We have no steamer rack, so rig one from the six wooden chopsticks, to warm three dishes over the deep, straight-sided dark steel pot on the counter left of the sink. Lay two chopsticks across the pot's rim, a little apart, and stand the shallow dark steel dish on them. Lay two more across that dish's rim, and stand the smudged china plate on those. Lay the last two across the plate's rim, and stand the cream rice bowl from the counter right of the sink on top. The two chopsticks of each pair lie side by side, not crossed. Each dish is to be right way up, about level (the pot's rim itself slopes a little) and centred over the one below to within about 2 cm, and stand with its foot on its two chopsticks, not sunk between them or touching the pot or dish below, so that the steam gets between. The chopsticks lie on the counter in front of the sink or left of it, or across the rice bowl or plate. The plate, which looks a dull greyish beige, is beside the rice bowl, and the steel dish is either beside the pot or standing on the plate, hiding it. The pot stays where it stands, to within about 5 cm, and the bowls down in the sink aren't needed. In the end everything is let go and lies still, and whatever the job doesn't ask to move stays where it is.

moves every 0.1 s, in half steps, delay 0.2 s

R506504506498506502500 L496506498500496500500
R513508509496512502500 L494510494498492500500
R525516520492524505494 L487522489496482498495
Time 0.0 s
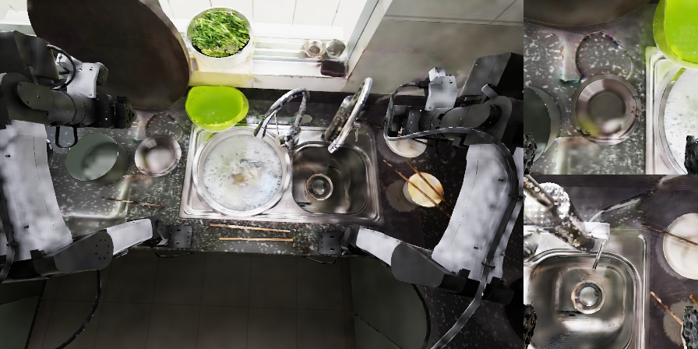C573 R586619321500586550600502498094 L411621326503589546600499496094

R536522530490536507494 L481526485498474498495
R549526535489548509492 L472530478498464500493
R555520538492554507495 L466530474500458502495
R559516538494558504493 L462530473502454502493
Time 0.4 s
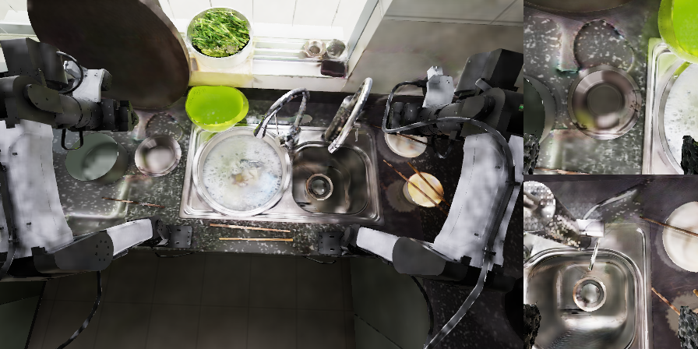C573 R589624324502590543599504486087 L410628324501592540600497504088

R561514538496560504495 L460532473502452504495
R563518536496562502492 L460532475502452504493
R565520534496562502494 L460534475502452504495
R562522532496562500492 L460534473504450504493
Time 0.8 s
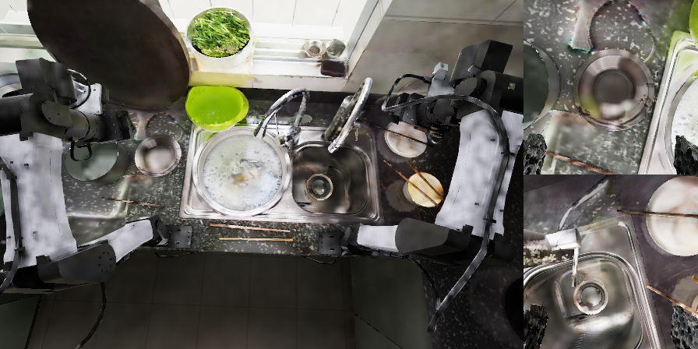C573 R595629329509593537593505465079 L407634320494593537598498521080

R564522532498562498495 L460536471504450506495
R564526530498562496493 L462536469505450508493
R566528527498562496495 L462536469505450508495
R568528527498564494492 L460536469507450508493
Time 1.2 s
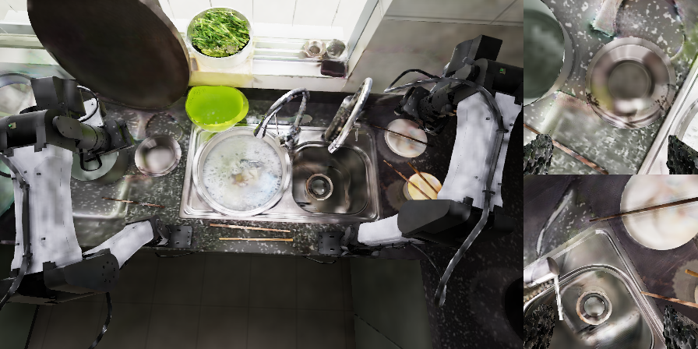C573 R604636334517595527579503438068 L402643314486594532590499543071

R568530525500564494494 L460538467507450508500
R568532521499564492492 L461538465507450510493
R567534517499562490495 L461538465507450512495
R569534517499562488492 L461538463507450512493
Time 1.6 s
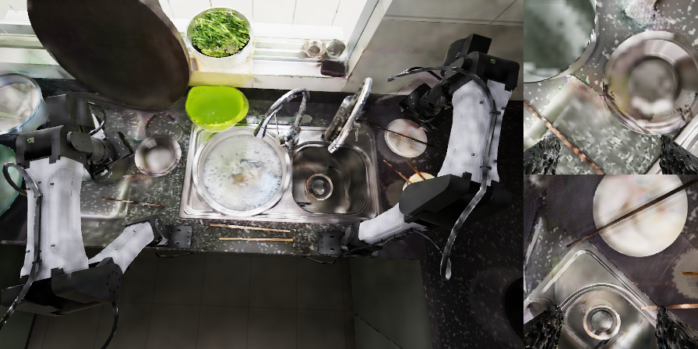C573 R612643338524595518559500419059 L399651308478594527579501561062

R569536515499562488495 L461540461509450511495
R569538513499564486492 L461540459509450513493
R569540509499564484495 L463540458509452513495
R567542507499562482492 L463538458509452515493
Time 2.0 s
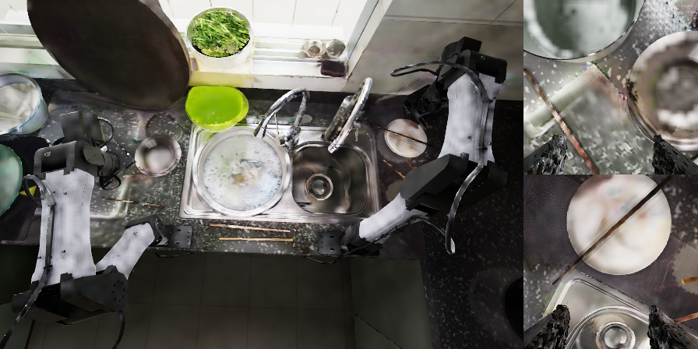C573 R619649341530595510538497408051 L396658303471593522566503575055

R566542503501562480494 L463540458509450515495
R566544501501562480492 L465540456509450515493
R568544499500562478494 L465540454511450517495
R568546497500562476492 L465538454511452519493
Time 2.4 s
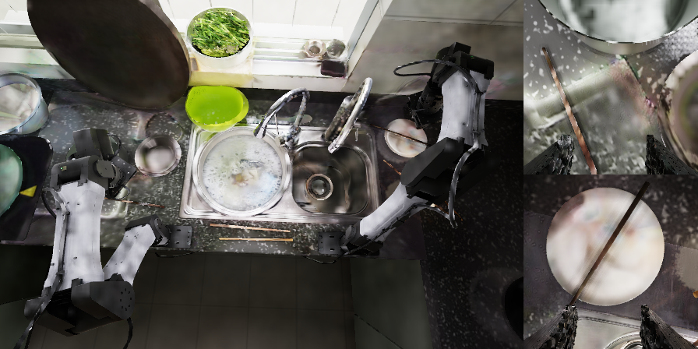C573 R627658343536593499512495401041 L393667296464592516550504587046

R566548493500560476494 L463536455514452521495
R549530491501544480500 L468518468511462517500
R549524491500540478500 L470512474511466517500
R549518491500536478500 L470508478509470517500
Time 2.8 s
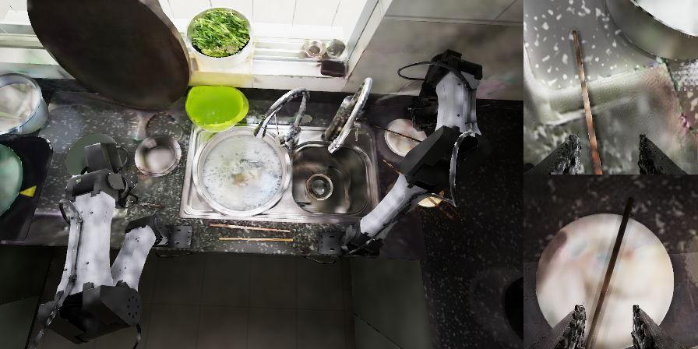C573 R635667344542590490486496401032 L390675289456589511531503595039

R547518491499534480500 L474510476507474516500
R545520489499530480494 L476506476507476516500
R541514489499526482494 L477502480507480514500
R537508489499522482500 L479502481505482514500
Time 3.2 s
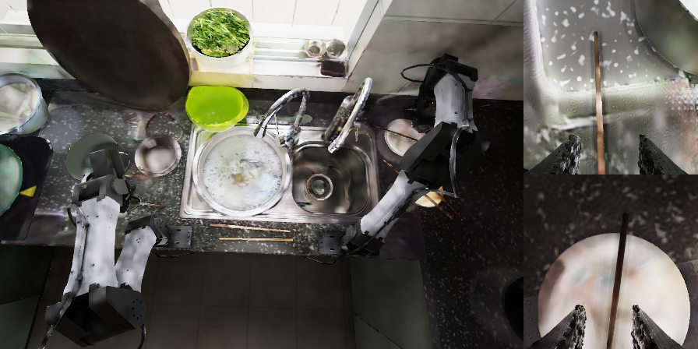C573 R640670344546588486471500404030 L388678286452587509520501598039

R531506490497518486500 L481500483503486512500
R525504488495514488500 L485498487501488510500
R519500489493510490500 L487494489501490510500
R509500487492506495500 L491494491498494506500
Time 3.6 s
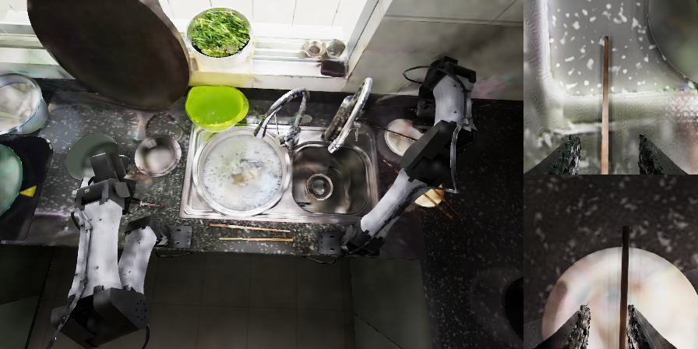C573 R644672345549585483463503407026 L386679285449586509514498599039

R501500486492504499500 L495496490496498504500
R495502484490502501500 L497496490
R489502483488500503500 L501496492494502502500
R491502483488500503500 L499496490
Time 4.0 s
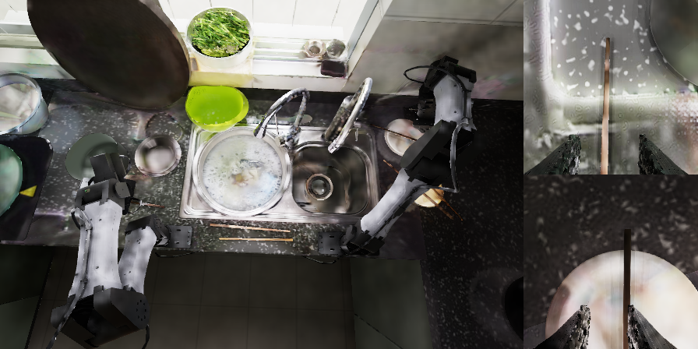C573 R644672345550585484462504407026 L386679285449585509513498599039

R493502480488500503500 L499494490
R495502480488502503500 L499496490
R495502480488502503500 L499494490
R495502480488502503500 L499496490
R495502480488502503500 L499494490
R493502480488502503500 L499494490
R495502482490502503500 L499494490
R497504486492502501500 L499494490
R497504488492502501500 L499494490
R497504488492502501500 L497494492
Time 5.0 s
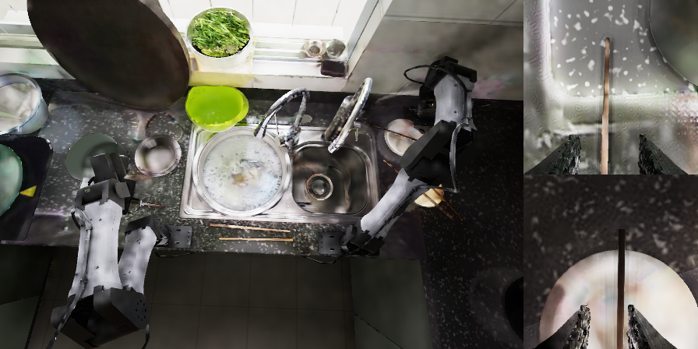C573 R644672344549585482462502407026 L386679285449585509513498599039

R499504488494502500500 L498494494
R499504490494502500500 L496494496
R499504490494502500500 L496494496
R499504492494502500500 L496494496
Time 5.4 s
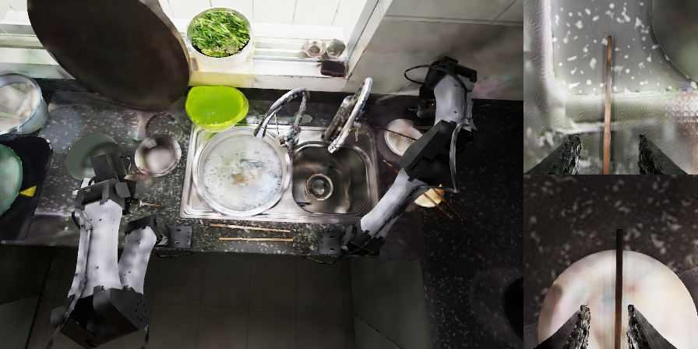C573 R644672343549585481462501407026 L387679284449586508514499599039

R499504490494502500500 L496494496
R499504492494502500500 L496494496
R499504490494502500500 L496494496
R499504490494502500500 L496494496
R499504490494502500500 L496494498
R497504492494500500500 L498494500
R497504492494500500500 L498496500
R499504492 L498496502
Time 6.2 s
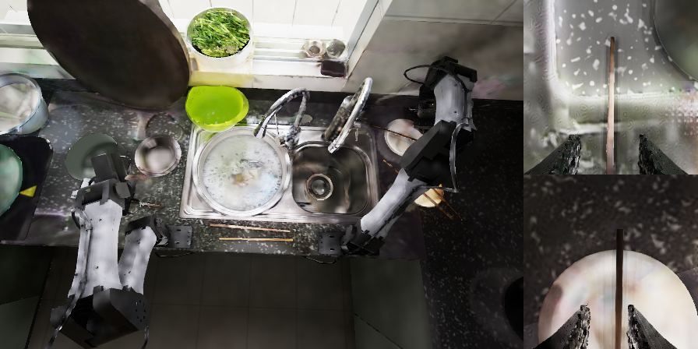C573 R644671343549585481462501407026 L386679284448585507514500599039

R499504492 L498496502
R499504492 L498496502
R499504492 L498496502
R499504492 L498496502
R499504492 L498496502
R499504492 L498496502
R499504492 L498496502
R499504492 L498496502
R502504494 L498496502
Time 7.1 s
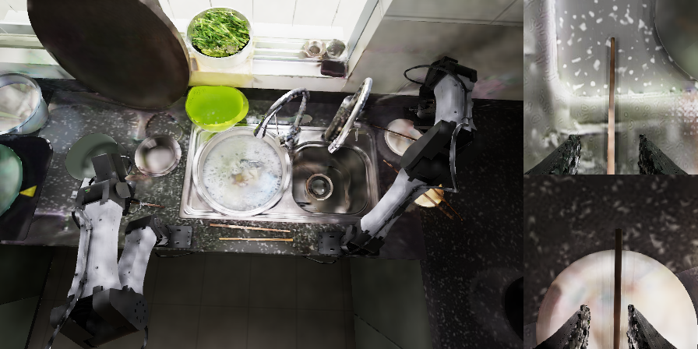C573 R643671343548585481462501407026 L386679284448585507514501599039

R502502496
hold
hold
hold
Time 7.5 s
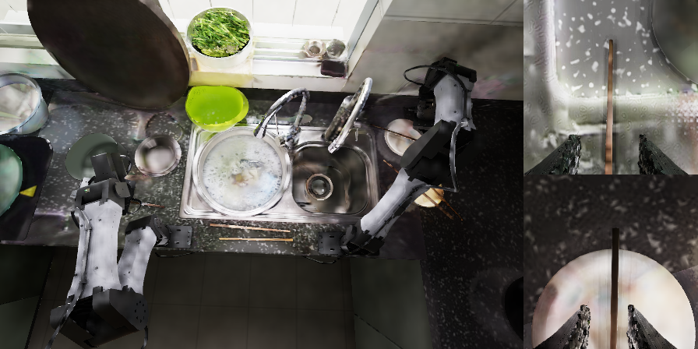C573 R643672342548585480462499407026 L386678284448585507514500599039

hold
R502508496500502504500 L506508498499500492500
R502514496503502510500 L510514497497500486500
R502526496508502522500 L520526497496500472500
R500536494512502533500 L530536500495502460500
R498548496517500537500 L536546503495504458500
R494556500517498537500 L539552507497508458500
R487562509514494529500 L533554512502508470500
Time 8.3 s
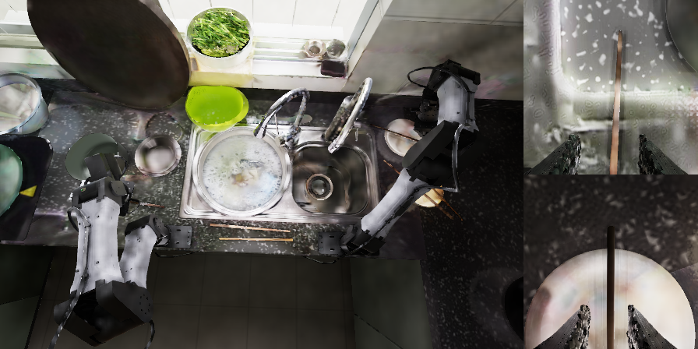C573 R644674341542589480460498408026 L387681283455589503510501599039

R485562517513494519500 L527560510502508478500
R487554519511494513500 L523556508505506484500
R491546519511494509500 L519550507503506488500
R495538518511494507500 L515540509505504490500
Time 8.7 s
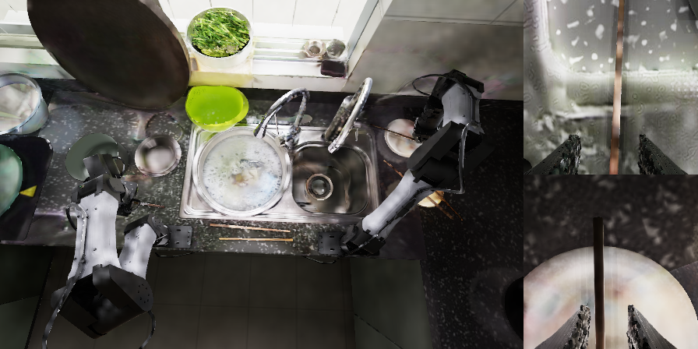C573 R644682339531593482459496409026 L389686282465594502512503599039

R495536516508494505500 L513536507503504490500
R495528514508496505500 L514536505503504490500
R495522512508496505500 L514536503503504490500
R495518510506496506500 L516534501501504490500
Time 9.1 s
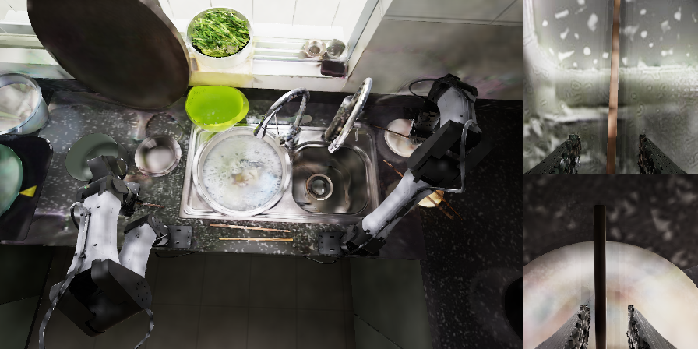C573 R644686340531594484460497409026 L389689283466594503512502599039

R495516510507496508500 L516530501501502490500
R493514511507496508500 L516526501501502490462
R493514511507496508500 L516524499501502490462
R495514510506496506500 L516524499501502490484
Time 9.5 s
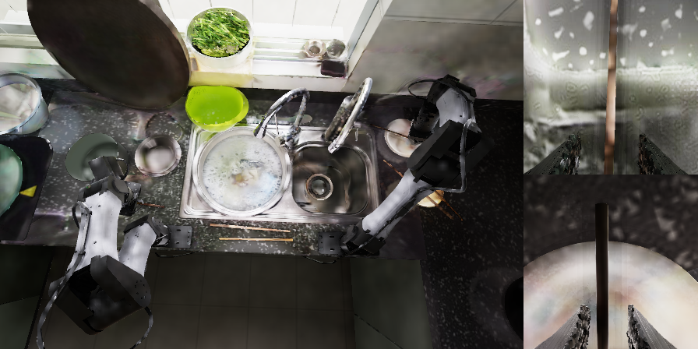C573 R644687340531594484460498409026 L389691284466594503513501599027

R495514510506496506500 L518524497501502490500
R495514510506496506500 L518524497501502490500
R495514508506496506500 L518524497501502490500
R495514508504496506500 L518526497499502490500
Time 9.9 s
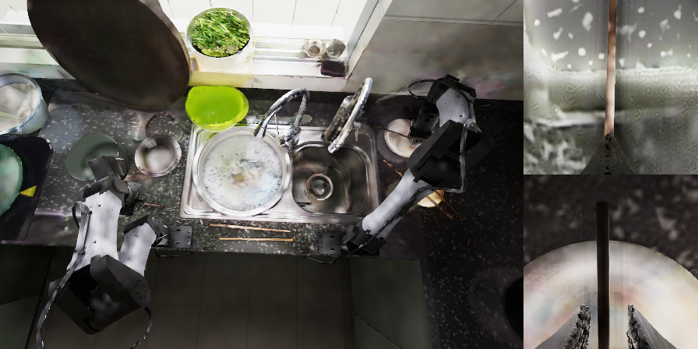C573 R644687340531594484460498409026 L389691284466594503513501599000

R494510506504496506500 L518526497499502490500
R495508508504496506500 L518526497501502490500
R497508508504496506500 L516524497501502490500
R497508508504496504500 L516500497501502490500
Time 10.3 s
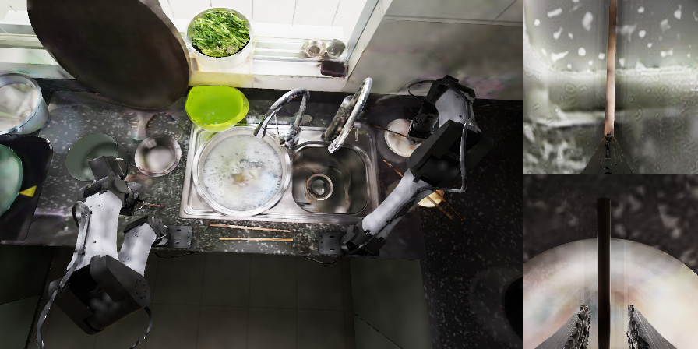C573 R644687340530594485460498408026 L389691284466594503513501599000

R496506506504498504500 L516476499499502490500
R496506506504498504500 L510448499495502490500
R496506506504498504500 L504426498493500490500
R496506506504498504500 L503424490489498489500
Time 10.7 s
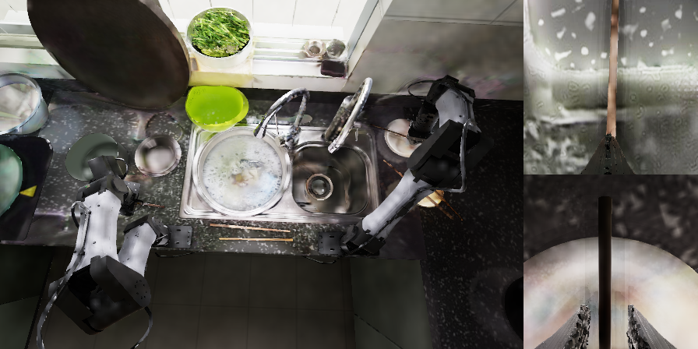C573 R643687340530594485460498408026 L389689284466594503513502599000

R496506506504498504500 L502430478481500485500
R496506506504498504500 L502434472475502484500
R496506506504498504500 L500436472473504482500
R496506504 L497438484472518478500
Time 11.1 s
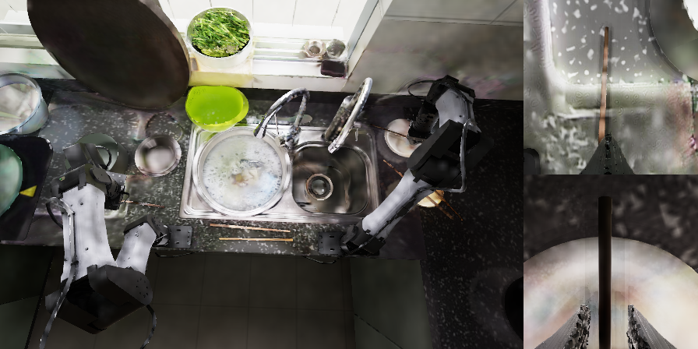C573 R643687341530594485460498408026 L386673286465594503510501599000

R498504502 L494440498474532474500
L493456515480544471500
L498474526486554469500
L502496534490558469500
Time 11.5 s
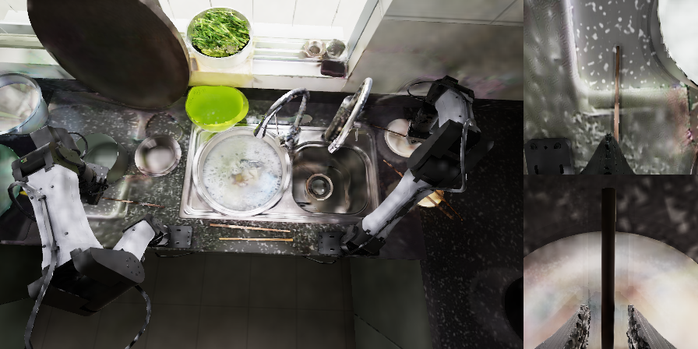C573 R643688341529595487461499408026 L381660286469595494517512598000

L503502544494562468500
L500506550500562470500
L496506554504562474500
L492508557508562475500
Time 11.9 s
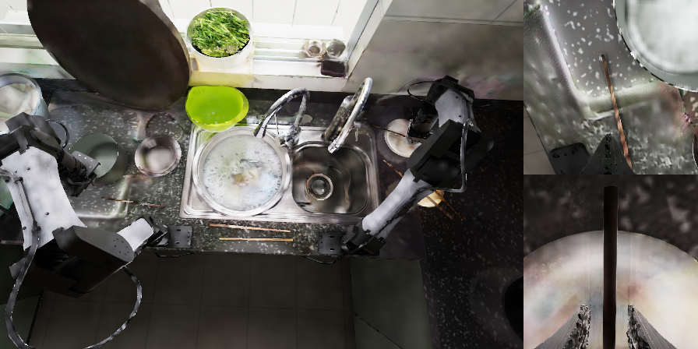C573 R643688341529595487461499408026 L378657292477597495541515590000

L488506563510562477500
L483508567515564479500
L481508568517564483500
L477508570519564485500
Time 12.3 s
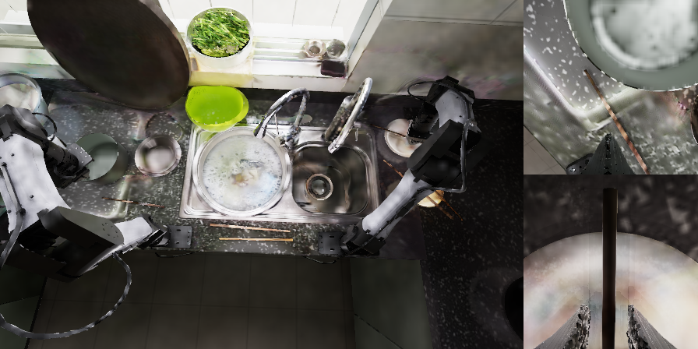C573 R643688341529595487461499408026 L375656297484599499565511575000

L475506572521564486500
L471506574523564488500
L469508572523562490500
L469508570526562492500
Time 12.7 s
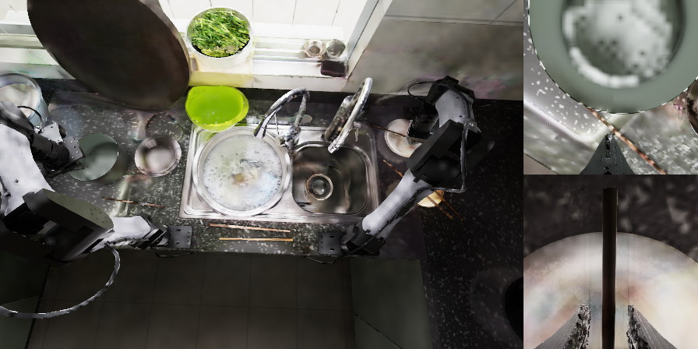C573 R643688341528595487461499408026 L370656305490599506584505554000

L467510570526564492500
L467510569528564494500
L465510571528564496500
L478508556524548494500
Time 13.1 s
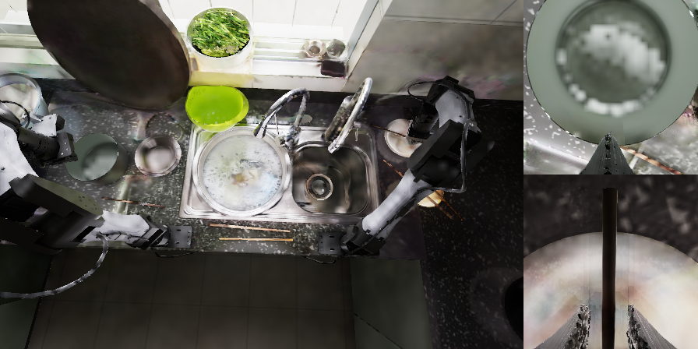C573 R643688341528595487461499408026 L363656312494599514596502530000

L484516551524540496500
L487524545522536494500
L487530545522532494500
L491530539518526493500
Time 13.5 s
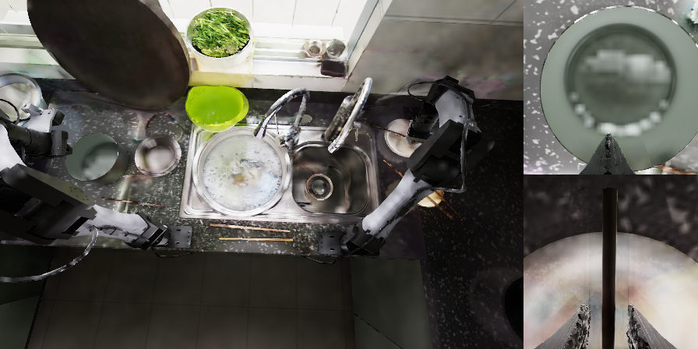C573 R643688341528595487461499408026 L358657317497598521600502506000

L496528534516518493500
L502528528516512493500
L504532526513510491500
L508540522511508489500
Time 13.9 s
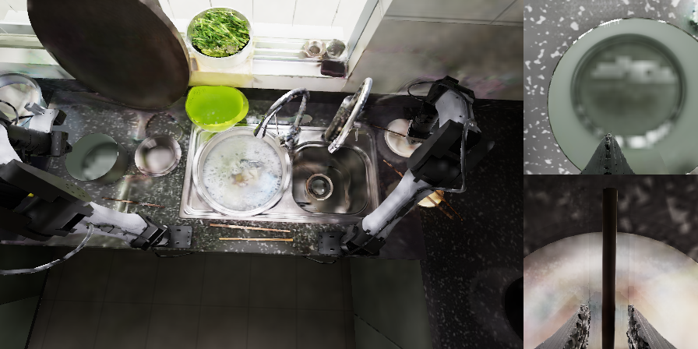C573 R643688341528595487461499408026 L356659319497597524600504498000

L511542519511506487500
L513546517511506485500
L513540517509506485500
L511532517509506487500
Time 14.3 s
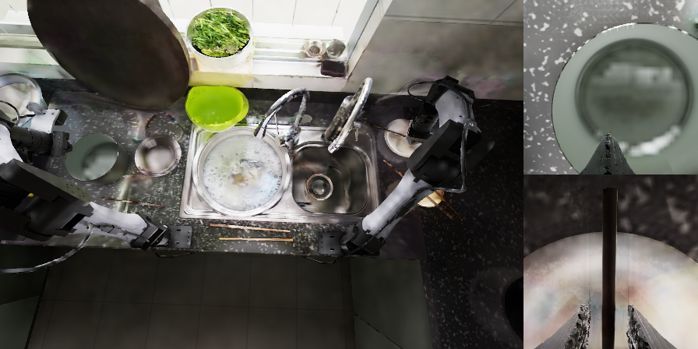C573 R643688341528595487461499408026 L355661320496597525600504497000

L513528517509504487500
L513528515509504487500
L515528515509504485500
L515528513509504485500
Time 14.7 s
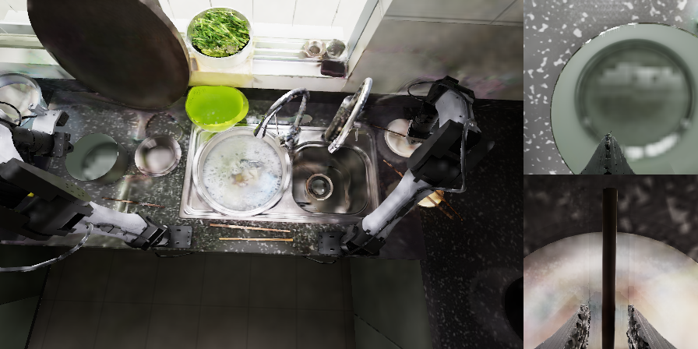C573 R643688341528595487461499408026 L355662320496597526600505496000

L515528513509504485500
L515528513509504485500
L517528515509504485500
L517528515509504485500
L517526515509504485500
L517526515509504485500
L517526515509504485500
L517526515509504485500
L517526515509504485500
L517526513507504485500
L513522513507504487500
L509514511505504492500
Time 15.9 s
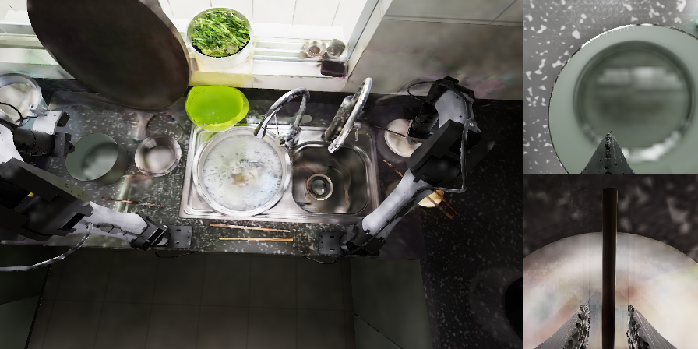C573 R643688341528595487461499408026 L356664321498596527600503496000

L507508510508502493500
L509508507506502494500
L509508507506502494500
L509506507506502494500
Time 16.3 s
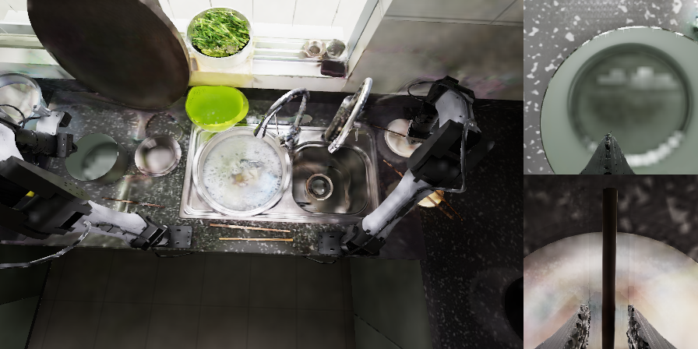C573 R643688341528595487461499408026 L356665321500596527600502496000

L509506507506502494500
L508506505504502494500
L508506505504502494500
L508506505504502494500
L508506505504502494500
L508506505504502494500
L508506505504502494500
L506506504
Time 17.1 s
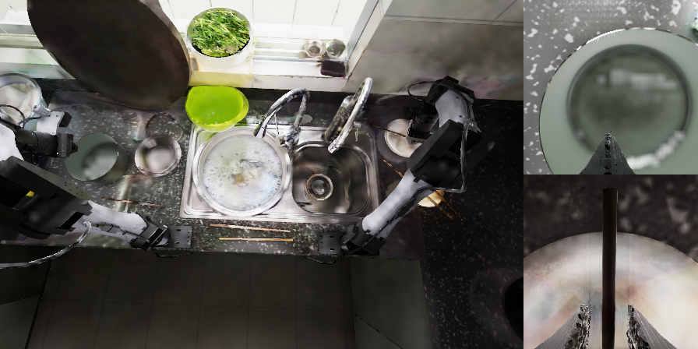C573 R643688341528595487461499408026 L356665322501596528600501495000

L504504502
hold
hold
L498474502
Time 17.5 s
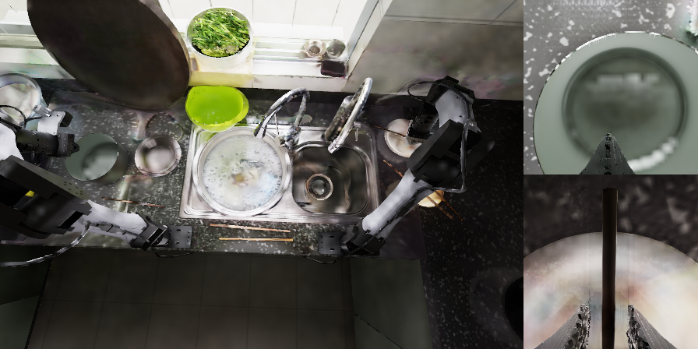C573 R643688341528595487461499408026 L357665322502596529600499495000

L496446504
L512412495498486500514
L531388484494474498506
L558412464487460493505
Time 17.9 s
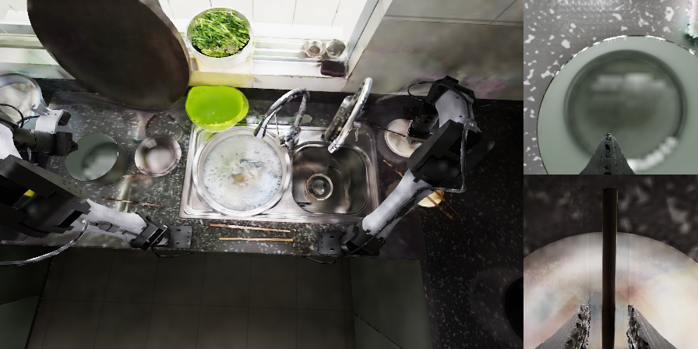C573 R643688341528595487461499408026 L356662323502595530600499495001

L573430453485450493500
L576460445484444497505
L572486439482438497500
L564510435480436499506
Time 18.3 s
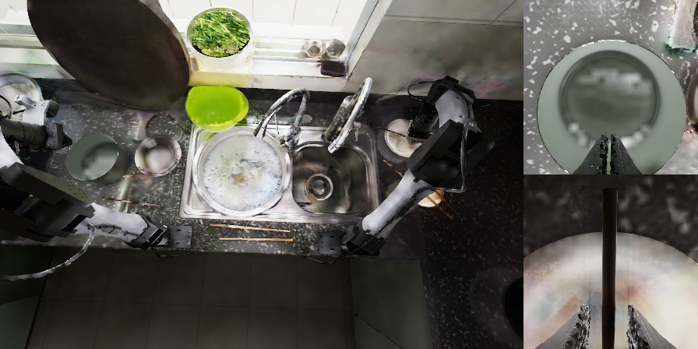C573 R643688341528595487461499408026 L361652321501596528599496511006

L554516438482434501500
L546518441484434507506
L540516443489432511500
L532518446493432515505
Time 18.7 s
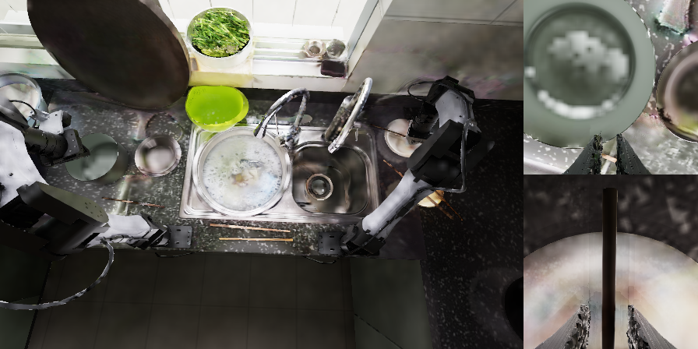C573 R643688341528595487461499408026 L374656312501598519593492537013

L526520448495432518500
L520522448497432520505
L517524451500434522500
L512528449500434524506
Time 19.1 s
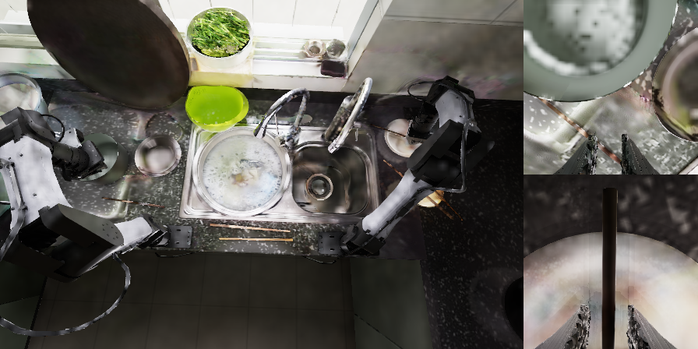C573 R643688341528595487461499408026 L383662304496599512578495562019

L508530449502434524500
L504532450504432526506
L502532450506432528500
L499536452508434530505
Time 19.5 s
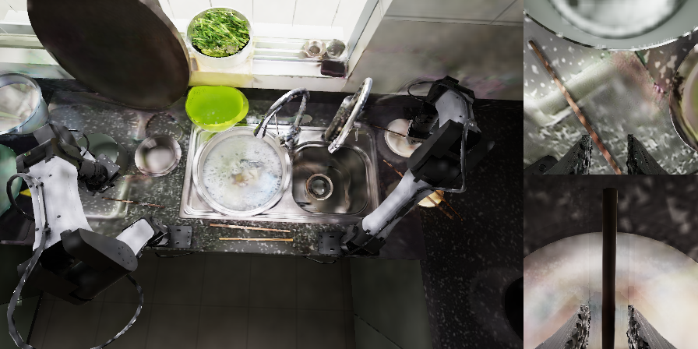C573 R643688341528595487461499408026 L389671294489599507555500583027

L497538452510434529500
L489548461510440527500
L484550469510448527500
L477536484508462526500
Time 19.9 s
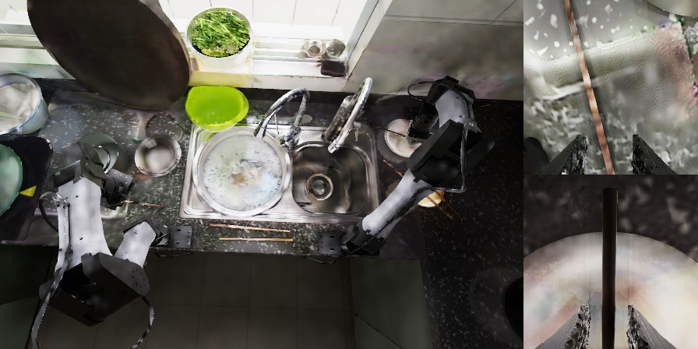C573 R643688341528595487461499408026 L394680285482598504530502595031

L474528496508474524500
L470520506510484521500
L472522506507490520500
L472510506505492520500
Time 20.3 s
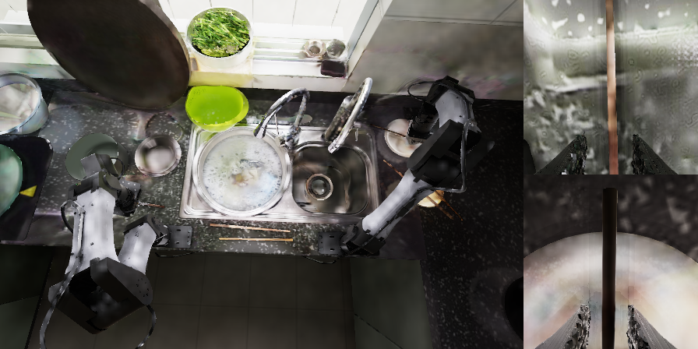C573 R643688341528595487461499408026 L394689282478598502517502599031

L472506506503492518500
L474504504503492518500
L476506502501494518500
L478506498499494516500
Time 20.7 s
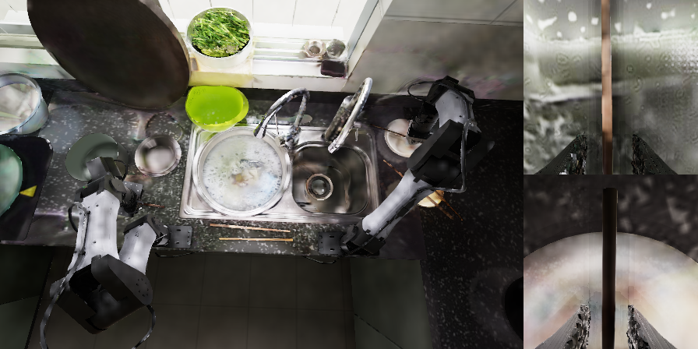C573 R643688341528595487461499408026 L394692283477597504516499599031

L476506500499494516500
L476510500499494516500
L478516500499494516500
L478516500499494516500
L478516500499496516500
L478516500501496516500
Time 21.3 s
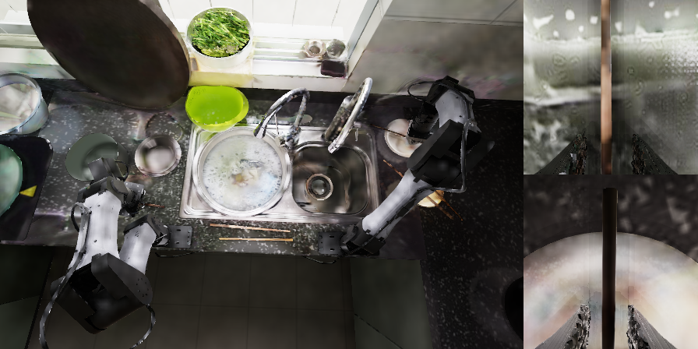C573 R643688341528595487461499408026 L394693283477597505516499599031

L478516500501496516500
L478516500501496516500
L476514500501496516500
L476514502501496516500
L478514502501496516500
L478516500501496516500
L478516500501496516500
L478516500501496516500
L478514502501496516500
L476514502501496516500
L476514500501496516500
L478516500501496516500
L482518499499496512500
L486522499499496510500
L488526499499496508500
L492530499498496506500
L492528499498496506500
L490526501500496506500
L490526501501496508469
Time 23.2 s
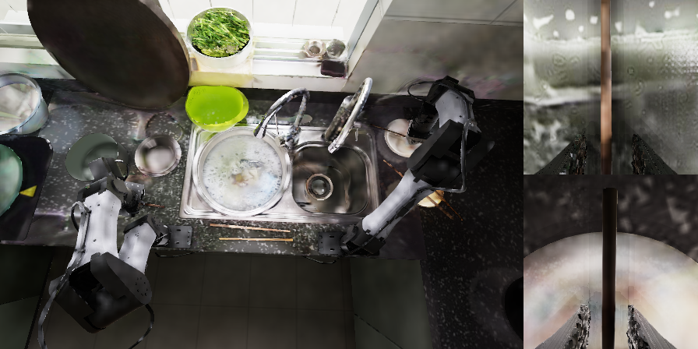C573 R643688341528595487461499408026 L394693283477597504516500599031

L490526503501496508469
L492524501501496508488
L492522503502496506495
L492520507504496506495
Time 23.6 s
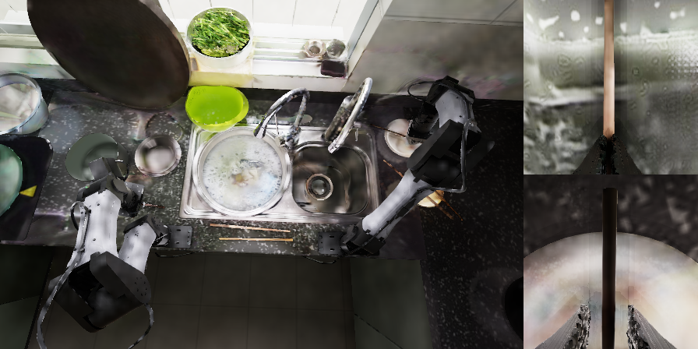C573 R643688341528595487461499408026 L394693283476597503515501599006

L492522505502496506495
L492522505502496506495
L492522505502496506495
L492522503502496506495
L494522502502496506495
L494522502502496506495
L494522502502496506495
L492522503502496506495
L492522503502496506495
L492522503502496506495
L494522504502496506495
L494522504502496506495
L494522502502496506495
L494522502502496506495
L494522502502496506495
L492522503502496506495
L492522503502496506495
L494522502502496506495
L494502504502496506495
L494482504502496506495
L492452501500494506495
L488424499498494506495
L484406499497494508495
L475400492493492509495
L473404480484492507495
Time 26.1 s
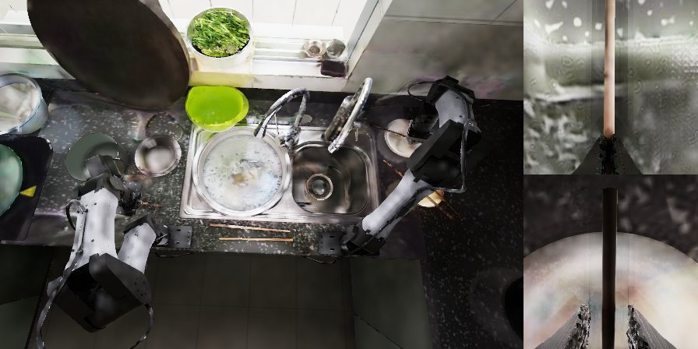C573 R643688341528595487461499408026 L393688284476597503515501599006

L466402472478490508495
L470422472478494508495
L468426478476508504495
L463422485474522502495
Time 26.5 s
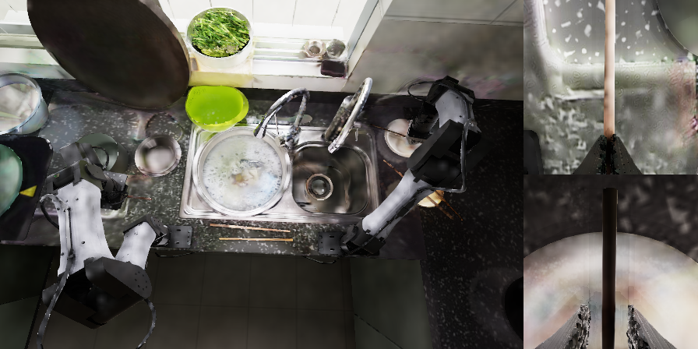C573 R643688341528595487461499408026 L389674286476597501511501599006

L463424491480524503495
L466436502484536501495
L472450504484544495495
L471458516487552493495
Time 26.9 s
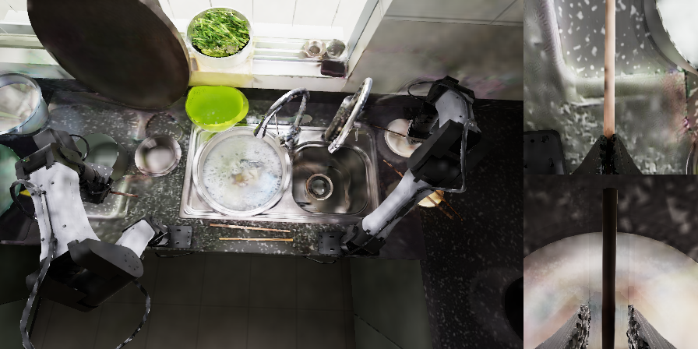C573 R643688341528595487461499408026 L384666287478598496518508598006

L472462528491556491495
L476468532495560492495
L476470536499560492495
L472472536502560494495
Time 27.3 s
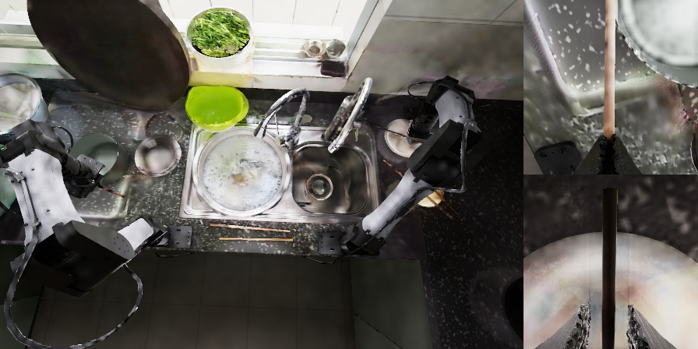C573 R643688341528595487461499408026 L379662291483598496540511591006

L469470538504560494495
R500500500500500500474 L465472543506560496495
R500502500500500500474 L465472545508562497495
R500500500500500500491 L463474545510562499495
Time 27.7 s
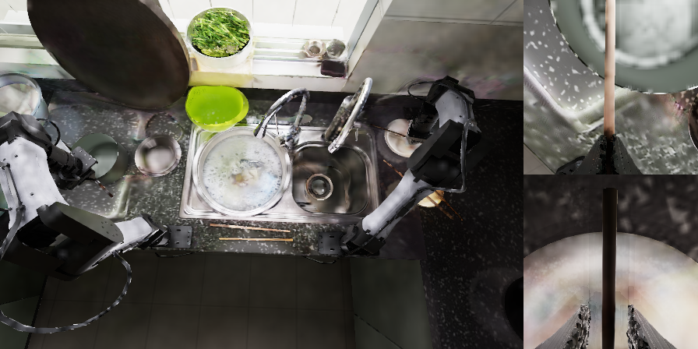C573 R643688341528595487461499408018 L375661297490599500564507576006

R500500500500500500495 L461474545512562501495
R500500500500500500495 L457476547512562503495
R500500500500500500495 L455476547514562503495
R500482500 L453478549516562505495
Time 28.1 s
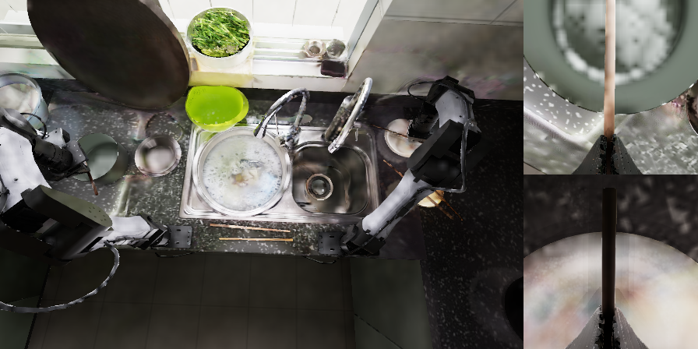C573 R643688341528595487461499408006 L371660303496600505583501555005

R500462500 L451478548519560507495
R494434494 L451480548519560509495
R489410489 L451480548519560509495
R489422487 L464480537515544509495
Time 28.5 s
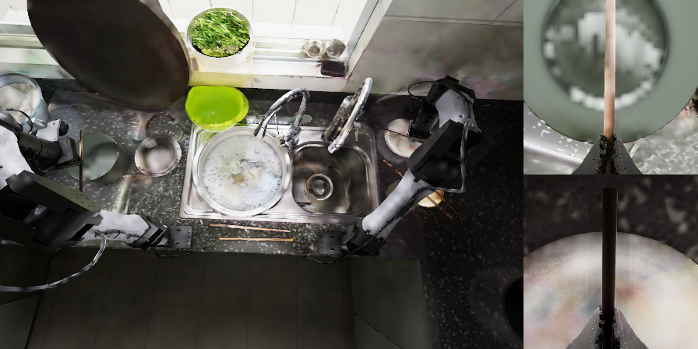C573 R643687341528595487461499408006 L364660310501599513596495526005

R482416479 L466490532515540509495
R478422473 L470498528515536511495
R476432474 L470500526513530509495
R478434475 L473508522511522509495
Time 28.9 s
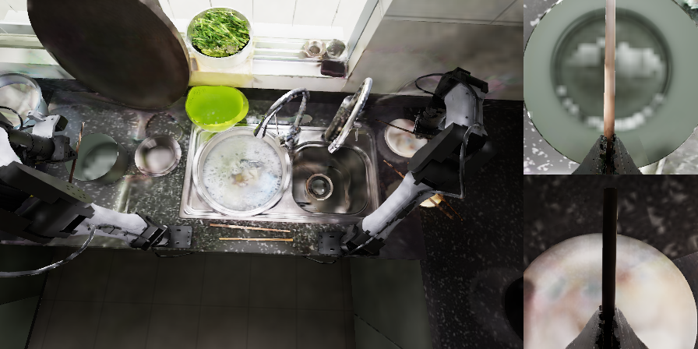C573 R642677339528595487461499408006 L359662314504598518600495506005

R478442477 L481512517509514509495
R481450479 L487516513507510508495
R485460483 L492516507504506504495
R489470489 L494506504
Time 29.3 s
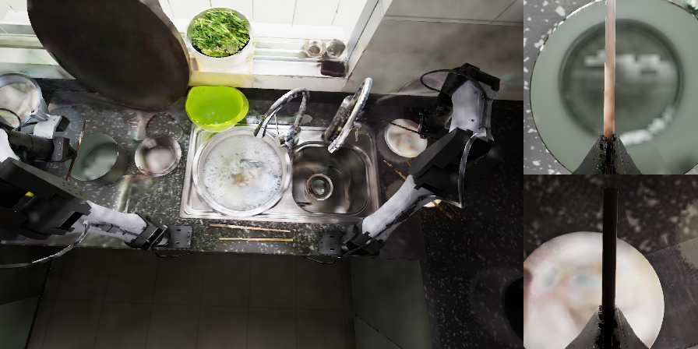C573 R640670336528595487461499408006 L357664316503598521600497497005

R491478493 L494500504
R496490498 L496500502
R498494502
R500500504
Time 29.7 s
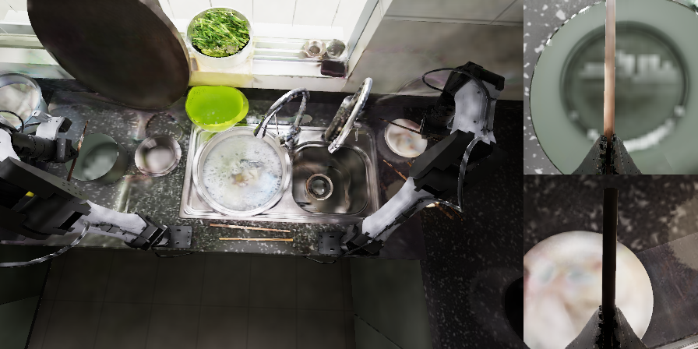C573 R639668335528595487461499408006 L356666317503597523600498495005

R502504506
R505510508
R507514510
R505514512
R503514510
R503512510
R503514508
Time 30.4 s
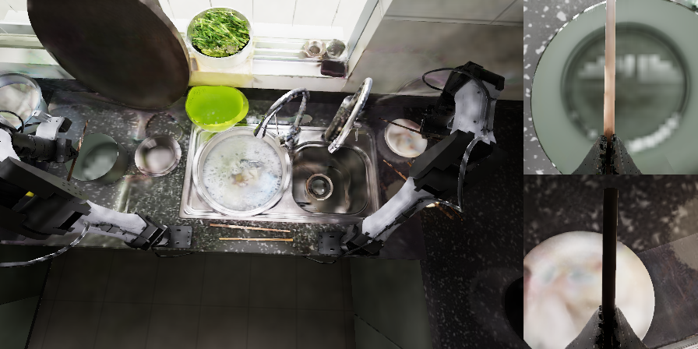C573 R639668335528595488461499408006 L356666317503597523600498495005

R503512508
R501512510
R501514508
R501512508
R503512508
R501512508
R503514508
R501512508
R503514508
R501514508 L500510500
R503512508 L500522500
R501514508 L500528500
R501512508 L498528502
R501514508 L494524504
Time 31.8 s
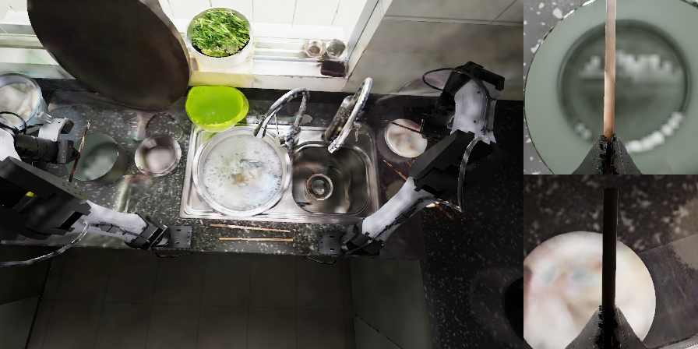C573 R639668335529595488461500408006 L357668316503597522600498495005

R503514508 L494522504
R503512508 L492514505
R501514508 L494508504
R501512508 L494502504500498502520
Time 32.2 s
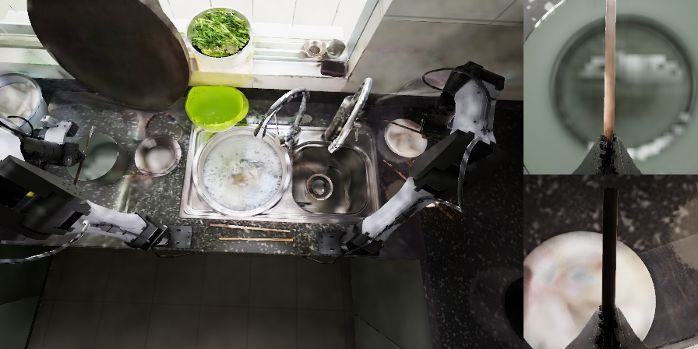C573 R639668335529595488461500408006 L357672316503597523600498495005

R501512508 L496502502500498502520
R503512508 L498502500500498502515
R503514508
R503514508
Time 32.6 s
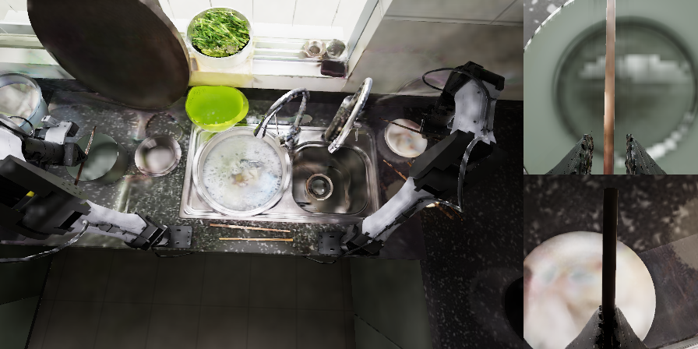C573 R639668335529595488461500408006 L356672317503597523600499495024

R501514508
R501514508
R501514508
R501514508 L498470500
R501514508 L496442502
R502512506 L513424515502510504500
R502512506 L536416526504520504500
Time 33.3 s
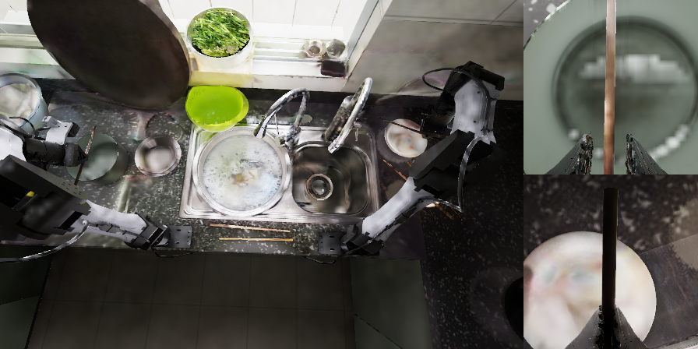C573 R639668335529595488461500408006 L356671317502597523600499495024

R502512504 L552432520504524500500
R502510504 L576444529508534501500
R502508504 L585450536512542503500
R502508504 L574458533512538503500
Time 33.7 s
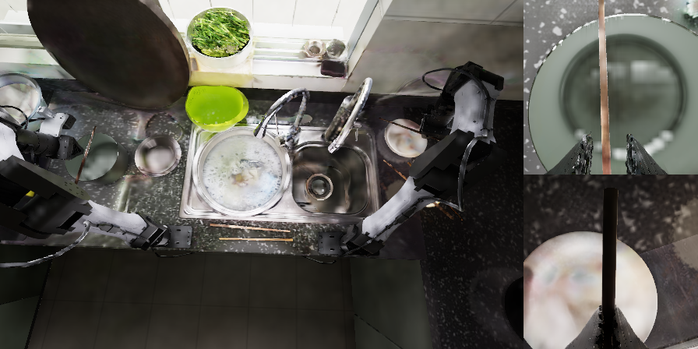C573 R639668336529595488461500408006 L359665320502597524599500489024

R502508504 L582472528512540501500
R502508504 L588482526512542499500
R502506504 L578484521512538499500
R502502504 L580476526516542503500
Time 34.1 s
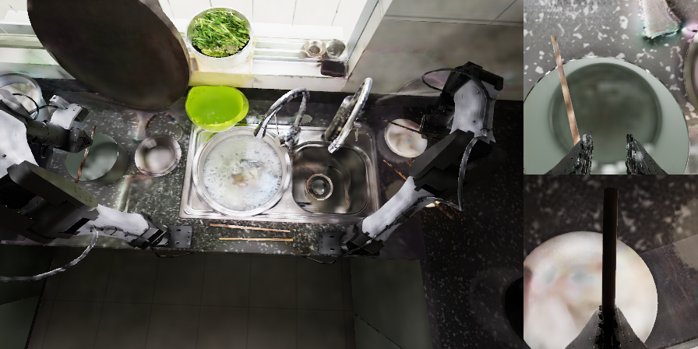C573 R639669336528595487461499408006 L370661326506596528595503469024

R502498502 L582476528520544503500
R502496502 L572478525518538503500
R502496502 L576476527520542503500
R502496502 L582476526522544504500
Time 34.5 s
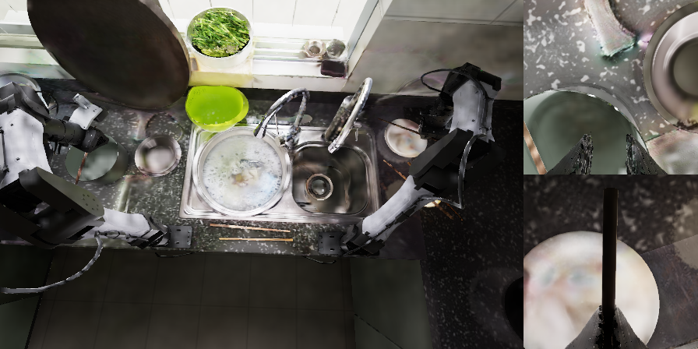C573 R640670336528595487461499408006 L380661328511595530589504454024

R502496502 L570478521520538503500
R482484497504492502495 L577476519522540502500
R461472493506484504495 L581476518522544502500
R459472491506484504495 L571480515520538503500
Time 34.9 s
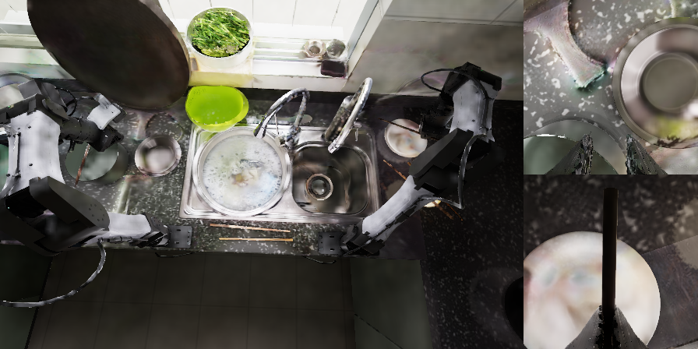C573 R640670336528595487461499408006 L391660331516593533578509438024

R439452486510476505495 L569478513520538501500
R427436485516470505495 L563478512520534501500
R414430478519464507495 L573480509520538501500
R435442485516470505495 L559480508518530501500
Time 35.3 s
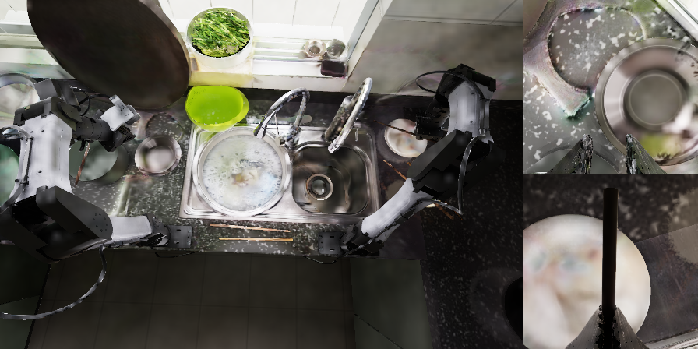C573 R633668334527596489468498405006 L401660331521591535566513426024

R435452483516470505495 L558478504520530501500
R430464475517466507495 L560480504520532499500
R413466464515462509495 L572480501520538499500
R409460464519458507495 L578478499522542498500
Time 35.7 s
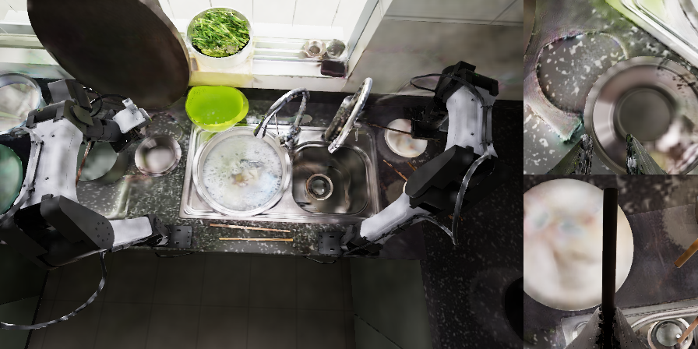C573 R623662331526597498480503402006 L409659331525590537555518418024

R411460464523456506495 L578480495522542498500
R415470462521458507495 L576480493522540498500
R417482458521456507495 L576480491524540496500
R417488458521456507495 L575480489524542496500
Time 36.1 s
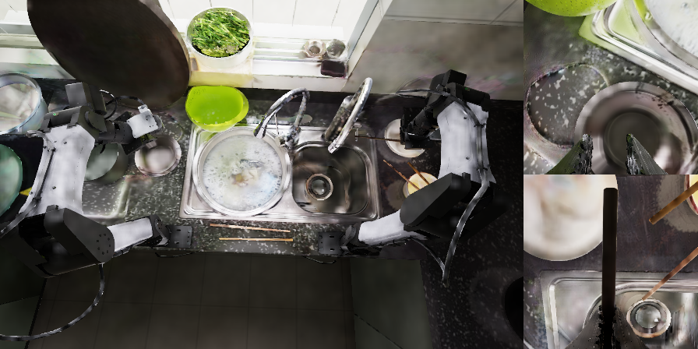C573 R610658323522597508497509400006 L420659330532587536539523411024

R421494457521456507495 L571480489524540496500
R421496461523456506495 L573480487524542496500
R419502464523454506495 L575482483524542496500
R422506467523458506495 L571482481522540494500
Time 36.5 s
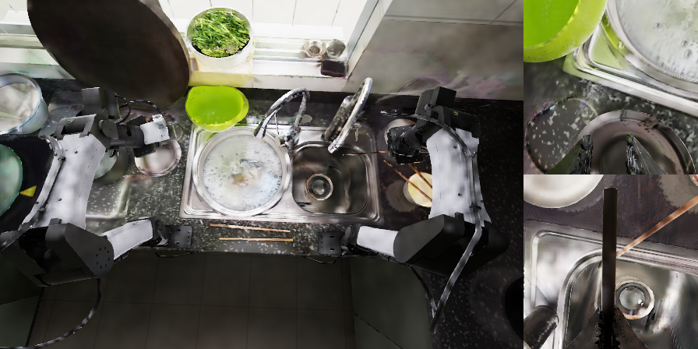C573 R599658315517597518515516402006 L429659327539585536522529407024

R420510470523458506495 L569480477524540494500
R418514472525456506495 L568480475524542494500
R420514476523458506495 L566482473524540494500
R416514480525458508495 L566482471524540492500
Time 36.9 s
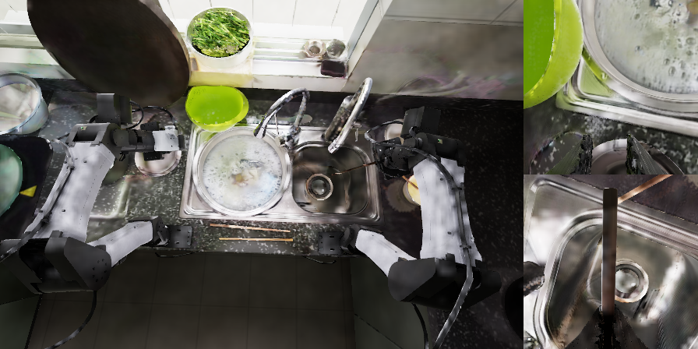C573 R589660309512596526530522407006 L437659324545582534507535407024

R415514484525460508495 L566482469524540492500
R417518484525462508495 L564482469521540490500
R415516482523464512495 L562482468521540490500
R413514484523466514495 L560484464521540490500
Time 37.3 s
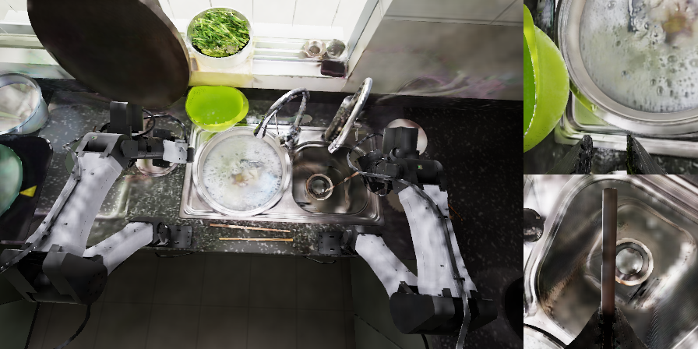C573 R575664304502594535549529418006 L447660318553579531489542410024

R411512484523468518495 L559484462521540490500
R410512480521470521495 L559482458523540490500
R410512474520470523495 L557484458523540488500
R412510474518472525495 L555484456523540488500
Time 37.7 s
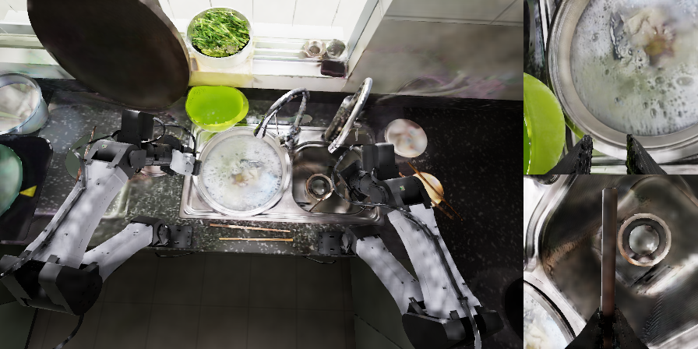C573 R562667299491591541563537431006 L455660312559576526474548416024

R410508472518470527495 L553484454523542488500
R410506472516470529495 L555484450523544486500
R418504476514474527495 L549484452521540486500
R414498480514472529495 L547482449521540486500
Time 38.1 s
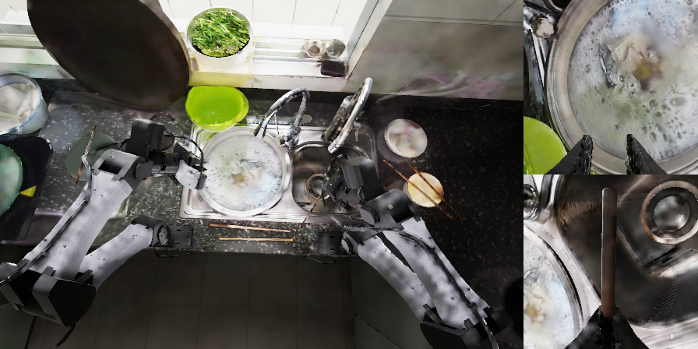C573 R549670293477588542571545446006 L461661305565573520461556427024

R408492480514470531495 L548478444523542484500
R417488484512472531495 L543478449521538486500
R411478488512472531495 L540478447519540485500
R405472493512470533495 L536476447519540485500
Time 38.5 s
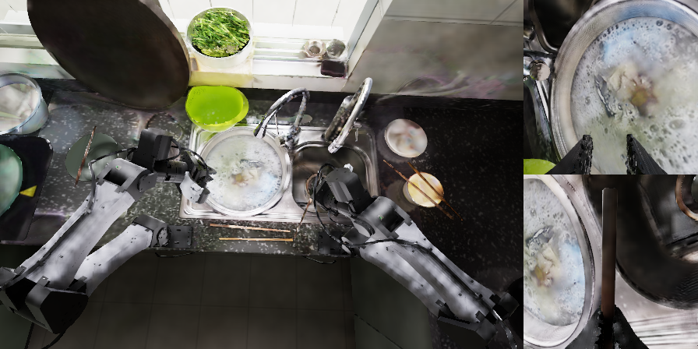C573 R537672289463584540575552459006 L467661297571569513451562439024

R403470491512468531495 L534478445519538485500
R400468497512468531495 L532472442519538485508
R398464499514468531495 L530468442517538485508
R390454502514466533495 L528464440517538485505
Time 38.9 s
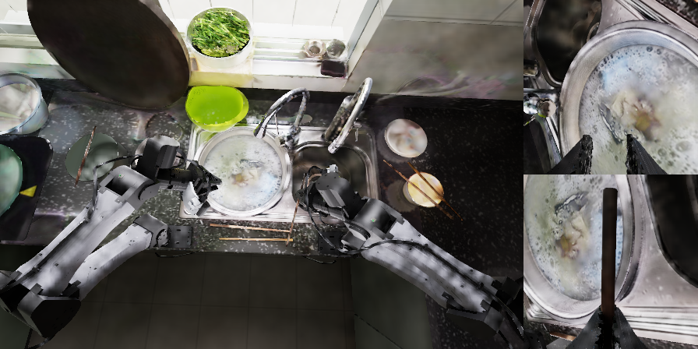C573 R527669287452579537574560469006 L470660291575566507445567451026

R412454504514474529495 L521472452511530487500
R408444502516472531495 L514466449511530487509
R398434501520470535495 L512460443511530487508
R384426498523464537495 L511450431513534487500
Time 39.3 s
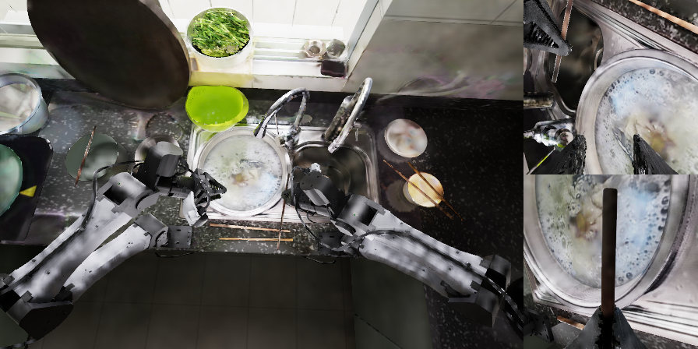C573 R517671287444577531575563477006 L474656284578562500442573465034

R404432499520468535495 L508454441509528489500
R403430495520468535495 L510456447509526491507
R399430489521466537495 L515456451509524489507
R393432483520464535495 L518456449511524489500
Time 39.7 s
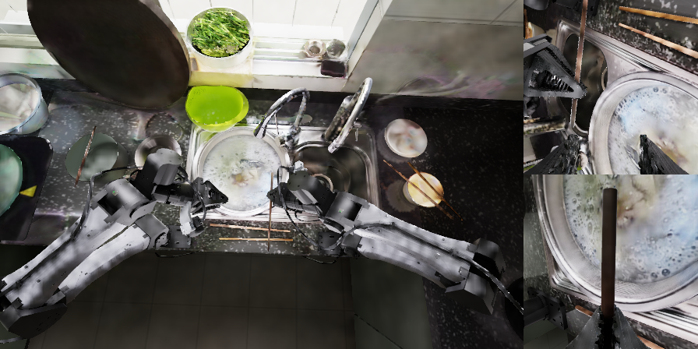C573 R505668286436572526572568488006 L475653277580560494441577477041

R409432486520470535495 L515460461509518491500
R419430488520472535495 L517468479507508491500
R427432489518476533495 L518472495507500491500
R433436487518476531495 L518474501507496491500
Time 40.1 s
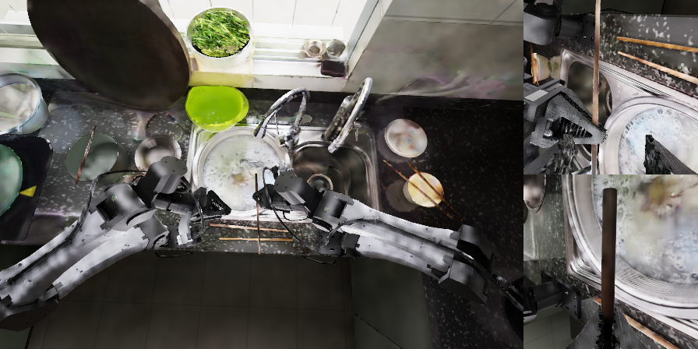C573 R494666284429567521568573498006 L477652269580559484440578486046

R439438486516478529495 L518480505508494493500
R447438488516480527495 L516482505508494493500
R461444493514484523495 L514484505506496494500
R476450496511488519495 L510486505503498492500
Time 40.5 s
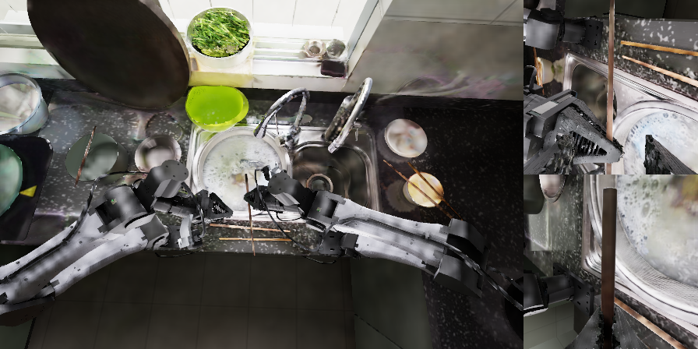C573 R487665283424562518564577504006 L479650268580558485440579488046

R488456497509490517495 L508486503501500492500
R494460496509492515495 L508488501499502492500
R496462496507492514495 L508488497500504494500
R496462494507490514495 L508488497500504494500
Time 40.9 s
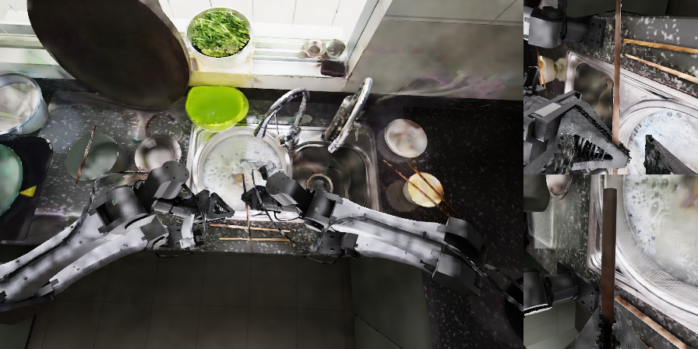C573 R486664283423561518563577505006 L479650268581557486441580488046

R493462492507490514495 L508488497500504494500
R493462492509490513495 L508488497499504492500
R494460494509490515495 L508486497499504492500
R494460494509490515495 L508486497499504492500
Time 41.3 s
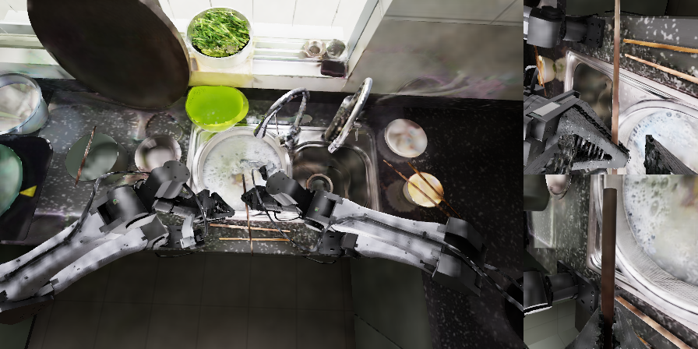C573 R486664283423561518563577505006 L479650268580558486441580488046

R494460494509490515495 L506486498499504492500
R494460494509492513495 L506488498502504494500
R494460494509492513495 L506488498502504494500
R494466496507492514495 L506488496502504494500
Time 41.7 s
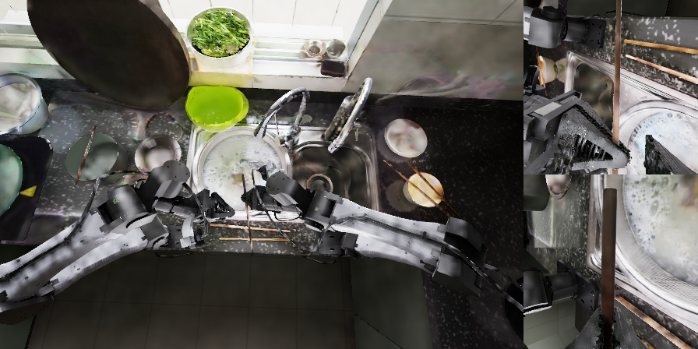C573 R486664283423561517563578505006 L480650268581557485441580488046

R494470496507492512495 L506488496502504494500
R494472496507494512495 L506488496502504494500
R494472496507494512495 L506488496502504494500
R494472496507494512495 L506488496502504494500
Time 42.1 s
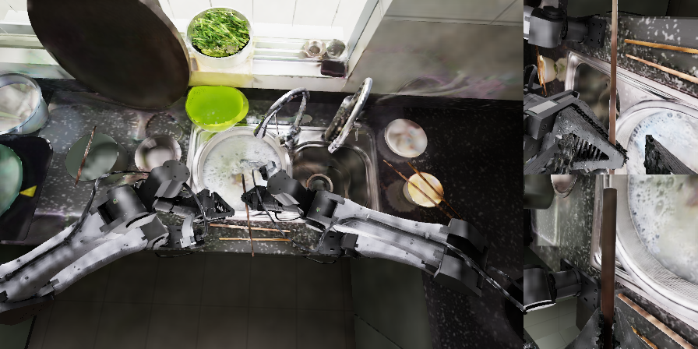C573 R486663283422560517562578506006 L480650268581557485441580488046

R494472496507494512495 L506488496502504494500
R494472496507494512495 L506490498502504494500
R494472496507494512495 L504490498
R496474498507496510495 L502492498
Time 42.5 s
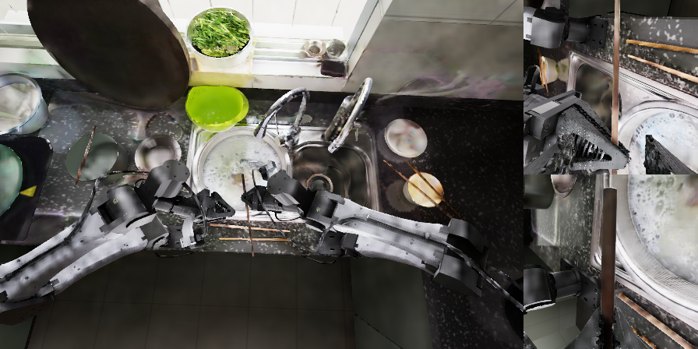C573 R486662283422560517562578507006 L480650268581556485442581488046

R496484498505496508495 L502494498
R498492500 L502494498
L502494498
L502496498
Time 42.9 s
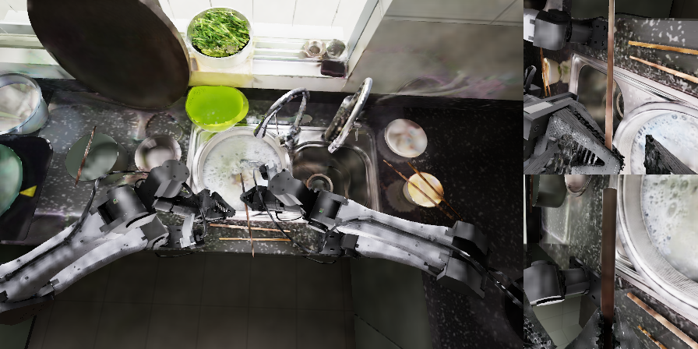C573 R486659282419557517558581510006 L480649268582556485443581488046

L502496498
L502496498
L502496498
L500496500
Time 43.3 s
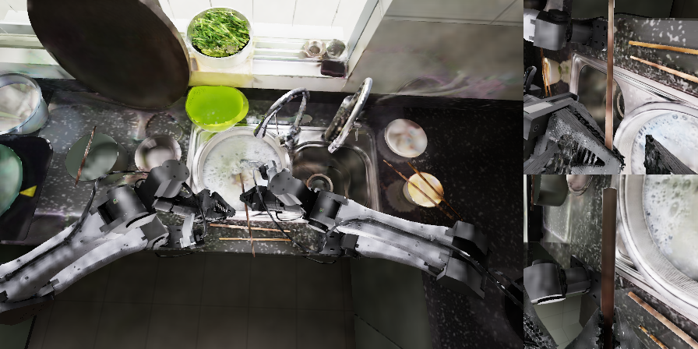C573 R485659282419556516558581510006 L480649268582555485443581489046

L500496500
R502504500 L500496498
R502504500 L502496498
R502504498 L500496498
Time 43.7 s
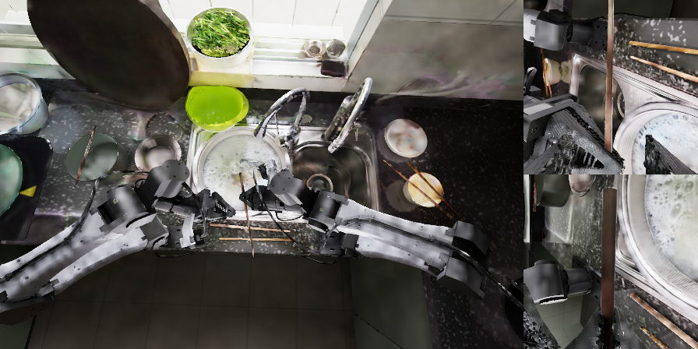C573 R485659282418555517557581511006 L480649268582555485443581489046

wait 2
R500502500 L512504495
R500500500 L522510492
L537522489
L549530489
L552530498502490502500
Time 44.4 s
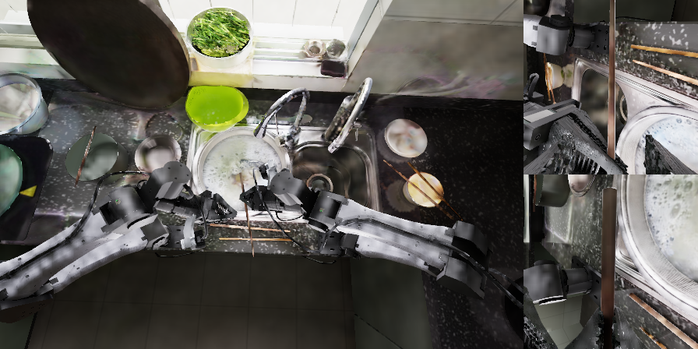C573 R485659282418556517557581510006 L482650265582554481444582491046

L551524508504486500500
L537510519504484498500
L535508520504486498500
L533508516504488498500
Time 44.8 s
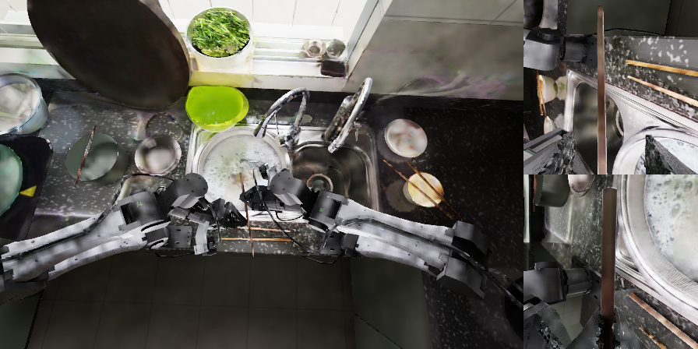C573 R485659282418556517557581510006 L488655262580556479442581491046

L527508510504490498500
L523510510502490498500
L521508511502488498500
L523506508504490498500
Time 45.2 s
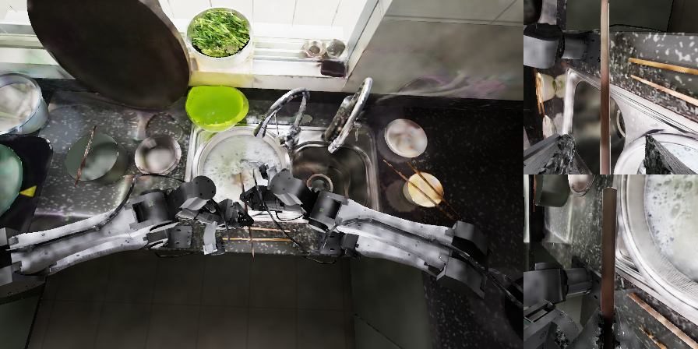C573 R485659282418556517557581510006 L492658263580556480441580490046

L519504509504490500500
L513502511502490500500
L509500513502490500500
L507500512502492500460
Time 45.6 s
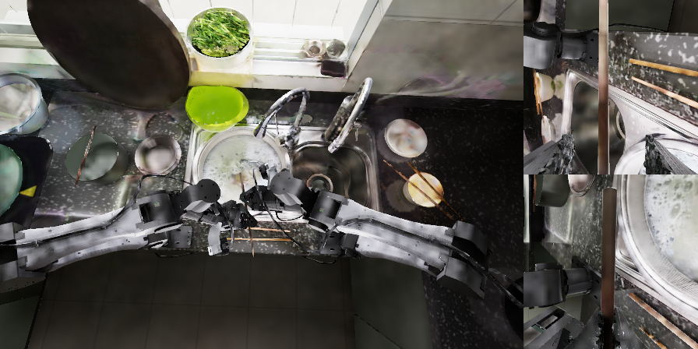C573 R485659282418556517557581510006 L494659262581556481442581490046

L505502512502492500460
L505500510502492500475
L503502510502492500495
L503502510502492500500
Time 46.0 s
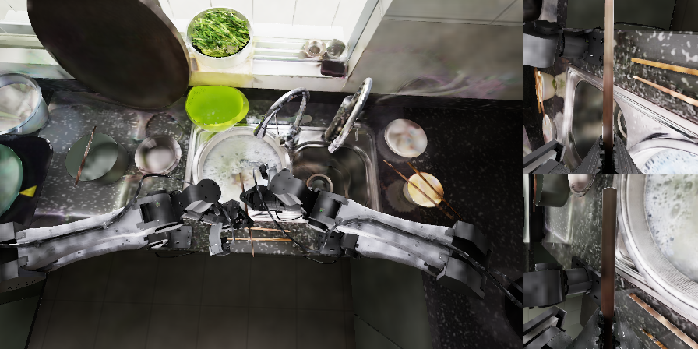C573 R485659282419556517557581511006 L495659263581555481442581490005

L503502510502492500500
L503502510502492500500
L503502510504492500496
L503502510504492502496
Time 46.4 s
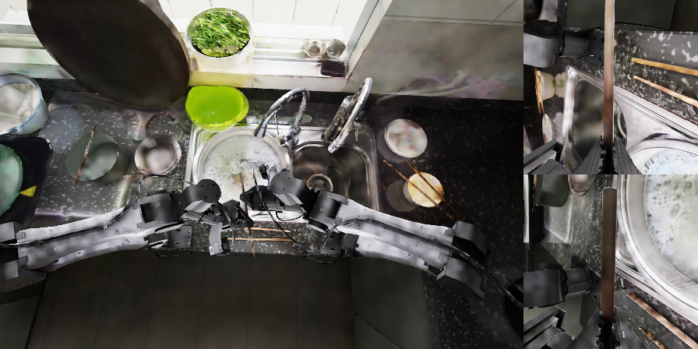C573 R485659282419556517558581511006 L495659263581555481442581490005

L503502510504492502496
L503502510504492502496
L497498510504494502496
L493494513504494502496
L489492513504494502496
L491492511504494502496
L491494509502494502496
L491494509502494502496
L491494509502494502496
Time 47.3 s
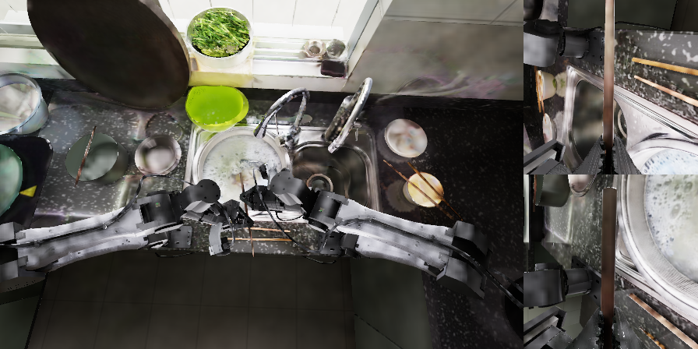C573 R485659282419556517557581511006 L495659263581555481443581489005

L491496509502494502496
L493496509502494502496
L493496509502494502496
L493496509502494502496
L493496509502494502496
L493496509502494502496
L493498509502494502496
R502506500 L495498508
R504508502 L495502508
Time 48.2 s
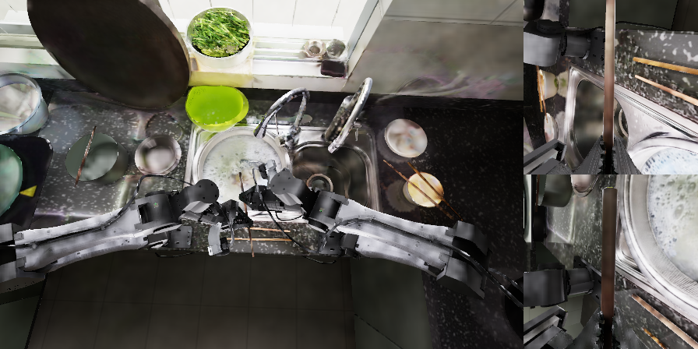C573 R485658282418555517557582511006 L494658263582555482443582490005

R504510502 L497502508
R504510500 L497502508
R504510502 L497502508
R506510502 L497502508
R506510502 L497504508
R506510502 L497504508
R506510502 L497504508
R506510502 L497504508
R506510502500500496530 L499504508
R506510500500500496530 L499504508
R504508500500500498522 L499502508
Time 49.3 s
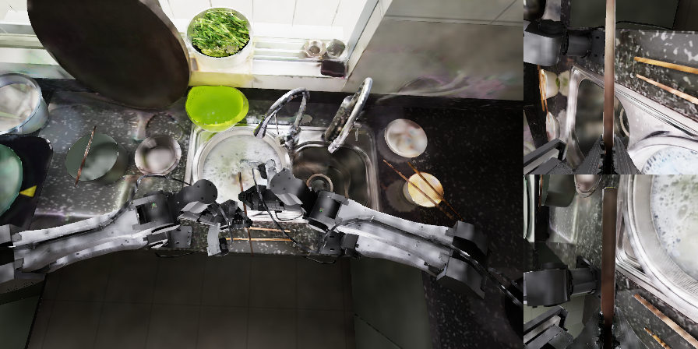C573 R485657282418554516556582511010 L494658263582555482443582490005

L502500506
R496496502 L504498506
R496496502 L506496504
R496496502 L506496504
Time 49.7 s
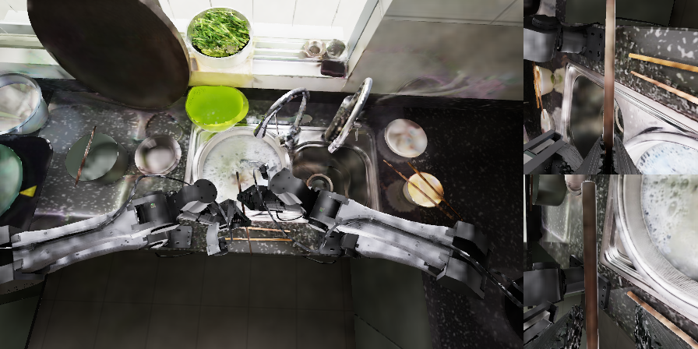C573 R486659282419557516559581510035 L493659263581556483442581489005

R496496502 L506496504
R496496502 L508496503
R516482497 L508496503
R536468493 L508496503
R543440491 L508494503
R539426489 L508496503
R527434490 L506496502
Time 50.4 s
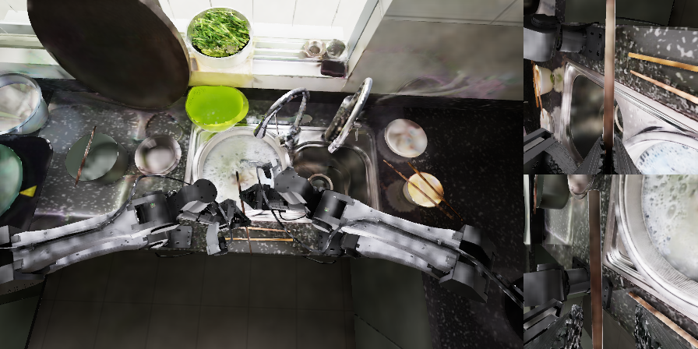C573 R489656283418555518557582509035 L493659263581556484442580488005

R508420493 L509490515500496500496
R498412496 L512486527498490502496
R492404499 L515480539496486502496
R492426499 L516478531496488500496
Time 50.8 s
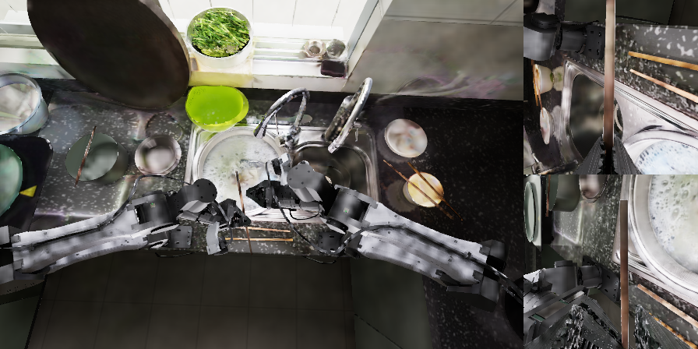C573 R493645283419555518557582509035 L493659264581557485441580488005

R496438498 L515476543494482502496
R500442496497496492500 L514474553490478505496
R498424496500496494500 L513470569488472507496
R498438496 L512478551492478505496
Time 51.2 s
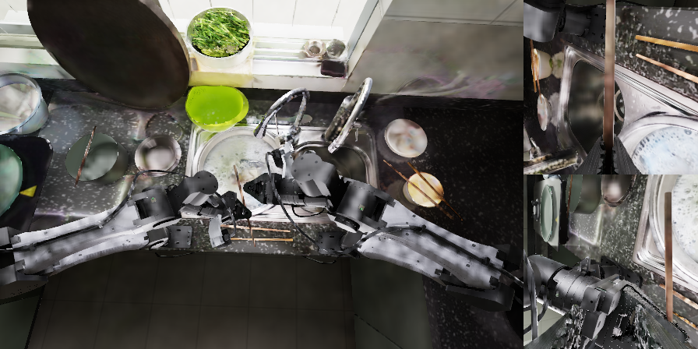C573 R492632283418554518556582510035 L494657270581558490441579482005

R514444495500500496500 L505484548490478507496
R528450492497502492500 L502488552488476507496
R536430493497506492500 L501482570486470507496
R524444496500504496500 L504484552490478505496
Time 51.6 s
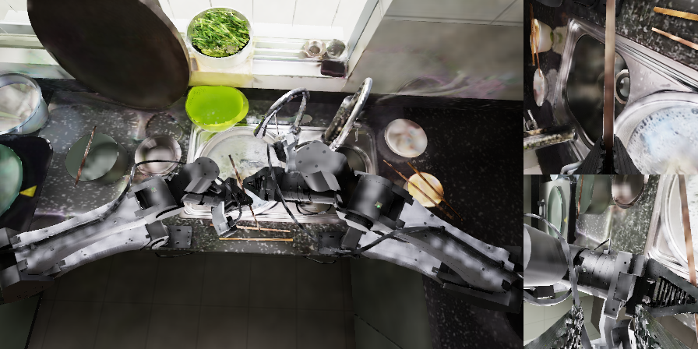C573 R492621283418554518556582510035 L494654279580560498442576472005

R544482499497512492500 L497488546490478505496
R566522503493520486500 L491492549488476507496
R588526504493528486500 L488490563486470507496
R572518503495524492500 L493490549488478505496
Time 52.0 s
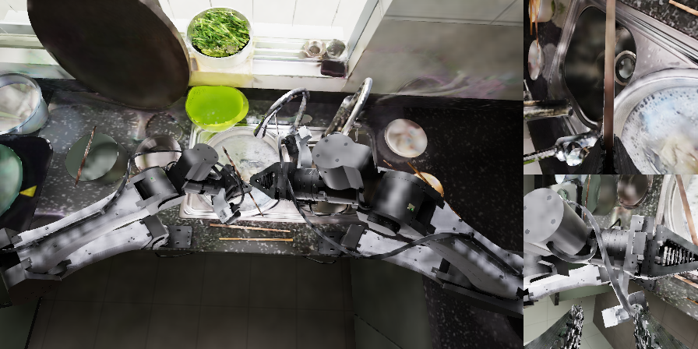C573 R497612282419555519557582508035 L493652287578563505444573461005

R566534503495526492496 L489494543488478505496
R563556508493528490500 L485498543488478505496
R571574511491532489500 L480496554486472505496
R557554512495526492500 L485496545490478503496
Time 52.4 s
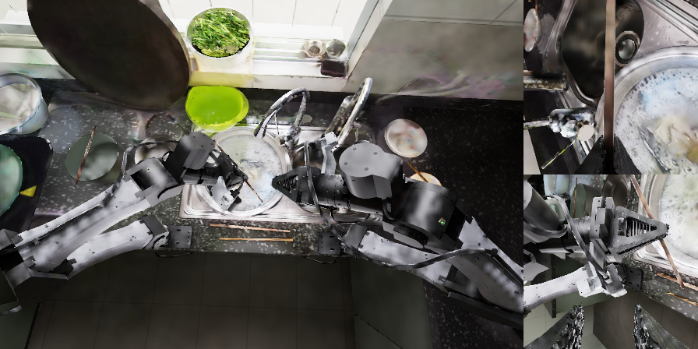C573 R510616281423558527560580499032 L490651296575566512448569449005

R555550512498526494500 L483496543488478503496
R555554510498528494500 L479498544488476503496
R563568510495532492500 L474498552486472503496
R551552510498528494500 L481498541490478503496
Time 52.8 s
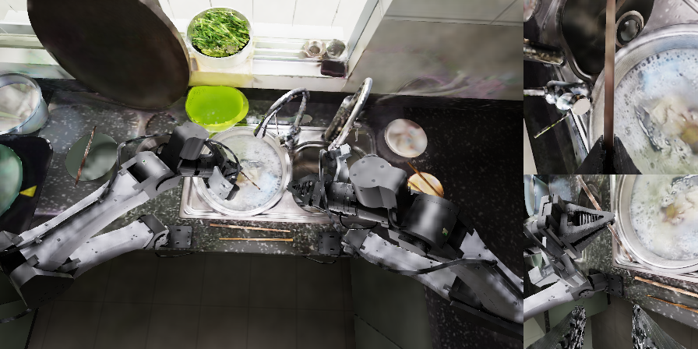C573 R518624281428562532562578491032 L486651302572567518453566441005

R551554514497530492500 L479500542488476503496
R553558518497532492500 L475500542488474503496
R562574520495536490500 L467500550486470503496
R549556517495528492500 L479500540488478503496
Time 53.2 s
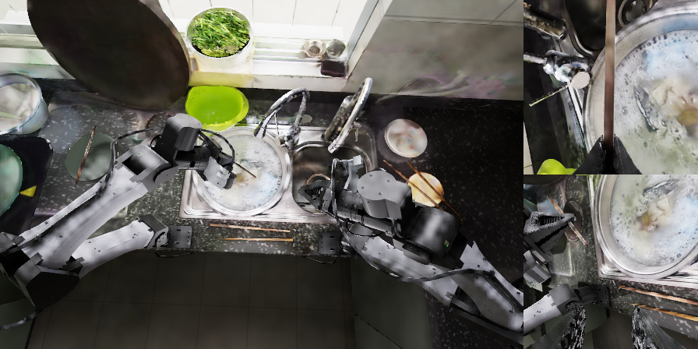C573 R526632281433563539562576483032 L481651308568570524460562432005

R554550520493532490495 L471500544488474503496
R558548528493538488495 L461502551484468503496
R554548524493536488500 L463502549486470501496
R560546524489538487500 L455504551486466501496
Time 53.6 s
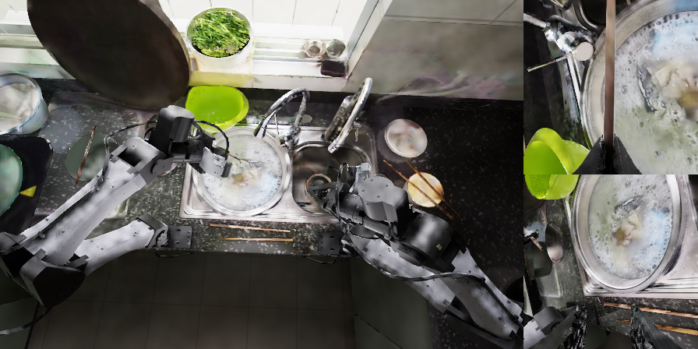C573 R534641283442567546562573471029 L475651315563572529469557424005

R564540528487542485500 L449506552484464501496
R554532524489536487500 L459504545486470501496
R556532520485536485500 L453502547484468501496
R560532520481538483500 L447504546484466501496
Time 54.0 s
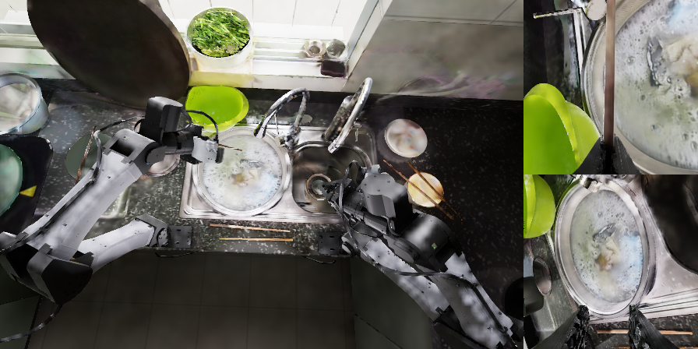C573 R542646287455572553558569457028 L466652322556575535483552416005

R554530520483534483500 L455504539486470501496
R553522518481534485500 L449506538484468499496
R557512518481536485500 L443508538482466499496
R549504517485534489500 L450506534486470499496
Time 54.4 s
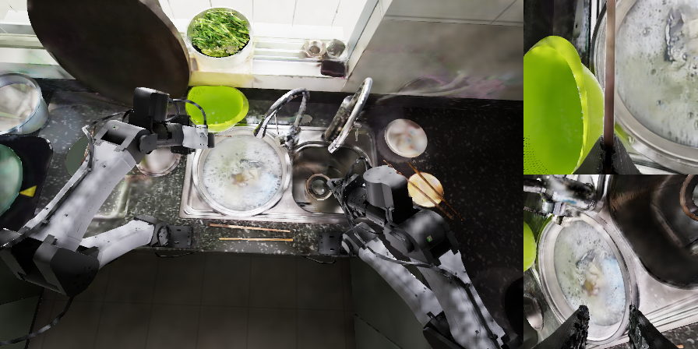C573 R549650290468578553553561442028 L458653329549578539498546411005

R551496514485534489500 L446506532486468499496
R557496514483536489500 L442508530484466497496
R551494512485532489500 L448506530486470497496
R555498512481534489500 L440508530484466499496
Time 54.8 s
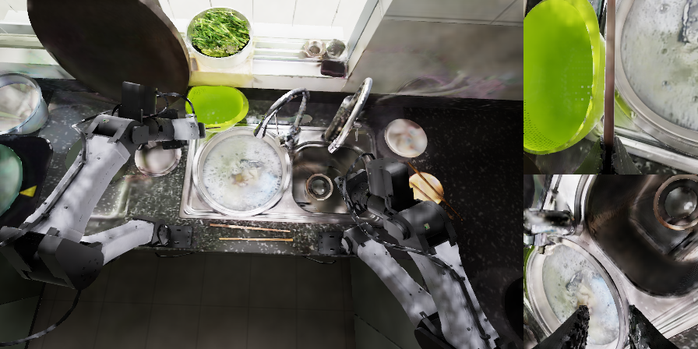C573 R556652292479584550545554429028 L449653333543580542513541410005

R559498508479536489500 L436508527484464497496
R553496508483532491500 L446506524486470497496
R557498506481534491500 L437508520486466497496
R562500504479536489500 L435508519484464497496
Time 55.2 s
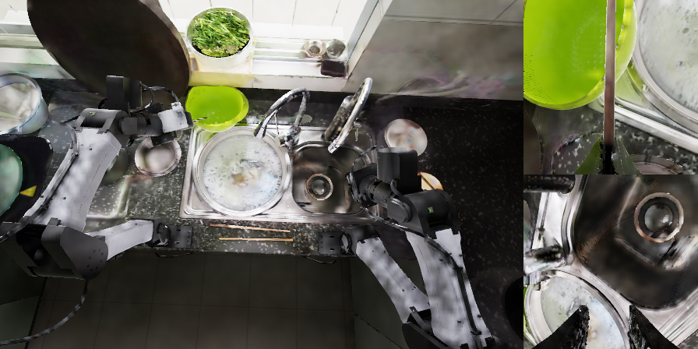C573 R564652295490589545533545417028 L438654337536582544530535411005

R554498502481532489500 L445508516486470497496
R558500502479534489500 L437508514486466497496
R566500499479538489500 L433510511484464495496
R560500498481534489500 L441510510486470495496
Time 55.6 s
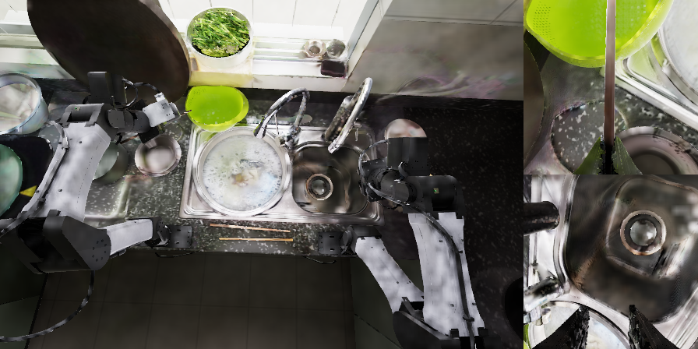C573 R572652297499593538520537409028 L428655339529585545545530416005

R564502496481534487500 L434510509484468495496
R570504493479536487500 L432512505484466495496
R564498494481534487500 L442510504486470495496
R568500493479534485500 L438510500486466495496
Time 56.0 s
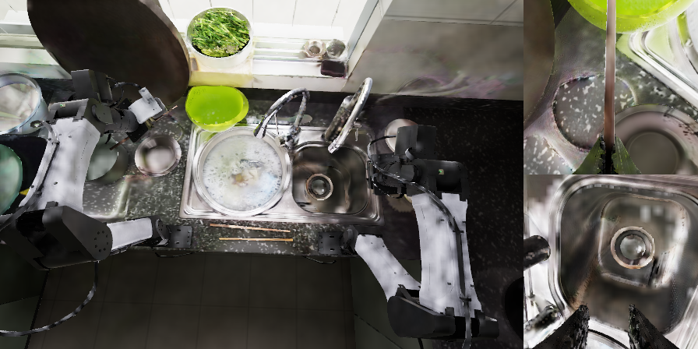C573 R580653299506595529505529404028 L417655340522587544559524423005

R574504491477538484500 L432512497483464493496
R565504487481534485500 L442510498486470495496
R573506487479536483500 L435512493485466493496
R579504486479536481500 L433512489485464493496
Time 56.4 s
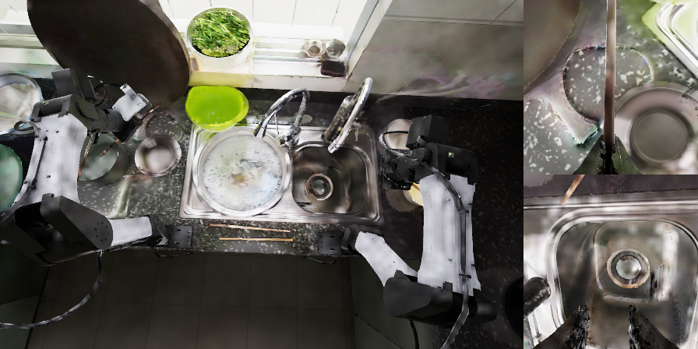C573 R590654300514597520489521403028 L406656339516589543573519434005

R571502489481532481500 L443512492487470493496
R577506485479534479500 L435512489485466493496
R583506484476536478500 L435514483483464491496
R575502487481532479500 L445512484485470491496
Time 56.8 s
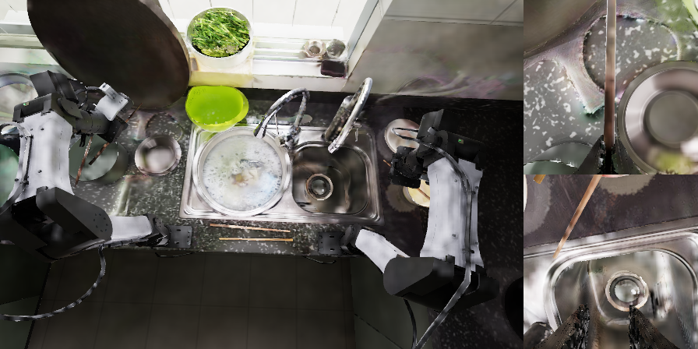C573 R601656299522597508473514405028 L394657337510591541585514448005

R579506482478532477500 L440512478485468491496
R585506478478534475500 L440514474485466491496
R579502480480532477500 L446514480487470491496
R583506476478532477500 L442514474487468491496
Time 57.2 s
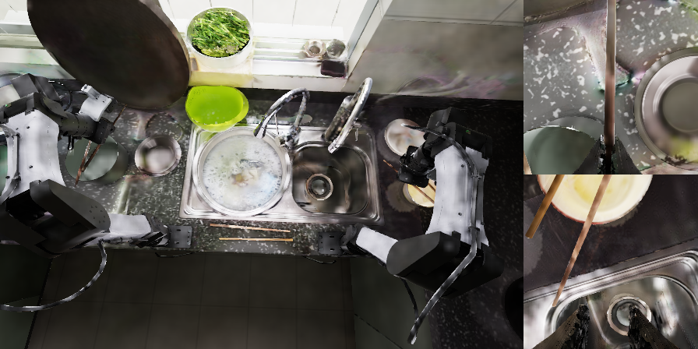C573 R611659297528596495458507410028 L384657333506592538593509464005

R586506472476534476500 L442514470485466489496
R578504472478530477500 L448514474487470491496
R582506466476532478500 L450526471487470491496
R578506462476530478500 L458538473487472491496
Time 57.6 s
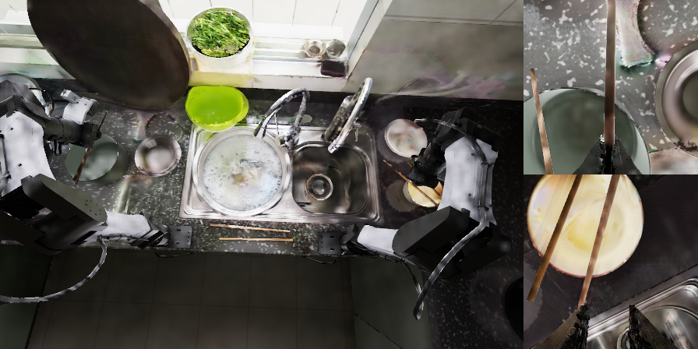C573 R623662295532593482444503417028 L374658328502593535598505481005

R568502467479526479500 L466538478487476491496
R558498466479522479500 L479546485489484493496
R550492466479520479500 L493552492491492493496
R550490464481520479500 L498556494493496492496
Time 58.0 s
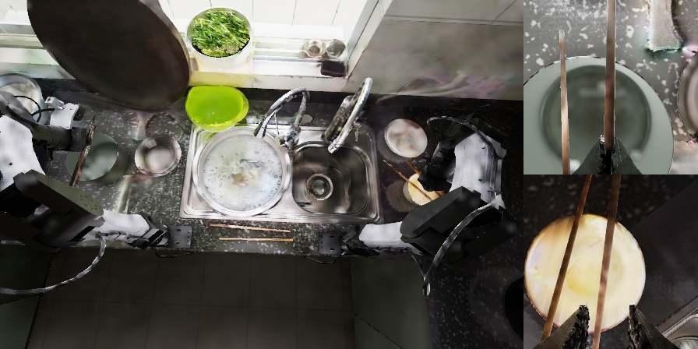C573 R631664291534590472435501424028 L368660325500594533600502492005

R540492471481516483500 L496548498496496494496
R530488474483512483500 L494536504
R525486478485510483500 L496526506
R517488485487506489500 L496524506
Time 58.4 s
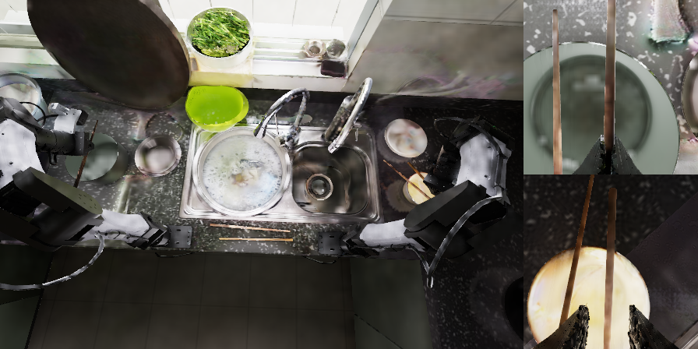C573 R636664288536587465429501430028 L368664323502595531600500494005

R509492491490502495500 L498526504
R504496496490498499500 L498526504
R500498500492496501500 L500526504
R496500504492494503500 L500526504496500496496
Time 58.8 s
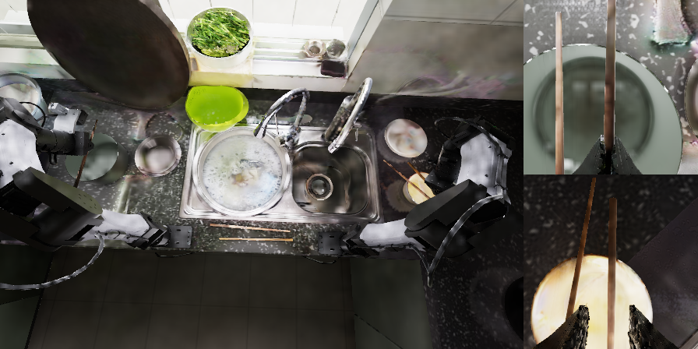C573 R637663287537585464428503431028 L368664324501595531600501494005

R494500504492494503500 L500526502496500496496
R496500502492496503500 L500526502496500496496
R498500500492496503500 L500526502496500496496
R498500500492496503500 L500526502496500496496
R498500500492496503500 L500526502496500496496
R498500500492496503500 L500522502
R498500500492496503500 L500514502
R498500500492496503500 L500506502
R496500496492496503500
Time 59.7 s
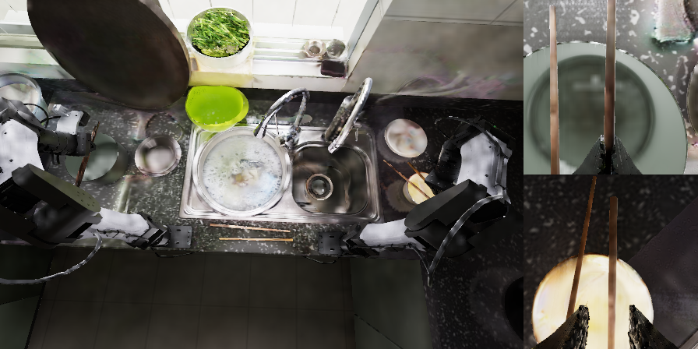C573 R637664287537586464428503431028 L368667324502595530600499494005

R496498494492498503500
R497498492494498500500
R495498492494500500500
R495498490494500500500
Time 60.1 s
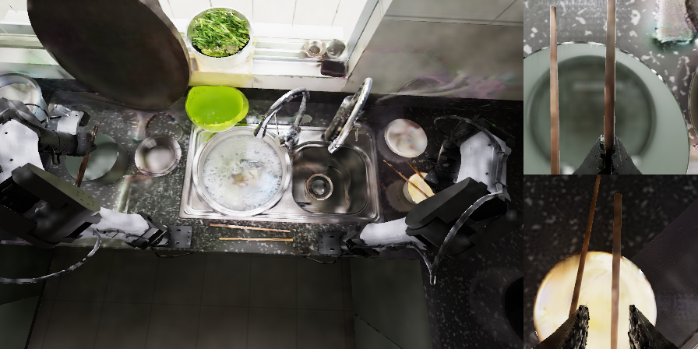C573 R637664288537586464429502430028 L367667324502595530600499495005

R495498490494500500500
R495498490494500500500 L502510502
R497498490494500500500 L502520502
R495498490494500500500 L502528502
R497498490494500500500 L500528504
R497498490494500500500 L498524506
R497498490494500500500 L498520506
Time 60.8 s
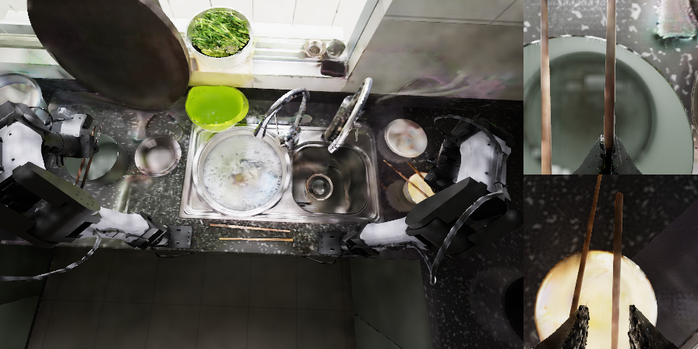C573 R637664289538586464429502430028 L368671323503596529600499495005

R497498490494500500500 L498510506
R497498490494500500500 L498504506
R497498490494500500500 L498500506502502502520
R497498492 L498500506500502500520
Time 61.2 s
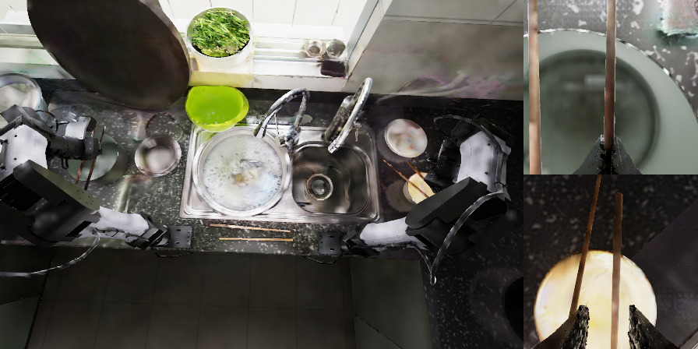C573 R637664288537586464429502430028 L368674323503596529600499495005

R500498494 L500500504500502500515
R500500496
R502500496 L500496504
L500496504
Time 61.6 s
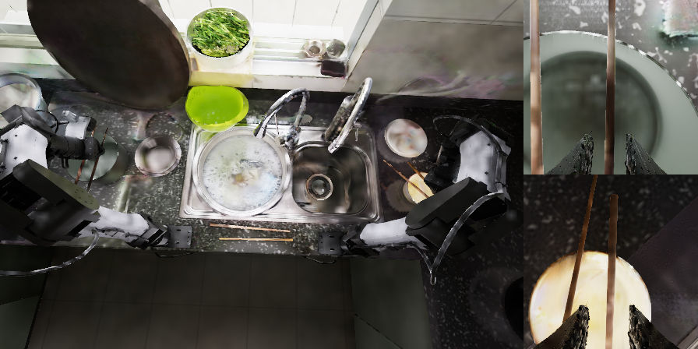C573 R637664288537585463429500430028 L368674323503596529600499495023

L500496504
L500496504
L498472506
L498448506
L511410509498504502500
L526384506494506502500
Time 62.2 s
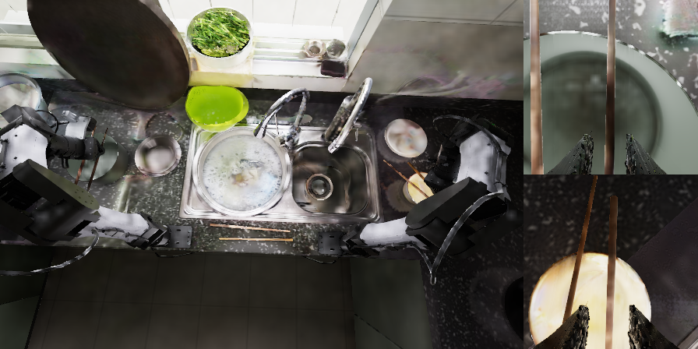C573 R637663287537585462429500429028 L367673324502595530600499495023

L562416502484510503500
L590456492476512504500
L605488483470512504500
L571490479478506506500
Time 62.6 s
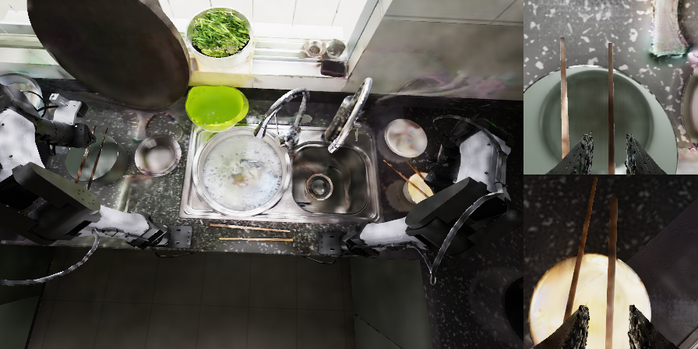C573 R637663287538585462429500429027 L372661328501596526599502489023

L564492471481504511500
L568498467479506516500
L582502466477510520500
L590500466478514524500
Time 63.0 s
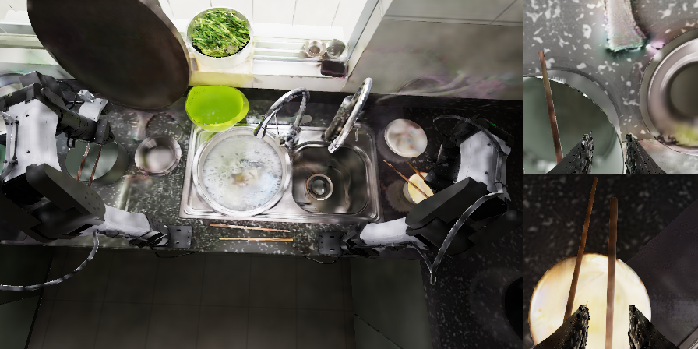C573 R637663287538585462429500429027 L384663328498599516598505483023

L581500458480512527500
L561496458482508527500
L559494454486508533500
L557492452489510539500
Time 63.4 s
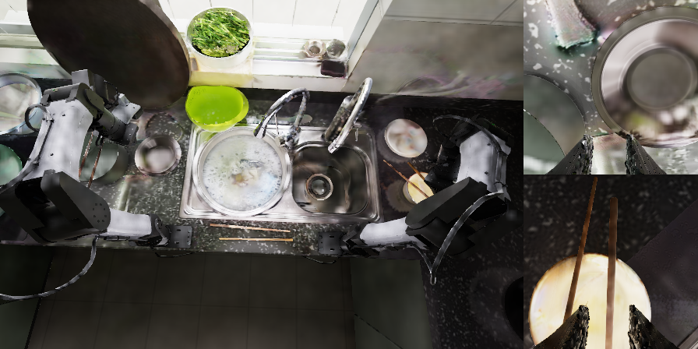C573 R637663287538585462429500429027 L399665327491599508595511471023

L541490455492508533500
L535484453498510534500
L533482452501512540500
L540480447505520544500
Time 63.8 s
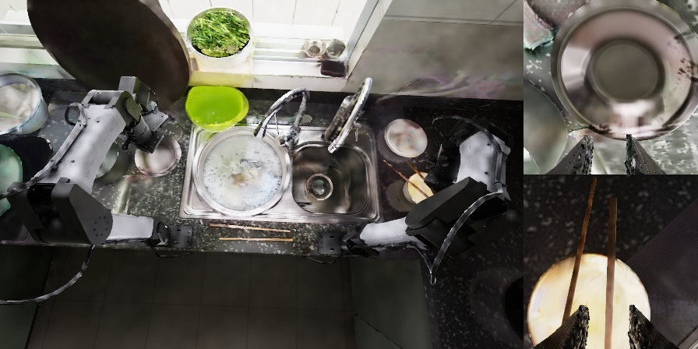C573 R637664287537585462429500429027 L411667323476597505589524460023

L543476451509524545500
L527474452517520545500
L519472457521520545500
L513476459527520542500
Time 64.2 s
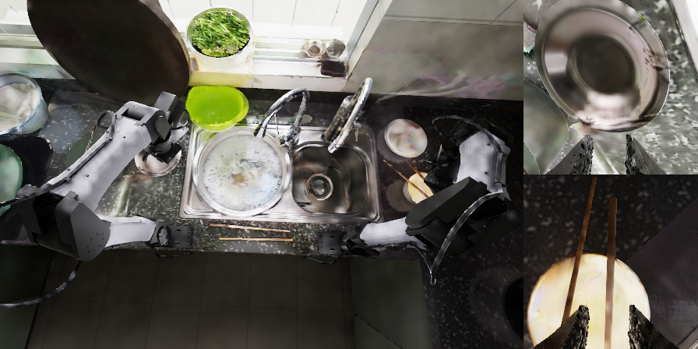C573 R637664287537585462429500429027 L422667318462592512577539449023

L509478463529522538500
L503484464535524536500
L502488470538524531500
L498498470542526525500
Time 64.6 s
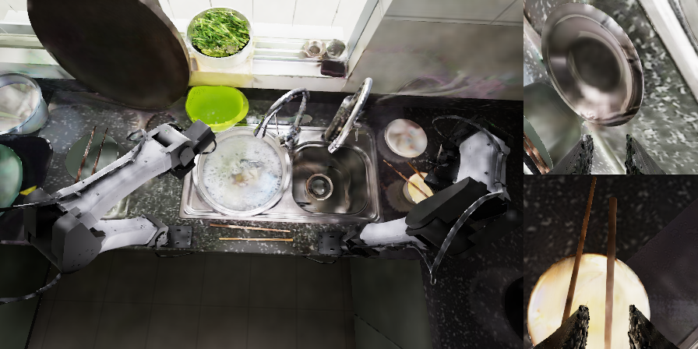C573 R637664287537585462429500429027 L429668311449581530557558442023

L498506476545528519500
L493512482545526511500
L491512491542522503500
L490506499536516499500
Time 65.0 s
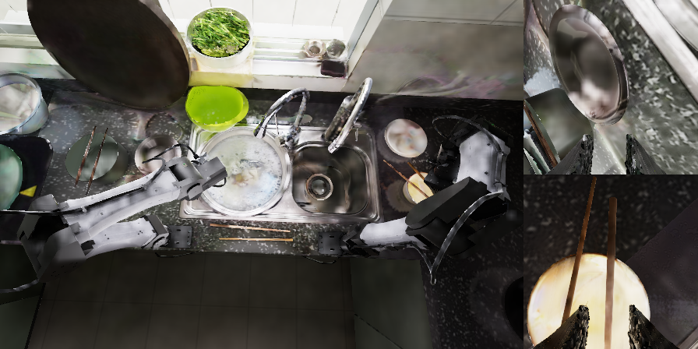C573 R637664287537585462429500429027 L430672304447570548541571442023

L494500502532512498500
L496498504526510498505
L494496504522508498505
L492496505520508499500
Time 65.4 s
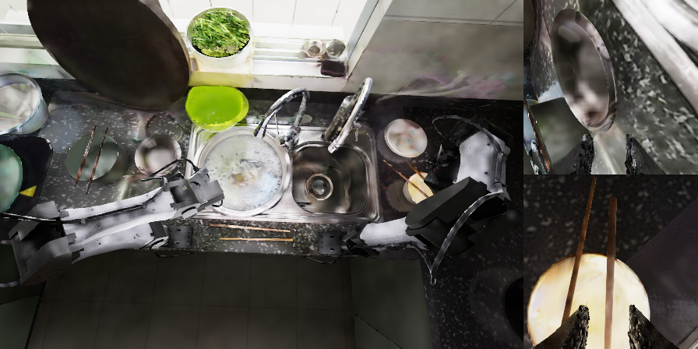C573 R637664287537585462429500429027 L429676301452563561535577447024

L494496504520508499500
L496492504516506499500
L496486506514504501500
L497482508512502501500
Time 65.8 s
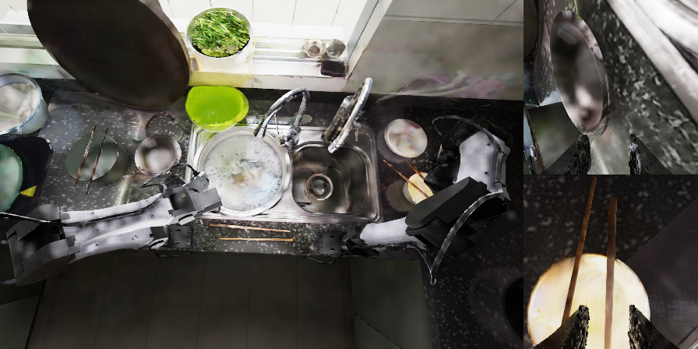C573 R637664287537585462429500429027 L428679300455561565534580450028

L491486509510500505500
L484488507509498507500
L484488507507498510500
L486488507507498510500
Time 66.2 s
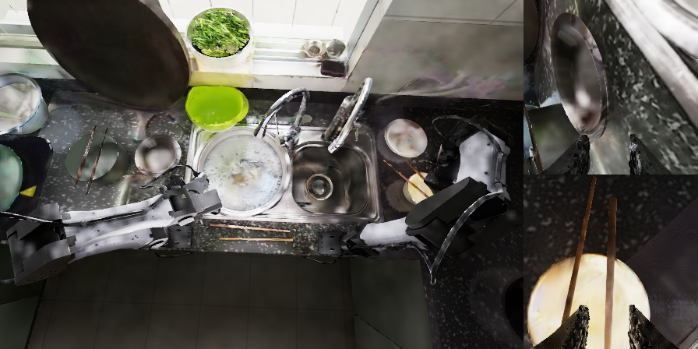C573 R637664287537585462429500429027 L428679301455560566534580451028

L486488507507498508500
L488486507508500505500
L488484507508500505500
L488484507508500505500
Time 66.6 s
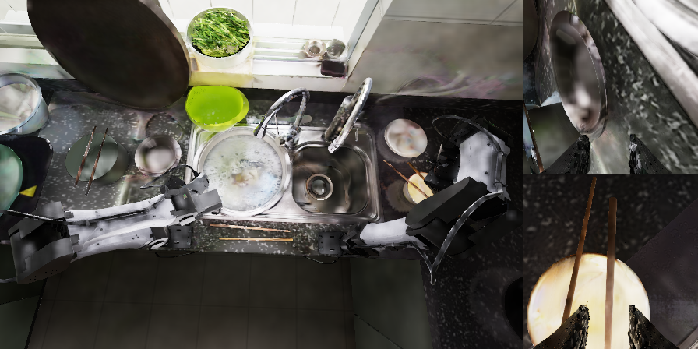C573 R637664287537585462429500429027 L428679301454560566533580450028

L488484507508500505500
L488484507508500505500
L488484507508500505500
L488484507508500505500
L490486505506500506500
L492490503
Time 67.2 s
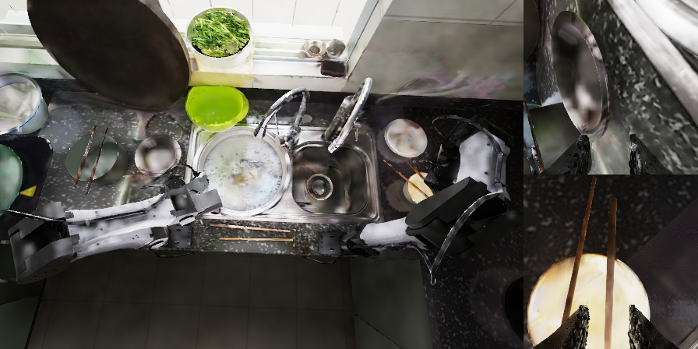C573 R637664287537585462429500429027 L428679301454558567533581452028

L492494501
L494496498
L494496498
L494496498
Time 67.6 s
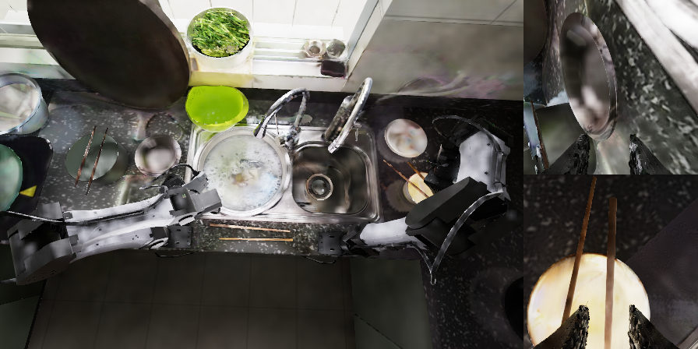C573 R637664287537585462429500429027 L427678302454557568532582453028

L494496498
L494496498
L494498496
L494498496
L494498496
L494498496
L494498498
R500508500504502506500 L490504501
R500516498509502511500 L488512507
R500528500517502519500 L485524515
R498540502526504526500 L488532525
R499546508530502528500 L492536531500504496500
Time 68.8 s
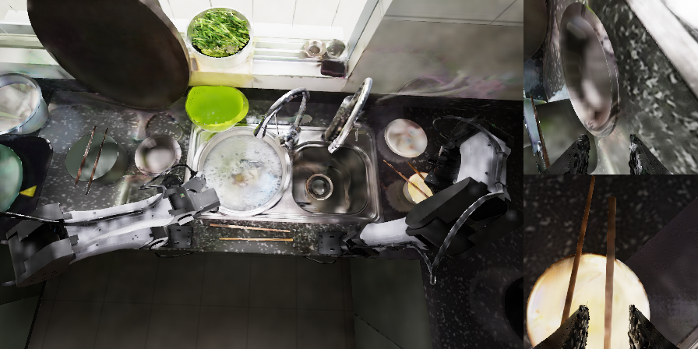C573 R637665286535586463428499430027 L424680302451556567531583454028

R497550516532498526500 L499534538502508496500
R497552520525496518500 L507528542504510494500
R498552522521494511500 L511524543504510494500
R500536524514496505500 L519514539504510494500
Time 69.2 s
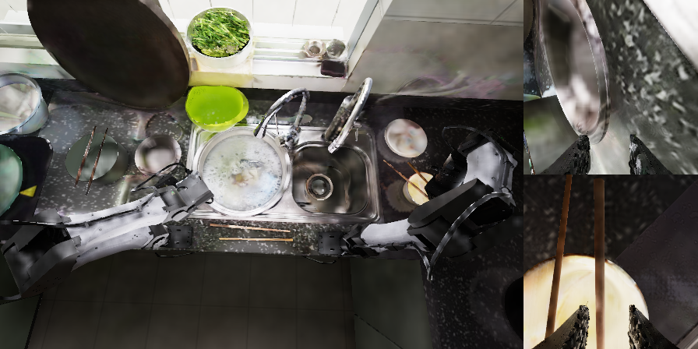C573 R637671284524592469426497433027 L419685304449557564532582453028

R502528522512496503500 L517510539506510494500
R505520520510498501500 L515512537504510494500
R501522516508498503500 L510514531502508494500
R501522514508498503500 L514508531502510494500
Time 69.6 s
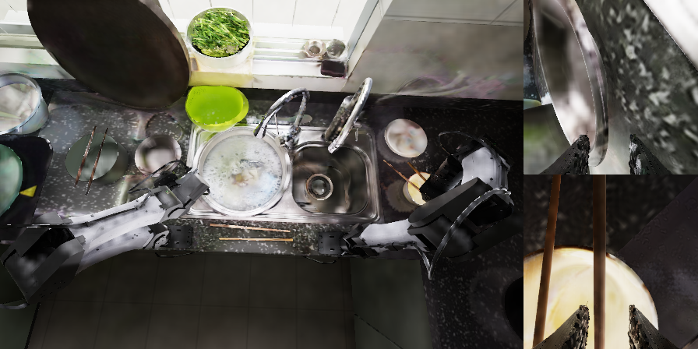C573 R637676285523594474427498432027 L417688308448556565531583453028

R501522514508498503500 L518506531501510492500
R499520514506498504500 L516508529501510492500
R501516514506498504500 L516506529501510490500
R499512512506498504500 L514506529499510490500
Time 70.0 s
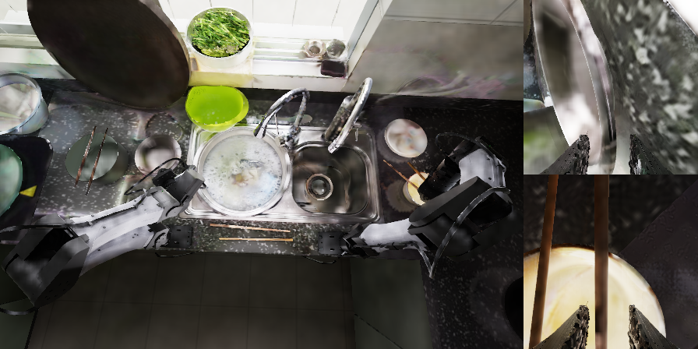C573 R637679286523594474427499432027 L415688310448554566530584454028

R499510512506498504500 L518504527501510490500
R497508510506498504500 L524502524501510490500
R499506512506498504500 L527504520501512490500
R499506510506498506500 L525504516501510490500
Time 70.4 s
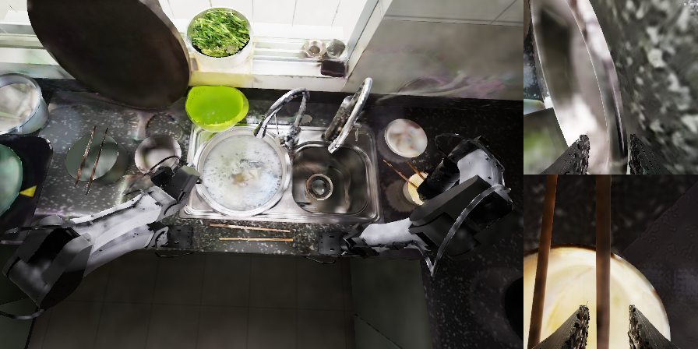C573 R637679286523594474427499432027 L413689312448554565529584454028

R499506512506498506500 L523504514501508490500
R499506512506498504500 L521504513501508490500
R499506512506498504500 L521504513501508490500
R499506510506498504500 L521504513501508490500
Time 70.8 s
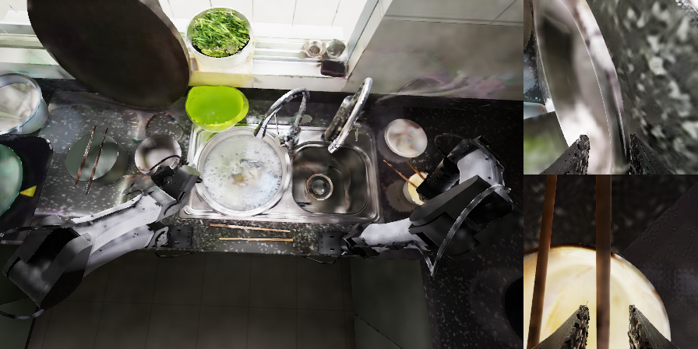C573 R637680286523594474427499432027 L414689312448554566529584454028

R499506510506498504500 L523504514501506488500
R499506510506498504500 L523504514501506488500
R499506510506498504500 L519502513501506490500
R499504510506498504500 L517502513501506492500
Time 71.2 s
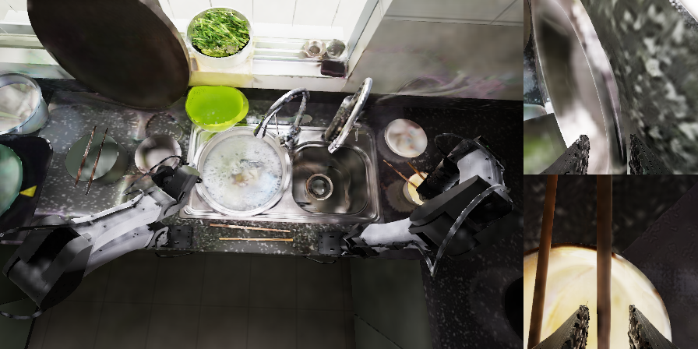C573 R637680286523594474427499432027 L414689312449555566529583453028

R499504508504500504500 L517500511501504492500
R498504506 L515500511501504492500
R498502504 L515500511501504492500
R500502504 L515502511501504492500
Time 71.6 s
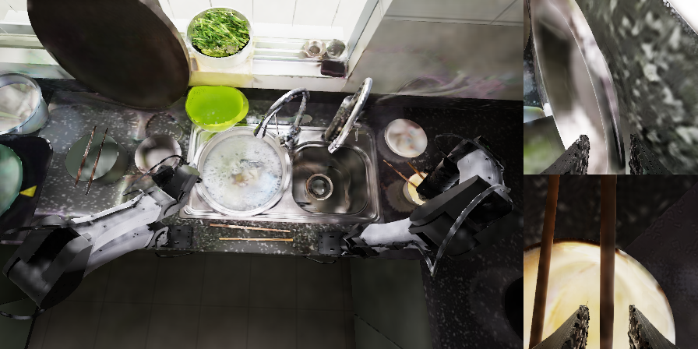C573 R637680287522595476428500431027 L415689313450555566529583453028

R500502504 L515500511501504492500
R500502504 L515500511504504494500
R500502504 L515500511504504494500
L515500511504504494500
L515500509502504494500
L513502507502504494500
L513502507502504494500
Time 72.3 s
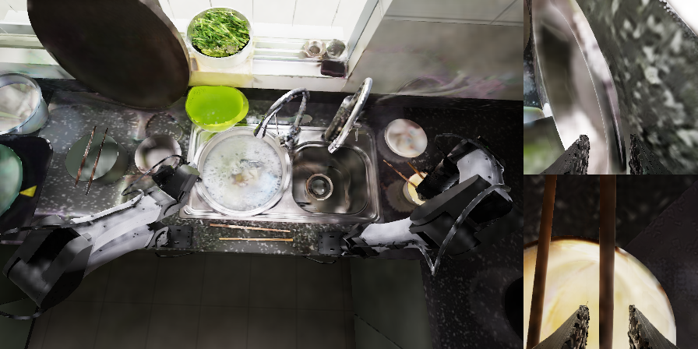C573 R636681287521595476428499431027 L415689313450556567530583453028

R502496502 L513502507502504494500
R502496502 L513502509502504494500
R502496502 L513502509502504494500
R502496502 L513502507502504494500
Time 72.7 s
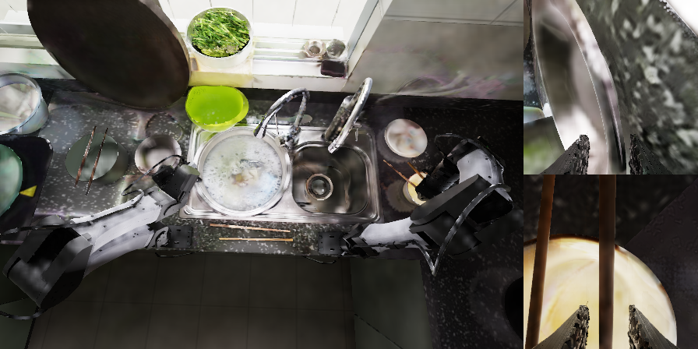C573 R636681287521595476428499431027 L415689313451556567530583453028

R502496502 L510502505
R502496502 L510502505
R502496502 L510502505
R502496502 L510502505
R502496502 L510502505
R502496502 L510500505
L510502505
L508500505
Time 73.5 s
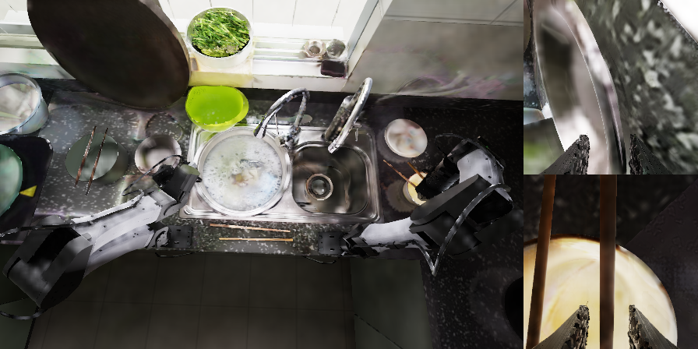C573 R636681287521595477428499431027 L415689313451556567530583453028

L508500505
L508500505
L508500505
L508500505
L506500504
L506500506
L506500504
L506500504
L506500504
L506500504
L506500504500502498472
L506500504500502498472
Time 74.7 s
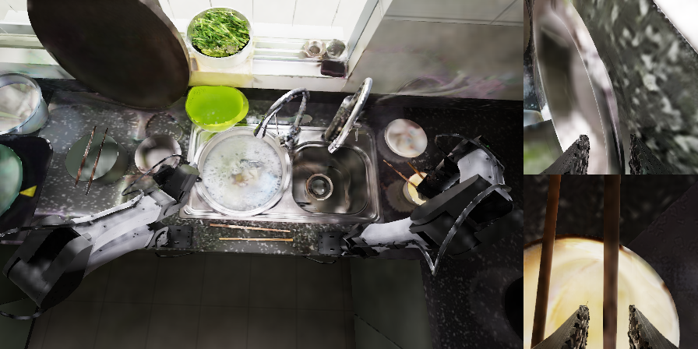C573 R637680287521595477427499431027 L416689314452556567531583453028

L506500504500502498490
L506502504500502498493
L506502504500502498493
L506500504500502498493
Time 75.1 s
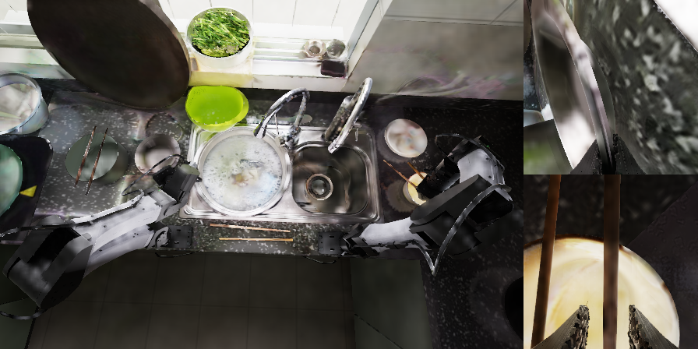C573 R637680287521595477427499431027 L416689314452556568531583453008

L506502504
L506502504
L506502504
L506502504
L506486504
L506472504
L509446507502500500493
L509422515
L514408531504496504493
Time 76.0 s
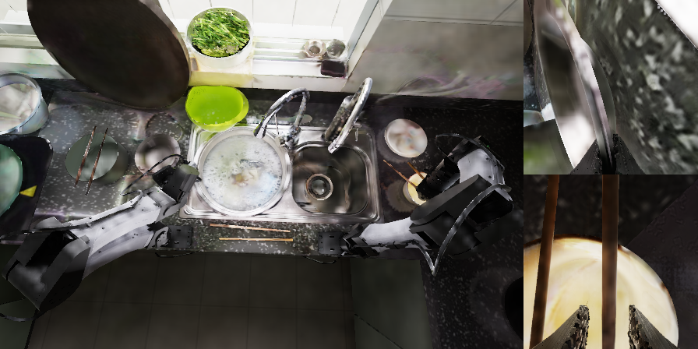C573 R637680287521595477427499431027 L416687314453556568531583453007

L517408541502494504494
L515418545500492504494
R500500500500500500472 L501422548498488504494
R500500500500500500472 L490422551498484504494
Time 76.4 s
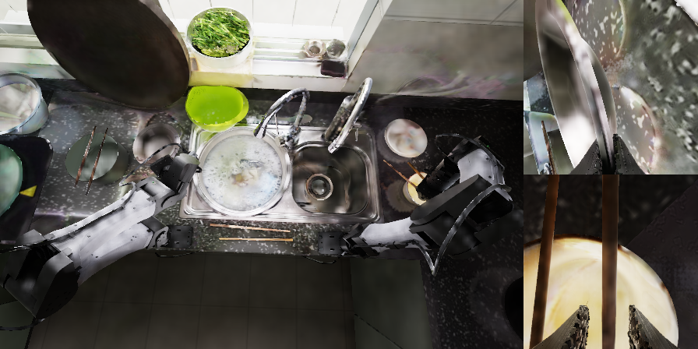C573 R637680287521595477427499431027 L420676319453556569532583455007

R500500500500500500490 L482422553498482504494
R500500500500500500494 L461430541498482504494
R500500500500500500494 L438440524498480504494
R500500500500500500494 L421446512496476504494
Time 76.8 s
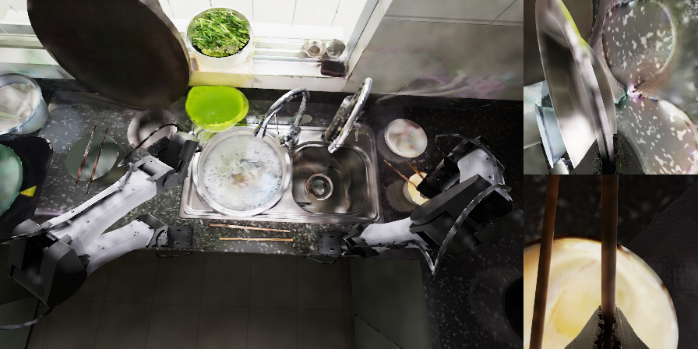C573 R637680287521595477427499431006 L419664329447556564536583457007

L418450500496476502494
L419450492500478502494
L417454484502480502494
L443460486502486502494
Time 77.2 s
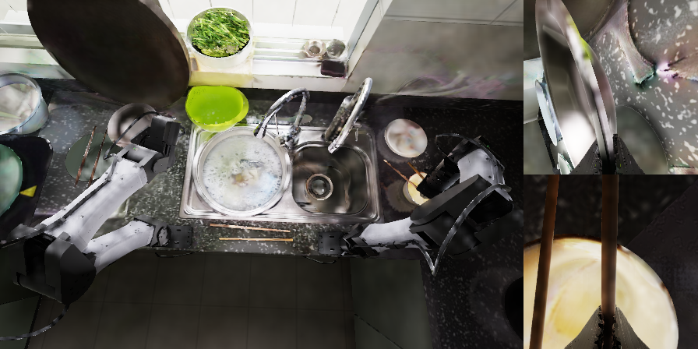C573 R637680287521595477427499431006 L405661329438557554541582460007

R500488500 L445460482504488502494
R500476500 L440462476502486502494
R500466500 L424458469504480500494
R500472498 L444462476504484502494
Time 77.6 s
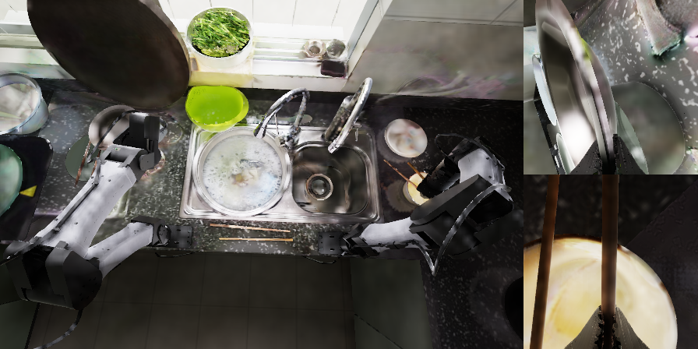C573 R637679287521595477427499431006 L395658326433558547544582463007

R492462495 L450466471504486502494
R485450491 L448464468504486502494
R483438489 L433460457506480504494
R475424486504498498494 L437476456504482504494
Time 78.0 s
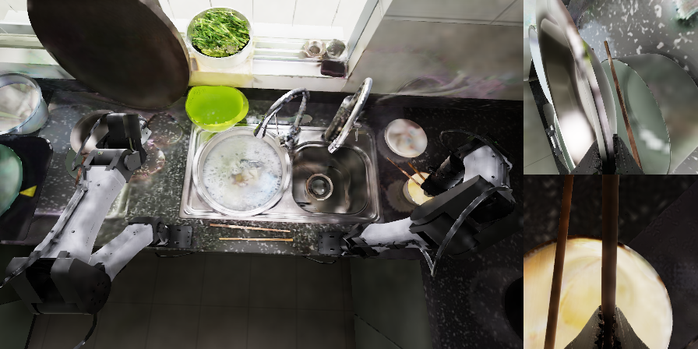C573 R637676288520595476427498431006 L386656321429558541548582467007

R469424482 L453492465502488504494
R467434480 L468504476502492502494
R469446482 L483510489504496502494
R469458484500500500494 L492506503508500503494
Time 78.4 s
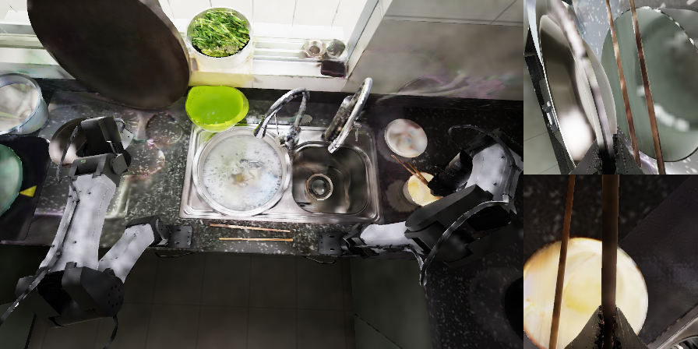C573 R635665286522595478427500431006 L376656313425558531551581471007

R471464486 L497504508512500503494
R477468490 L495498508512500503494
R486476495 L495488510514500503494
R490482499 L495480510514498505494
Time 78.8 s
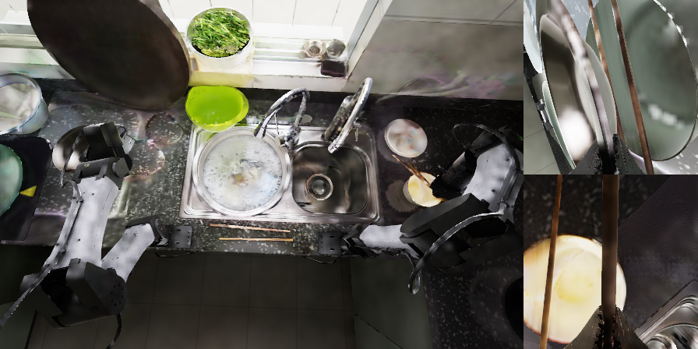C573 R632661284520595477427499432006 L375660312425559530551580470007

R496494500 L495478508512498505494
R500500502 L495478508512498503494
R502504502 L494480506510498503494
R504510502 L494480506510498503494
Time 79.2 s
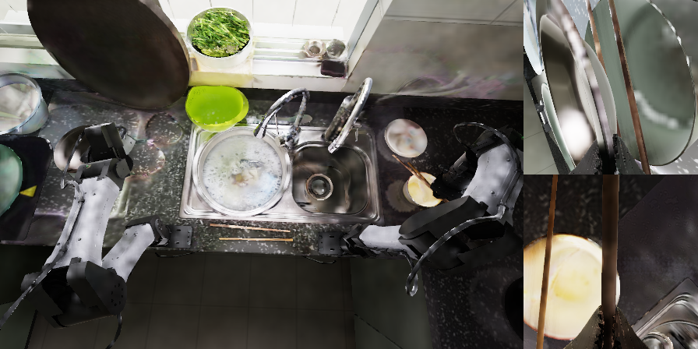C573 R631660283520595476427498432006 L375661312425559531551581470007

R506514504502498498494 L494480506510498503494
R506516504 L494480506510498503494
R504516504 L494480506510498503494
R502516502 L494480506510498503494
R502516502 L496484504508498503494
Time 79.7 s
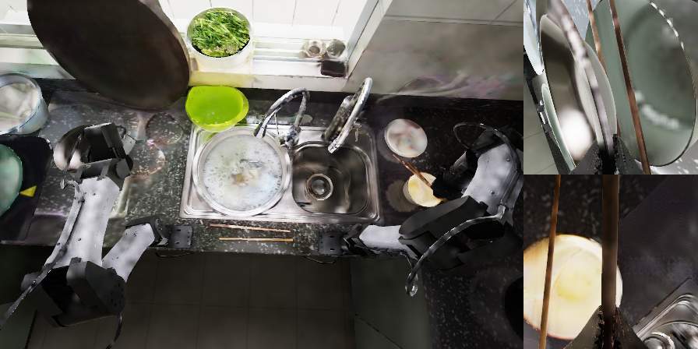C573 R631660284521595477427499432006 L375660313425558531551581471007

R502516502 L496488504506498504494
R502516502 L498490502
R500516502 L498492500
R500514502 L498492500
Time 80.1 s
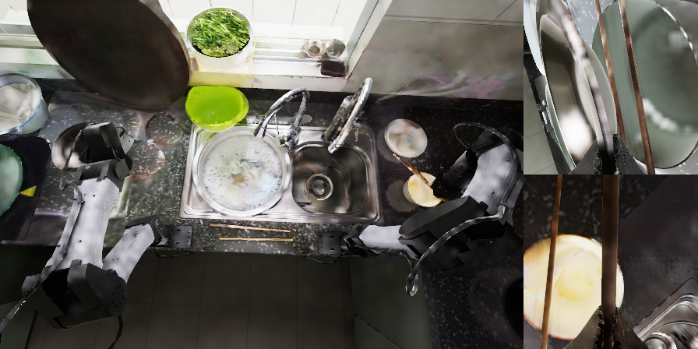C573 R631660284521595477427500432006 L375659313424557532550582473007

R500514502 L498492500
R500516500 L498492500
R502514500 L498492500
R500514500 L498492500
R500514502 L498494500
R500514502 L498494500
R500514502 L498494500
R500514500 L498496498
R500514502 L496496498
R502512500 L496496498
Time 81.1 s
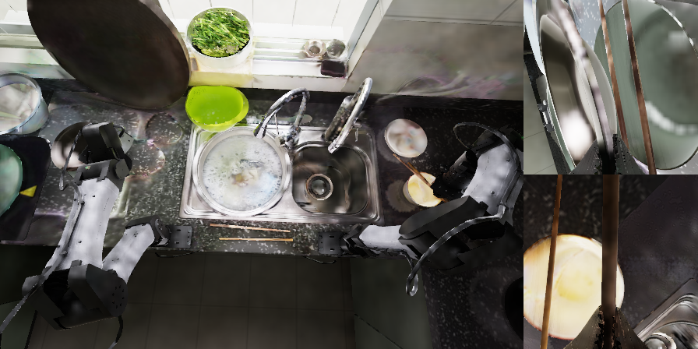C573 R631660284521595477427500432006 L375659313424556533550582474007

R502510502 L498496498
R502510502 L498496498
R500510502 L498496498
R500510502 L498496498
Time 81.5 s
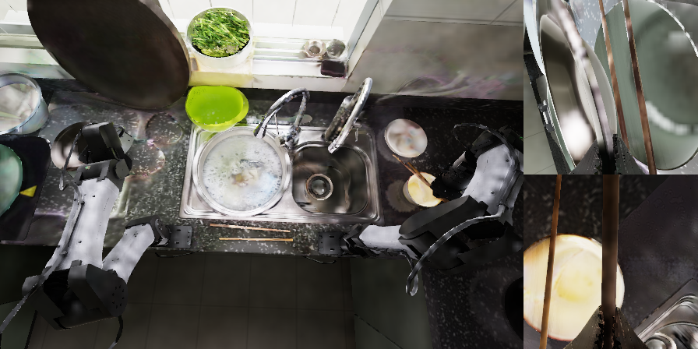C573 R631660284521595477427500432006 L375659313424556533550583474007

R500510500 L498496498
R500510500 L498496498
R500510500 L496496498
R500510500 L498496498
R500510500 L498496498
R500506502 L498496498
R502504502 L496496498
R502504502 L496496498
R502504502 L498496498
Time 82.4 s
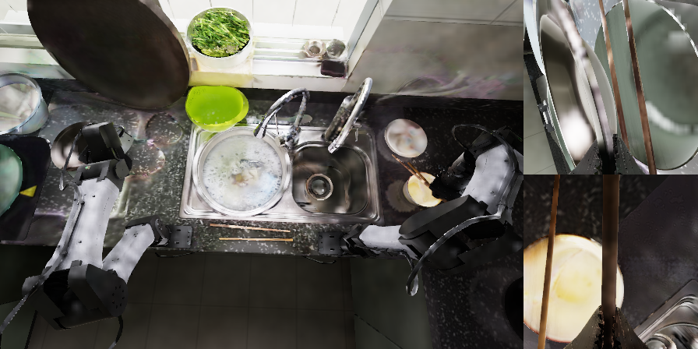C573 R631661284521595477427500432006 L375659313424556533550583474007

R502504502 L498496498
R500504502 L498496498
R500504500 L498496498
L498496498
L498496498
L498496498
hold
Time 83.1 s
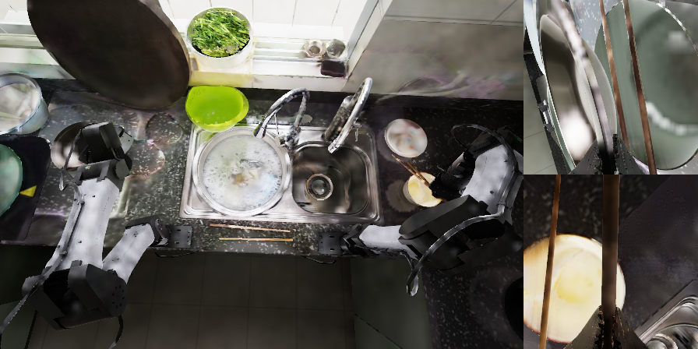C573 R631661284521595477427500432006 L375659313424556533550583474007

hold
hold
hold
hold
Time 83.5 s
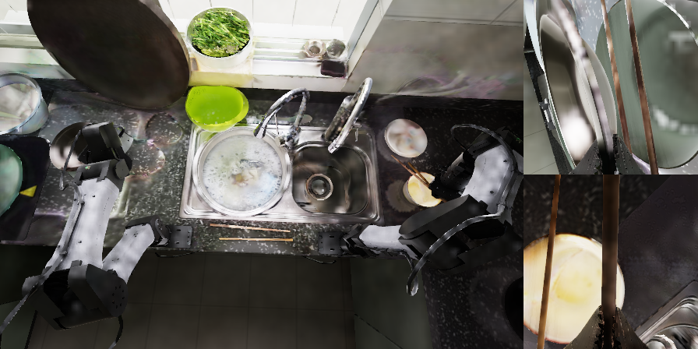C573 R631662284521595477427499431006 L374658313424556532550583475007

L498514498498500500494
L498528496496502500494
L498538496
L500544496492504501494
L500534498494502500494
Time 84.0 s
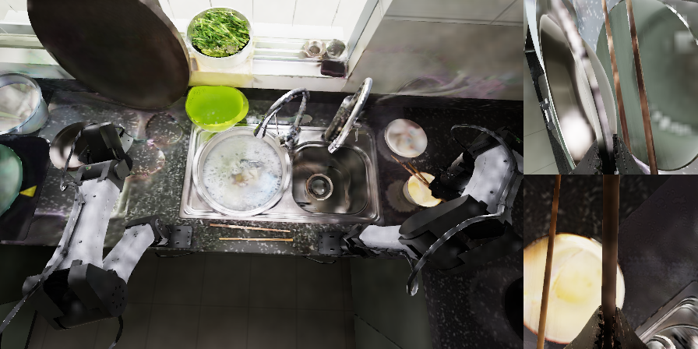C573 R631662284521595477427499431006 L374659313423555533549583475007

L498530500
L498532500494502500494
L498534498492502501494
L498534496492502501494
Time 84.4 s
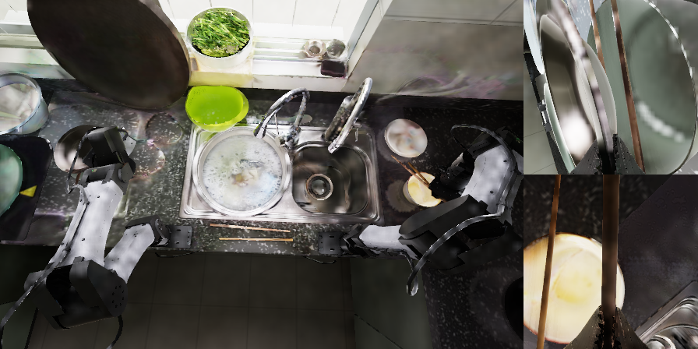C573 R631662284521595477427499431006 L375663313423555533549583475007

L498532496494502500494
L498532496494502500494
L498528496492502501494
L498522498492502501494
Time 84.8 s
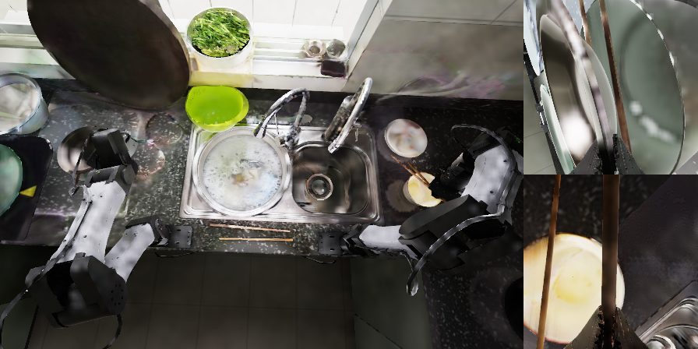C573 R631662284521595477427499431006 L375666313423555533549584475007

L498518498492502499526
L500518496492502499526
L500518494492502499520
L500520494490502499500
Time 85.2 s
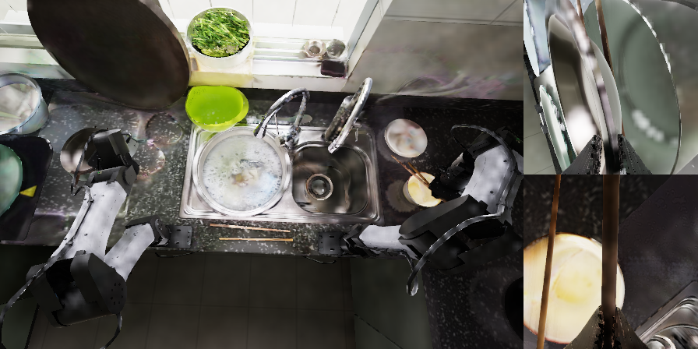C573 R631662284521595477427499431006 L374666313423554534548584475022

L500520494490502499500
L501522492490502499500
L501522492490502499500
L501522492490502499500
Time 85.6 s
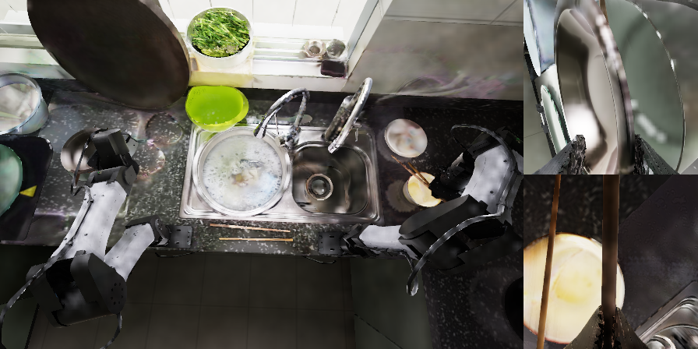C573 R631662284521595477427499431006 L374666314423554534548584476033

L501524492490502497500
L501524492490502497500
L501524492488502497500
L501524492488502497500
L501524492488502497500
L501524492490502497500
L501524492490502497500
L504522494490502497500
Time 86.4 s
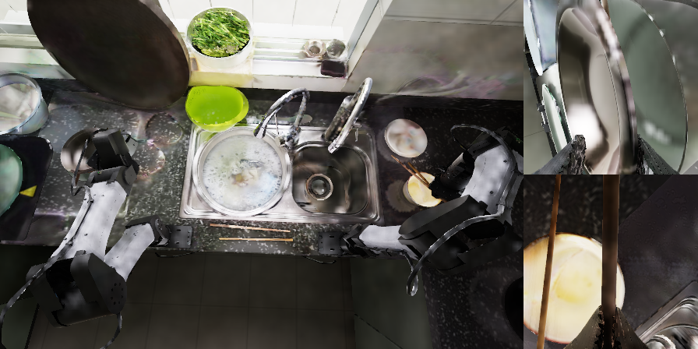C573 R631662284521595477427500431006 L374666313423553534548584476033

L504520494490502497500
L504520494490502497500
L504518494492502499500
L504518494492502499500
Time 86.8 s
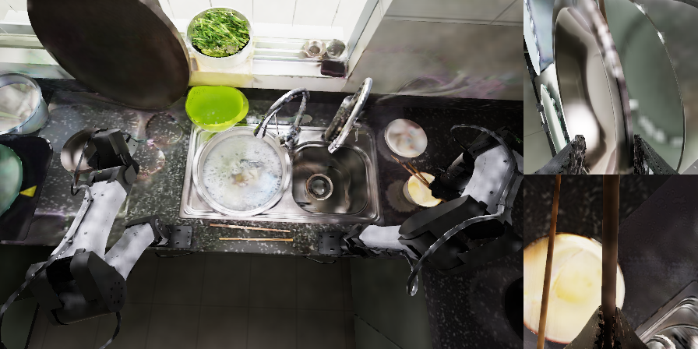C573 R631662284521595477427500431006 L374666313423554533548584476033

L504518494492502497500
L504518494492502497500
L504518494492504497500
L504518494492504497500
L504518494492504497500
L504520494492504497500
L515512491492502497500
L527506488492502497500
L543492479492502497500
L552474472
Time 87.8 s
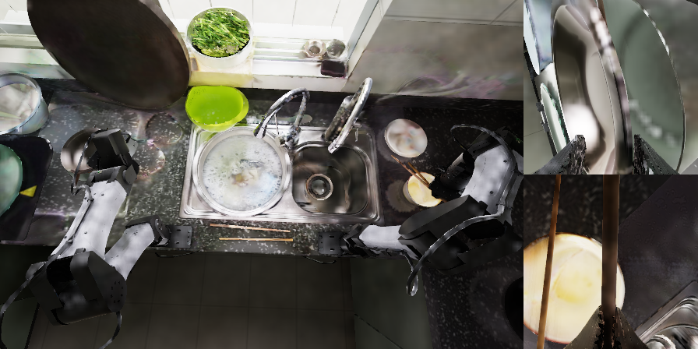C573 R631662284521595477427500431006 L374667313423554533548584475033

L552450470
L548438467
L552458472489506493500
L558482476481518489500
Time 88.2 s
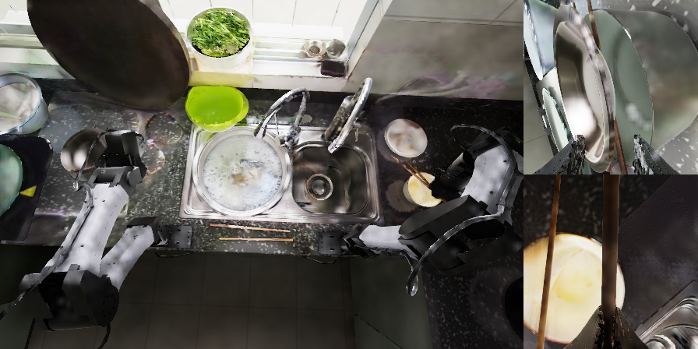C573 R631662284521595477427500431006 L383662312425555536548583472033

R483502515504492502494 L561510484473528486500
R464504529508486501494 L566524493471538482500
R441506540512478503494 L564530500472540478500
R427508551516472505494 L564528503474542478500
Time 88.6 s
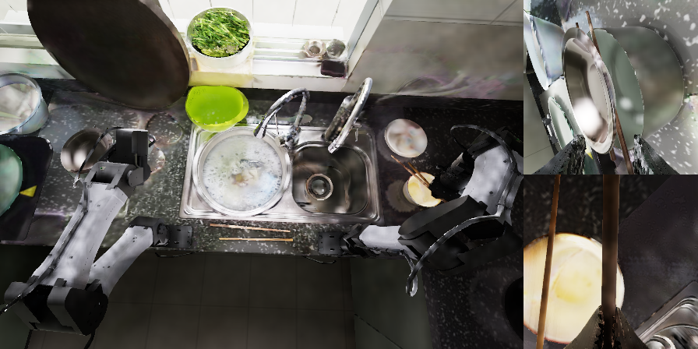C573 R630662284522595478429500430006 L392659311431560540547580462033

R429508549519474507494 L560524504479540481500
R427510547519474509494 L565522505479542481500
R423512546521474511494 L566522503479544483500
R425512541519474511494 L562520502481542483500
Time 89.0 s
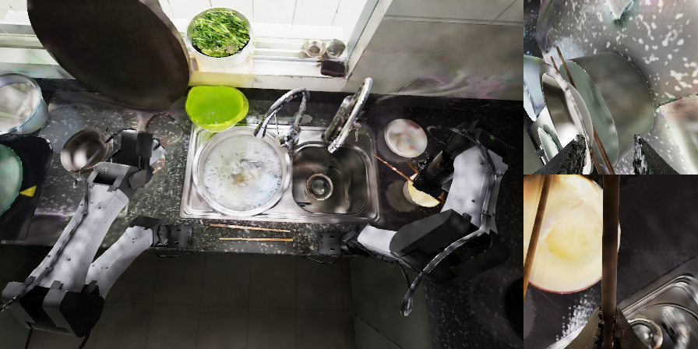C573 R619662290523596487440503420006 L398662313442568545546573450033

R420512538519474513494 L564520500481544483500
R418514534519474513494 L568520497481546483500
R424514529519476513494 L566520497481544485500
R420514526519474515494 L570520495481546485500
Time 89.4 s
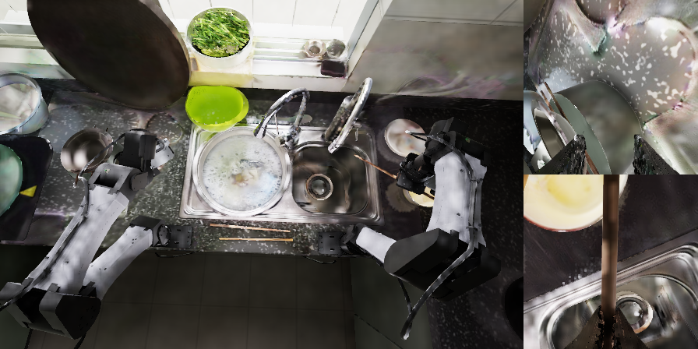C573 R606664296519598499456508410006 L406664314455574550539567437033

R418514526519474515494 L572518493483548483500
R423512523517476515494 L568516493485544485500
R421510520517474515494 L572516491485546483500
R417510516519470515494 L577518489485550483500
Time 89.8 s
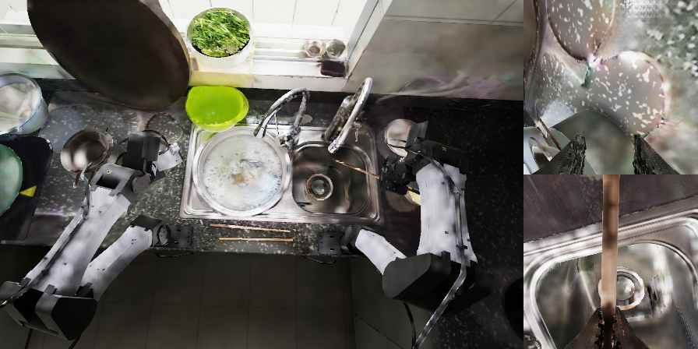C573 R594666297514599508470512405006 L413666315467578553531562428033

R429508513517476513494 L567514487487544485500
R427506511517474515494 L575514485487548485500
R423504511519470515494 L581514482487554483500
R410504506521462517494 L591514478487560481500
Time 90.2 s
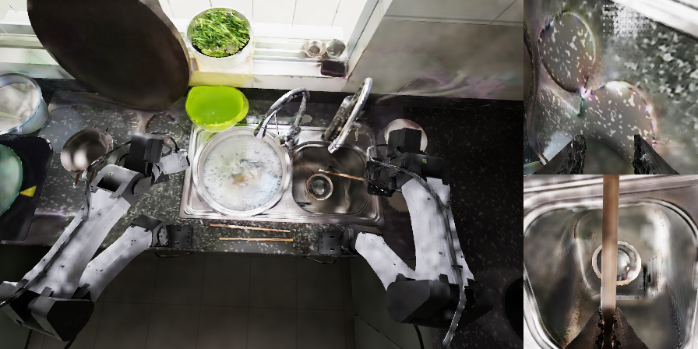C573 R583667297508598517486518403006 L421667314480582554520557420033

R408500504523458516494 L595512475487564481500
R412496502525460516494 L596508471489566481500
R414494502523458516494 L596508467491566481500
R416492498523458516494 L596504461490568479500
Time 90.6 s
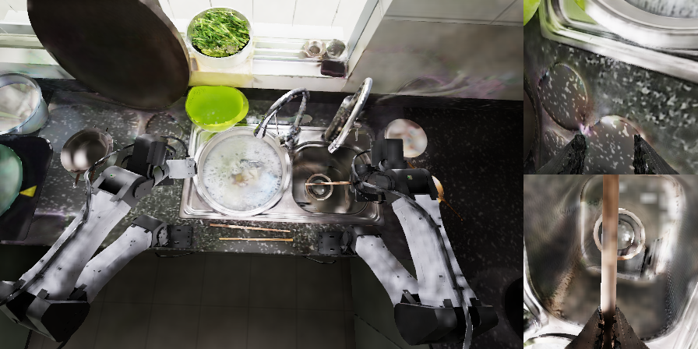C573 R569668296497596528509528404006 L432668312500585553500553415033

R418490498525458516494 L593504457492568478500
R419488494525458516494 L593504453492568478500
R421484492525458518494 L593502449492568478500
R421482490525458520494 L590498444494568478500
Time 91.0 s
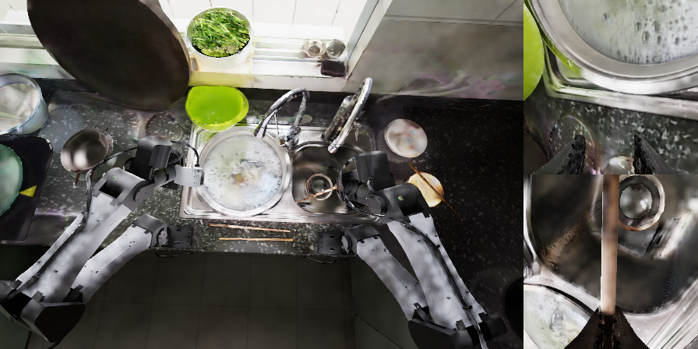C573 R557668292484592536530539413006 L443668309520585549480553417033

R421480488525458520494 L586496442494568478500
R419480486523456520494 L584494436496568478500
R419476488524456522494 L582492434496568478500
R417474490524456522494 L577488428498568476500
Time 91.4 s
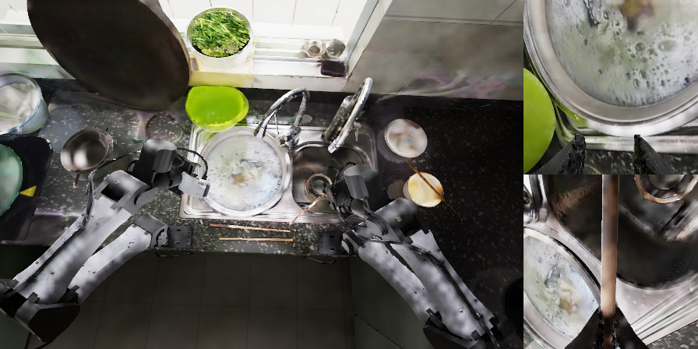C573 R547666288469586541546552427006 L453667304538583541462555426033

R413470488524454522494 L575484427498568476500
R407464490526450524494 L571480423498568474500
R403460493526450524494 L568478419498568474500
R396458497526450526494 L562472417498568474500
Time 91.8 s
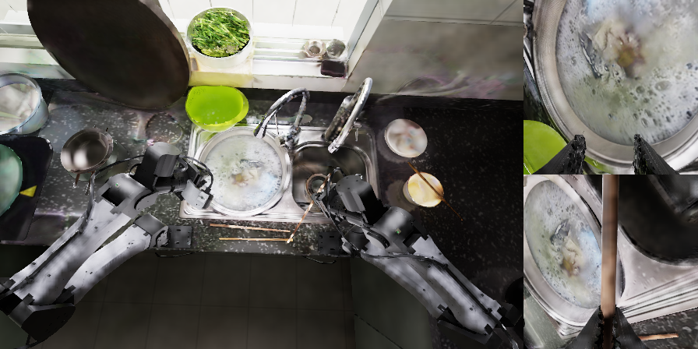C573 R537665284454580539556560444006 L462664297555578530447560440033

R386454498526448526494 L558468414500568472500
R408462504521462521494 L543474429498552478500
R406466509521464519494 L537470431498548478505
R399464513521464519494 L535466429498548478505
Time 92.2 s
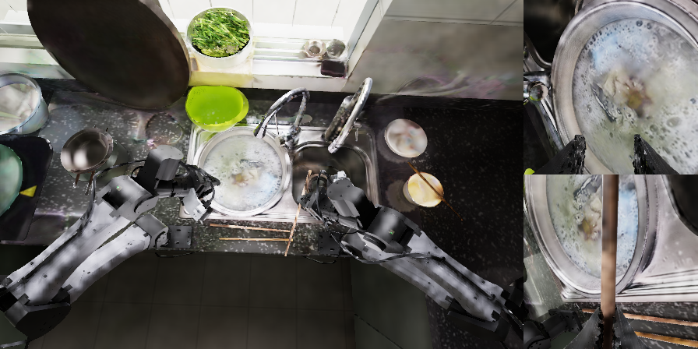C573 R526662282442573535562568461006 L468661290566573518440566454033

R395464513521464519494 L533464430496548478500
R387464514523462520494 L529456424496548478506
R381452514526462526494 L522448418496548478506
R377446515528462528494 L520442414496548478500
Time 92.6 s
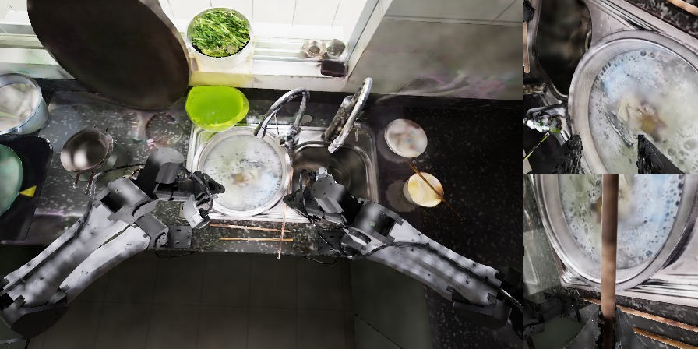C573 R515664282436572528567570475006 L472658284573568507437571469040

R373444513528462530494 L520446414495546480505
R374442511528464530494 L520460416491542483504
R382438508528466532494 L519468423489536487500
R398436507524472532494 L515472435489530489500
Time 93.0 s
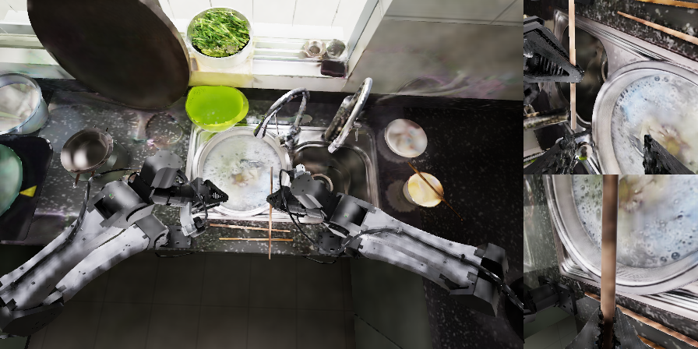C573 R504666282432570523569571487006 L475652277579562498439577481045

R412440506522476531494 L514480449487522491500
R420444504520478527494 L515486459487516493500
R424448503518478525494 L518488465487512493500
R430450503516480525494 L516492469487510493500
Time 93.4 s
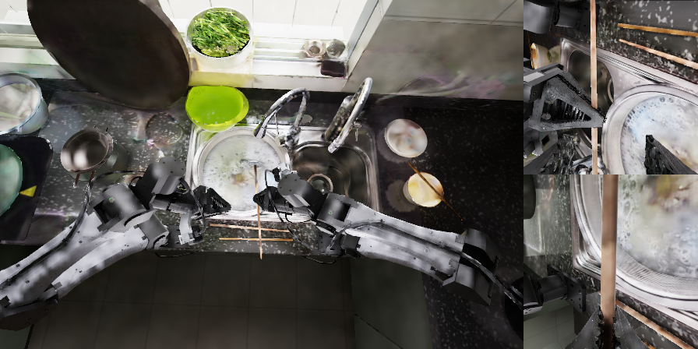C573 R494665283426565520566575499006 L477651271579560490439578488046

R436452502516482523494 L514498475488506495500
R442452500514484523494 L510502477488506499500
R448452502512486521494 L506506477488506499500
R454452503511488519494 L503506482490504501500
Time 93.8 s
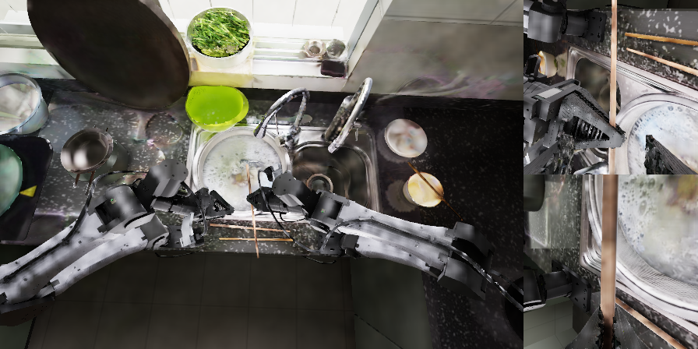C573 R490665283424562518564577505006 L479650269581558488441580488046

R464454503507492518494 L503502486492506499500
R470454504505494516494 L503498490496506496500
R476454504503496514494 L503494492498508494500
R476454504503496514494 L503496490496508494500
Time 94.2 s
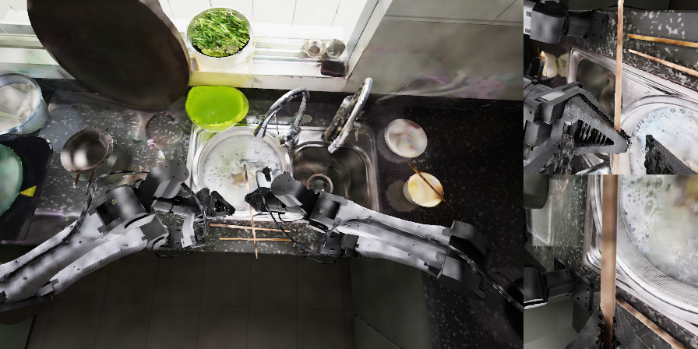C573 R489665282423561518563577507006 L480649269581557488442580488046

R476454504505496514494 L503498488496508496500
R474454502505494516494 L503500484494510496500
R474454504505494516494 L501500484494510496500
R474454504505496516494 L501500482494510498500
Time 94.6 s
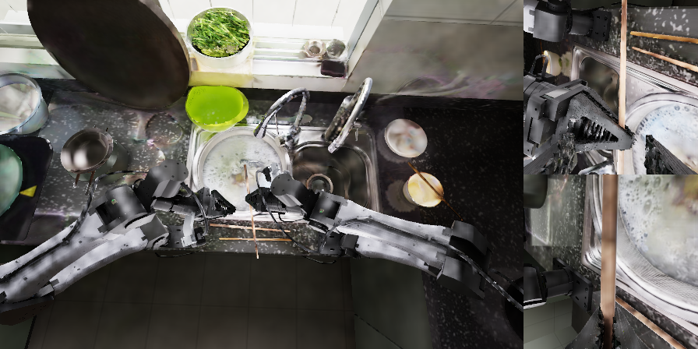C573 R489665282423562518563577507006 L480649270582556489443581489046

R474454502505494516494 L501502482492510499500
R474454502505494516494 L501502482492510499500
R474454504505496516494 L501502482492510499500
R474454502505494516494 L501500482492508499500
R474454504505494516494 L501500482492508499500
R474454504505496516494 L501500482492508499500
R474454502505494516494 L501502482492508499500
R474454502505494516494 L501500482492508499500
R474454504505496516494 L501502482492508499500
R500500500500500500494 L500500500500500500500
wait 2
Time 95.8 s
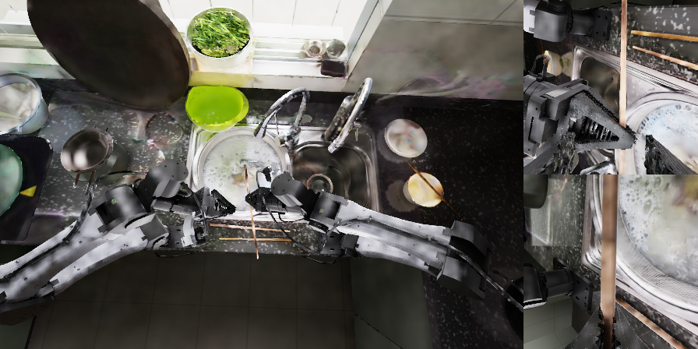C573 R489665282423562518564577507006 L480649270582556489443582490046

R494492500 L500498494
R492490503 L501498492
R492490503 L501498492
R492490503 L501500486494506498500
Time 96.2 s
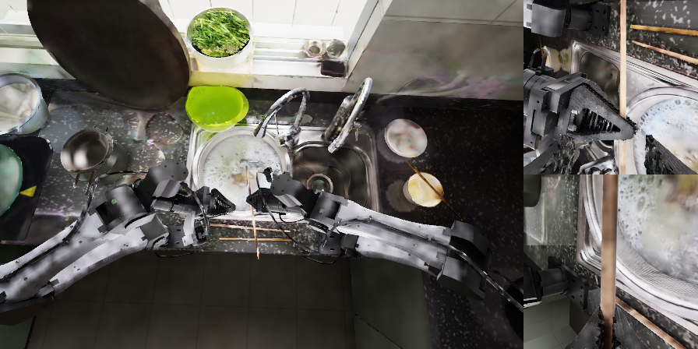C573 R490666282425564517565576506006 L480649271582557491443581490046

R492490501502498506494 L500502478490510497500
R492490501502498506494 L500504474488512497500
R492490503502498506494 L500504474488512497500
R490488503502500506494 L500504474488512497500
R490486503502498506494 L498504476490512497500
R490488501502498506494 L498504478490510497500
R490488503502500506494 L498504478490510497500
R490486501502498506494 L500504478490510497500
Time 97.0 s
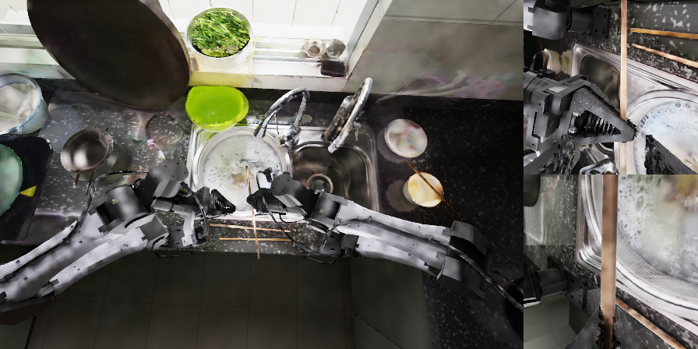C573 R490666282425564517565576506006 L480649271582556490443581490046

R490486503502500506494 L500502478490510497500
R492488503502500506494 L501500480492510497500
R492488505502500506494 L500502478490510497500
R492488505502500506494 L500500478490510497500
R492488505502500506494 L501500480492510497500
R490488503502498506494 L501502480492510497500
R490488503502498506494 L501500480492510497500
R490488503502498506494 L501500480490510497500
R484476501503498510494 L498502478490510497500
R470454502505494518494 L499502480490510497500
R464442505508494522494 L500502478492510499500
R466442506508494522494 L500502478492510499500
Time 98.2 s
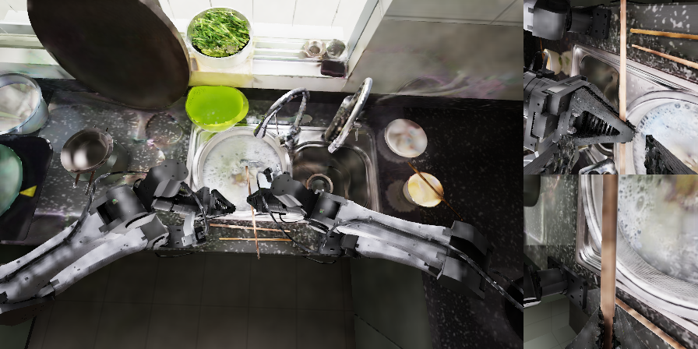C573 R490666282425564517565576506006 L480649270582556490443582490046

R468446504507494520494 L500502478492510499500
R470448504505494518494 L499502480492510499500
R470450504505494516494 L499502480492510499500
R472450504505496516494 L499502480492510499500
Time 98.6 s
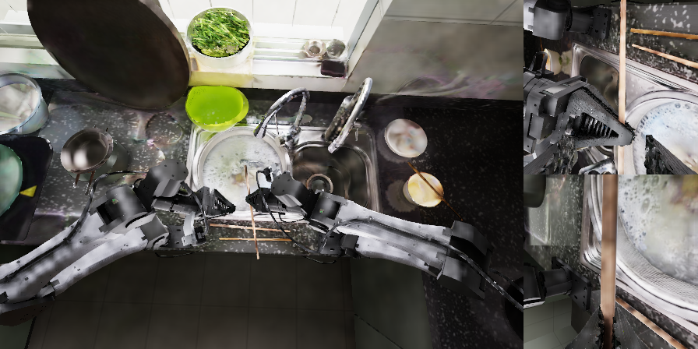C573 R489665282423562517564577507006 L480649271582556490443582490046

R472454502505496516494 L500502478492510499500
R476458504505496514494 L500502478492510499500
R476458504505496514494 L500502478492510499500
R476458504505496514494 L499502480490510499500
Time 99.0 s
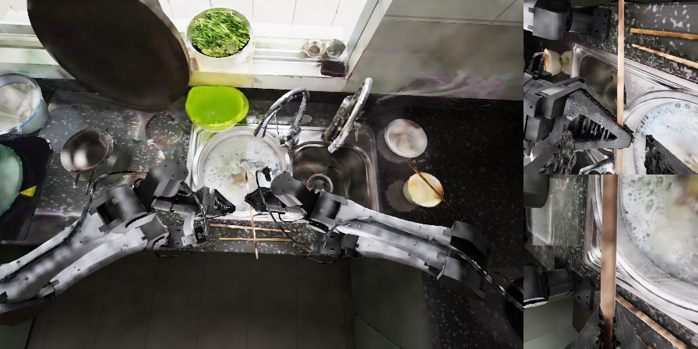C573 R489664282423561517563577507006 L480649271582556490443582490046

R476458504505496514494 L499502480492508499500
R476458504505496514494 L499502480492508499500
R476458504505496514494 L499504482492508499500
R478462504505496514494 L499504484492508499500
R484474501503496510494 L499504482492508499500
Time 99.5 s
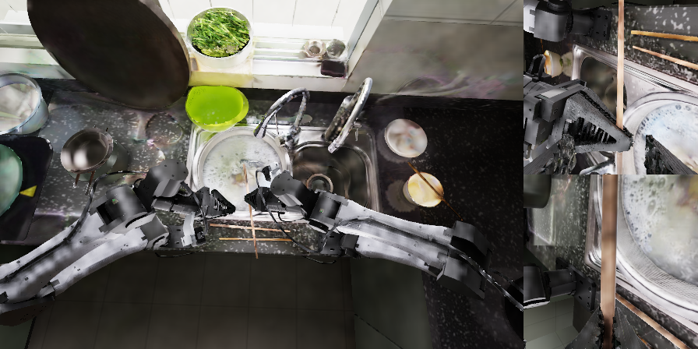C573 R488663282422560517562578508006 L480649270582556489443582490046

R492488499500498506494 L499504482492508499500
R496494498 L499504482492508501500
R496494498 L499504484492508501500
R496496498 L499504484492508501500
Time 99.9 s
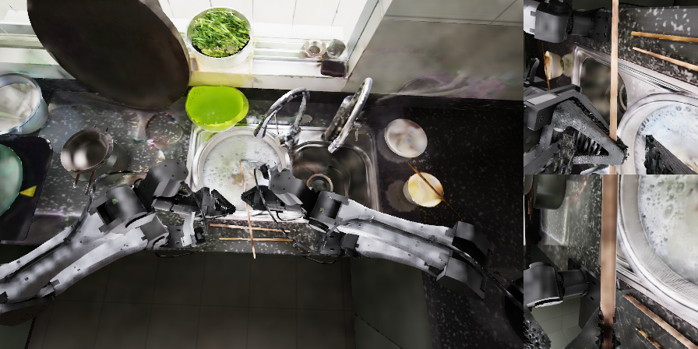C573 R486660283420557517559580509006 L480649270582555488444582490046

R496496498 L499504484492508499500
R496496498 L499504484492508501500
R496496498 L499504484492506501500
R498496498 L499504484494506500500
R498498498 L499504484494506500500
L499504486492506501500
L499504486492506501500
L499504486494506500500
L499504484494506500500
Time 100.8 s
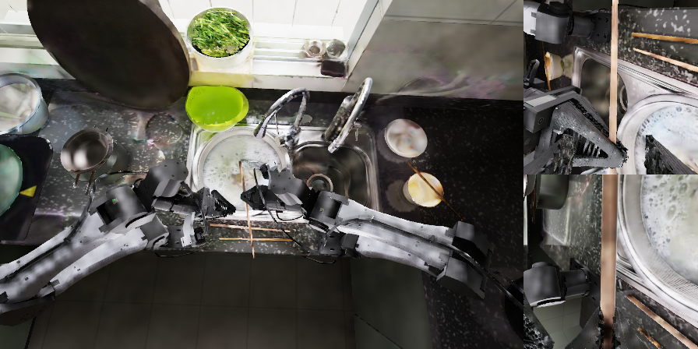C573 R486659283419556518558581510006 L480649270582555488444582490046

L509512483494506500500
R500500500 L519518481494506500500
L534530476494506500500
L548538477494502502500
L551536484
L552530492496494500500
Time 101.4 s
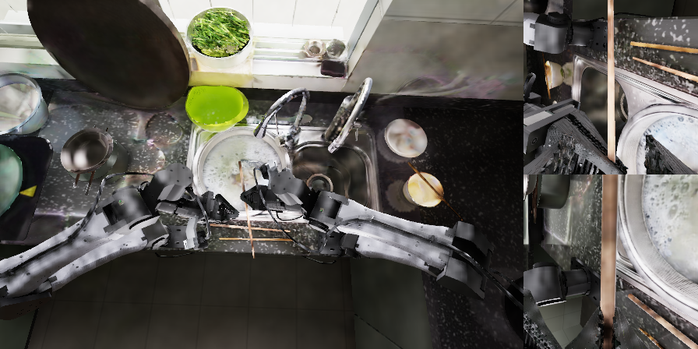C573 R486659283419556517558581510006 L484652266582555483443582492046

L536514503498492496500
L532512504498494496500
L530512502498496496500
L526514496
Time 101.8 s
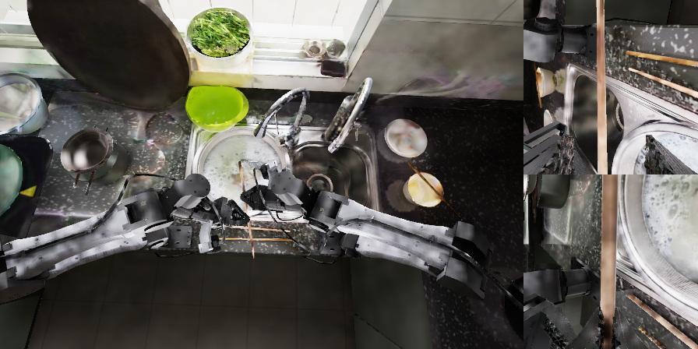C573 R486659283419556517558581510006 L490657265581556483442581491046

L522512492
L520512493
L518512493
L514512493
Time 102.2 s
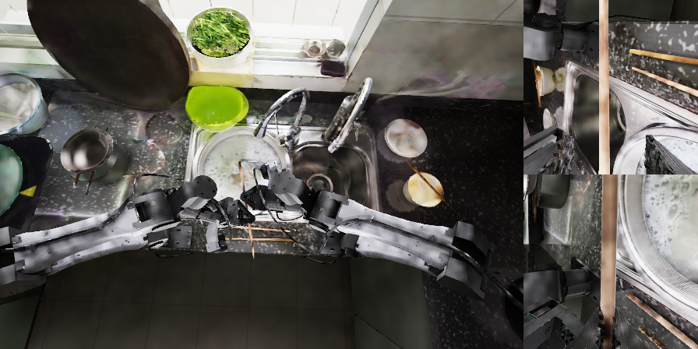C573 R486659283419556517558581510006 L493659265581556483442581491046

L508510495
L506508496
L504508496496498502460
L502508494496498502460
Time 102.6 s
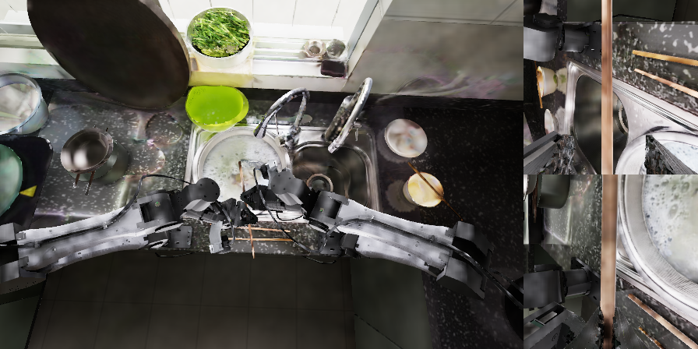C573 R486659283419556517558581510006 L495659264582555484443582491046

L502508494496500502475
L502508494496500502495
L502506494
L502506494
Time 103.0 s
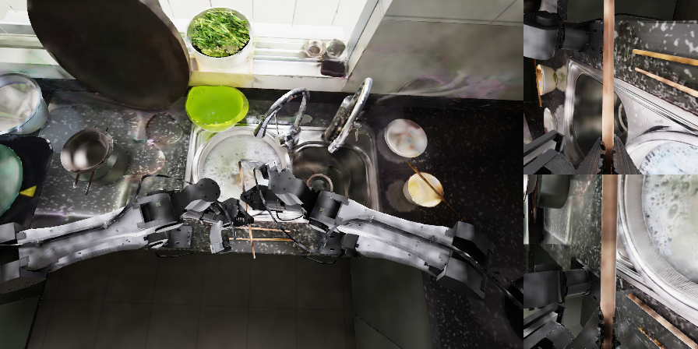C573 R486659283419556517558581510006 L495659265582555484443581490005

L502506494
L502506494
L502506494
L502506494
L502506494
L496502496
L490496497
L488496499
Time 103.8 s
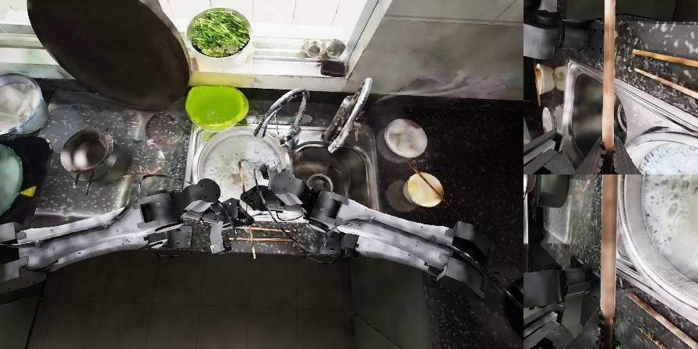C573 R486659282419556517558581510006 L495659264582556485443581489005

L488498499
L488498497
L488498495
L488498495
L488498495
L488498497
L490498495
L492500497
R502504500 L492502497
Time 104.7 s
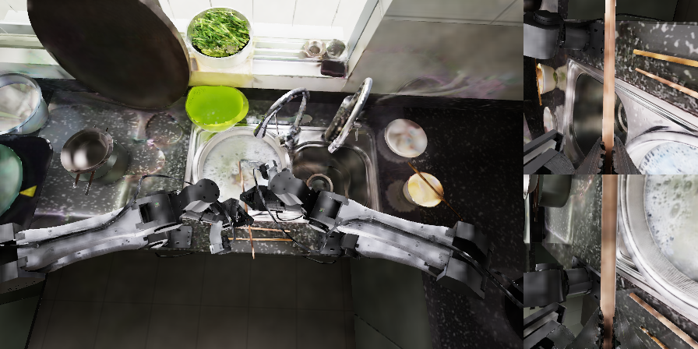C573 R485659282418555517557581510006 L495659264582555485443581489005

R502504500 L492502497
R504506500 L492502497
R504506500 L492502497
R504506500 L494502496
R504506498 L494502496
R504506498 L494504496
R504506498 L494504496
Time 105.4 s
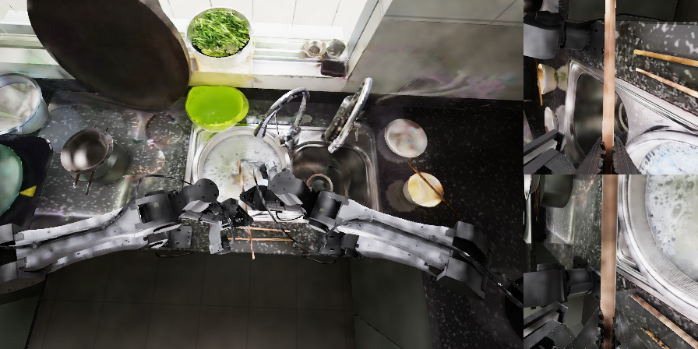C573 R485658282418555517557582510006 L495659264582555485443582489005

R504506500 L494504496
R504506498500500498530 L494504496
R504506498500500498530 L494504496
R504506498500500498521 L496502496
R504506500
R504506500 L504494502
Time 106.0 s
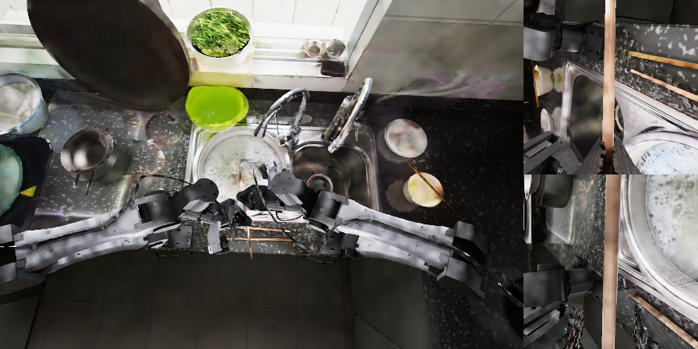C573 R485658282418555517557582510035 L493660264581557483441580489005

R504506498 L504492502
R504506498 L506492504
R504506498 L506492504
R524492496 L506492504
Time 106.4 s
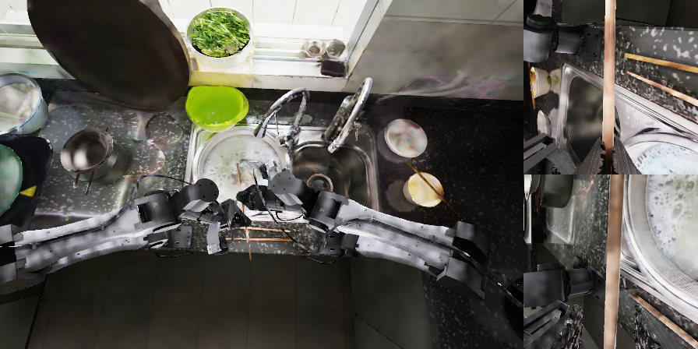C573 R485658282418555517557582510035 L493660263580557483441580489005

R543478491 L506492504
R572480493500504494500 L506492504
R592498496499506486500 L506492504
R592524492497506480500 L506492504
R593560489494506472500 L509486517500494498496
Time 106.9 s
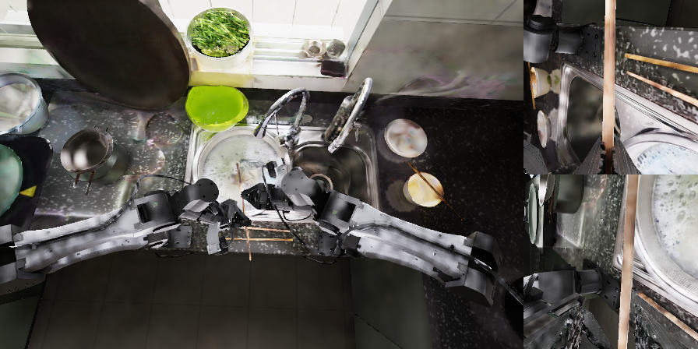C573 R491651283416551521554584510035 L493660263580557483441580489005

R595582489494508466500 L510482531500488500496
R602592495493512464500 L513476543498484500496
R582578494494510468500 L514476535498486500496
R582576496494510468500 L511476547494480504496
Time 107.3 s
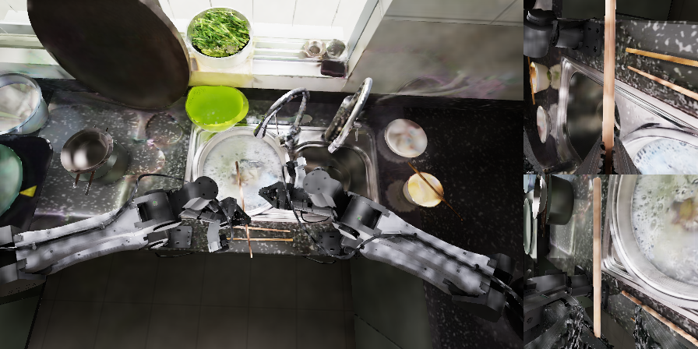C573 R503652284421555526558581507035 L493660266581557485441580487005

R586580498496512468500 L508476558490476507496
R600588499496516466500 L507472574489468509496
R584578494496512468500 L506478558489474509496
R582572502494514466500 L500482556487474509496
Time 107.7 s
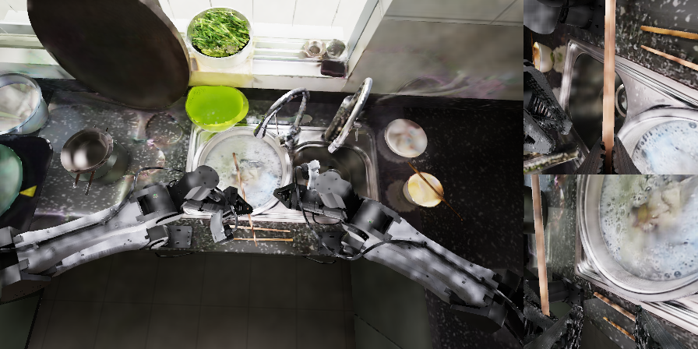C573 R515659285429562532566575500035 L495655275581558493442579479005

R587572510493516464500 L494488563487470511496
R601576517493522460500 L491486575485464511496
R578566503494514466500 L494488555489474509496
R577556507492512467500 L486492557489472511496
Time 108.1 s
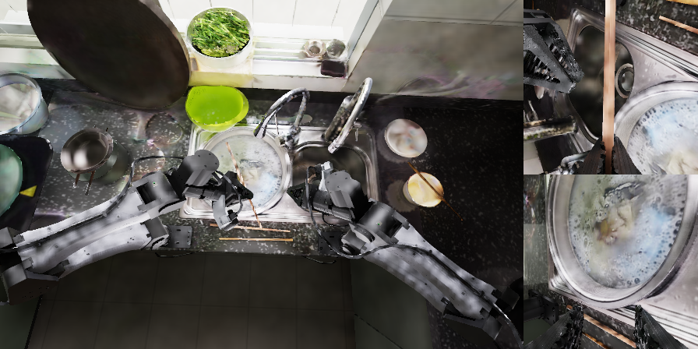C573 R525663288437568538572569494035 L494653283580560499443576469005

R581550518492514467500 L478496562487468511496
R590544530491518465500 L475496572485462511496
R586532532490516467500 L469498572485460511496
R581522534488512469500 L465500571485460511496
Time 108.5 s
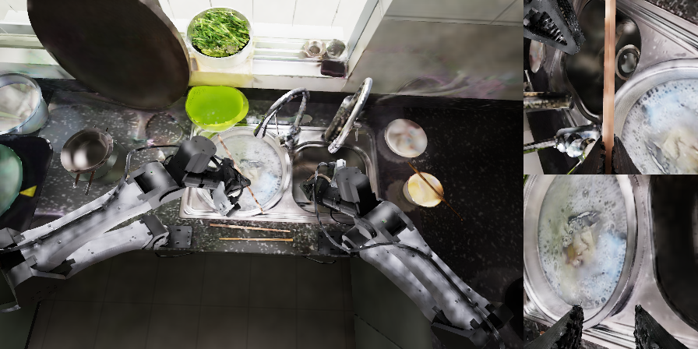C573 R538668295453575546578560482035 L492651293578562508447572456005

R577510541490512473500 L461502571485460511496
R577508537488508477500 L459502569485460511496
R578510531486506479500 L456502565485462511496
R580510526485506481500 L454502563485462511496
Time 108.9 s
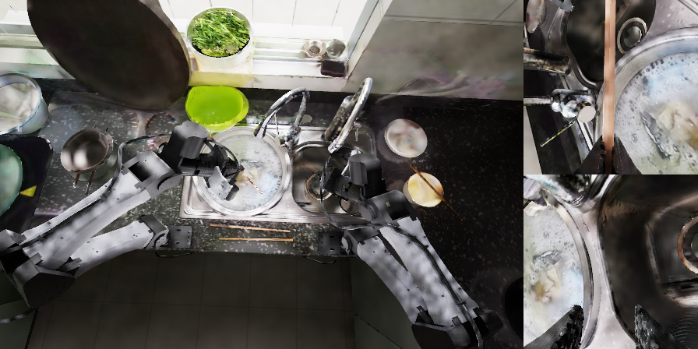C573 R551669304469581549581550470035 L486651304574565517453567443005

R551510508487500487500 L465502547487470509496
R548508505485498491500 L465504545487470509496
R556508504483500493500 L461504547487468509496
R573506513481504493500 L454502557485464509496
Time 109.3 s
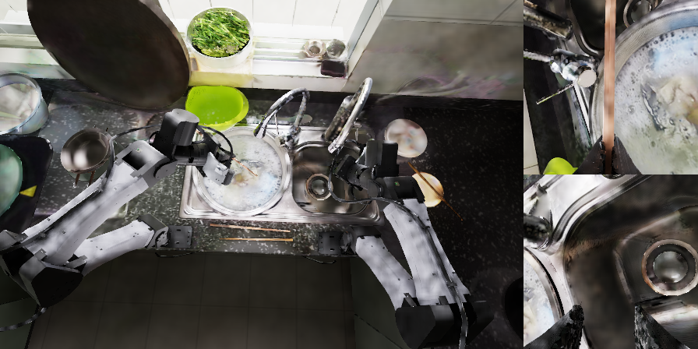C573 R562670309480585548582541462035 L481651311569568523461563433005

R552508504484500495500 L461502549487470509496
R548510499482496499500 L459502545486470507496
R552504500482496503500 L455504545486468507496
R569504507478500508500 L446504552484464507496
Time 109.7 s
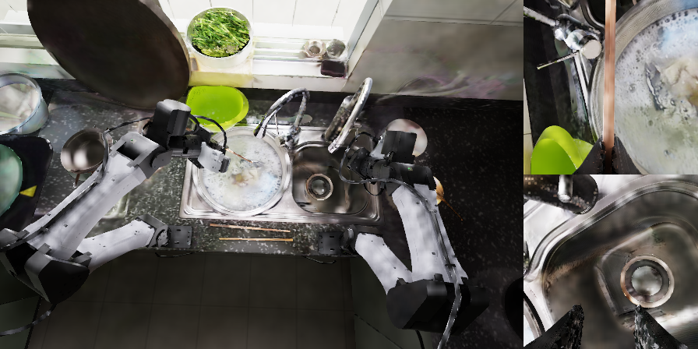C573 R574669314487588546581536454035 L475650318565571529469559425005

R546506501480496507500 L457502543486470507496
R540506499483494513500 L455504539486470507496
R542504499483492517500 L451504540486468507496
R557502506481496521500 L441504546484464507496
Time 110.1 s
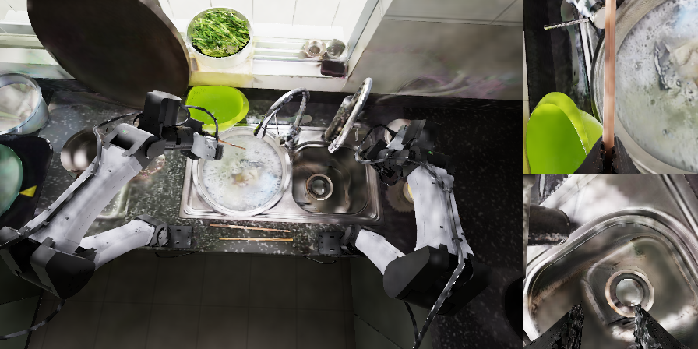C573 R586668318490590543578534448035 L468650324560572533479555419005

R538504501483494519500 L451504538486470507496
R532504500486490525500 L450504536484470507496
R534506500488490529500 L444506534484468507496
R548506505488494535500 L435506539482462505496
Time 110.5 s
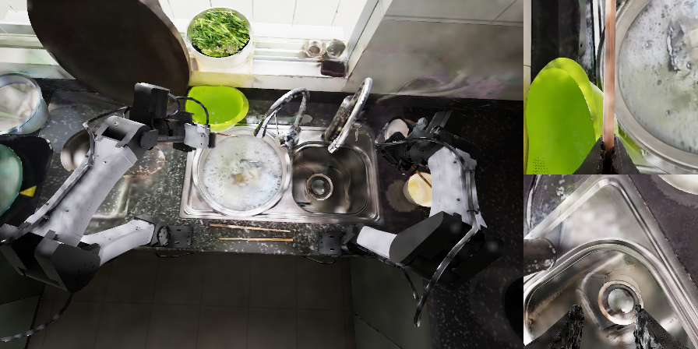C573 R598666323488591540576535444035 L461650330555575537490551414005

R526508500490492531500 L448506530484470505496
R522510496492492533500 L448506526484470505496
R526512492494492534500 L444506526484468505496
R544512497495496538500 L432506531482464505496
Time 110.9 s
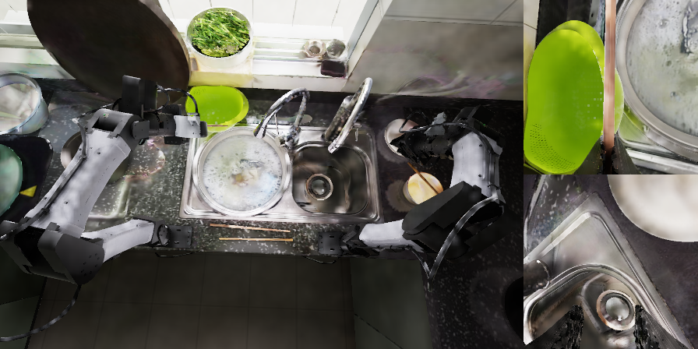C573 R611666327481590540572540444035 L453650335549577541503545411005

R530514494494496534500 L444506526484470505496
R523518488499496536500 L443508522484470505496
R523518484501496538500 L439508518484468503496
R539522487503498540500 L427508521482464503496
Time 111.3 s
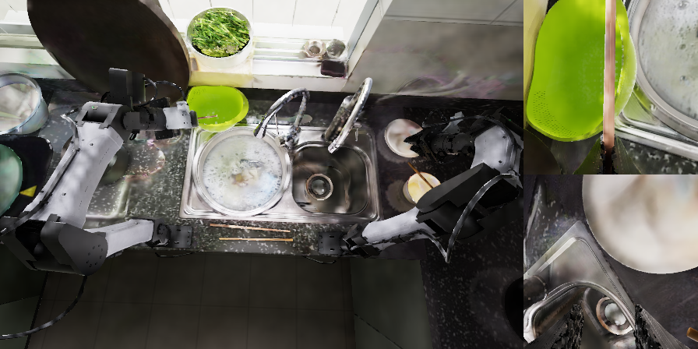C573 R623666329475588541567546443035 L444650339543579543515541410005

R529520486501498536500 L439508518484470503496
R521522479503498538500 L441508514484470503496
R520522473505500540500 L439508512482470503496
R532524472507504544500 L427508513482464503496
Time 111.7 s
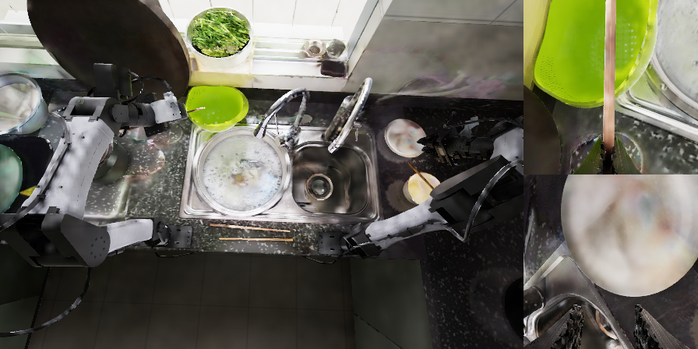C573 R636669329470584545562553442035 L435650342538581545528537411005

R522524470505504540500 L439508512484470503496
R518526467507504542500 L434510507482468503496
R514524465509506541500 L428510505480466501496
R520524467511506543500 L420510506480462501496
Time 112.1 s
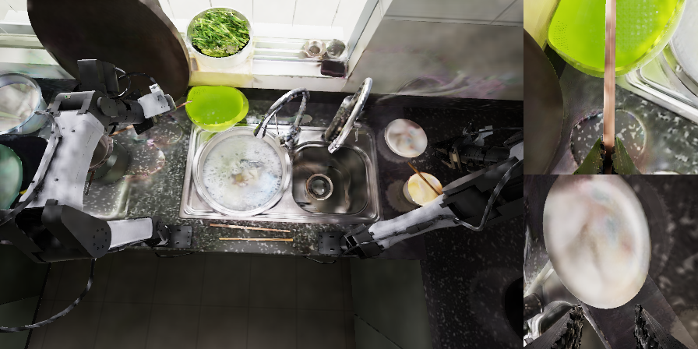C573 R648672325465580550555560442035 L426650344532583546540532414005

R513524463511508541500 L412512500478458500496
R501520464511508541500 L410512496478458500496
R484512473509504539500 L419510494480462499496
R473506486506500534500 L417512490480460497496
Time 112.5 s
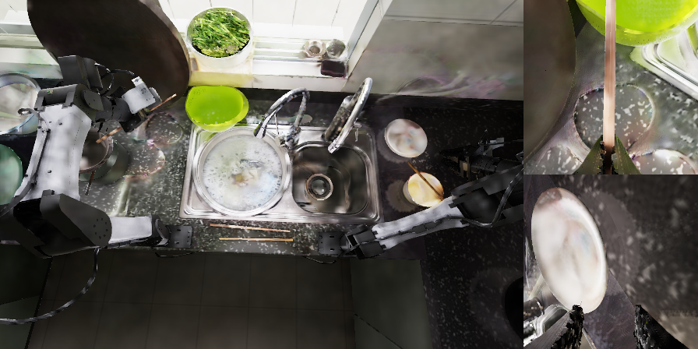C573 R656676321463575555548566443035 L415650345526585546554527420005

R464504495504498532500 L415512486478460498496
R458502497504498530500 L421512486478462498496
R460506507504498526500 L418512480478462498496
R465510514505496520500 L418514474478460496496
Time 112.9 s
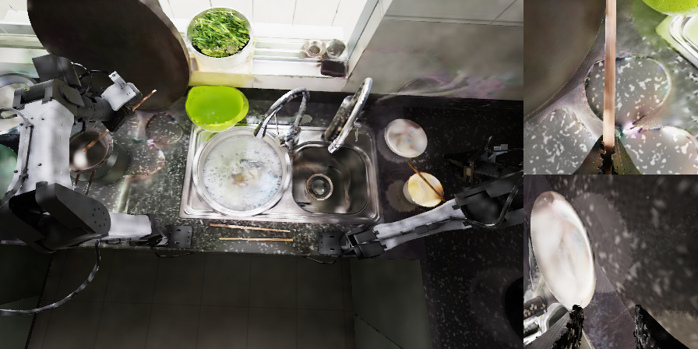C573 R659676319461572557546569444035 L402650345519587546568522430005

R465512518505494518500 L424514473478462496496
R469512514505496518500 L422514469477460494496
R467510512503496520500 L421516465477460494496
R467510508504498522500 L427516465479462493496
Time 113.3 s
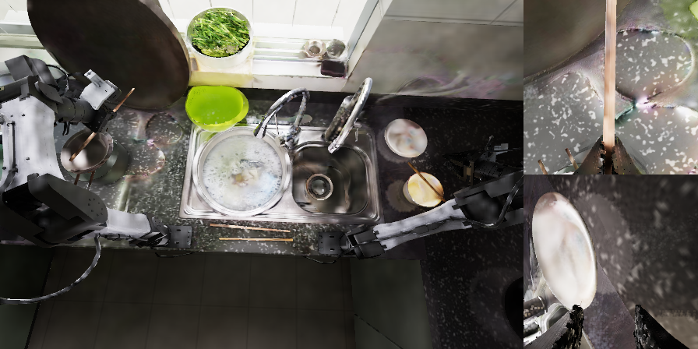C573 R659676319461572558547569445035 L389650342513589544581516443005

R468510504504498522500 L425516459477460494496
R468510504504498522500 L425514457477460492496
R468510504504498522500 L431514459477464494496
R468510504504498522500 L428516451477462492496
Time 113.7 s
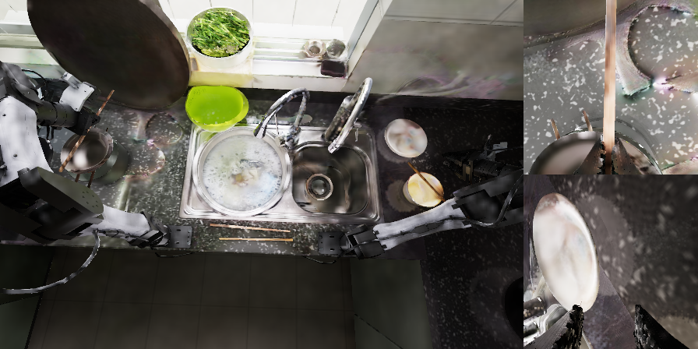C573 R658676320461572558547569445035 L377650338508590542590511458005

R468510504504498522500 L432516447477460490496
R468510502502498522500 L438516448479462489496
R472510500499498518500 L446524450479466491496
R476504498497500514500 L459530455481472491496
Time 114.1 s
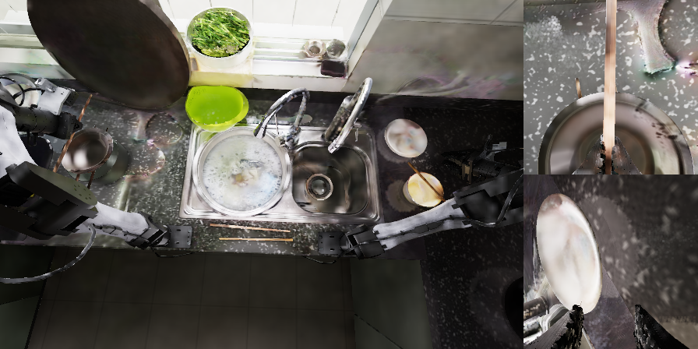C573 R657677321459569559545572447035 L364650332503592539597506478005

R482498495497500510500 L465532462481476491496
R482498495497500510500 L470532466483478491496
R482498495497500510500 L478530473483484493496
R484498495497500510500 L486530479486488495496
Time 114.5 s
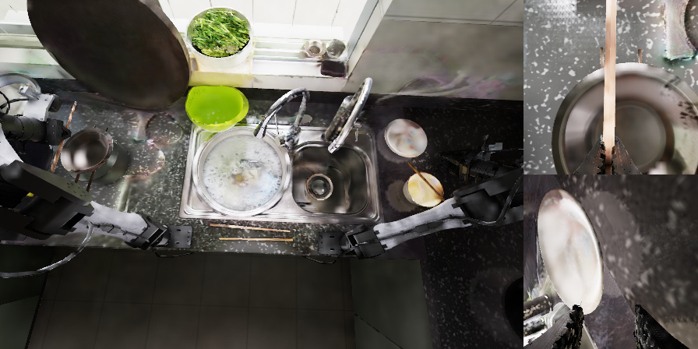C573 R657678321457568559544573447035 L358652327502593536599503488005

R484498495497500510500 L493532482486492497496
R484498495497500510500 L495538484486492497496
R484500495497500508500 L497544482486492495496
R484500495497500508500 L495546484488494495496
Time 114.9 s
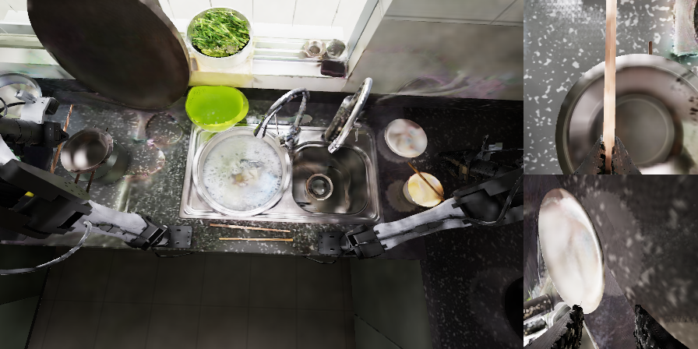C573 R656678321457568559544573447035 L357653326502594535600501492005

R486500495497500508500 L493542486488494497496
R486500495497500508500 L491536489490494499496
R488500495496500506500 L493532490490494499496
R488500497496500506500 L493528490490494499496
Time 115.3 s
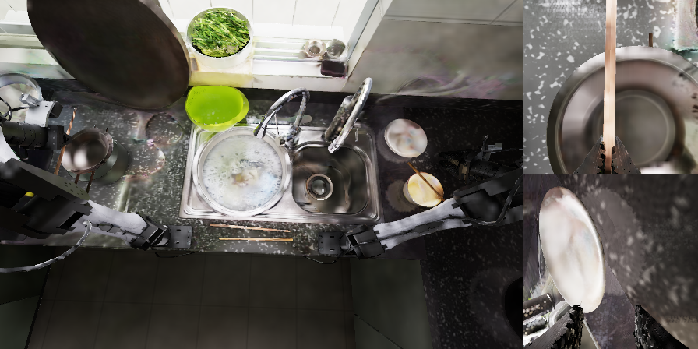C573 R656677321457568559543573447035 L357656325503594534600500492005

R490500497496500506500 L493524490490494499496
R488500497498500506500 L495524488490494499496
R490500495498500506500 L495524488490494499496
R490500497498500506500 L495524488488496499496
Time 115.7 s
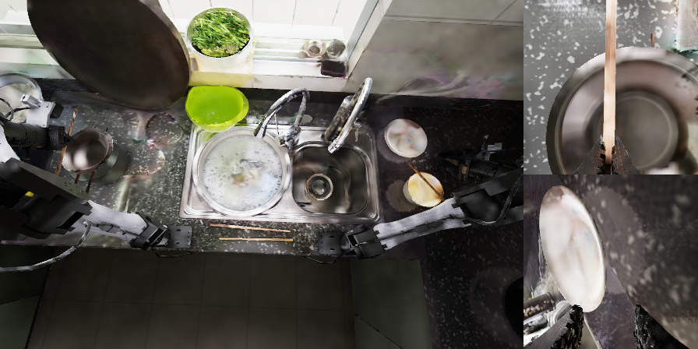C573 R656677321456568559543573447035 L357657325503594534600500493005

R490502495496500506500 L495524488490496499496
R490502495496500506500 L495522488490496499496
R490502495496500506500 L495522488490496499496
R490502495496500506500 L495522488490496499496
R490502495496500506500 L495522488490496499496
R492502497 L495522488490496499496
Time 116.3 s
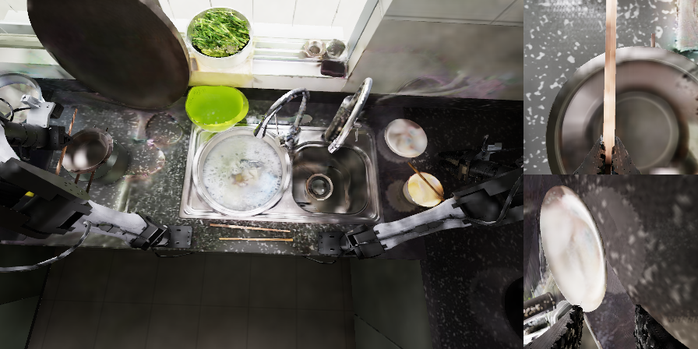C573 R656677321456568559543574447035 L357657325503594534600500493005

R494502496 L495522490490496497496
R496502498 L497520492492496497496
L500514494494496498496
L502506496
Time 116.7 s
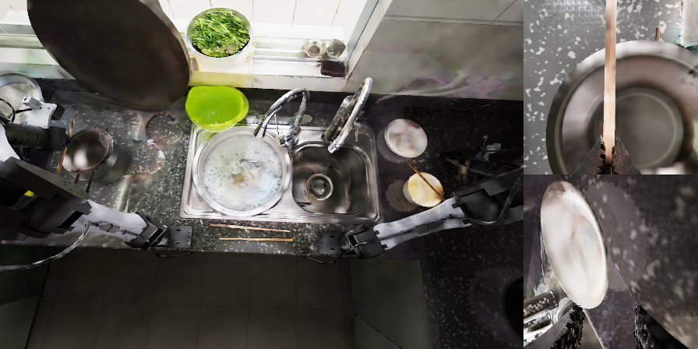C573 R655677321455567558541574447035 L356659324502595532600500493005

L502504496
hold
hold
hold
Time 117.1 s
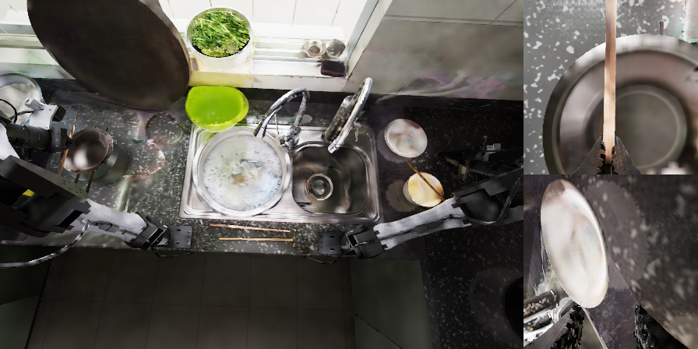C573 R655677321454567558541574447035 L356660323502595530600499495005

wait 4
L503506508
L505516514
L503524516
L503528516
L503526516
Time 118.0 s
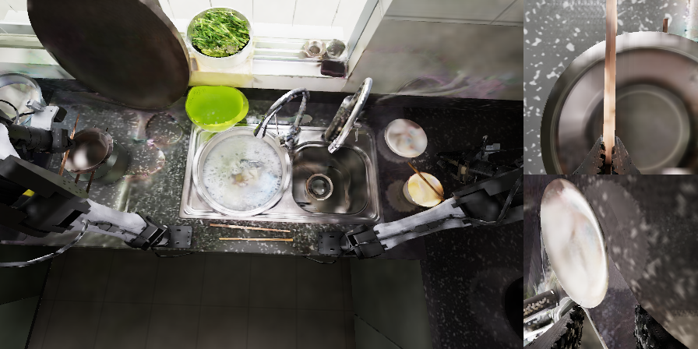C573 R654677321454567558541574447035 L356661323502596529600499496005

L503526512
L503520510
L501512510
L501506510500502500518
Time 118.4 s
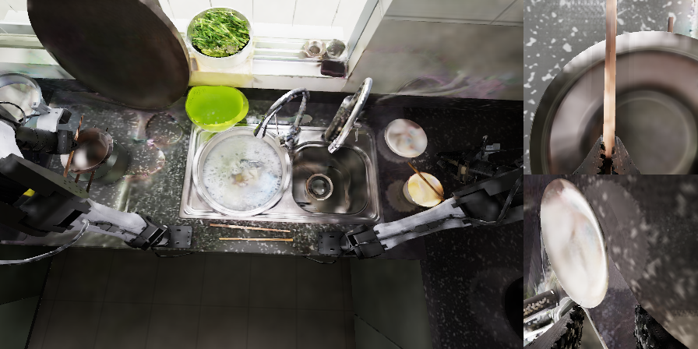C573 R654677321454567558541574447035 L356665324502596529600499497005

L503506510500502500518
L503506510500502498514
L505506508
L505506508
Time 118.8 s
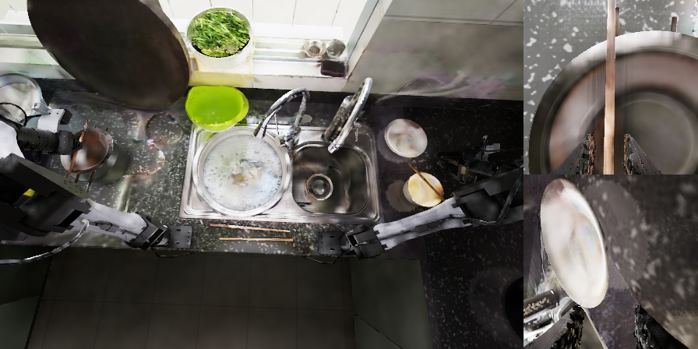C573 R654677321454567558541574447035 L356665324501595530600500497021

L505506508
L505506508
L505506508
L503480510
L501452512
L513408515500504500500
L531378514500506500500
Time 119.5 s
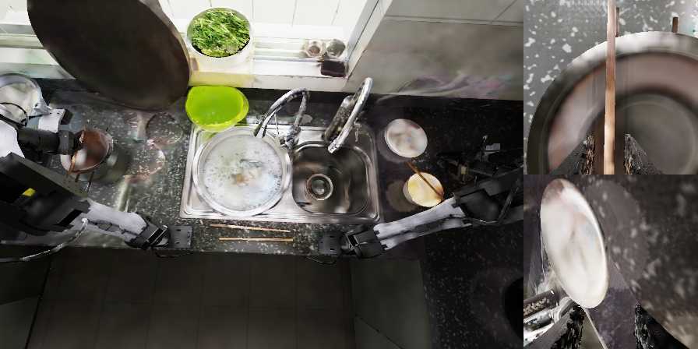C573 R654677321454567558541574447035 L356665325502596530600499497021

L565406513498512498500
L591446512496516494500
L605476509493518492500
L582476502498514496500
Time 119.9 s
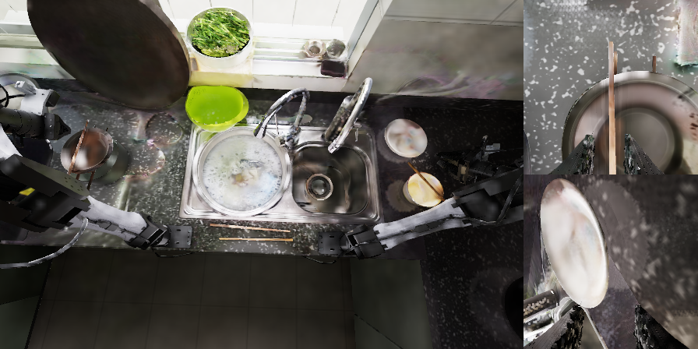C573 R654677321454567558541574447035 L358651331500595533600503492021

L578474499500514500500
L580476496502514502500
L594480501502518502500
L576478503502514502500
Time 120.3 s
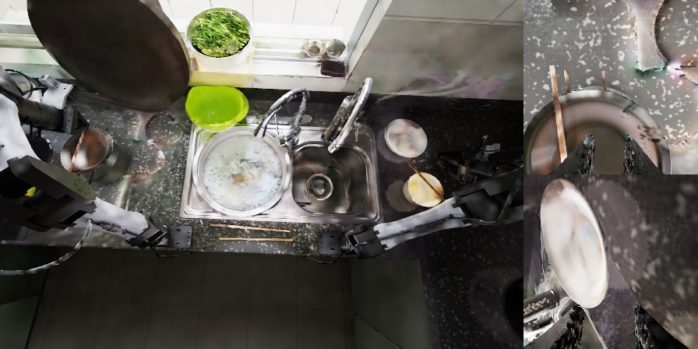C573 R654677321454567558541574447035 L371650334505595530598500482021

L572478501504514504500
L574482495504512504500
L588484494504516504500
L570478499508514503500
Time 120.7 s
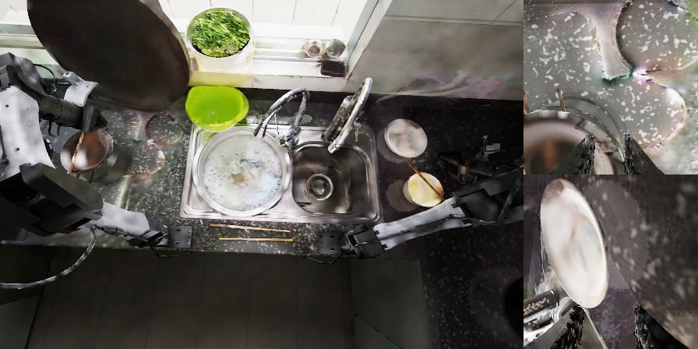C573 R654677321454567558541574447035 L384650336509595529596499473021

L564478498510514503500
L566482495510514503500
L584484492510518503500
L568482495510516503500
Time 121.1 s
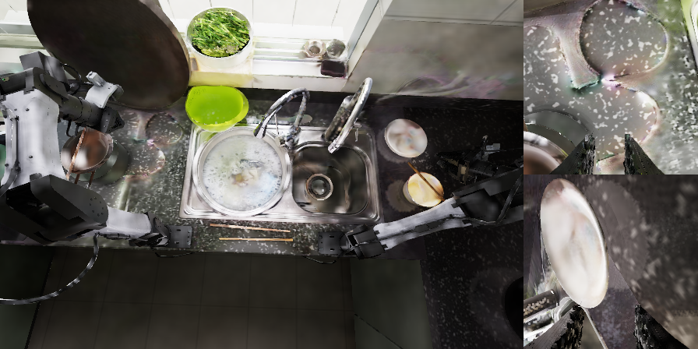C573 R654677321454567558541574447035 L397650335512595528593499464021

L563482490510514503500
L565486485510514503500
L579488480510518501500
L565484485512516501500
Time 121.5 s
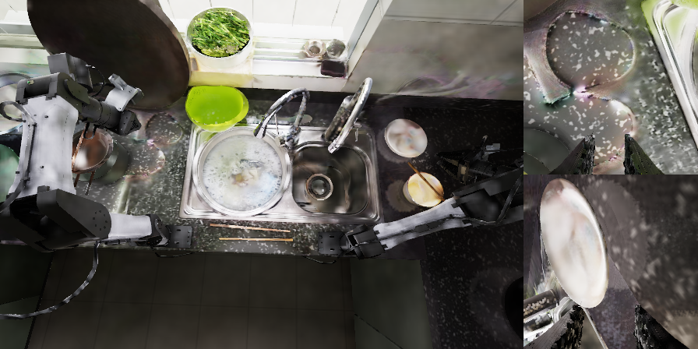C573 R654677321454567558541574446035 L409651334515595527589499454021

L559484482512514501500
L563488478512516501500
L576492471512520499500
L560488476512516499500
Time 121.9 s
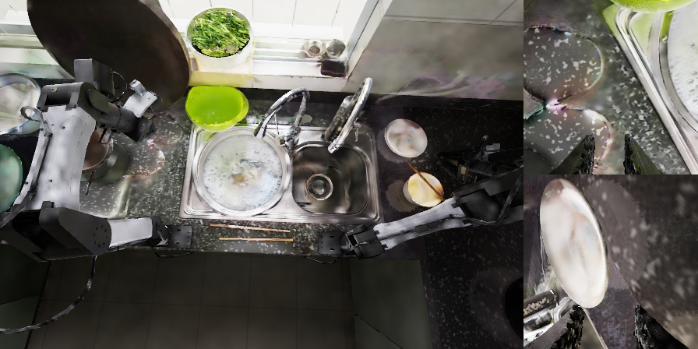C573 R654677321454567558541574446035 L421651331518595527583500445021

L556488474512514499500
L558490470512516499500
L569496459512520499500
L552492468512516499500
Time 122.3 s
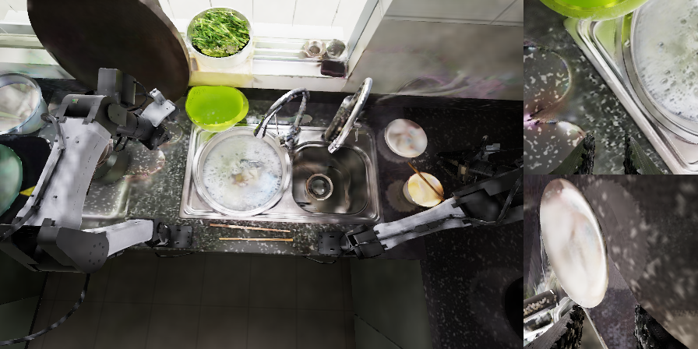C573 R654677321454567558541574446035 L434652325522594526576500435021

L548492467512516497500
L549494462512516495500
L561500450512522495500
L547496461512516495500
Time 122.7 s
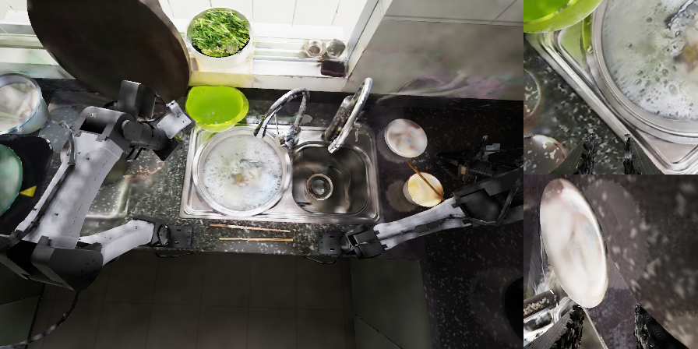C573 R654677321454567558541574446035 L442654319525594525569501427021

L543496459512516495500
L543498455512518495500
L552504442512522493500
L539498455512516493500
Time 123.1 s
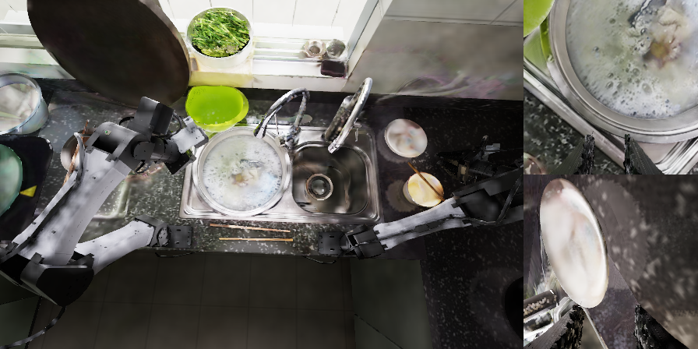C573 R654677321454567558541574446035 L451656310529593522559501419021

L537500457511516491500
L541504455509518491500
L550512444509524491500
L539504459509518491500
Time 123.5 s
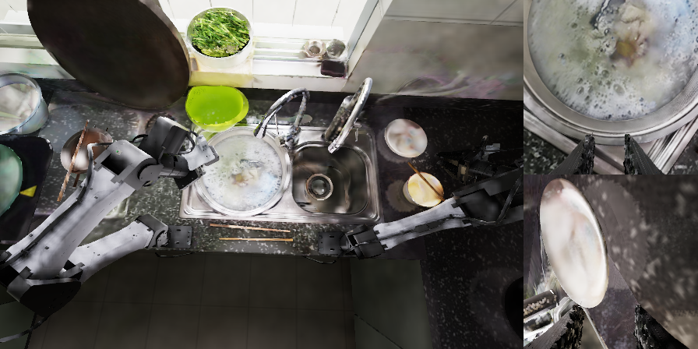C573 R654677321454567558541574446035 L458658300533592520548501412021

L544504467509518489500
L554506468509518487500
L567514457509526487500
L554508470509518487500
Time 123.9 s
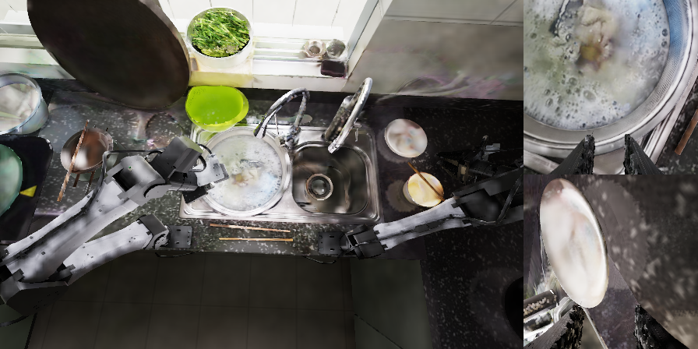C573 R654677321454567558541574446035 L465662291537592515536500407021

L559508478509516485506
L567510479507514485506
L580518470507520487500
L567512479505514488500
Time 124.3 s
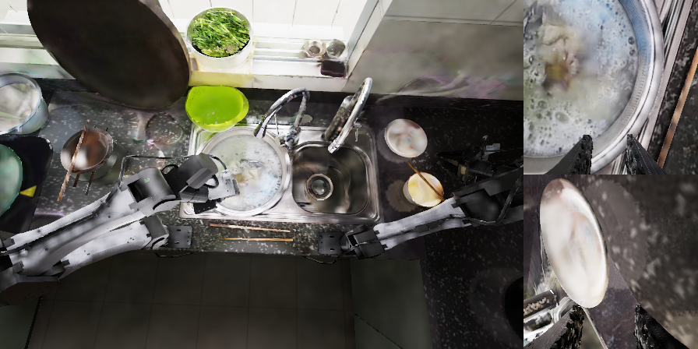C573 R654677321454567558541574446035 L474666283542590509521500402027

L567510479507512485500
L570510475507512485500
L580518464505518486500
L564514475505512488500
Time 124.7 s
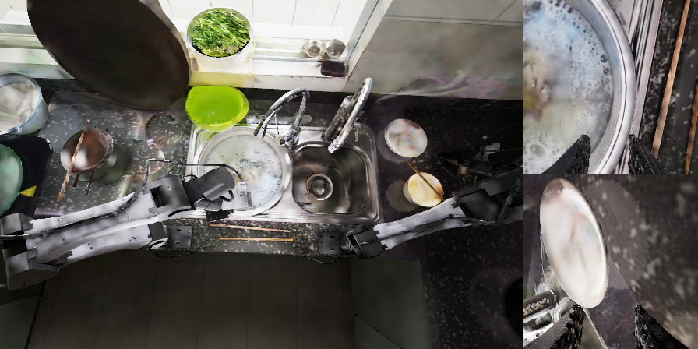C573 R654677321454567558541574446035 L482670277544590504512499401027

L560512472503512486506
L558508468503512484506
L557510462503514486500
L552510466503510488500
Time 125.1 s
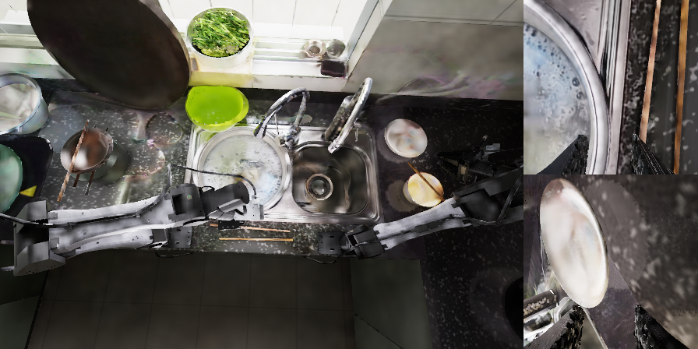C573 R654677321454567558541574446035 L490675271545589500502498400031

L539500483503506488500
L531496488503504488500
L527496488503504488500
L525500482503504490500
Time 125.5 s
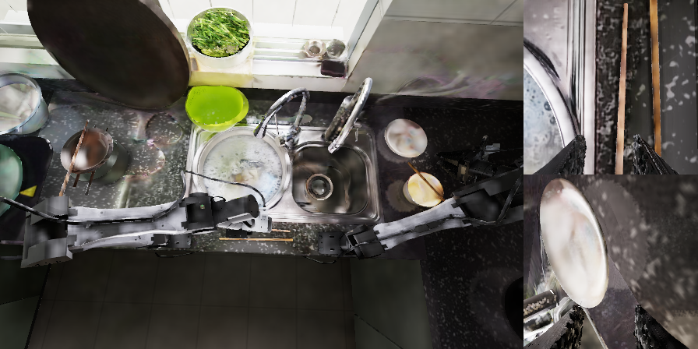C573 R654677321454567558541574446035 L496679265547588496495498400032

L523502482503504492500
L521500488503504492500
L521498490503504492500
L520496495503502492500
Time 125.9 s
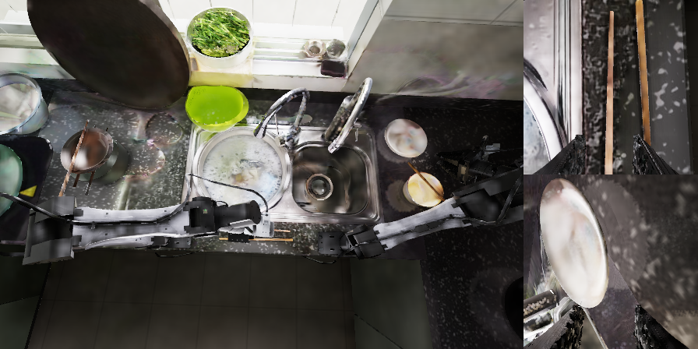C573 R654677321454567558541574446035 L498680261548587494492498400032

L516494499502500494500
L512492501502500494500
L511490509504496494500
L511488515503494492500
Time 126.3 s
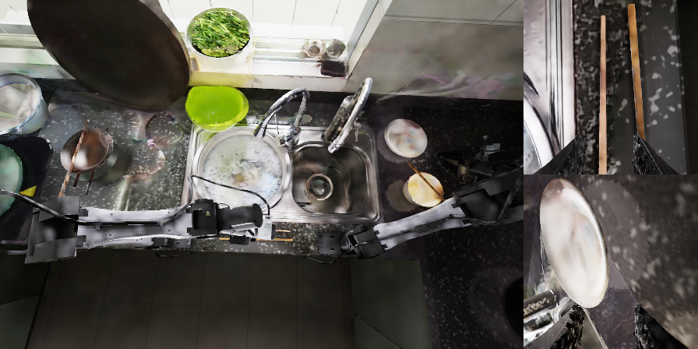C573 R654677321454567558541574446035 L499681260548587494491498400032

L511488515503496492500
L511488513503496492500
L511488511503498492500
L511488511503498492500
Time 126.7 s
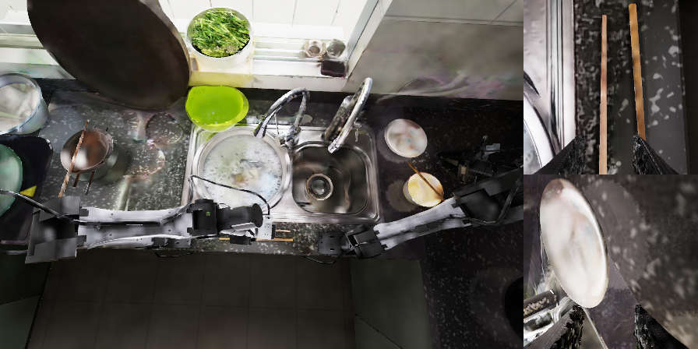C573 R654677321454567558541574446035 L499681260548587494491498400032

L511488511503498492500
L511490511504498494500
L511490511504498494500
L509490509502498494500
L509490509502498494500
L509490509502498494500
L509490507502498494500
L509490507502498494500
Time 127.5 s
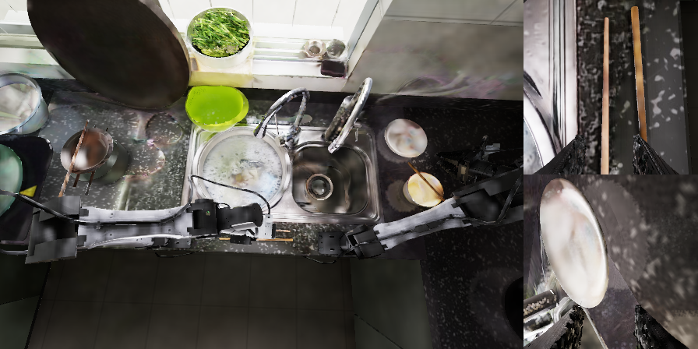C573 R654677321454567558541574446035 L499680261549587494492498400032

L507492508502498494500
L507492508
L507492508
L507490508
L507490508
L506490506
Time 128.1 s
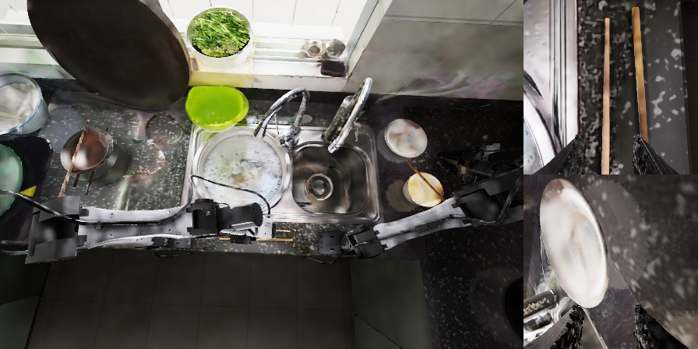C573 R654677321454567558541574446035 L499680261549587494492498400032

L506492504
L504492504
L504492504
L504492504
L504492504
L504492504
L504492504
L502492504
L502494504
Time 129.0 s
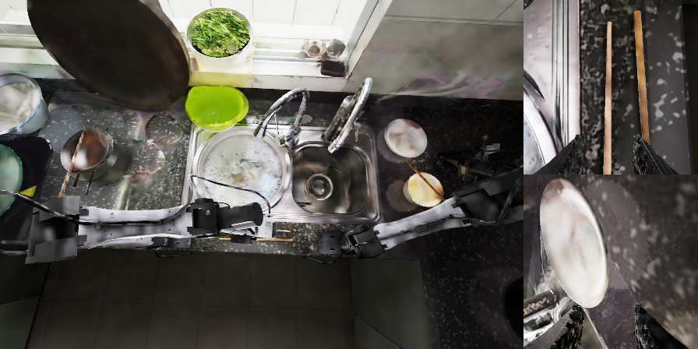C573 R654677321454567558541574446035 L500680261550586495492498400032

L502494504
L502494504
L502494504
L502494504
L502494502
L502494502
L502494502
L502494502
L502494502
R493512511 L494502500502500506500
R485522521 L488510501503500512500
R474536534 L474524502504500526500
R469546540 L462538501503502538500
R475538540 L460550499503502542500
R487526537505504492500 L462552499503502538500
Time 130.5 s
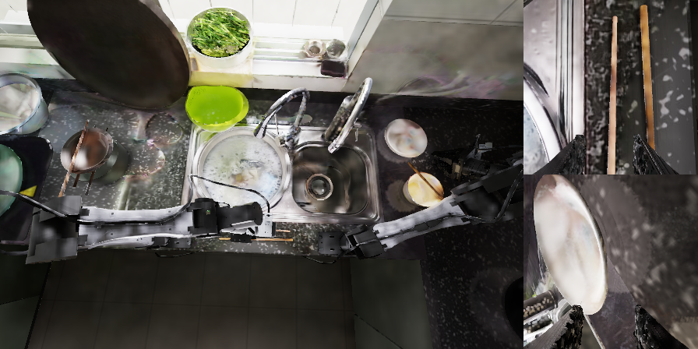C573 R651681323452567556540574445035 L498682262547588496493499400032

R496514534509504491500 L472550498502504528500
R498508530509504491500 L482548497501504518500
R498502530509504491500 L488540495503504512500
R492504531510504493500 L492534495503504508500
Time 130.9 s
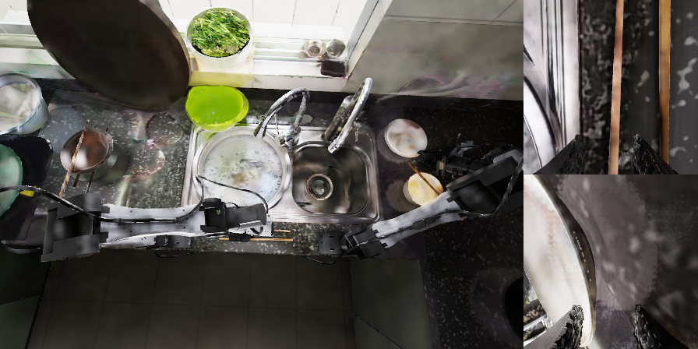C573 R647689328451568554539573444035 L494689263534594497495499400032

R494502525508502493500 L492530495503504508500
R495502518507500491500 L494526494500504506500
R497502514505500492500 L493528492500504506500
R499502508503500492500 L491530493501504508500
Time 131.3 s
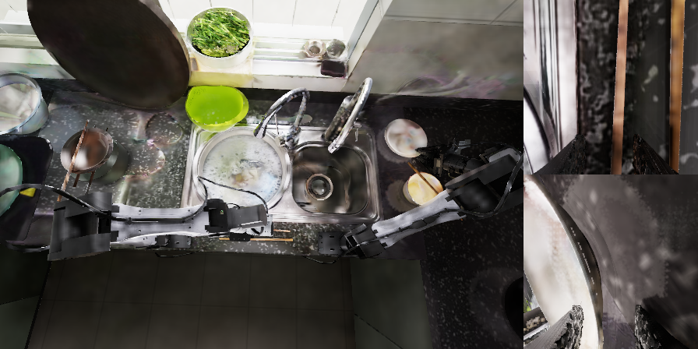C573 R646690330452567557538574445035 L494692263532595498495499400032

R500502506503500492500 L490528495501504508500
R500502506503498492500 L488526495501504510500
R500502506503498492500 L488526495501504510468
R500502506503498492500 L488526495501504510468
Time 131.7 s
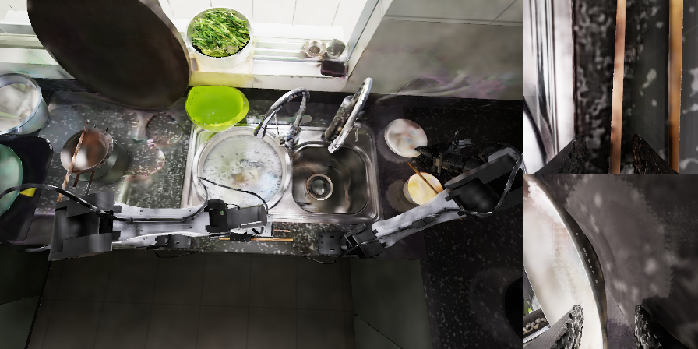C573 R646690331452566558538575445035 L494693263533594497495499400032

R500502506503498492500 L483526491499504510487
R500502506503498492500 L483526489499504512500
R500502506503498492500 L483526489499506512500
R500502506503498492500 L483526489499506512500
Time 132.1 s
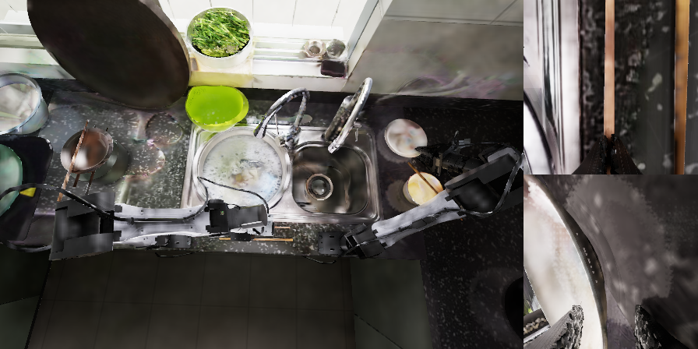C573 R646690331452566558538575445035 L495693264534594499495501400005

R500502504501498492500 L483526489499504512496
L483526489499506512496
L483526489499506512496
L483526489499506512496
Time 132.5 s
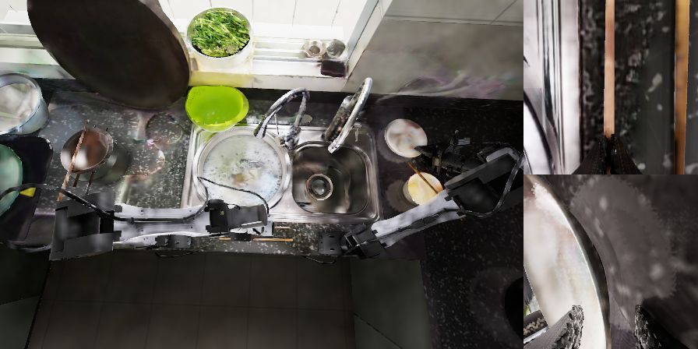C573 R645690332454566559540575447035 L495693264534594499495501400005

L481502491499504512496
L481476493499504512496
L473456512497498512496
L466434530499492510496
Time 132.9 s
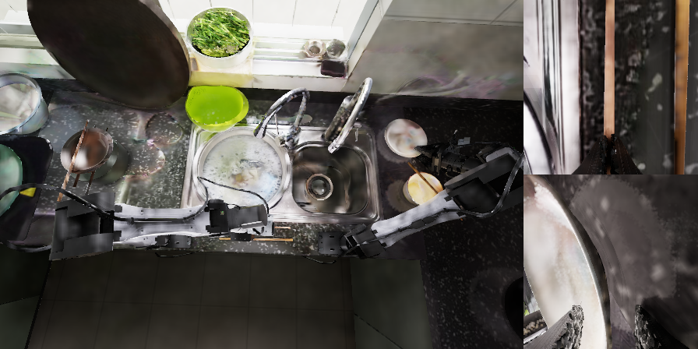C573 R645690332454567559541575447035 L495693264534594499495501400005

L463422545498488506496
L457420551498484504496
L449428550498484504496
L439434548496484506496
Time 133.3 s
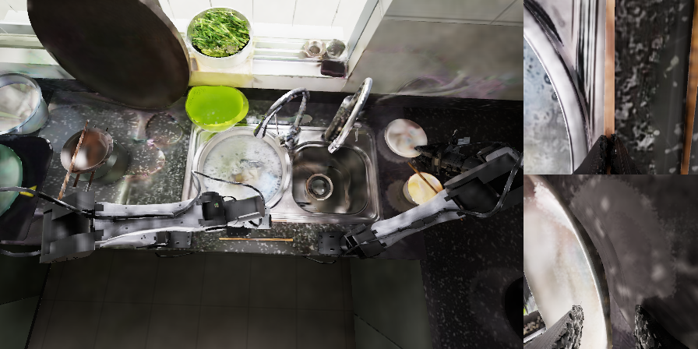C573 R645690332454567558541574447035 L491684270531595502503501400005

L452450529496492506496
L452446525496492504496
L446444524494490504496
L436434533494484502496
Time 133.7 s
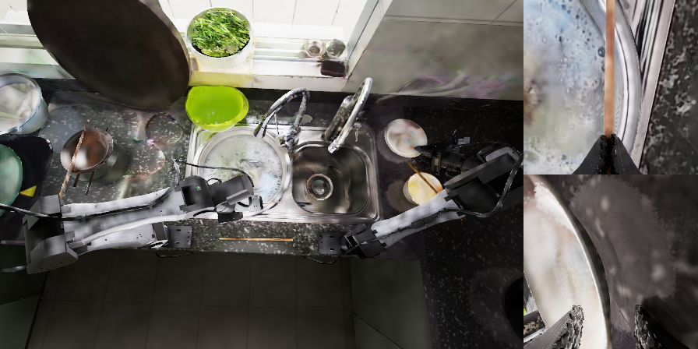C573 R645690332454567558541574447035 L484678278530595506513502401005

L451442521494488500496
L449448518494490500496
L443450518492488503496
L434444531492480501496
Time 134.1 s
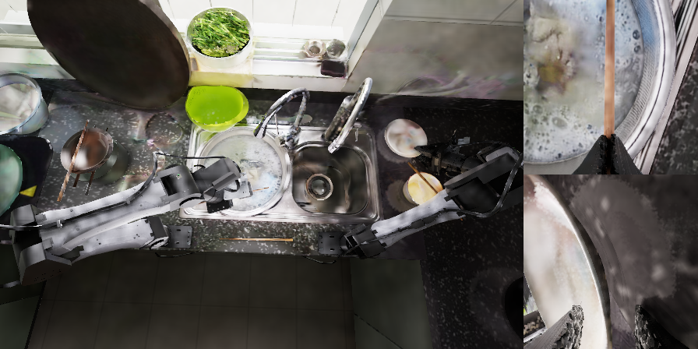C573 R645690332454567558541574447035 L476671285528595510524503403005

L451448519494486498496
R500500500500502502465 L453452519494488498496
R500500500500502502465 L452456523492486501496
R498494502502502504486 L443452538492478499496
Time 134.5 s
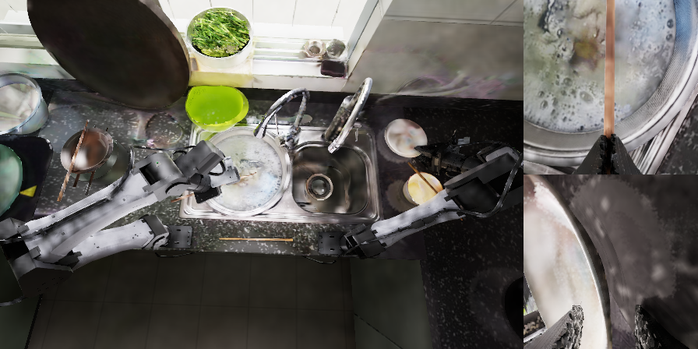C573 R646690332455568558542573447025 L467666292526596513536503407005

R502500498500500500495 L460458523494486498496
R502500498500500500495 L461466523494486496496
R502500498500500500495 L460472529492486497496
L451468546492478497496
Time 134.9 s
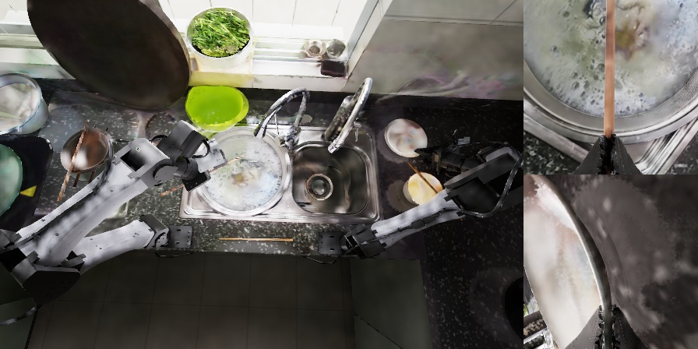C573 R645689332454567559541574447006 L459662301524596517549504413005

L466472532494486496496
L468474528494488496496
L460476531494486496496
L449474546494480494496
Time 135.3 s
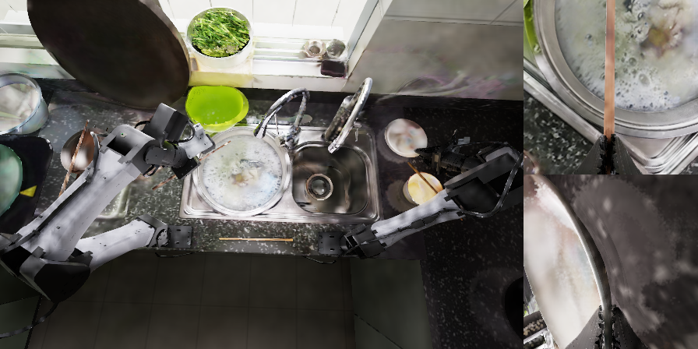C573 R645689332454567559541574447006 L451659309521596520560503420005

L462478533494486494496
R500490500 L462478525494488494496
R500480500 L456476525496488494496
R500470500 L442474534496482494496
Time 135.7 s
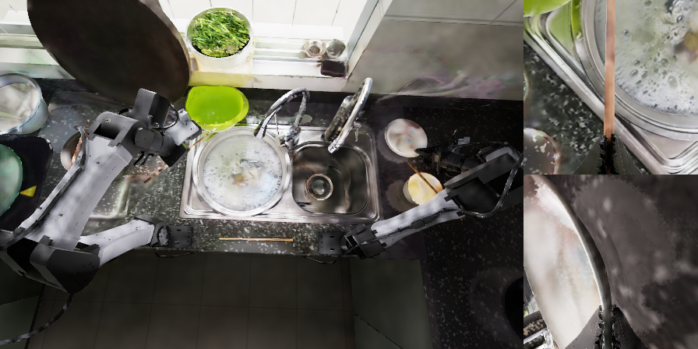C573 R645689332454567559541574447006 L442658317518596522571503430005

R500470500 L458478523496488494496
R500470500 L459480517494488494496
R498470500 L451480515493486492496
R498472500 L435476523495482492496
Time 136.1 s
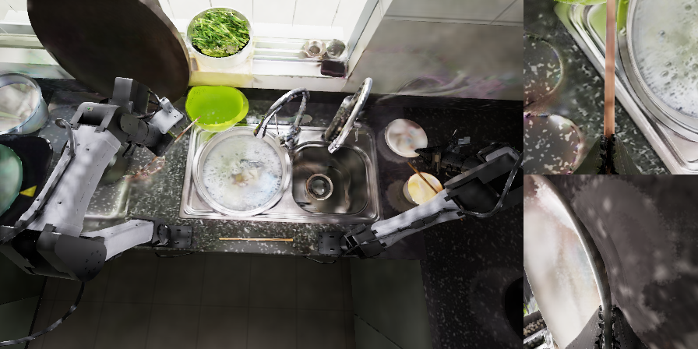C573 R645689332454567559541574447006 L432656323515596525579504438005

R498474500 L453480515495488492496
R498474502 L457482509495490492496
R498474502 L450482505495488492496
R498474502 L434480509497482492496
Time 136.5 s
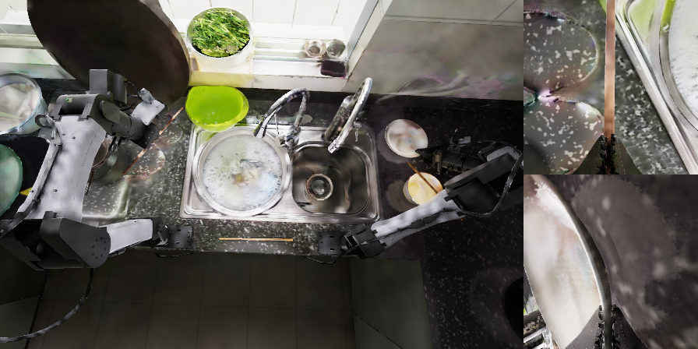C573 R645689332455568558541573446006 L421655328512596526586504449005

R498476502 L450482505497488492496
R498476502 L454482503497490492496
R498476502 L450482502497488490496
R498476504 L432480501497484490496
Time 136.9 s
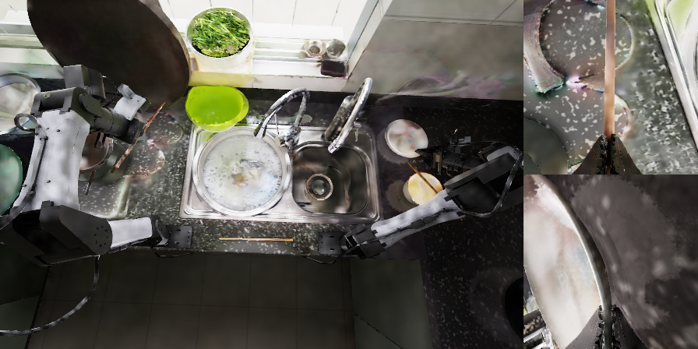C573 R645689332455568557541573446006 L410654330508596528591504459005

R498478504 L450484498497488490496
R498478506 L453484493497490490496
R498478506 L451484489497490490496
R498478506 L437482488499486490496
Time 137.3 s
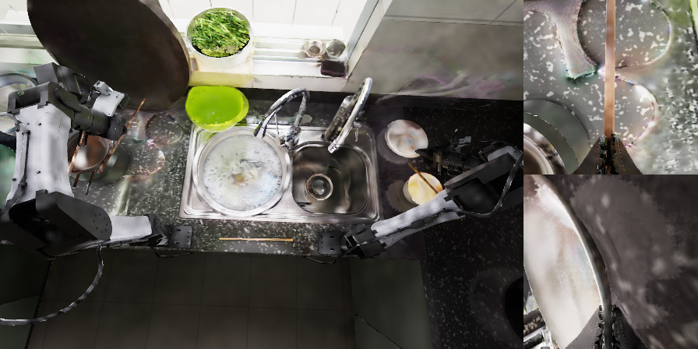C573 R645689331455569557542573445006 L397653331505596528595504470005

R498478504 L453486489499490490496
R498460502506500504495 L457488485499490490496
R496444502510502505495 L453486483499490490496
R494430502515502509495 L438484480501486490496
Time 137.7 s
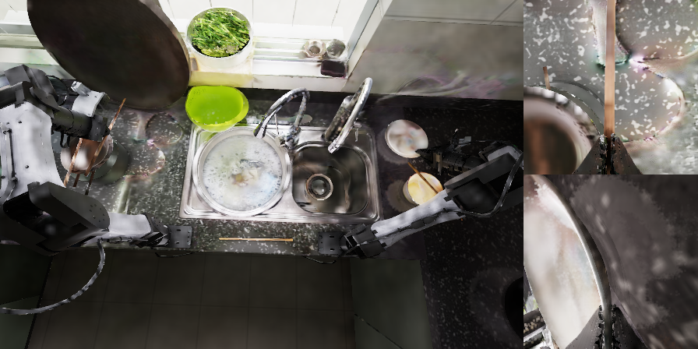C573 R645689331454569556542572445006 L385652330502596529598504480005

R492430507519502509495 L455486483501490490496
R490410501523502508495 L461498481501490490496
R484398497527502510495 L467506482501492490496
R482394499529502512495 L467510484501492490496
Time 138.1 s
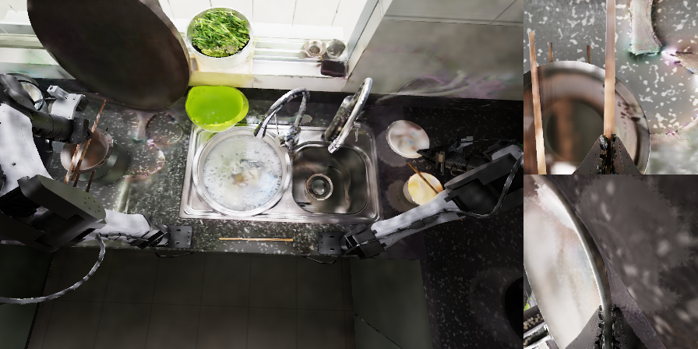C573 R645686330453570554540572443006 L374652327499596529599504490005

R480396501531504512495 L479518489501496490496
R478406506531504512495 L496522498501502492496
R476416508531504512495 L506524506503504492496
R476426508529504514495 L510526503503504492496
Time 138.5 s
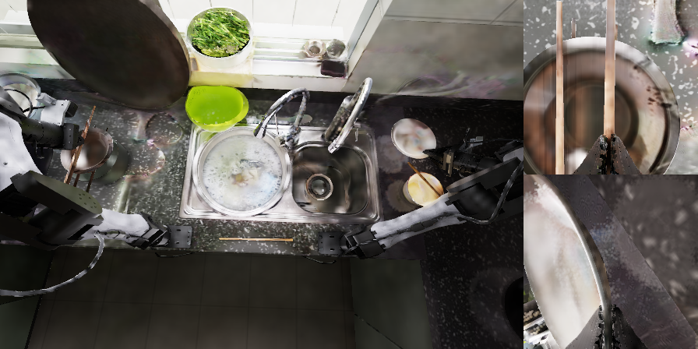C573 R644676326453568557540574445006 L367654323498596528600503497005

R477438510527504514495 L510518503503504492496
R479452512523504514495 L508510505503504492496
R483458513523504514495 L508502505504504494496
R485468515521504513495 L510502505503504492496
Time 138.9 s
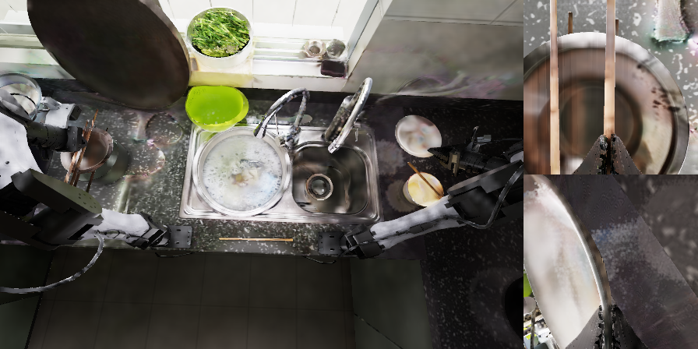C573 R643671325453566559540575447006 L367658323499596528600502497005

R485474517517502511495 L512502503503504492496
R487480519515502509495 L512502503503504492496
R489486521513502507495 L512502503501504492496
R491490521510500505495 L514502501501504490496
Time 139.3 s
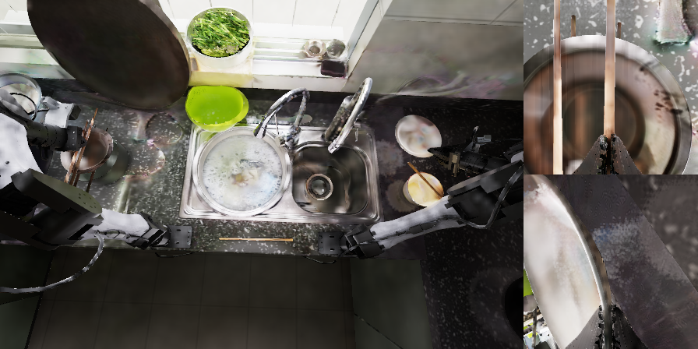C573 R642671325452566559539575448006 L367658323498596528600503497005

R493490519512502505495 L514502501501504490496
R493490519512502505495 L514502501501504490496
R493488521513502507495 L514502501501504490496
R491488521513502507495 L514502501501504490496
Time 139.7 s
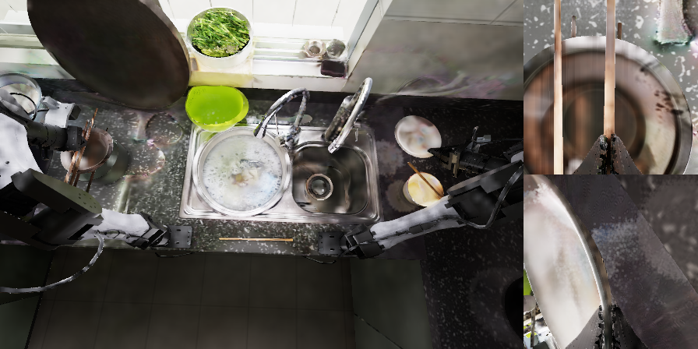C573 R642671325453566558540575447006 L367658323498596528600503497005

R491488521513502507495 L512502501501504492496
R491488521513502507495 L510502499500502494496
R491488521513502507495 L506498500
R493486521515502507495 L506498498
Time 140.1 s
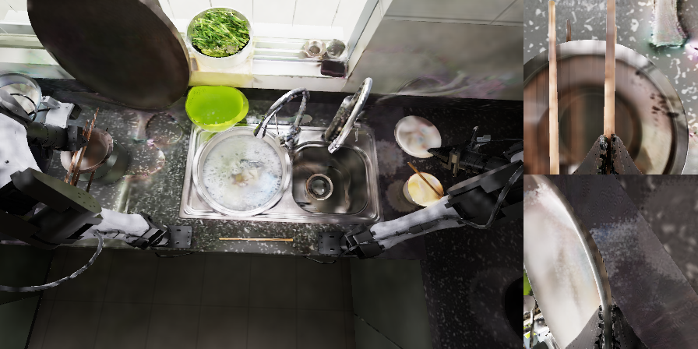C573 R642671325453567558540575447006 L367658324500595530600501495005

R493486521515504507495 L506498498
R493486519515504507495 L506500498
R493486519513504507495 L504498498
R493486519513504507495 L504498498
R493486519513504507495 L506500498
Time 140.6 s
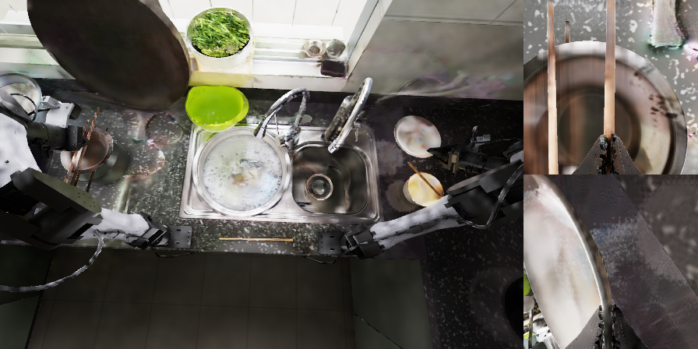C573 R642672325453567558541574447006 L368658324501595530600501495005

R493486517513502507495 L506500498
R493486517513502507495 L504500498
R491484517513502509495 L506498498
R493484517513504509495 L506514498
R493486517513502509495 L506528498500502498496
R493484517513502509495 L508538497
R491484517513502509495 L504536500
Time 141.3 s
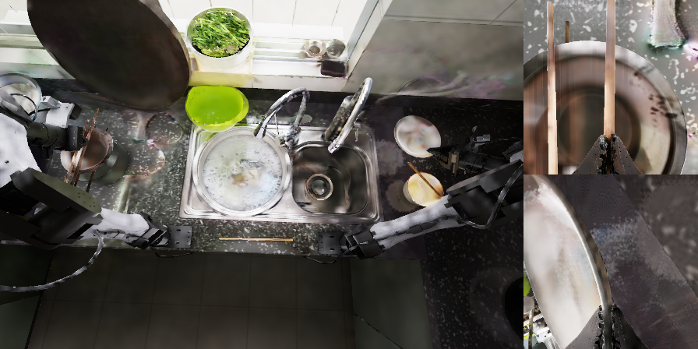C573 R642672325453567558541574447006 L368659324501596529600500495005

R493484517513502509495 L498518506
R493484517513504509495 L495506508
R485456517511504507495 L496500506504502502517
R479430518509504507495 L498500504502502502517
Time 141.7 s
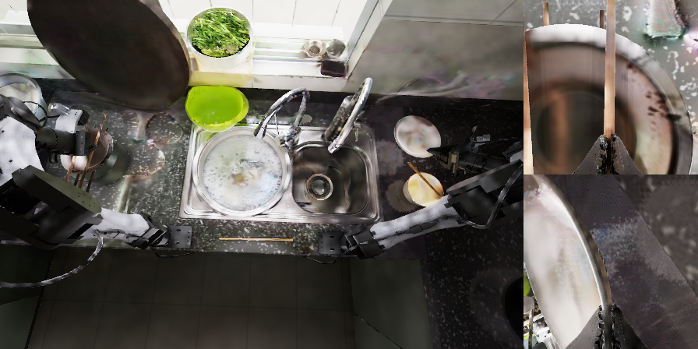C573 R642672325453567558541574447006 L369664323503596528600498495005

R459410515500504506495 L498500504502500500513
R441394512494506504495
R428390507490508503495
R440414504492508505495
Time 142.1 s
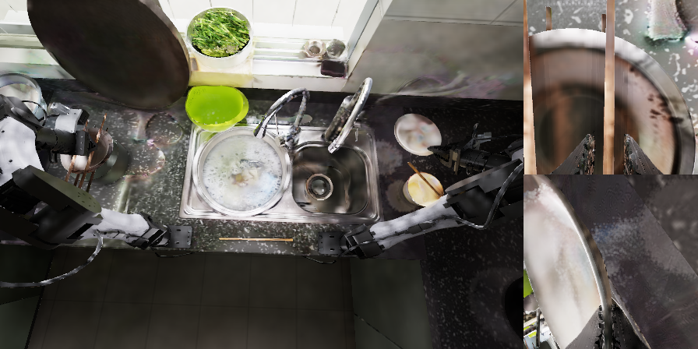C573 R640667326453568556540573445006 L369664323503596529600499494021

R419426490482514505495 L498474504
R398436477472518506495 L496446504
R390442470470522502495 L513430509502508504500
R398442469476522498495 L533428510502516506500
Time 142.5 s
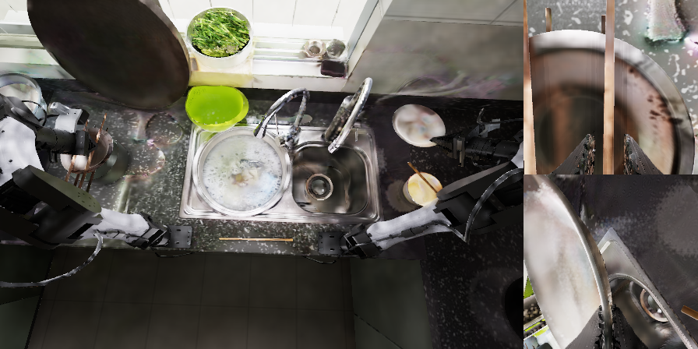C573 R628653325458575550542565437006 L368662324502596530600499494021

R413456466478526498495 L556438504500524504500
R444478476482524501495 L556450500500522504500
R448488472482526501495 L558450502505524508500
R444490468484526497495 L564454502507528512500
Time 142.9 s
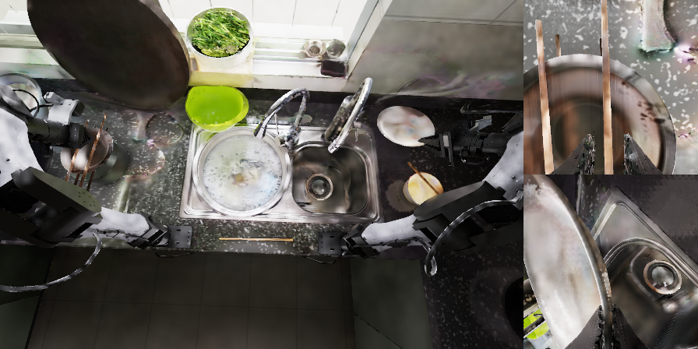C573 R614644320466583545541556428006 L371656326503595530599501488021

R433486459485528493495 L573458507509534513500
R433480457491532487495 L580468502507538514500
R440484452495536486495 L582478496507538514500
R453492457495538486495 L574484495505534512500
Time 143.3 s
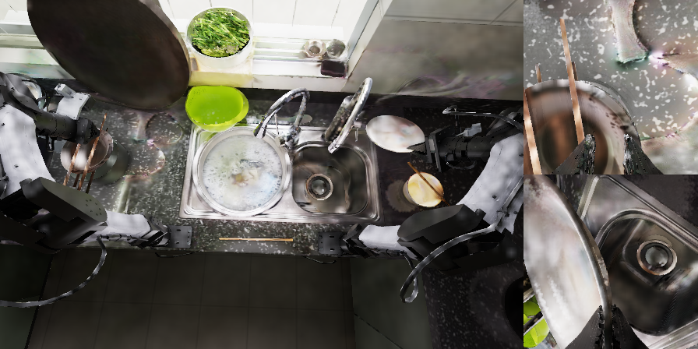C573 R601641312475589539534546418006 L381651329503594534596507472021

R463500456499542486495 L574484493507536514500
R469506454501544486495 L574482495509538515500
R479508463505542488495 L564484494509534515500
R480508467511540485495 L564480496513536517500
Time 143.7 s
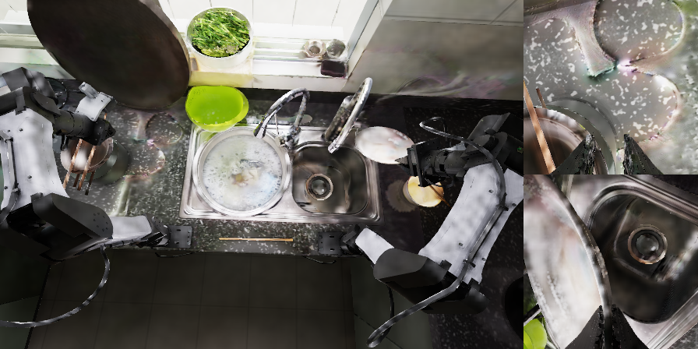C573 R592640302486592537526540412006 L392650329507594534590509457021

R476514470517540485495 L568482493515538519500
R485512485515532489495 L554484494515532517500
R480508497524526492495 L555482490515534519500
R473506510528520494495 L559484490517538519500
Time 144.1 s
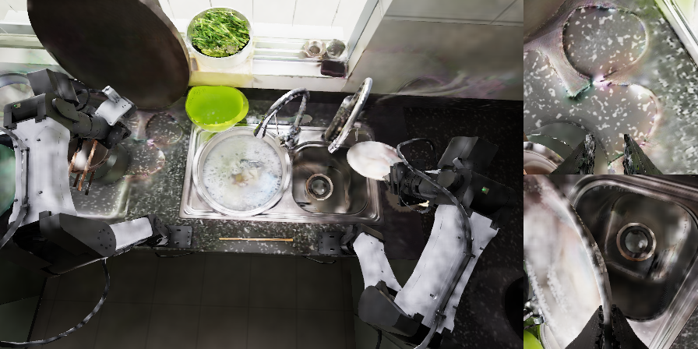C573 R583643292497592540516540410006 L404649328510593536579515440021

R451514517526504500495 L575486483519546521500
R442502528530494504495 L577486479521548521500
R439490540531486508495 L570486475523546520500
R431486547527480512495 L564488475525546520500
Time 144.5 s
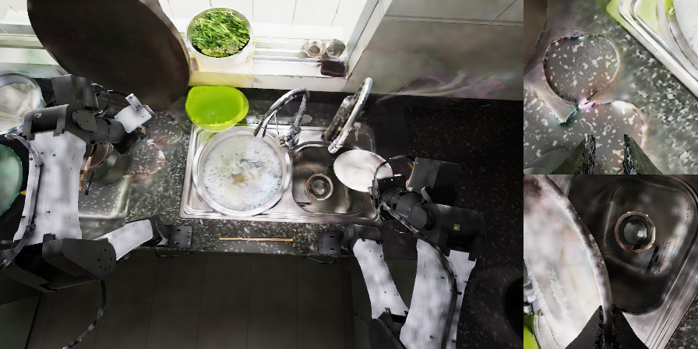C573 R574647286497589545518544412006 L416649326515591539563522426021

R451482550525488510495 L541490485519532517500
R447478544525486512495 L539490485521530517500
R434480537525478514495 L543490483523534516500
R440480536523480512495 L535492482521528515500
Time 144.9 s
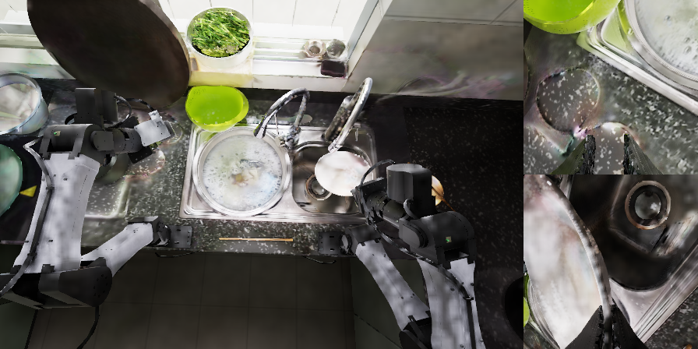C573 R563648285486587546529548418006 L427648321520588543543531415021

R432478527521478517495 L535488480523530512500
R425478521519476519495 L539490479525532512500
R431478523519480519495 L535494482521528513500
R425478519519478521495 L535494478523530512500
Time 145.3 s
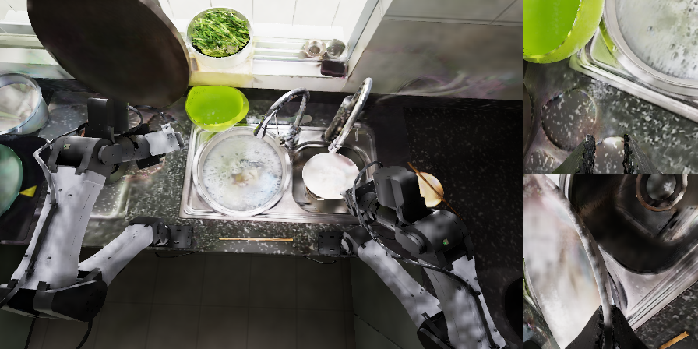C573 R555648283475586545541551424006 L434648317525586545527538412021

R417478516520476523495 L535492478525532512500
R421476518520478523495 L529494480523528510500
R413476518520478525495 L531492478525528508500
R405476521520478527495 L531494478527530508500
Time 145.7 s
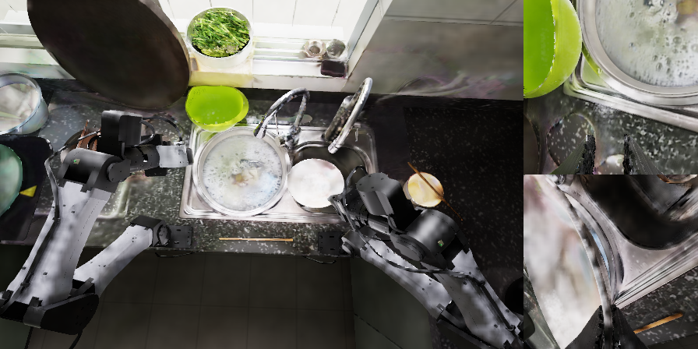C573 R546649279464585539552553433006 L442649312531584545509545411021

R405476521518478527495 L529494478525528508500
R395476523520478527495 L527492480525526506500
R386478526520478529495 L525492482525526506500
R377480523520474529495 L527496478525528506500
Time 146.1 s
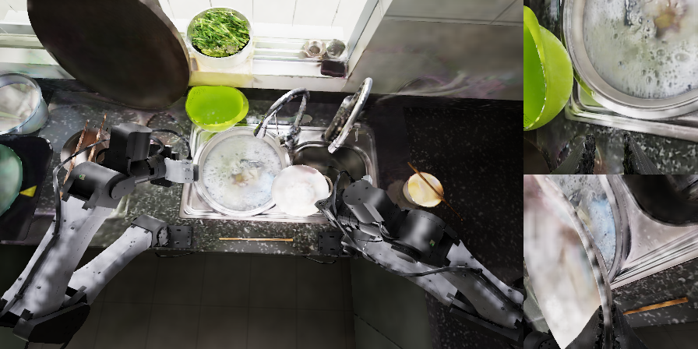C573 R536650276453582534559558444006 L448650306538581545491552415021

R372478529524478530495 L526496476526528504505
R366472535528480534495 L525494478526528504505
R362468538531480536495 L525494478528528502500
R360466540535482540495 L528492476528530502508
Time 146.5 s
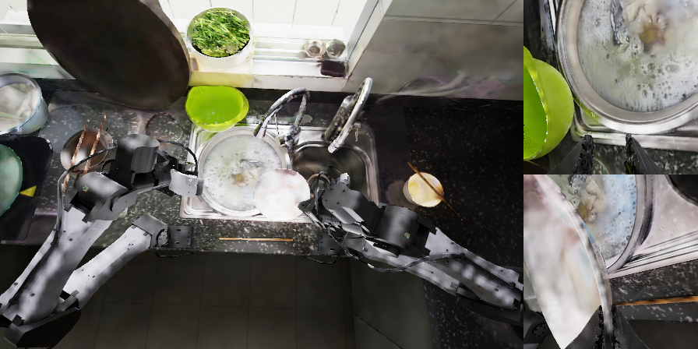C573 R525652275447579529565560454006 L452651301543579543478556420024

R360460540539484541495 L532494472530534502508
R378458537539486539495 L527490480528528500500
R390450536537490540495 L524486476530530498512
R398444533535492540495 L526478470532532498512
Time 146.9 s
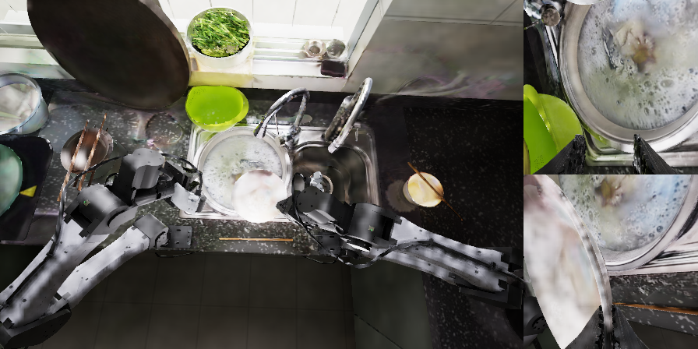C573 R510656276440575528566566465006 L458652294552575541463563432032

R416448530531496536495 L517464453534538496512
R436450527524498530495 L504452444536540495507
R452452527520502527495 L491460463528524498500
R467462516512498521495 L475462458526522500500
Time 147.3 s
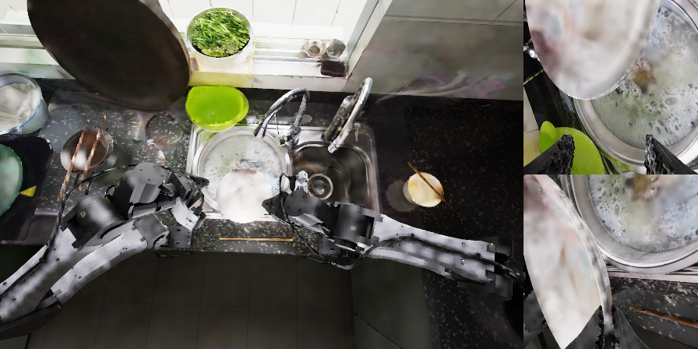C573 R501656277433568530563574474006 L462649285563568537451572451050

R476472508507496518495 L465460460524518500500
R484480503503494514495 L459450459526518496500
R484480499503492514495 L466458470520512497500
R482478501503492516495 L466468478518508499500
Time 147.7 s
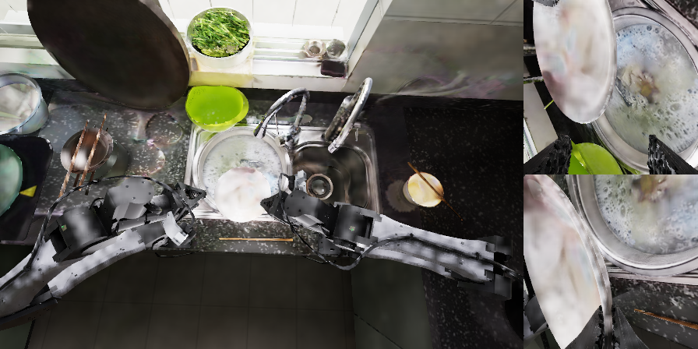C573 R501656278433567531562574475006 L460645277569565532445576466050

R478472506505494518495 L467474482516506499500
R476470508507496518495 L465470484516504497500
R474468508507496518495 L467470488516502495500
R474466508509496519495 L475474494514502497500
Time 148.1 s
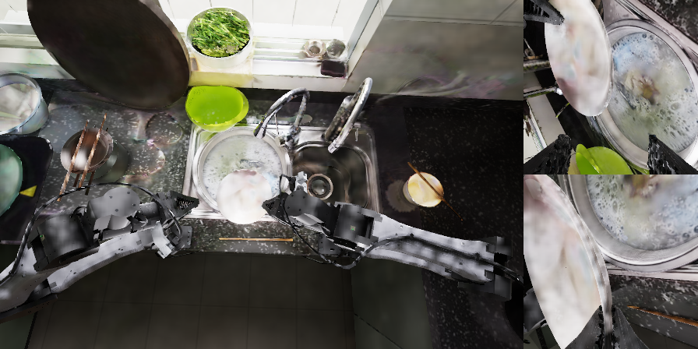C573 R502657277433569528564572474006 L457644273570564530442577472050

R473466510509496519495 L482478499512500497500
R473466510509496519495 L486478503510496495500
R473466510509496519495 L492480505508496493500
R473466510509496519495 L500480506507498491500
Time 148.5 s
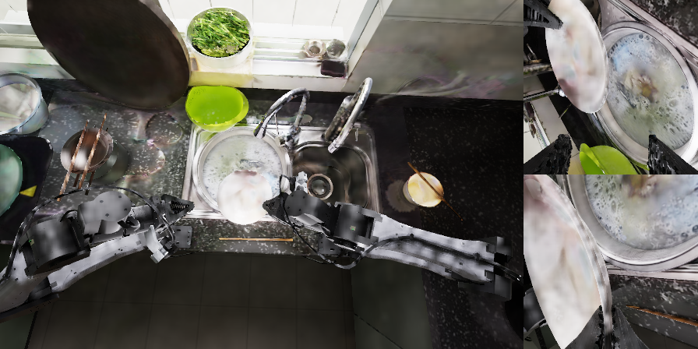C573 R502657277434569528564572474006 L455643271571564530441577475050

R473466510509496519495 L506482506505498492500
R473466510509496519495 L510484505503500492500
R473466510507496520495 L512484505503498490500
R473464510507498520495 L512484505503498490500
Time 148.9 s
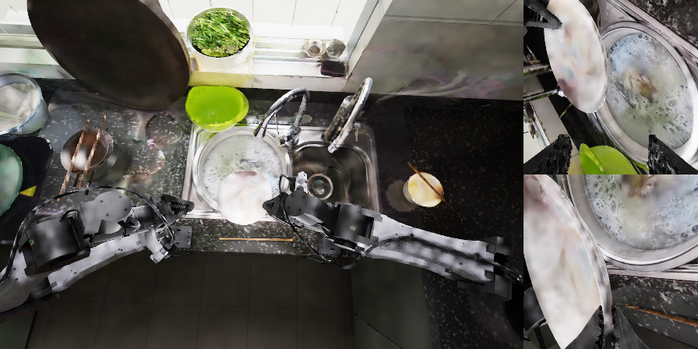C573 R502657276433569528564572474006 L455643271571564529440577476050

R475466510507498520495 L511484507503498492500
R476468508507500518495 L507486512503494492500
R476468508507500518495 L507486512503494492500
R476470508505500516495 L507486510503496492500
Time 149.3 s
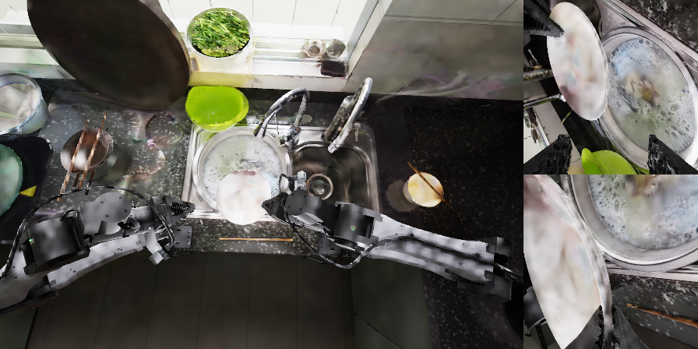C573 R502657277432568528563573476006 L455643271572564528441577476050

R476470508505500516495 L509486509503496492500
R476470508505500516495 L509486507503496492500
R476470508505500516495 L508486505505498492500
R476470508505500516495 L509486507505498492500
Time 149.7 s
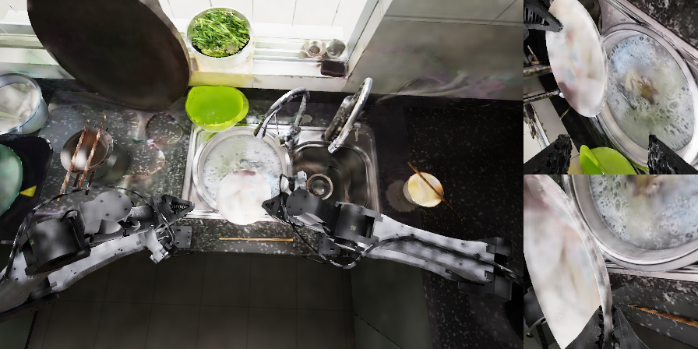C573 R502657277432568528563573476006 L455643271571564529441577475050

R476470508505500516495 L505486512506494494500
R478472508505500514495 L505488514506492494500
R482478505505500512495 L505488514506492494500
R486482505503500508495 L503488516506492494500
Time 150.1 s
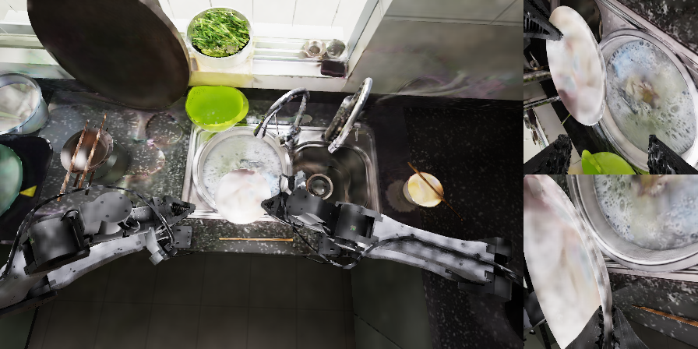C573 R501655277430566528562575476006 L456643270572564527441577477050

R490488503502500506495 L503486518505490492500
R492490503 L503486516506492494500
R492490503 L507486512506496494500
R492490503 L507488510506496494500
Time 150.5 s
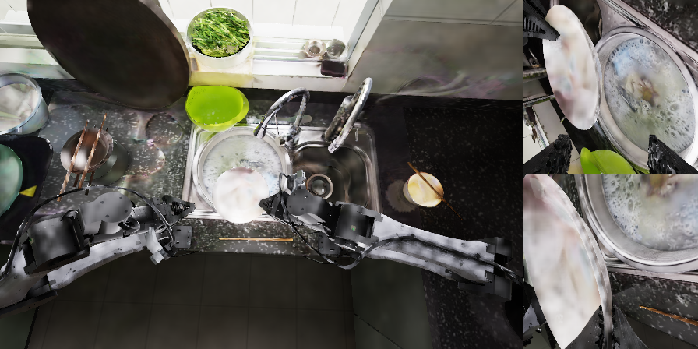C573 R500654277429564529560577477006 L455643271572564528441577475050

R492490503 L507486510506496494500
R492490503 L505486510506496494500
R494492502 L505486512505494492500
R494492502 L505486514505494492500
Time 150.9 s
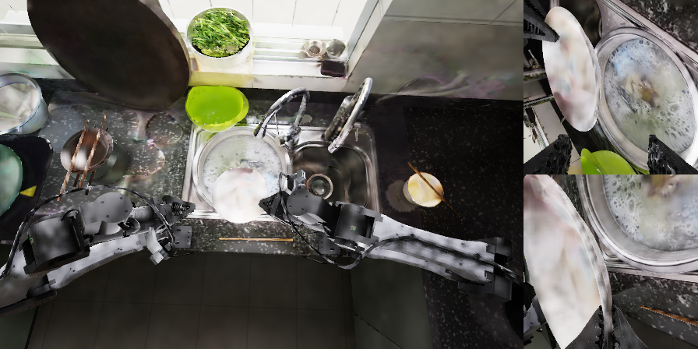C573 R499654277429564529559577477006 L455643270572564527441577476050

R494492502 L505486514506494494500
R494494500 L505486512506496494500
R494494500 L507486508506498494500
R494494502 L508486505505498492500
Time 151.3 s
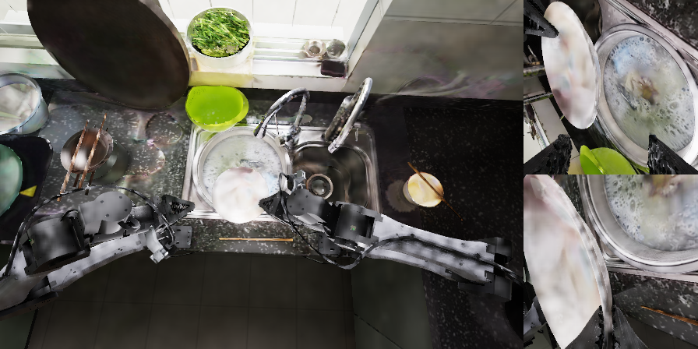C573 R499654277428564529559577477006 L455643271571564529441577475050

R496494502 L508486505505498492500
R496494502 L507486510505496492500
R496494500 L503486514505492492500
R496494500 L503486516506492494500
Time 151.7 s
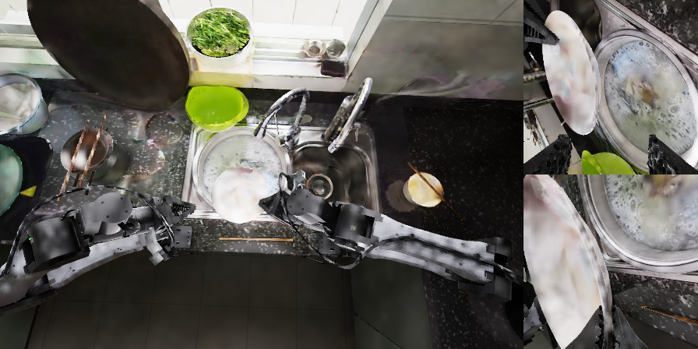C573 R499654277428563529559577477006 L456643270572564526441577477050

R496494500 L505486514506494494500
R496494502 L505486514506494494500
R496494502 L505486512506494494500
R496494502 L505486512506496494500
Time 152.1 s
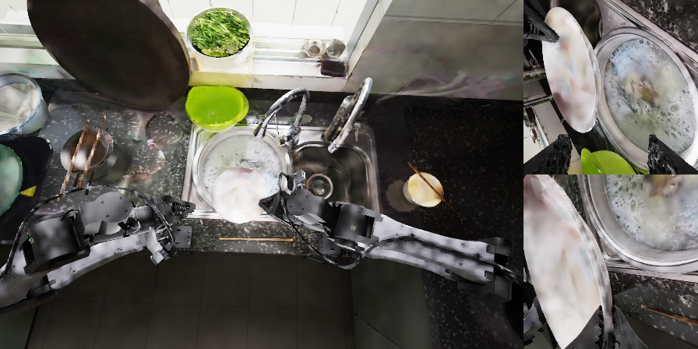C573 R499654277428563529559577477006 L455643270572564528441577476050

R496494500 L505486512506496494500
R498498500 L525500516506496494500
R500502500500500500495 L545514519504498496500
L560526524
L559522534504488496500
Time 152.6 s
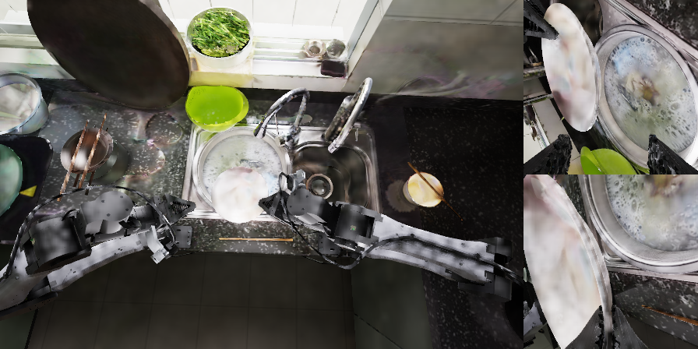C573 R499653278428563529559578477006 L457644271572564527440577476050

L549506535507486489500
L542496533507486485500
L538494529509488485500
L534496526507490487500
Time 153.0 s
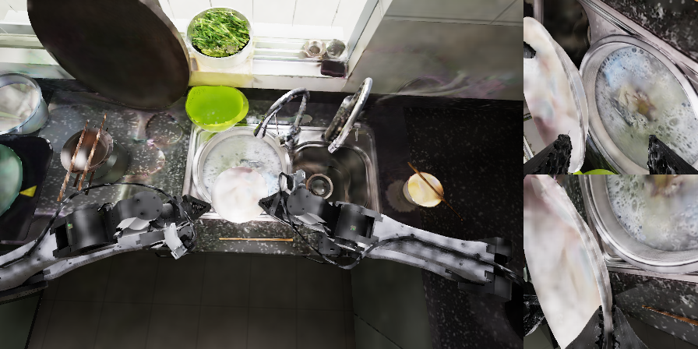C573 R499653278428563529559578477006 L464651272569568525437573476050

L530496524507490487500
L528494522507490487500
L524492522507490487500
L523492520505492490500
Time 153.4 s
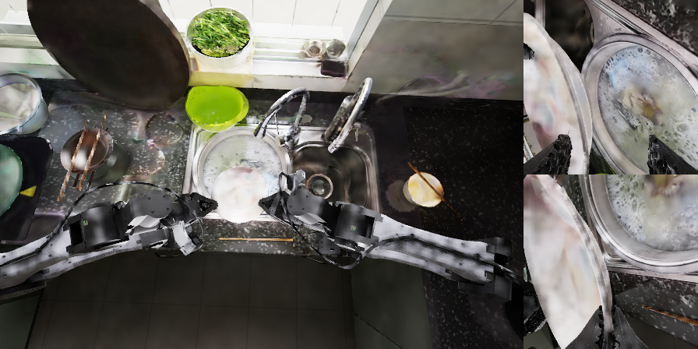C573 R499654278428563529559578477006 L468653274570567526438574476050

L521492519505492490500
L515490517505492490500
L511488515505492490500
L509486515505492490460
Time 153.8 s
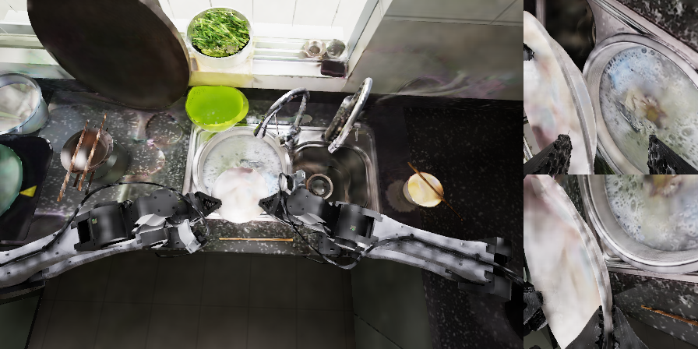C573 R499654278428563529559577477006 L470655275570567526438575476050

L507486514505492492460
L507486514505492492469
L501494512504492496489
L497498510504492498495
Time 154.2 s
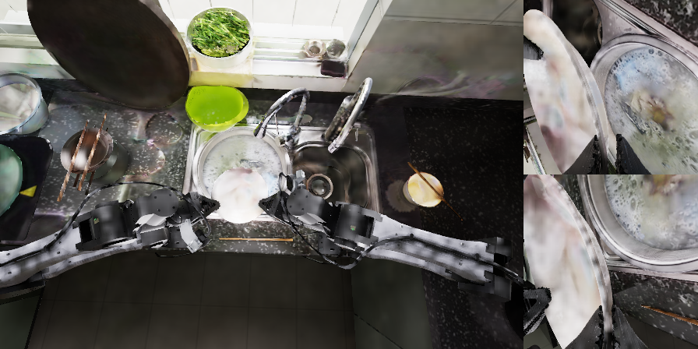C573 R499654277428563528559577477006 L471653275572564527441577477006

L497498510504492498495
L497498510504492498495
L497498510504494498495
L497498510504494498495
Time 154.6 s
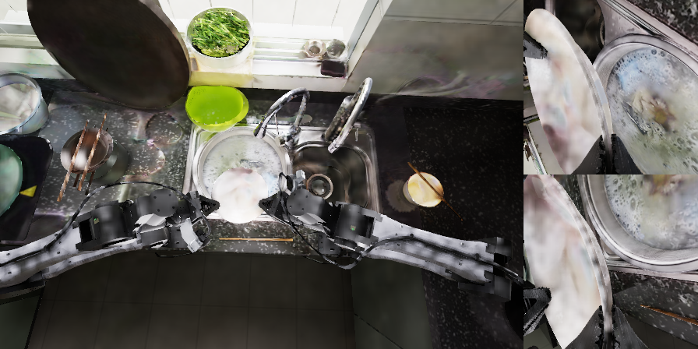C573 R499654277428563528559577477006 L471653275572564527441577476006

L499498508504494498495
L497498510506494500495
L495496508506494500495
L493494509504494500495
L493494509504494498495
L493494509504494498495
L493494509506494500495
L493494509506494500495
L493494509506494500495
L493494509504494500495
L493494509504494498495
L493494509506494500495
L493494509506494500495
L493494509506494500495
L493494509506494500495
L493494509506494500495
L493494509506494500495
R500512500 L493480509506494500495
R500526500 L493466509506494500495
R500526500 L493466509506494500495
R504524500 L497470508504496498495
R508524499498500494495 L500472506504496494495
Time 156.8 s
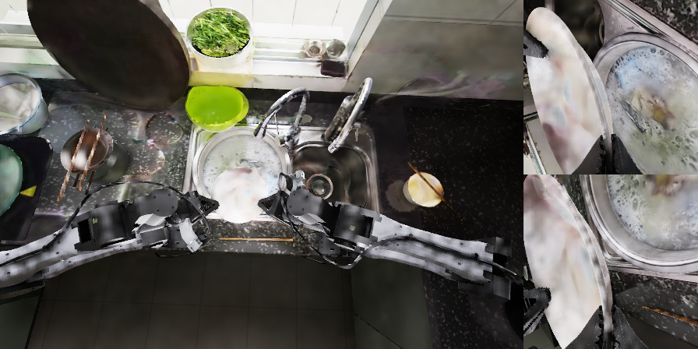C573 R498654278426561529557579478006 L470652276571565527440576475005

R510524499497500492495 L502474506504496494495
R510524497497500492495 L502474506506496494495
R510524497497500492495 L501474508506496494495
R510510497497500492495 L502488506504496494495
R510496497497500492495 L502500506504496494495
R510498497497500492530 L502500506504496494495
R510498497497500492530 L502500506504496494495
R508500497498500494522 L500496506504496494495
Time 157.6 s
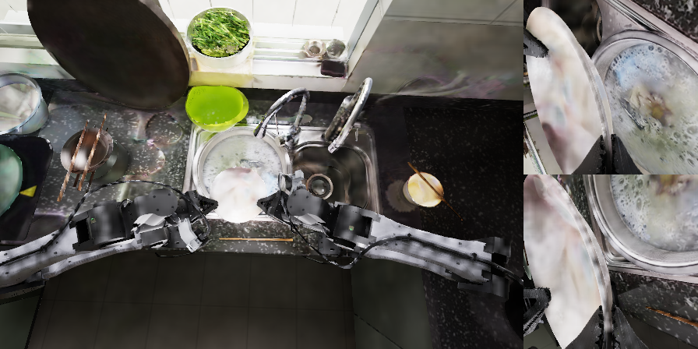C573 R498654278426561529557579478010 L470653276570565527439576475005

R512510495497500492500 L505484508505496490495
R512510495497500492500 L505482508505496490495
R512510495497500492500 L507482508505496490495
R512510497497500492500 L507482508505496490495
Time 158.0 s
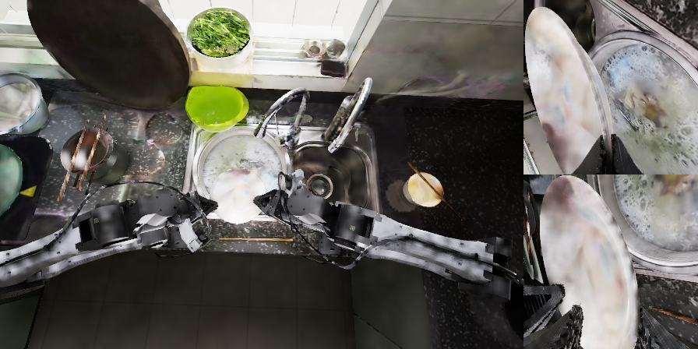C573 R498652278426560529556580479035 L470655276569567527438574474005

R512510497497500492500 L507482508505496490495
R512510497497500492500 L507482508505496490495
R527494490497500492500 L507482508505496490495
R545480483497500492500 L507482508505496490495
R553456480497500490500 L507482508505496490495
R555444480495500488500 L507486508503498492495
R549454483495500484500 L506488506504498494495
R553472490492506478500 L513480517502492494495
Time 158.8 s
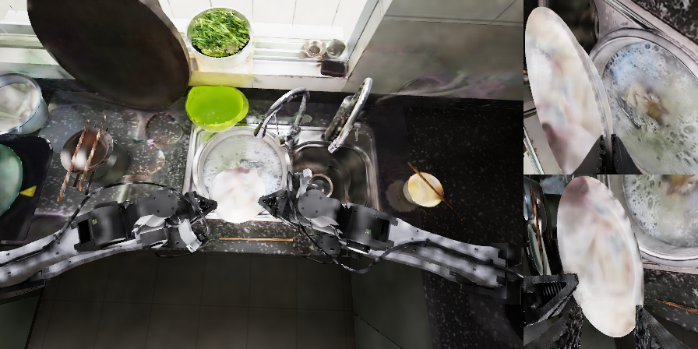C573 R501644276423557530553582480035 L469654276570566528439575475005

R558482502490510473500 L516478531502486494495
R557484508490512471500 L519476539502482494495
R572514521490520469500 L522468555501474492495
R586554526488526465500 L525456566503468488495
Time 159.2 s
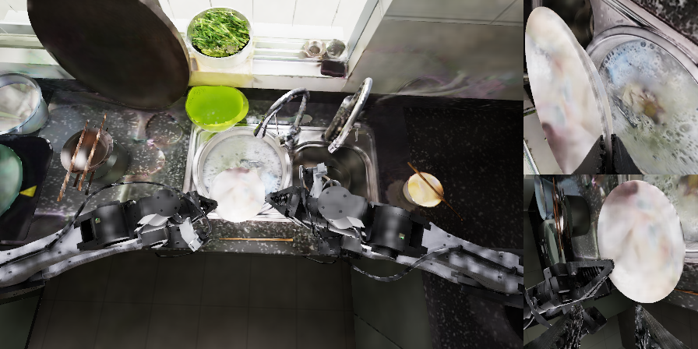C573 R506627277423554533550584479035 L469657277566569530437572472005

R600584531485532461500 L525446576505464486495
R579574516488524467500 L526440562507472481495
R579582510488524469495 L522436561509472479495
R581598510486526467495 L516440563509470481495
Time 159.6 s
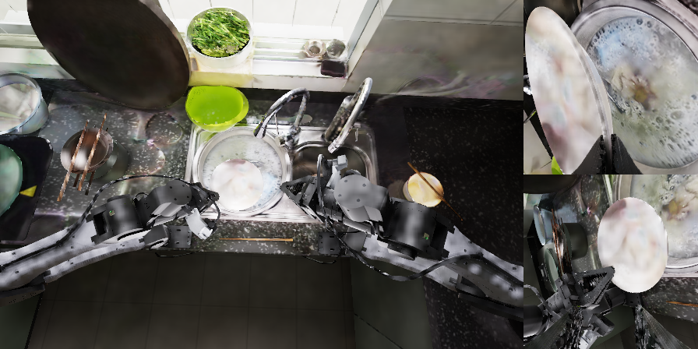C573 R515627282430559541551581472035 L470659284559573536438569462005

R595610515484532465500 L511442573507466483495
R579592510484526469500 L512446561507472483495
R579588508482528471500 L504446564509470483495
R583588510482532471500 L497448568509466485495
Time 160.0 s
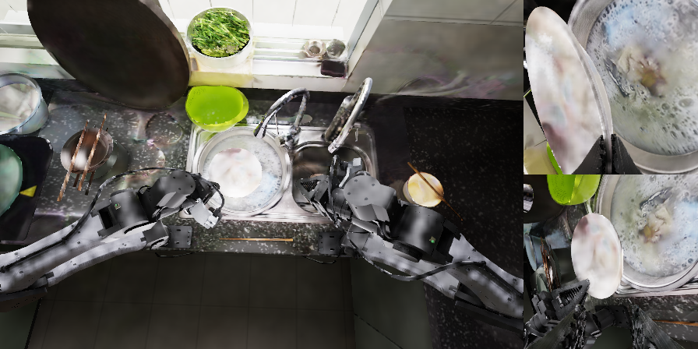C573 R525633285439563549552578465031 L469657291553573543443569454005

R585594510480534469500 L493446571509464485495
R593592512478538467500 L483444577509458485495
R597586513476542468500 L475446578509454485495
R581576504478534471500 L481452566509462487495
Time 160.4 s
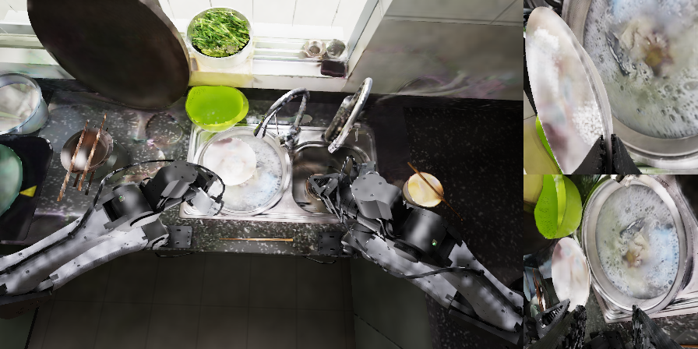C573 R534638289450566556550575456031 L466657298546574549450567445005

R584574500476536470500 L471452566511460489495
R590572500474540470500 L461452569511456489495
R605570505470550468500 L445450576511448489495
R608568502466554468500 L435452575511444491495
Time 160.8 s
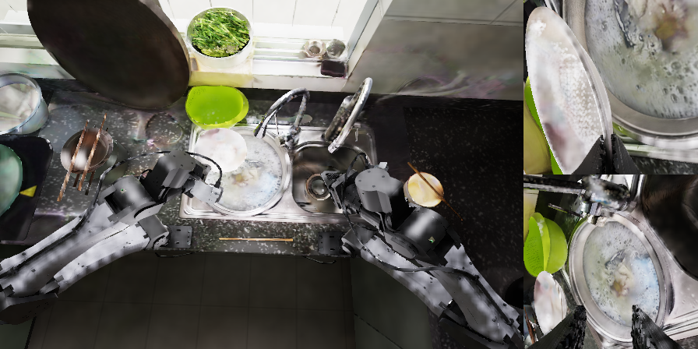C573 R544642294466570562545570445031 L461657305535575556461566436005

R604564497464552468500 L431452569510444493495
R602556493462552471500 L426454563510444495495
R601542489464552474500 L422456558508444495496
R601532485464552476500 L415460550508444497496
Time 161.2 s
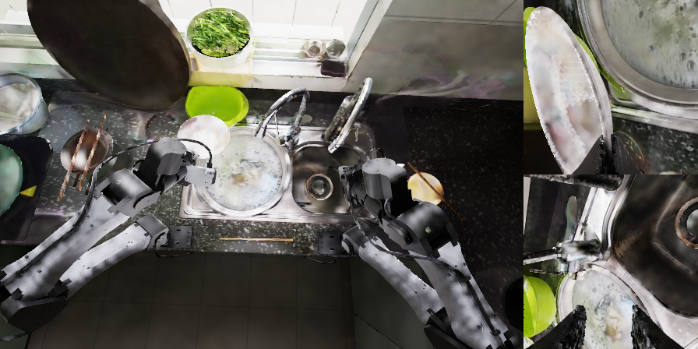C573 R558647298490577563534562429031 L451655315520574564479567429005

R601528477464552478500 L411462544508444499496
R600528469462552479500 L409460541508444499495
R598528463459552481500 L406460535508442501495
R598526461459552483500 L404458531508442501496
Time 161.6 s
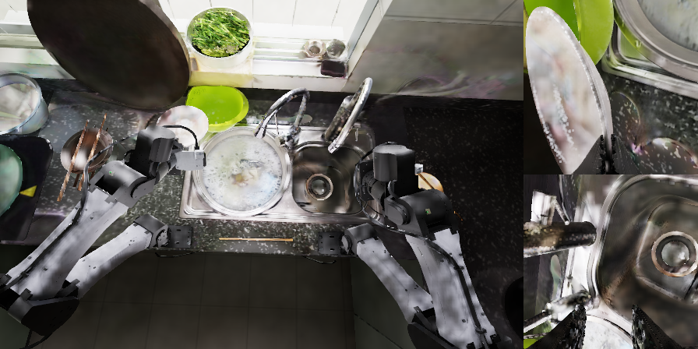C573 R572648301512582556517554418031 L438654321502574567499567426005

R597524457457552485500 L401458523508442501496
R595522453457550487500 L399458519508442503496
R593520451455550489500 L397458511508442503496
R591520452455550491500 L398458507508442505496
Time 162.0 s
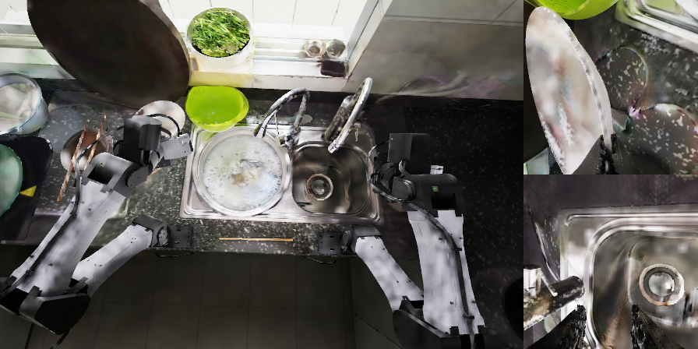C573 R589648302532586540493544411031 L423652324481574565520567429005

R591522452453550493500 L398458501508444505496
R591522452454548495500 L400458497509444507496
R563522451460536499500 L424462497506458506496
R559520452462534501500 L429464493507460508496
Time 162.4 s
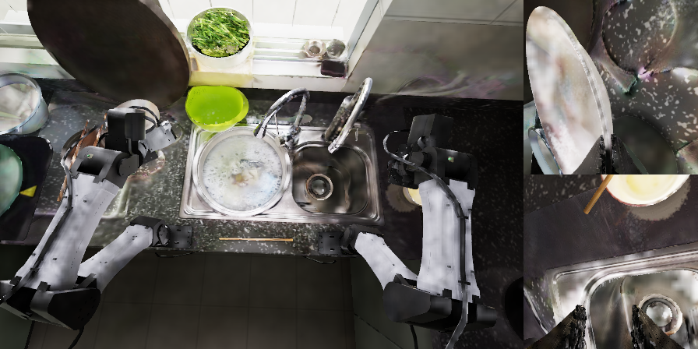C573 R605649302543588519471534411031 L409649325464573558538568437005

R563524451460534503500 L427464489507458508496
R563526453460534503500 L429464489507460508496
R565532449460534505500 L425462485507458510496
R562534447460534507500 L426460481507458510496
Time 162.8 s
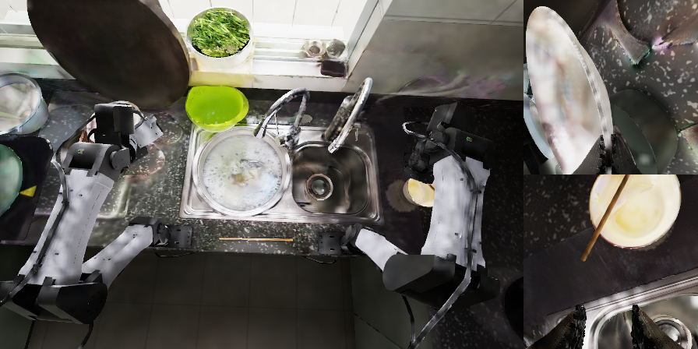C573 R615649301546588507458529414031 L401648323455573552546569444005

R564532447462536507500 L426460479507458510496
R564536443462534507500 L428460477507458510496
R564538437463534509500 L430462475505460510496
R565540433463536511500 L430464473505460512496
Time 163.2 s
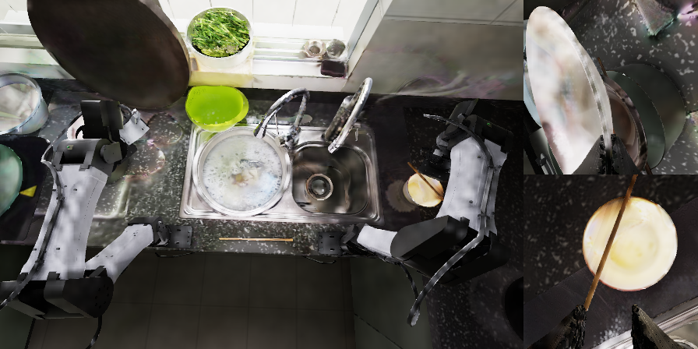C573 R629653299546588490442521421031 L391646321445571543555570455005

R565542431465534511500 L436476474505462512496
R559546430465532512500 L444486476503466512496
R549544430467530512500 L452494479503472510496
R533540426465528516500 L463506483503478510496
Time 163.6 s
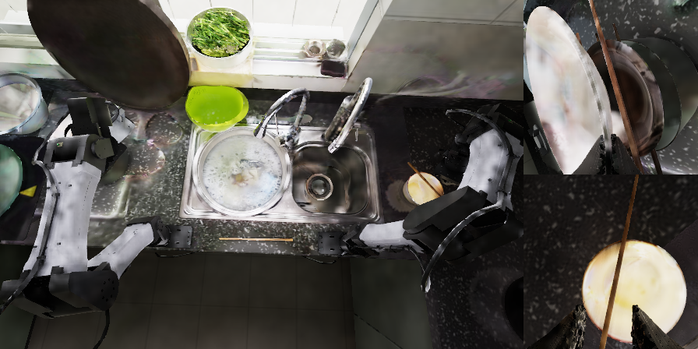C573 R642657294542588477430515430031 L384645318438570535560571463005

R515536423465526520500 L471514488503484510496
R499532424465524522500 L477518492503488510496
R479526429468518524500 L480502495505490510496
R461522433466514526500 L478488500507490510496
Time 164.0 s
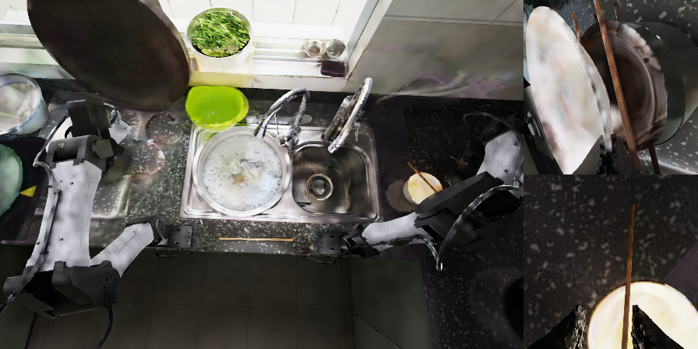C573 R651661289537587467421510439031 L382649315436570530562571466005

R460516447471508522500 L478480500507490510496
R465516458473504520500 L478480498507490510496
R472516466477502518500 L480482497505490510496
R474514472479500516500 L480482497505490510496
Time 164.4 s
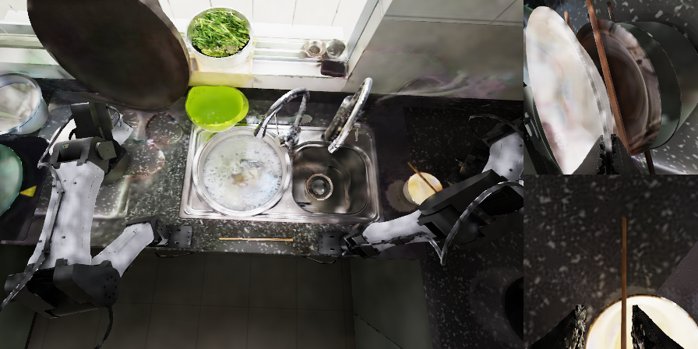C573 R652662286535586463419508442031 L381651316436570530562571466005

R476514478479498514500 L480482497505490510496
R479514481481498511500 L480482497505490510496
R481514479481498511500 L480482497505490510496
R478514477481498513500 L484484497505492508496
R476514474479498516500 L488486499504494506496
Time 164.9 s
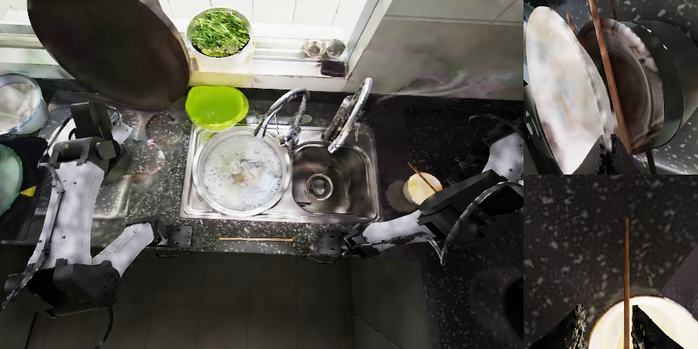C573 R653662286536586464419509442031 L381650315435569530561572467005

R474514472479498516500 L494490500
R474514472479498516500 L496492500
R474516472479498516500 L498494500
R472514470477498516500 L498494500
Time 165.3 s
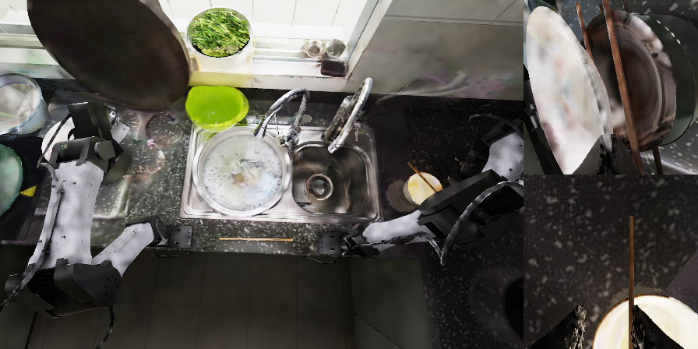C573 R654662287536586464419510442031 L379649315432568529560574469005

R472514470477498518500 L498494500
R472516470477500518500 L498494500
R472516470477498518500 L498494500
R472516470477498518500 L498494500
R472514470477498518500 L498494500
R472514470477500518500 L498494500
R472516470477500518500 L498494500
R472516470477498518500 L498494500
R470516468477498518500 L500494500
R500500500500500500500 L500500500
hold
R496502496
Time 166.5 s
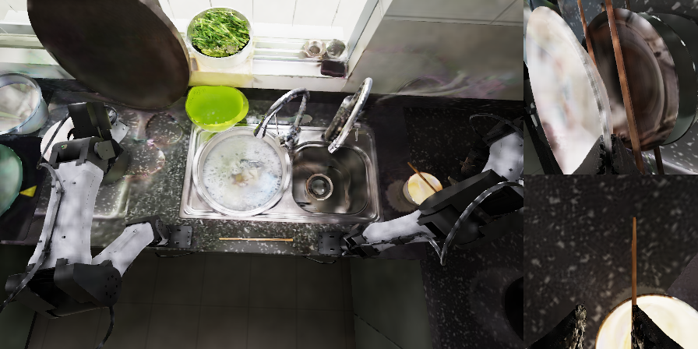C573 R654662288538586465419512442031 L379649315432567529560574470005

R483502485493500509500
R477504482491500511500
R474506478489500513500
R472506478489500513500
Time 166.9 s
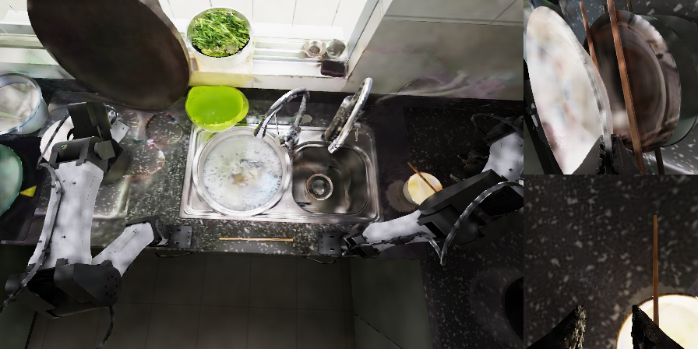C573 R657661290542585469420518443031 L379649315432567529560574471005

R472506476487500515500 L500504498
R472506476487500515500 L500504498
R470506476487500515500 L500504498
R470506476487500515500 L500504498
R470508474487500515500 L500504498
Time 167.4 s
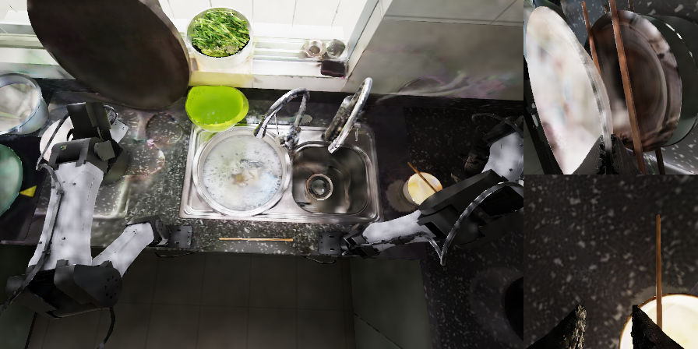C573 R658661290543585469420520443031 L379648315432567530560575471005

R470508474487500515500 L502504498
R470508476487500515500
R470508476487500515500
R470508474487500515500
R470508476487500515500 L500516498
R470508474487500515500 L498530496
R470508474487500515500 L498540494502500502496
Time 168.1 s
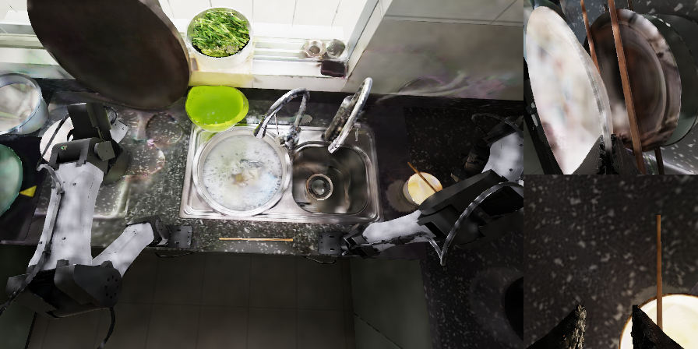C573 R658661290543585469420520443031 L379649315431567529560575471005

R470508474487500515500 L496538496
R470508476487500515500 L498528504
R470508476487500515500 L497520508
R470508476487500515500 L497518510
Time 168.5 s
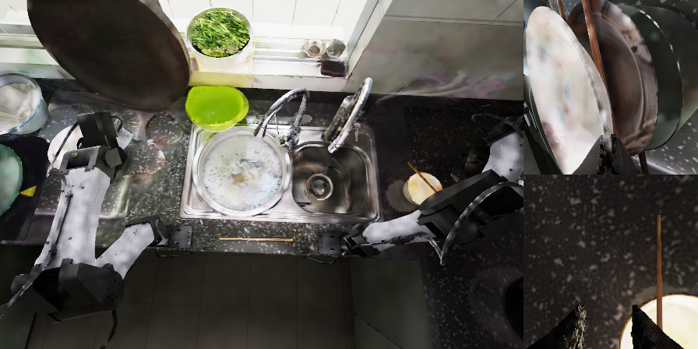C573 R658661290543585469420520443031 L379656313432567528560574471005

R470508476487500515500 L497518508
R470508476487500515500 L500516506
R472506476487500515500 L502514504
R475506480489500513500 L504514502496504496528
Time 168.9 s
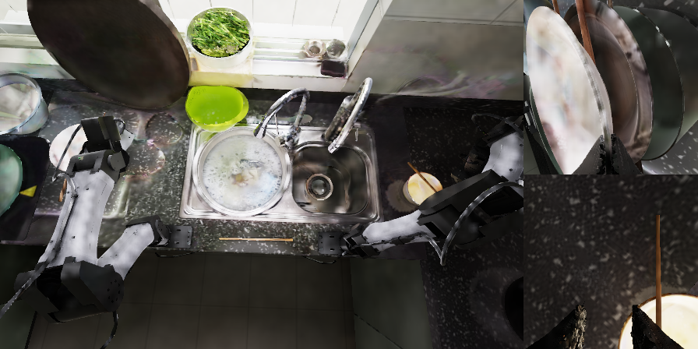C573 R657661290542585469420519443031 L378658314430564530559576474005

R481506483491500511500 L506514500496504496528
R485504487493500509500 L506514500494504496520
R487504489494500506500 L508518495492506495500
R487504489494500506500 L508520495492506495500
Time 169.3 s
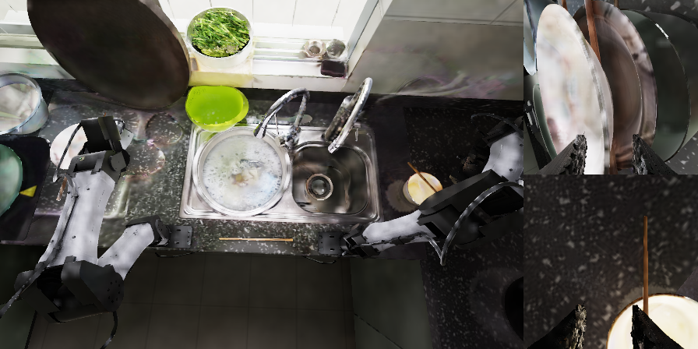C573 R656661289540586467419515443031 L377658314429563531558578476031

R487504489494500506500 L508520495492506495500
R487504489494500506500 L508522495489506493500
R487504489494500506500 L508522495489506493500
R487504489494500506500 L521512490489506493500
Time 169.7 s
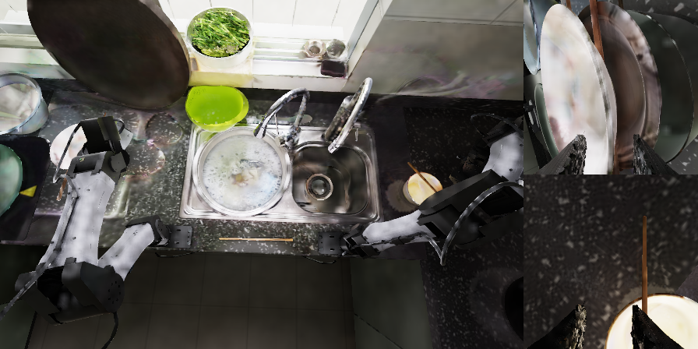C573 R656661289539586467419515443031 L377657315428562532558578477032

R489504491494500506500 L535502488487506493500
R491504493 L549480479487506493500
R494502494 L558460472487506493500
R496502496 L571456485493510488500
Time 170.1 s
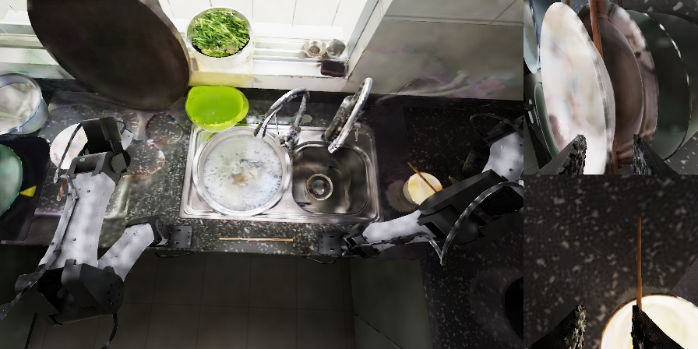C573 R655661288538586466419513442031 L379657314428562532558578477032

L582470492493514484500
L574494495489514485500
L572516501487518483500
L575532509487520481500
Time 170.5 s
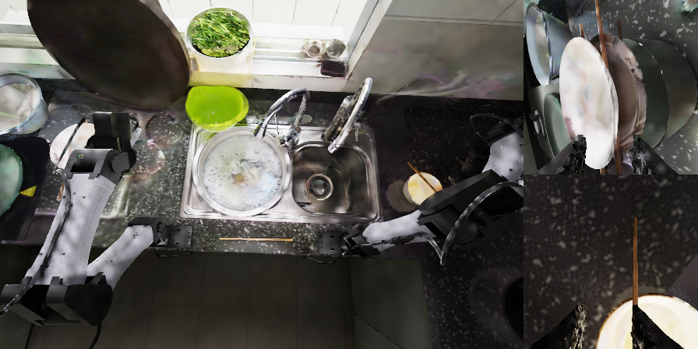C573 R654661287537586465419512442031 L390648316433562540558578476032

L584540520486526479500
L569536515487522481500
L575538515488522479500
L587540516490526475500
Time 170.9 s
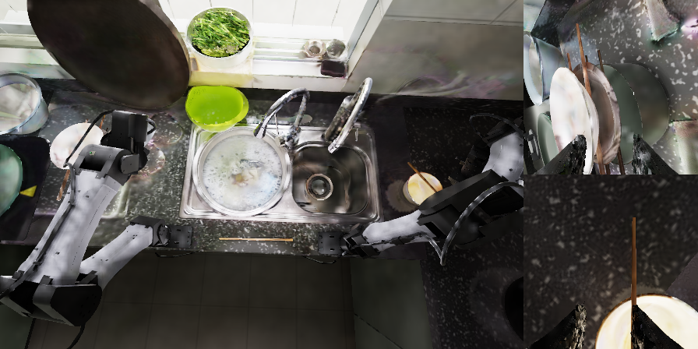C573 R654661287537586465419511442031 L399649319440565546559575471032

L604544521490532473500
L585542514488526475500
L587544508486526475500
L594546503486528475500
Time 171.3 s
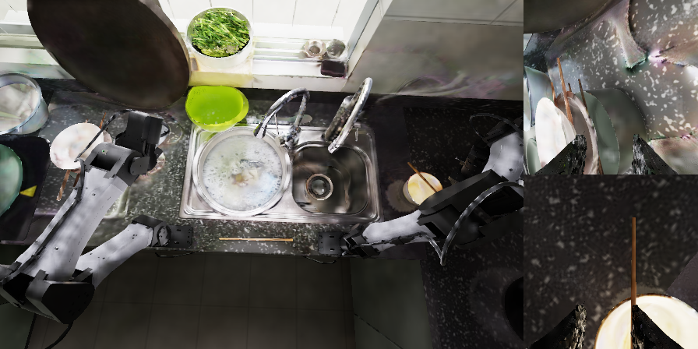C573 R654661287537586465419511442031 L410651322450568554560572465032

L610550502486532473500
L592548498484526477500
L589548490482526477500
L593550481480528477500
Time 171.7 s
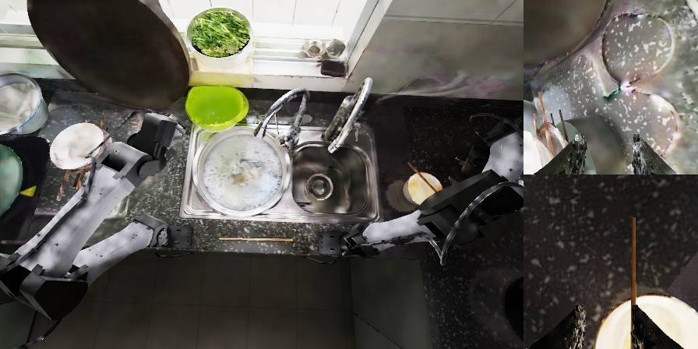C573 R654661287537586465419511442031 L421653325463571560562567459032

L609552476480532475500
L587550476481526481500
L586548468479526481500
L587544460477528480500
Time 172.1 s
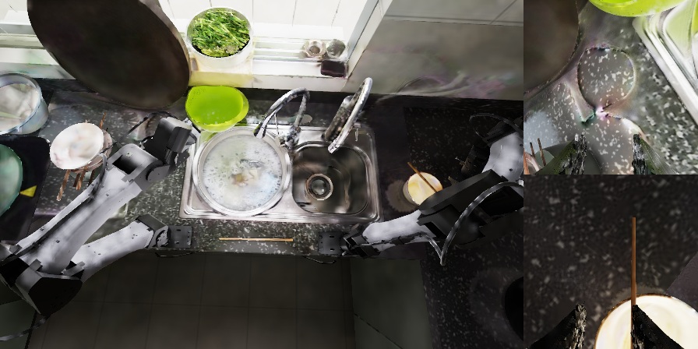C573 R654661287537586465419511442031 L434655324476573564562562452032

L603544451476534478500
L579542458477528484500
L577540449475528484500
L578538440475530484500
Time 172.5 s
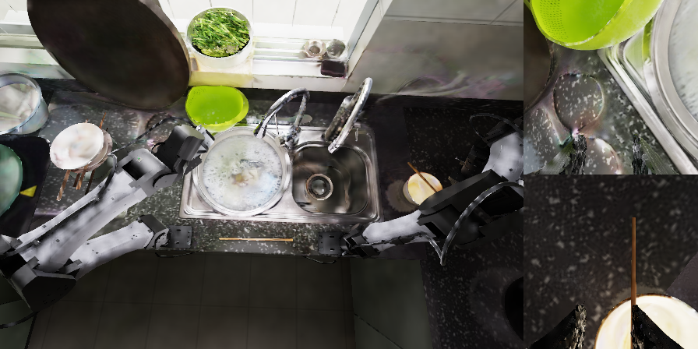C573 R654661287537586465419511442031 L445657322490576565560556443032

L591538427473534482500
L568536439475528486500
L564534435473526486500
L567532429473528486500
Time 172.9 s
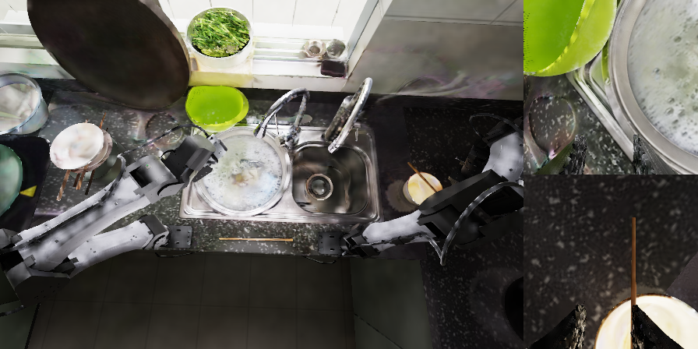C573 R654661287537586465419511442031 L456658316504578562556550434032

L580530414473534484500
L561528430475528488500
L557532428473526488500
L561534424471528488500
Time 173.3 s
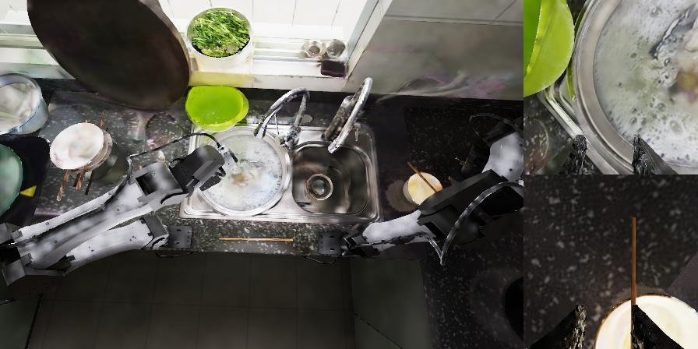C573 R654661287537586465419511442031 L467659308518580557550542425032

L574536409471534488500
L561534422473528490500
L557540422471528492500
L558546418470528494500
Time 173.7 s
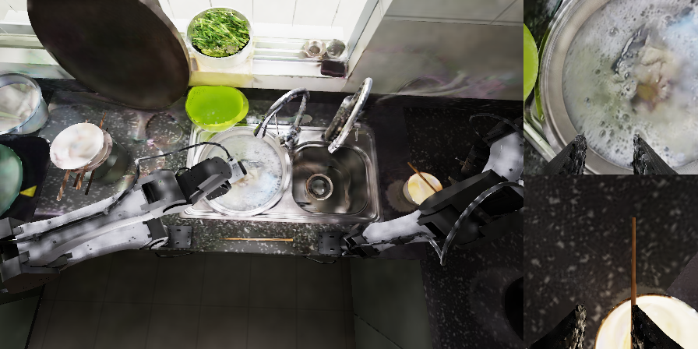C573 R654661287537586465419511442031 L474660301528581551545536418032

L568552407470532494500
L554548418472528498500
L550548418472526498500
L552548414470528498500
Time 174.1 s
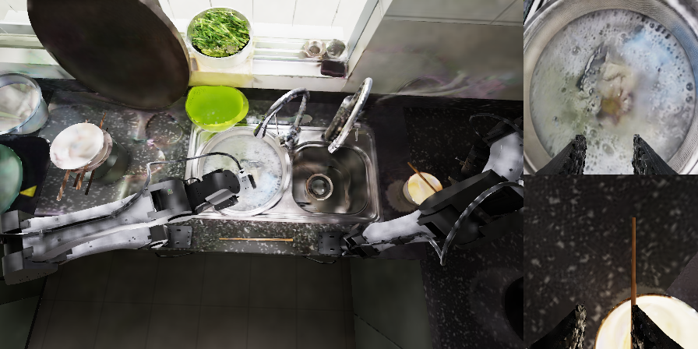C573 R654661287537586465419511442031 L482663293537582543537530412032

L557554402470532498500
L544550415472528500500
L540550411472526500500
L539548405470528500500
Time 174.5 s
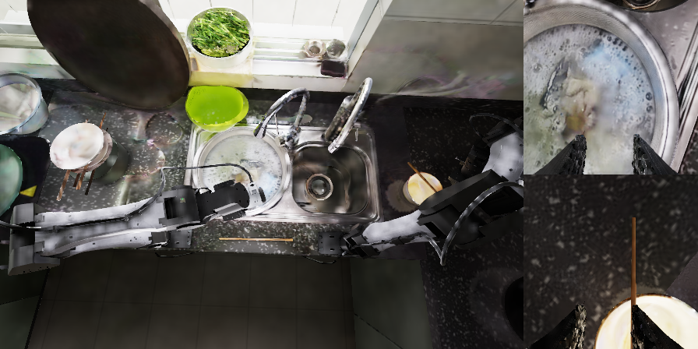C573 R654661287537586465419511442031 L490667284544583535529523407032

L542554391470532502500
L532548408472528504500
L525548404472526504500
L523548400472528504500
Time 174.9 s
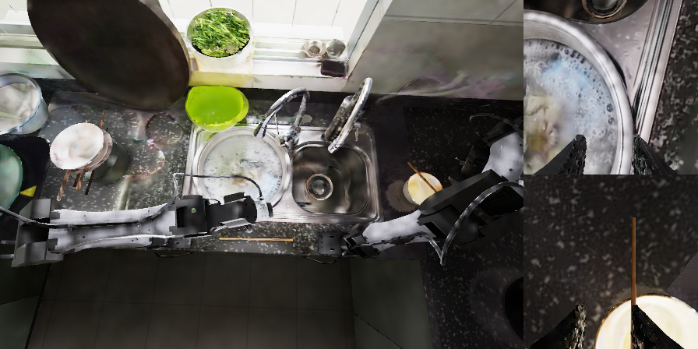C573 R654661287537586465419511442031 L497670274550583525519517403032

L521552392470530506500
L506558389469532512500
L494560392467530516500
L485558399467528518500
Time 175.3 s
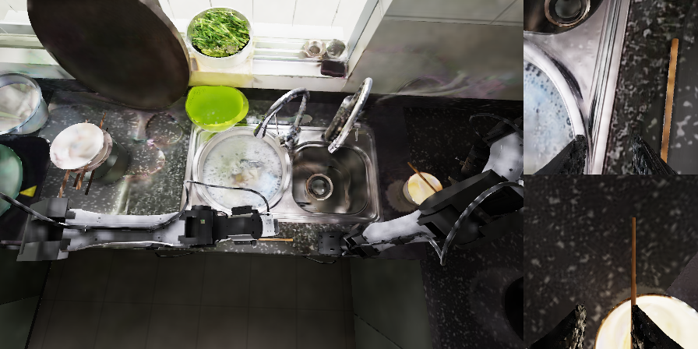C573 R654661287537586465419511442031 L502674264553583514510511401032

L476556413469526520500
L469550426471522522500
L488524465485512511500
L506502496496502500500
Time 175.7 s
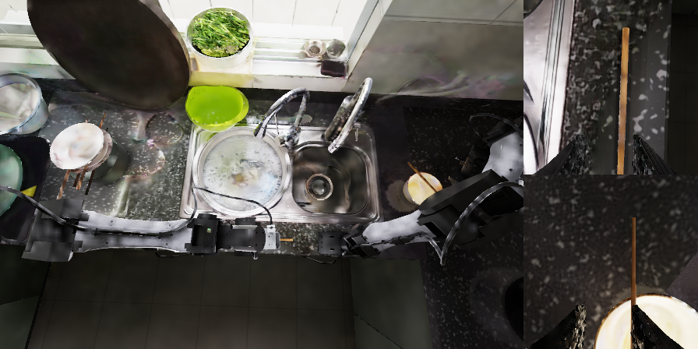C573 R654661287537586465419511442031 L502679255552586503501503400032

L506500500
L504502494
L499506490494504502500
L497508488494504504500
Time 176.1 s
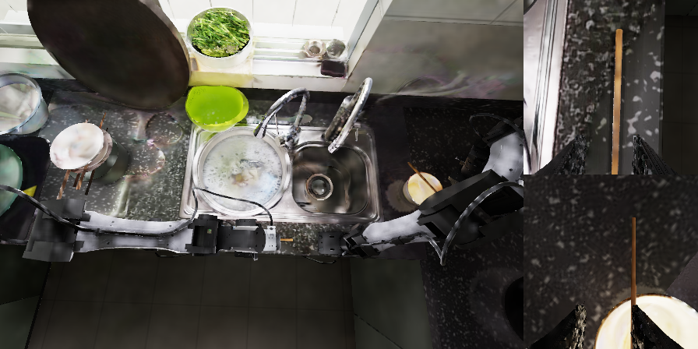C573 R654661287537586465419511442031 L503679254553585502501502400032

L495508488492506505500
L493510486492506507500
L493510486492506507500
L493510484492506507500
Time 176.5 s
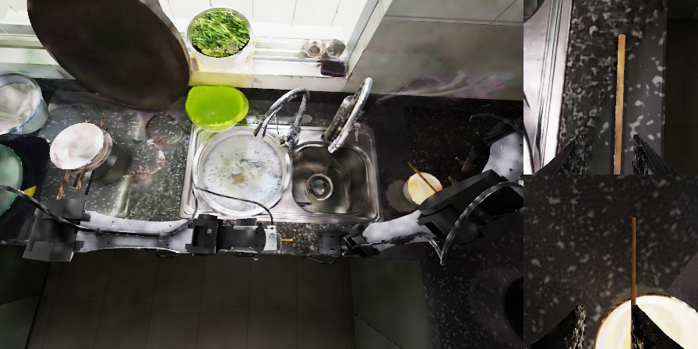C573 R654661287537586465419511442031 L503678255554584503502503400032

L493510484492506507500
L493510484492506507500
L493510484492506507500
L493510484492506507500
L493510484492506507500
L493510486494506506500
L493510488494506506500
L493510490496504506500
L493510492496504506500
L493510492496504506500
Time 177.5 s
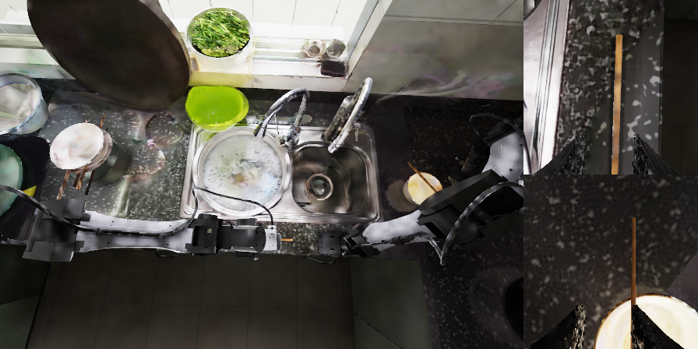C573 R654661287537586465419511442031 L503678254554584502501501400032

L493510492496504506500
L494510494498502506500
L494510494498502506500
L494510494498502506500
R505512490502500506500 L489518493497502512500
R508522477505500514500 L483526493497502520500
R509538463510498523500 L475538490498504532500
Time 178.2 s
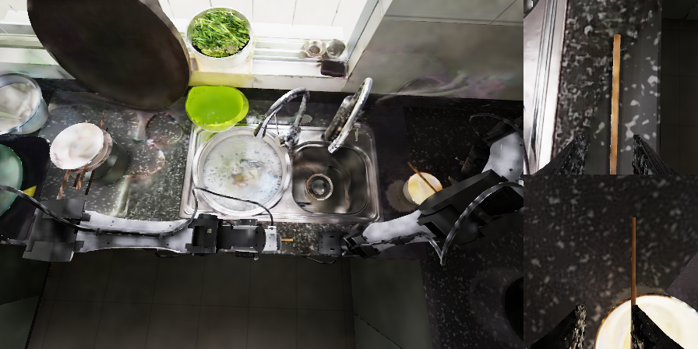C573 R654661287537586465419511442031 L503678254554584501501501400032

R513554451514498531500 L471544488499504540500
R509564457518496533500 L471548486497504540500
R508566471522494529500 L467552486497502538500
R504552494519492519500 L469554486498502528500
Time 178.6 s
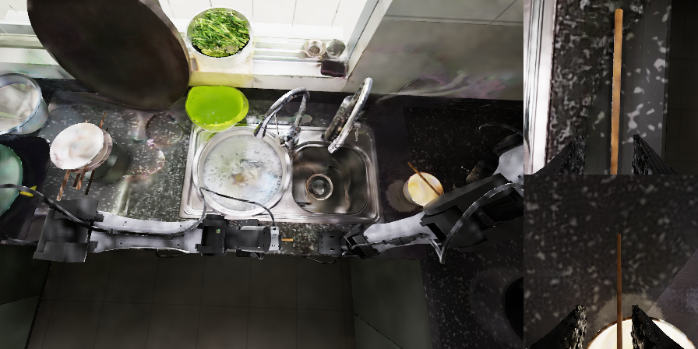C573 R656666279527590465417503444031 L502683254543590501500501400032

R503536508517492511500 L477552488497502518500
R505522516512494503500 L485540487497502512500
R505514516510496501500 L487536487497504508500
R503512512508498501500 L485534487497504508500
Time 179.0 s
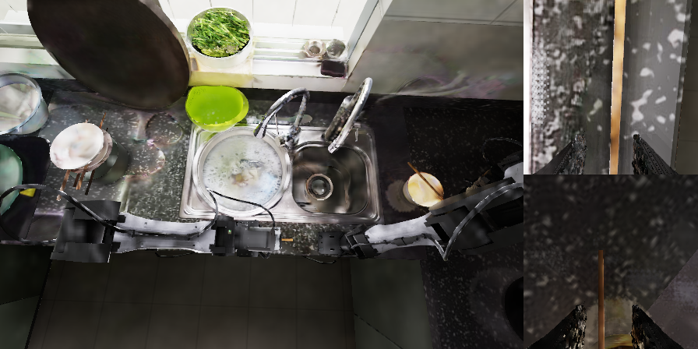C573 R656672275518594470418498443031 L499690254533595501501501400032

R503512512508500501500 L485534487496504506500
R503510510506500500500 L485534487496504506500
R503510510506500500500 L485534487496504506500
R503510510506500500500 L485528489497504508500
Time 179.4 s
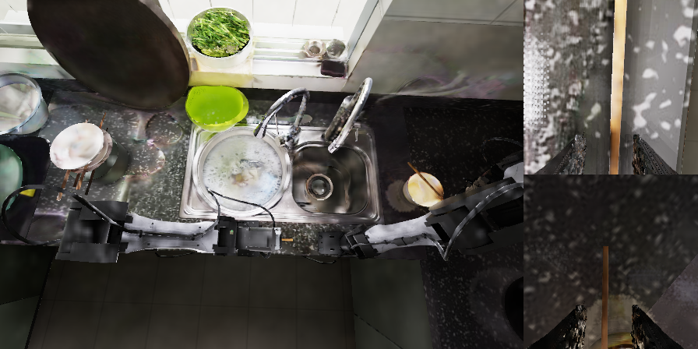C573 R656672276518594472419498442031 L499692254532595501501501400032

R503510510506500500500 L483528489499504508500
R503510508506500500500 L481526489499504510468
R503510508506500500500 L479528489499504510468
R501508508 L477528490497504512488
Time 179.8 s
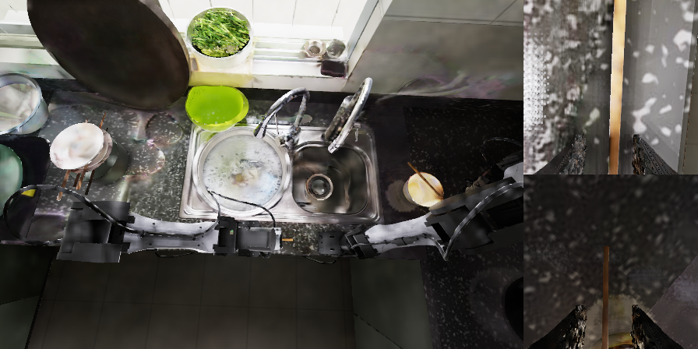C573 R656673276518594472419498442031 L500693253534594501501501400013

R501506508 L477528488497504512500
R501506508 L477528490497504512500
R500506506 L477528488497504512500
R500506506 L477528488497504512496
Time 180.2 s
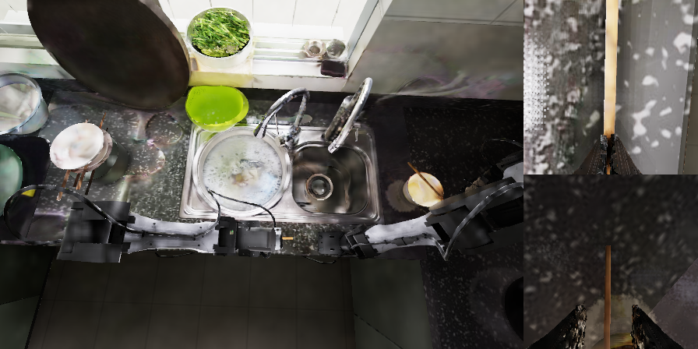C573 R656673276518594473419499442031 L500693254534594501501501400005

R500506506 L477528488497504512496
R500506506 L477528488497504512496
R500506506 L477528490497504512496
R500504506 L477502490497504512496
R500504504 L479476489497504512496
L475448494497502512496
L480420499497500508496
L478408504496498506496
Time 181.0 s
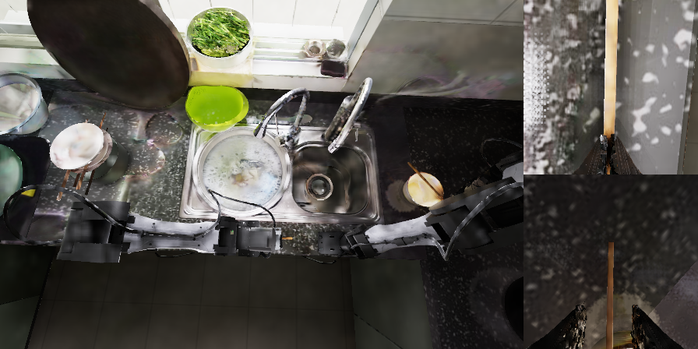C573 R656674277518595474419500442031 L500692254532595501501501400005

L466422524497492508496
L449444548497484512496
L439458566497478514496
L449470546497486512496
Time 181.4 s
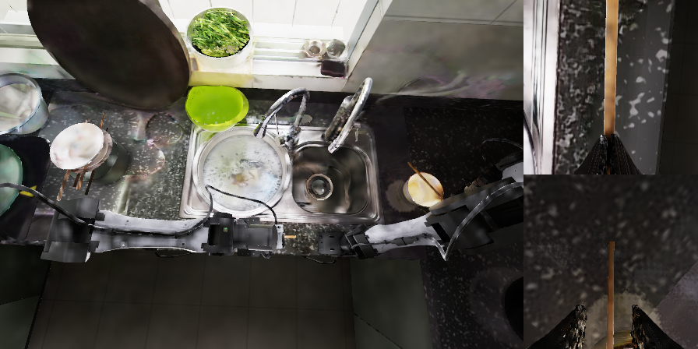C573 R656674277518595474419500442031 L500679256535594502504501400005

L451468542497486508496
L447468544496486506496
L440464556496480506496
L449472542496488506496
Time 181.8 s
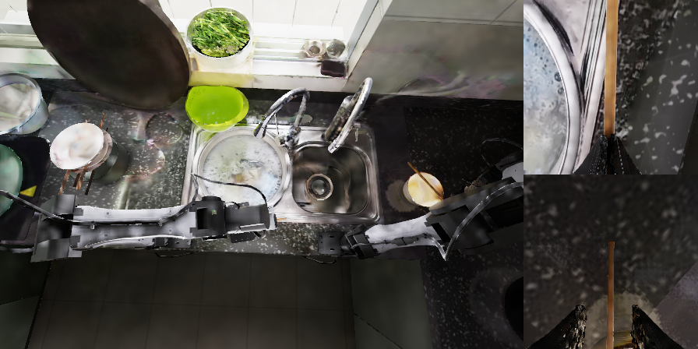C573 R656674277518595474419500442031 L493674266531595506517501401005

L444476534496488506496
L438476534496486506496
L429470545496480506496
L440478530496488506496
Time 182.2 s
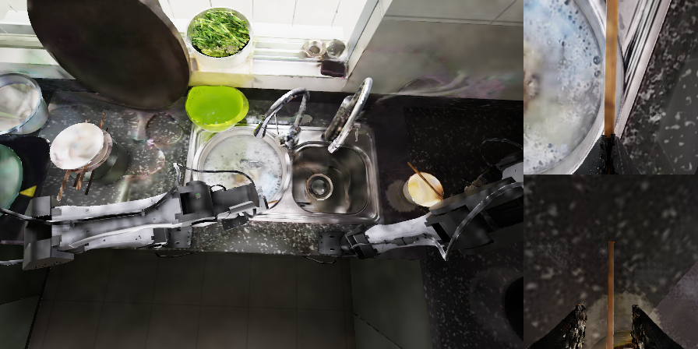C573 R656674277518595474419500442031 L487670275530595510530500404005

R500504500 L436484525495488508496
R500508500 L432482525495486508496
R500512500 L420478536494478506496
R502510500 L437482518494486506496
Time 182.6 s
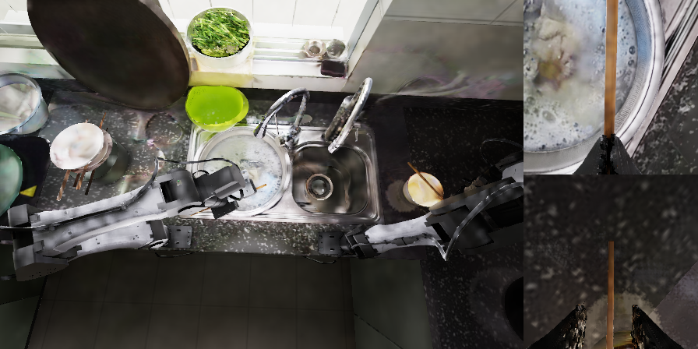C573 R656674277518595474419500442031 L479666284529595514542501409005

R502512502 L441482518494486506496
R502512502 L440480524492482507496
R502514502 L436476533494478504496
R502514502 L437468539496476502496
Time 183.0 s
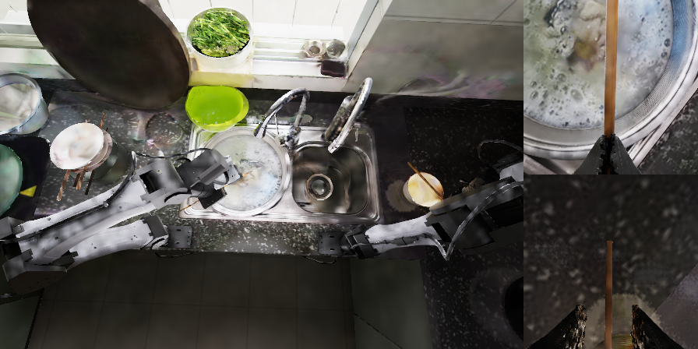C573 R656676277518595474419499442031 L469664291525595518555501416005

R504516502 L439466538496476500496
R504514502 L444468536494478502496
R502514502 L447470538494478502496
R502514502 L449474540492478503496
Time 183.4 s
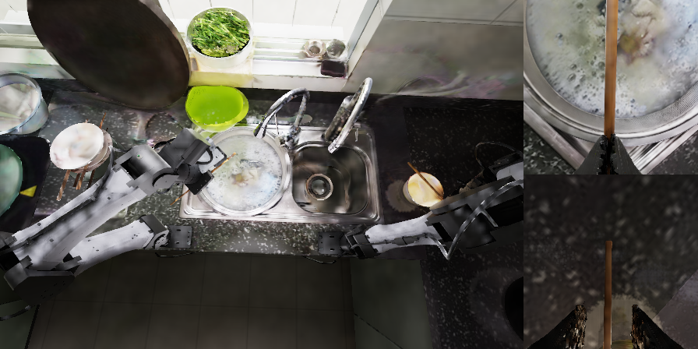C573 R656678276518595474419499442031 L459660300522595523570501429005

R502514502 L449480542490478503496
R504510502 L445482542490478503496
R504506502 L445482540490478503496
R504502502 L443480542492478501496
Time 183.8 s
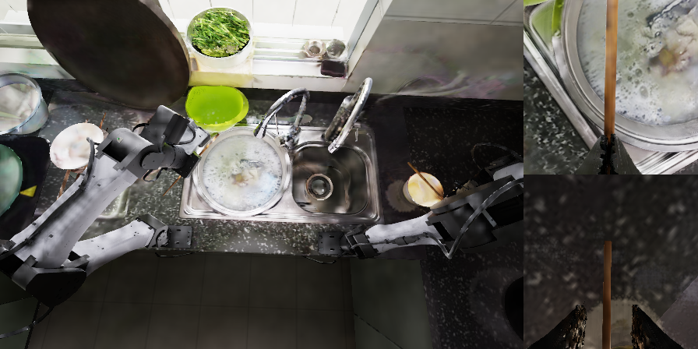C573 R656680276518595474419499442031 L450656310517595527582501443005

L439480538492478501496
L434482535492478501496
L434482533492478501496
L457490517490488499496
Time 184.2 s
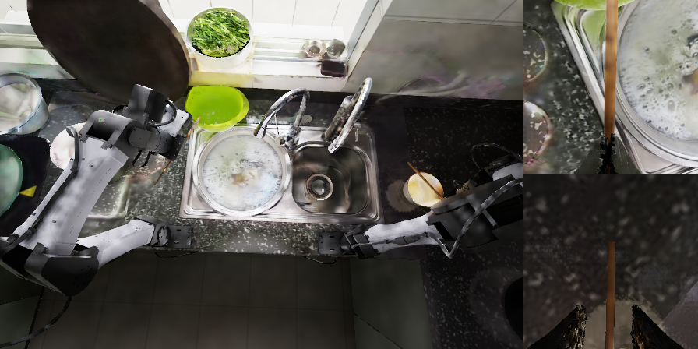C573 R656681277518595474419500442031 L438652321511595530592502461005

L455490513490488499496
L447490512490486499496
L431486519492480499496
L449490512492488499496
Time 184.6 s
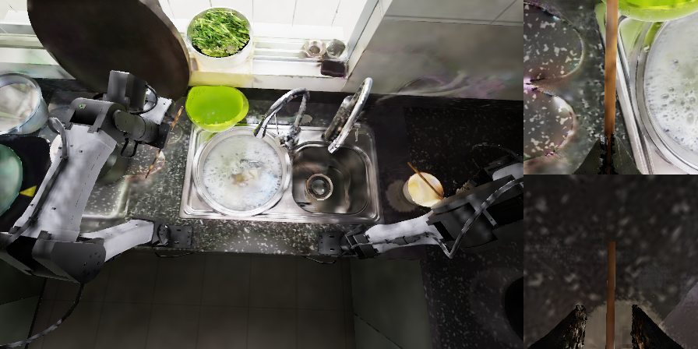C573 R656681277518595474419500442031 L428650326507595531596502473005

L450492507492488497496
L444492506492486497496
L428490509492480497496
L448494504492488497496
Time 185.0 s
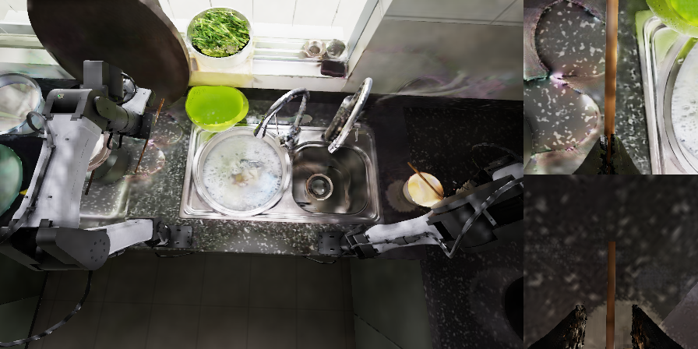C573 R656681277518595474419500442031 L417648330503595532599502486005

L450496500492488497496
L446494496492488495496
L428492497492482495496
L448494496492488495496
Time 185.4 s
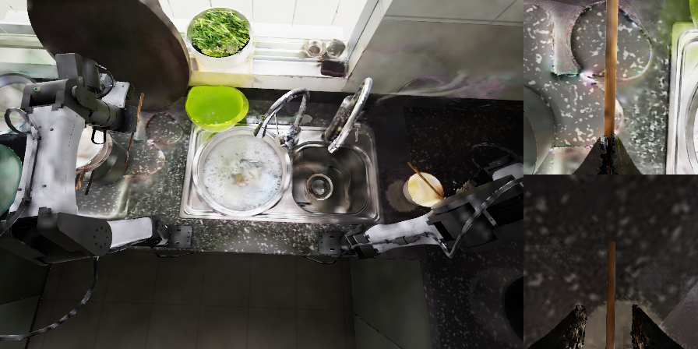C573 R656681277518595474419500442031 L407646333499595532600502497005

L451496491492490495496
L447498488492488495496
L431494487494482494496
L447498488494488494496
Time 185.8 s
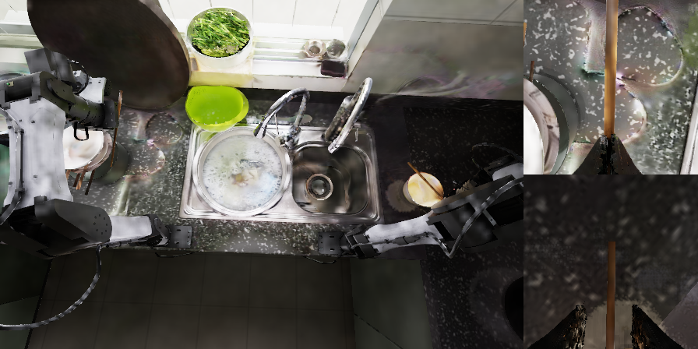C573 R656681277518595474419500442031 L395645333495595531600502510005

L451498483494490494496
L448498480493488492496
L432496477493484492496
L450500479493488492496
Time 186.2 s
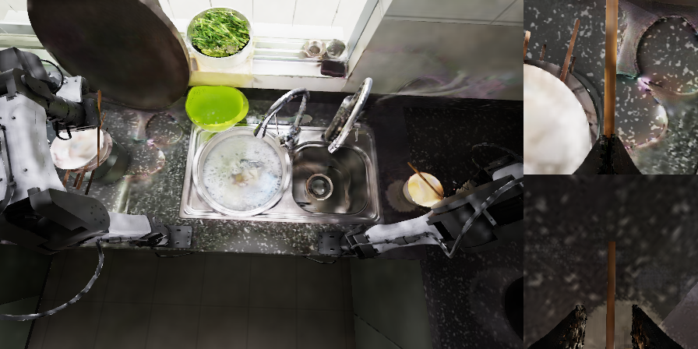C573 R656681277518595474419500442031 L382643332491595531597502523005

L454502477493490492496
L452502471493490492496
L442500468493486492496
L452502473493488492496
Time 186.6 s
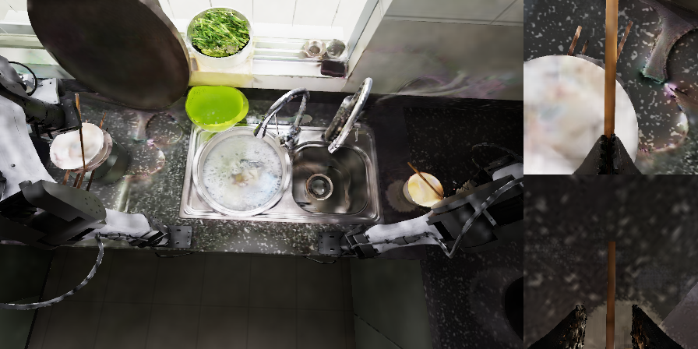C573 R656681277518595474419500442031 L372642329488595530594502533005

L468512476493494492496
L477518480493496492496
L476522478495496492496
L479524481495496492496
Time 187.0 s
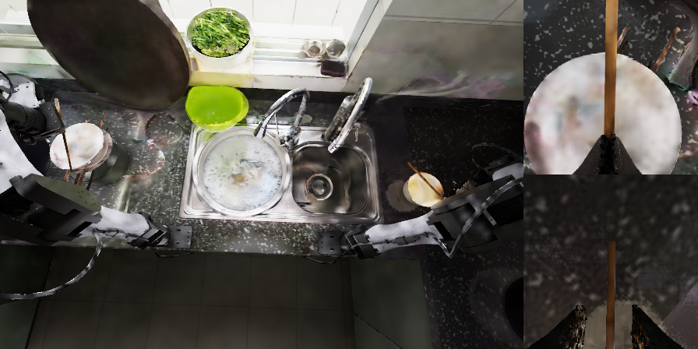C573 R656681277518595474419500442031 L362642325485595528591502542005

L485524487495500492496
L494530496495502492496
L500534500497504492496
L504538502497506492496
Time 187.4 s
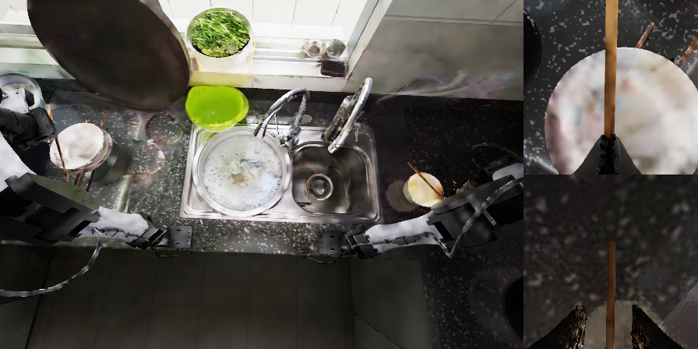C573 R656681277518595474419500442031 L357642322484595526588502547005

L504540500497506492496
L504536500498506494496
L504530502500504494496
L506522502500504494496
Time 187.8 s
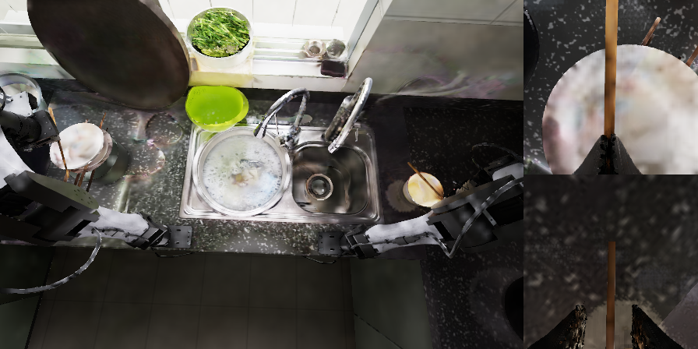C573 R656681277518595474419500442031 L357646321484595525588502547005

L506514502500504496496
L506512502500504496496
L508512499500504494496
L510514499498504494496
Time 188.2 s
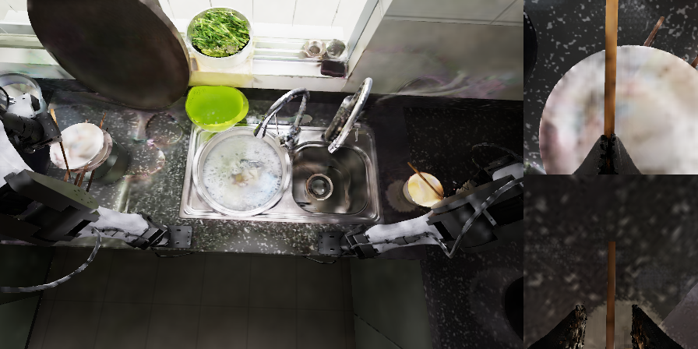C573 R656681277518595474419500442031 L356648322484595526588502547005

L510514497498506494496
L510514497498506494496
L510514497498504494496
L510514497498504494496
L510514497498504494496
L510514497498504494496
L510514497498504494496
L508510499500504494496
L506506500500504496496
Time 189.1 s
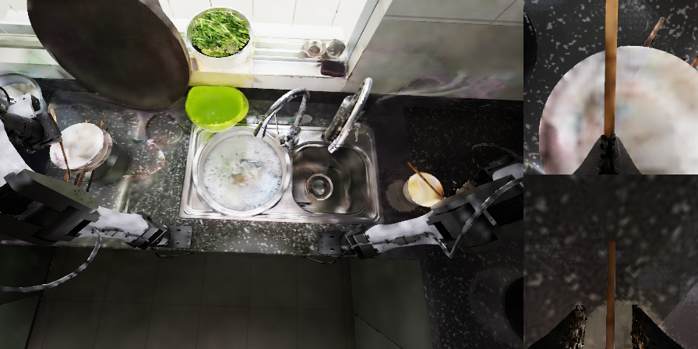C573 R656681277518595474419500442031 L356648322485595525588502547005

L504506500
L504506500
L504504500
L502504500
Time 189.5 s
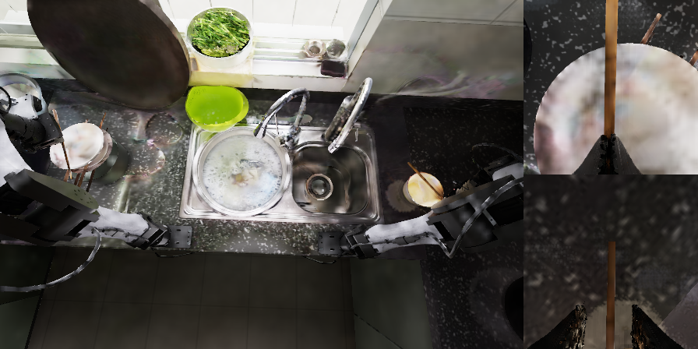C573 R656681277518595474419500442031 L357649322486596526589501546005

L502504500
L502504500
L502504500
L502504500
L502504500
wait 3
L500512498
L498520498
L496520500
L494514504
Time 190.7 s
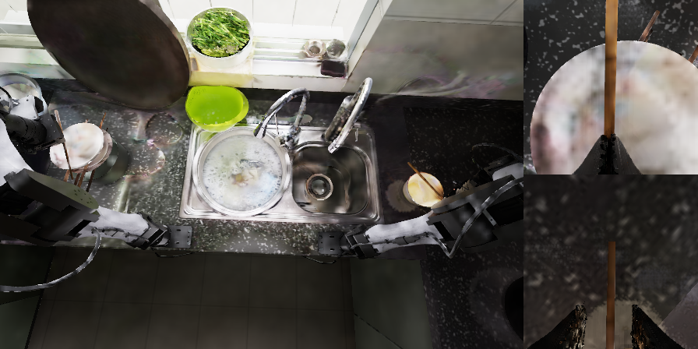C573 R656681277518595474419500442031 L358650321487596525589500546005

L492512507502498502496
L494512506
L494512504
L494514504
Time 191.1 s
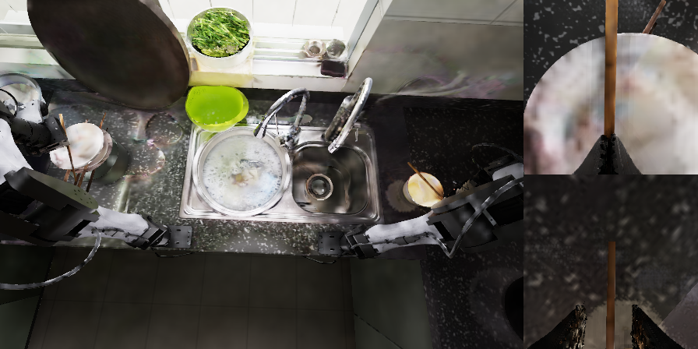C573 R656681277518595474419500442031 L358653321488596524589500546005

L496512504
R500500500500500500469 L494504504
R500500500500500500469 L494498504
R500500500500500500489 L494498504
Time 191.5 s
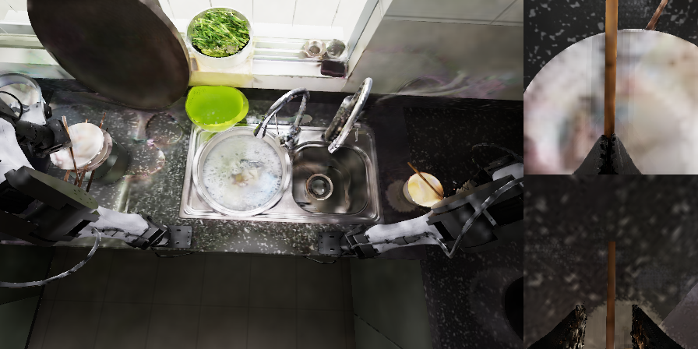C573 R656681277518595474419500442021 L358656321488596524589499546005

L494498504
L494498504
L496498504
L496498504502498502515
L496498504502498502515
L496498502502498502512
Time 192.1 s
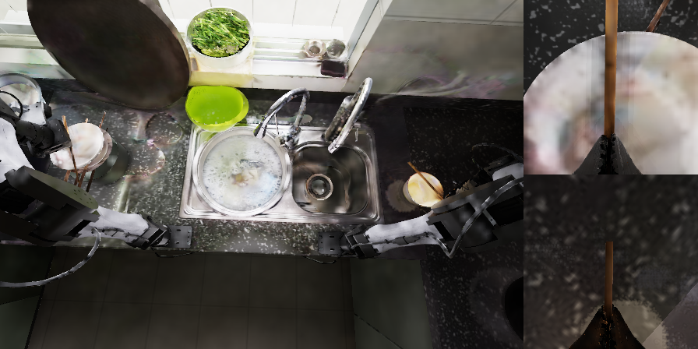C573 R656681277518595474419500442003 L357656321488596525589499546006

hold
hold
hold
hold
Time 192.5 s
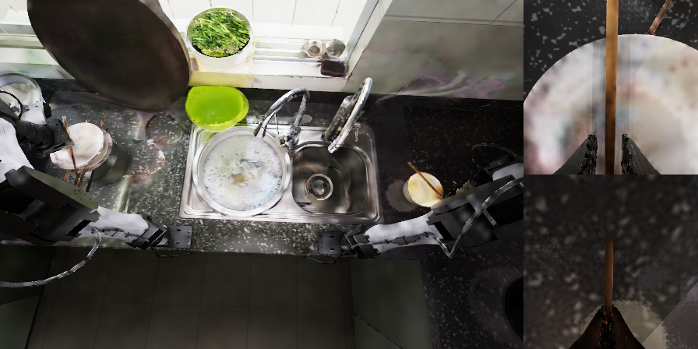C573 R656681277518595474419500442003 L357656322487596525589500546018

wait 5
R496472504 L500476500
R494444506502498500497 L498452502
R464422527508484499497 L517428511502510502500
R431410545512472499497 L536412522502522502500
R405418551514464501497 L558444522500532498500
R395432549516462501497 L574474525498540498500
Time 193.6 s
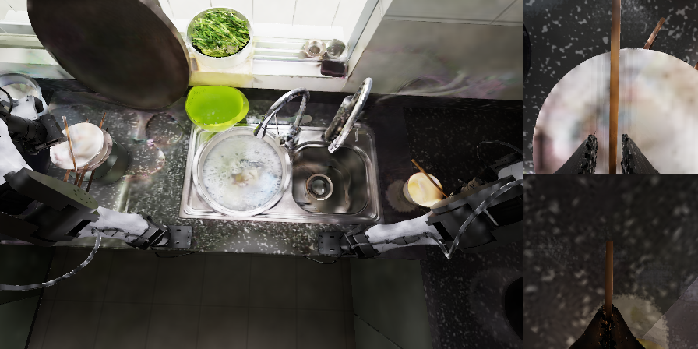C573 R655674279520595477421502439003 L356647324484594529589501545018

R398458535512464505497 L576496521498542496500
R398472525513464507497 L574496519502544500500
R400474527512464505497 L575494515504544502500
R405474525514466503497 L571490515506542504500
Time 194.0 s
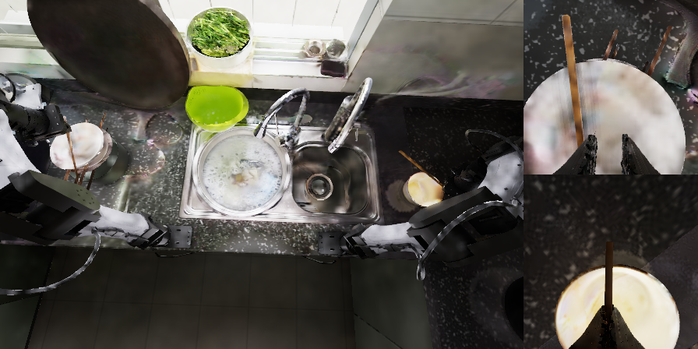C573 R644666287525596488433509426003 L363645328490595531595500531018

R405474521514464503497 L572486521508546505500
R403478517516462503497 L570488525511546507500
R409482512514466503497 L564490524511544507500
R407484511514464503497 L566488521513544507500
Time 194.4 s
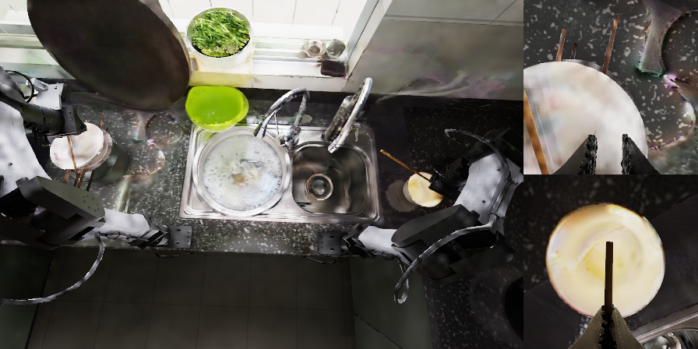C573 R631662292526597499447514416003 L373646330496594533599500513018

R402488509516462503497 L568488521515546507500
R414492504512466503497 L562486520515542507500
R410494498514462503497 L568488519515544507500
R408496498516460503497 L572488519515548507500
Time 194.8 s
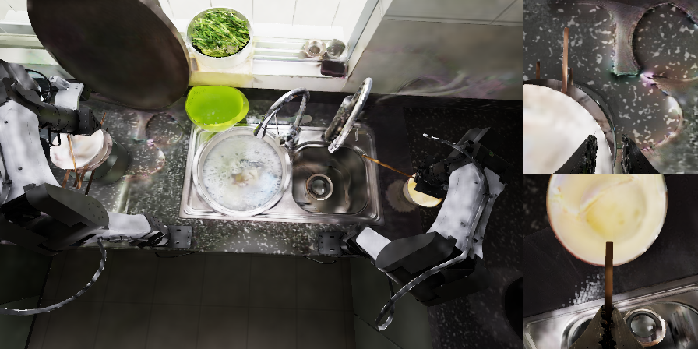C573 R616660295525596513465521409003 L384647332502593536600501492018

R419500496514466505497 L561490514512542505500
R418498496516464505497 L567488513514544505500
R414502498516460505497 L571490511517548507500
R424506497512464503497 L563488508514542505500
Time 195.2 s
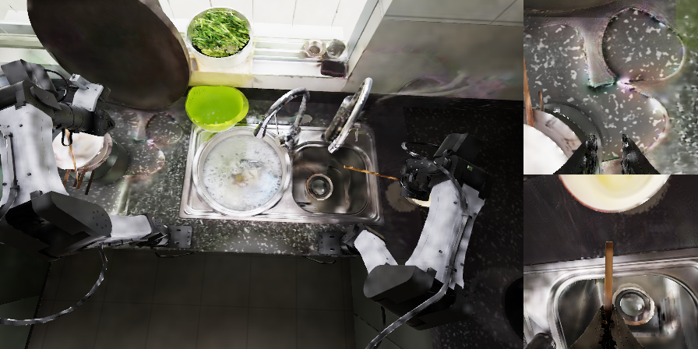C573 R606659295522595522479526406003 L391647334507592539597503476018

R422504499516464505497 L569488507516544505500
R418506500516462505497 L571488507519546507500
R430508501514468505497 L562492504516540505500
R426504503517464507497 L566488503518544505500
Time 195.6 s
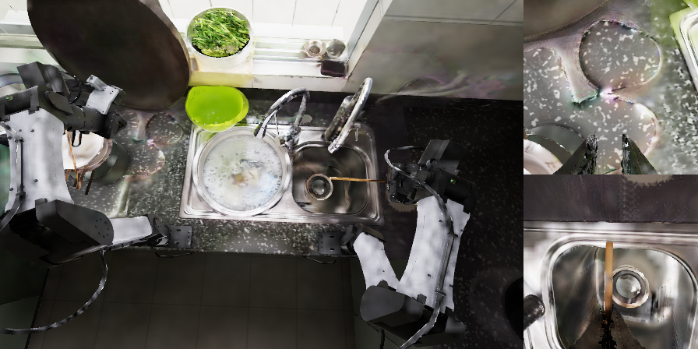C573 R593660295515594532499532405003 L401648334514590541590506456018

R420506504519464509497 L568490501518546505500
R430506503517468507497 L562490502516540505500
R424500505519468509497 L568490497516542503500
R422498507521468513497 L568490495518546505500
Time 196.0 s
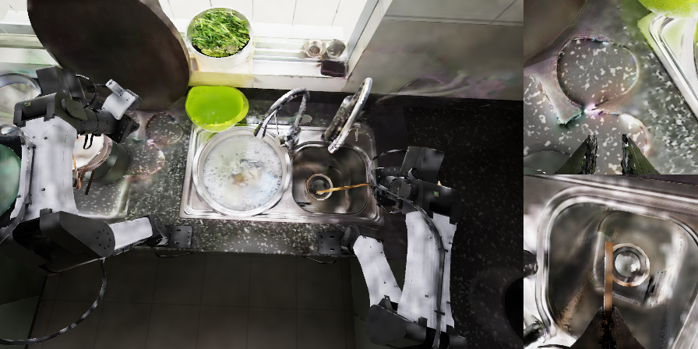C573 R583661294507592537515536408003 L409649334519589542581510443018

R430500509519474513497 L562492494516540503500
R426496505519474515497 L566490491518542503500
R418494506519472517497 L568490491520544503500
R426494505517476517497 L562490492518540503500
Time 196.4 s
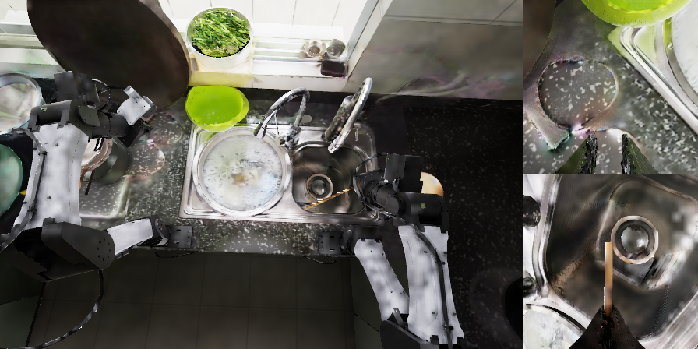C573 R573662294496591542530541414003 L418650333526587542570514430018

R424494499516476521497 L563492488518544503500
R419490496516474523497 L565492485520546501500
R425490493516476521497 L559494484518540501500
R421490486514474525497 L563492482520542501500
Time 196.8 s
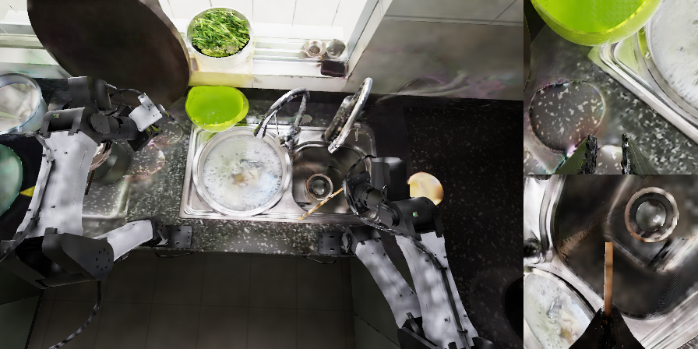C573 R560662292483588544544547423003 L427651330533585542554519418018

R418490480512472527497 L565492479522546500500
R427490483512476525497 L559492482520542501500
R422488479510474525497 L561492478520544499500
R418484478510470527497 L564494473522546498500
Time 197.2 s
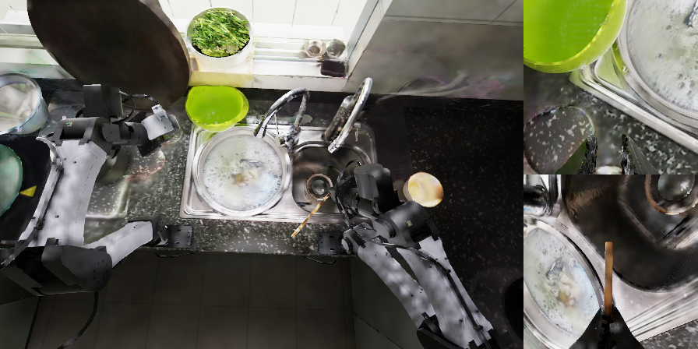C573 R550663288470586542552552432003 L434652327539583541541524412018

R429484483510476525497 L556492476520540499500
R425480485510474527497 L558492472520542499500
R415478486512470529497 L560492470522546498500
R423478487510474525497 L554494472520540499500
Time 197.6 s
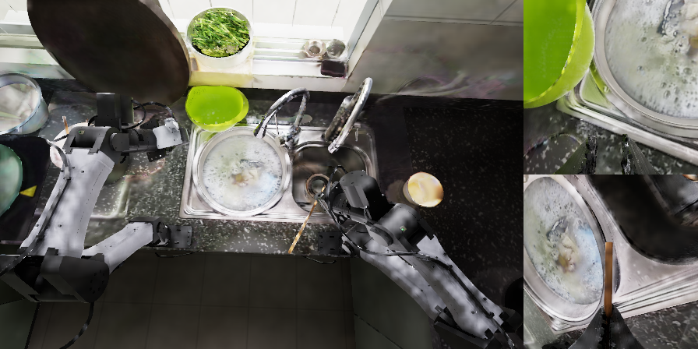C573 R540662284457583537560556443003 L442653323547580538523531408018

R417478492510472525497 L554496468520542497500
R409476494512470525497 L556494466522544496500
R416478496512472525497 L550494468520540497500
R408474500516470525497 L551494462522542496500
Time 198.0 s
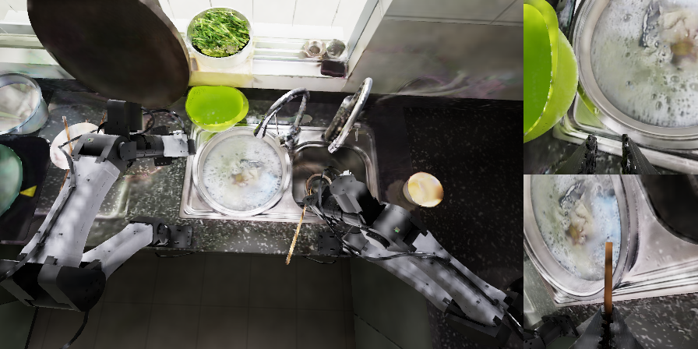C573 R531661281448579532564561454003 L448655319552578535508536407019

R402470507520468527497 L553496460524544494500
R412472506518472523497 L547496463520540495500
R407470513522470525497 L549496458522542494500
R401466515526468526497 L551496456524546494500
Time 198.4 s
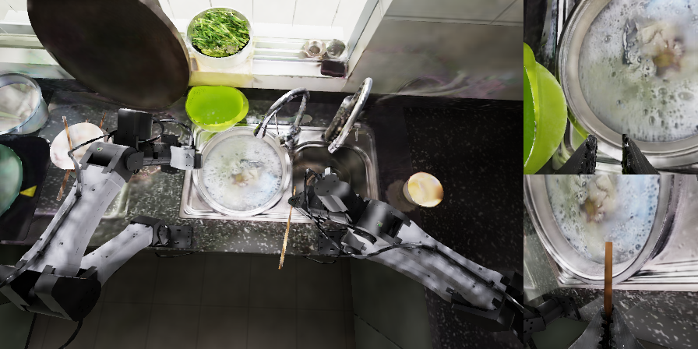C573 R519661281440576527567565465003 L454656313559575530491543410019

R415464512524472526497 L543494461520538495500
R408462508526470528497 L543494457522540492500
R400460507530466530497 L545496453524544492500
R412460504526470528497 L539496457520538493500
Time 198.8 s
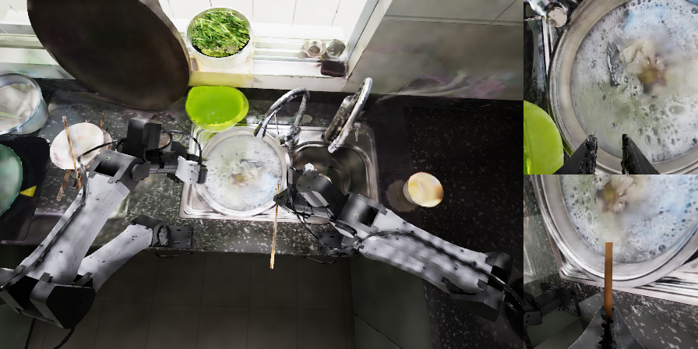C573 R509663283436573523569568476003 L460658307564572525477550416019

R408462502528468528497 L539494453522542492500
R400456501530466532497 L540494447523546490500
R400460497530466530497 L545494433525552490500
R408456496528470532497 L545492427527556488500
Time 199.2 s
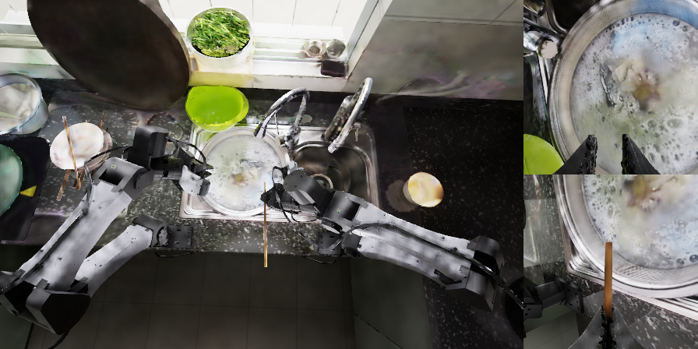C573 R499665283431569520569572490003 L465659301569570519464556426019

R430444499524478530497 L541484427527556486506
R448438500518484529497 L537482427527556486506
R462442499514488525497 L533474424527556484509
R468446496512490523497 L528468420527556484507
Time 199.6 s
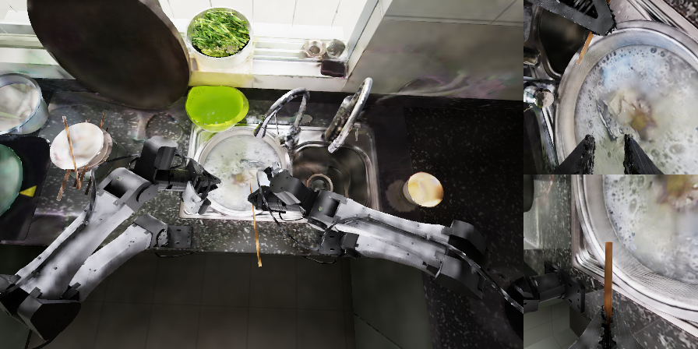C573 R490667283426565517567575503003 L470659291575565509450565443022

R470448496510492521497 L520456418525552484513
R472450496509492519497 L512454421521548488510
R472452496509492519497 L505460431515540491505
R472452496509492519497 L510464441512532493508
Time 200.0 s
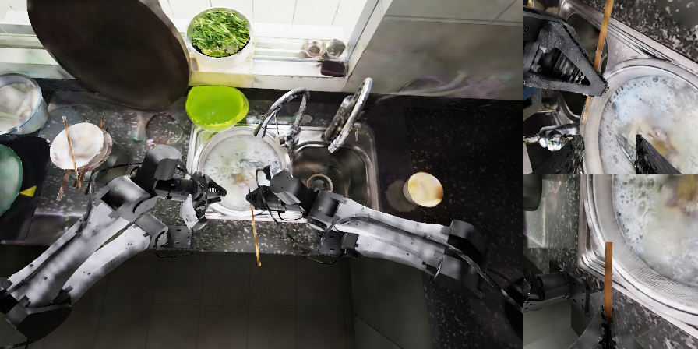C573 R489666283425563517565576505003 L474655281580560498443575467037

R472452496509492519497 L514464449512528493508
R474452496509492519497 L517468453512524495500
R474452496509492519497 L514470465510518495500
R476456498507494518497 L513476481510508495500
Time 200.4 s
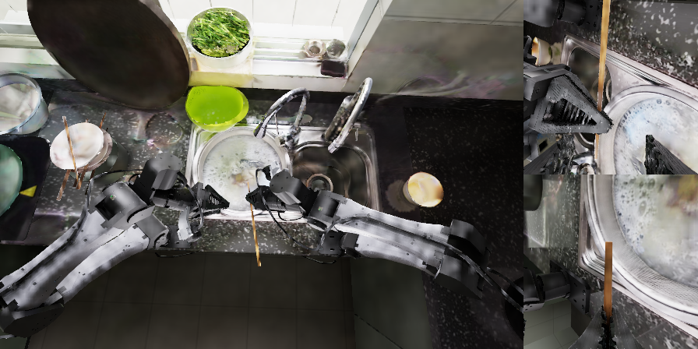C573 R489665283424563517565576505003 L476652272581557488441579481046

R478458498507494516497 L516480495508502495500
R480460497505494516497 L518484501508498495500
R480460497505494516497 L520488503508496497500
R480460499505496516497 L516492505506496498500
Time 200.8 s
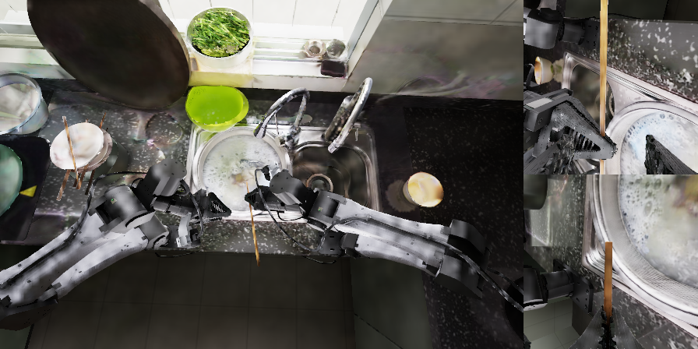C573 R489665283423562517564577506003 L477651268581557484441580486047

R480460499507496516497 L510494505504496498500
R480460499507496516497 L506492506502498496500
R480460499507496516497 L506492502500504496500
R482462499507496514497 L504494500
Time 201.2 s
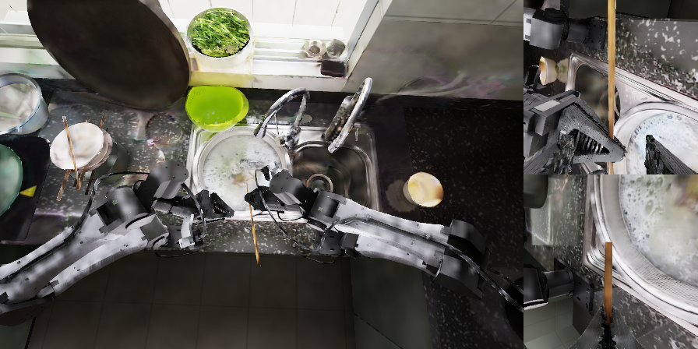C573 R488665283423562517563577507003 L479650268582556485442581487047

R482462499507496514497 L504494498
R484464501505496514497 L504492496502504496500
R486468501505498512497 L504492494502504496500
R488470501505498512497 L504492496502504496500
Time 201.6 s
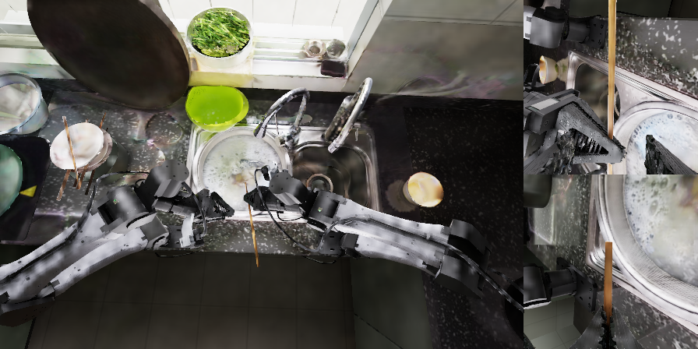C573 R488664283422561517562578507003 L479651268581556485442580487047

R488470501505498512497 L504492496502504496500
R488470501505498512497 L504492494502504496500
R488472501505498510497 L504492494502504496500
R490472501505498510497 L504492496502504496500
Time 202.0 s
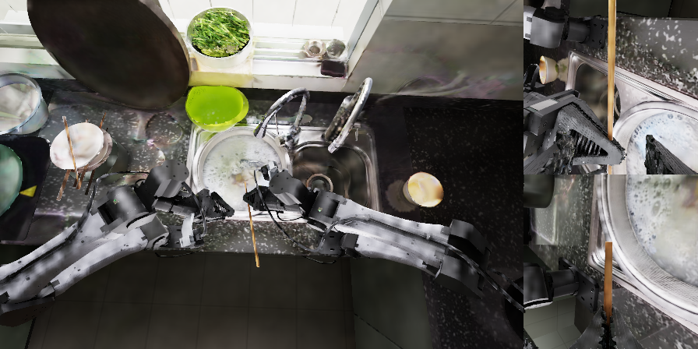C573 R487663283422560517562578508003 L479650268581556485442581487047

R490474501505498510497 L504492496502504496500
R490472501505498510497 L504492496502504496500
R490472501505498510497 L504492494502504496500
R490474501505498510497 L504492494502504496500
R490474501505498510497 L504492494502504496500
R490472501505498510497 L504492496
R490472501505498510497 L504492496
R490472501505498510497 L502494496
R490474501505498510497 L502494496
R490472501505498510497 L502494496
R490474501505498510497 L502494494
R490476499503498508497 L502494494
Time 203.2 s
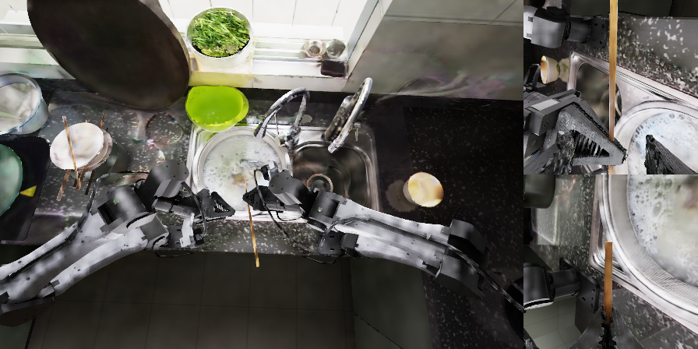C573 R487663283422560517561579508003 L480650268582556485443581487047

R492476499503498508497 L502494494
R492476499503498508497 L502494494
R492478499503498508497 L502494494
R494480498503498508497 L502494496
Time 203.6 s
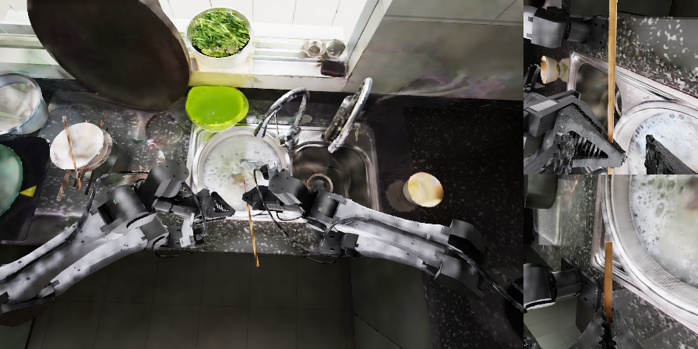C573 R487662283421559517561579508003 L480650268582556485443581487047

R498492500502498504497 L514504495
R502506502500500500497 L524512492
R500506500 L541528487498504498500
R500504500 L553540490
R500506500 L558540498
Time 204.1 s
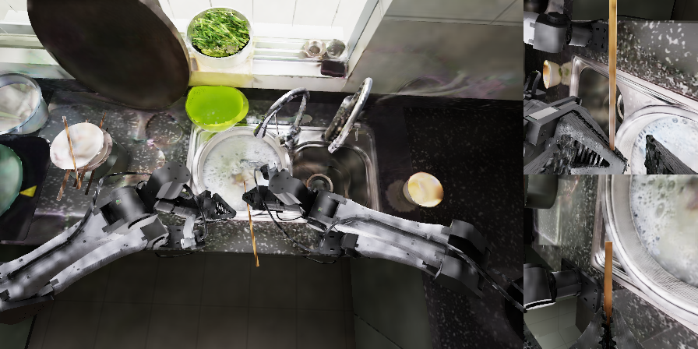C573 R487662283421559517561579508003 L482652266582554481444582489047

R500506502 L556530504500492498500
R500506500 L545510513504490494500
R500506500 L541506513504490494500
R502506500 L539506511504490496500
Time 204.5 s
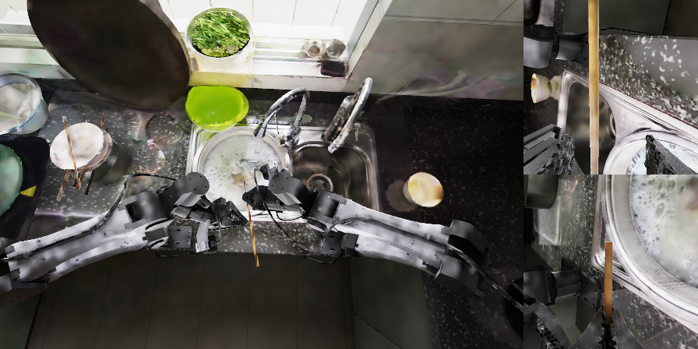C573 R487662283421559517561579508003 L488659263580556478441580488047

R502506500 L533506508504492498500
R500506502 L529506508504492498500
R500506500 L525506508504492498500
R500506500 L525510506504492498500
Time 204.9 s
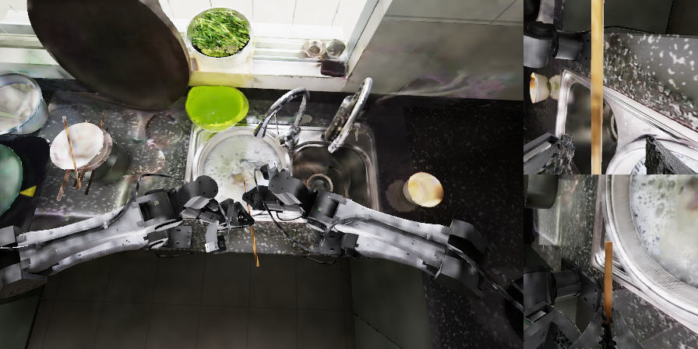C573 R487662283421559517561579508003 L493661263581555478442580487047

R500506500 L520508505504494498500
R502506500 L515504507504494498500
R500506500 L511500509504494498500
R502506500 L509500509502494500460
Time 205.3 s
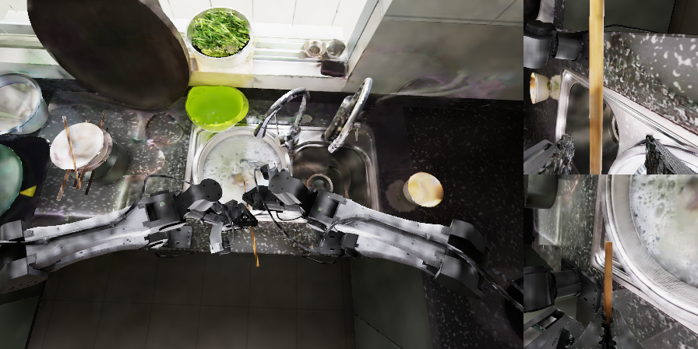C573 R487662283421559517561579508003 L495663263581555479442581488047

R502506500 L507502508502494502460
R502506500 L507502508502494502474
R502506500 L502508506500494504494
R502506500 L502508506500494504495
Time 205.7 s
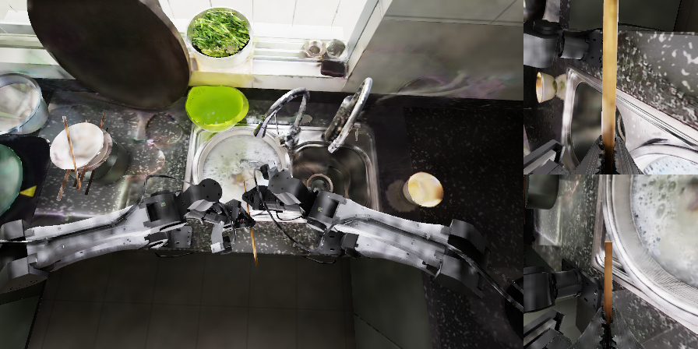C573 R487662283421559517561579508003 L496662263582553480444582488005

R502506500 L502508506500494504495
R502506500 L502508506500494504500
R502506500 L502508506500494504496
R502506500 L502508506500494504496
R502506498 L502506506500494504496
R502504498 L500504506
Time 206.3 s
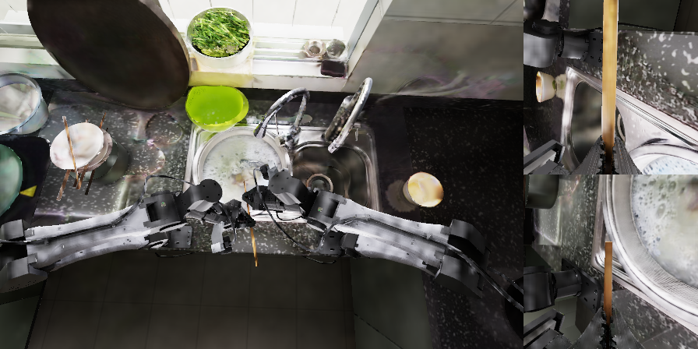C573 R487662283421559517561579509003 L496662263582553480444582488005

R500502500 L494500506
L491498509
L487494509
L486496507
L488496507
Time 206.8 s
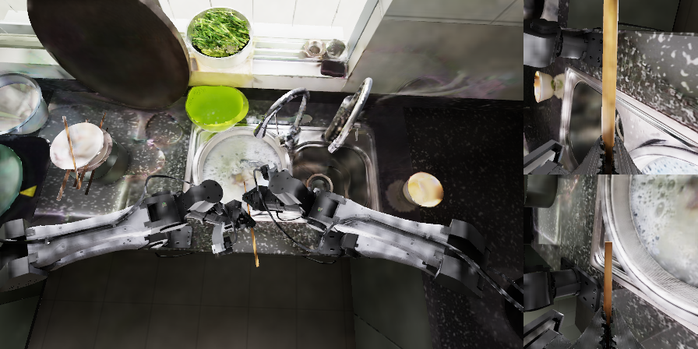C573 R487663283421559517561579509003 L496662263582554480444582487005

L490496507
R504504500 L490496507
R504504500 L490496507
R504504498 L490496507
R502504498 L490498507
R504504498 L490498507
R504506500 L490498507
R504506500 L492498507
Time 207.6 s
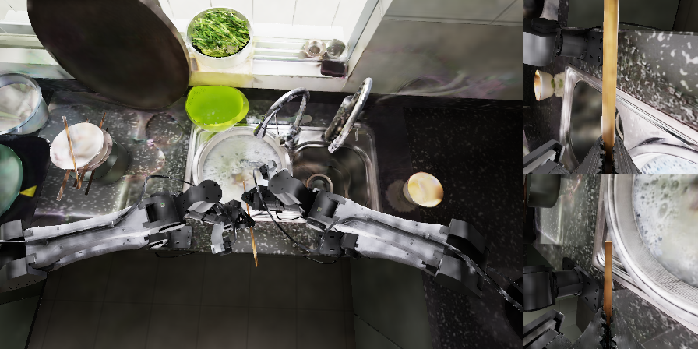C573 R486662283420558517560579509003 L496662263582554481444582487005

R506506500 L492498507
R506506500 L492498507
R506508500 L492500507
R506508498 L492500507
R506506498 L492500505
R506506498 L492500507
R506508498 L492500505
R506508498 L492500505
R506508498498502496533 L492500507
R506508500498502496533 L492500507
R506508500498502496523 L494498504
R506508500 L496494504
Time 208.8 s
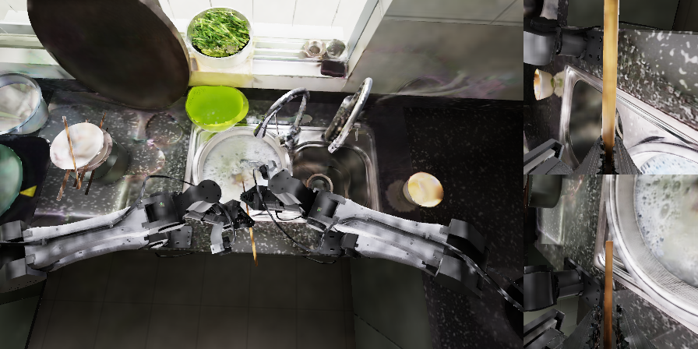C573 R486662283420558517560580509034 L495662263582555481443581487005

R506508500 L498492502
R506508500 L498492502
R506508500 L500490502
R506508500 L500490502
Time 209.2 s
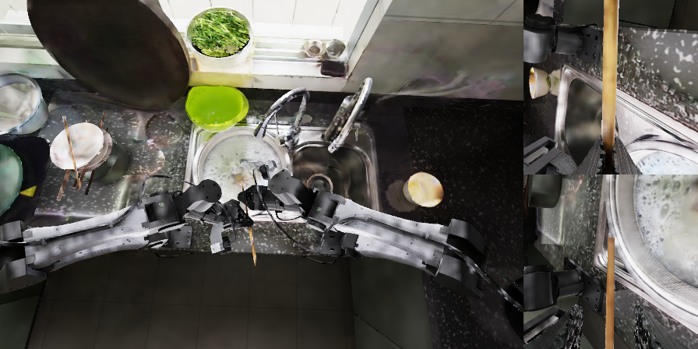C573 R486662283420558517560580509035 L495663263581555481442580486005

R506508500 L500490502
R522494496 L500490502
R540482493 L500490502
R565472489496508494500 L500490502
R587468488491514493500 L500490502
R573488489489512489500 L502492502
R572520495481522483500 L495492516498494500496
R572542499474532478500 L490492529494486502496
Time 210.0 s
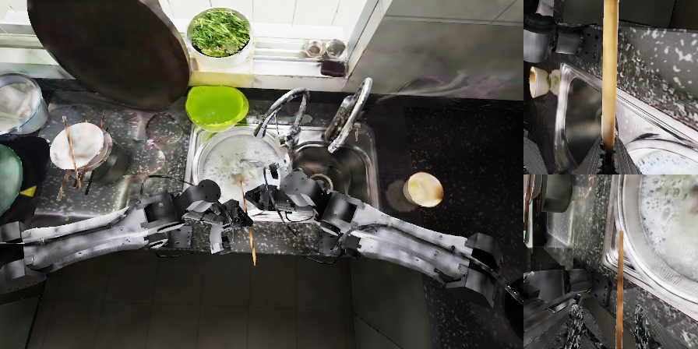C573 R493654282419555520557582509035 L494663263581555482442580486005

R582542504473542480500 L479490548490472507496
R591536510473550482500 L474488556485464509496
R599534513475554482500 L468486564483458509496
R607538515473556480500 L467486567481454509496
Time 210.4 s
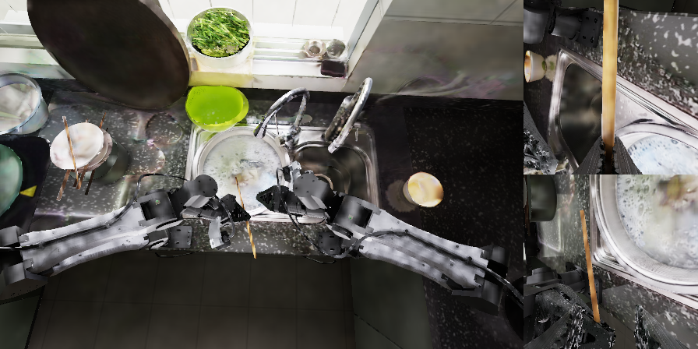C573 R501656282424561523561579495035 L492663269581557488442578478005

R615540510473554480500 L466488563479456510496
R621542506471552480500 L466490559479458510496
R600542499475542482500 L477490544484468507496
R600540501475542480500 L475490544484466505496
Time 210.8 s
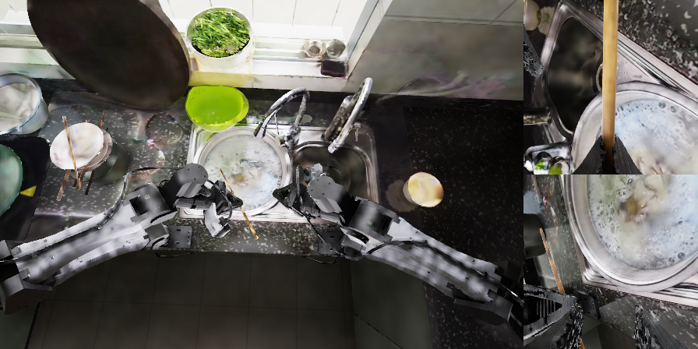C573 R513657284432565533560576473035 L486662279579561502445572458005

R604540503475544480500 L471490550482462505496
R586532502481536483500 L477488542486470503496
R585522506481538485500 L477486546486468503496
R585518510481540485500 L473488550484464503496
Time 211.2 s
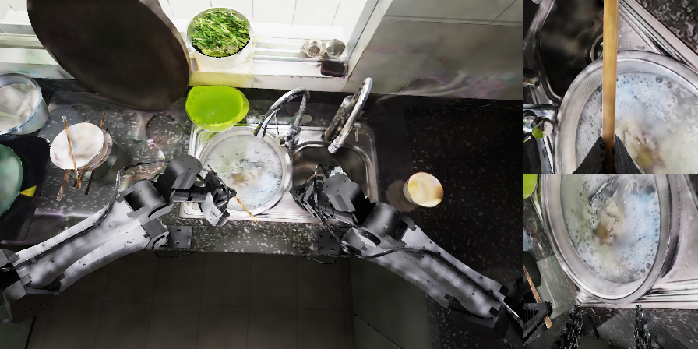C573 R527660287443572540554569453035 L481663288575565513454565440005

R596512521481548485500 L466486563482456503496
R594500519483548487500 L463486569480454505496
R587486516483546491500 L461486567478454504496
R583480516485546491500 L456484565478452504496
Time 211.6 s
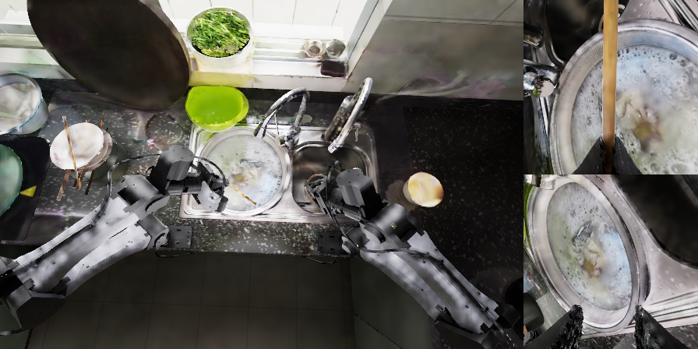C573 R540663291457577546545563437035 L475661296570568523467559427005

R585484512483546491500 L454484563478452504496
R583490508481544491500 L452482562478452502496
R586492502479546491500 L450484562478452502496
R586490500479544493500 L446484558478452502496
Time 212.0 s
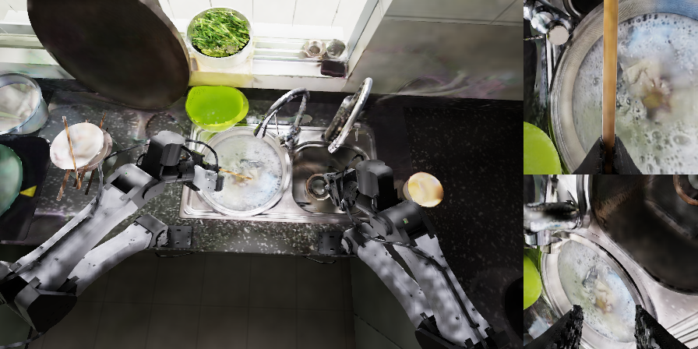C573 R551660297470579553530560426035 L469659306563571532484552416005

R586492496481544493500 L444484556478452502496
R586494492481542493500 L442482554478452500496
R585496486480540495500 L440484552478450500496
R587494486480540495500 L437484549480450497496
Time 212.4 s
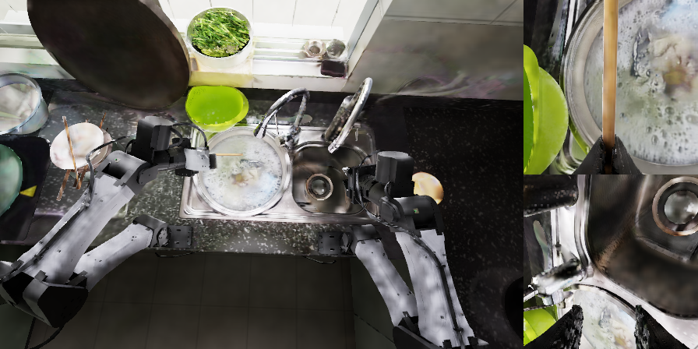C573 R567659301488584554506554416035 L459657317552575541510542410005

R589498482482538497500 L435484545480450497496
R585500478482536497500 L431484543480452497496
R552500476484522499500 L454490531484466499496
R546498477486518499500 L452492527484466499496
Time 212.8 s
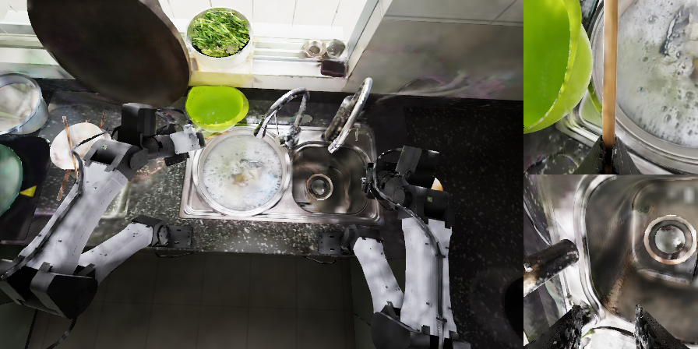C573 R583659301503587549484549414035 L448654325541579546534533412005

R554500474486520499500 L446492526484462497496
R570504469484528499500 L428486533484454497496
R572506467484528501500 L422484534484450495496
R568506465486526501500 L422486530482450495496
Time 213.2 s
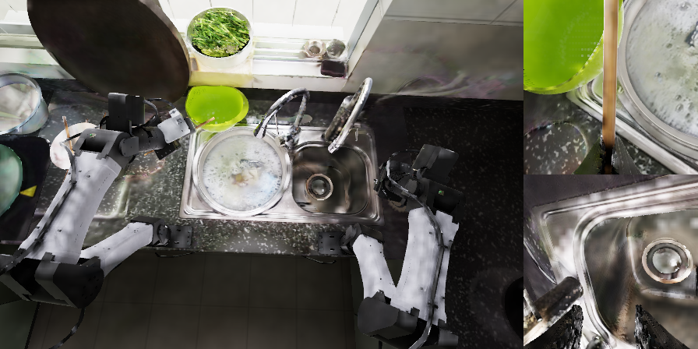C573 R592660300510589545474546415035 L440653328534581547549528417005

R570502463488526501500 L420488526482450495496
R567500461488524501500 L419490520482450495496
R567498461490524501500 L417490516481450493496
R563498459492522501500 L416490510481450493496
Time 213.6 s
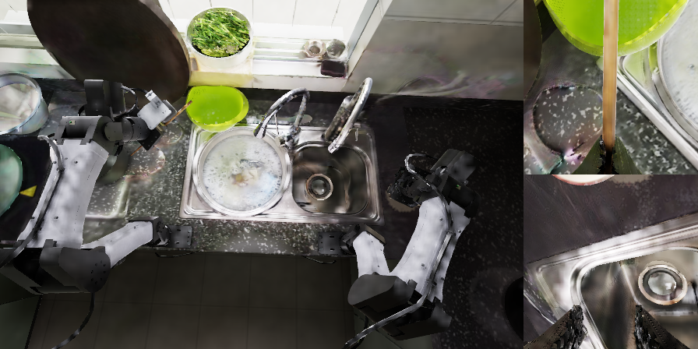C573 R604663295516592535457538418035 L427650334523584549570521432005

R561500456492522501500 L416490508481450493496
R559502452492522501500 L416492502483450493496
R556502448492522503500 L416494500483450493496
R547500453492520503500 L416494496483450493496
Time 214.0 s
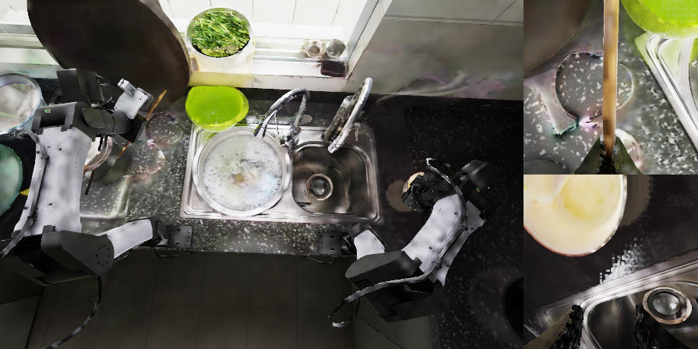C573 R617666287521594528442534426035 L412647336511587548588513455005

R537498457494516502500 L415494494483450493496
R520492475496506500500 L415494488483450493496
R509490485 L415496484483450491496
R500488494 L414496478483450491496
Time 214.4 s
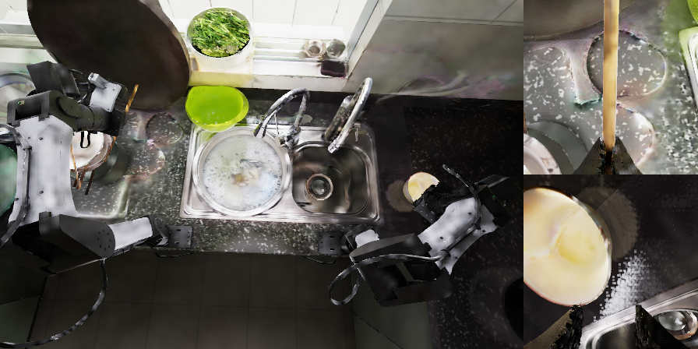C573 R624668281522595523434532432035 L399646335503589545597509477005

R498488494 L416498476483450491496
R496488494 L418498470483448491496
R496488494 L420498468485448491496
R496488494 L423498461485450491496
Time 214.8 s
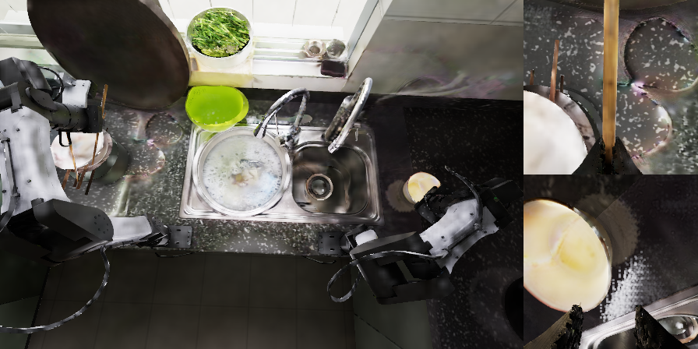C573 R625668280523595523434533432035 L385644333495592539600504503005

R496488494 L429500463485454491496
R496488494 L448502470487464493496
R494492494 L460514475487472493496
R489500493496500506500 L468522478490476495496
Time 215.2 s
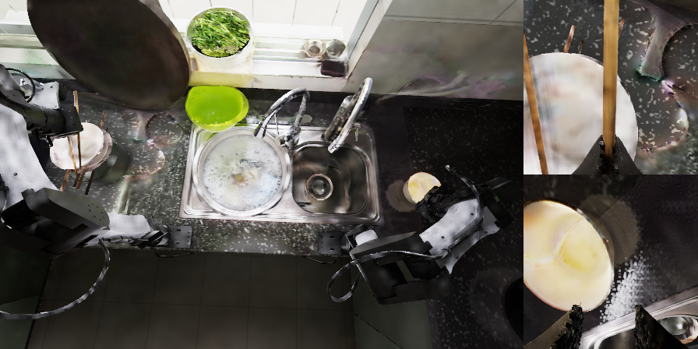C573 R626667280524594523435534432035 L373642327489594533596501529005

R487504493496500506500 L469524480492478495496
R487504493496502506500 L471524484492482497496
R490504495496500506500 L479528489492488497496
R490504495496500506500 L486534495492494497496
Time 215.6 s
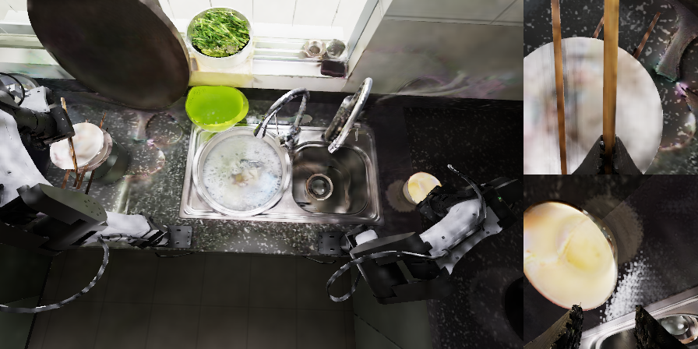C573 R626666280524594523435533432035 L367643324487595530591499542005

R492504495496502504500 L490538497494496496496
R492504495 L492542499494498496496
R492504495 L490540501
R492504495 L488532503
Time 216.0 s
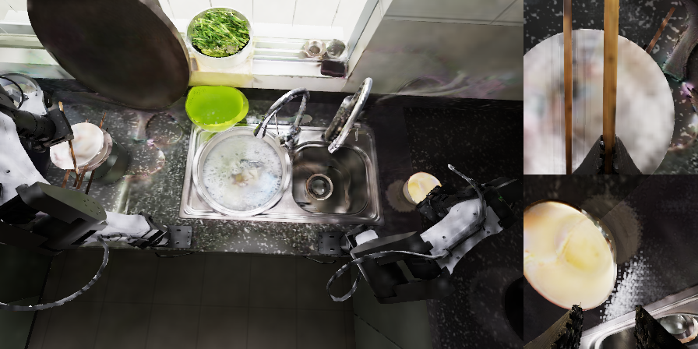C573 R626666280524594523435533432035 L367645322488595528590499544005

R492504495 L488526505
R492502495 L490520505
R492502497 L490518505
R496502498 L492518505
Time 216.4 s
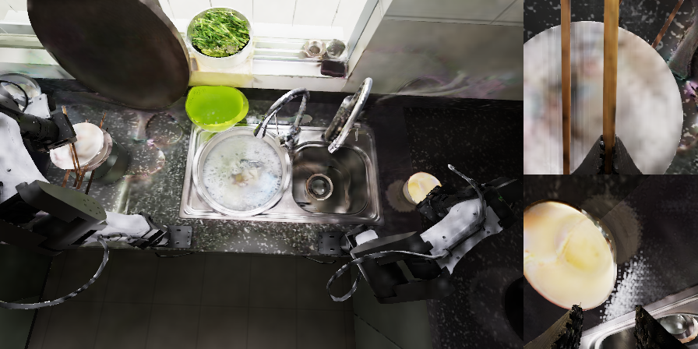C573 R625666280524594523435533432035 L367648322488596527589499545005

R498500498 L492518503
L494518502
L494518502
L492518503
L492518503
L494518502
L494518502
L492518503
L492518503
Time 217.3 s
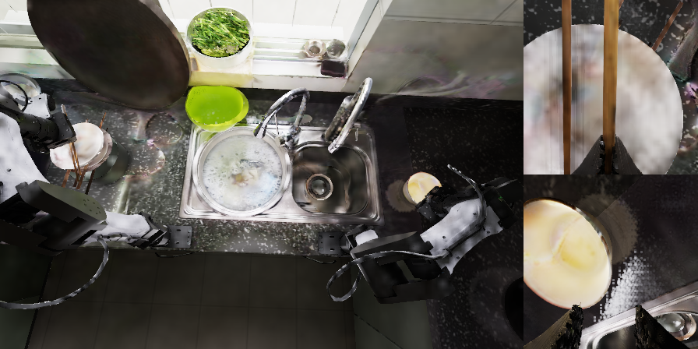C573 R625666280522595522434532432035 L366648322488595527589499545005

R506518504 L494530502
R511536509 L494542502496498500496
R513558513 L494548502
R515576517 L492542505
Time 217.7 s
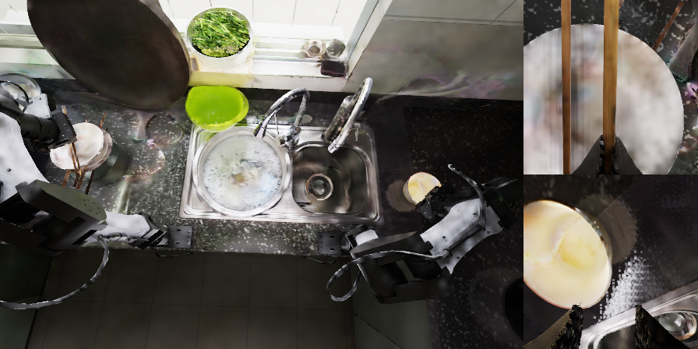C573 R625666280522595522433531432035 L367650322488596526589498545005

R517572517 L490534507
R519560517 L490532507
R521548517504500494500 L490524507
R519548513502498494500 L492514505
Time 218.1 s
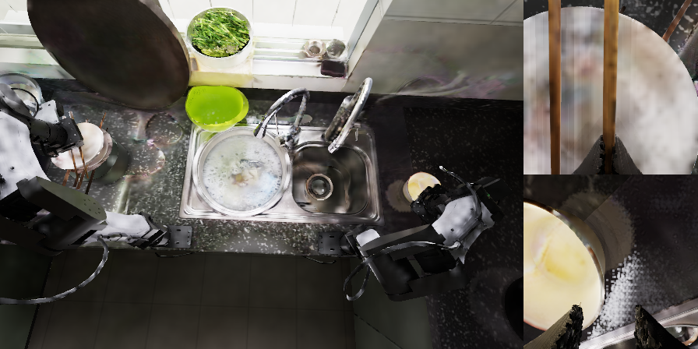C573 R626675282519596521433529432035 L367655322489596525589498546005

R513548511 L492508505500500504514
R511548511 L494508502500500504514
R507536508 L494508502500500502512
R504526504 L496510500
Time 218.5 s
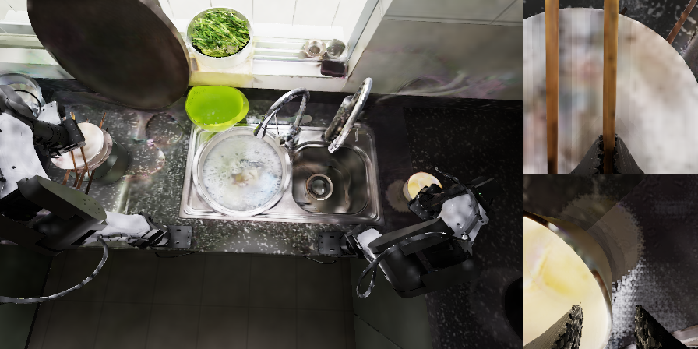C573 R628681283521595522433530432035 L366656322488596526589498546012

R502518502 L494484502
R498518500 L492462505
R496518498 L500432506
R494520498 L508416505
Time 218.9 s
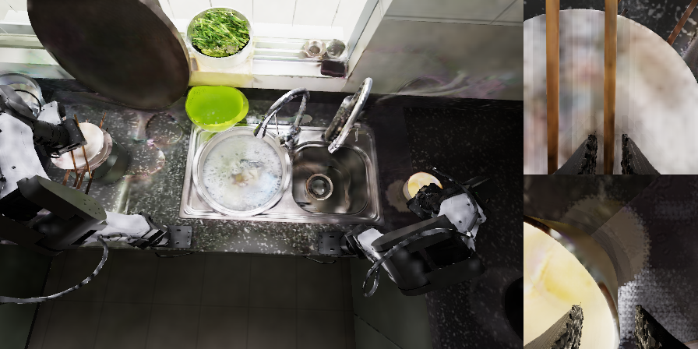C573 R630682284522595522434531432035 L366655323488596526589499546018

R494520498 L520428499494502496500
R494520498498500500464 L550464500489506491500
R492520497498500500464 L579494507489510487500
R494520496498500500485 L597508513489512485500
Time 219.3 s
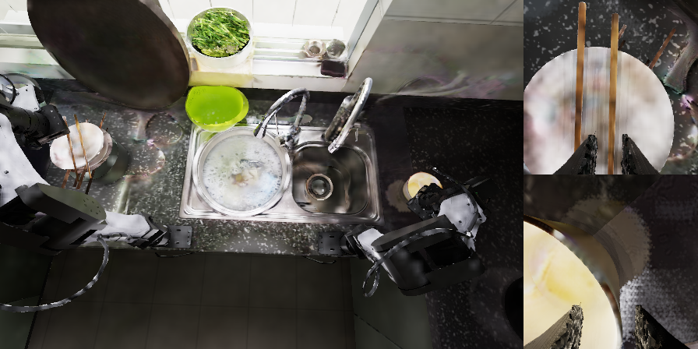C573 R630682285522595523434532432015 L366639325484594532589500547018

R494518498500498500495 L575504509493508488500
R494518498500498500495 L576504501495506488500
R494518498500498500495 L582502496497506490500
R494518498 L598506497497510490500
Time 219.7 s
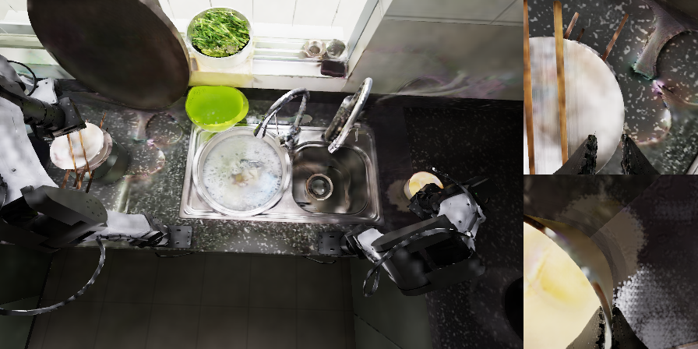C573 R630682284522595522433531432005 L377640328491595529591496541018

R494518498 L582506496497508490500
R492516497 L578508493495506490500
R488516495 L582512490495506488500
R485514493496498506495 L599514487495510486500
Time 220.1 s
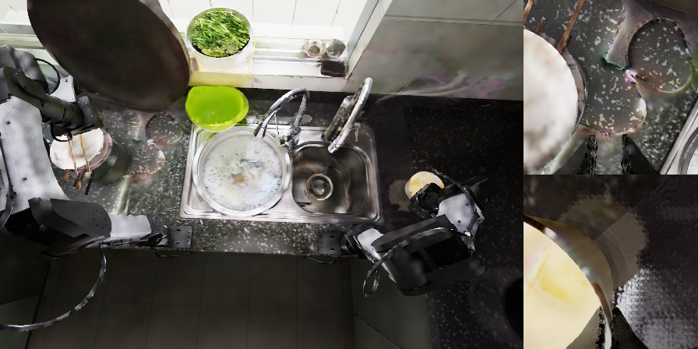C573 R631683285525594523434534433005 L390639329495595530593493537018

R483514493496498506495 L581510484495508488500
R483504493497498508495 L579508480497506488500
R483494493497500508495 L583510476495508488500
R483486493497500508495 L598514471495510486500
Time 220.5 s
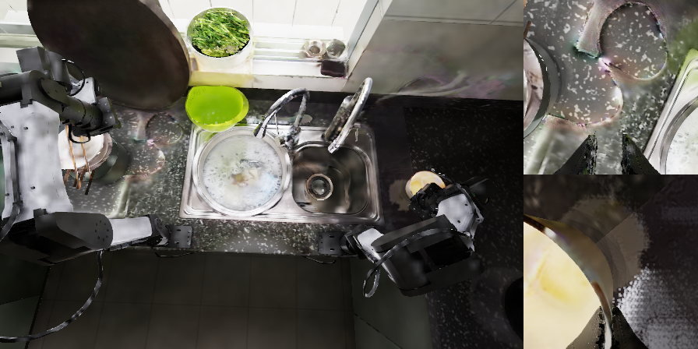C573 R631683285525594524435535433005 L401640328499595530594490533018

R485482493496498506495 L579512476495508488500
R485482493496498506495 L576512469493508486500
R488484495 L578514464493508486500
R492484497 L593516455491512485500
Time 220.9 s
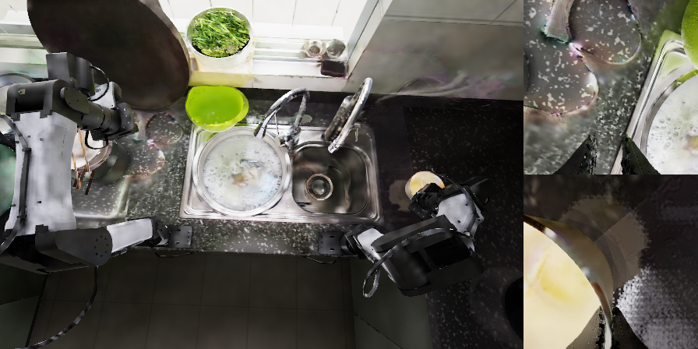C573 R630683285524594523434533433005 L414641325504595530595487528018

R492484497 L575514461493508486500
R492484497 L571514457491508487500
R492484497 L571518449489508487500
R492484497 L582520442489512487500
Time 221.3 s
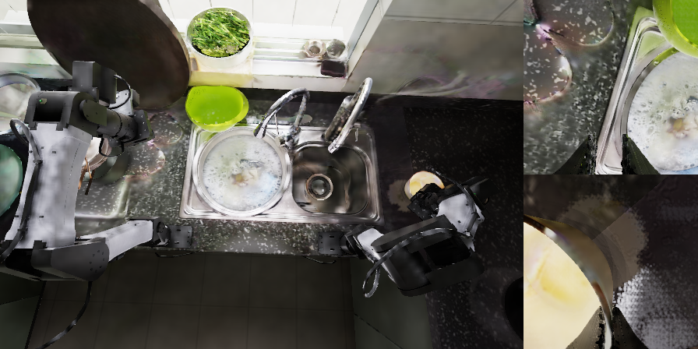C573 R630683285524594523434533433005 L424642321510595529596483523018

R492484497 L567516449489510489500
R494484498 L560514444489508489500
R500486500 L560518438487508489500
R504488504 L569522425485512487500
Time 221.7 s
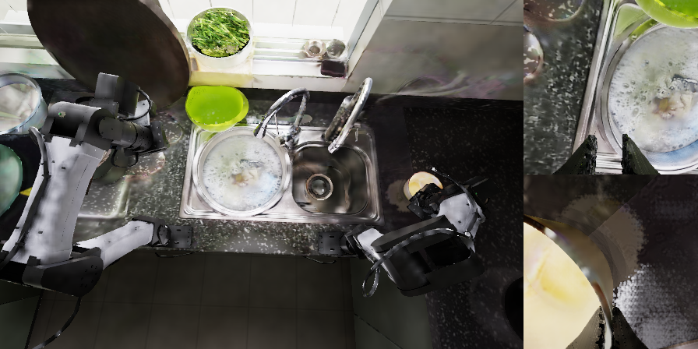C573 R629682284521595522433531432005 L435643315515595526596480518018

R508488505 L556518436487510489500
R508490505502500494495 L547520433485508491500
R510490505502500494495 L547522427483508491500
R510490505504500494495 L552526414483512491500
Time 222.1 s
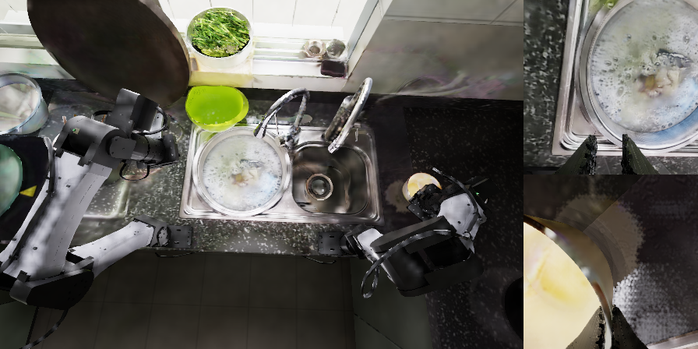C573 R628682284520596521433529432005 L444645306521595522596475513018

R510490505504500494495 L539522429483510493500
R511472507504500494495 L539518429483508493506
R511454507503500492495 L543516427482510495506
R513438509505500490495 L552518412480514495500
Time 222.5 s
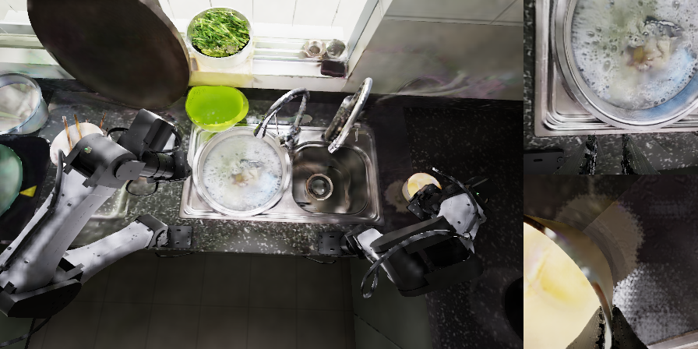C573 R627682283520596521433528432005 L451647296526595517596472508021

R519444511507500487495 L534514435482508495500
R515440509507498485495 L536506441480506497514
R508436503507498487495 L546496443478508500514
R504430502507500487495 L558490434476514500508
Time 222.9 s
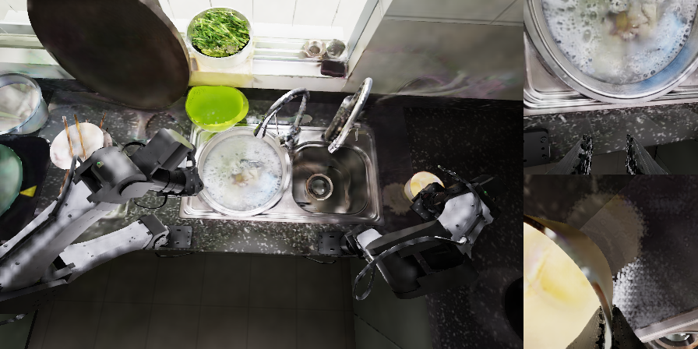C573 R627676283519596521433528432005 L458647287530595511595470502027

R508436503509500485495 L551486448480512499500
R506442504507498485495 L541484459482508499509
R502450500507498487495 L536482463482506499509
R504450502507498487495 L536480463482508501505
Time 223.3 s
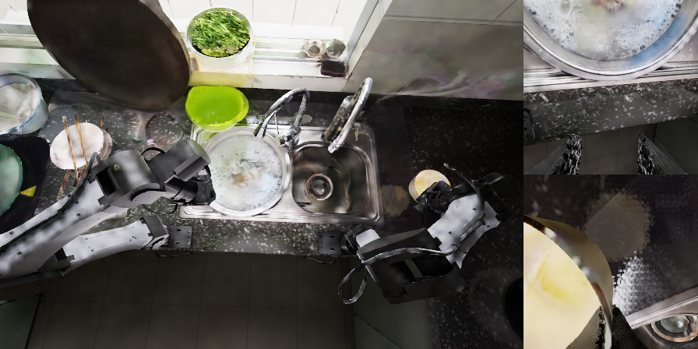C573 R625669282521595522433530432005 L466647279530595501595470498040

R508452503507498487495 L532484466484508501500
R513458507507498487495 L520490471486508503500
R515468509507498487495 L508494477488506503500
R519474511507498487495 L503496482490504503500
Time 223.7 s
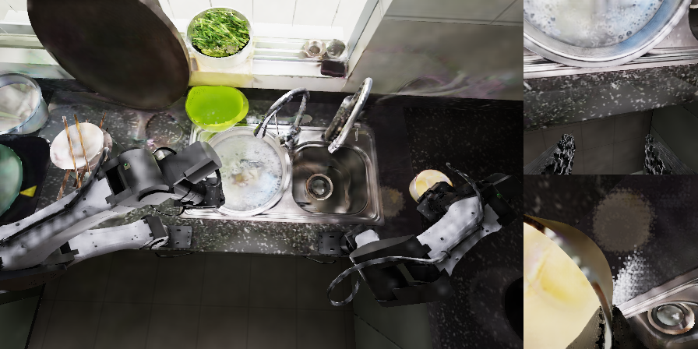C573 R622664281521595522433530432005 L472644276531595495595469497046

R519482511505498488495 L501498492496502502500
R521488511505498490495 L502500500498502502500
R521492509503498492495 L502502506502500502500
R519498507504500494495 L503502510504500502500
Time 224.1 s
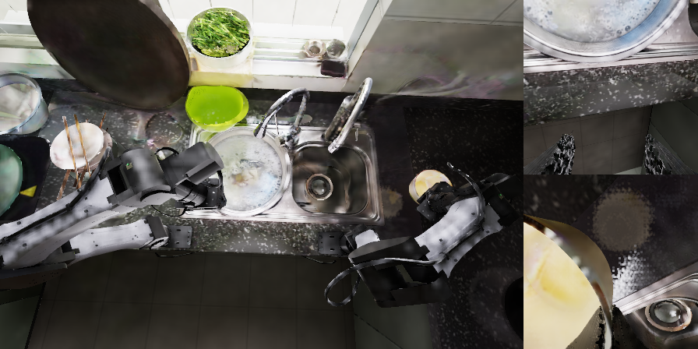C573 R621664280520596522433530432005 L472644275531595494595469498046

R517502507502498494495 L501504514506498502500
R517506507502498496495 L501506516506498502500
R517506507 L501506516506498502500
R517504507 L501506514506498502500
R517504507 L501506510
R517504507 L501506510
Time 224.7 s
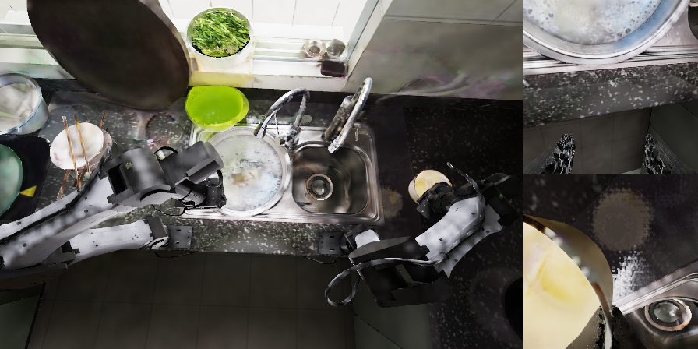C573 R621664280520596521433529432005 L472644276531595496595469499046

R517504507 L501506508
R517504507 L501506508
R517502507502498494495 L501506508
R517502507502500494495 L501506508
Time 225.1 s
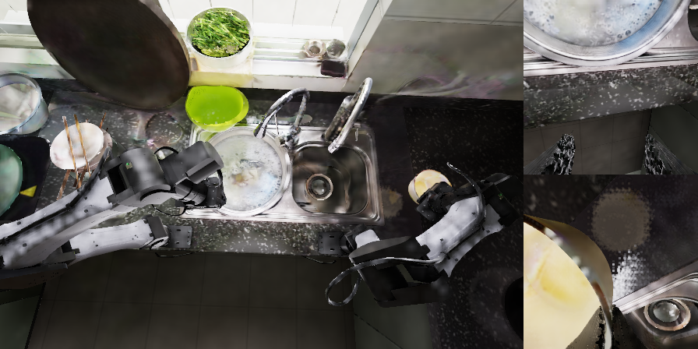C573 R621664280519596521433529432005 L472644276531595496595469499046

R514500505502500494495 L501506508
R512500505 L501506508
R510500503 L501506508
R510500503 L500506506
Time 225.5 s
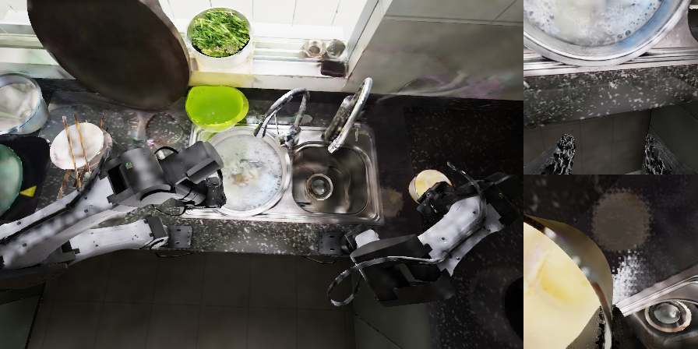C573 R622665281520596521433529431005 L472644276531595496595469499046

R510500503 L500506504
R510500503 L500504502
R510500503
R508502503
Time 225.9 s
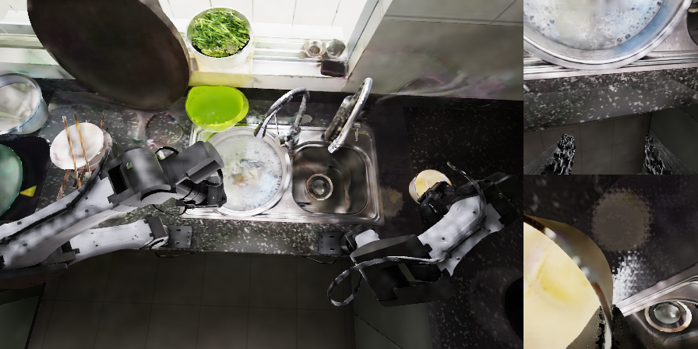C573 R622665281520596521434529431005 L472644277531595498595469499046

R506502502
R504502502
hold
hold
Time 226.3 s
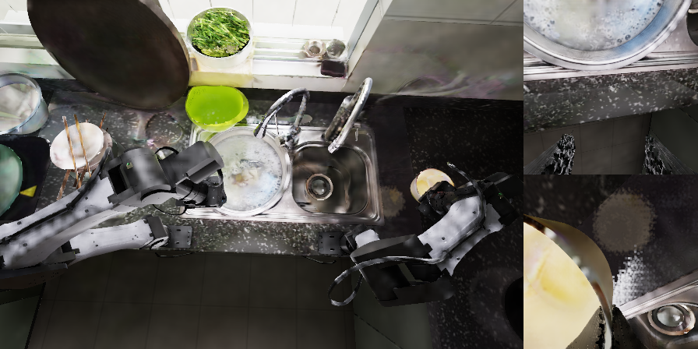C573 R623664281522595522434531432005 L472644277531595498595469499046

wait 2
R487488517500490502495
R474474532498480504495
R453466545498468506495
R435460551498462504495
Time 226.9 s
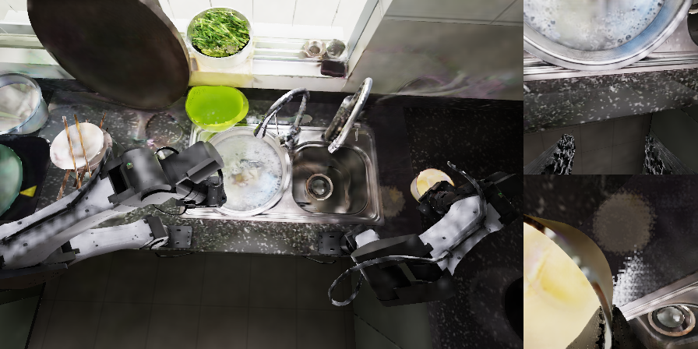C573 R623665282521595522435530430005 L472644277531595498595469499046

R441464538498468504495
R428472529498466504495
R421470524498464502495
R431470519500468502495
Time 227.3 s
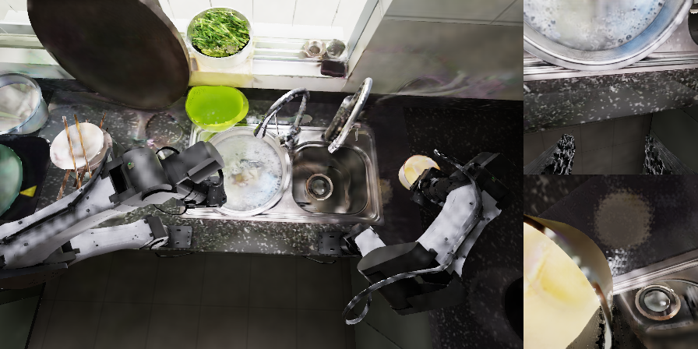C573 R614662291514596524451528418005 L472645277530595498595470499046

R425470513502466500495
R420472510504464500495
R430472507504470500495
R422478499502466502495
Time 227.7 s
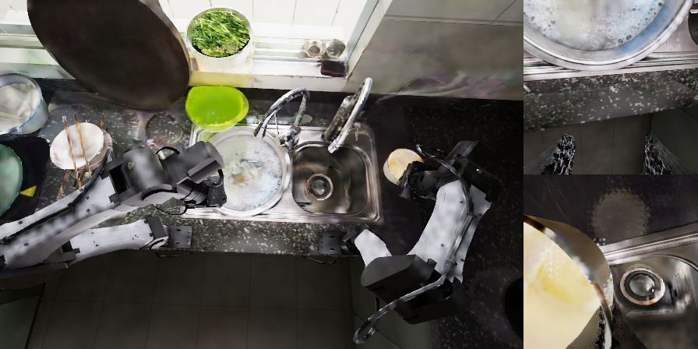C573 R603660295509596526468527409005 L472645277530595498595470499046

R415486492500464504495
R429488491500470504495
R425492481500466504495
R418500476498462504495
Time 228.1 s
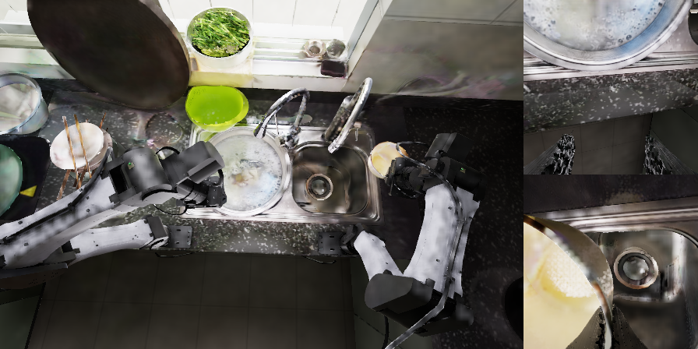C573 R593658298505596529485529406005 L472645277530595498595470499046

R404504471498452504495
R401506465496450504495
R411510460496450504495
R415514460494450504495
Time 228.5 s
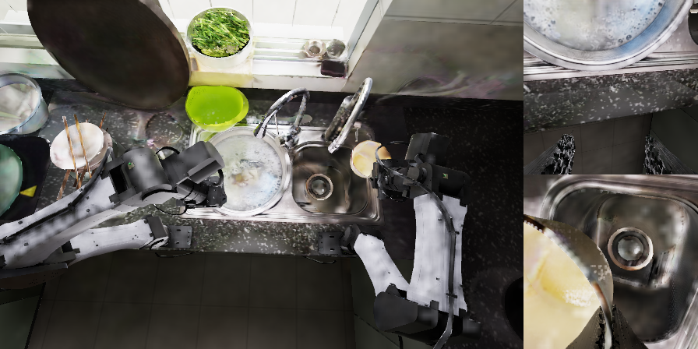C573 R579658297498595531511531406005 L472645277530595498595470499046

R421518457494452504495
R423520457494450504495
R429524455494450504495
R431526455494450504495
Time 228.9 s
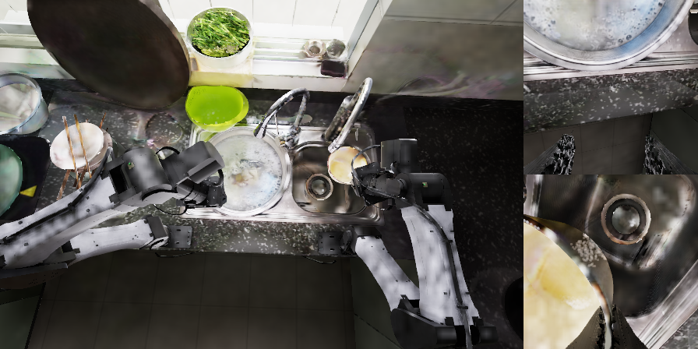C573 R566661293490596528537530412005 L472645277530595498595470499046

R433528457496450504495
R433528461496450504495
R431522467498450506495
R430516471500450506495
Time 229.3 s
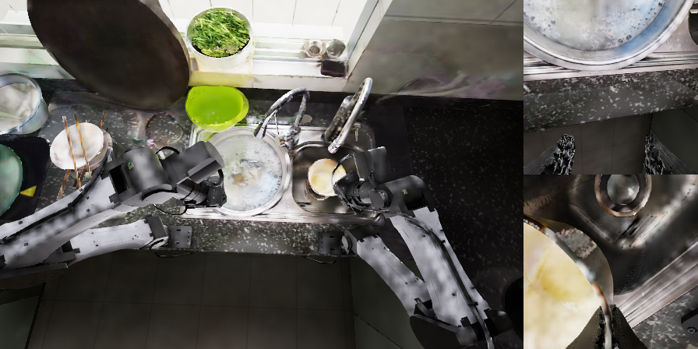C573 R557666287485597520558526423005 L472645277530595498595470499046

R422508475501450508495
R418504478499450508495
R411496484499452508495
R405486487501454510495
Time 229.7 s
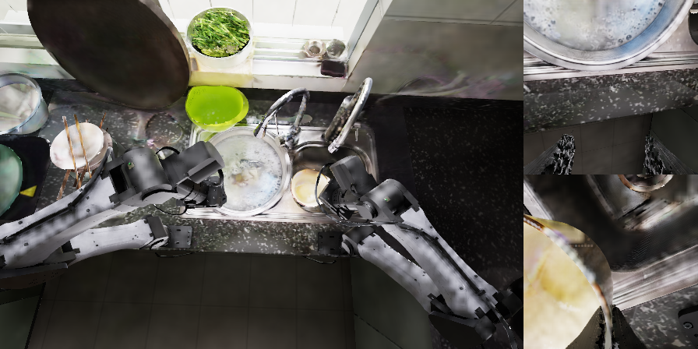C573 R547669282479596516578526443005 L472645277530595498595470499046

R417474494503466512495
R412460500505470518495
R406454503505472518495
R396454499503468518495
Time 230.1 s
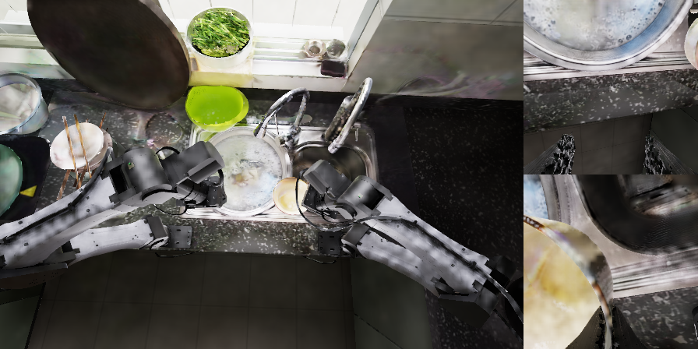C573 R534670280477597509590524463005 L472645277530595498595470499046

R418462498503476516495
R417464494503476516495
R413466488501476516495
R405466485501472516495
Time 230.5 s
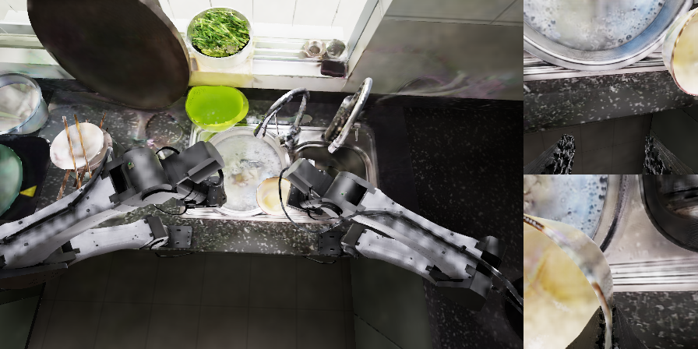C573 R522667280473596508593528476005 L472645277530595498595470499046

R417468490501478516495
R429470489501482516495
R437472488499484516495
R441474488499484516495
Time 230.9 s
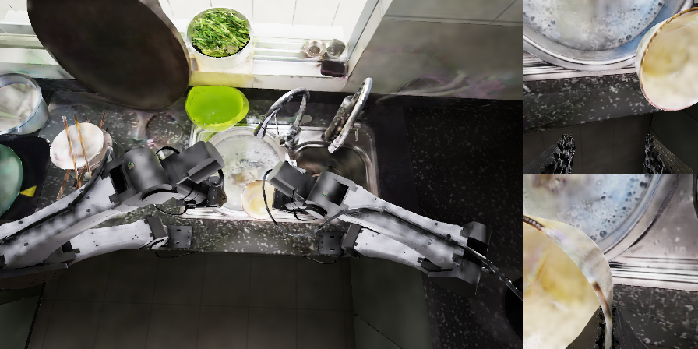C573 R513666279471595506594530487005 L472645277530595498595470499046

R445476488499486514495
R449474490499486514495
R457474491499490514495
R467474492497492512495
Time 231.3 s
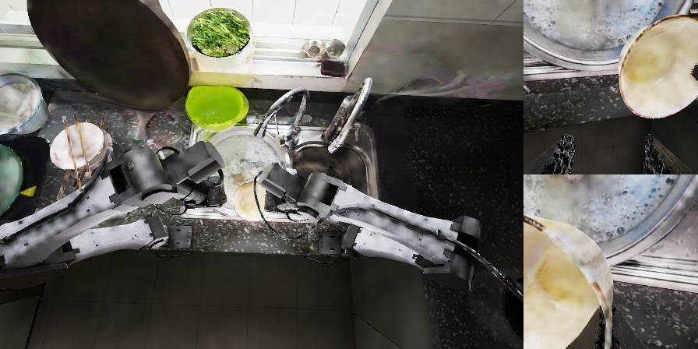C573 R506666278469595505595532493005 L472645277530595498595470499046

R473474492497494512495
R481474491497496510495
R489472491497498508495
R495472490494500506495
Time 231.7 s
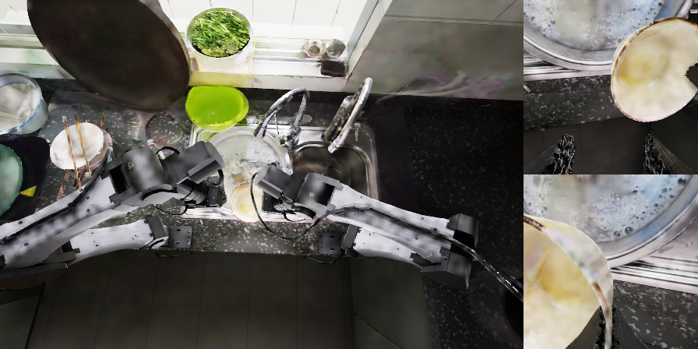C573 R505666278468594505594533494005 L472645277530595498595470499046

R501470488494502506495
R503470488494504504495
R501470488494502506495
R501468490494502506495
R497468490496502506495
R497468488497502508495
R495468490497502508495
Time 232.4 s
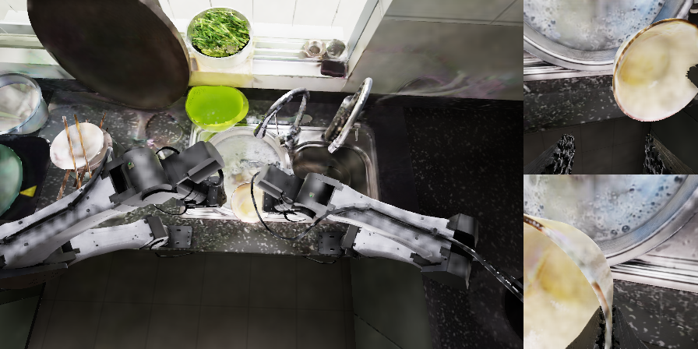C573 R506666278469595505595532494005 L472645277530595498595470499046

R495468492497502508495
R497468492497502508495
R497468492497502508495
R495468490497502508495
R495468490497502508495
R495468490497502508495
R495468492497502508495
R495468492497502508495
R495468492497502508495
R495468490497502508495
R495468490497502508495
R497470492497502508495
R497474492496502506495
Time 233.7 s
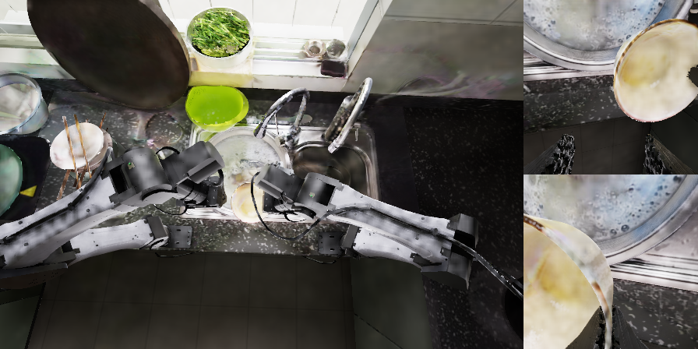C573 R506666278469595505595532494005 L472645277530595498595470499046

R497476490494502506495
R497476490496502506495
R497478492496502506495
R495478492496502506495
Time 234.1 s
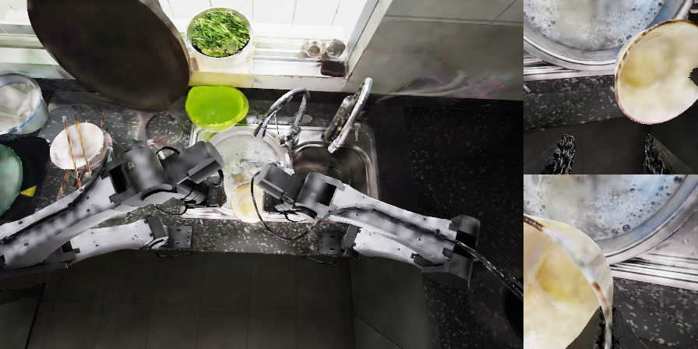C573 R506665278468595505595532494005 L472645277530595498595470499046

R497478492496502506495
R495478492496502506495
R497478492496502506495
R497478492496502506495
R497478492496502506495
R497478492496502506495
R500492496498502502495 L508520503500500498500
R500508502500500498495 L518540505502500496500
R500512504 L528562506504500494500
R500512502 L537566509505500490500
R500512502 L541556509507500487500
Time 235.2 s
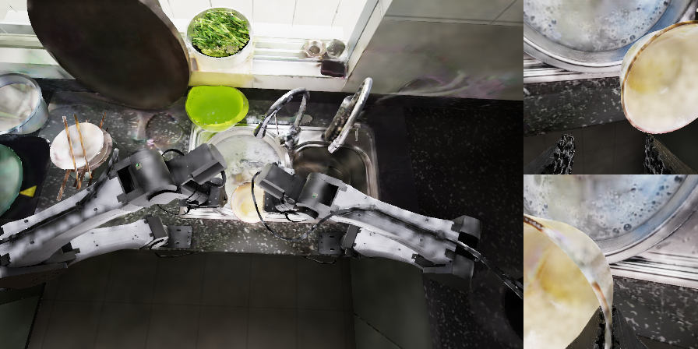C573 R506664278468595505594533494005 L472650277529596497596471499046

R500512502 L543546511507498487500
R500512502 L535522510507498487500
R500512500 L531522510505496492500
R500512500 L526524506504496494500
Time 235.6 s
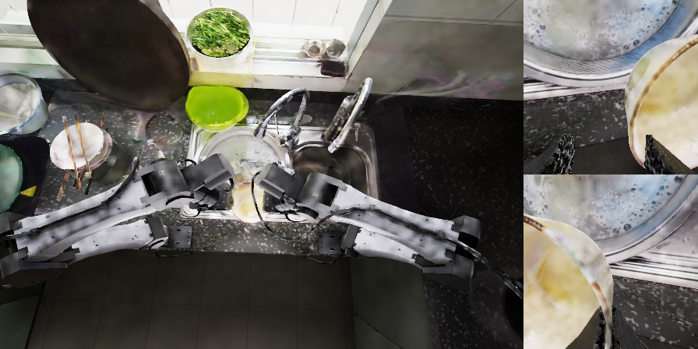C573 R506664278468595505594533494005 L476660278530595497595469497046

R500512502 L520522505
R500512502 L518522503
R500512502 L516518503502496496500
R500512500 L516518501
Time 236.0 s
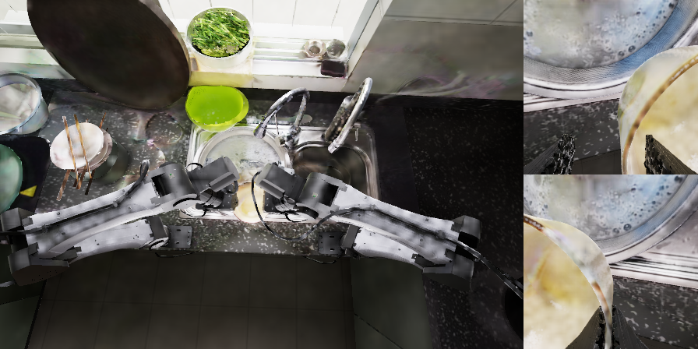C573 R506664278468595505594533494005 L478664278532595499595468496046

R500512500 L514518499
R500512502 L512510501
R500512502 L510504501
R500512502 L508500501
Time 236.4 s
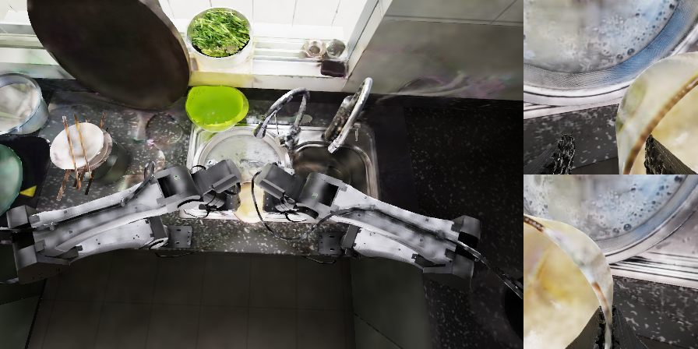C573 R506664278468595505594533494005 L480667279533595499594467496046

R500512500 L506500500500496498460
R500512502 L504500500500496498460
R500512502 L504500498500496498474
R502512500 L494504496498496504493
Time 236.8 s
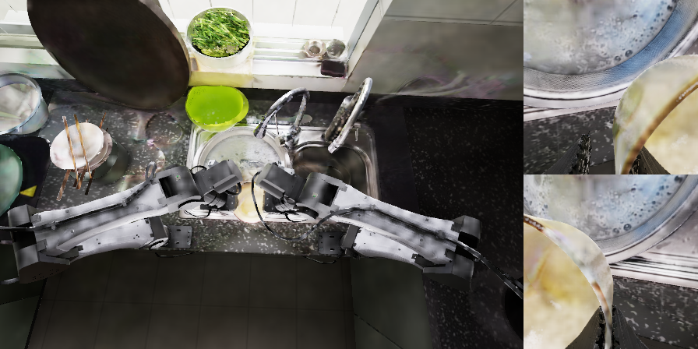C573 R506664278468594505594533494005 L481667279534594500594466496017

R502512500 L494504496498496504494
R502512500 L494504494498496504494
R502512500 L494504496
R502512500 L494504496
R502512500 L494504496
R502512500 L494504496
R502510500 L492498497
R502510500 L490492495
R502510500 L488486495
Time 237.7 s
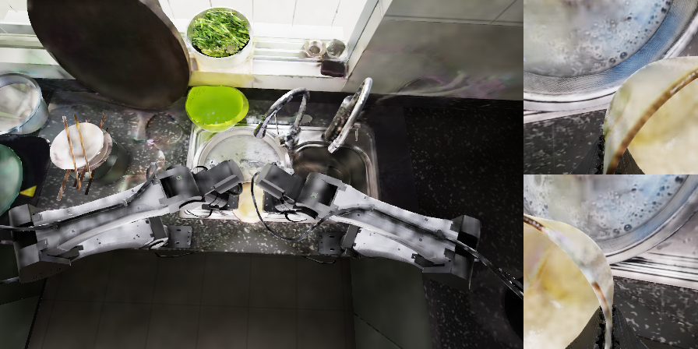C573 R506664278468595505594532494006 L482668279535594500594465497007

R504508500 L490486497
R504508500 L492486497
R504508498 L494486496
R504508498 L494486496
R504508498 L494486496
R504508500 L494486496
R504508500 L494486496
R506508500 L494486496
R506508498 L496486496
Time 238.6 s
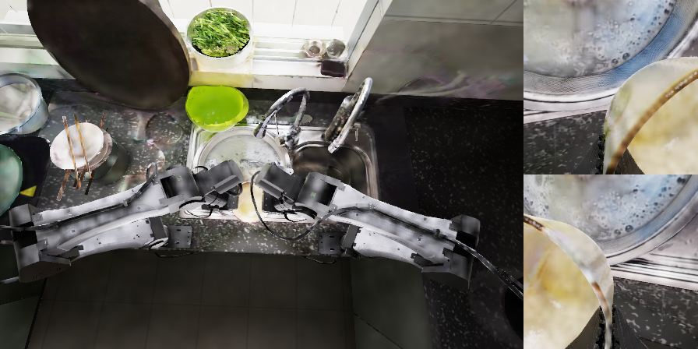C573 R505665278467594505594533495006 L481668279534594500594466497007

R508508497 L498488498
R510510497 L500490498
R512510497 L502490498
R512510497 L502490498
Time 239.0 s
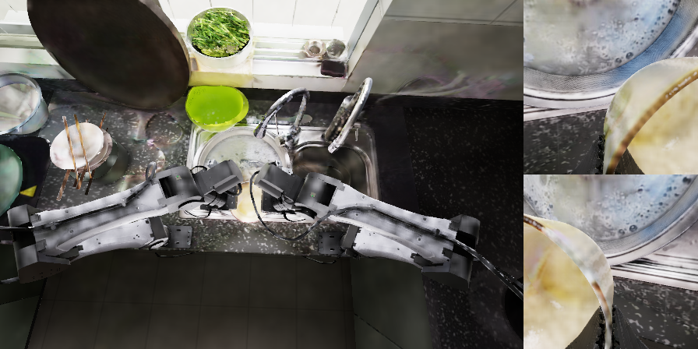C573 R505664278466594505594534495006 L480667279532595501595468498007

R512510497 L502490498
R512510497 L504490498
R512510497 L504492498
R512510497 L504492498
R512510497 L504492498
R512510497 L504492498
R512510497 L504492498
R512510497500500494531 L504492498
R512510497500500494531 L504492500
R514510497500500494521 L506492500
R512508497 L514494505501502492494
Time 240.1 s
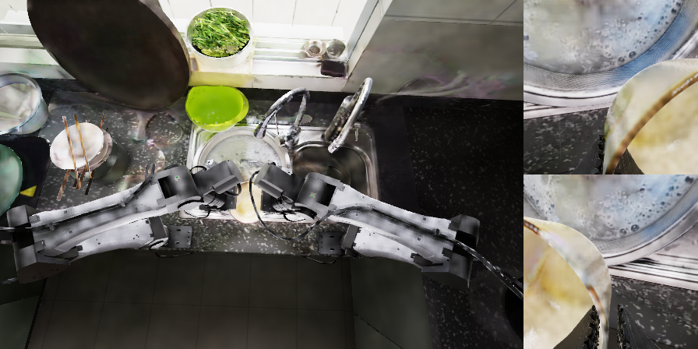C573 R504664278466594505594534495034 L478667278530595500595470499006

R512508497 L519496507501502492494
R510506497 L521496507501502492494
R512506499 L521496507501502492494
R510506499 L521496507501502492494
R516486499 L521496507501502492494
R522466496 L521496507501502492494
R532442492 L521496507501502492494
R535420488 L519496507501502492494
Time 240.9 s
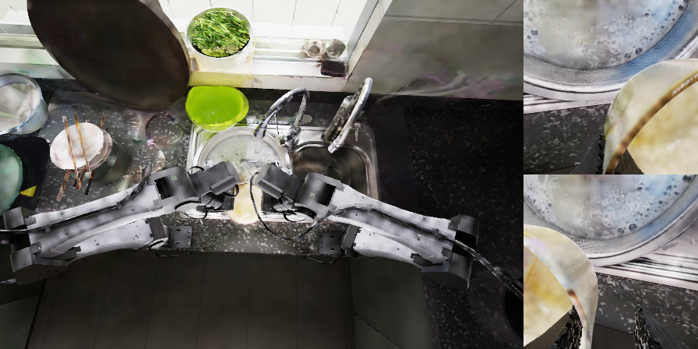C573 R505665277467594504594533495035 L477667278530595500595470499006

R542426473 L518496505502502494494
R547440461 L518496505502502494494
R551460450 L512492523502494494494
R549470448 L505486542502484494494
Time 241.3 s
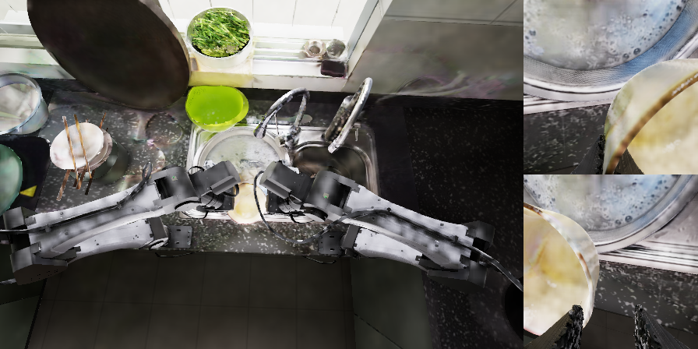C573 R509657275467594504594533495035 L478666278531595500595469499006

R547478457 L493480565502470494494
R546484465500508496500 L484478579500462496494
R538494475500508496500 L484486563500470498494
R529500486500508494500 L474490560498468502494
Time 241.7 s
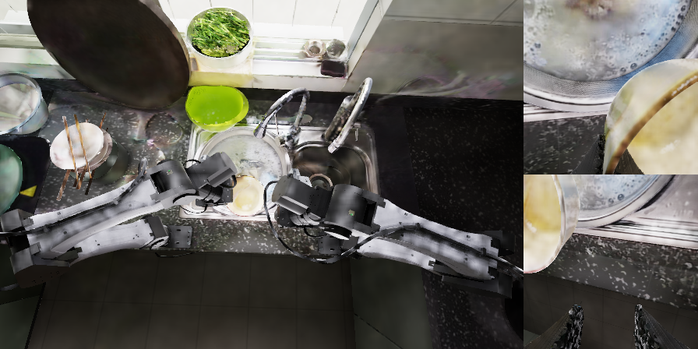C573 R514651267466594503594534497035 L477664284533594504594467508006

R522504494502506494500 L464496561496466504494
R516502499502506496500 L468500552496470504494
R514502499 L462500557496466504494
R514502499 L456500557496464504494
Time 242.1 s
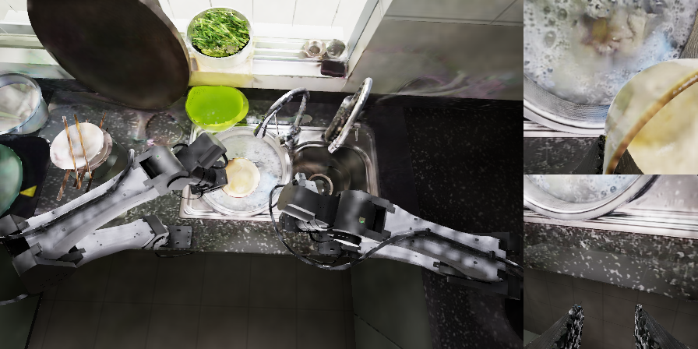C573 R517651265467594503594533496035 L471661296532594511590466528006

R514500499 L461500549496468504494
R514500499 L454496553498466504494
R514500499 L450492554498464504494
R514500499 L453492549498468504494
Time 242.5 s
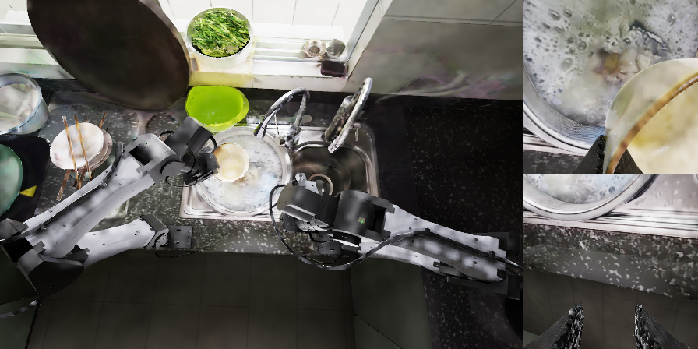C573 R517651265467594503594533495035 L465661303530594515584466542006

R514500499 L448488552498466504494
R514500499 L443486550496464504494
R510498499 L447488544496468504494
R506500500 L441486544496466506494
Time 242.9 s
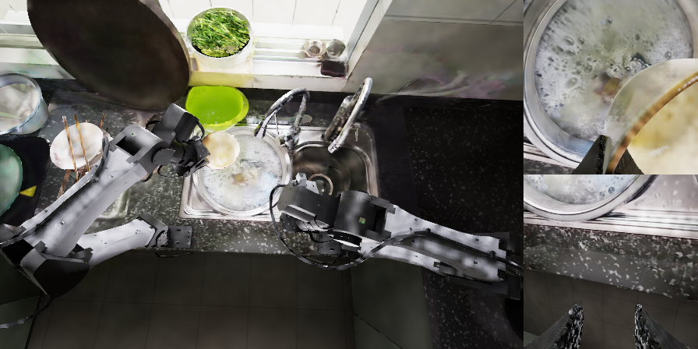C573 R517651265467594504594533495035 L458657311528594520575466557006

L437484543496464506494
L439486538496466506494
L432484537496464506494
L426484533494464506494
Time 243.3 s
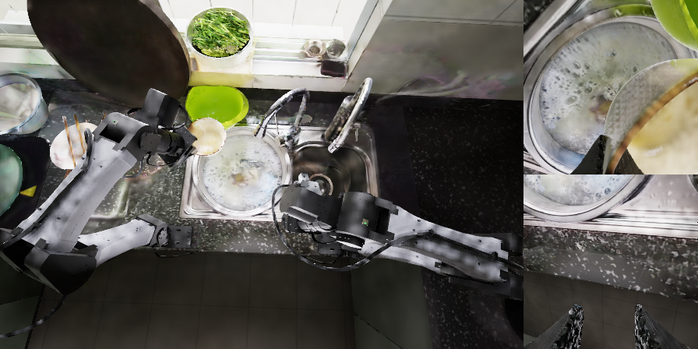C573 R518651265468595505594532494035 L450654317525594524564465568006

L432486531494466506494
L426486529494464506494
L421484524494464506494
L427488521494466506494
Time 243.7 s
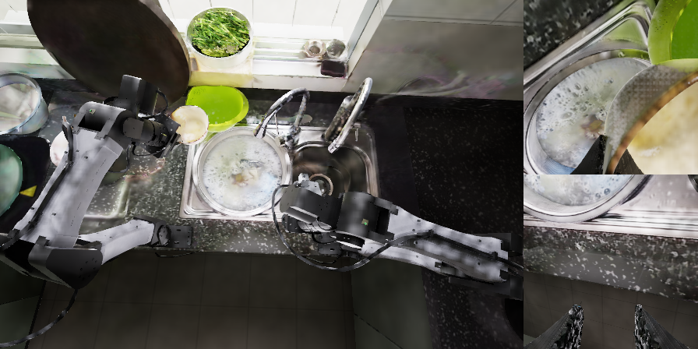C573 R518651265468595505594532494035 L440650322520594528551465579006

L423486517494464506494
L419486514492464507494
L425488511492466507495
L420486508494464506494
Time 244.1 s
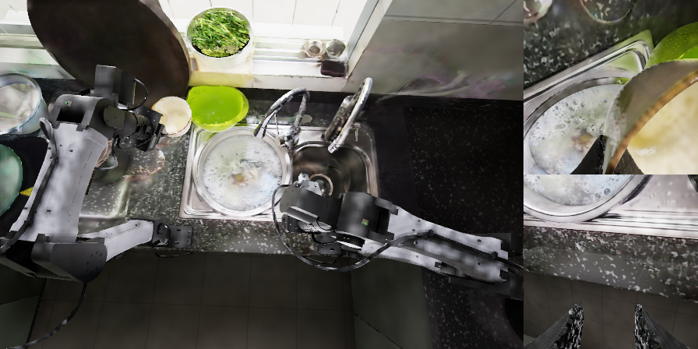C573 R518651265468595505594532494035 L430646326515594531536466587006

L418486504492462505494
L422490501492466505495
L418488500492464505494
L417488494492464505494
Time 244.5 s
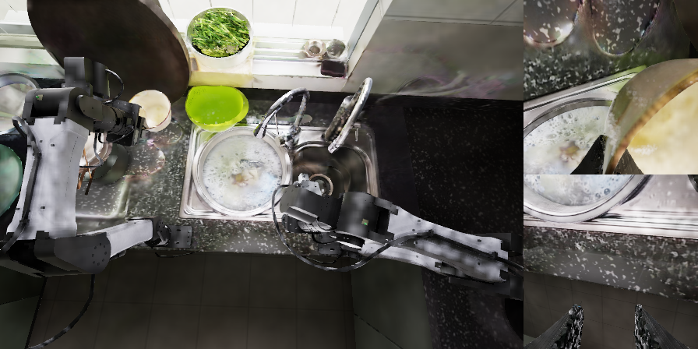C573 R518651265468595505594532494035 L416641327508594533516466593006

L425490491492466505495
L421488488492464505494
L417488482492462505494
L423490483490466505494
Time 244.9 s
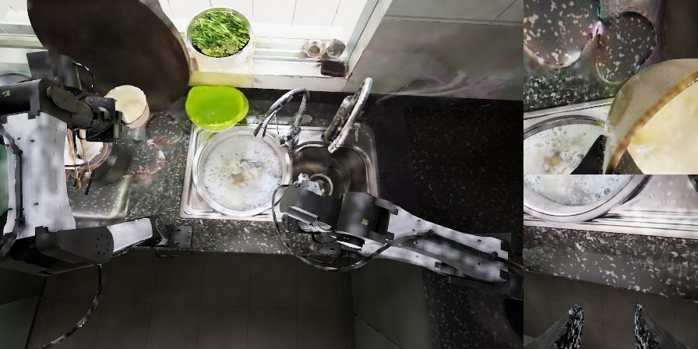C573 R518651265468595505594532494035 L406637326502594534500466594006

L420490478490464505495
L420488472490462503495
L428492473492466503495
L426490467492464503495
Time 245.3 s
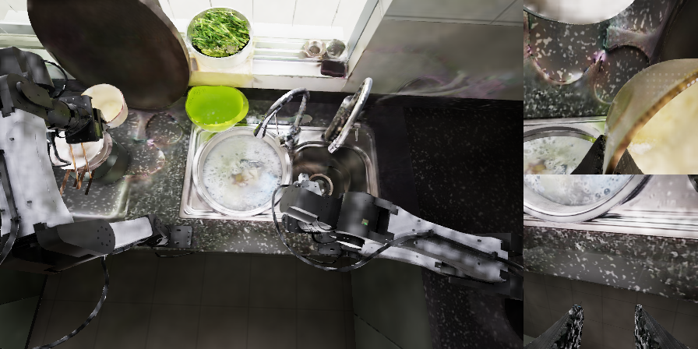C573 R518651265468595505594532494035 L394633324496594533482466593006

L425490461490462503495
L431492465490466503495
L431492461490464503495
L437494458490466501494
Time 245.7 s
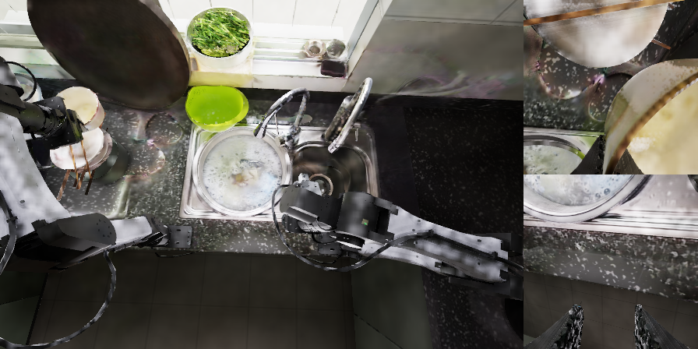C573 R518651265468595505594532494035 L383629319489594532465466587006

L439494458490468501494
L454500467490476501495
L464514472486480499495
L468526476484484495495
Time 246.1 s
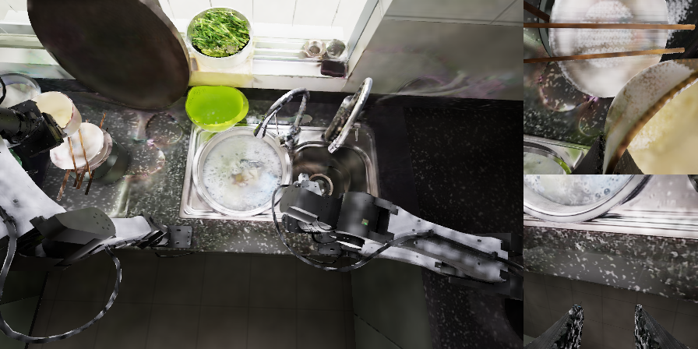C573 R518651265468595505594532494035 L376627314485594530453466582006

L466530476484484495495
L466528478484484495495
L477526484486490497495
L483528487486492497495
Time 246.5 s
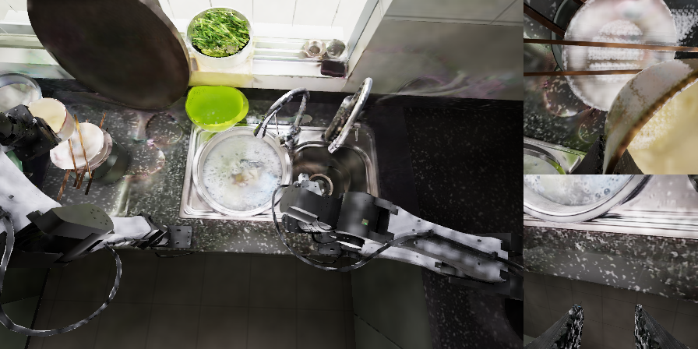C573 R518651265468595505594532494035 L373628311486595526447470579006

L485530489486494497495
L487536489484496495495
L487540489481496493495
L487538489484496495495
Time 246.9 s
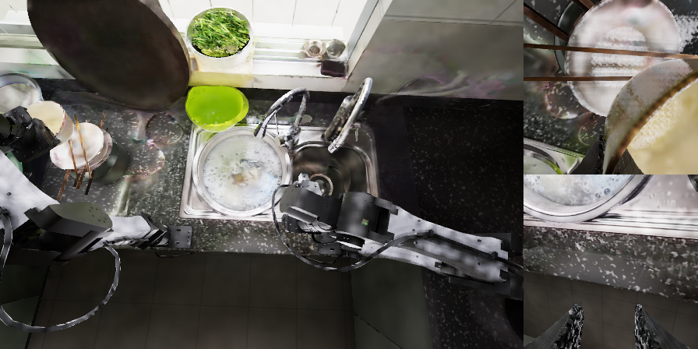C573 R518651265468595505594532494035 L372629311487596525445472579006

L489534487484496495495
L491530485486496497495
L489528485486496497495
L489528485486496497495
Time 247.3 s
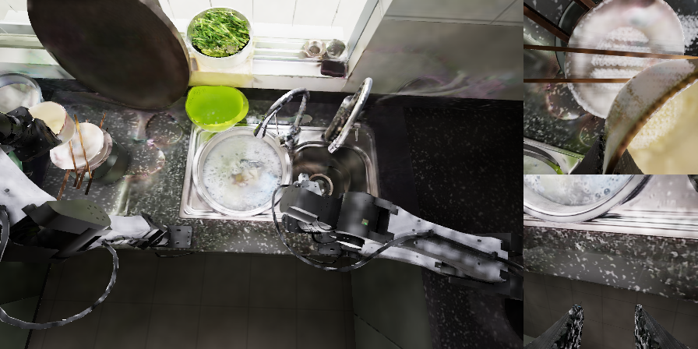C573 R518651265468595505594532494035 L372631311488596523444474579006

L491528485486496497495
L491528487486496497495
L491528487486496497495
L491528487486496497495
L491528487486496497495
L491528487486496497495
L491526487488496497495
L495518488490498499495
L497508492
L500502496
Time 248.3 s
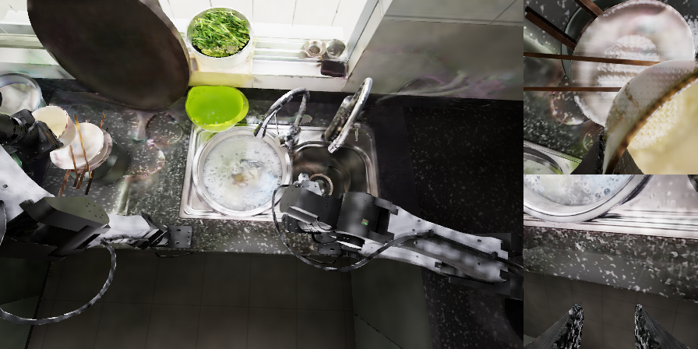C573 R518651265468595505594532494035 L371634310489598519443478579006

L500502496
hold
hold
hold
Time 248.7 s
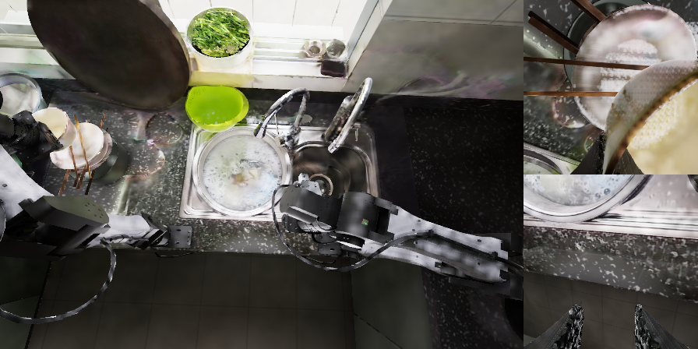C573 R518651265468595505594532494035 L370634309488598518443479579006

hold
L500516498
L498530496
L498540496
L492534503
L489520509509500509495
L487510509511502511494
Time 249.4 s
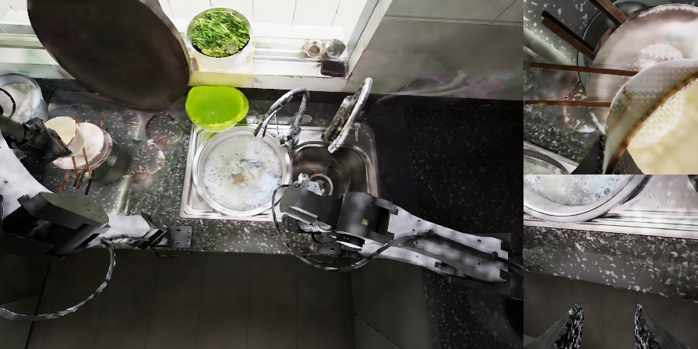C573 R518651265468595505594532494035 L372641307493599512442487580006

L489506509511502511494
L492512505509502509494
L494510502506502506494
L496506500
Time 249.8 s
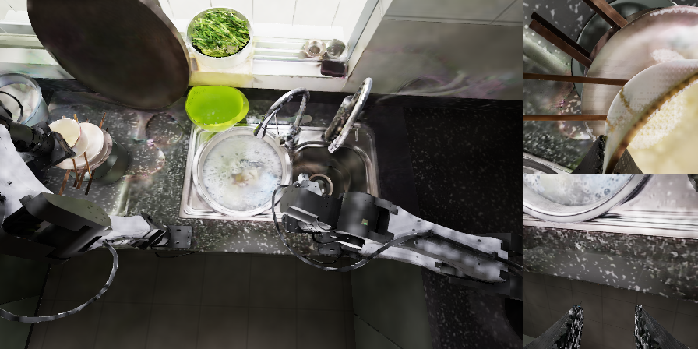C573 R518651265468595505594532494035 L371645308491599514442483579006

L498504500502502502527
L500504498500502502527
L500504498500502502520
hold
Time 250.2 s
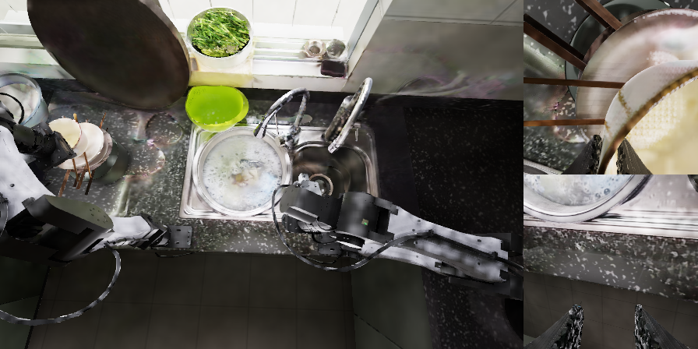C573 R518651265468595505594532494035 L370646308489598515442481579031

hold
hold
hold
hold
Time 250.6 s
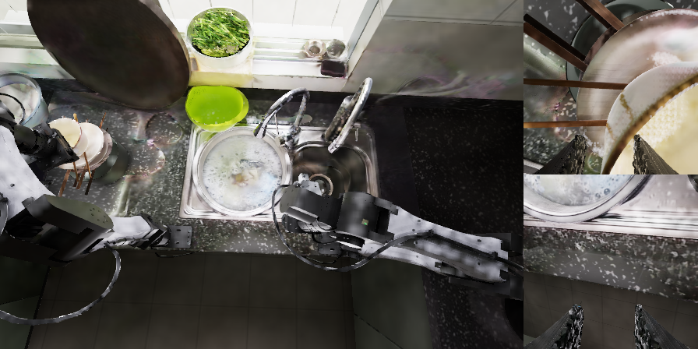C573 R518651265468595505594532494035 L370646308489598515442481579032

L500496500
L502476498
L506458494
L507432491
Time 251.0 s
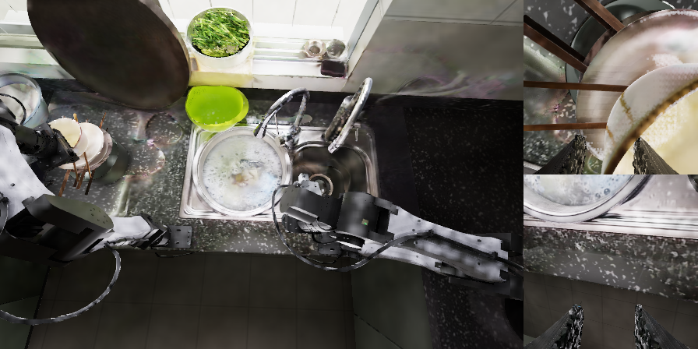C573 R518651265468595505594532494035 L370646308489598515442481579032

L511414487504502504500
L528406468509502507500
L543408451513502511500
L554432438513502509500
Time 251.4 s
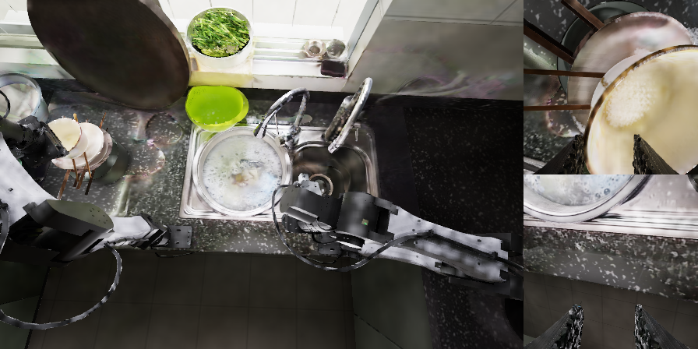C573 R518651265468595505594532494035 L369637309484597520443475578032

L554452440511502507500
L549478450506502504500
L542502463
L532510474498502494500
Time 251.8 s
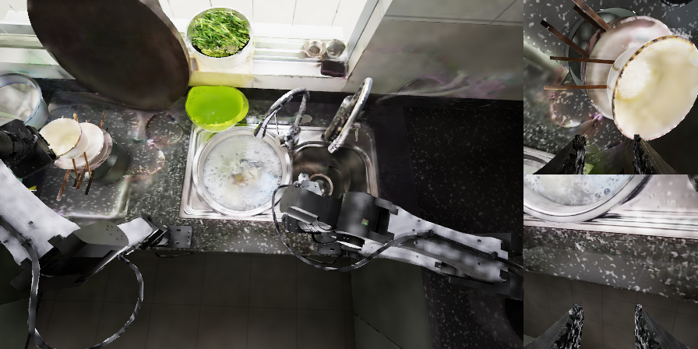C573 R518651265468595505594532494035 L375625301476593528445463575032

L525508480498502494500
L525508480
L523506480500502496500
L523506480
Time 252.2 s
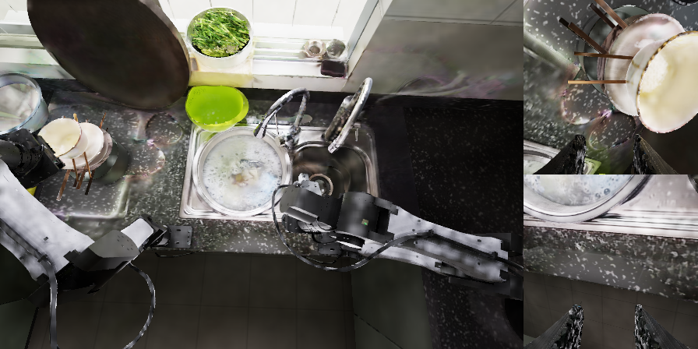C573 R518651265468595505594532494035 L380626296476593528446463575032

L523504482
L523504484
L519506491
L516506493
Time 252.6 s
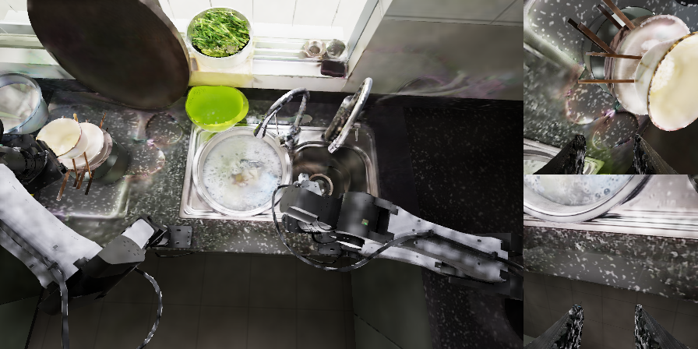C573 R518651265468595505594532494035 L381626294475592529446462575032

L512506495
L512504497
L512504497
L512504497
L512504497
L512504497
L512504497
L510504499
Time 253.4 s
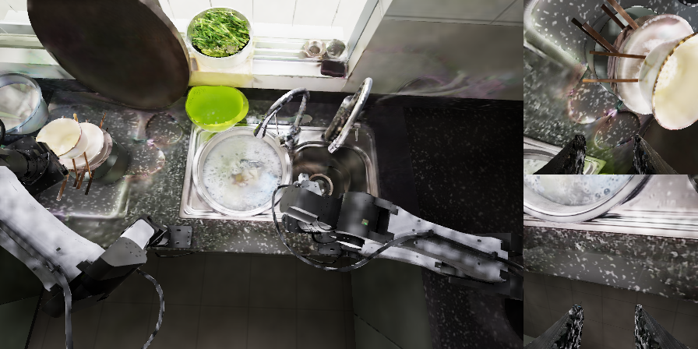C573 R518651265468595505594532494035 L382626293475593528446462575032

L508502499
L506502502
L504500502
L504500502
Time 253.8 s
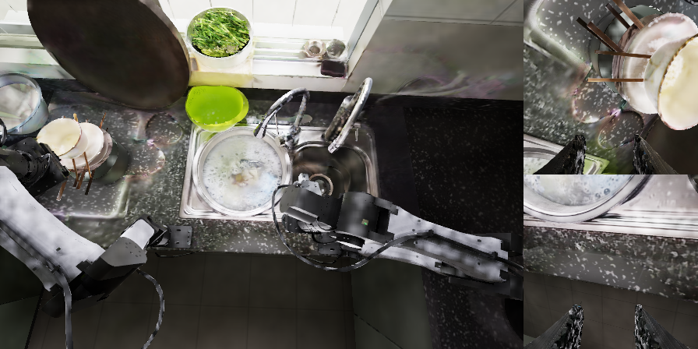C573 R518651265468595505594532494035 L383626293476593527446464576032

L504500504
L504500504
L504500504
L504500504
L504500504
L502500504
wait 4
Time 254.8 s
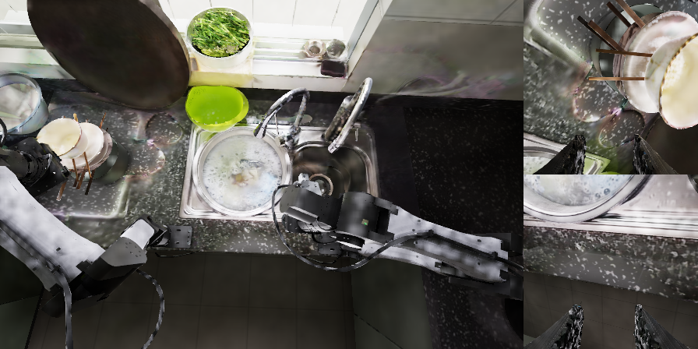C573 R518651265468595505594532494035 L383627293477593527446464576032

hold
hold
hold
hold
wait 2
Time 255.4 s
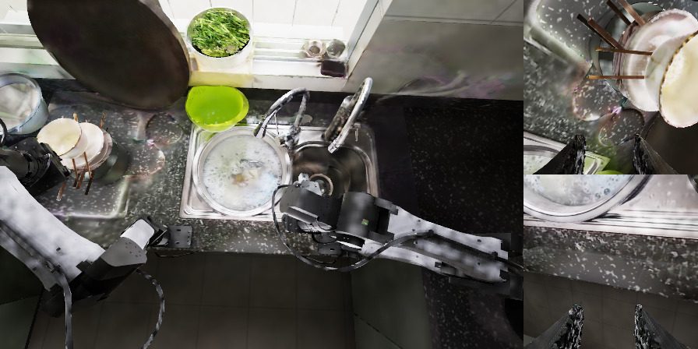C573 R518651265468595505594532494035 L383626293477593528446464576032

hold
hold
hold
hold
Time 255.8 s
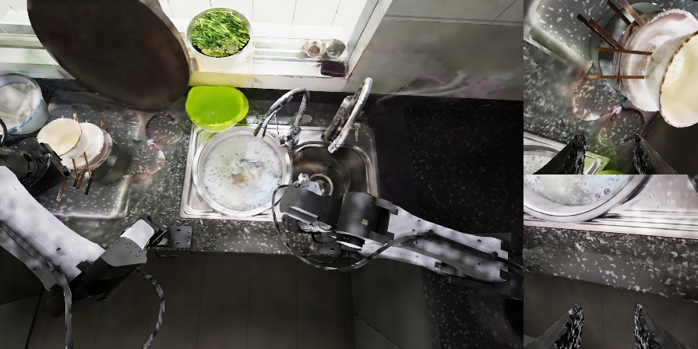C573 R518651265468595505594532494035 L383626293477593528446464576032

done
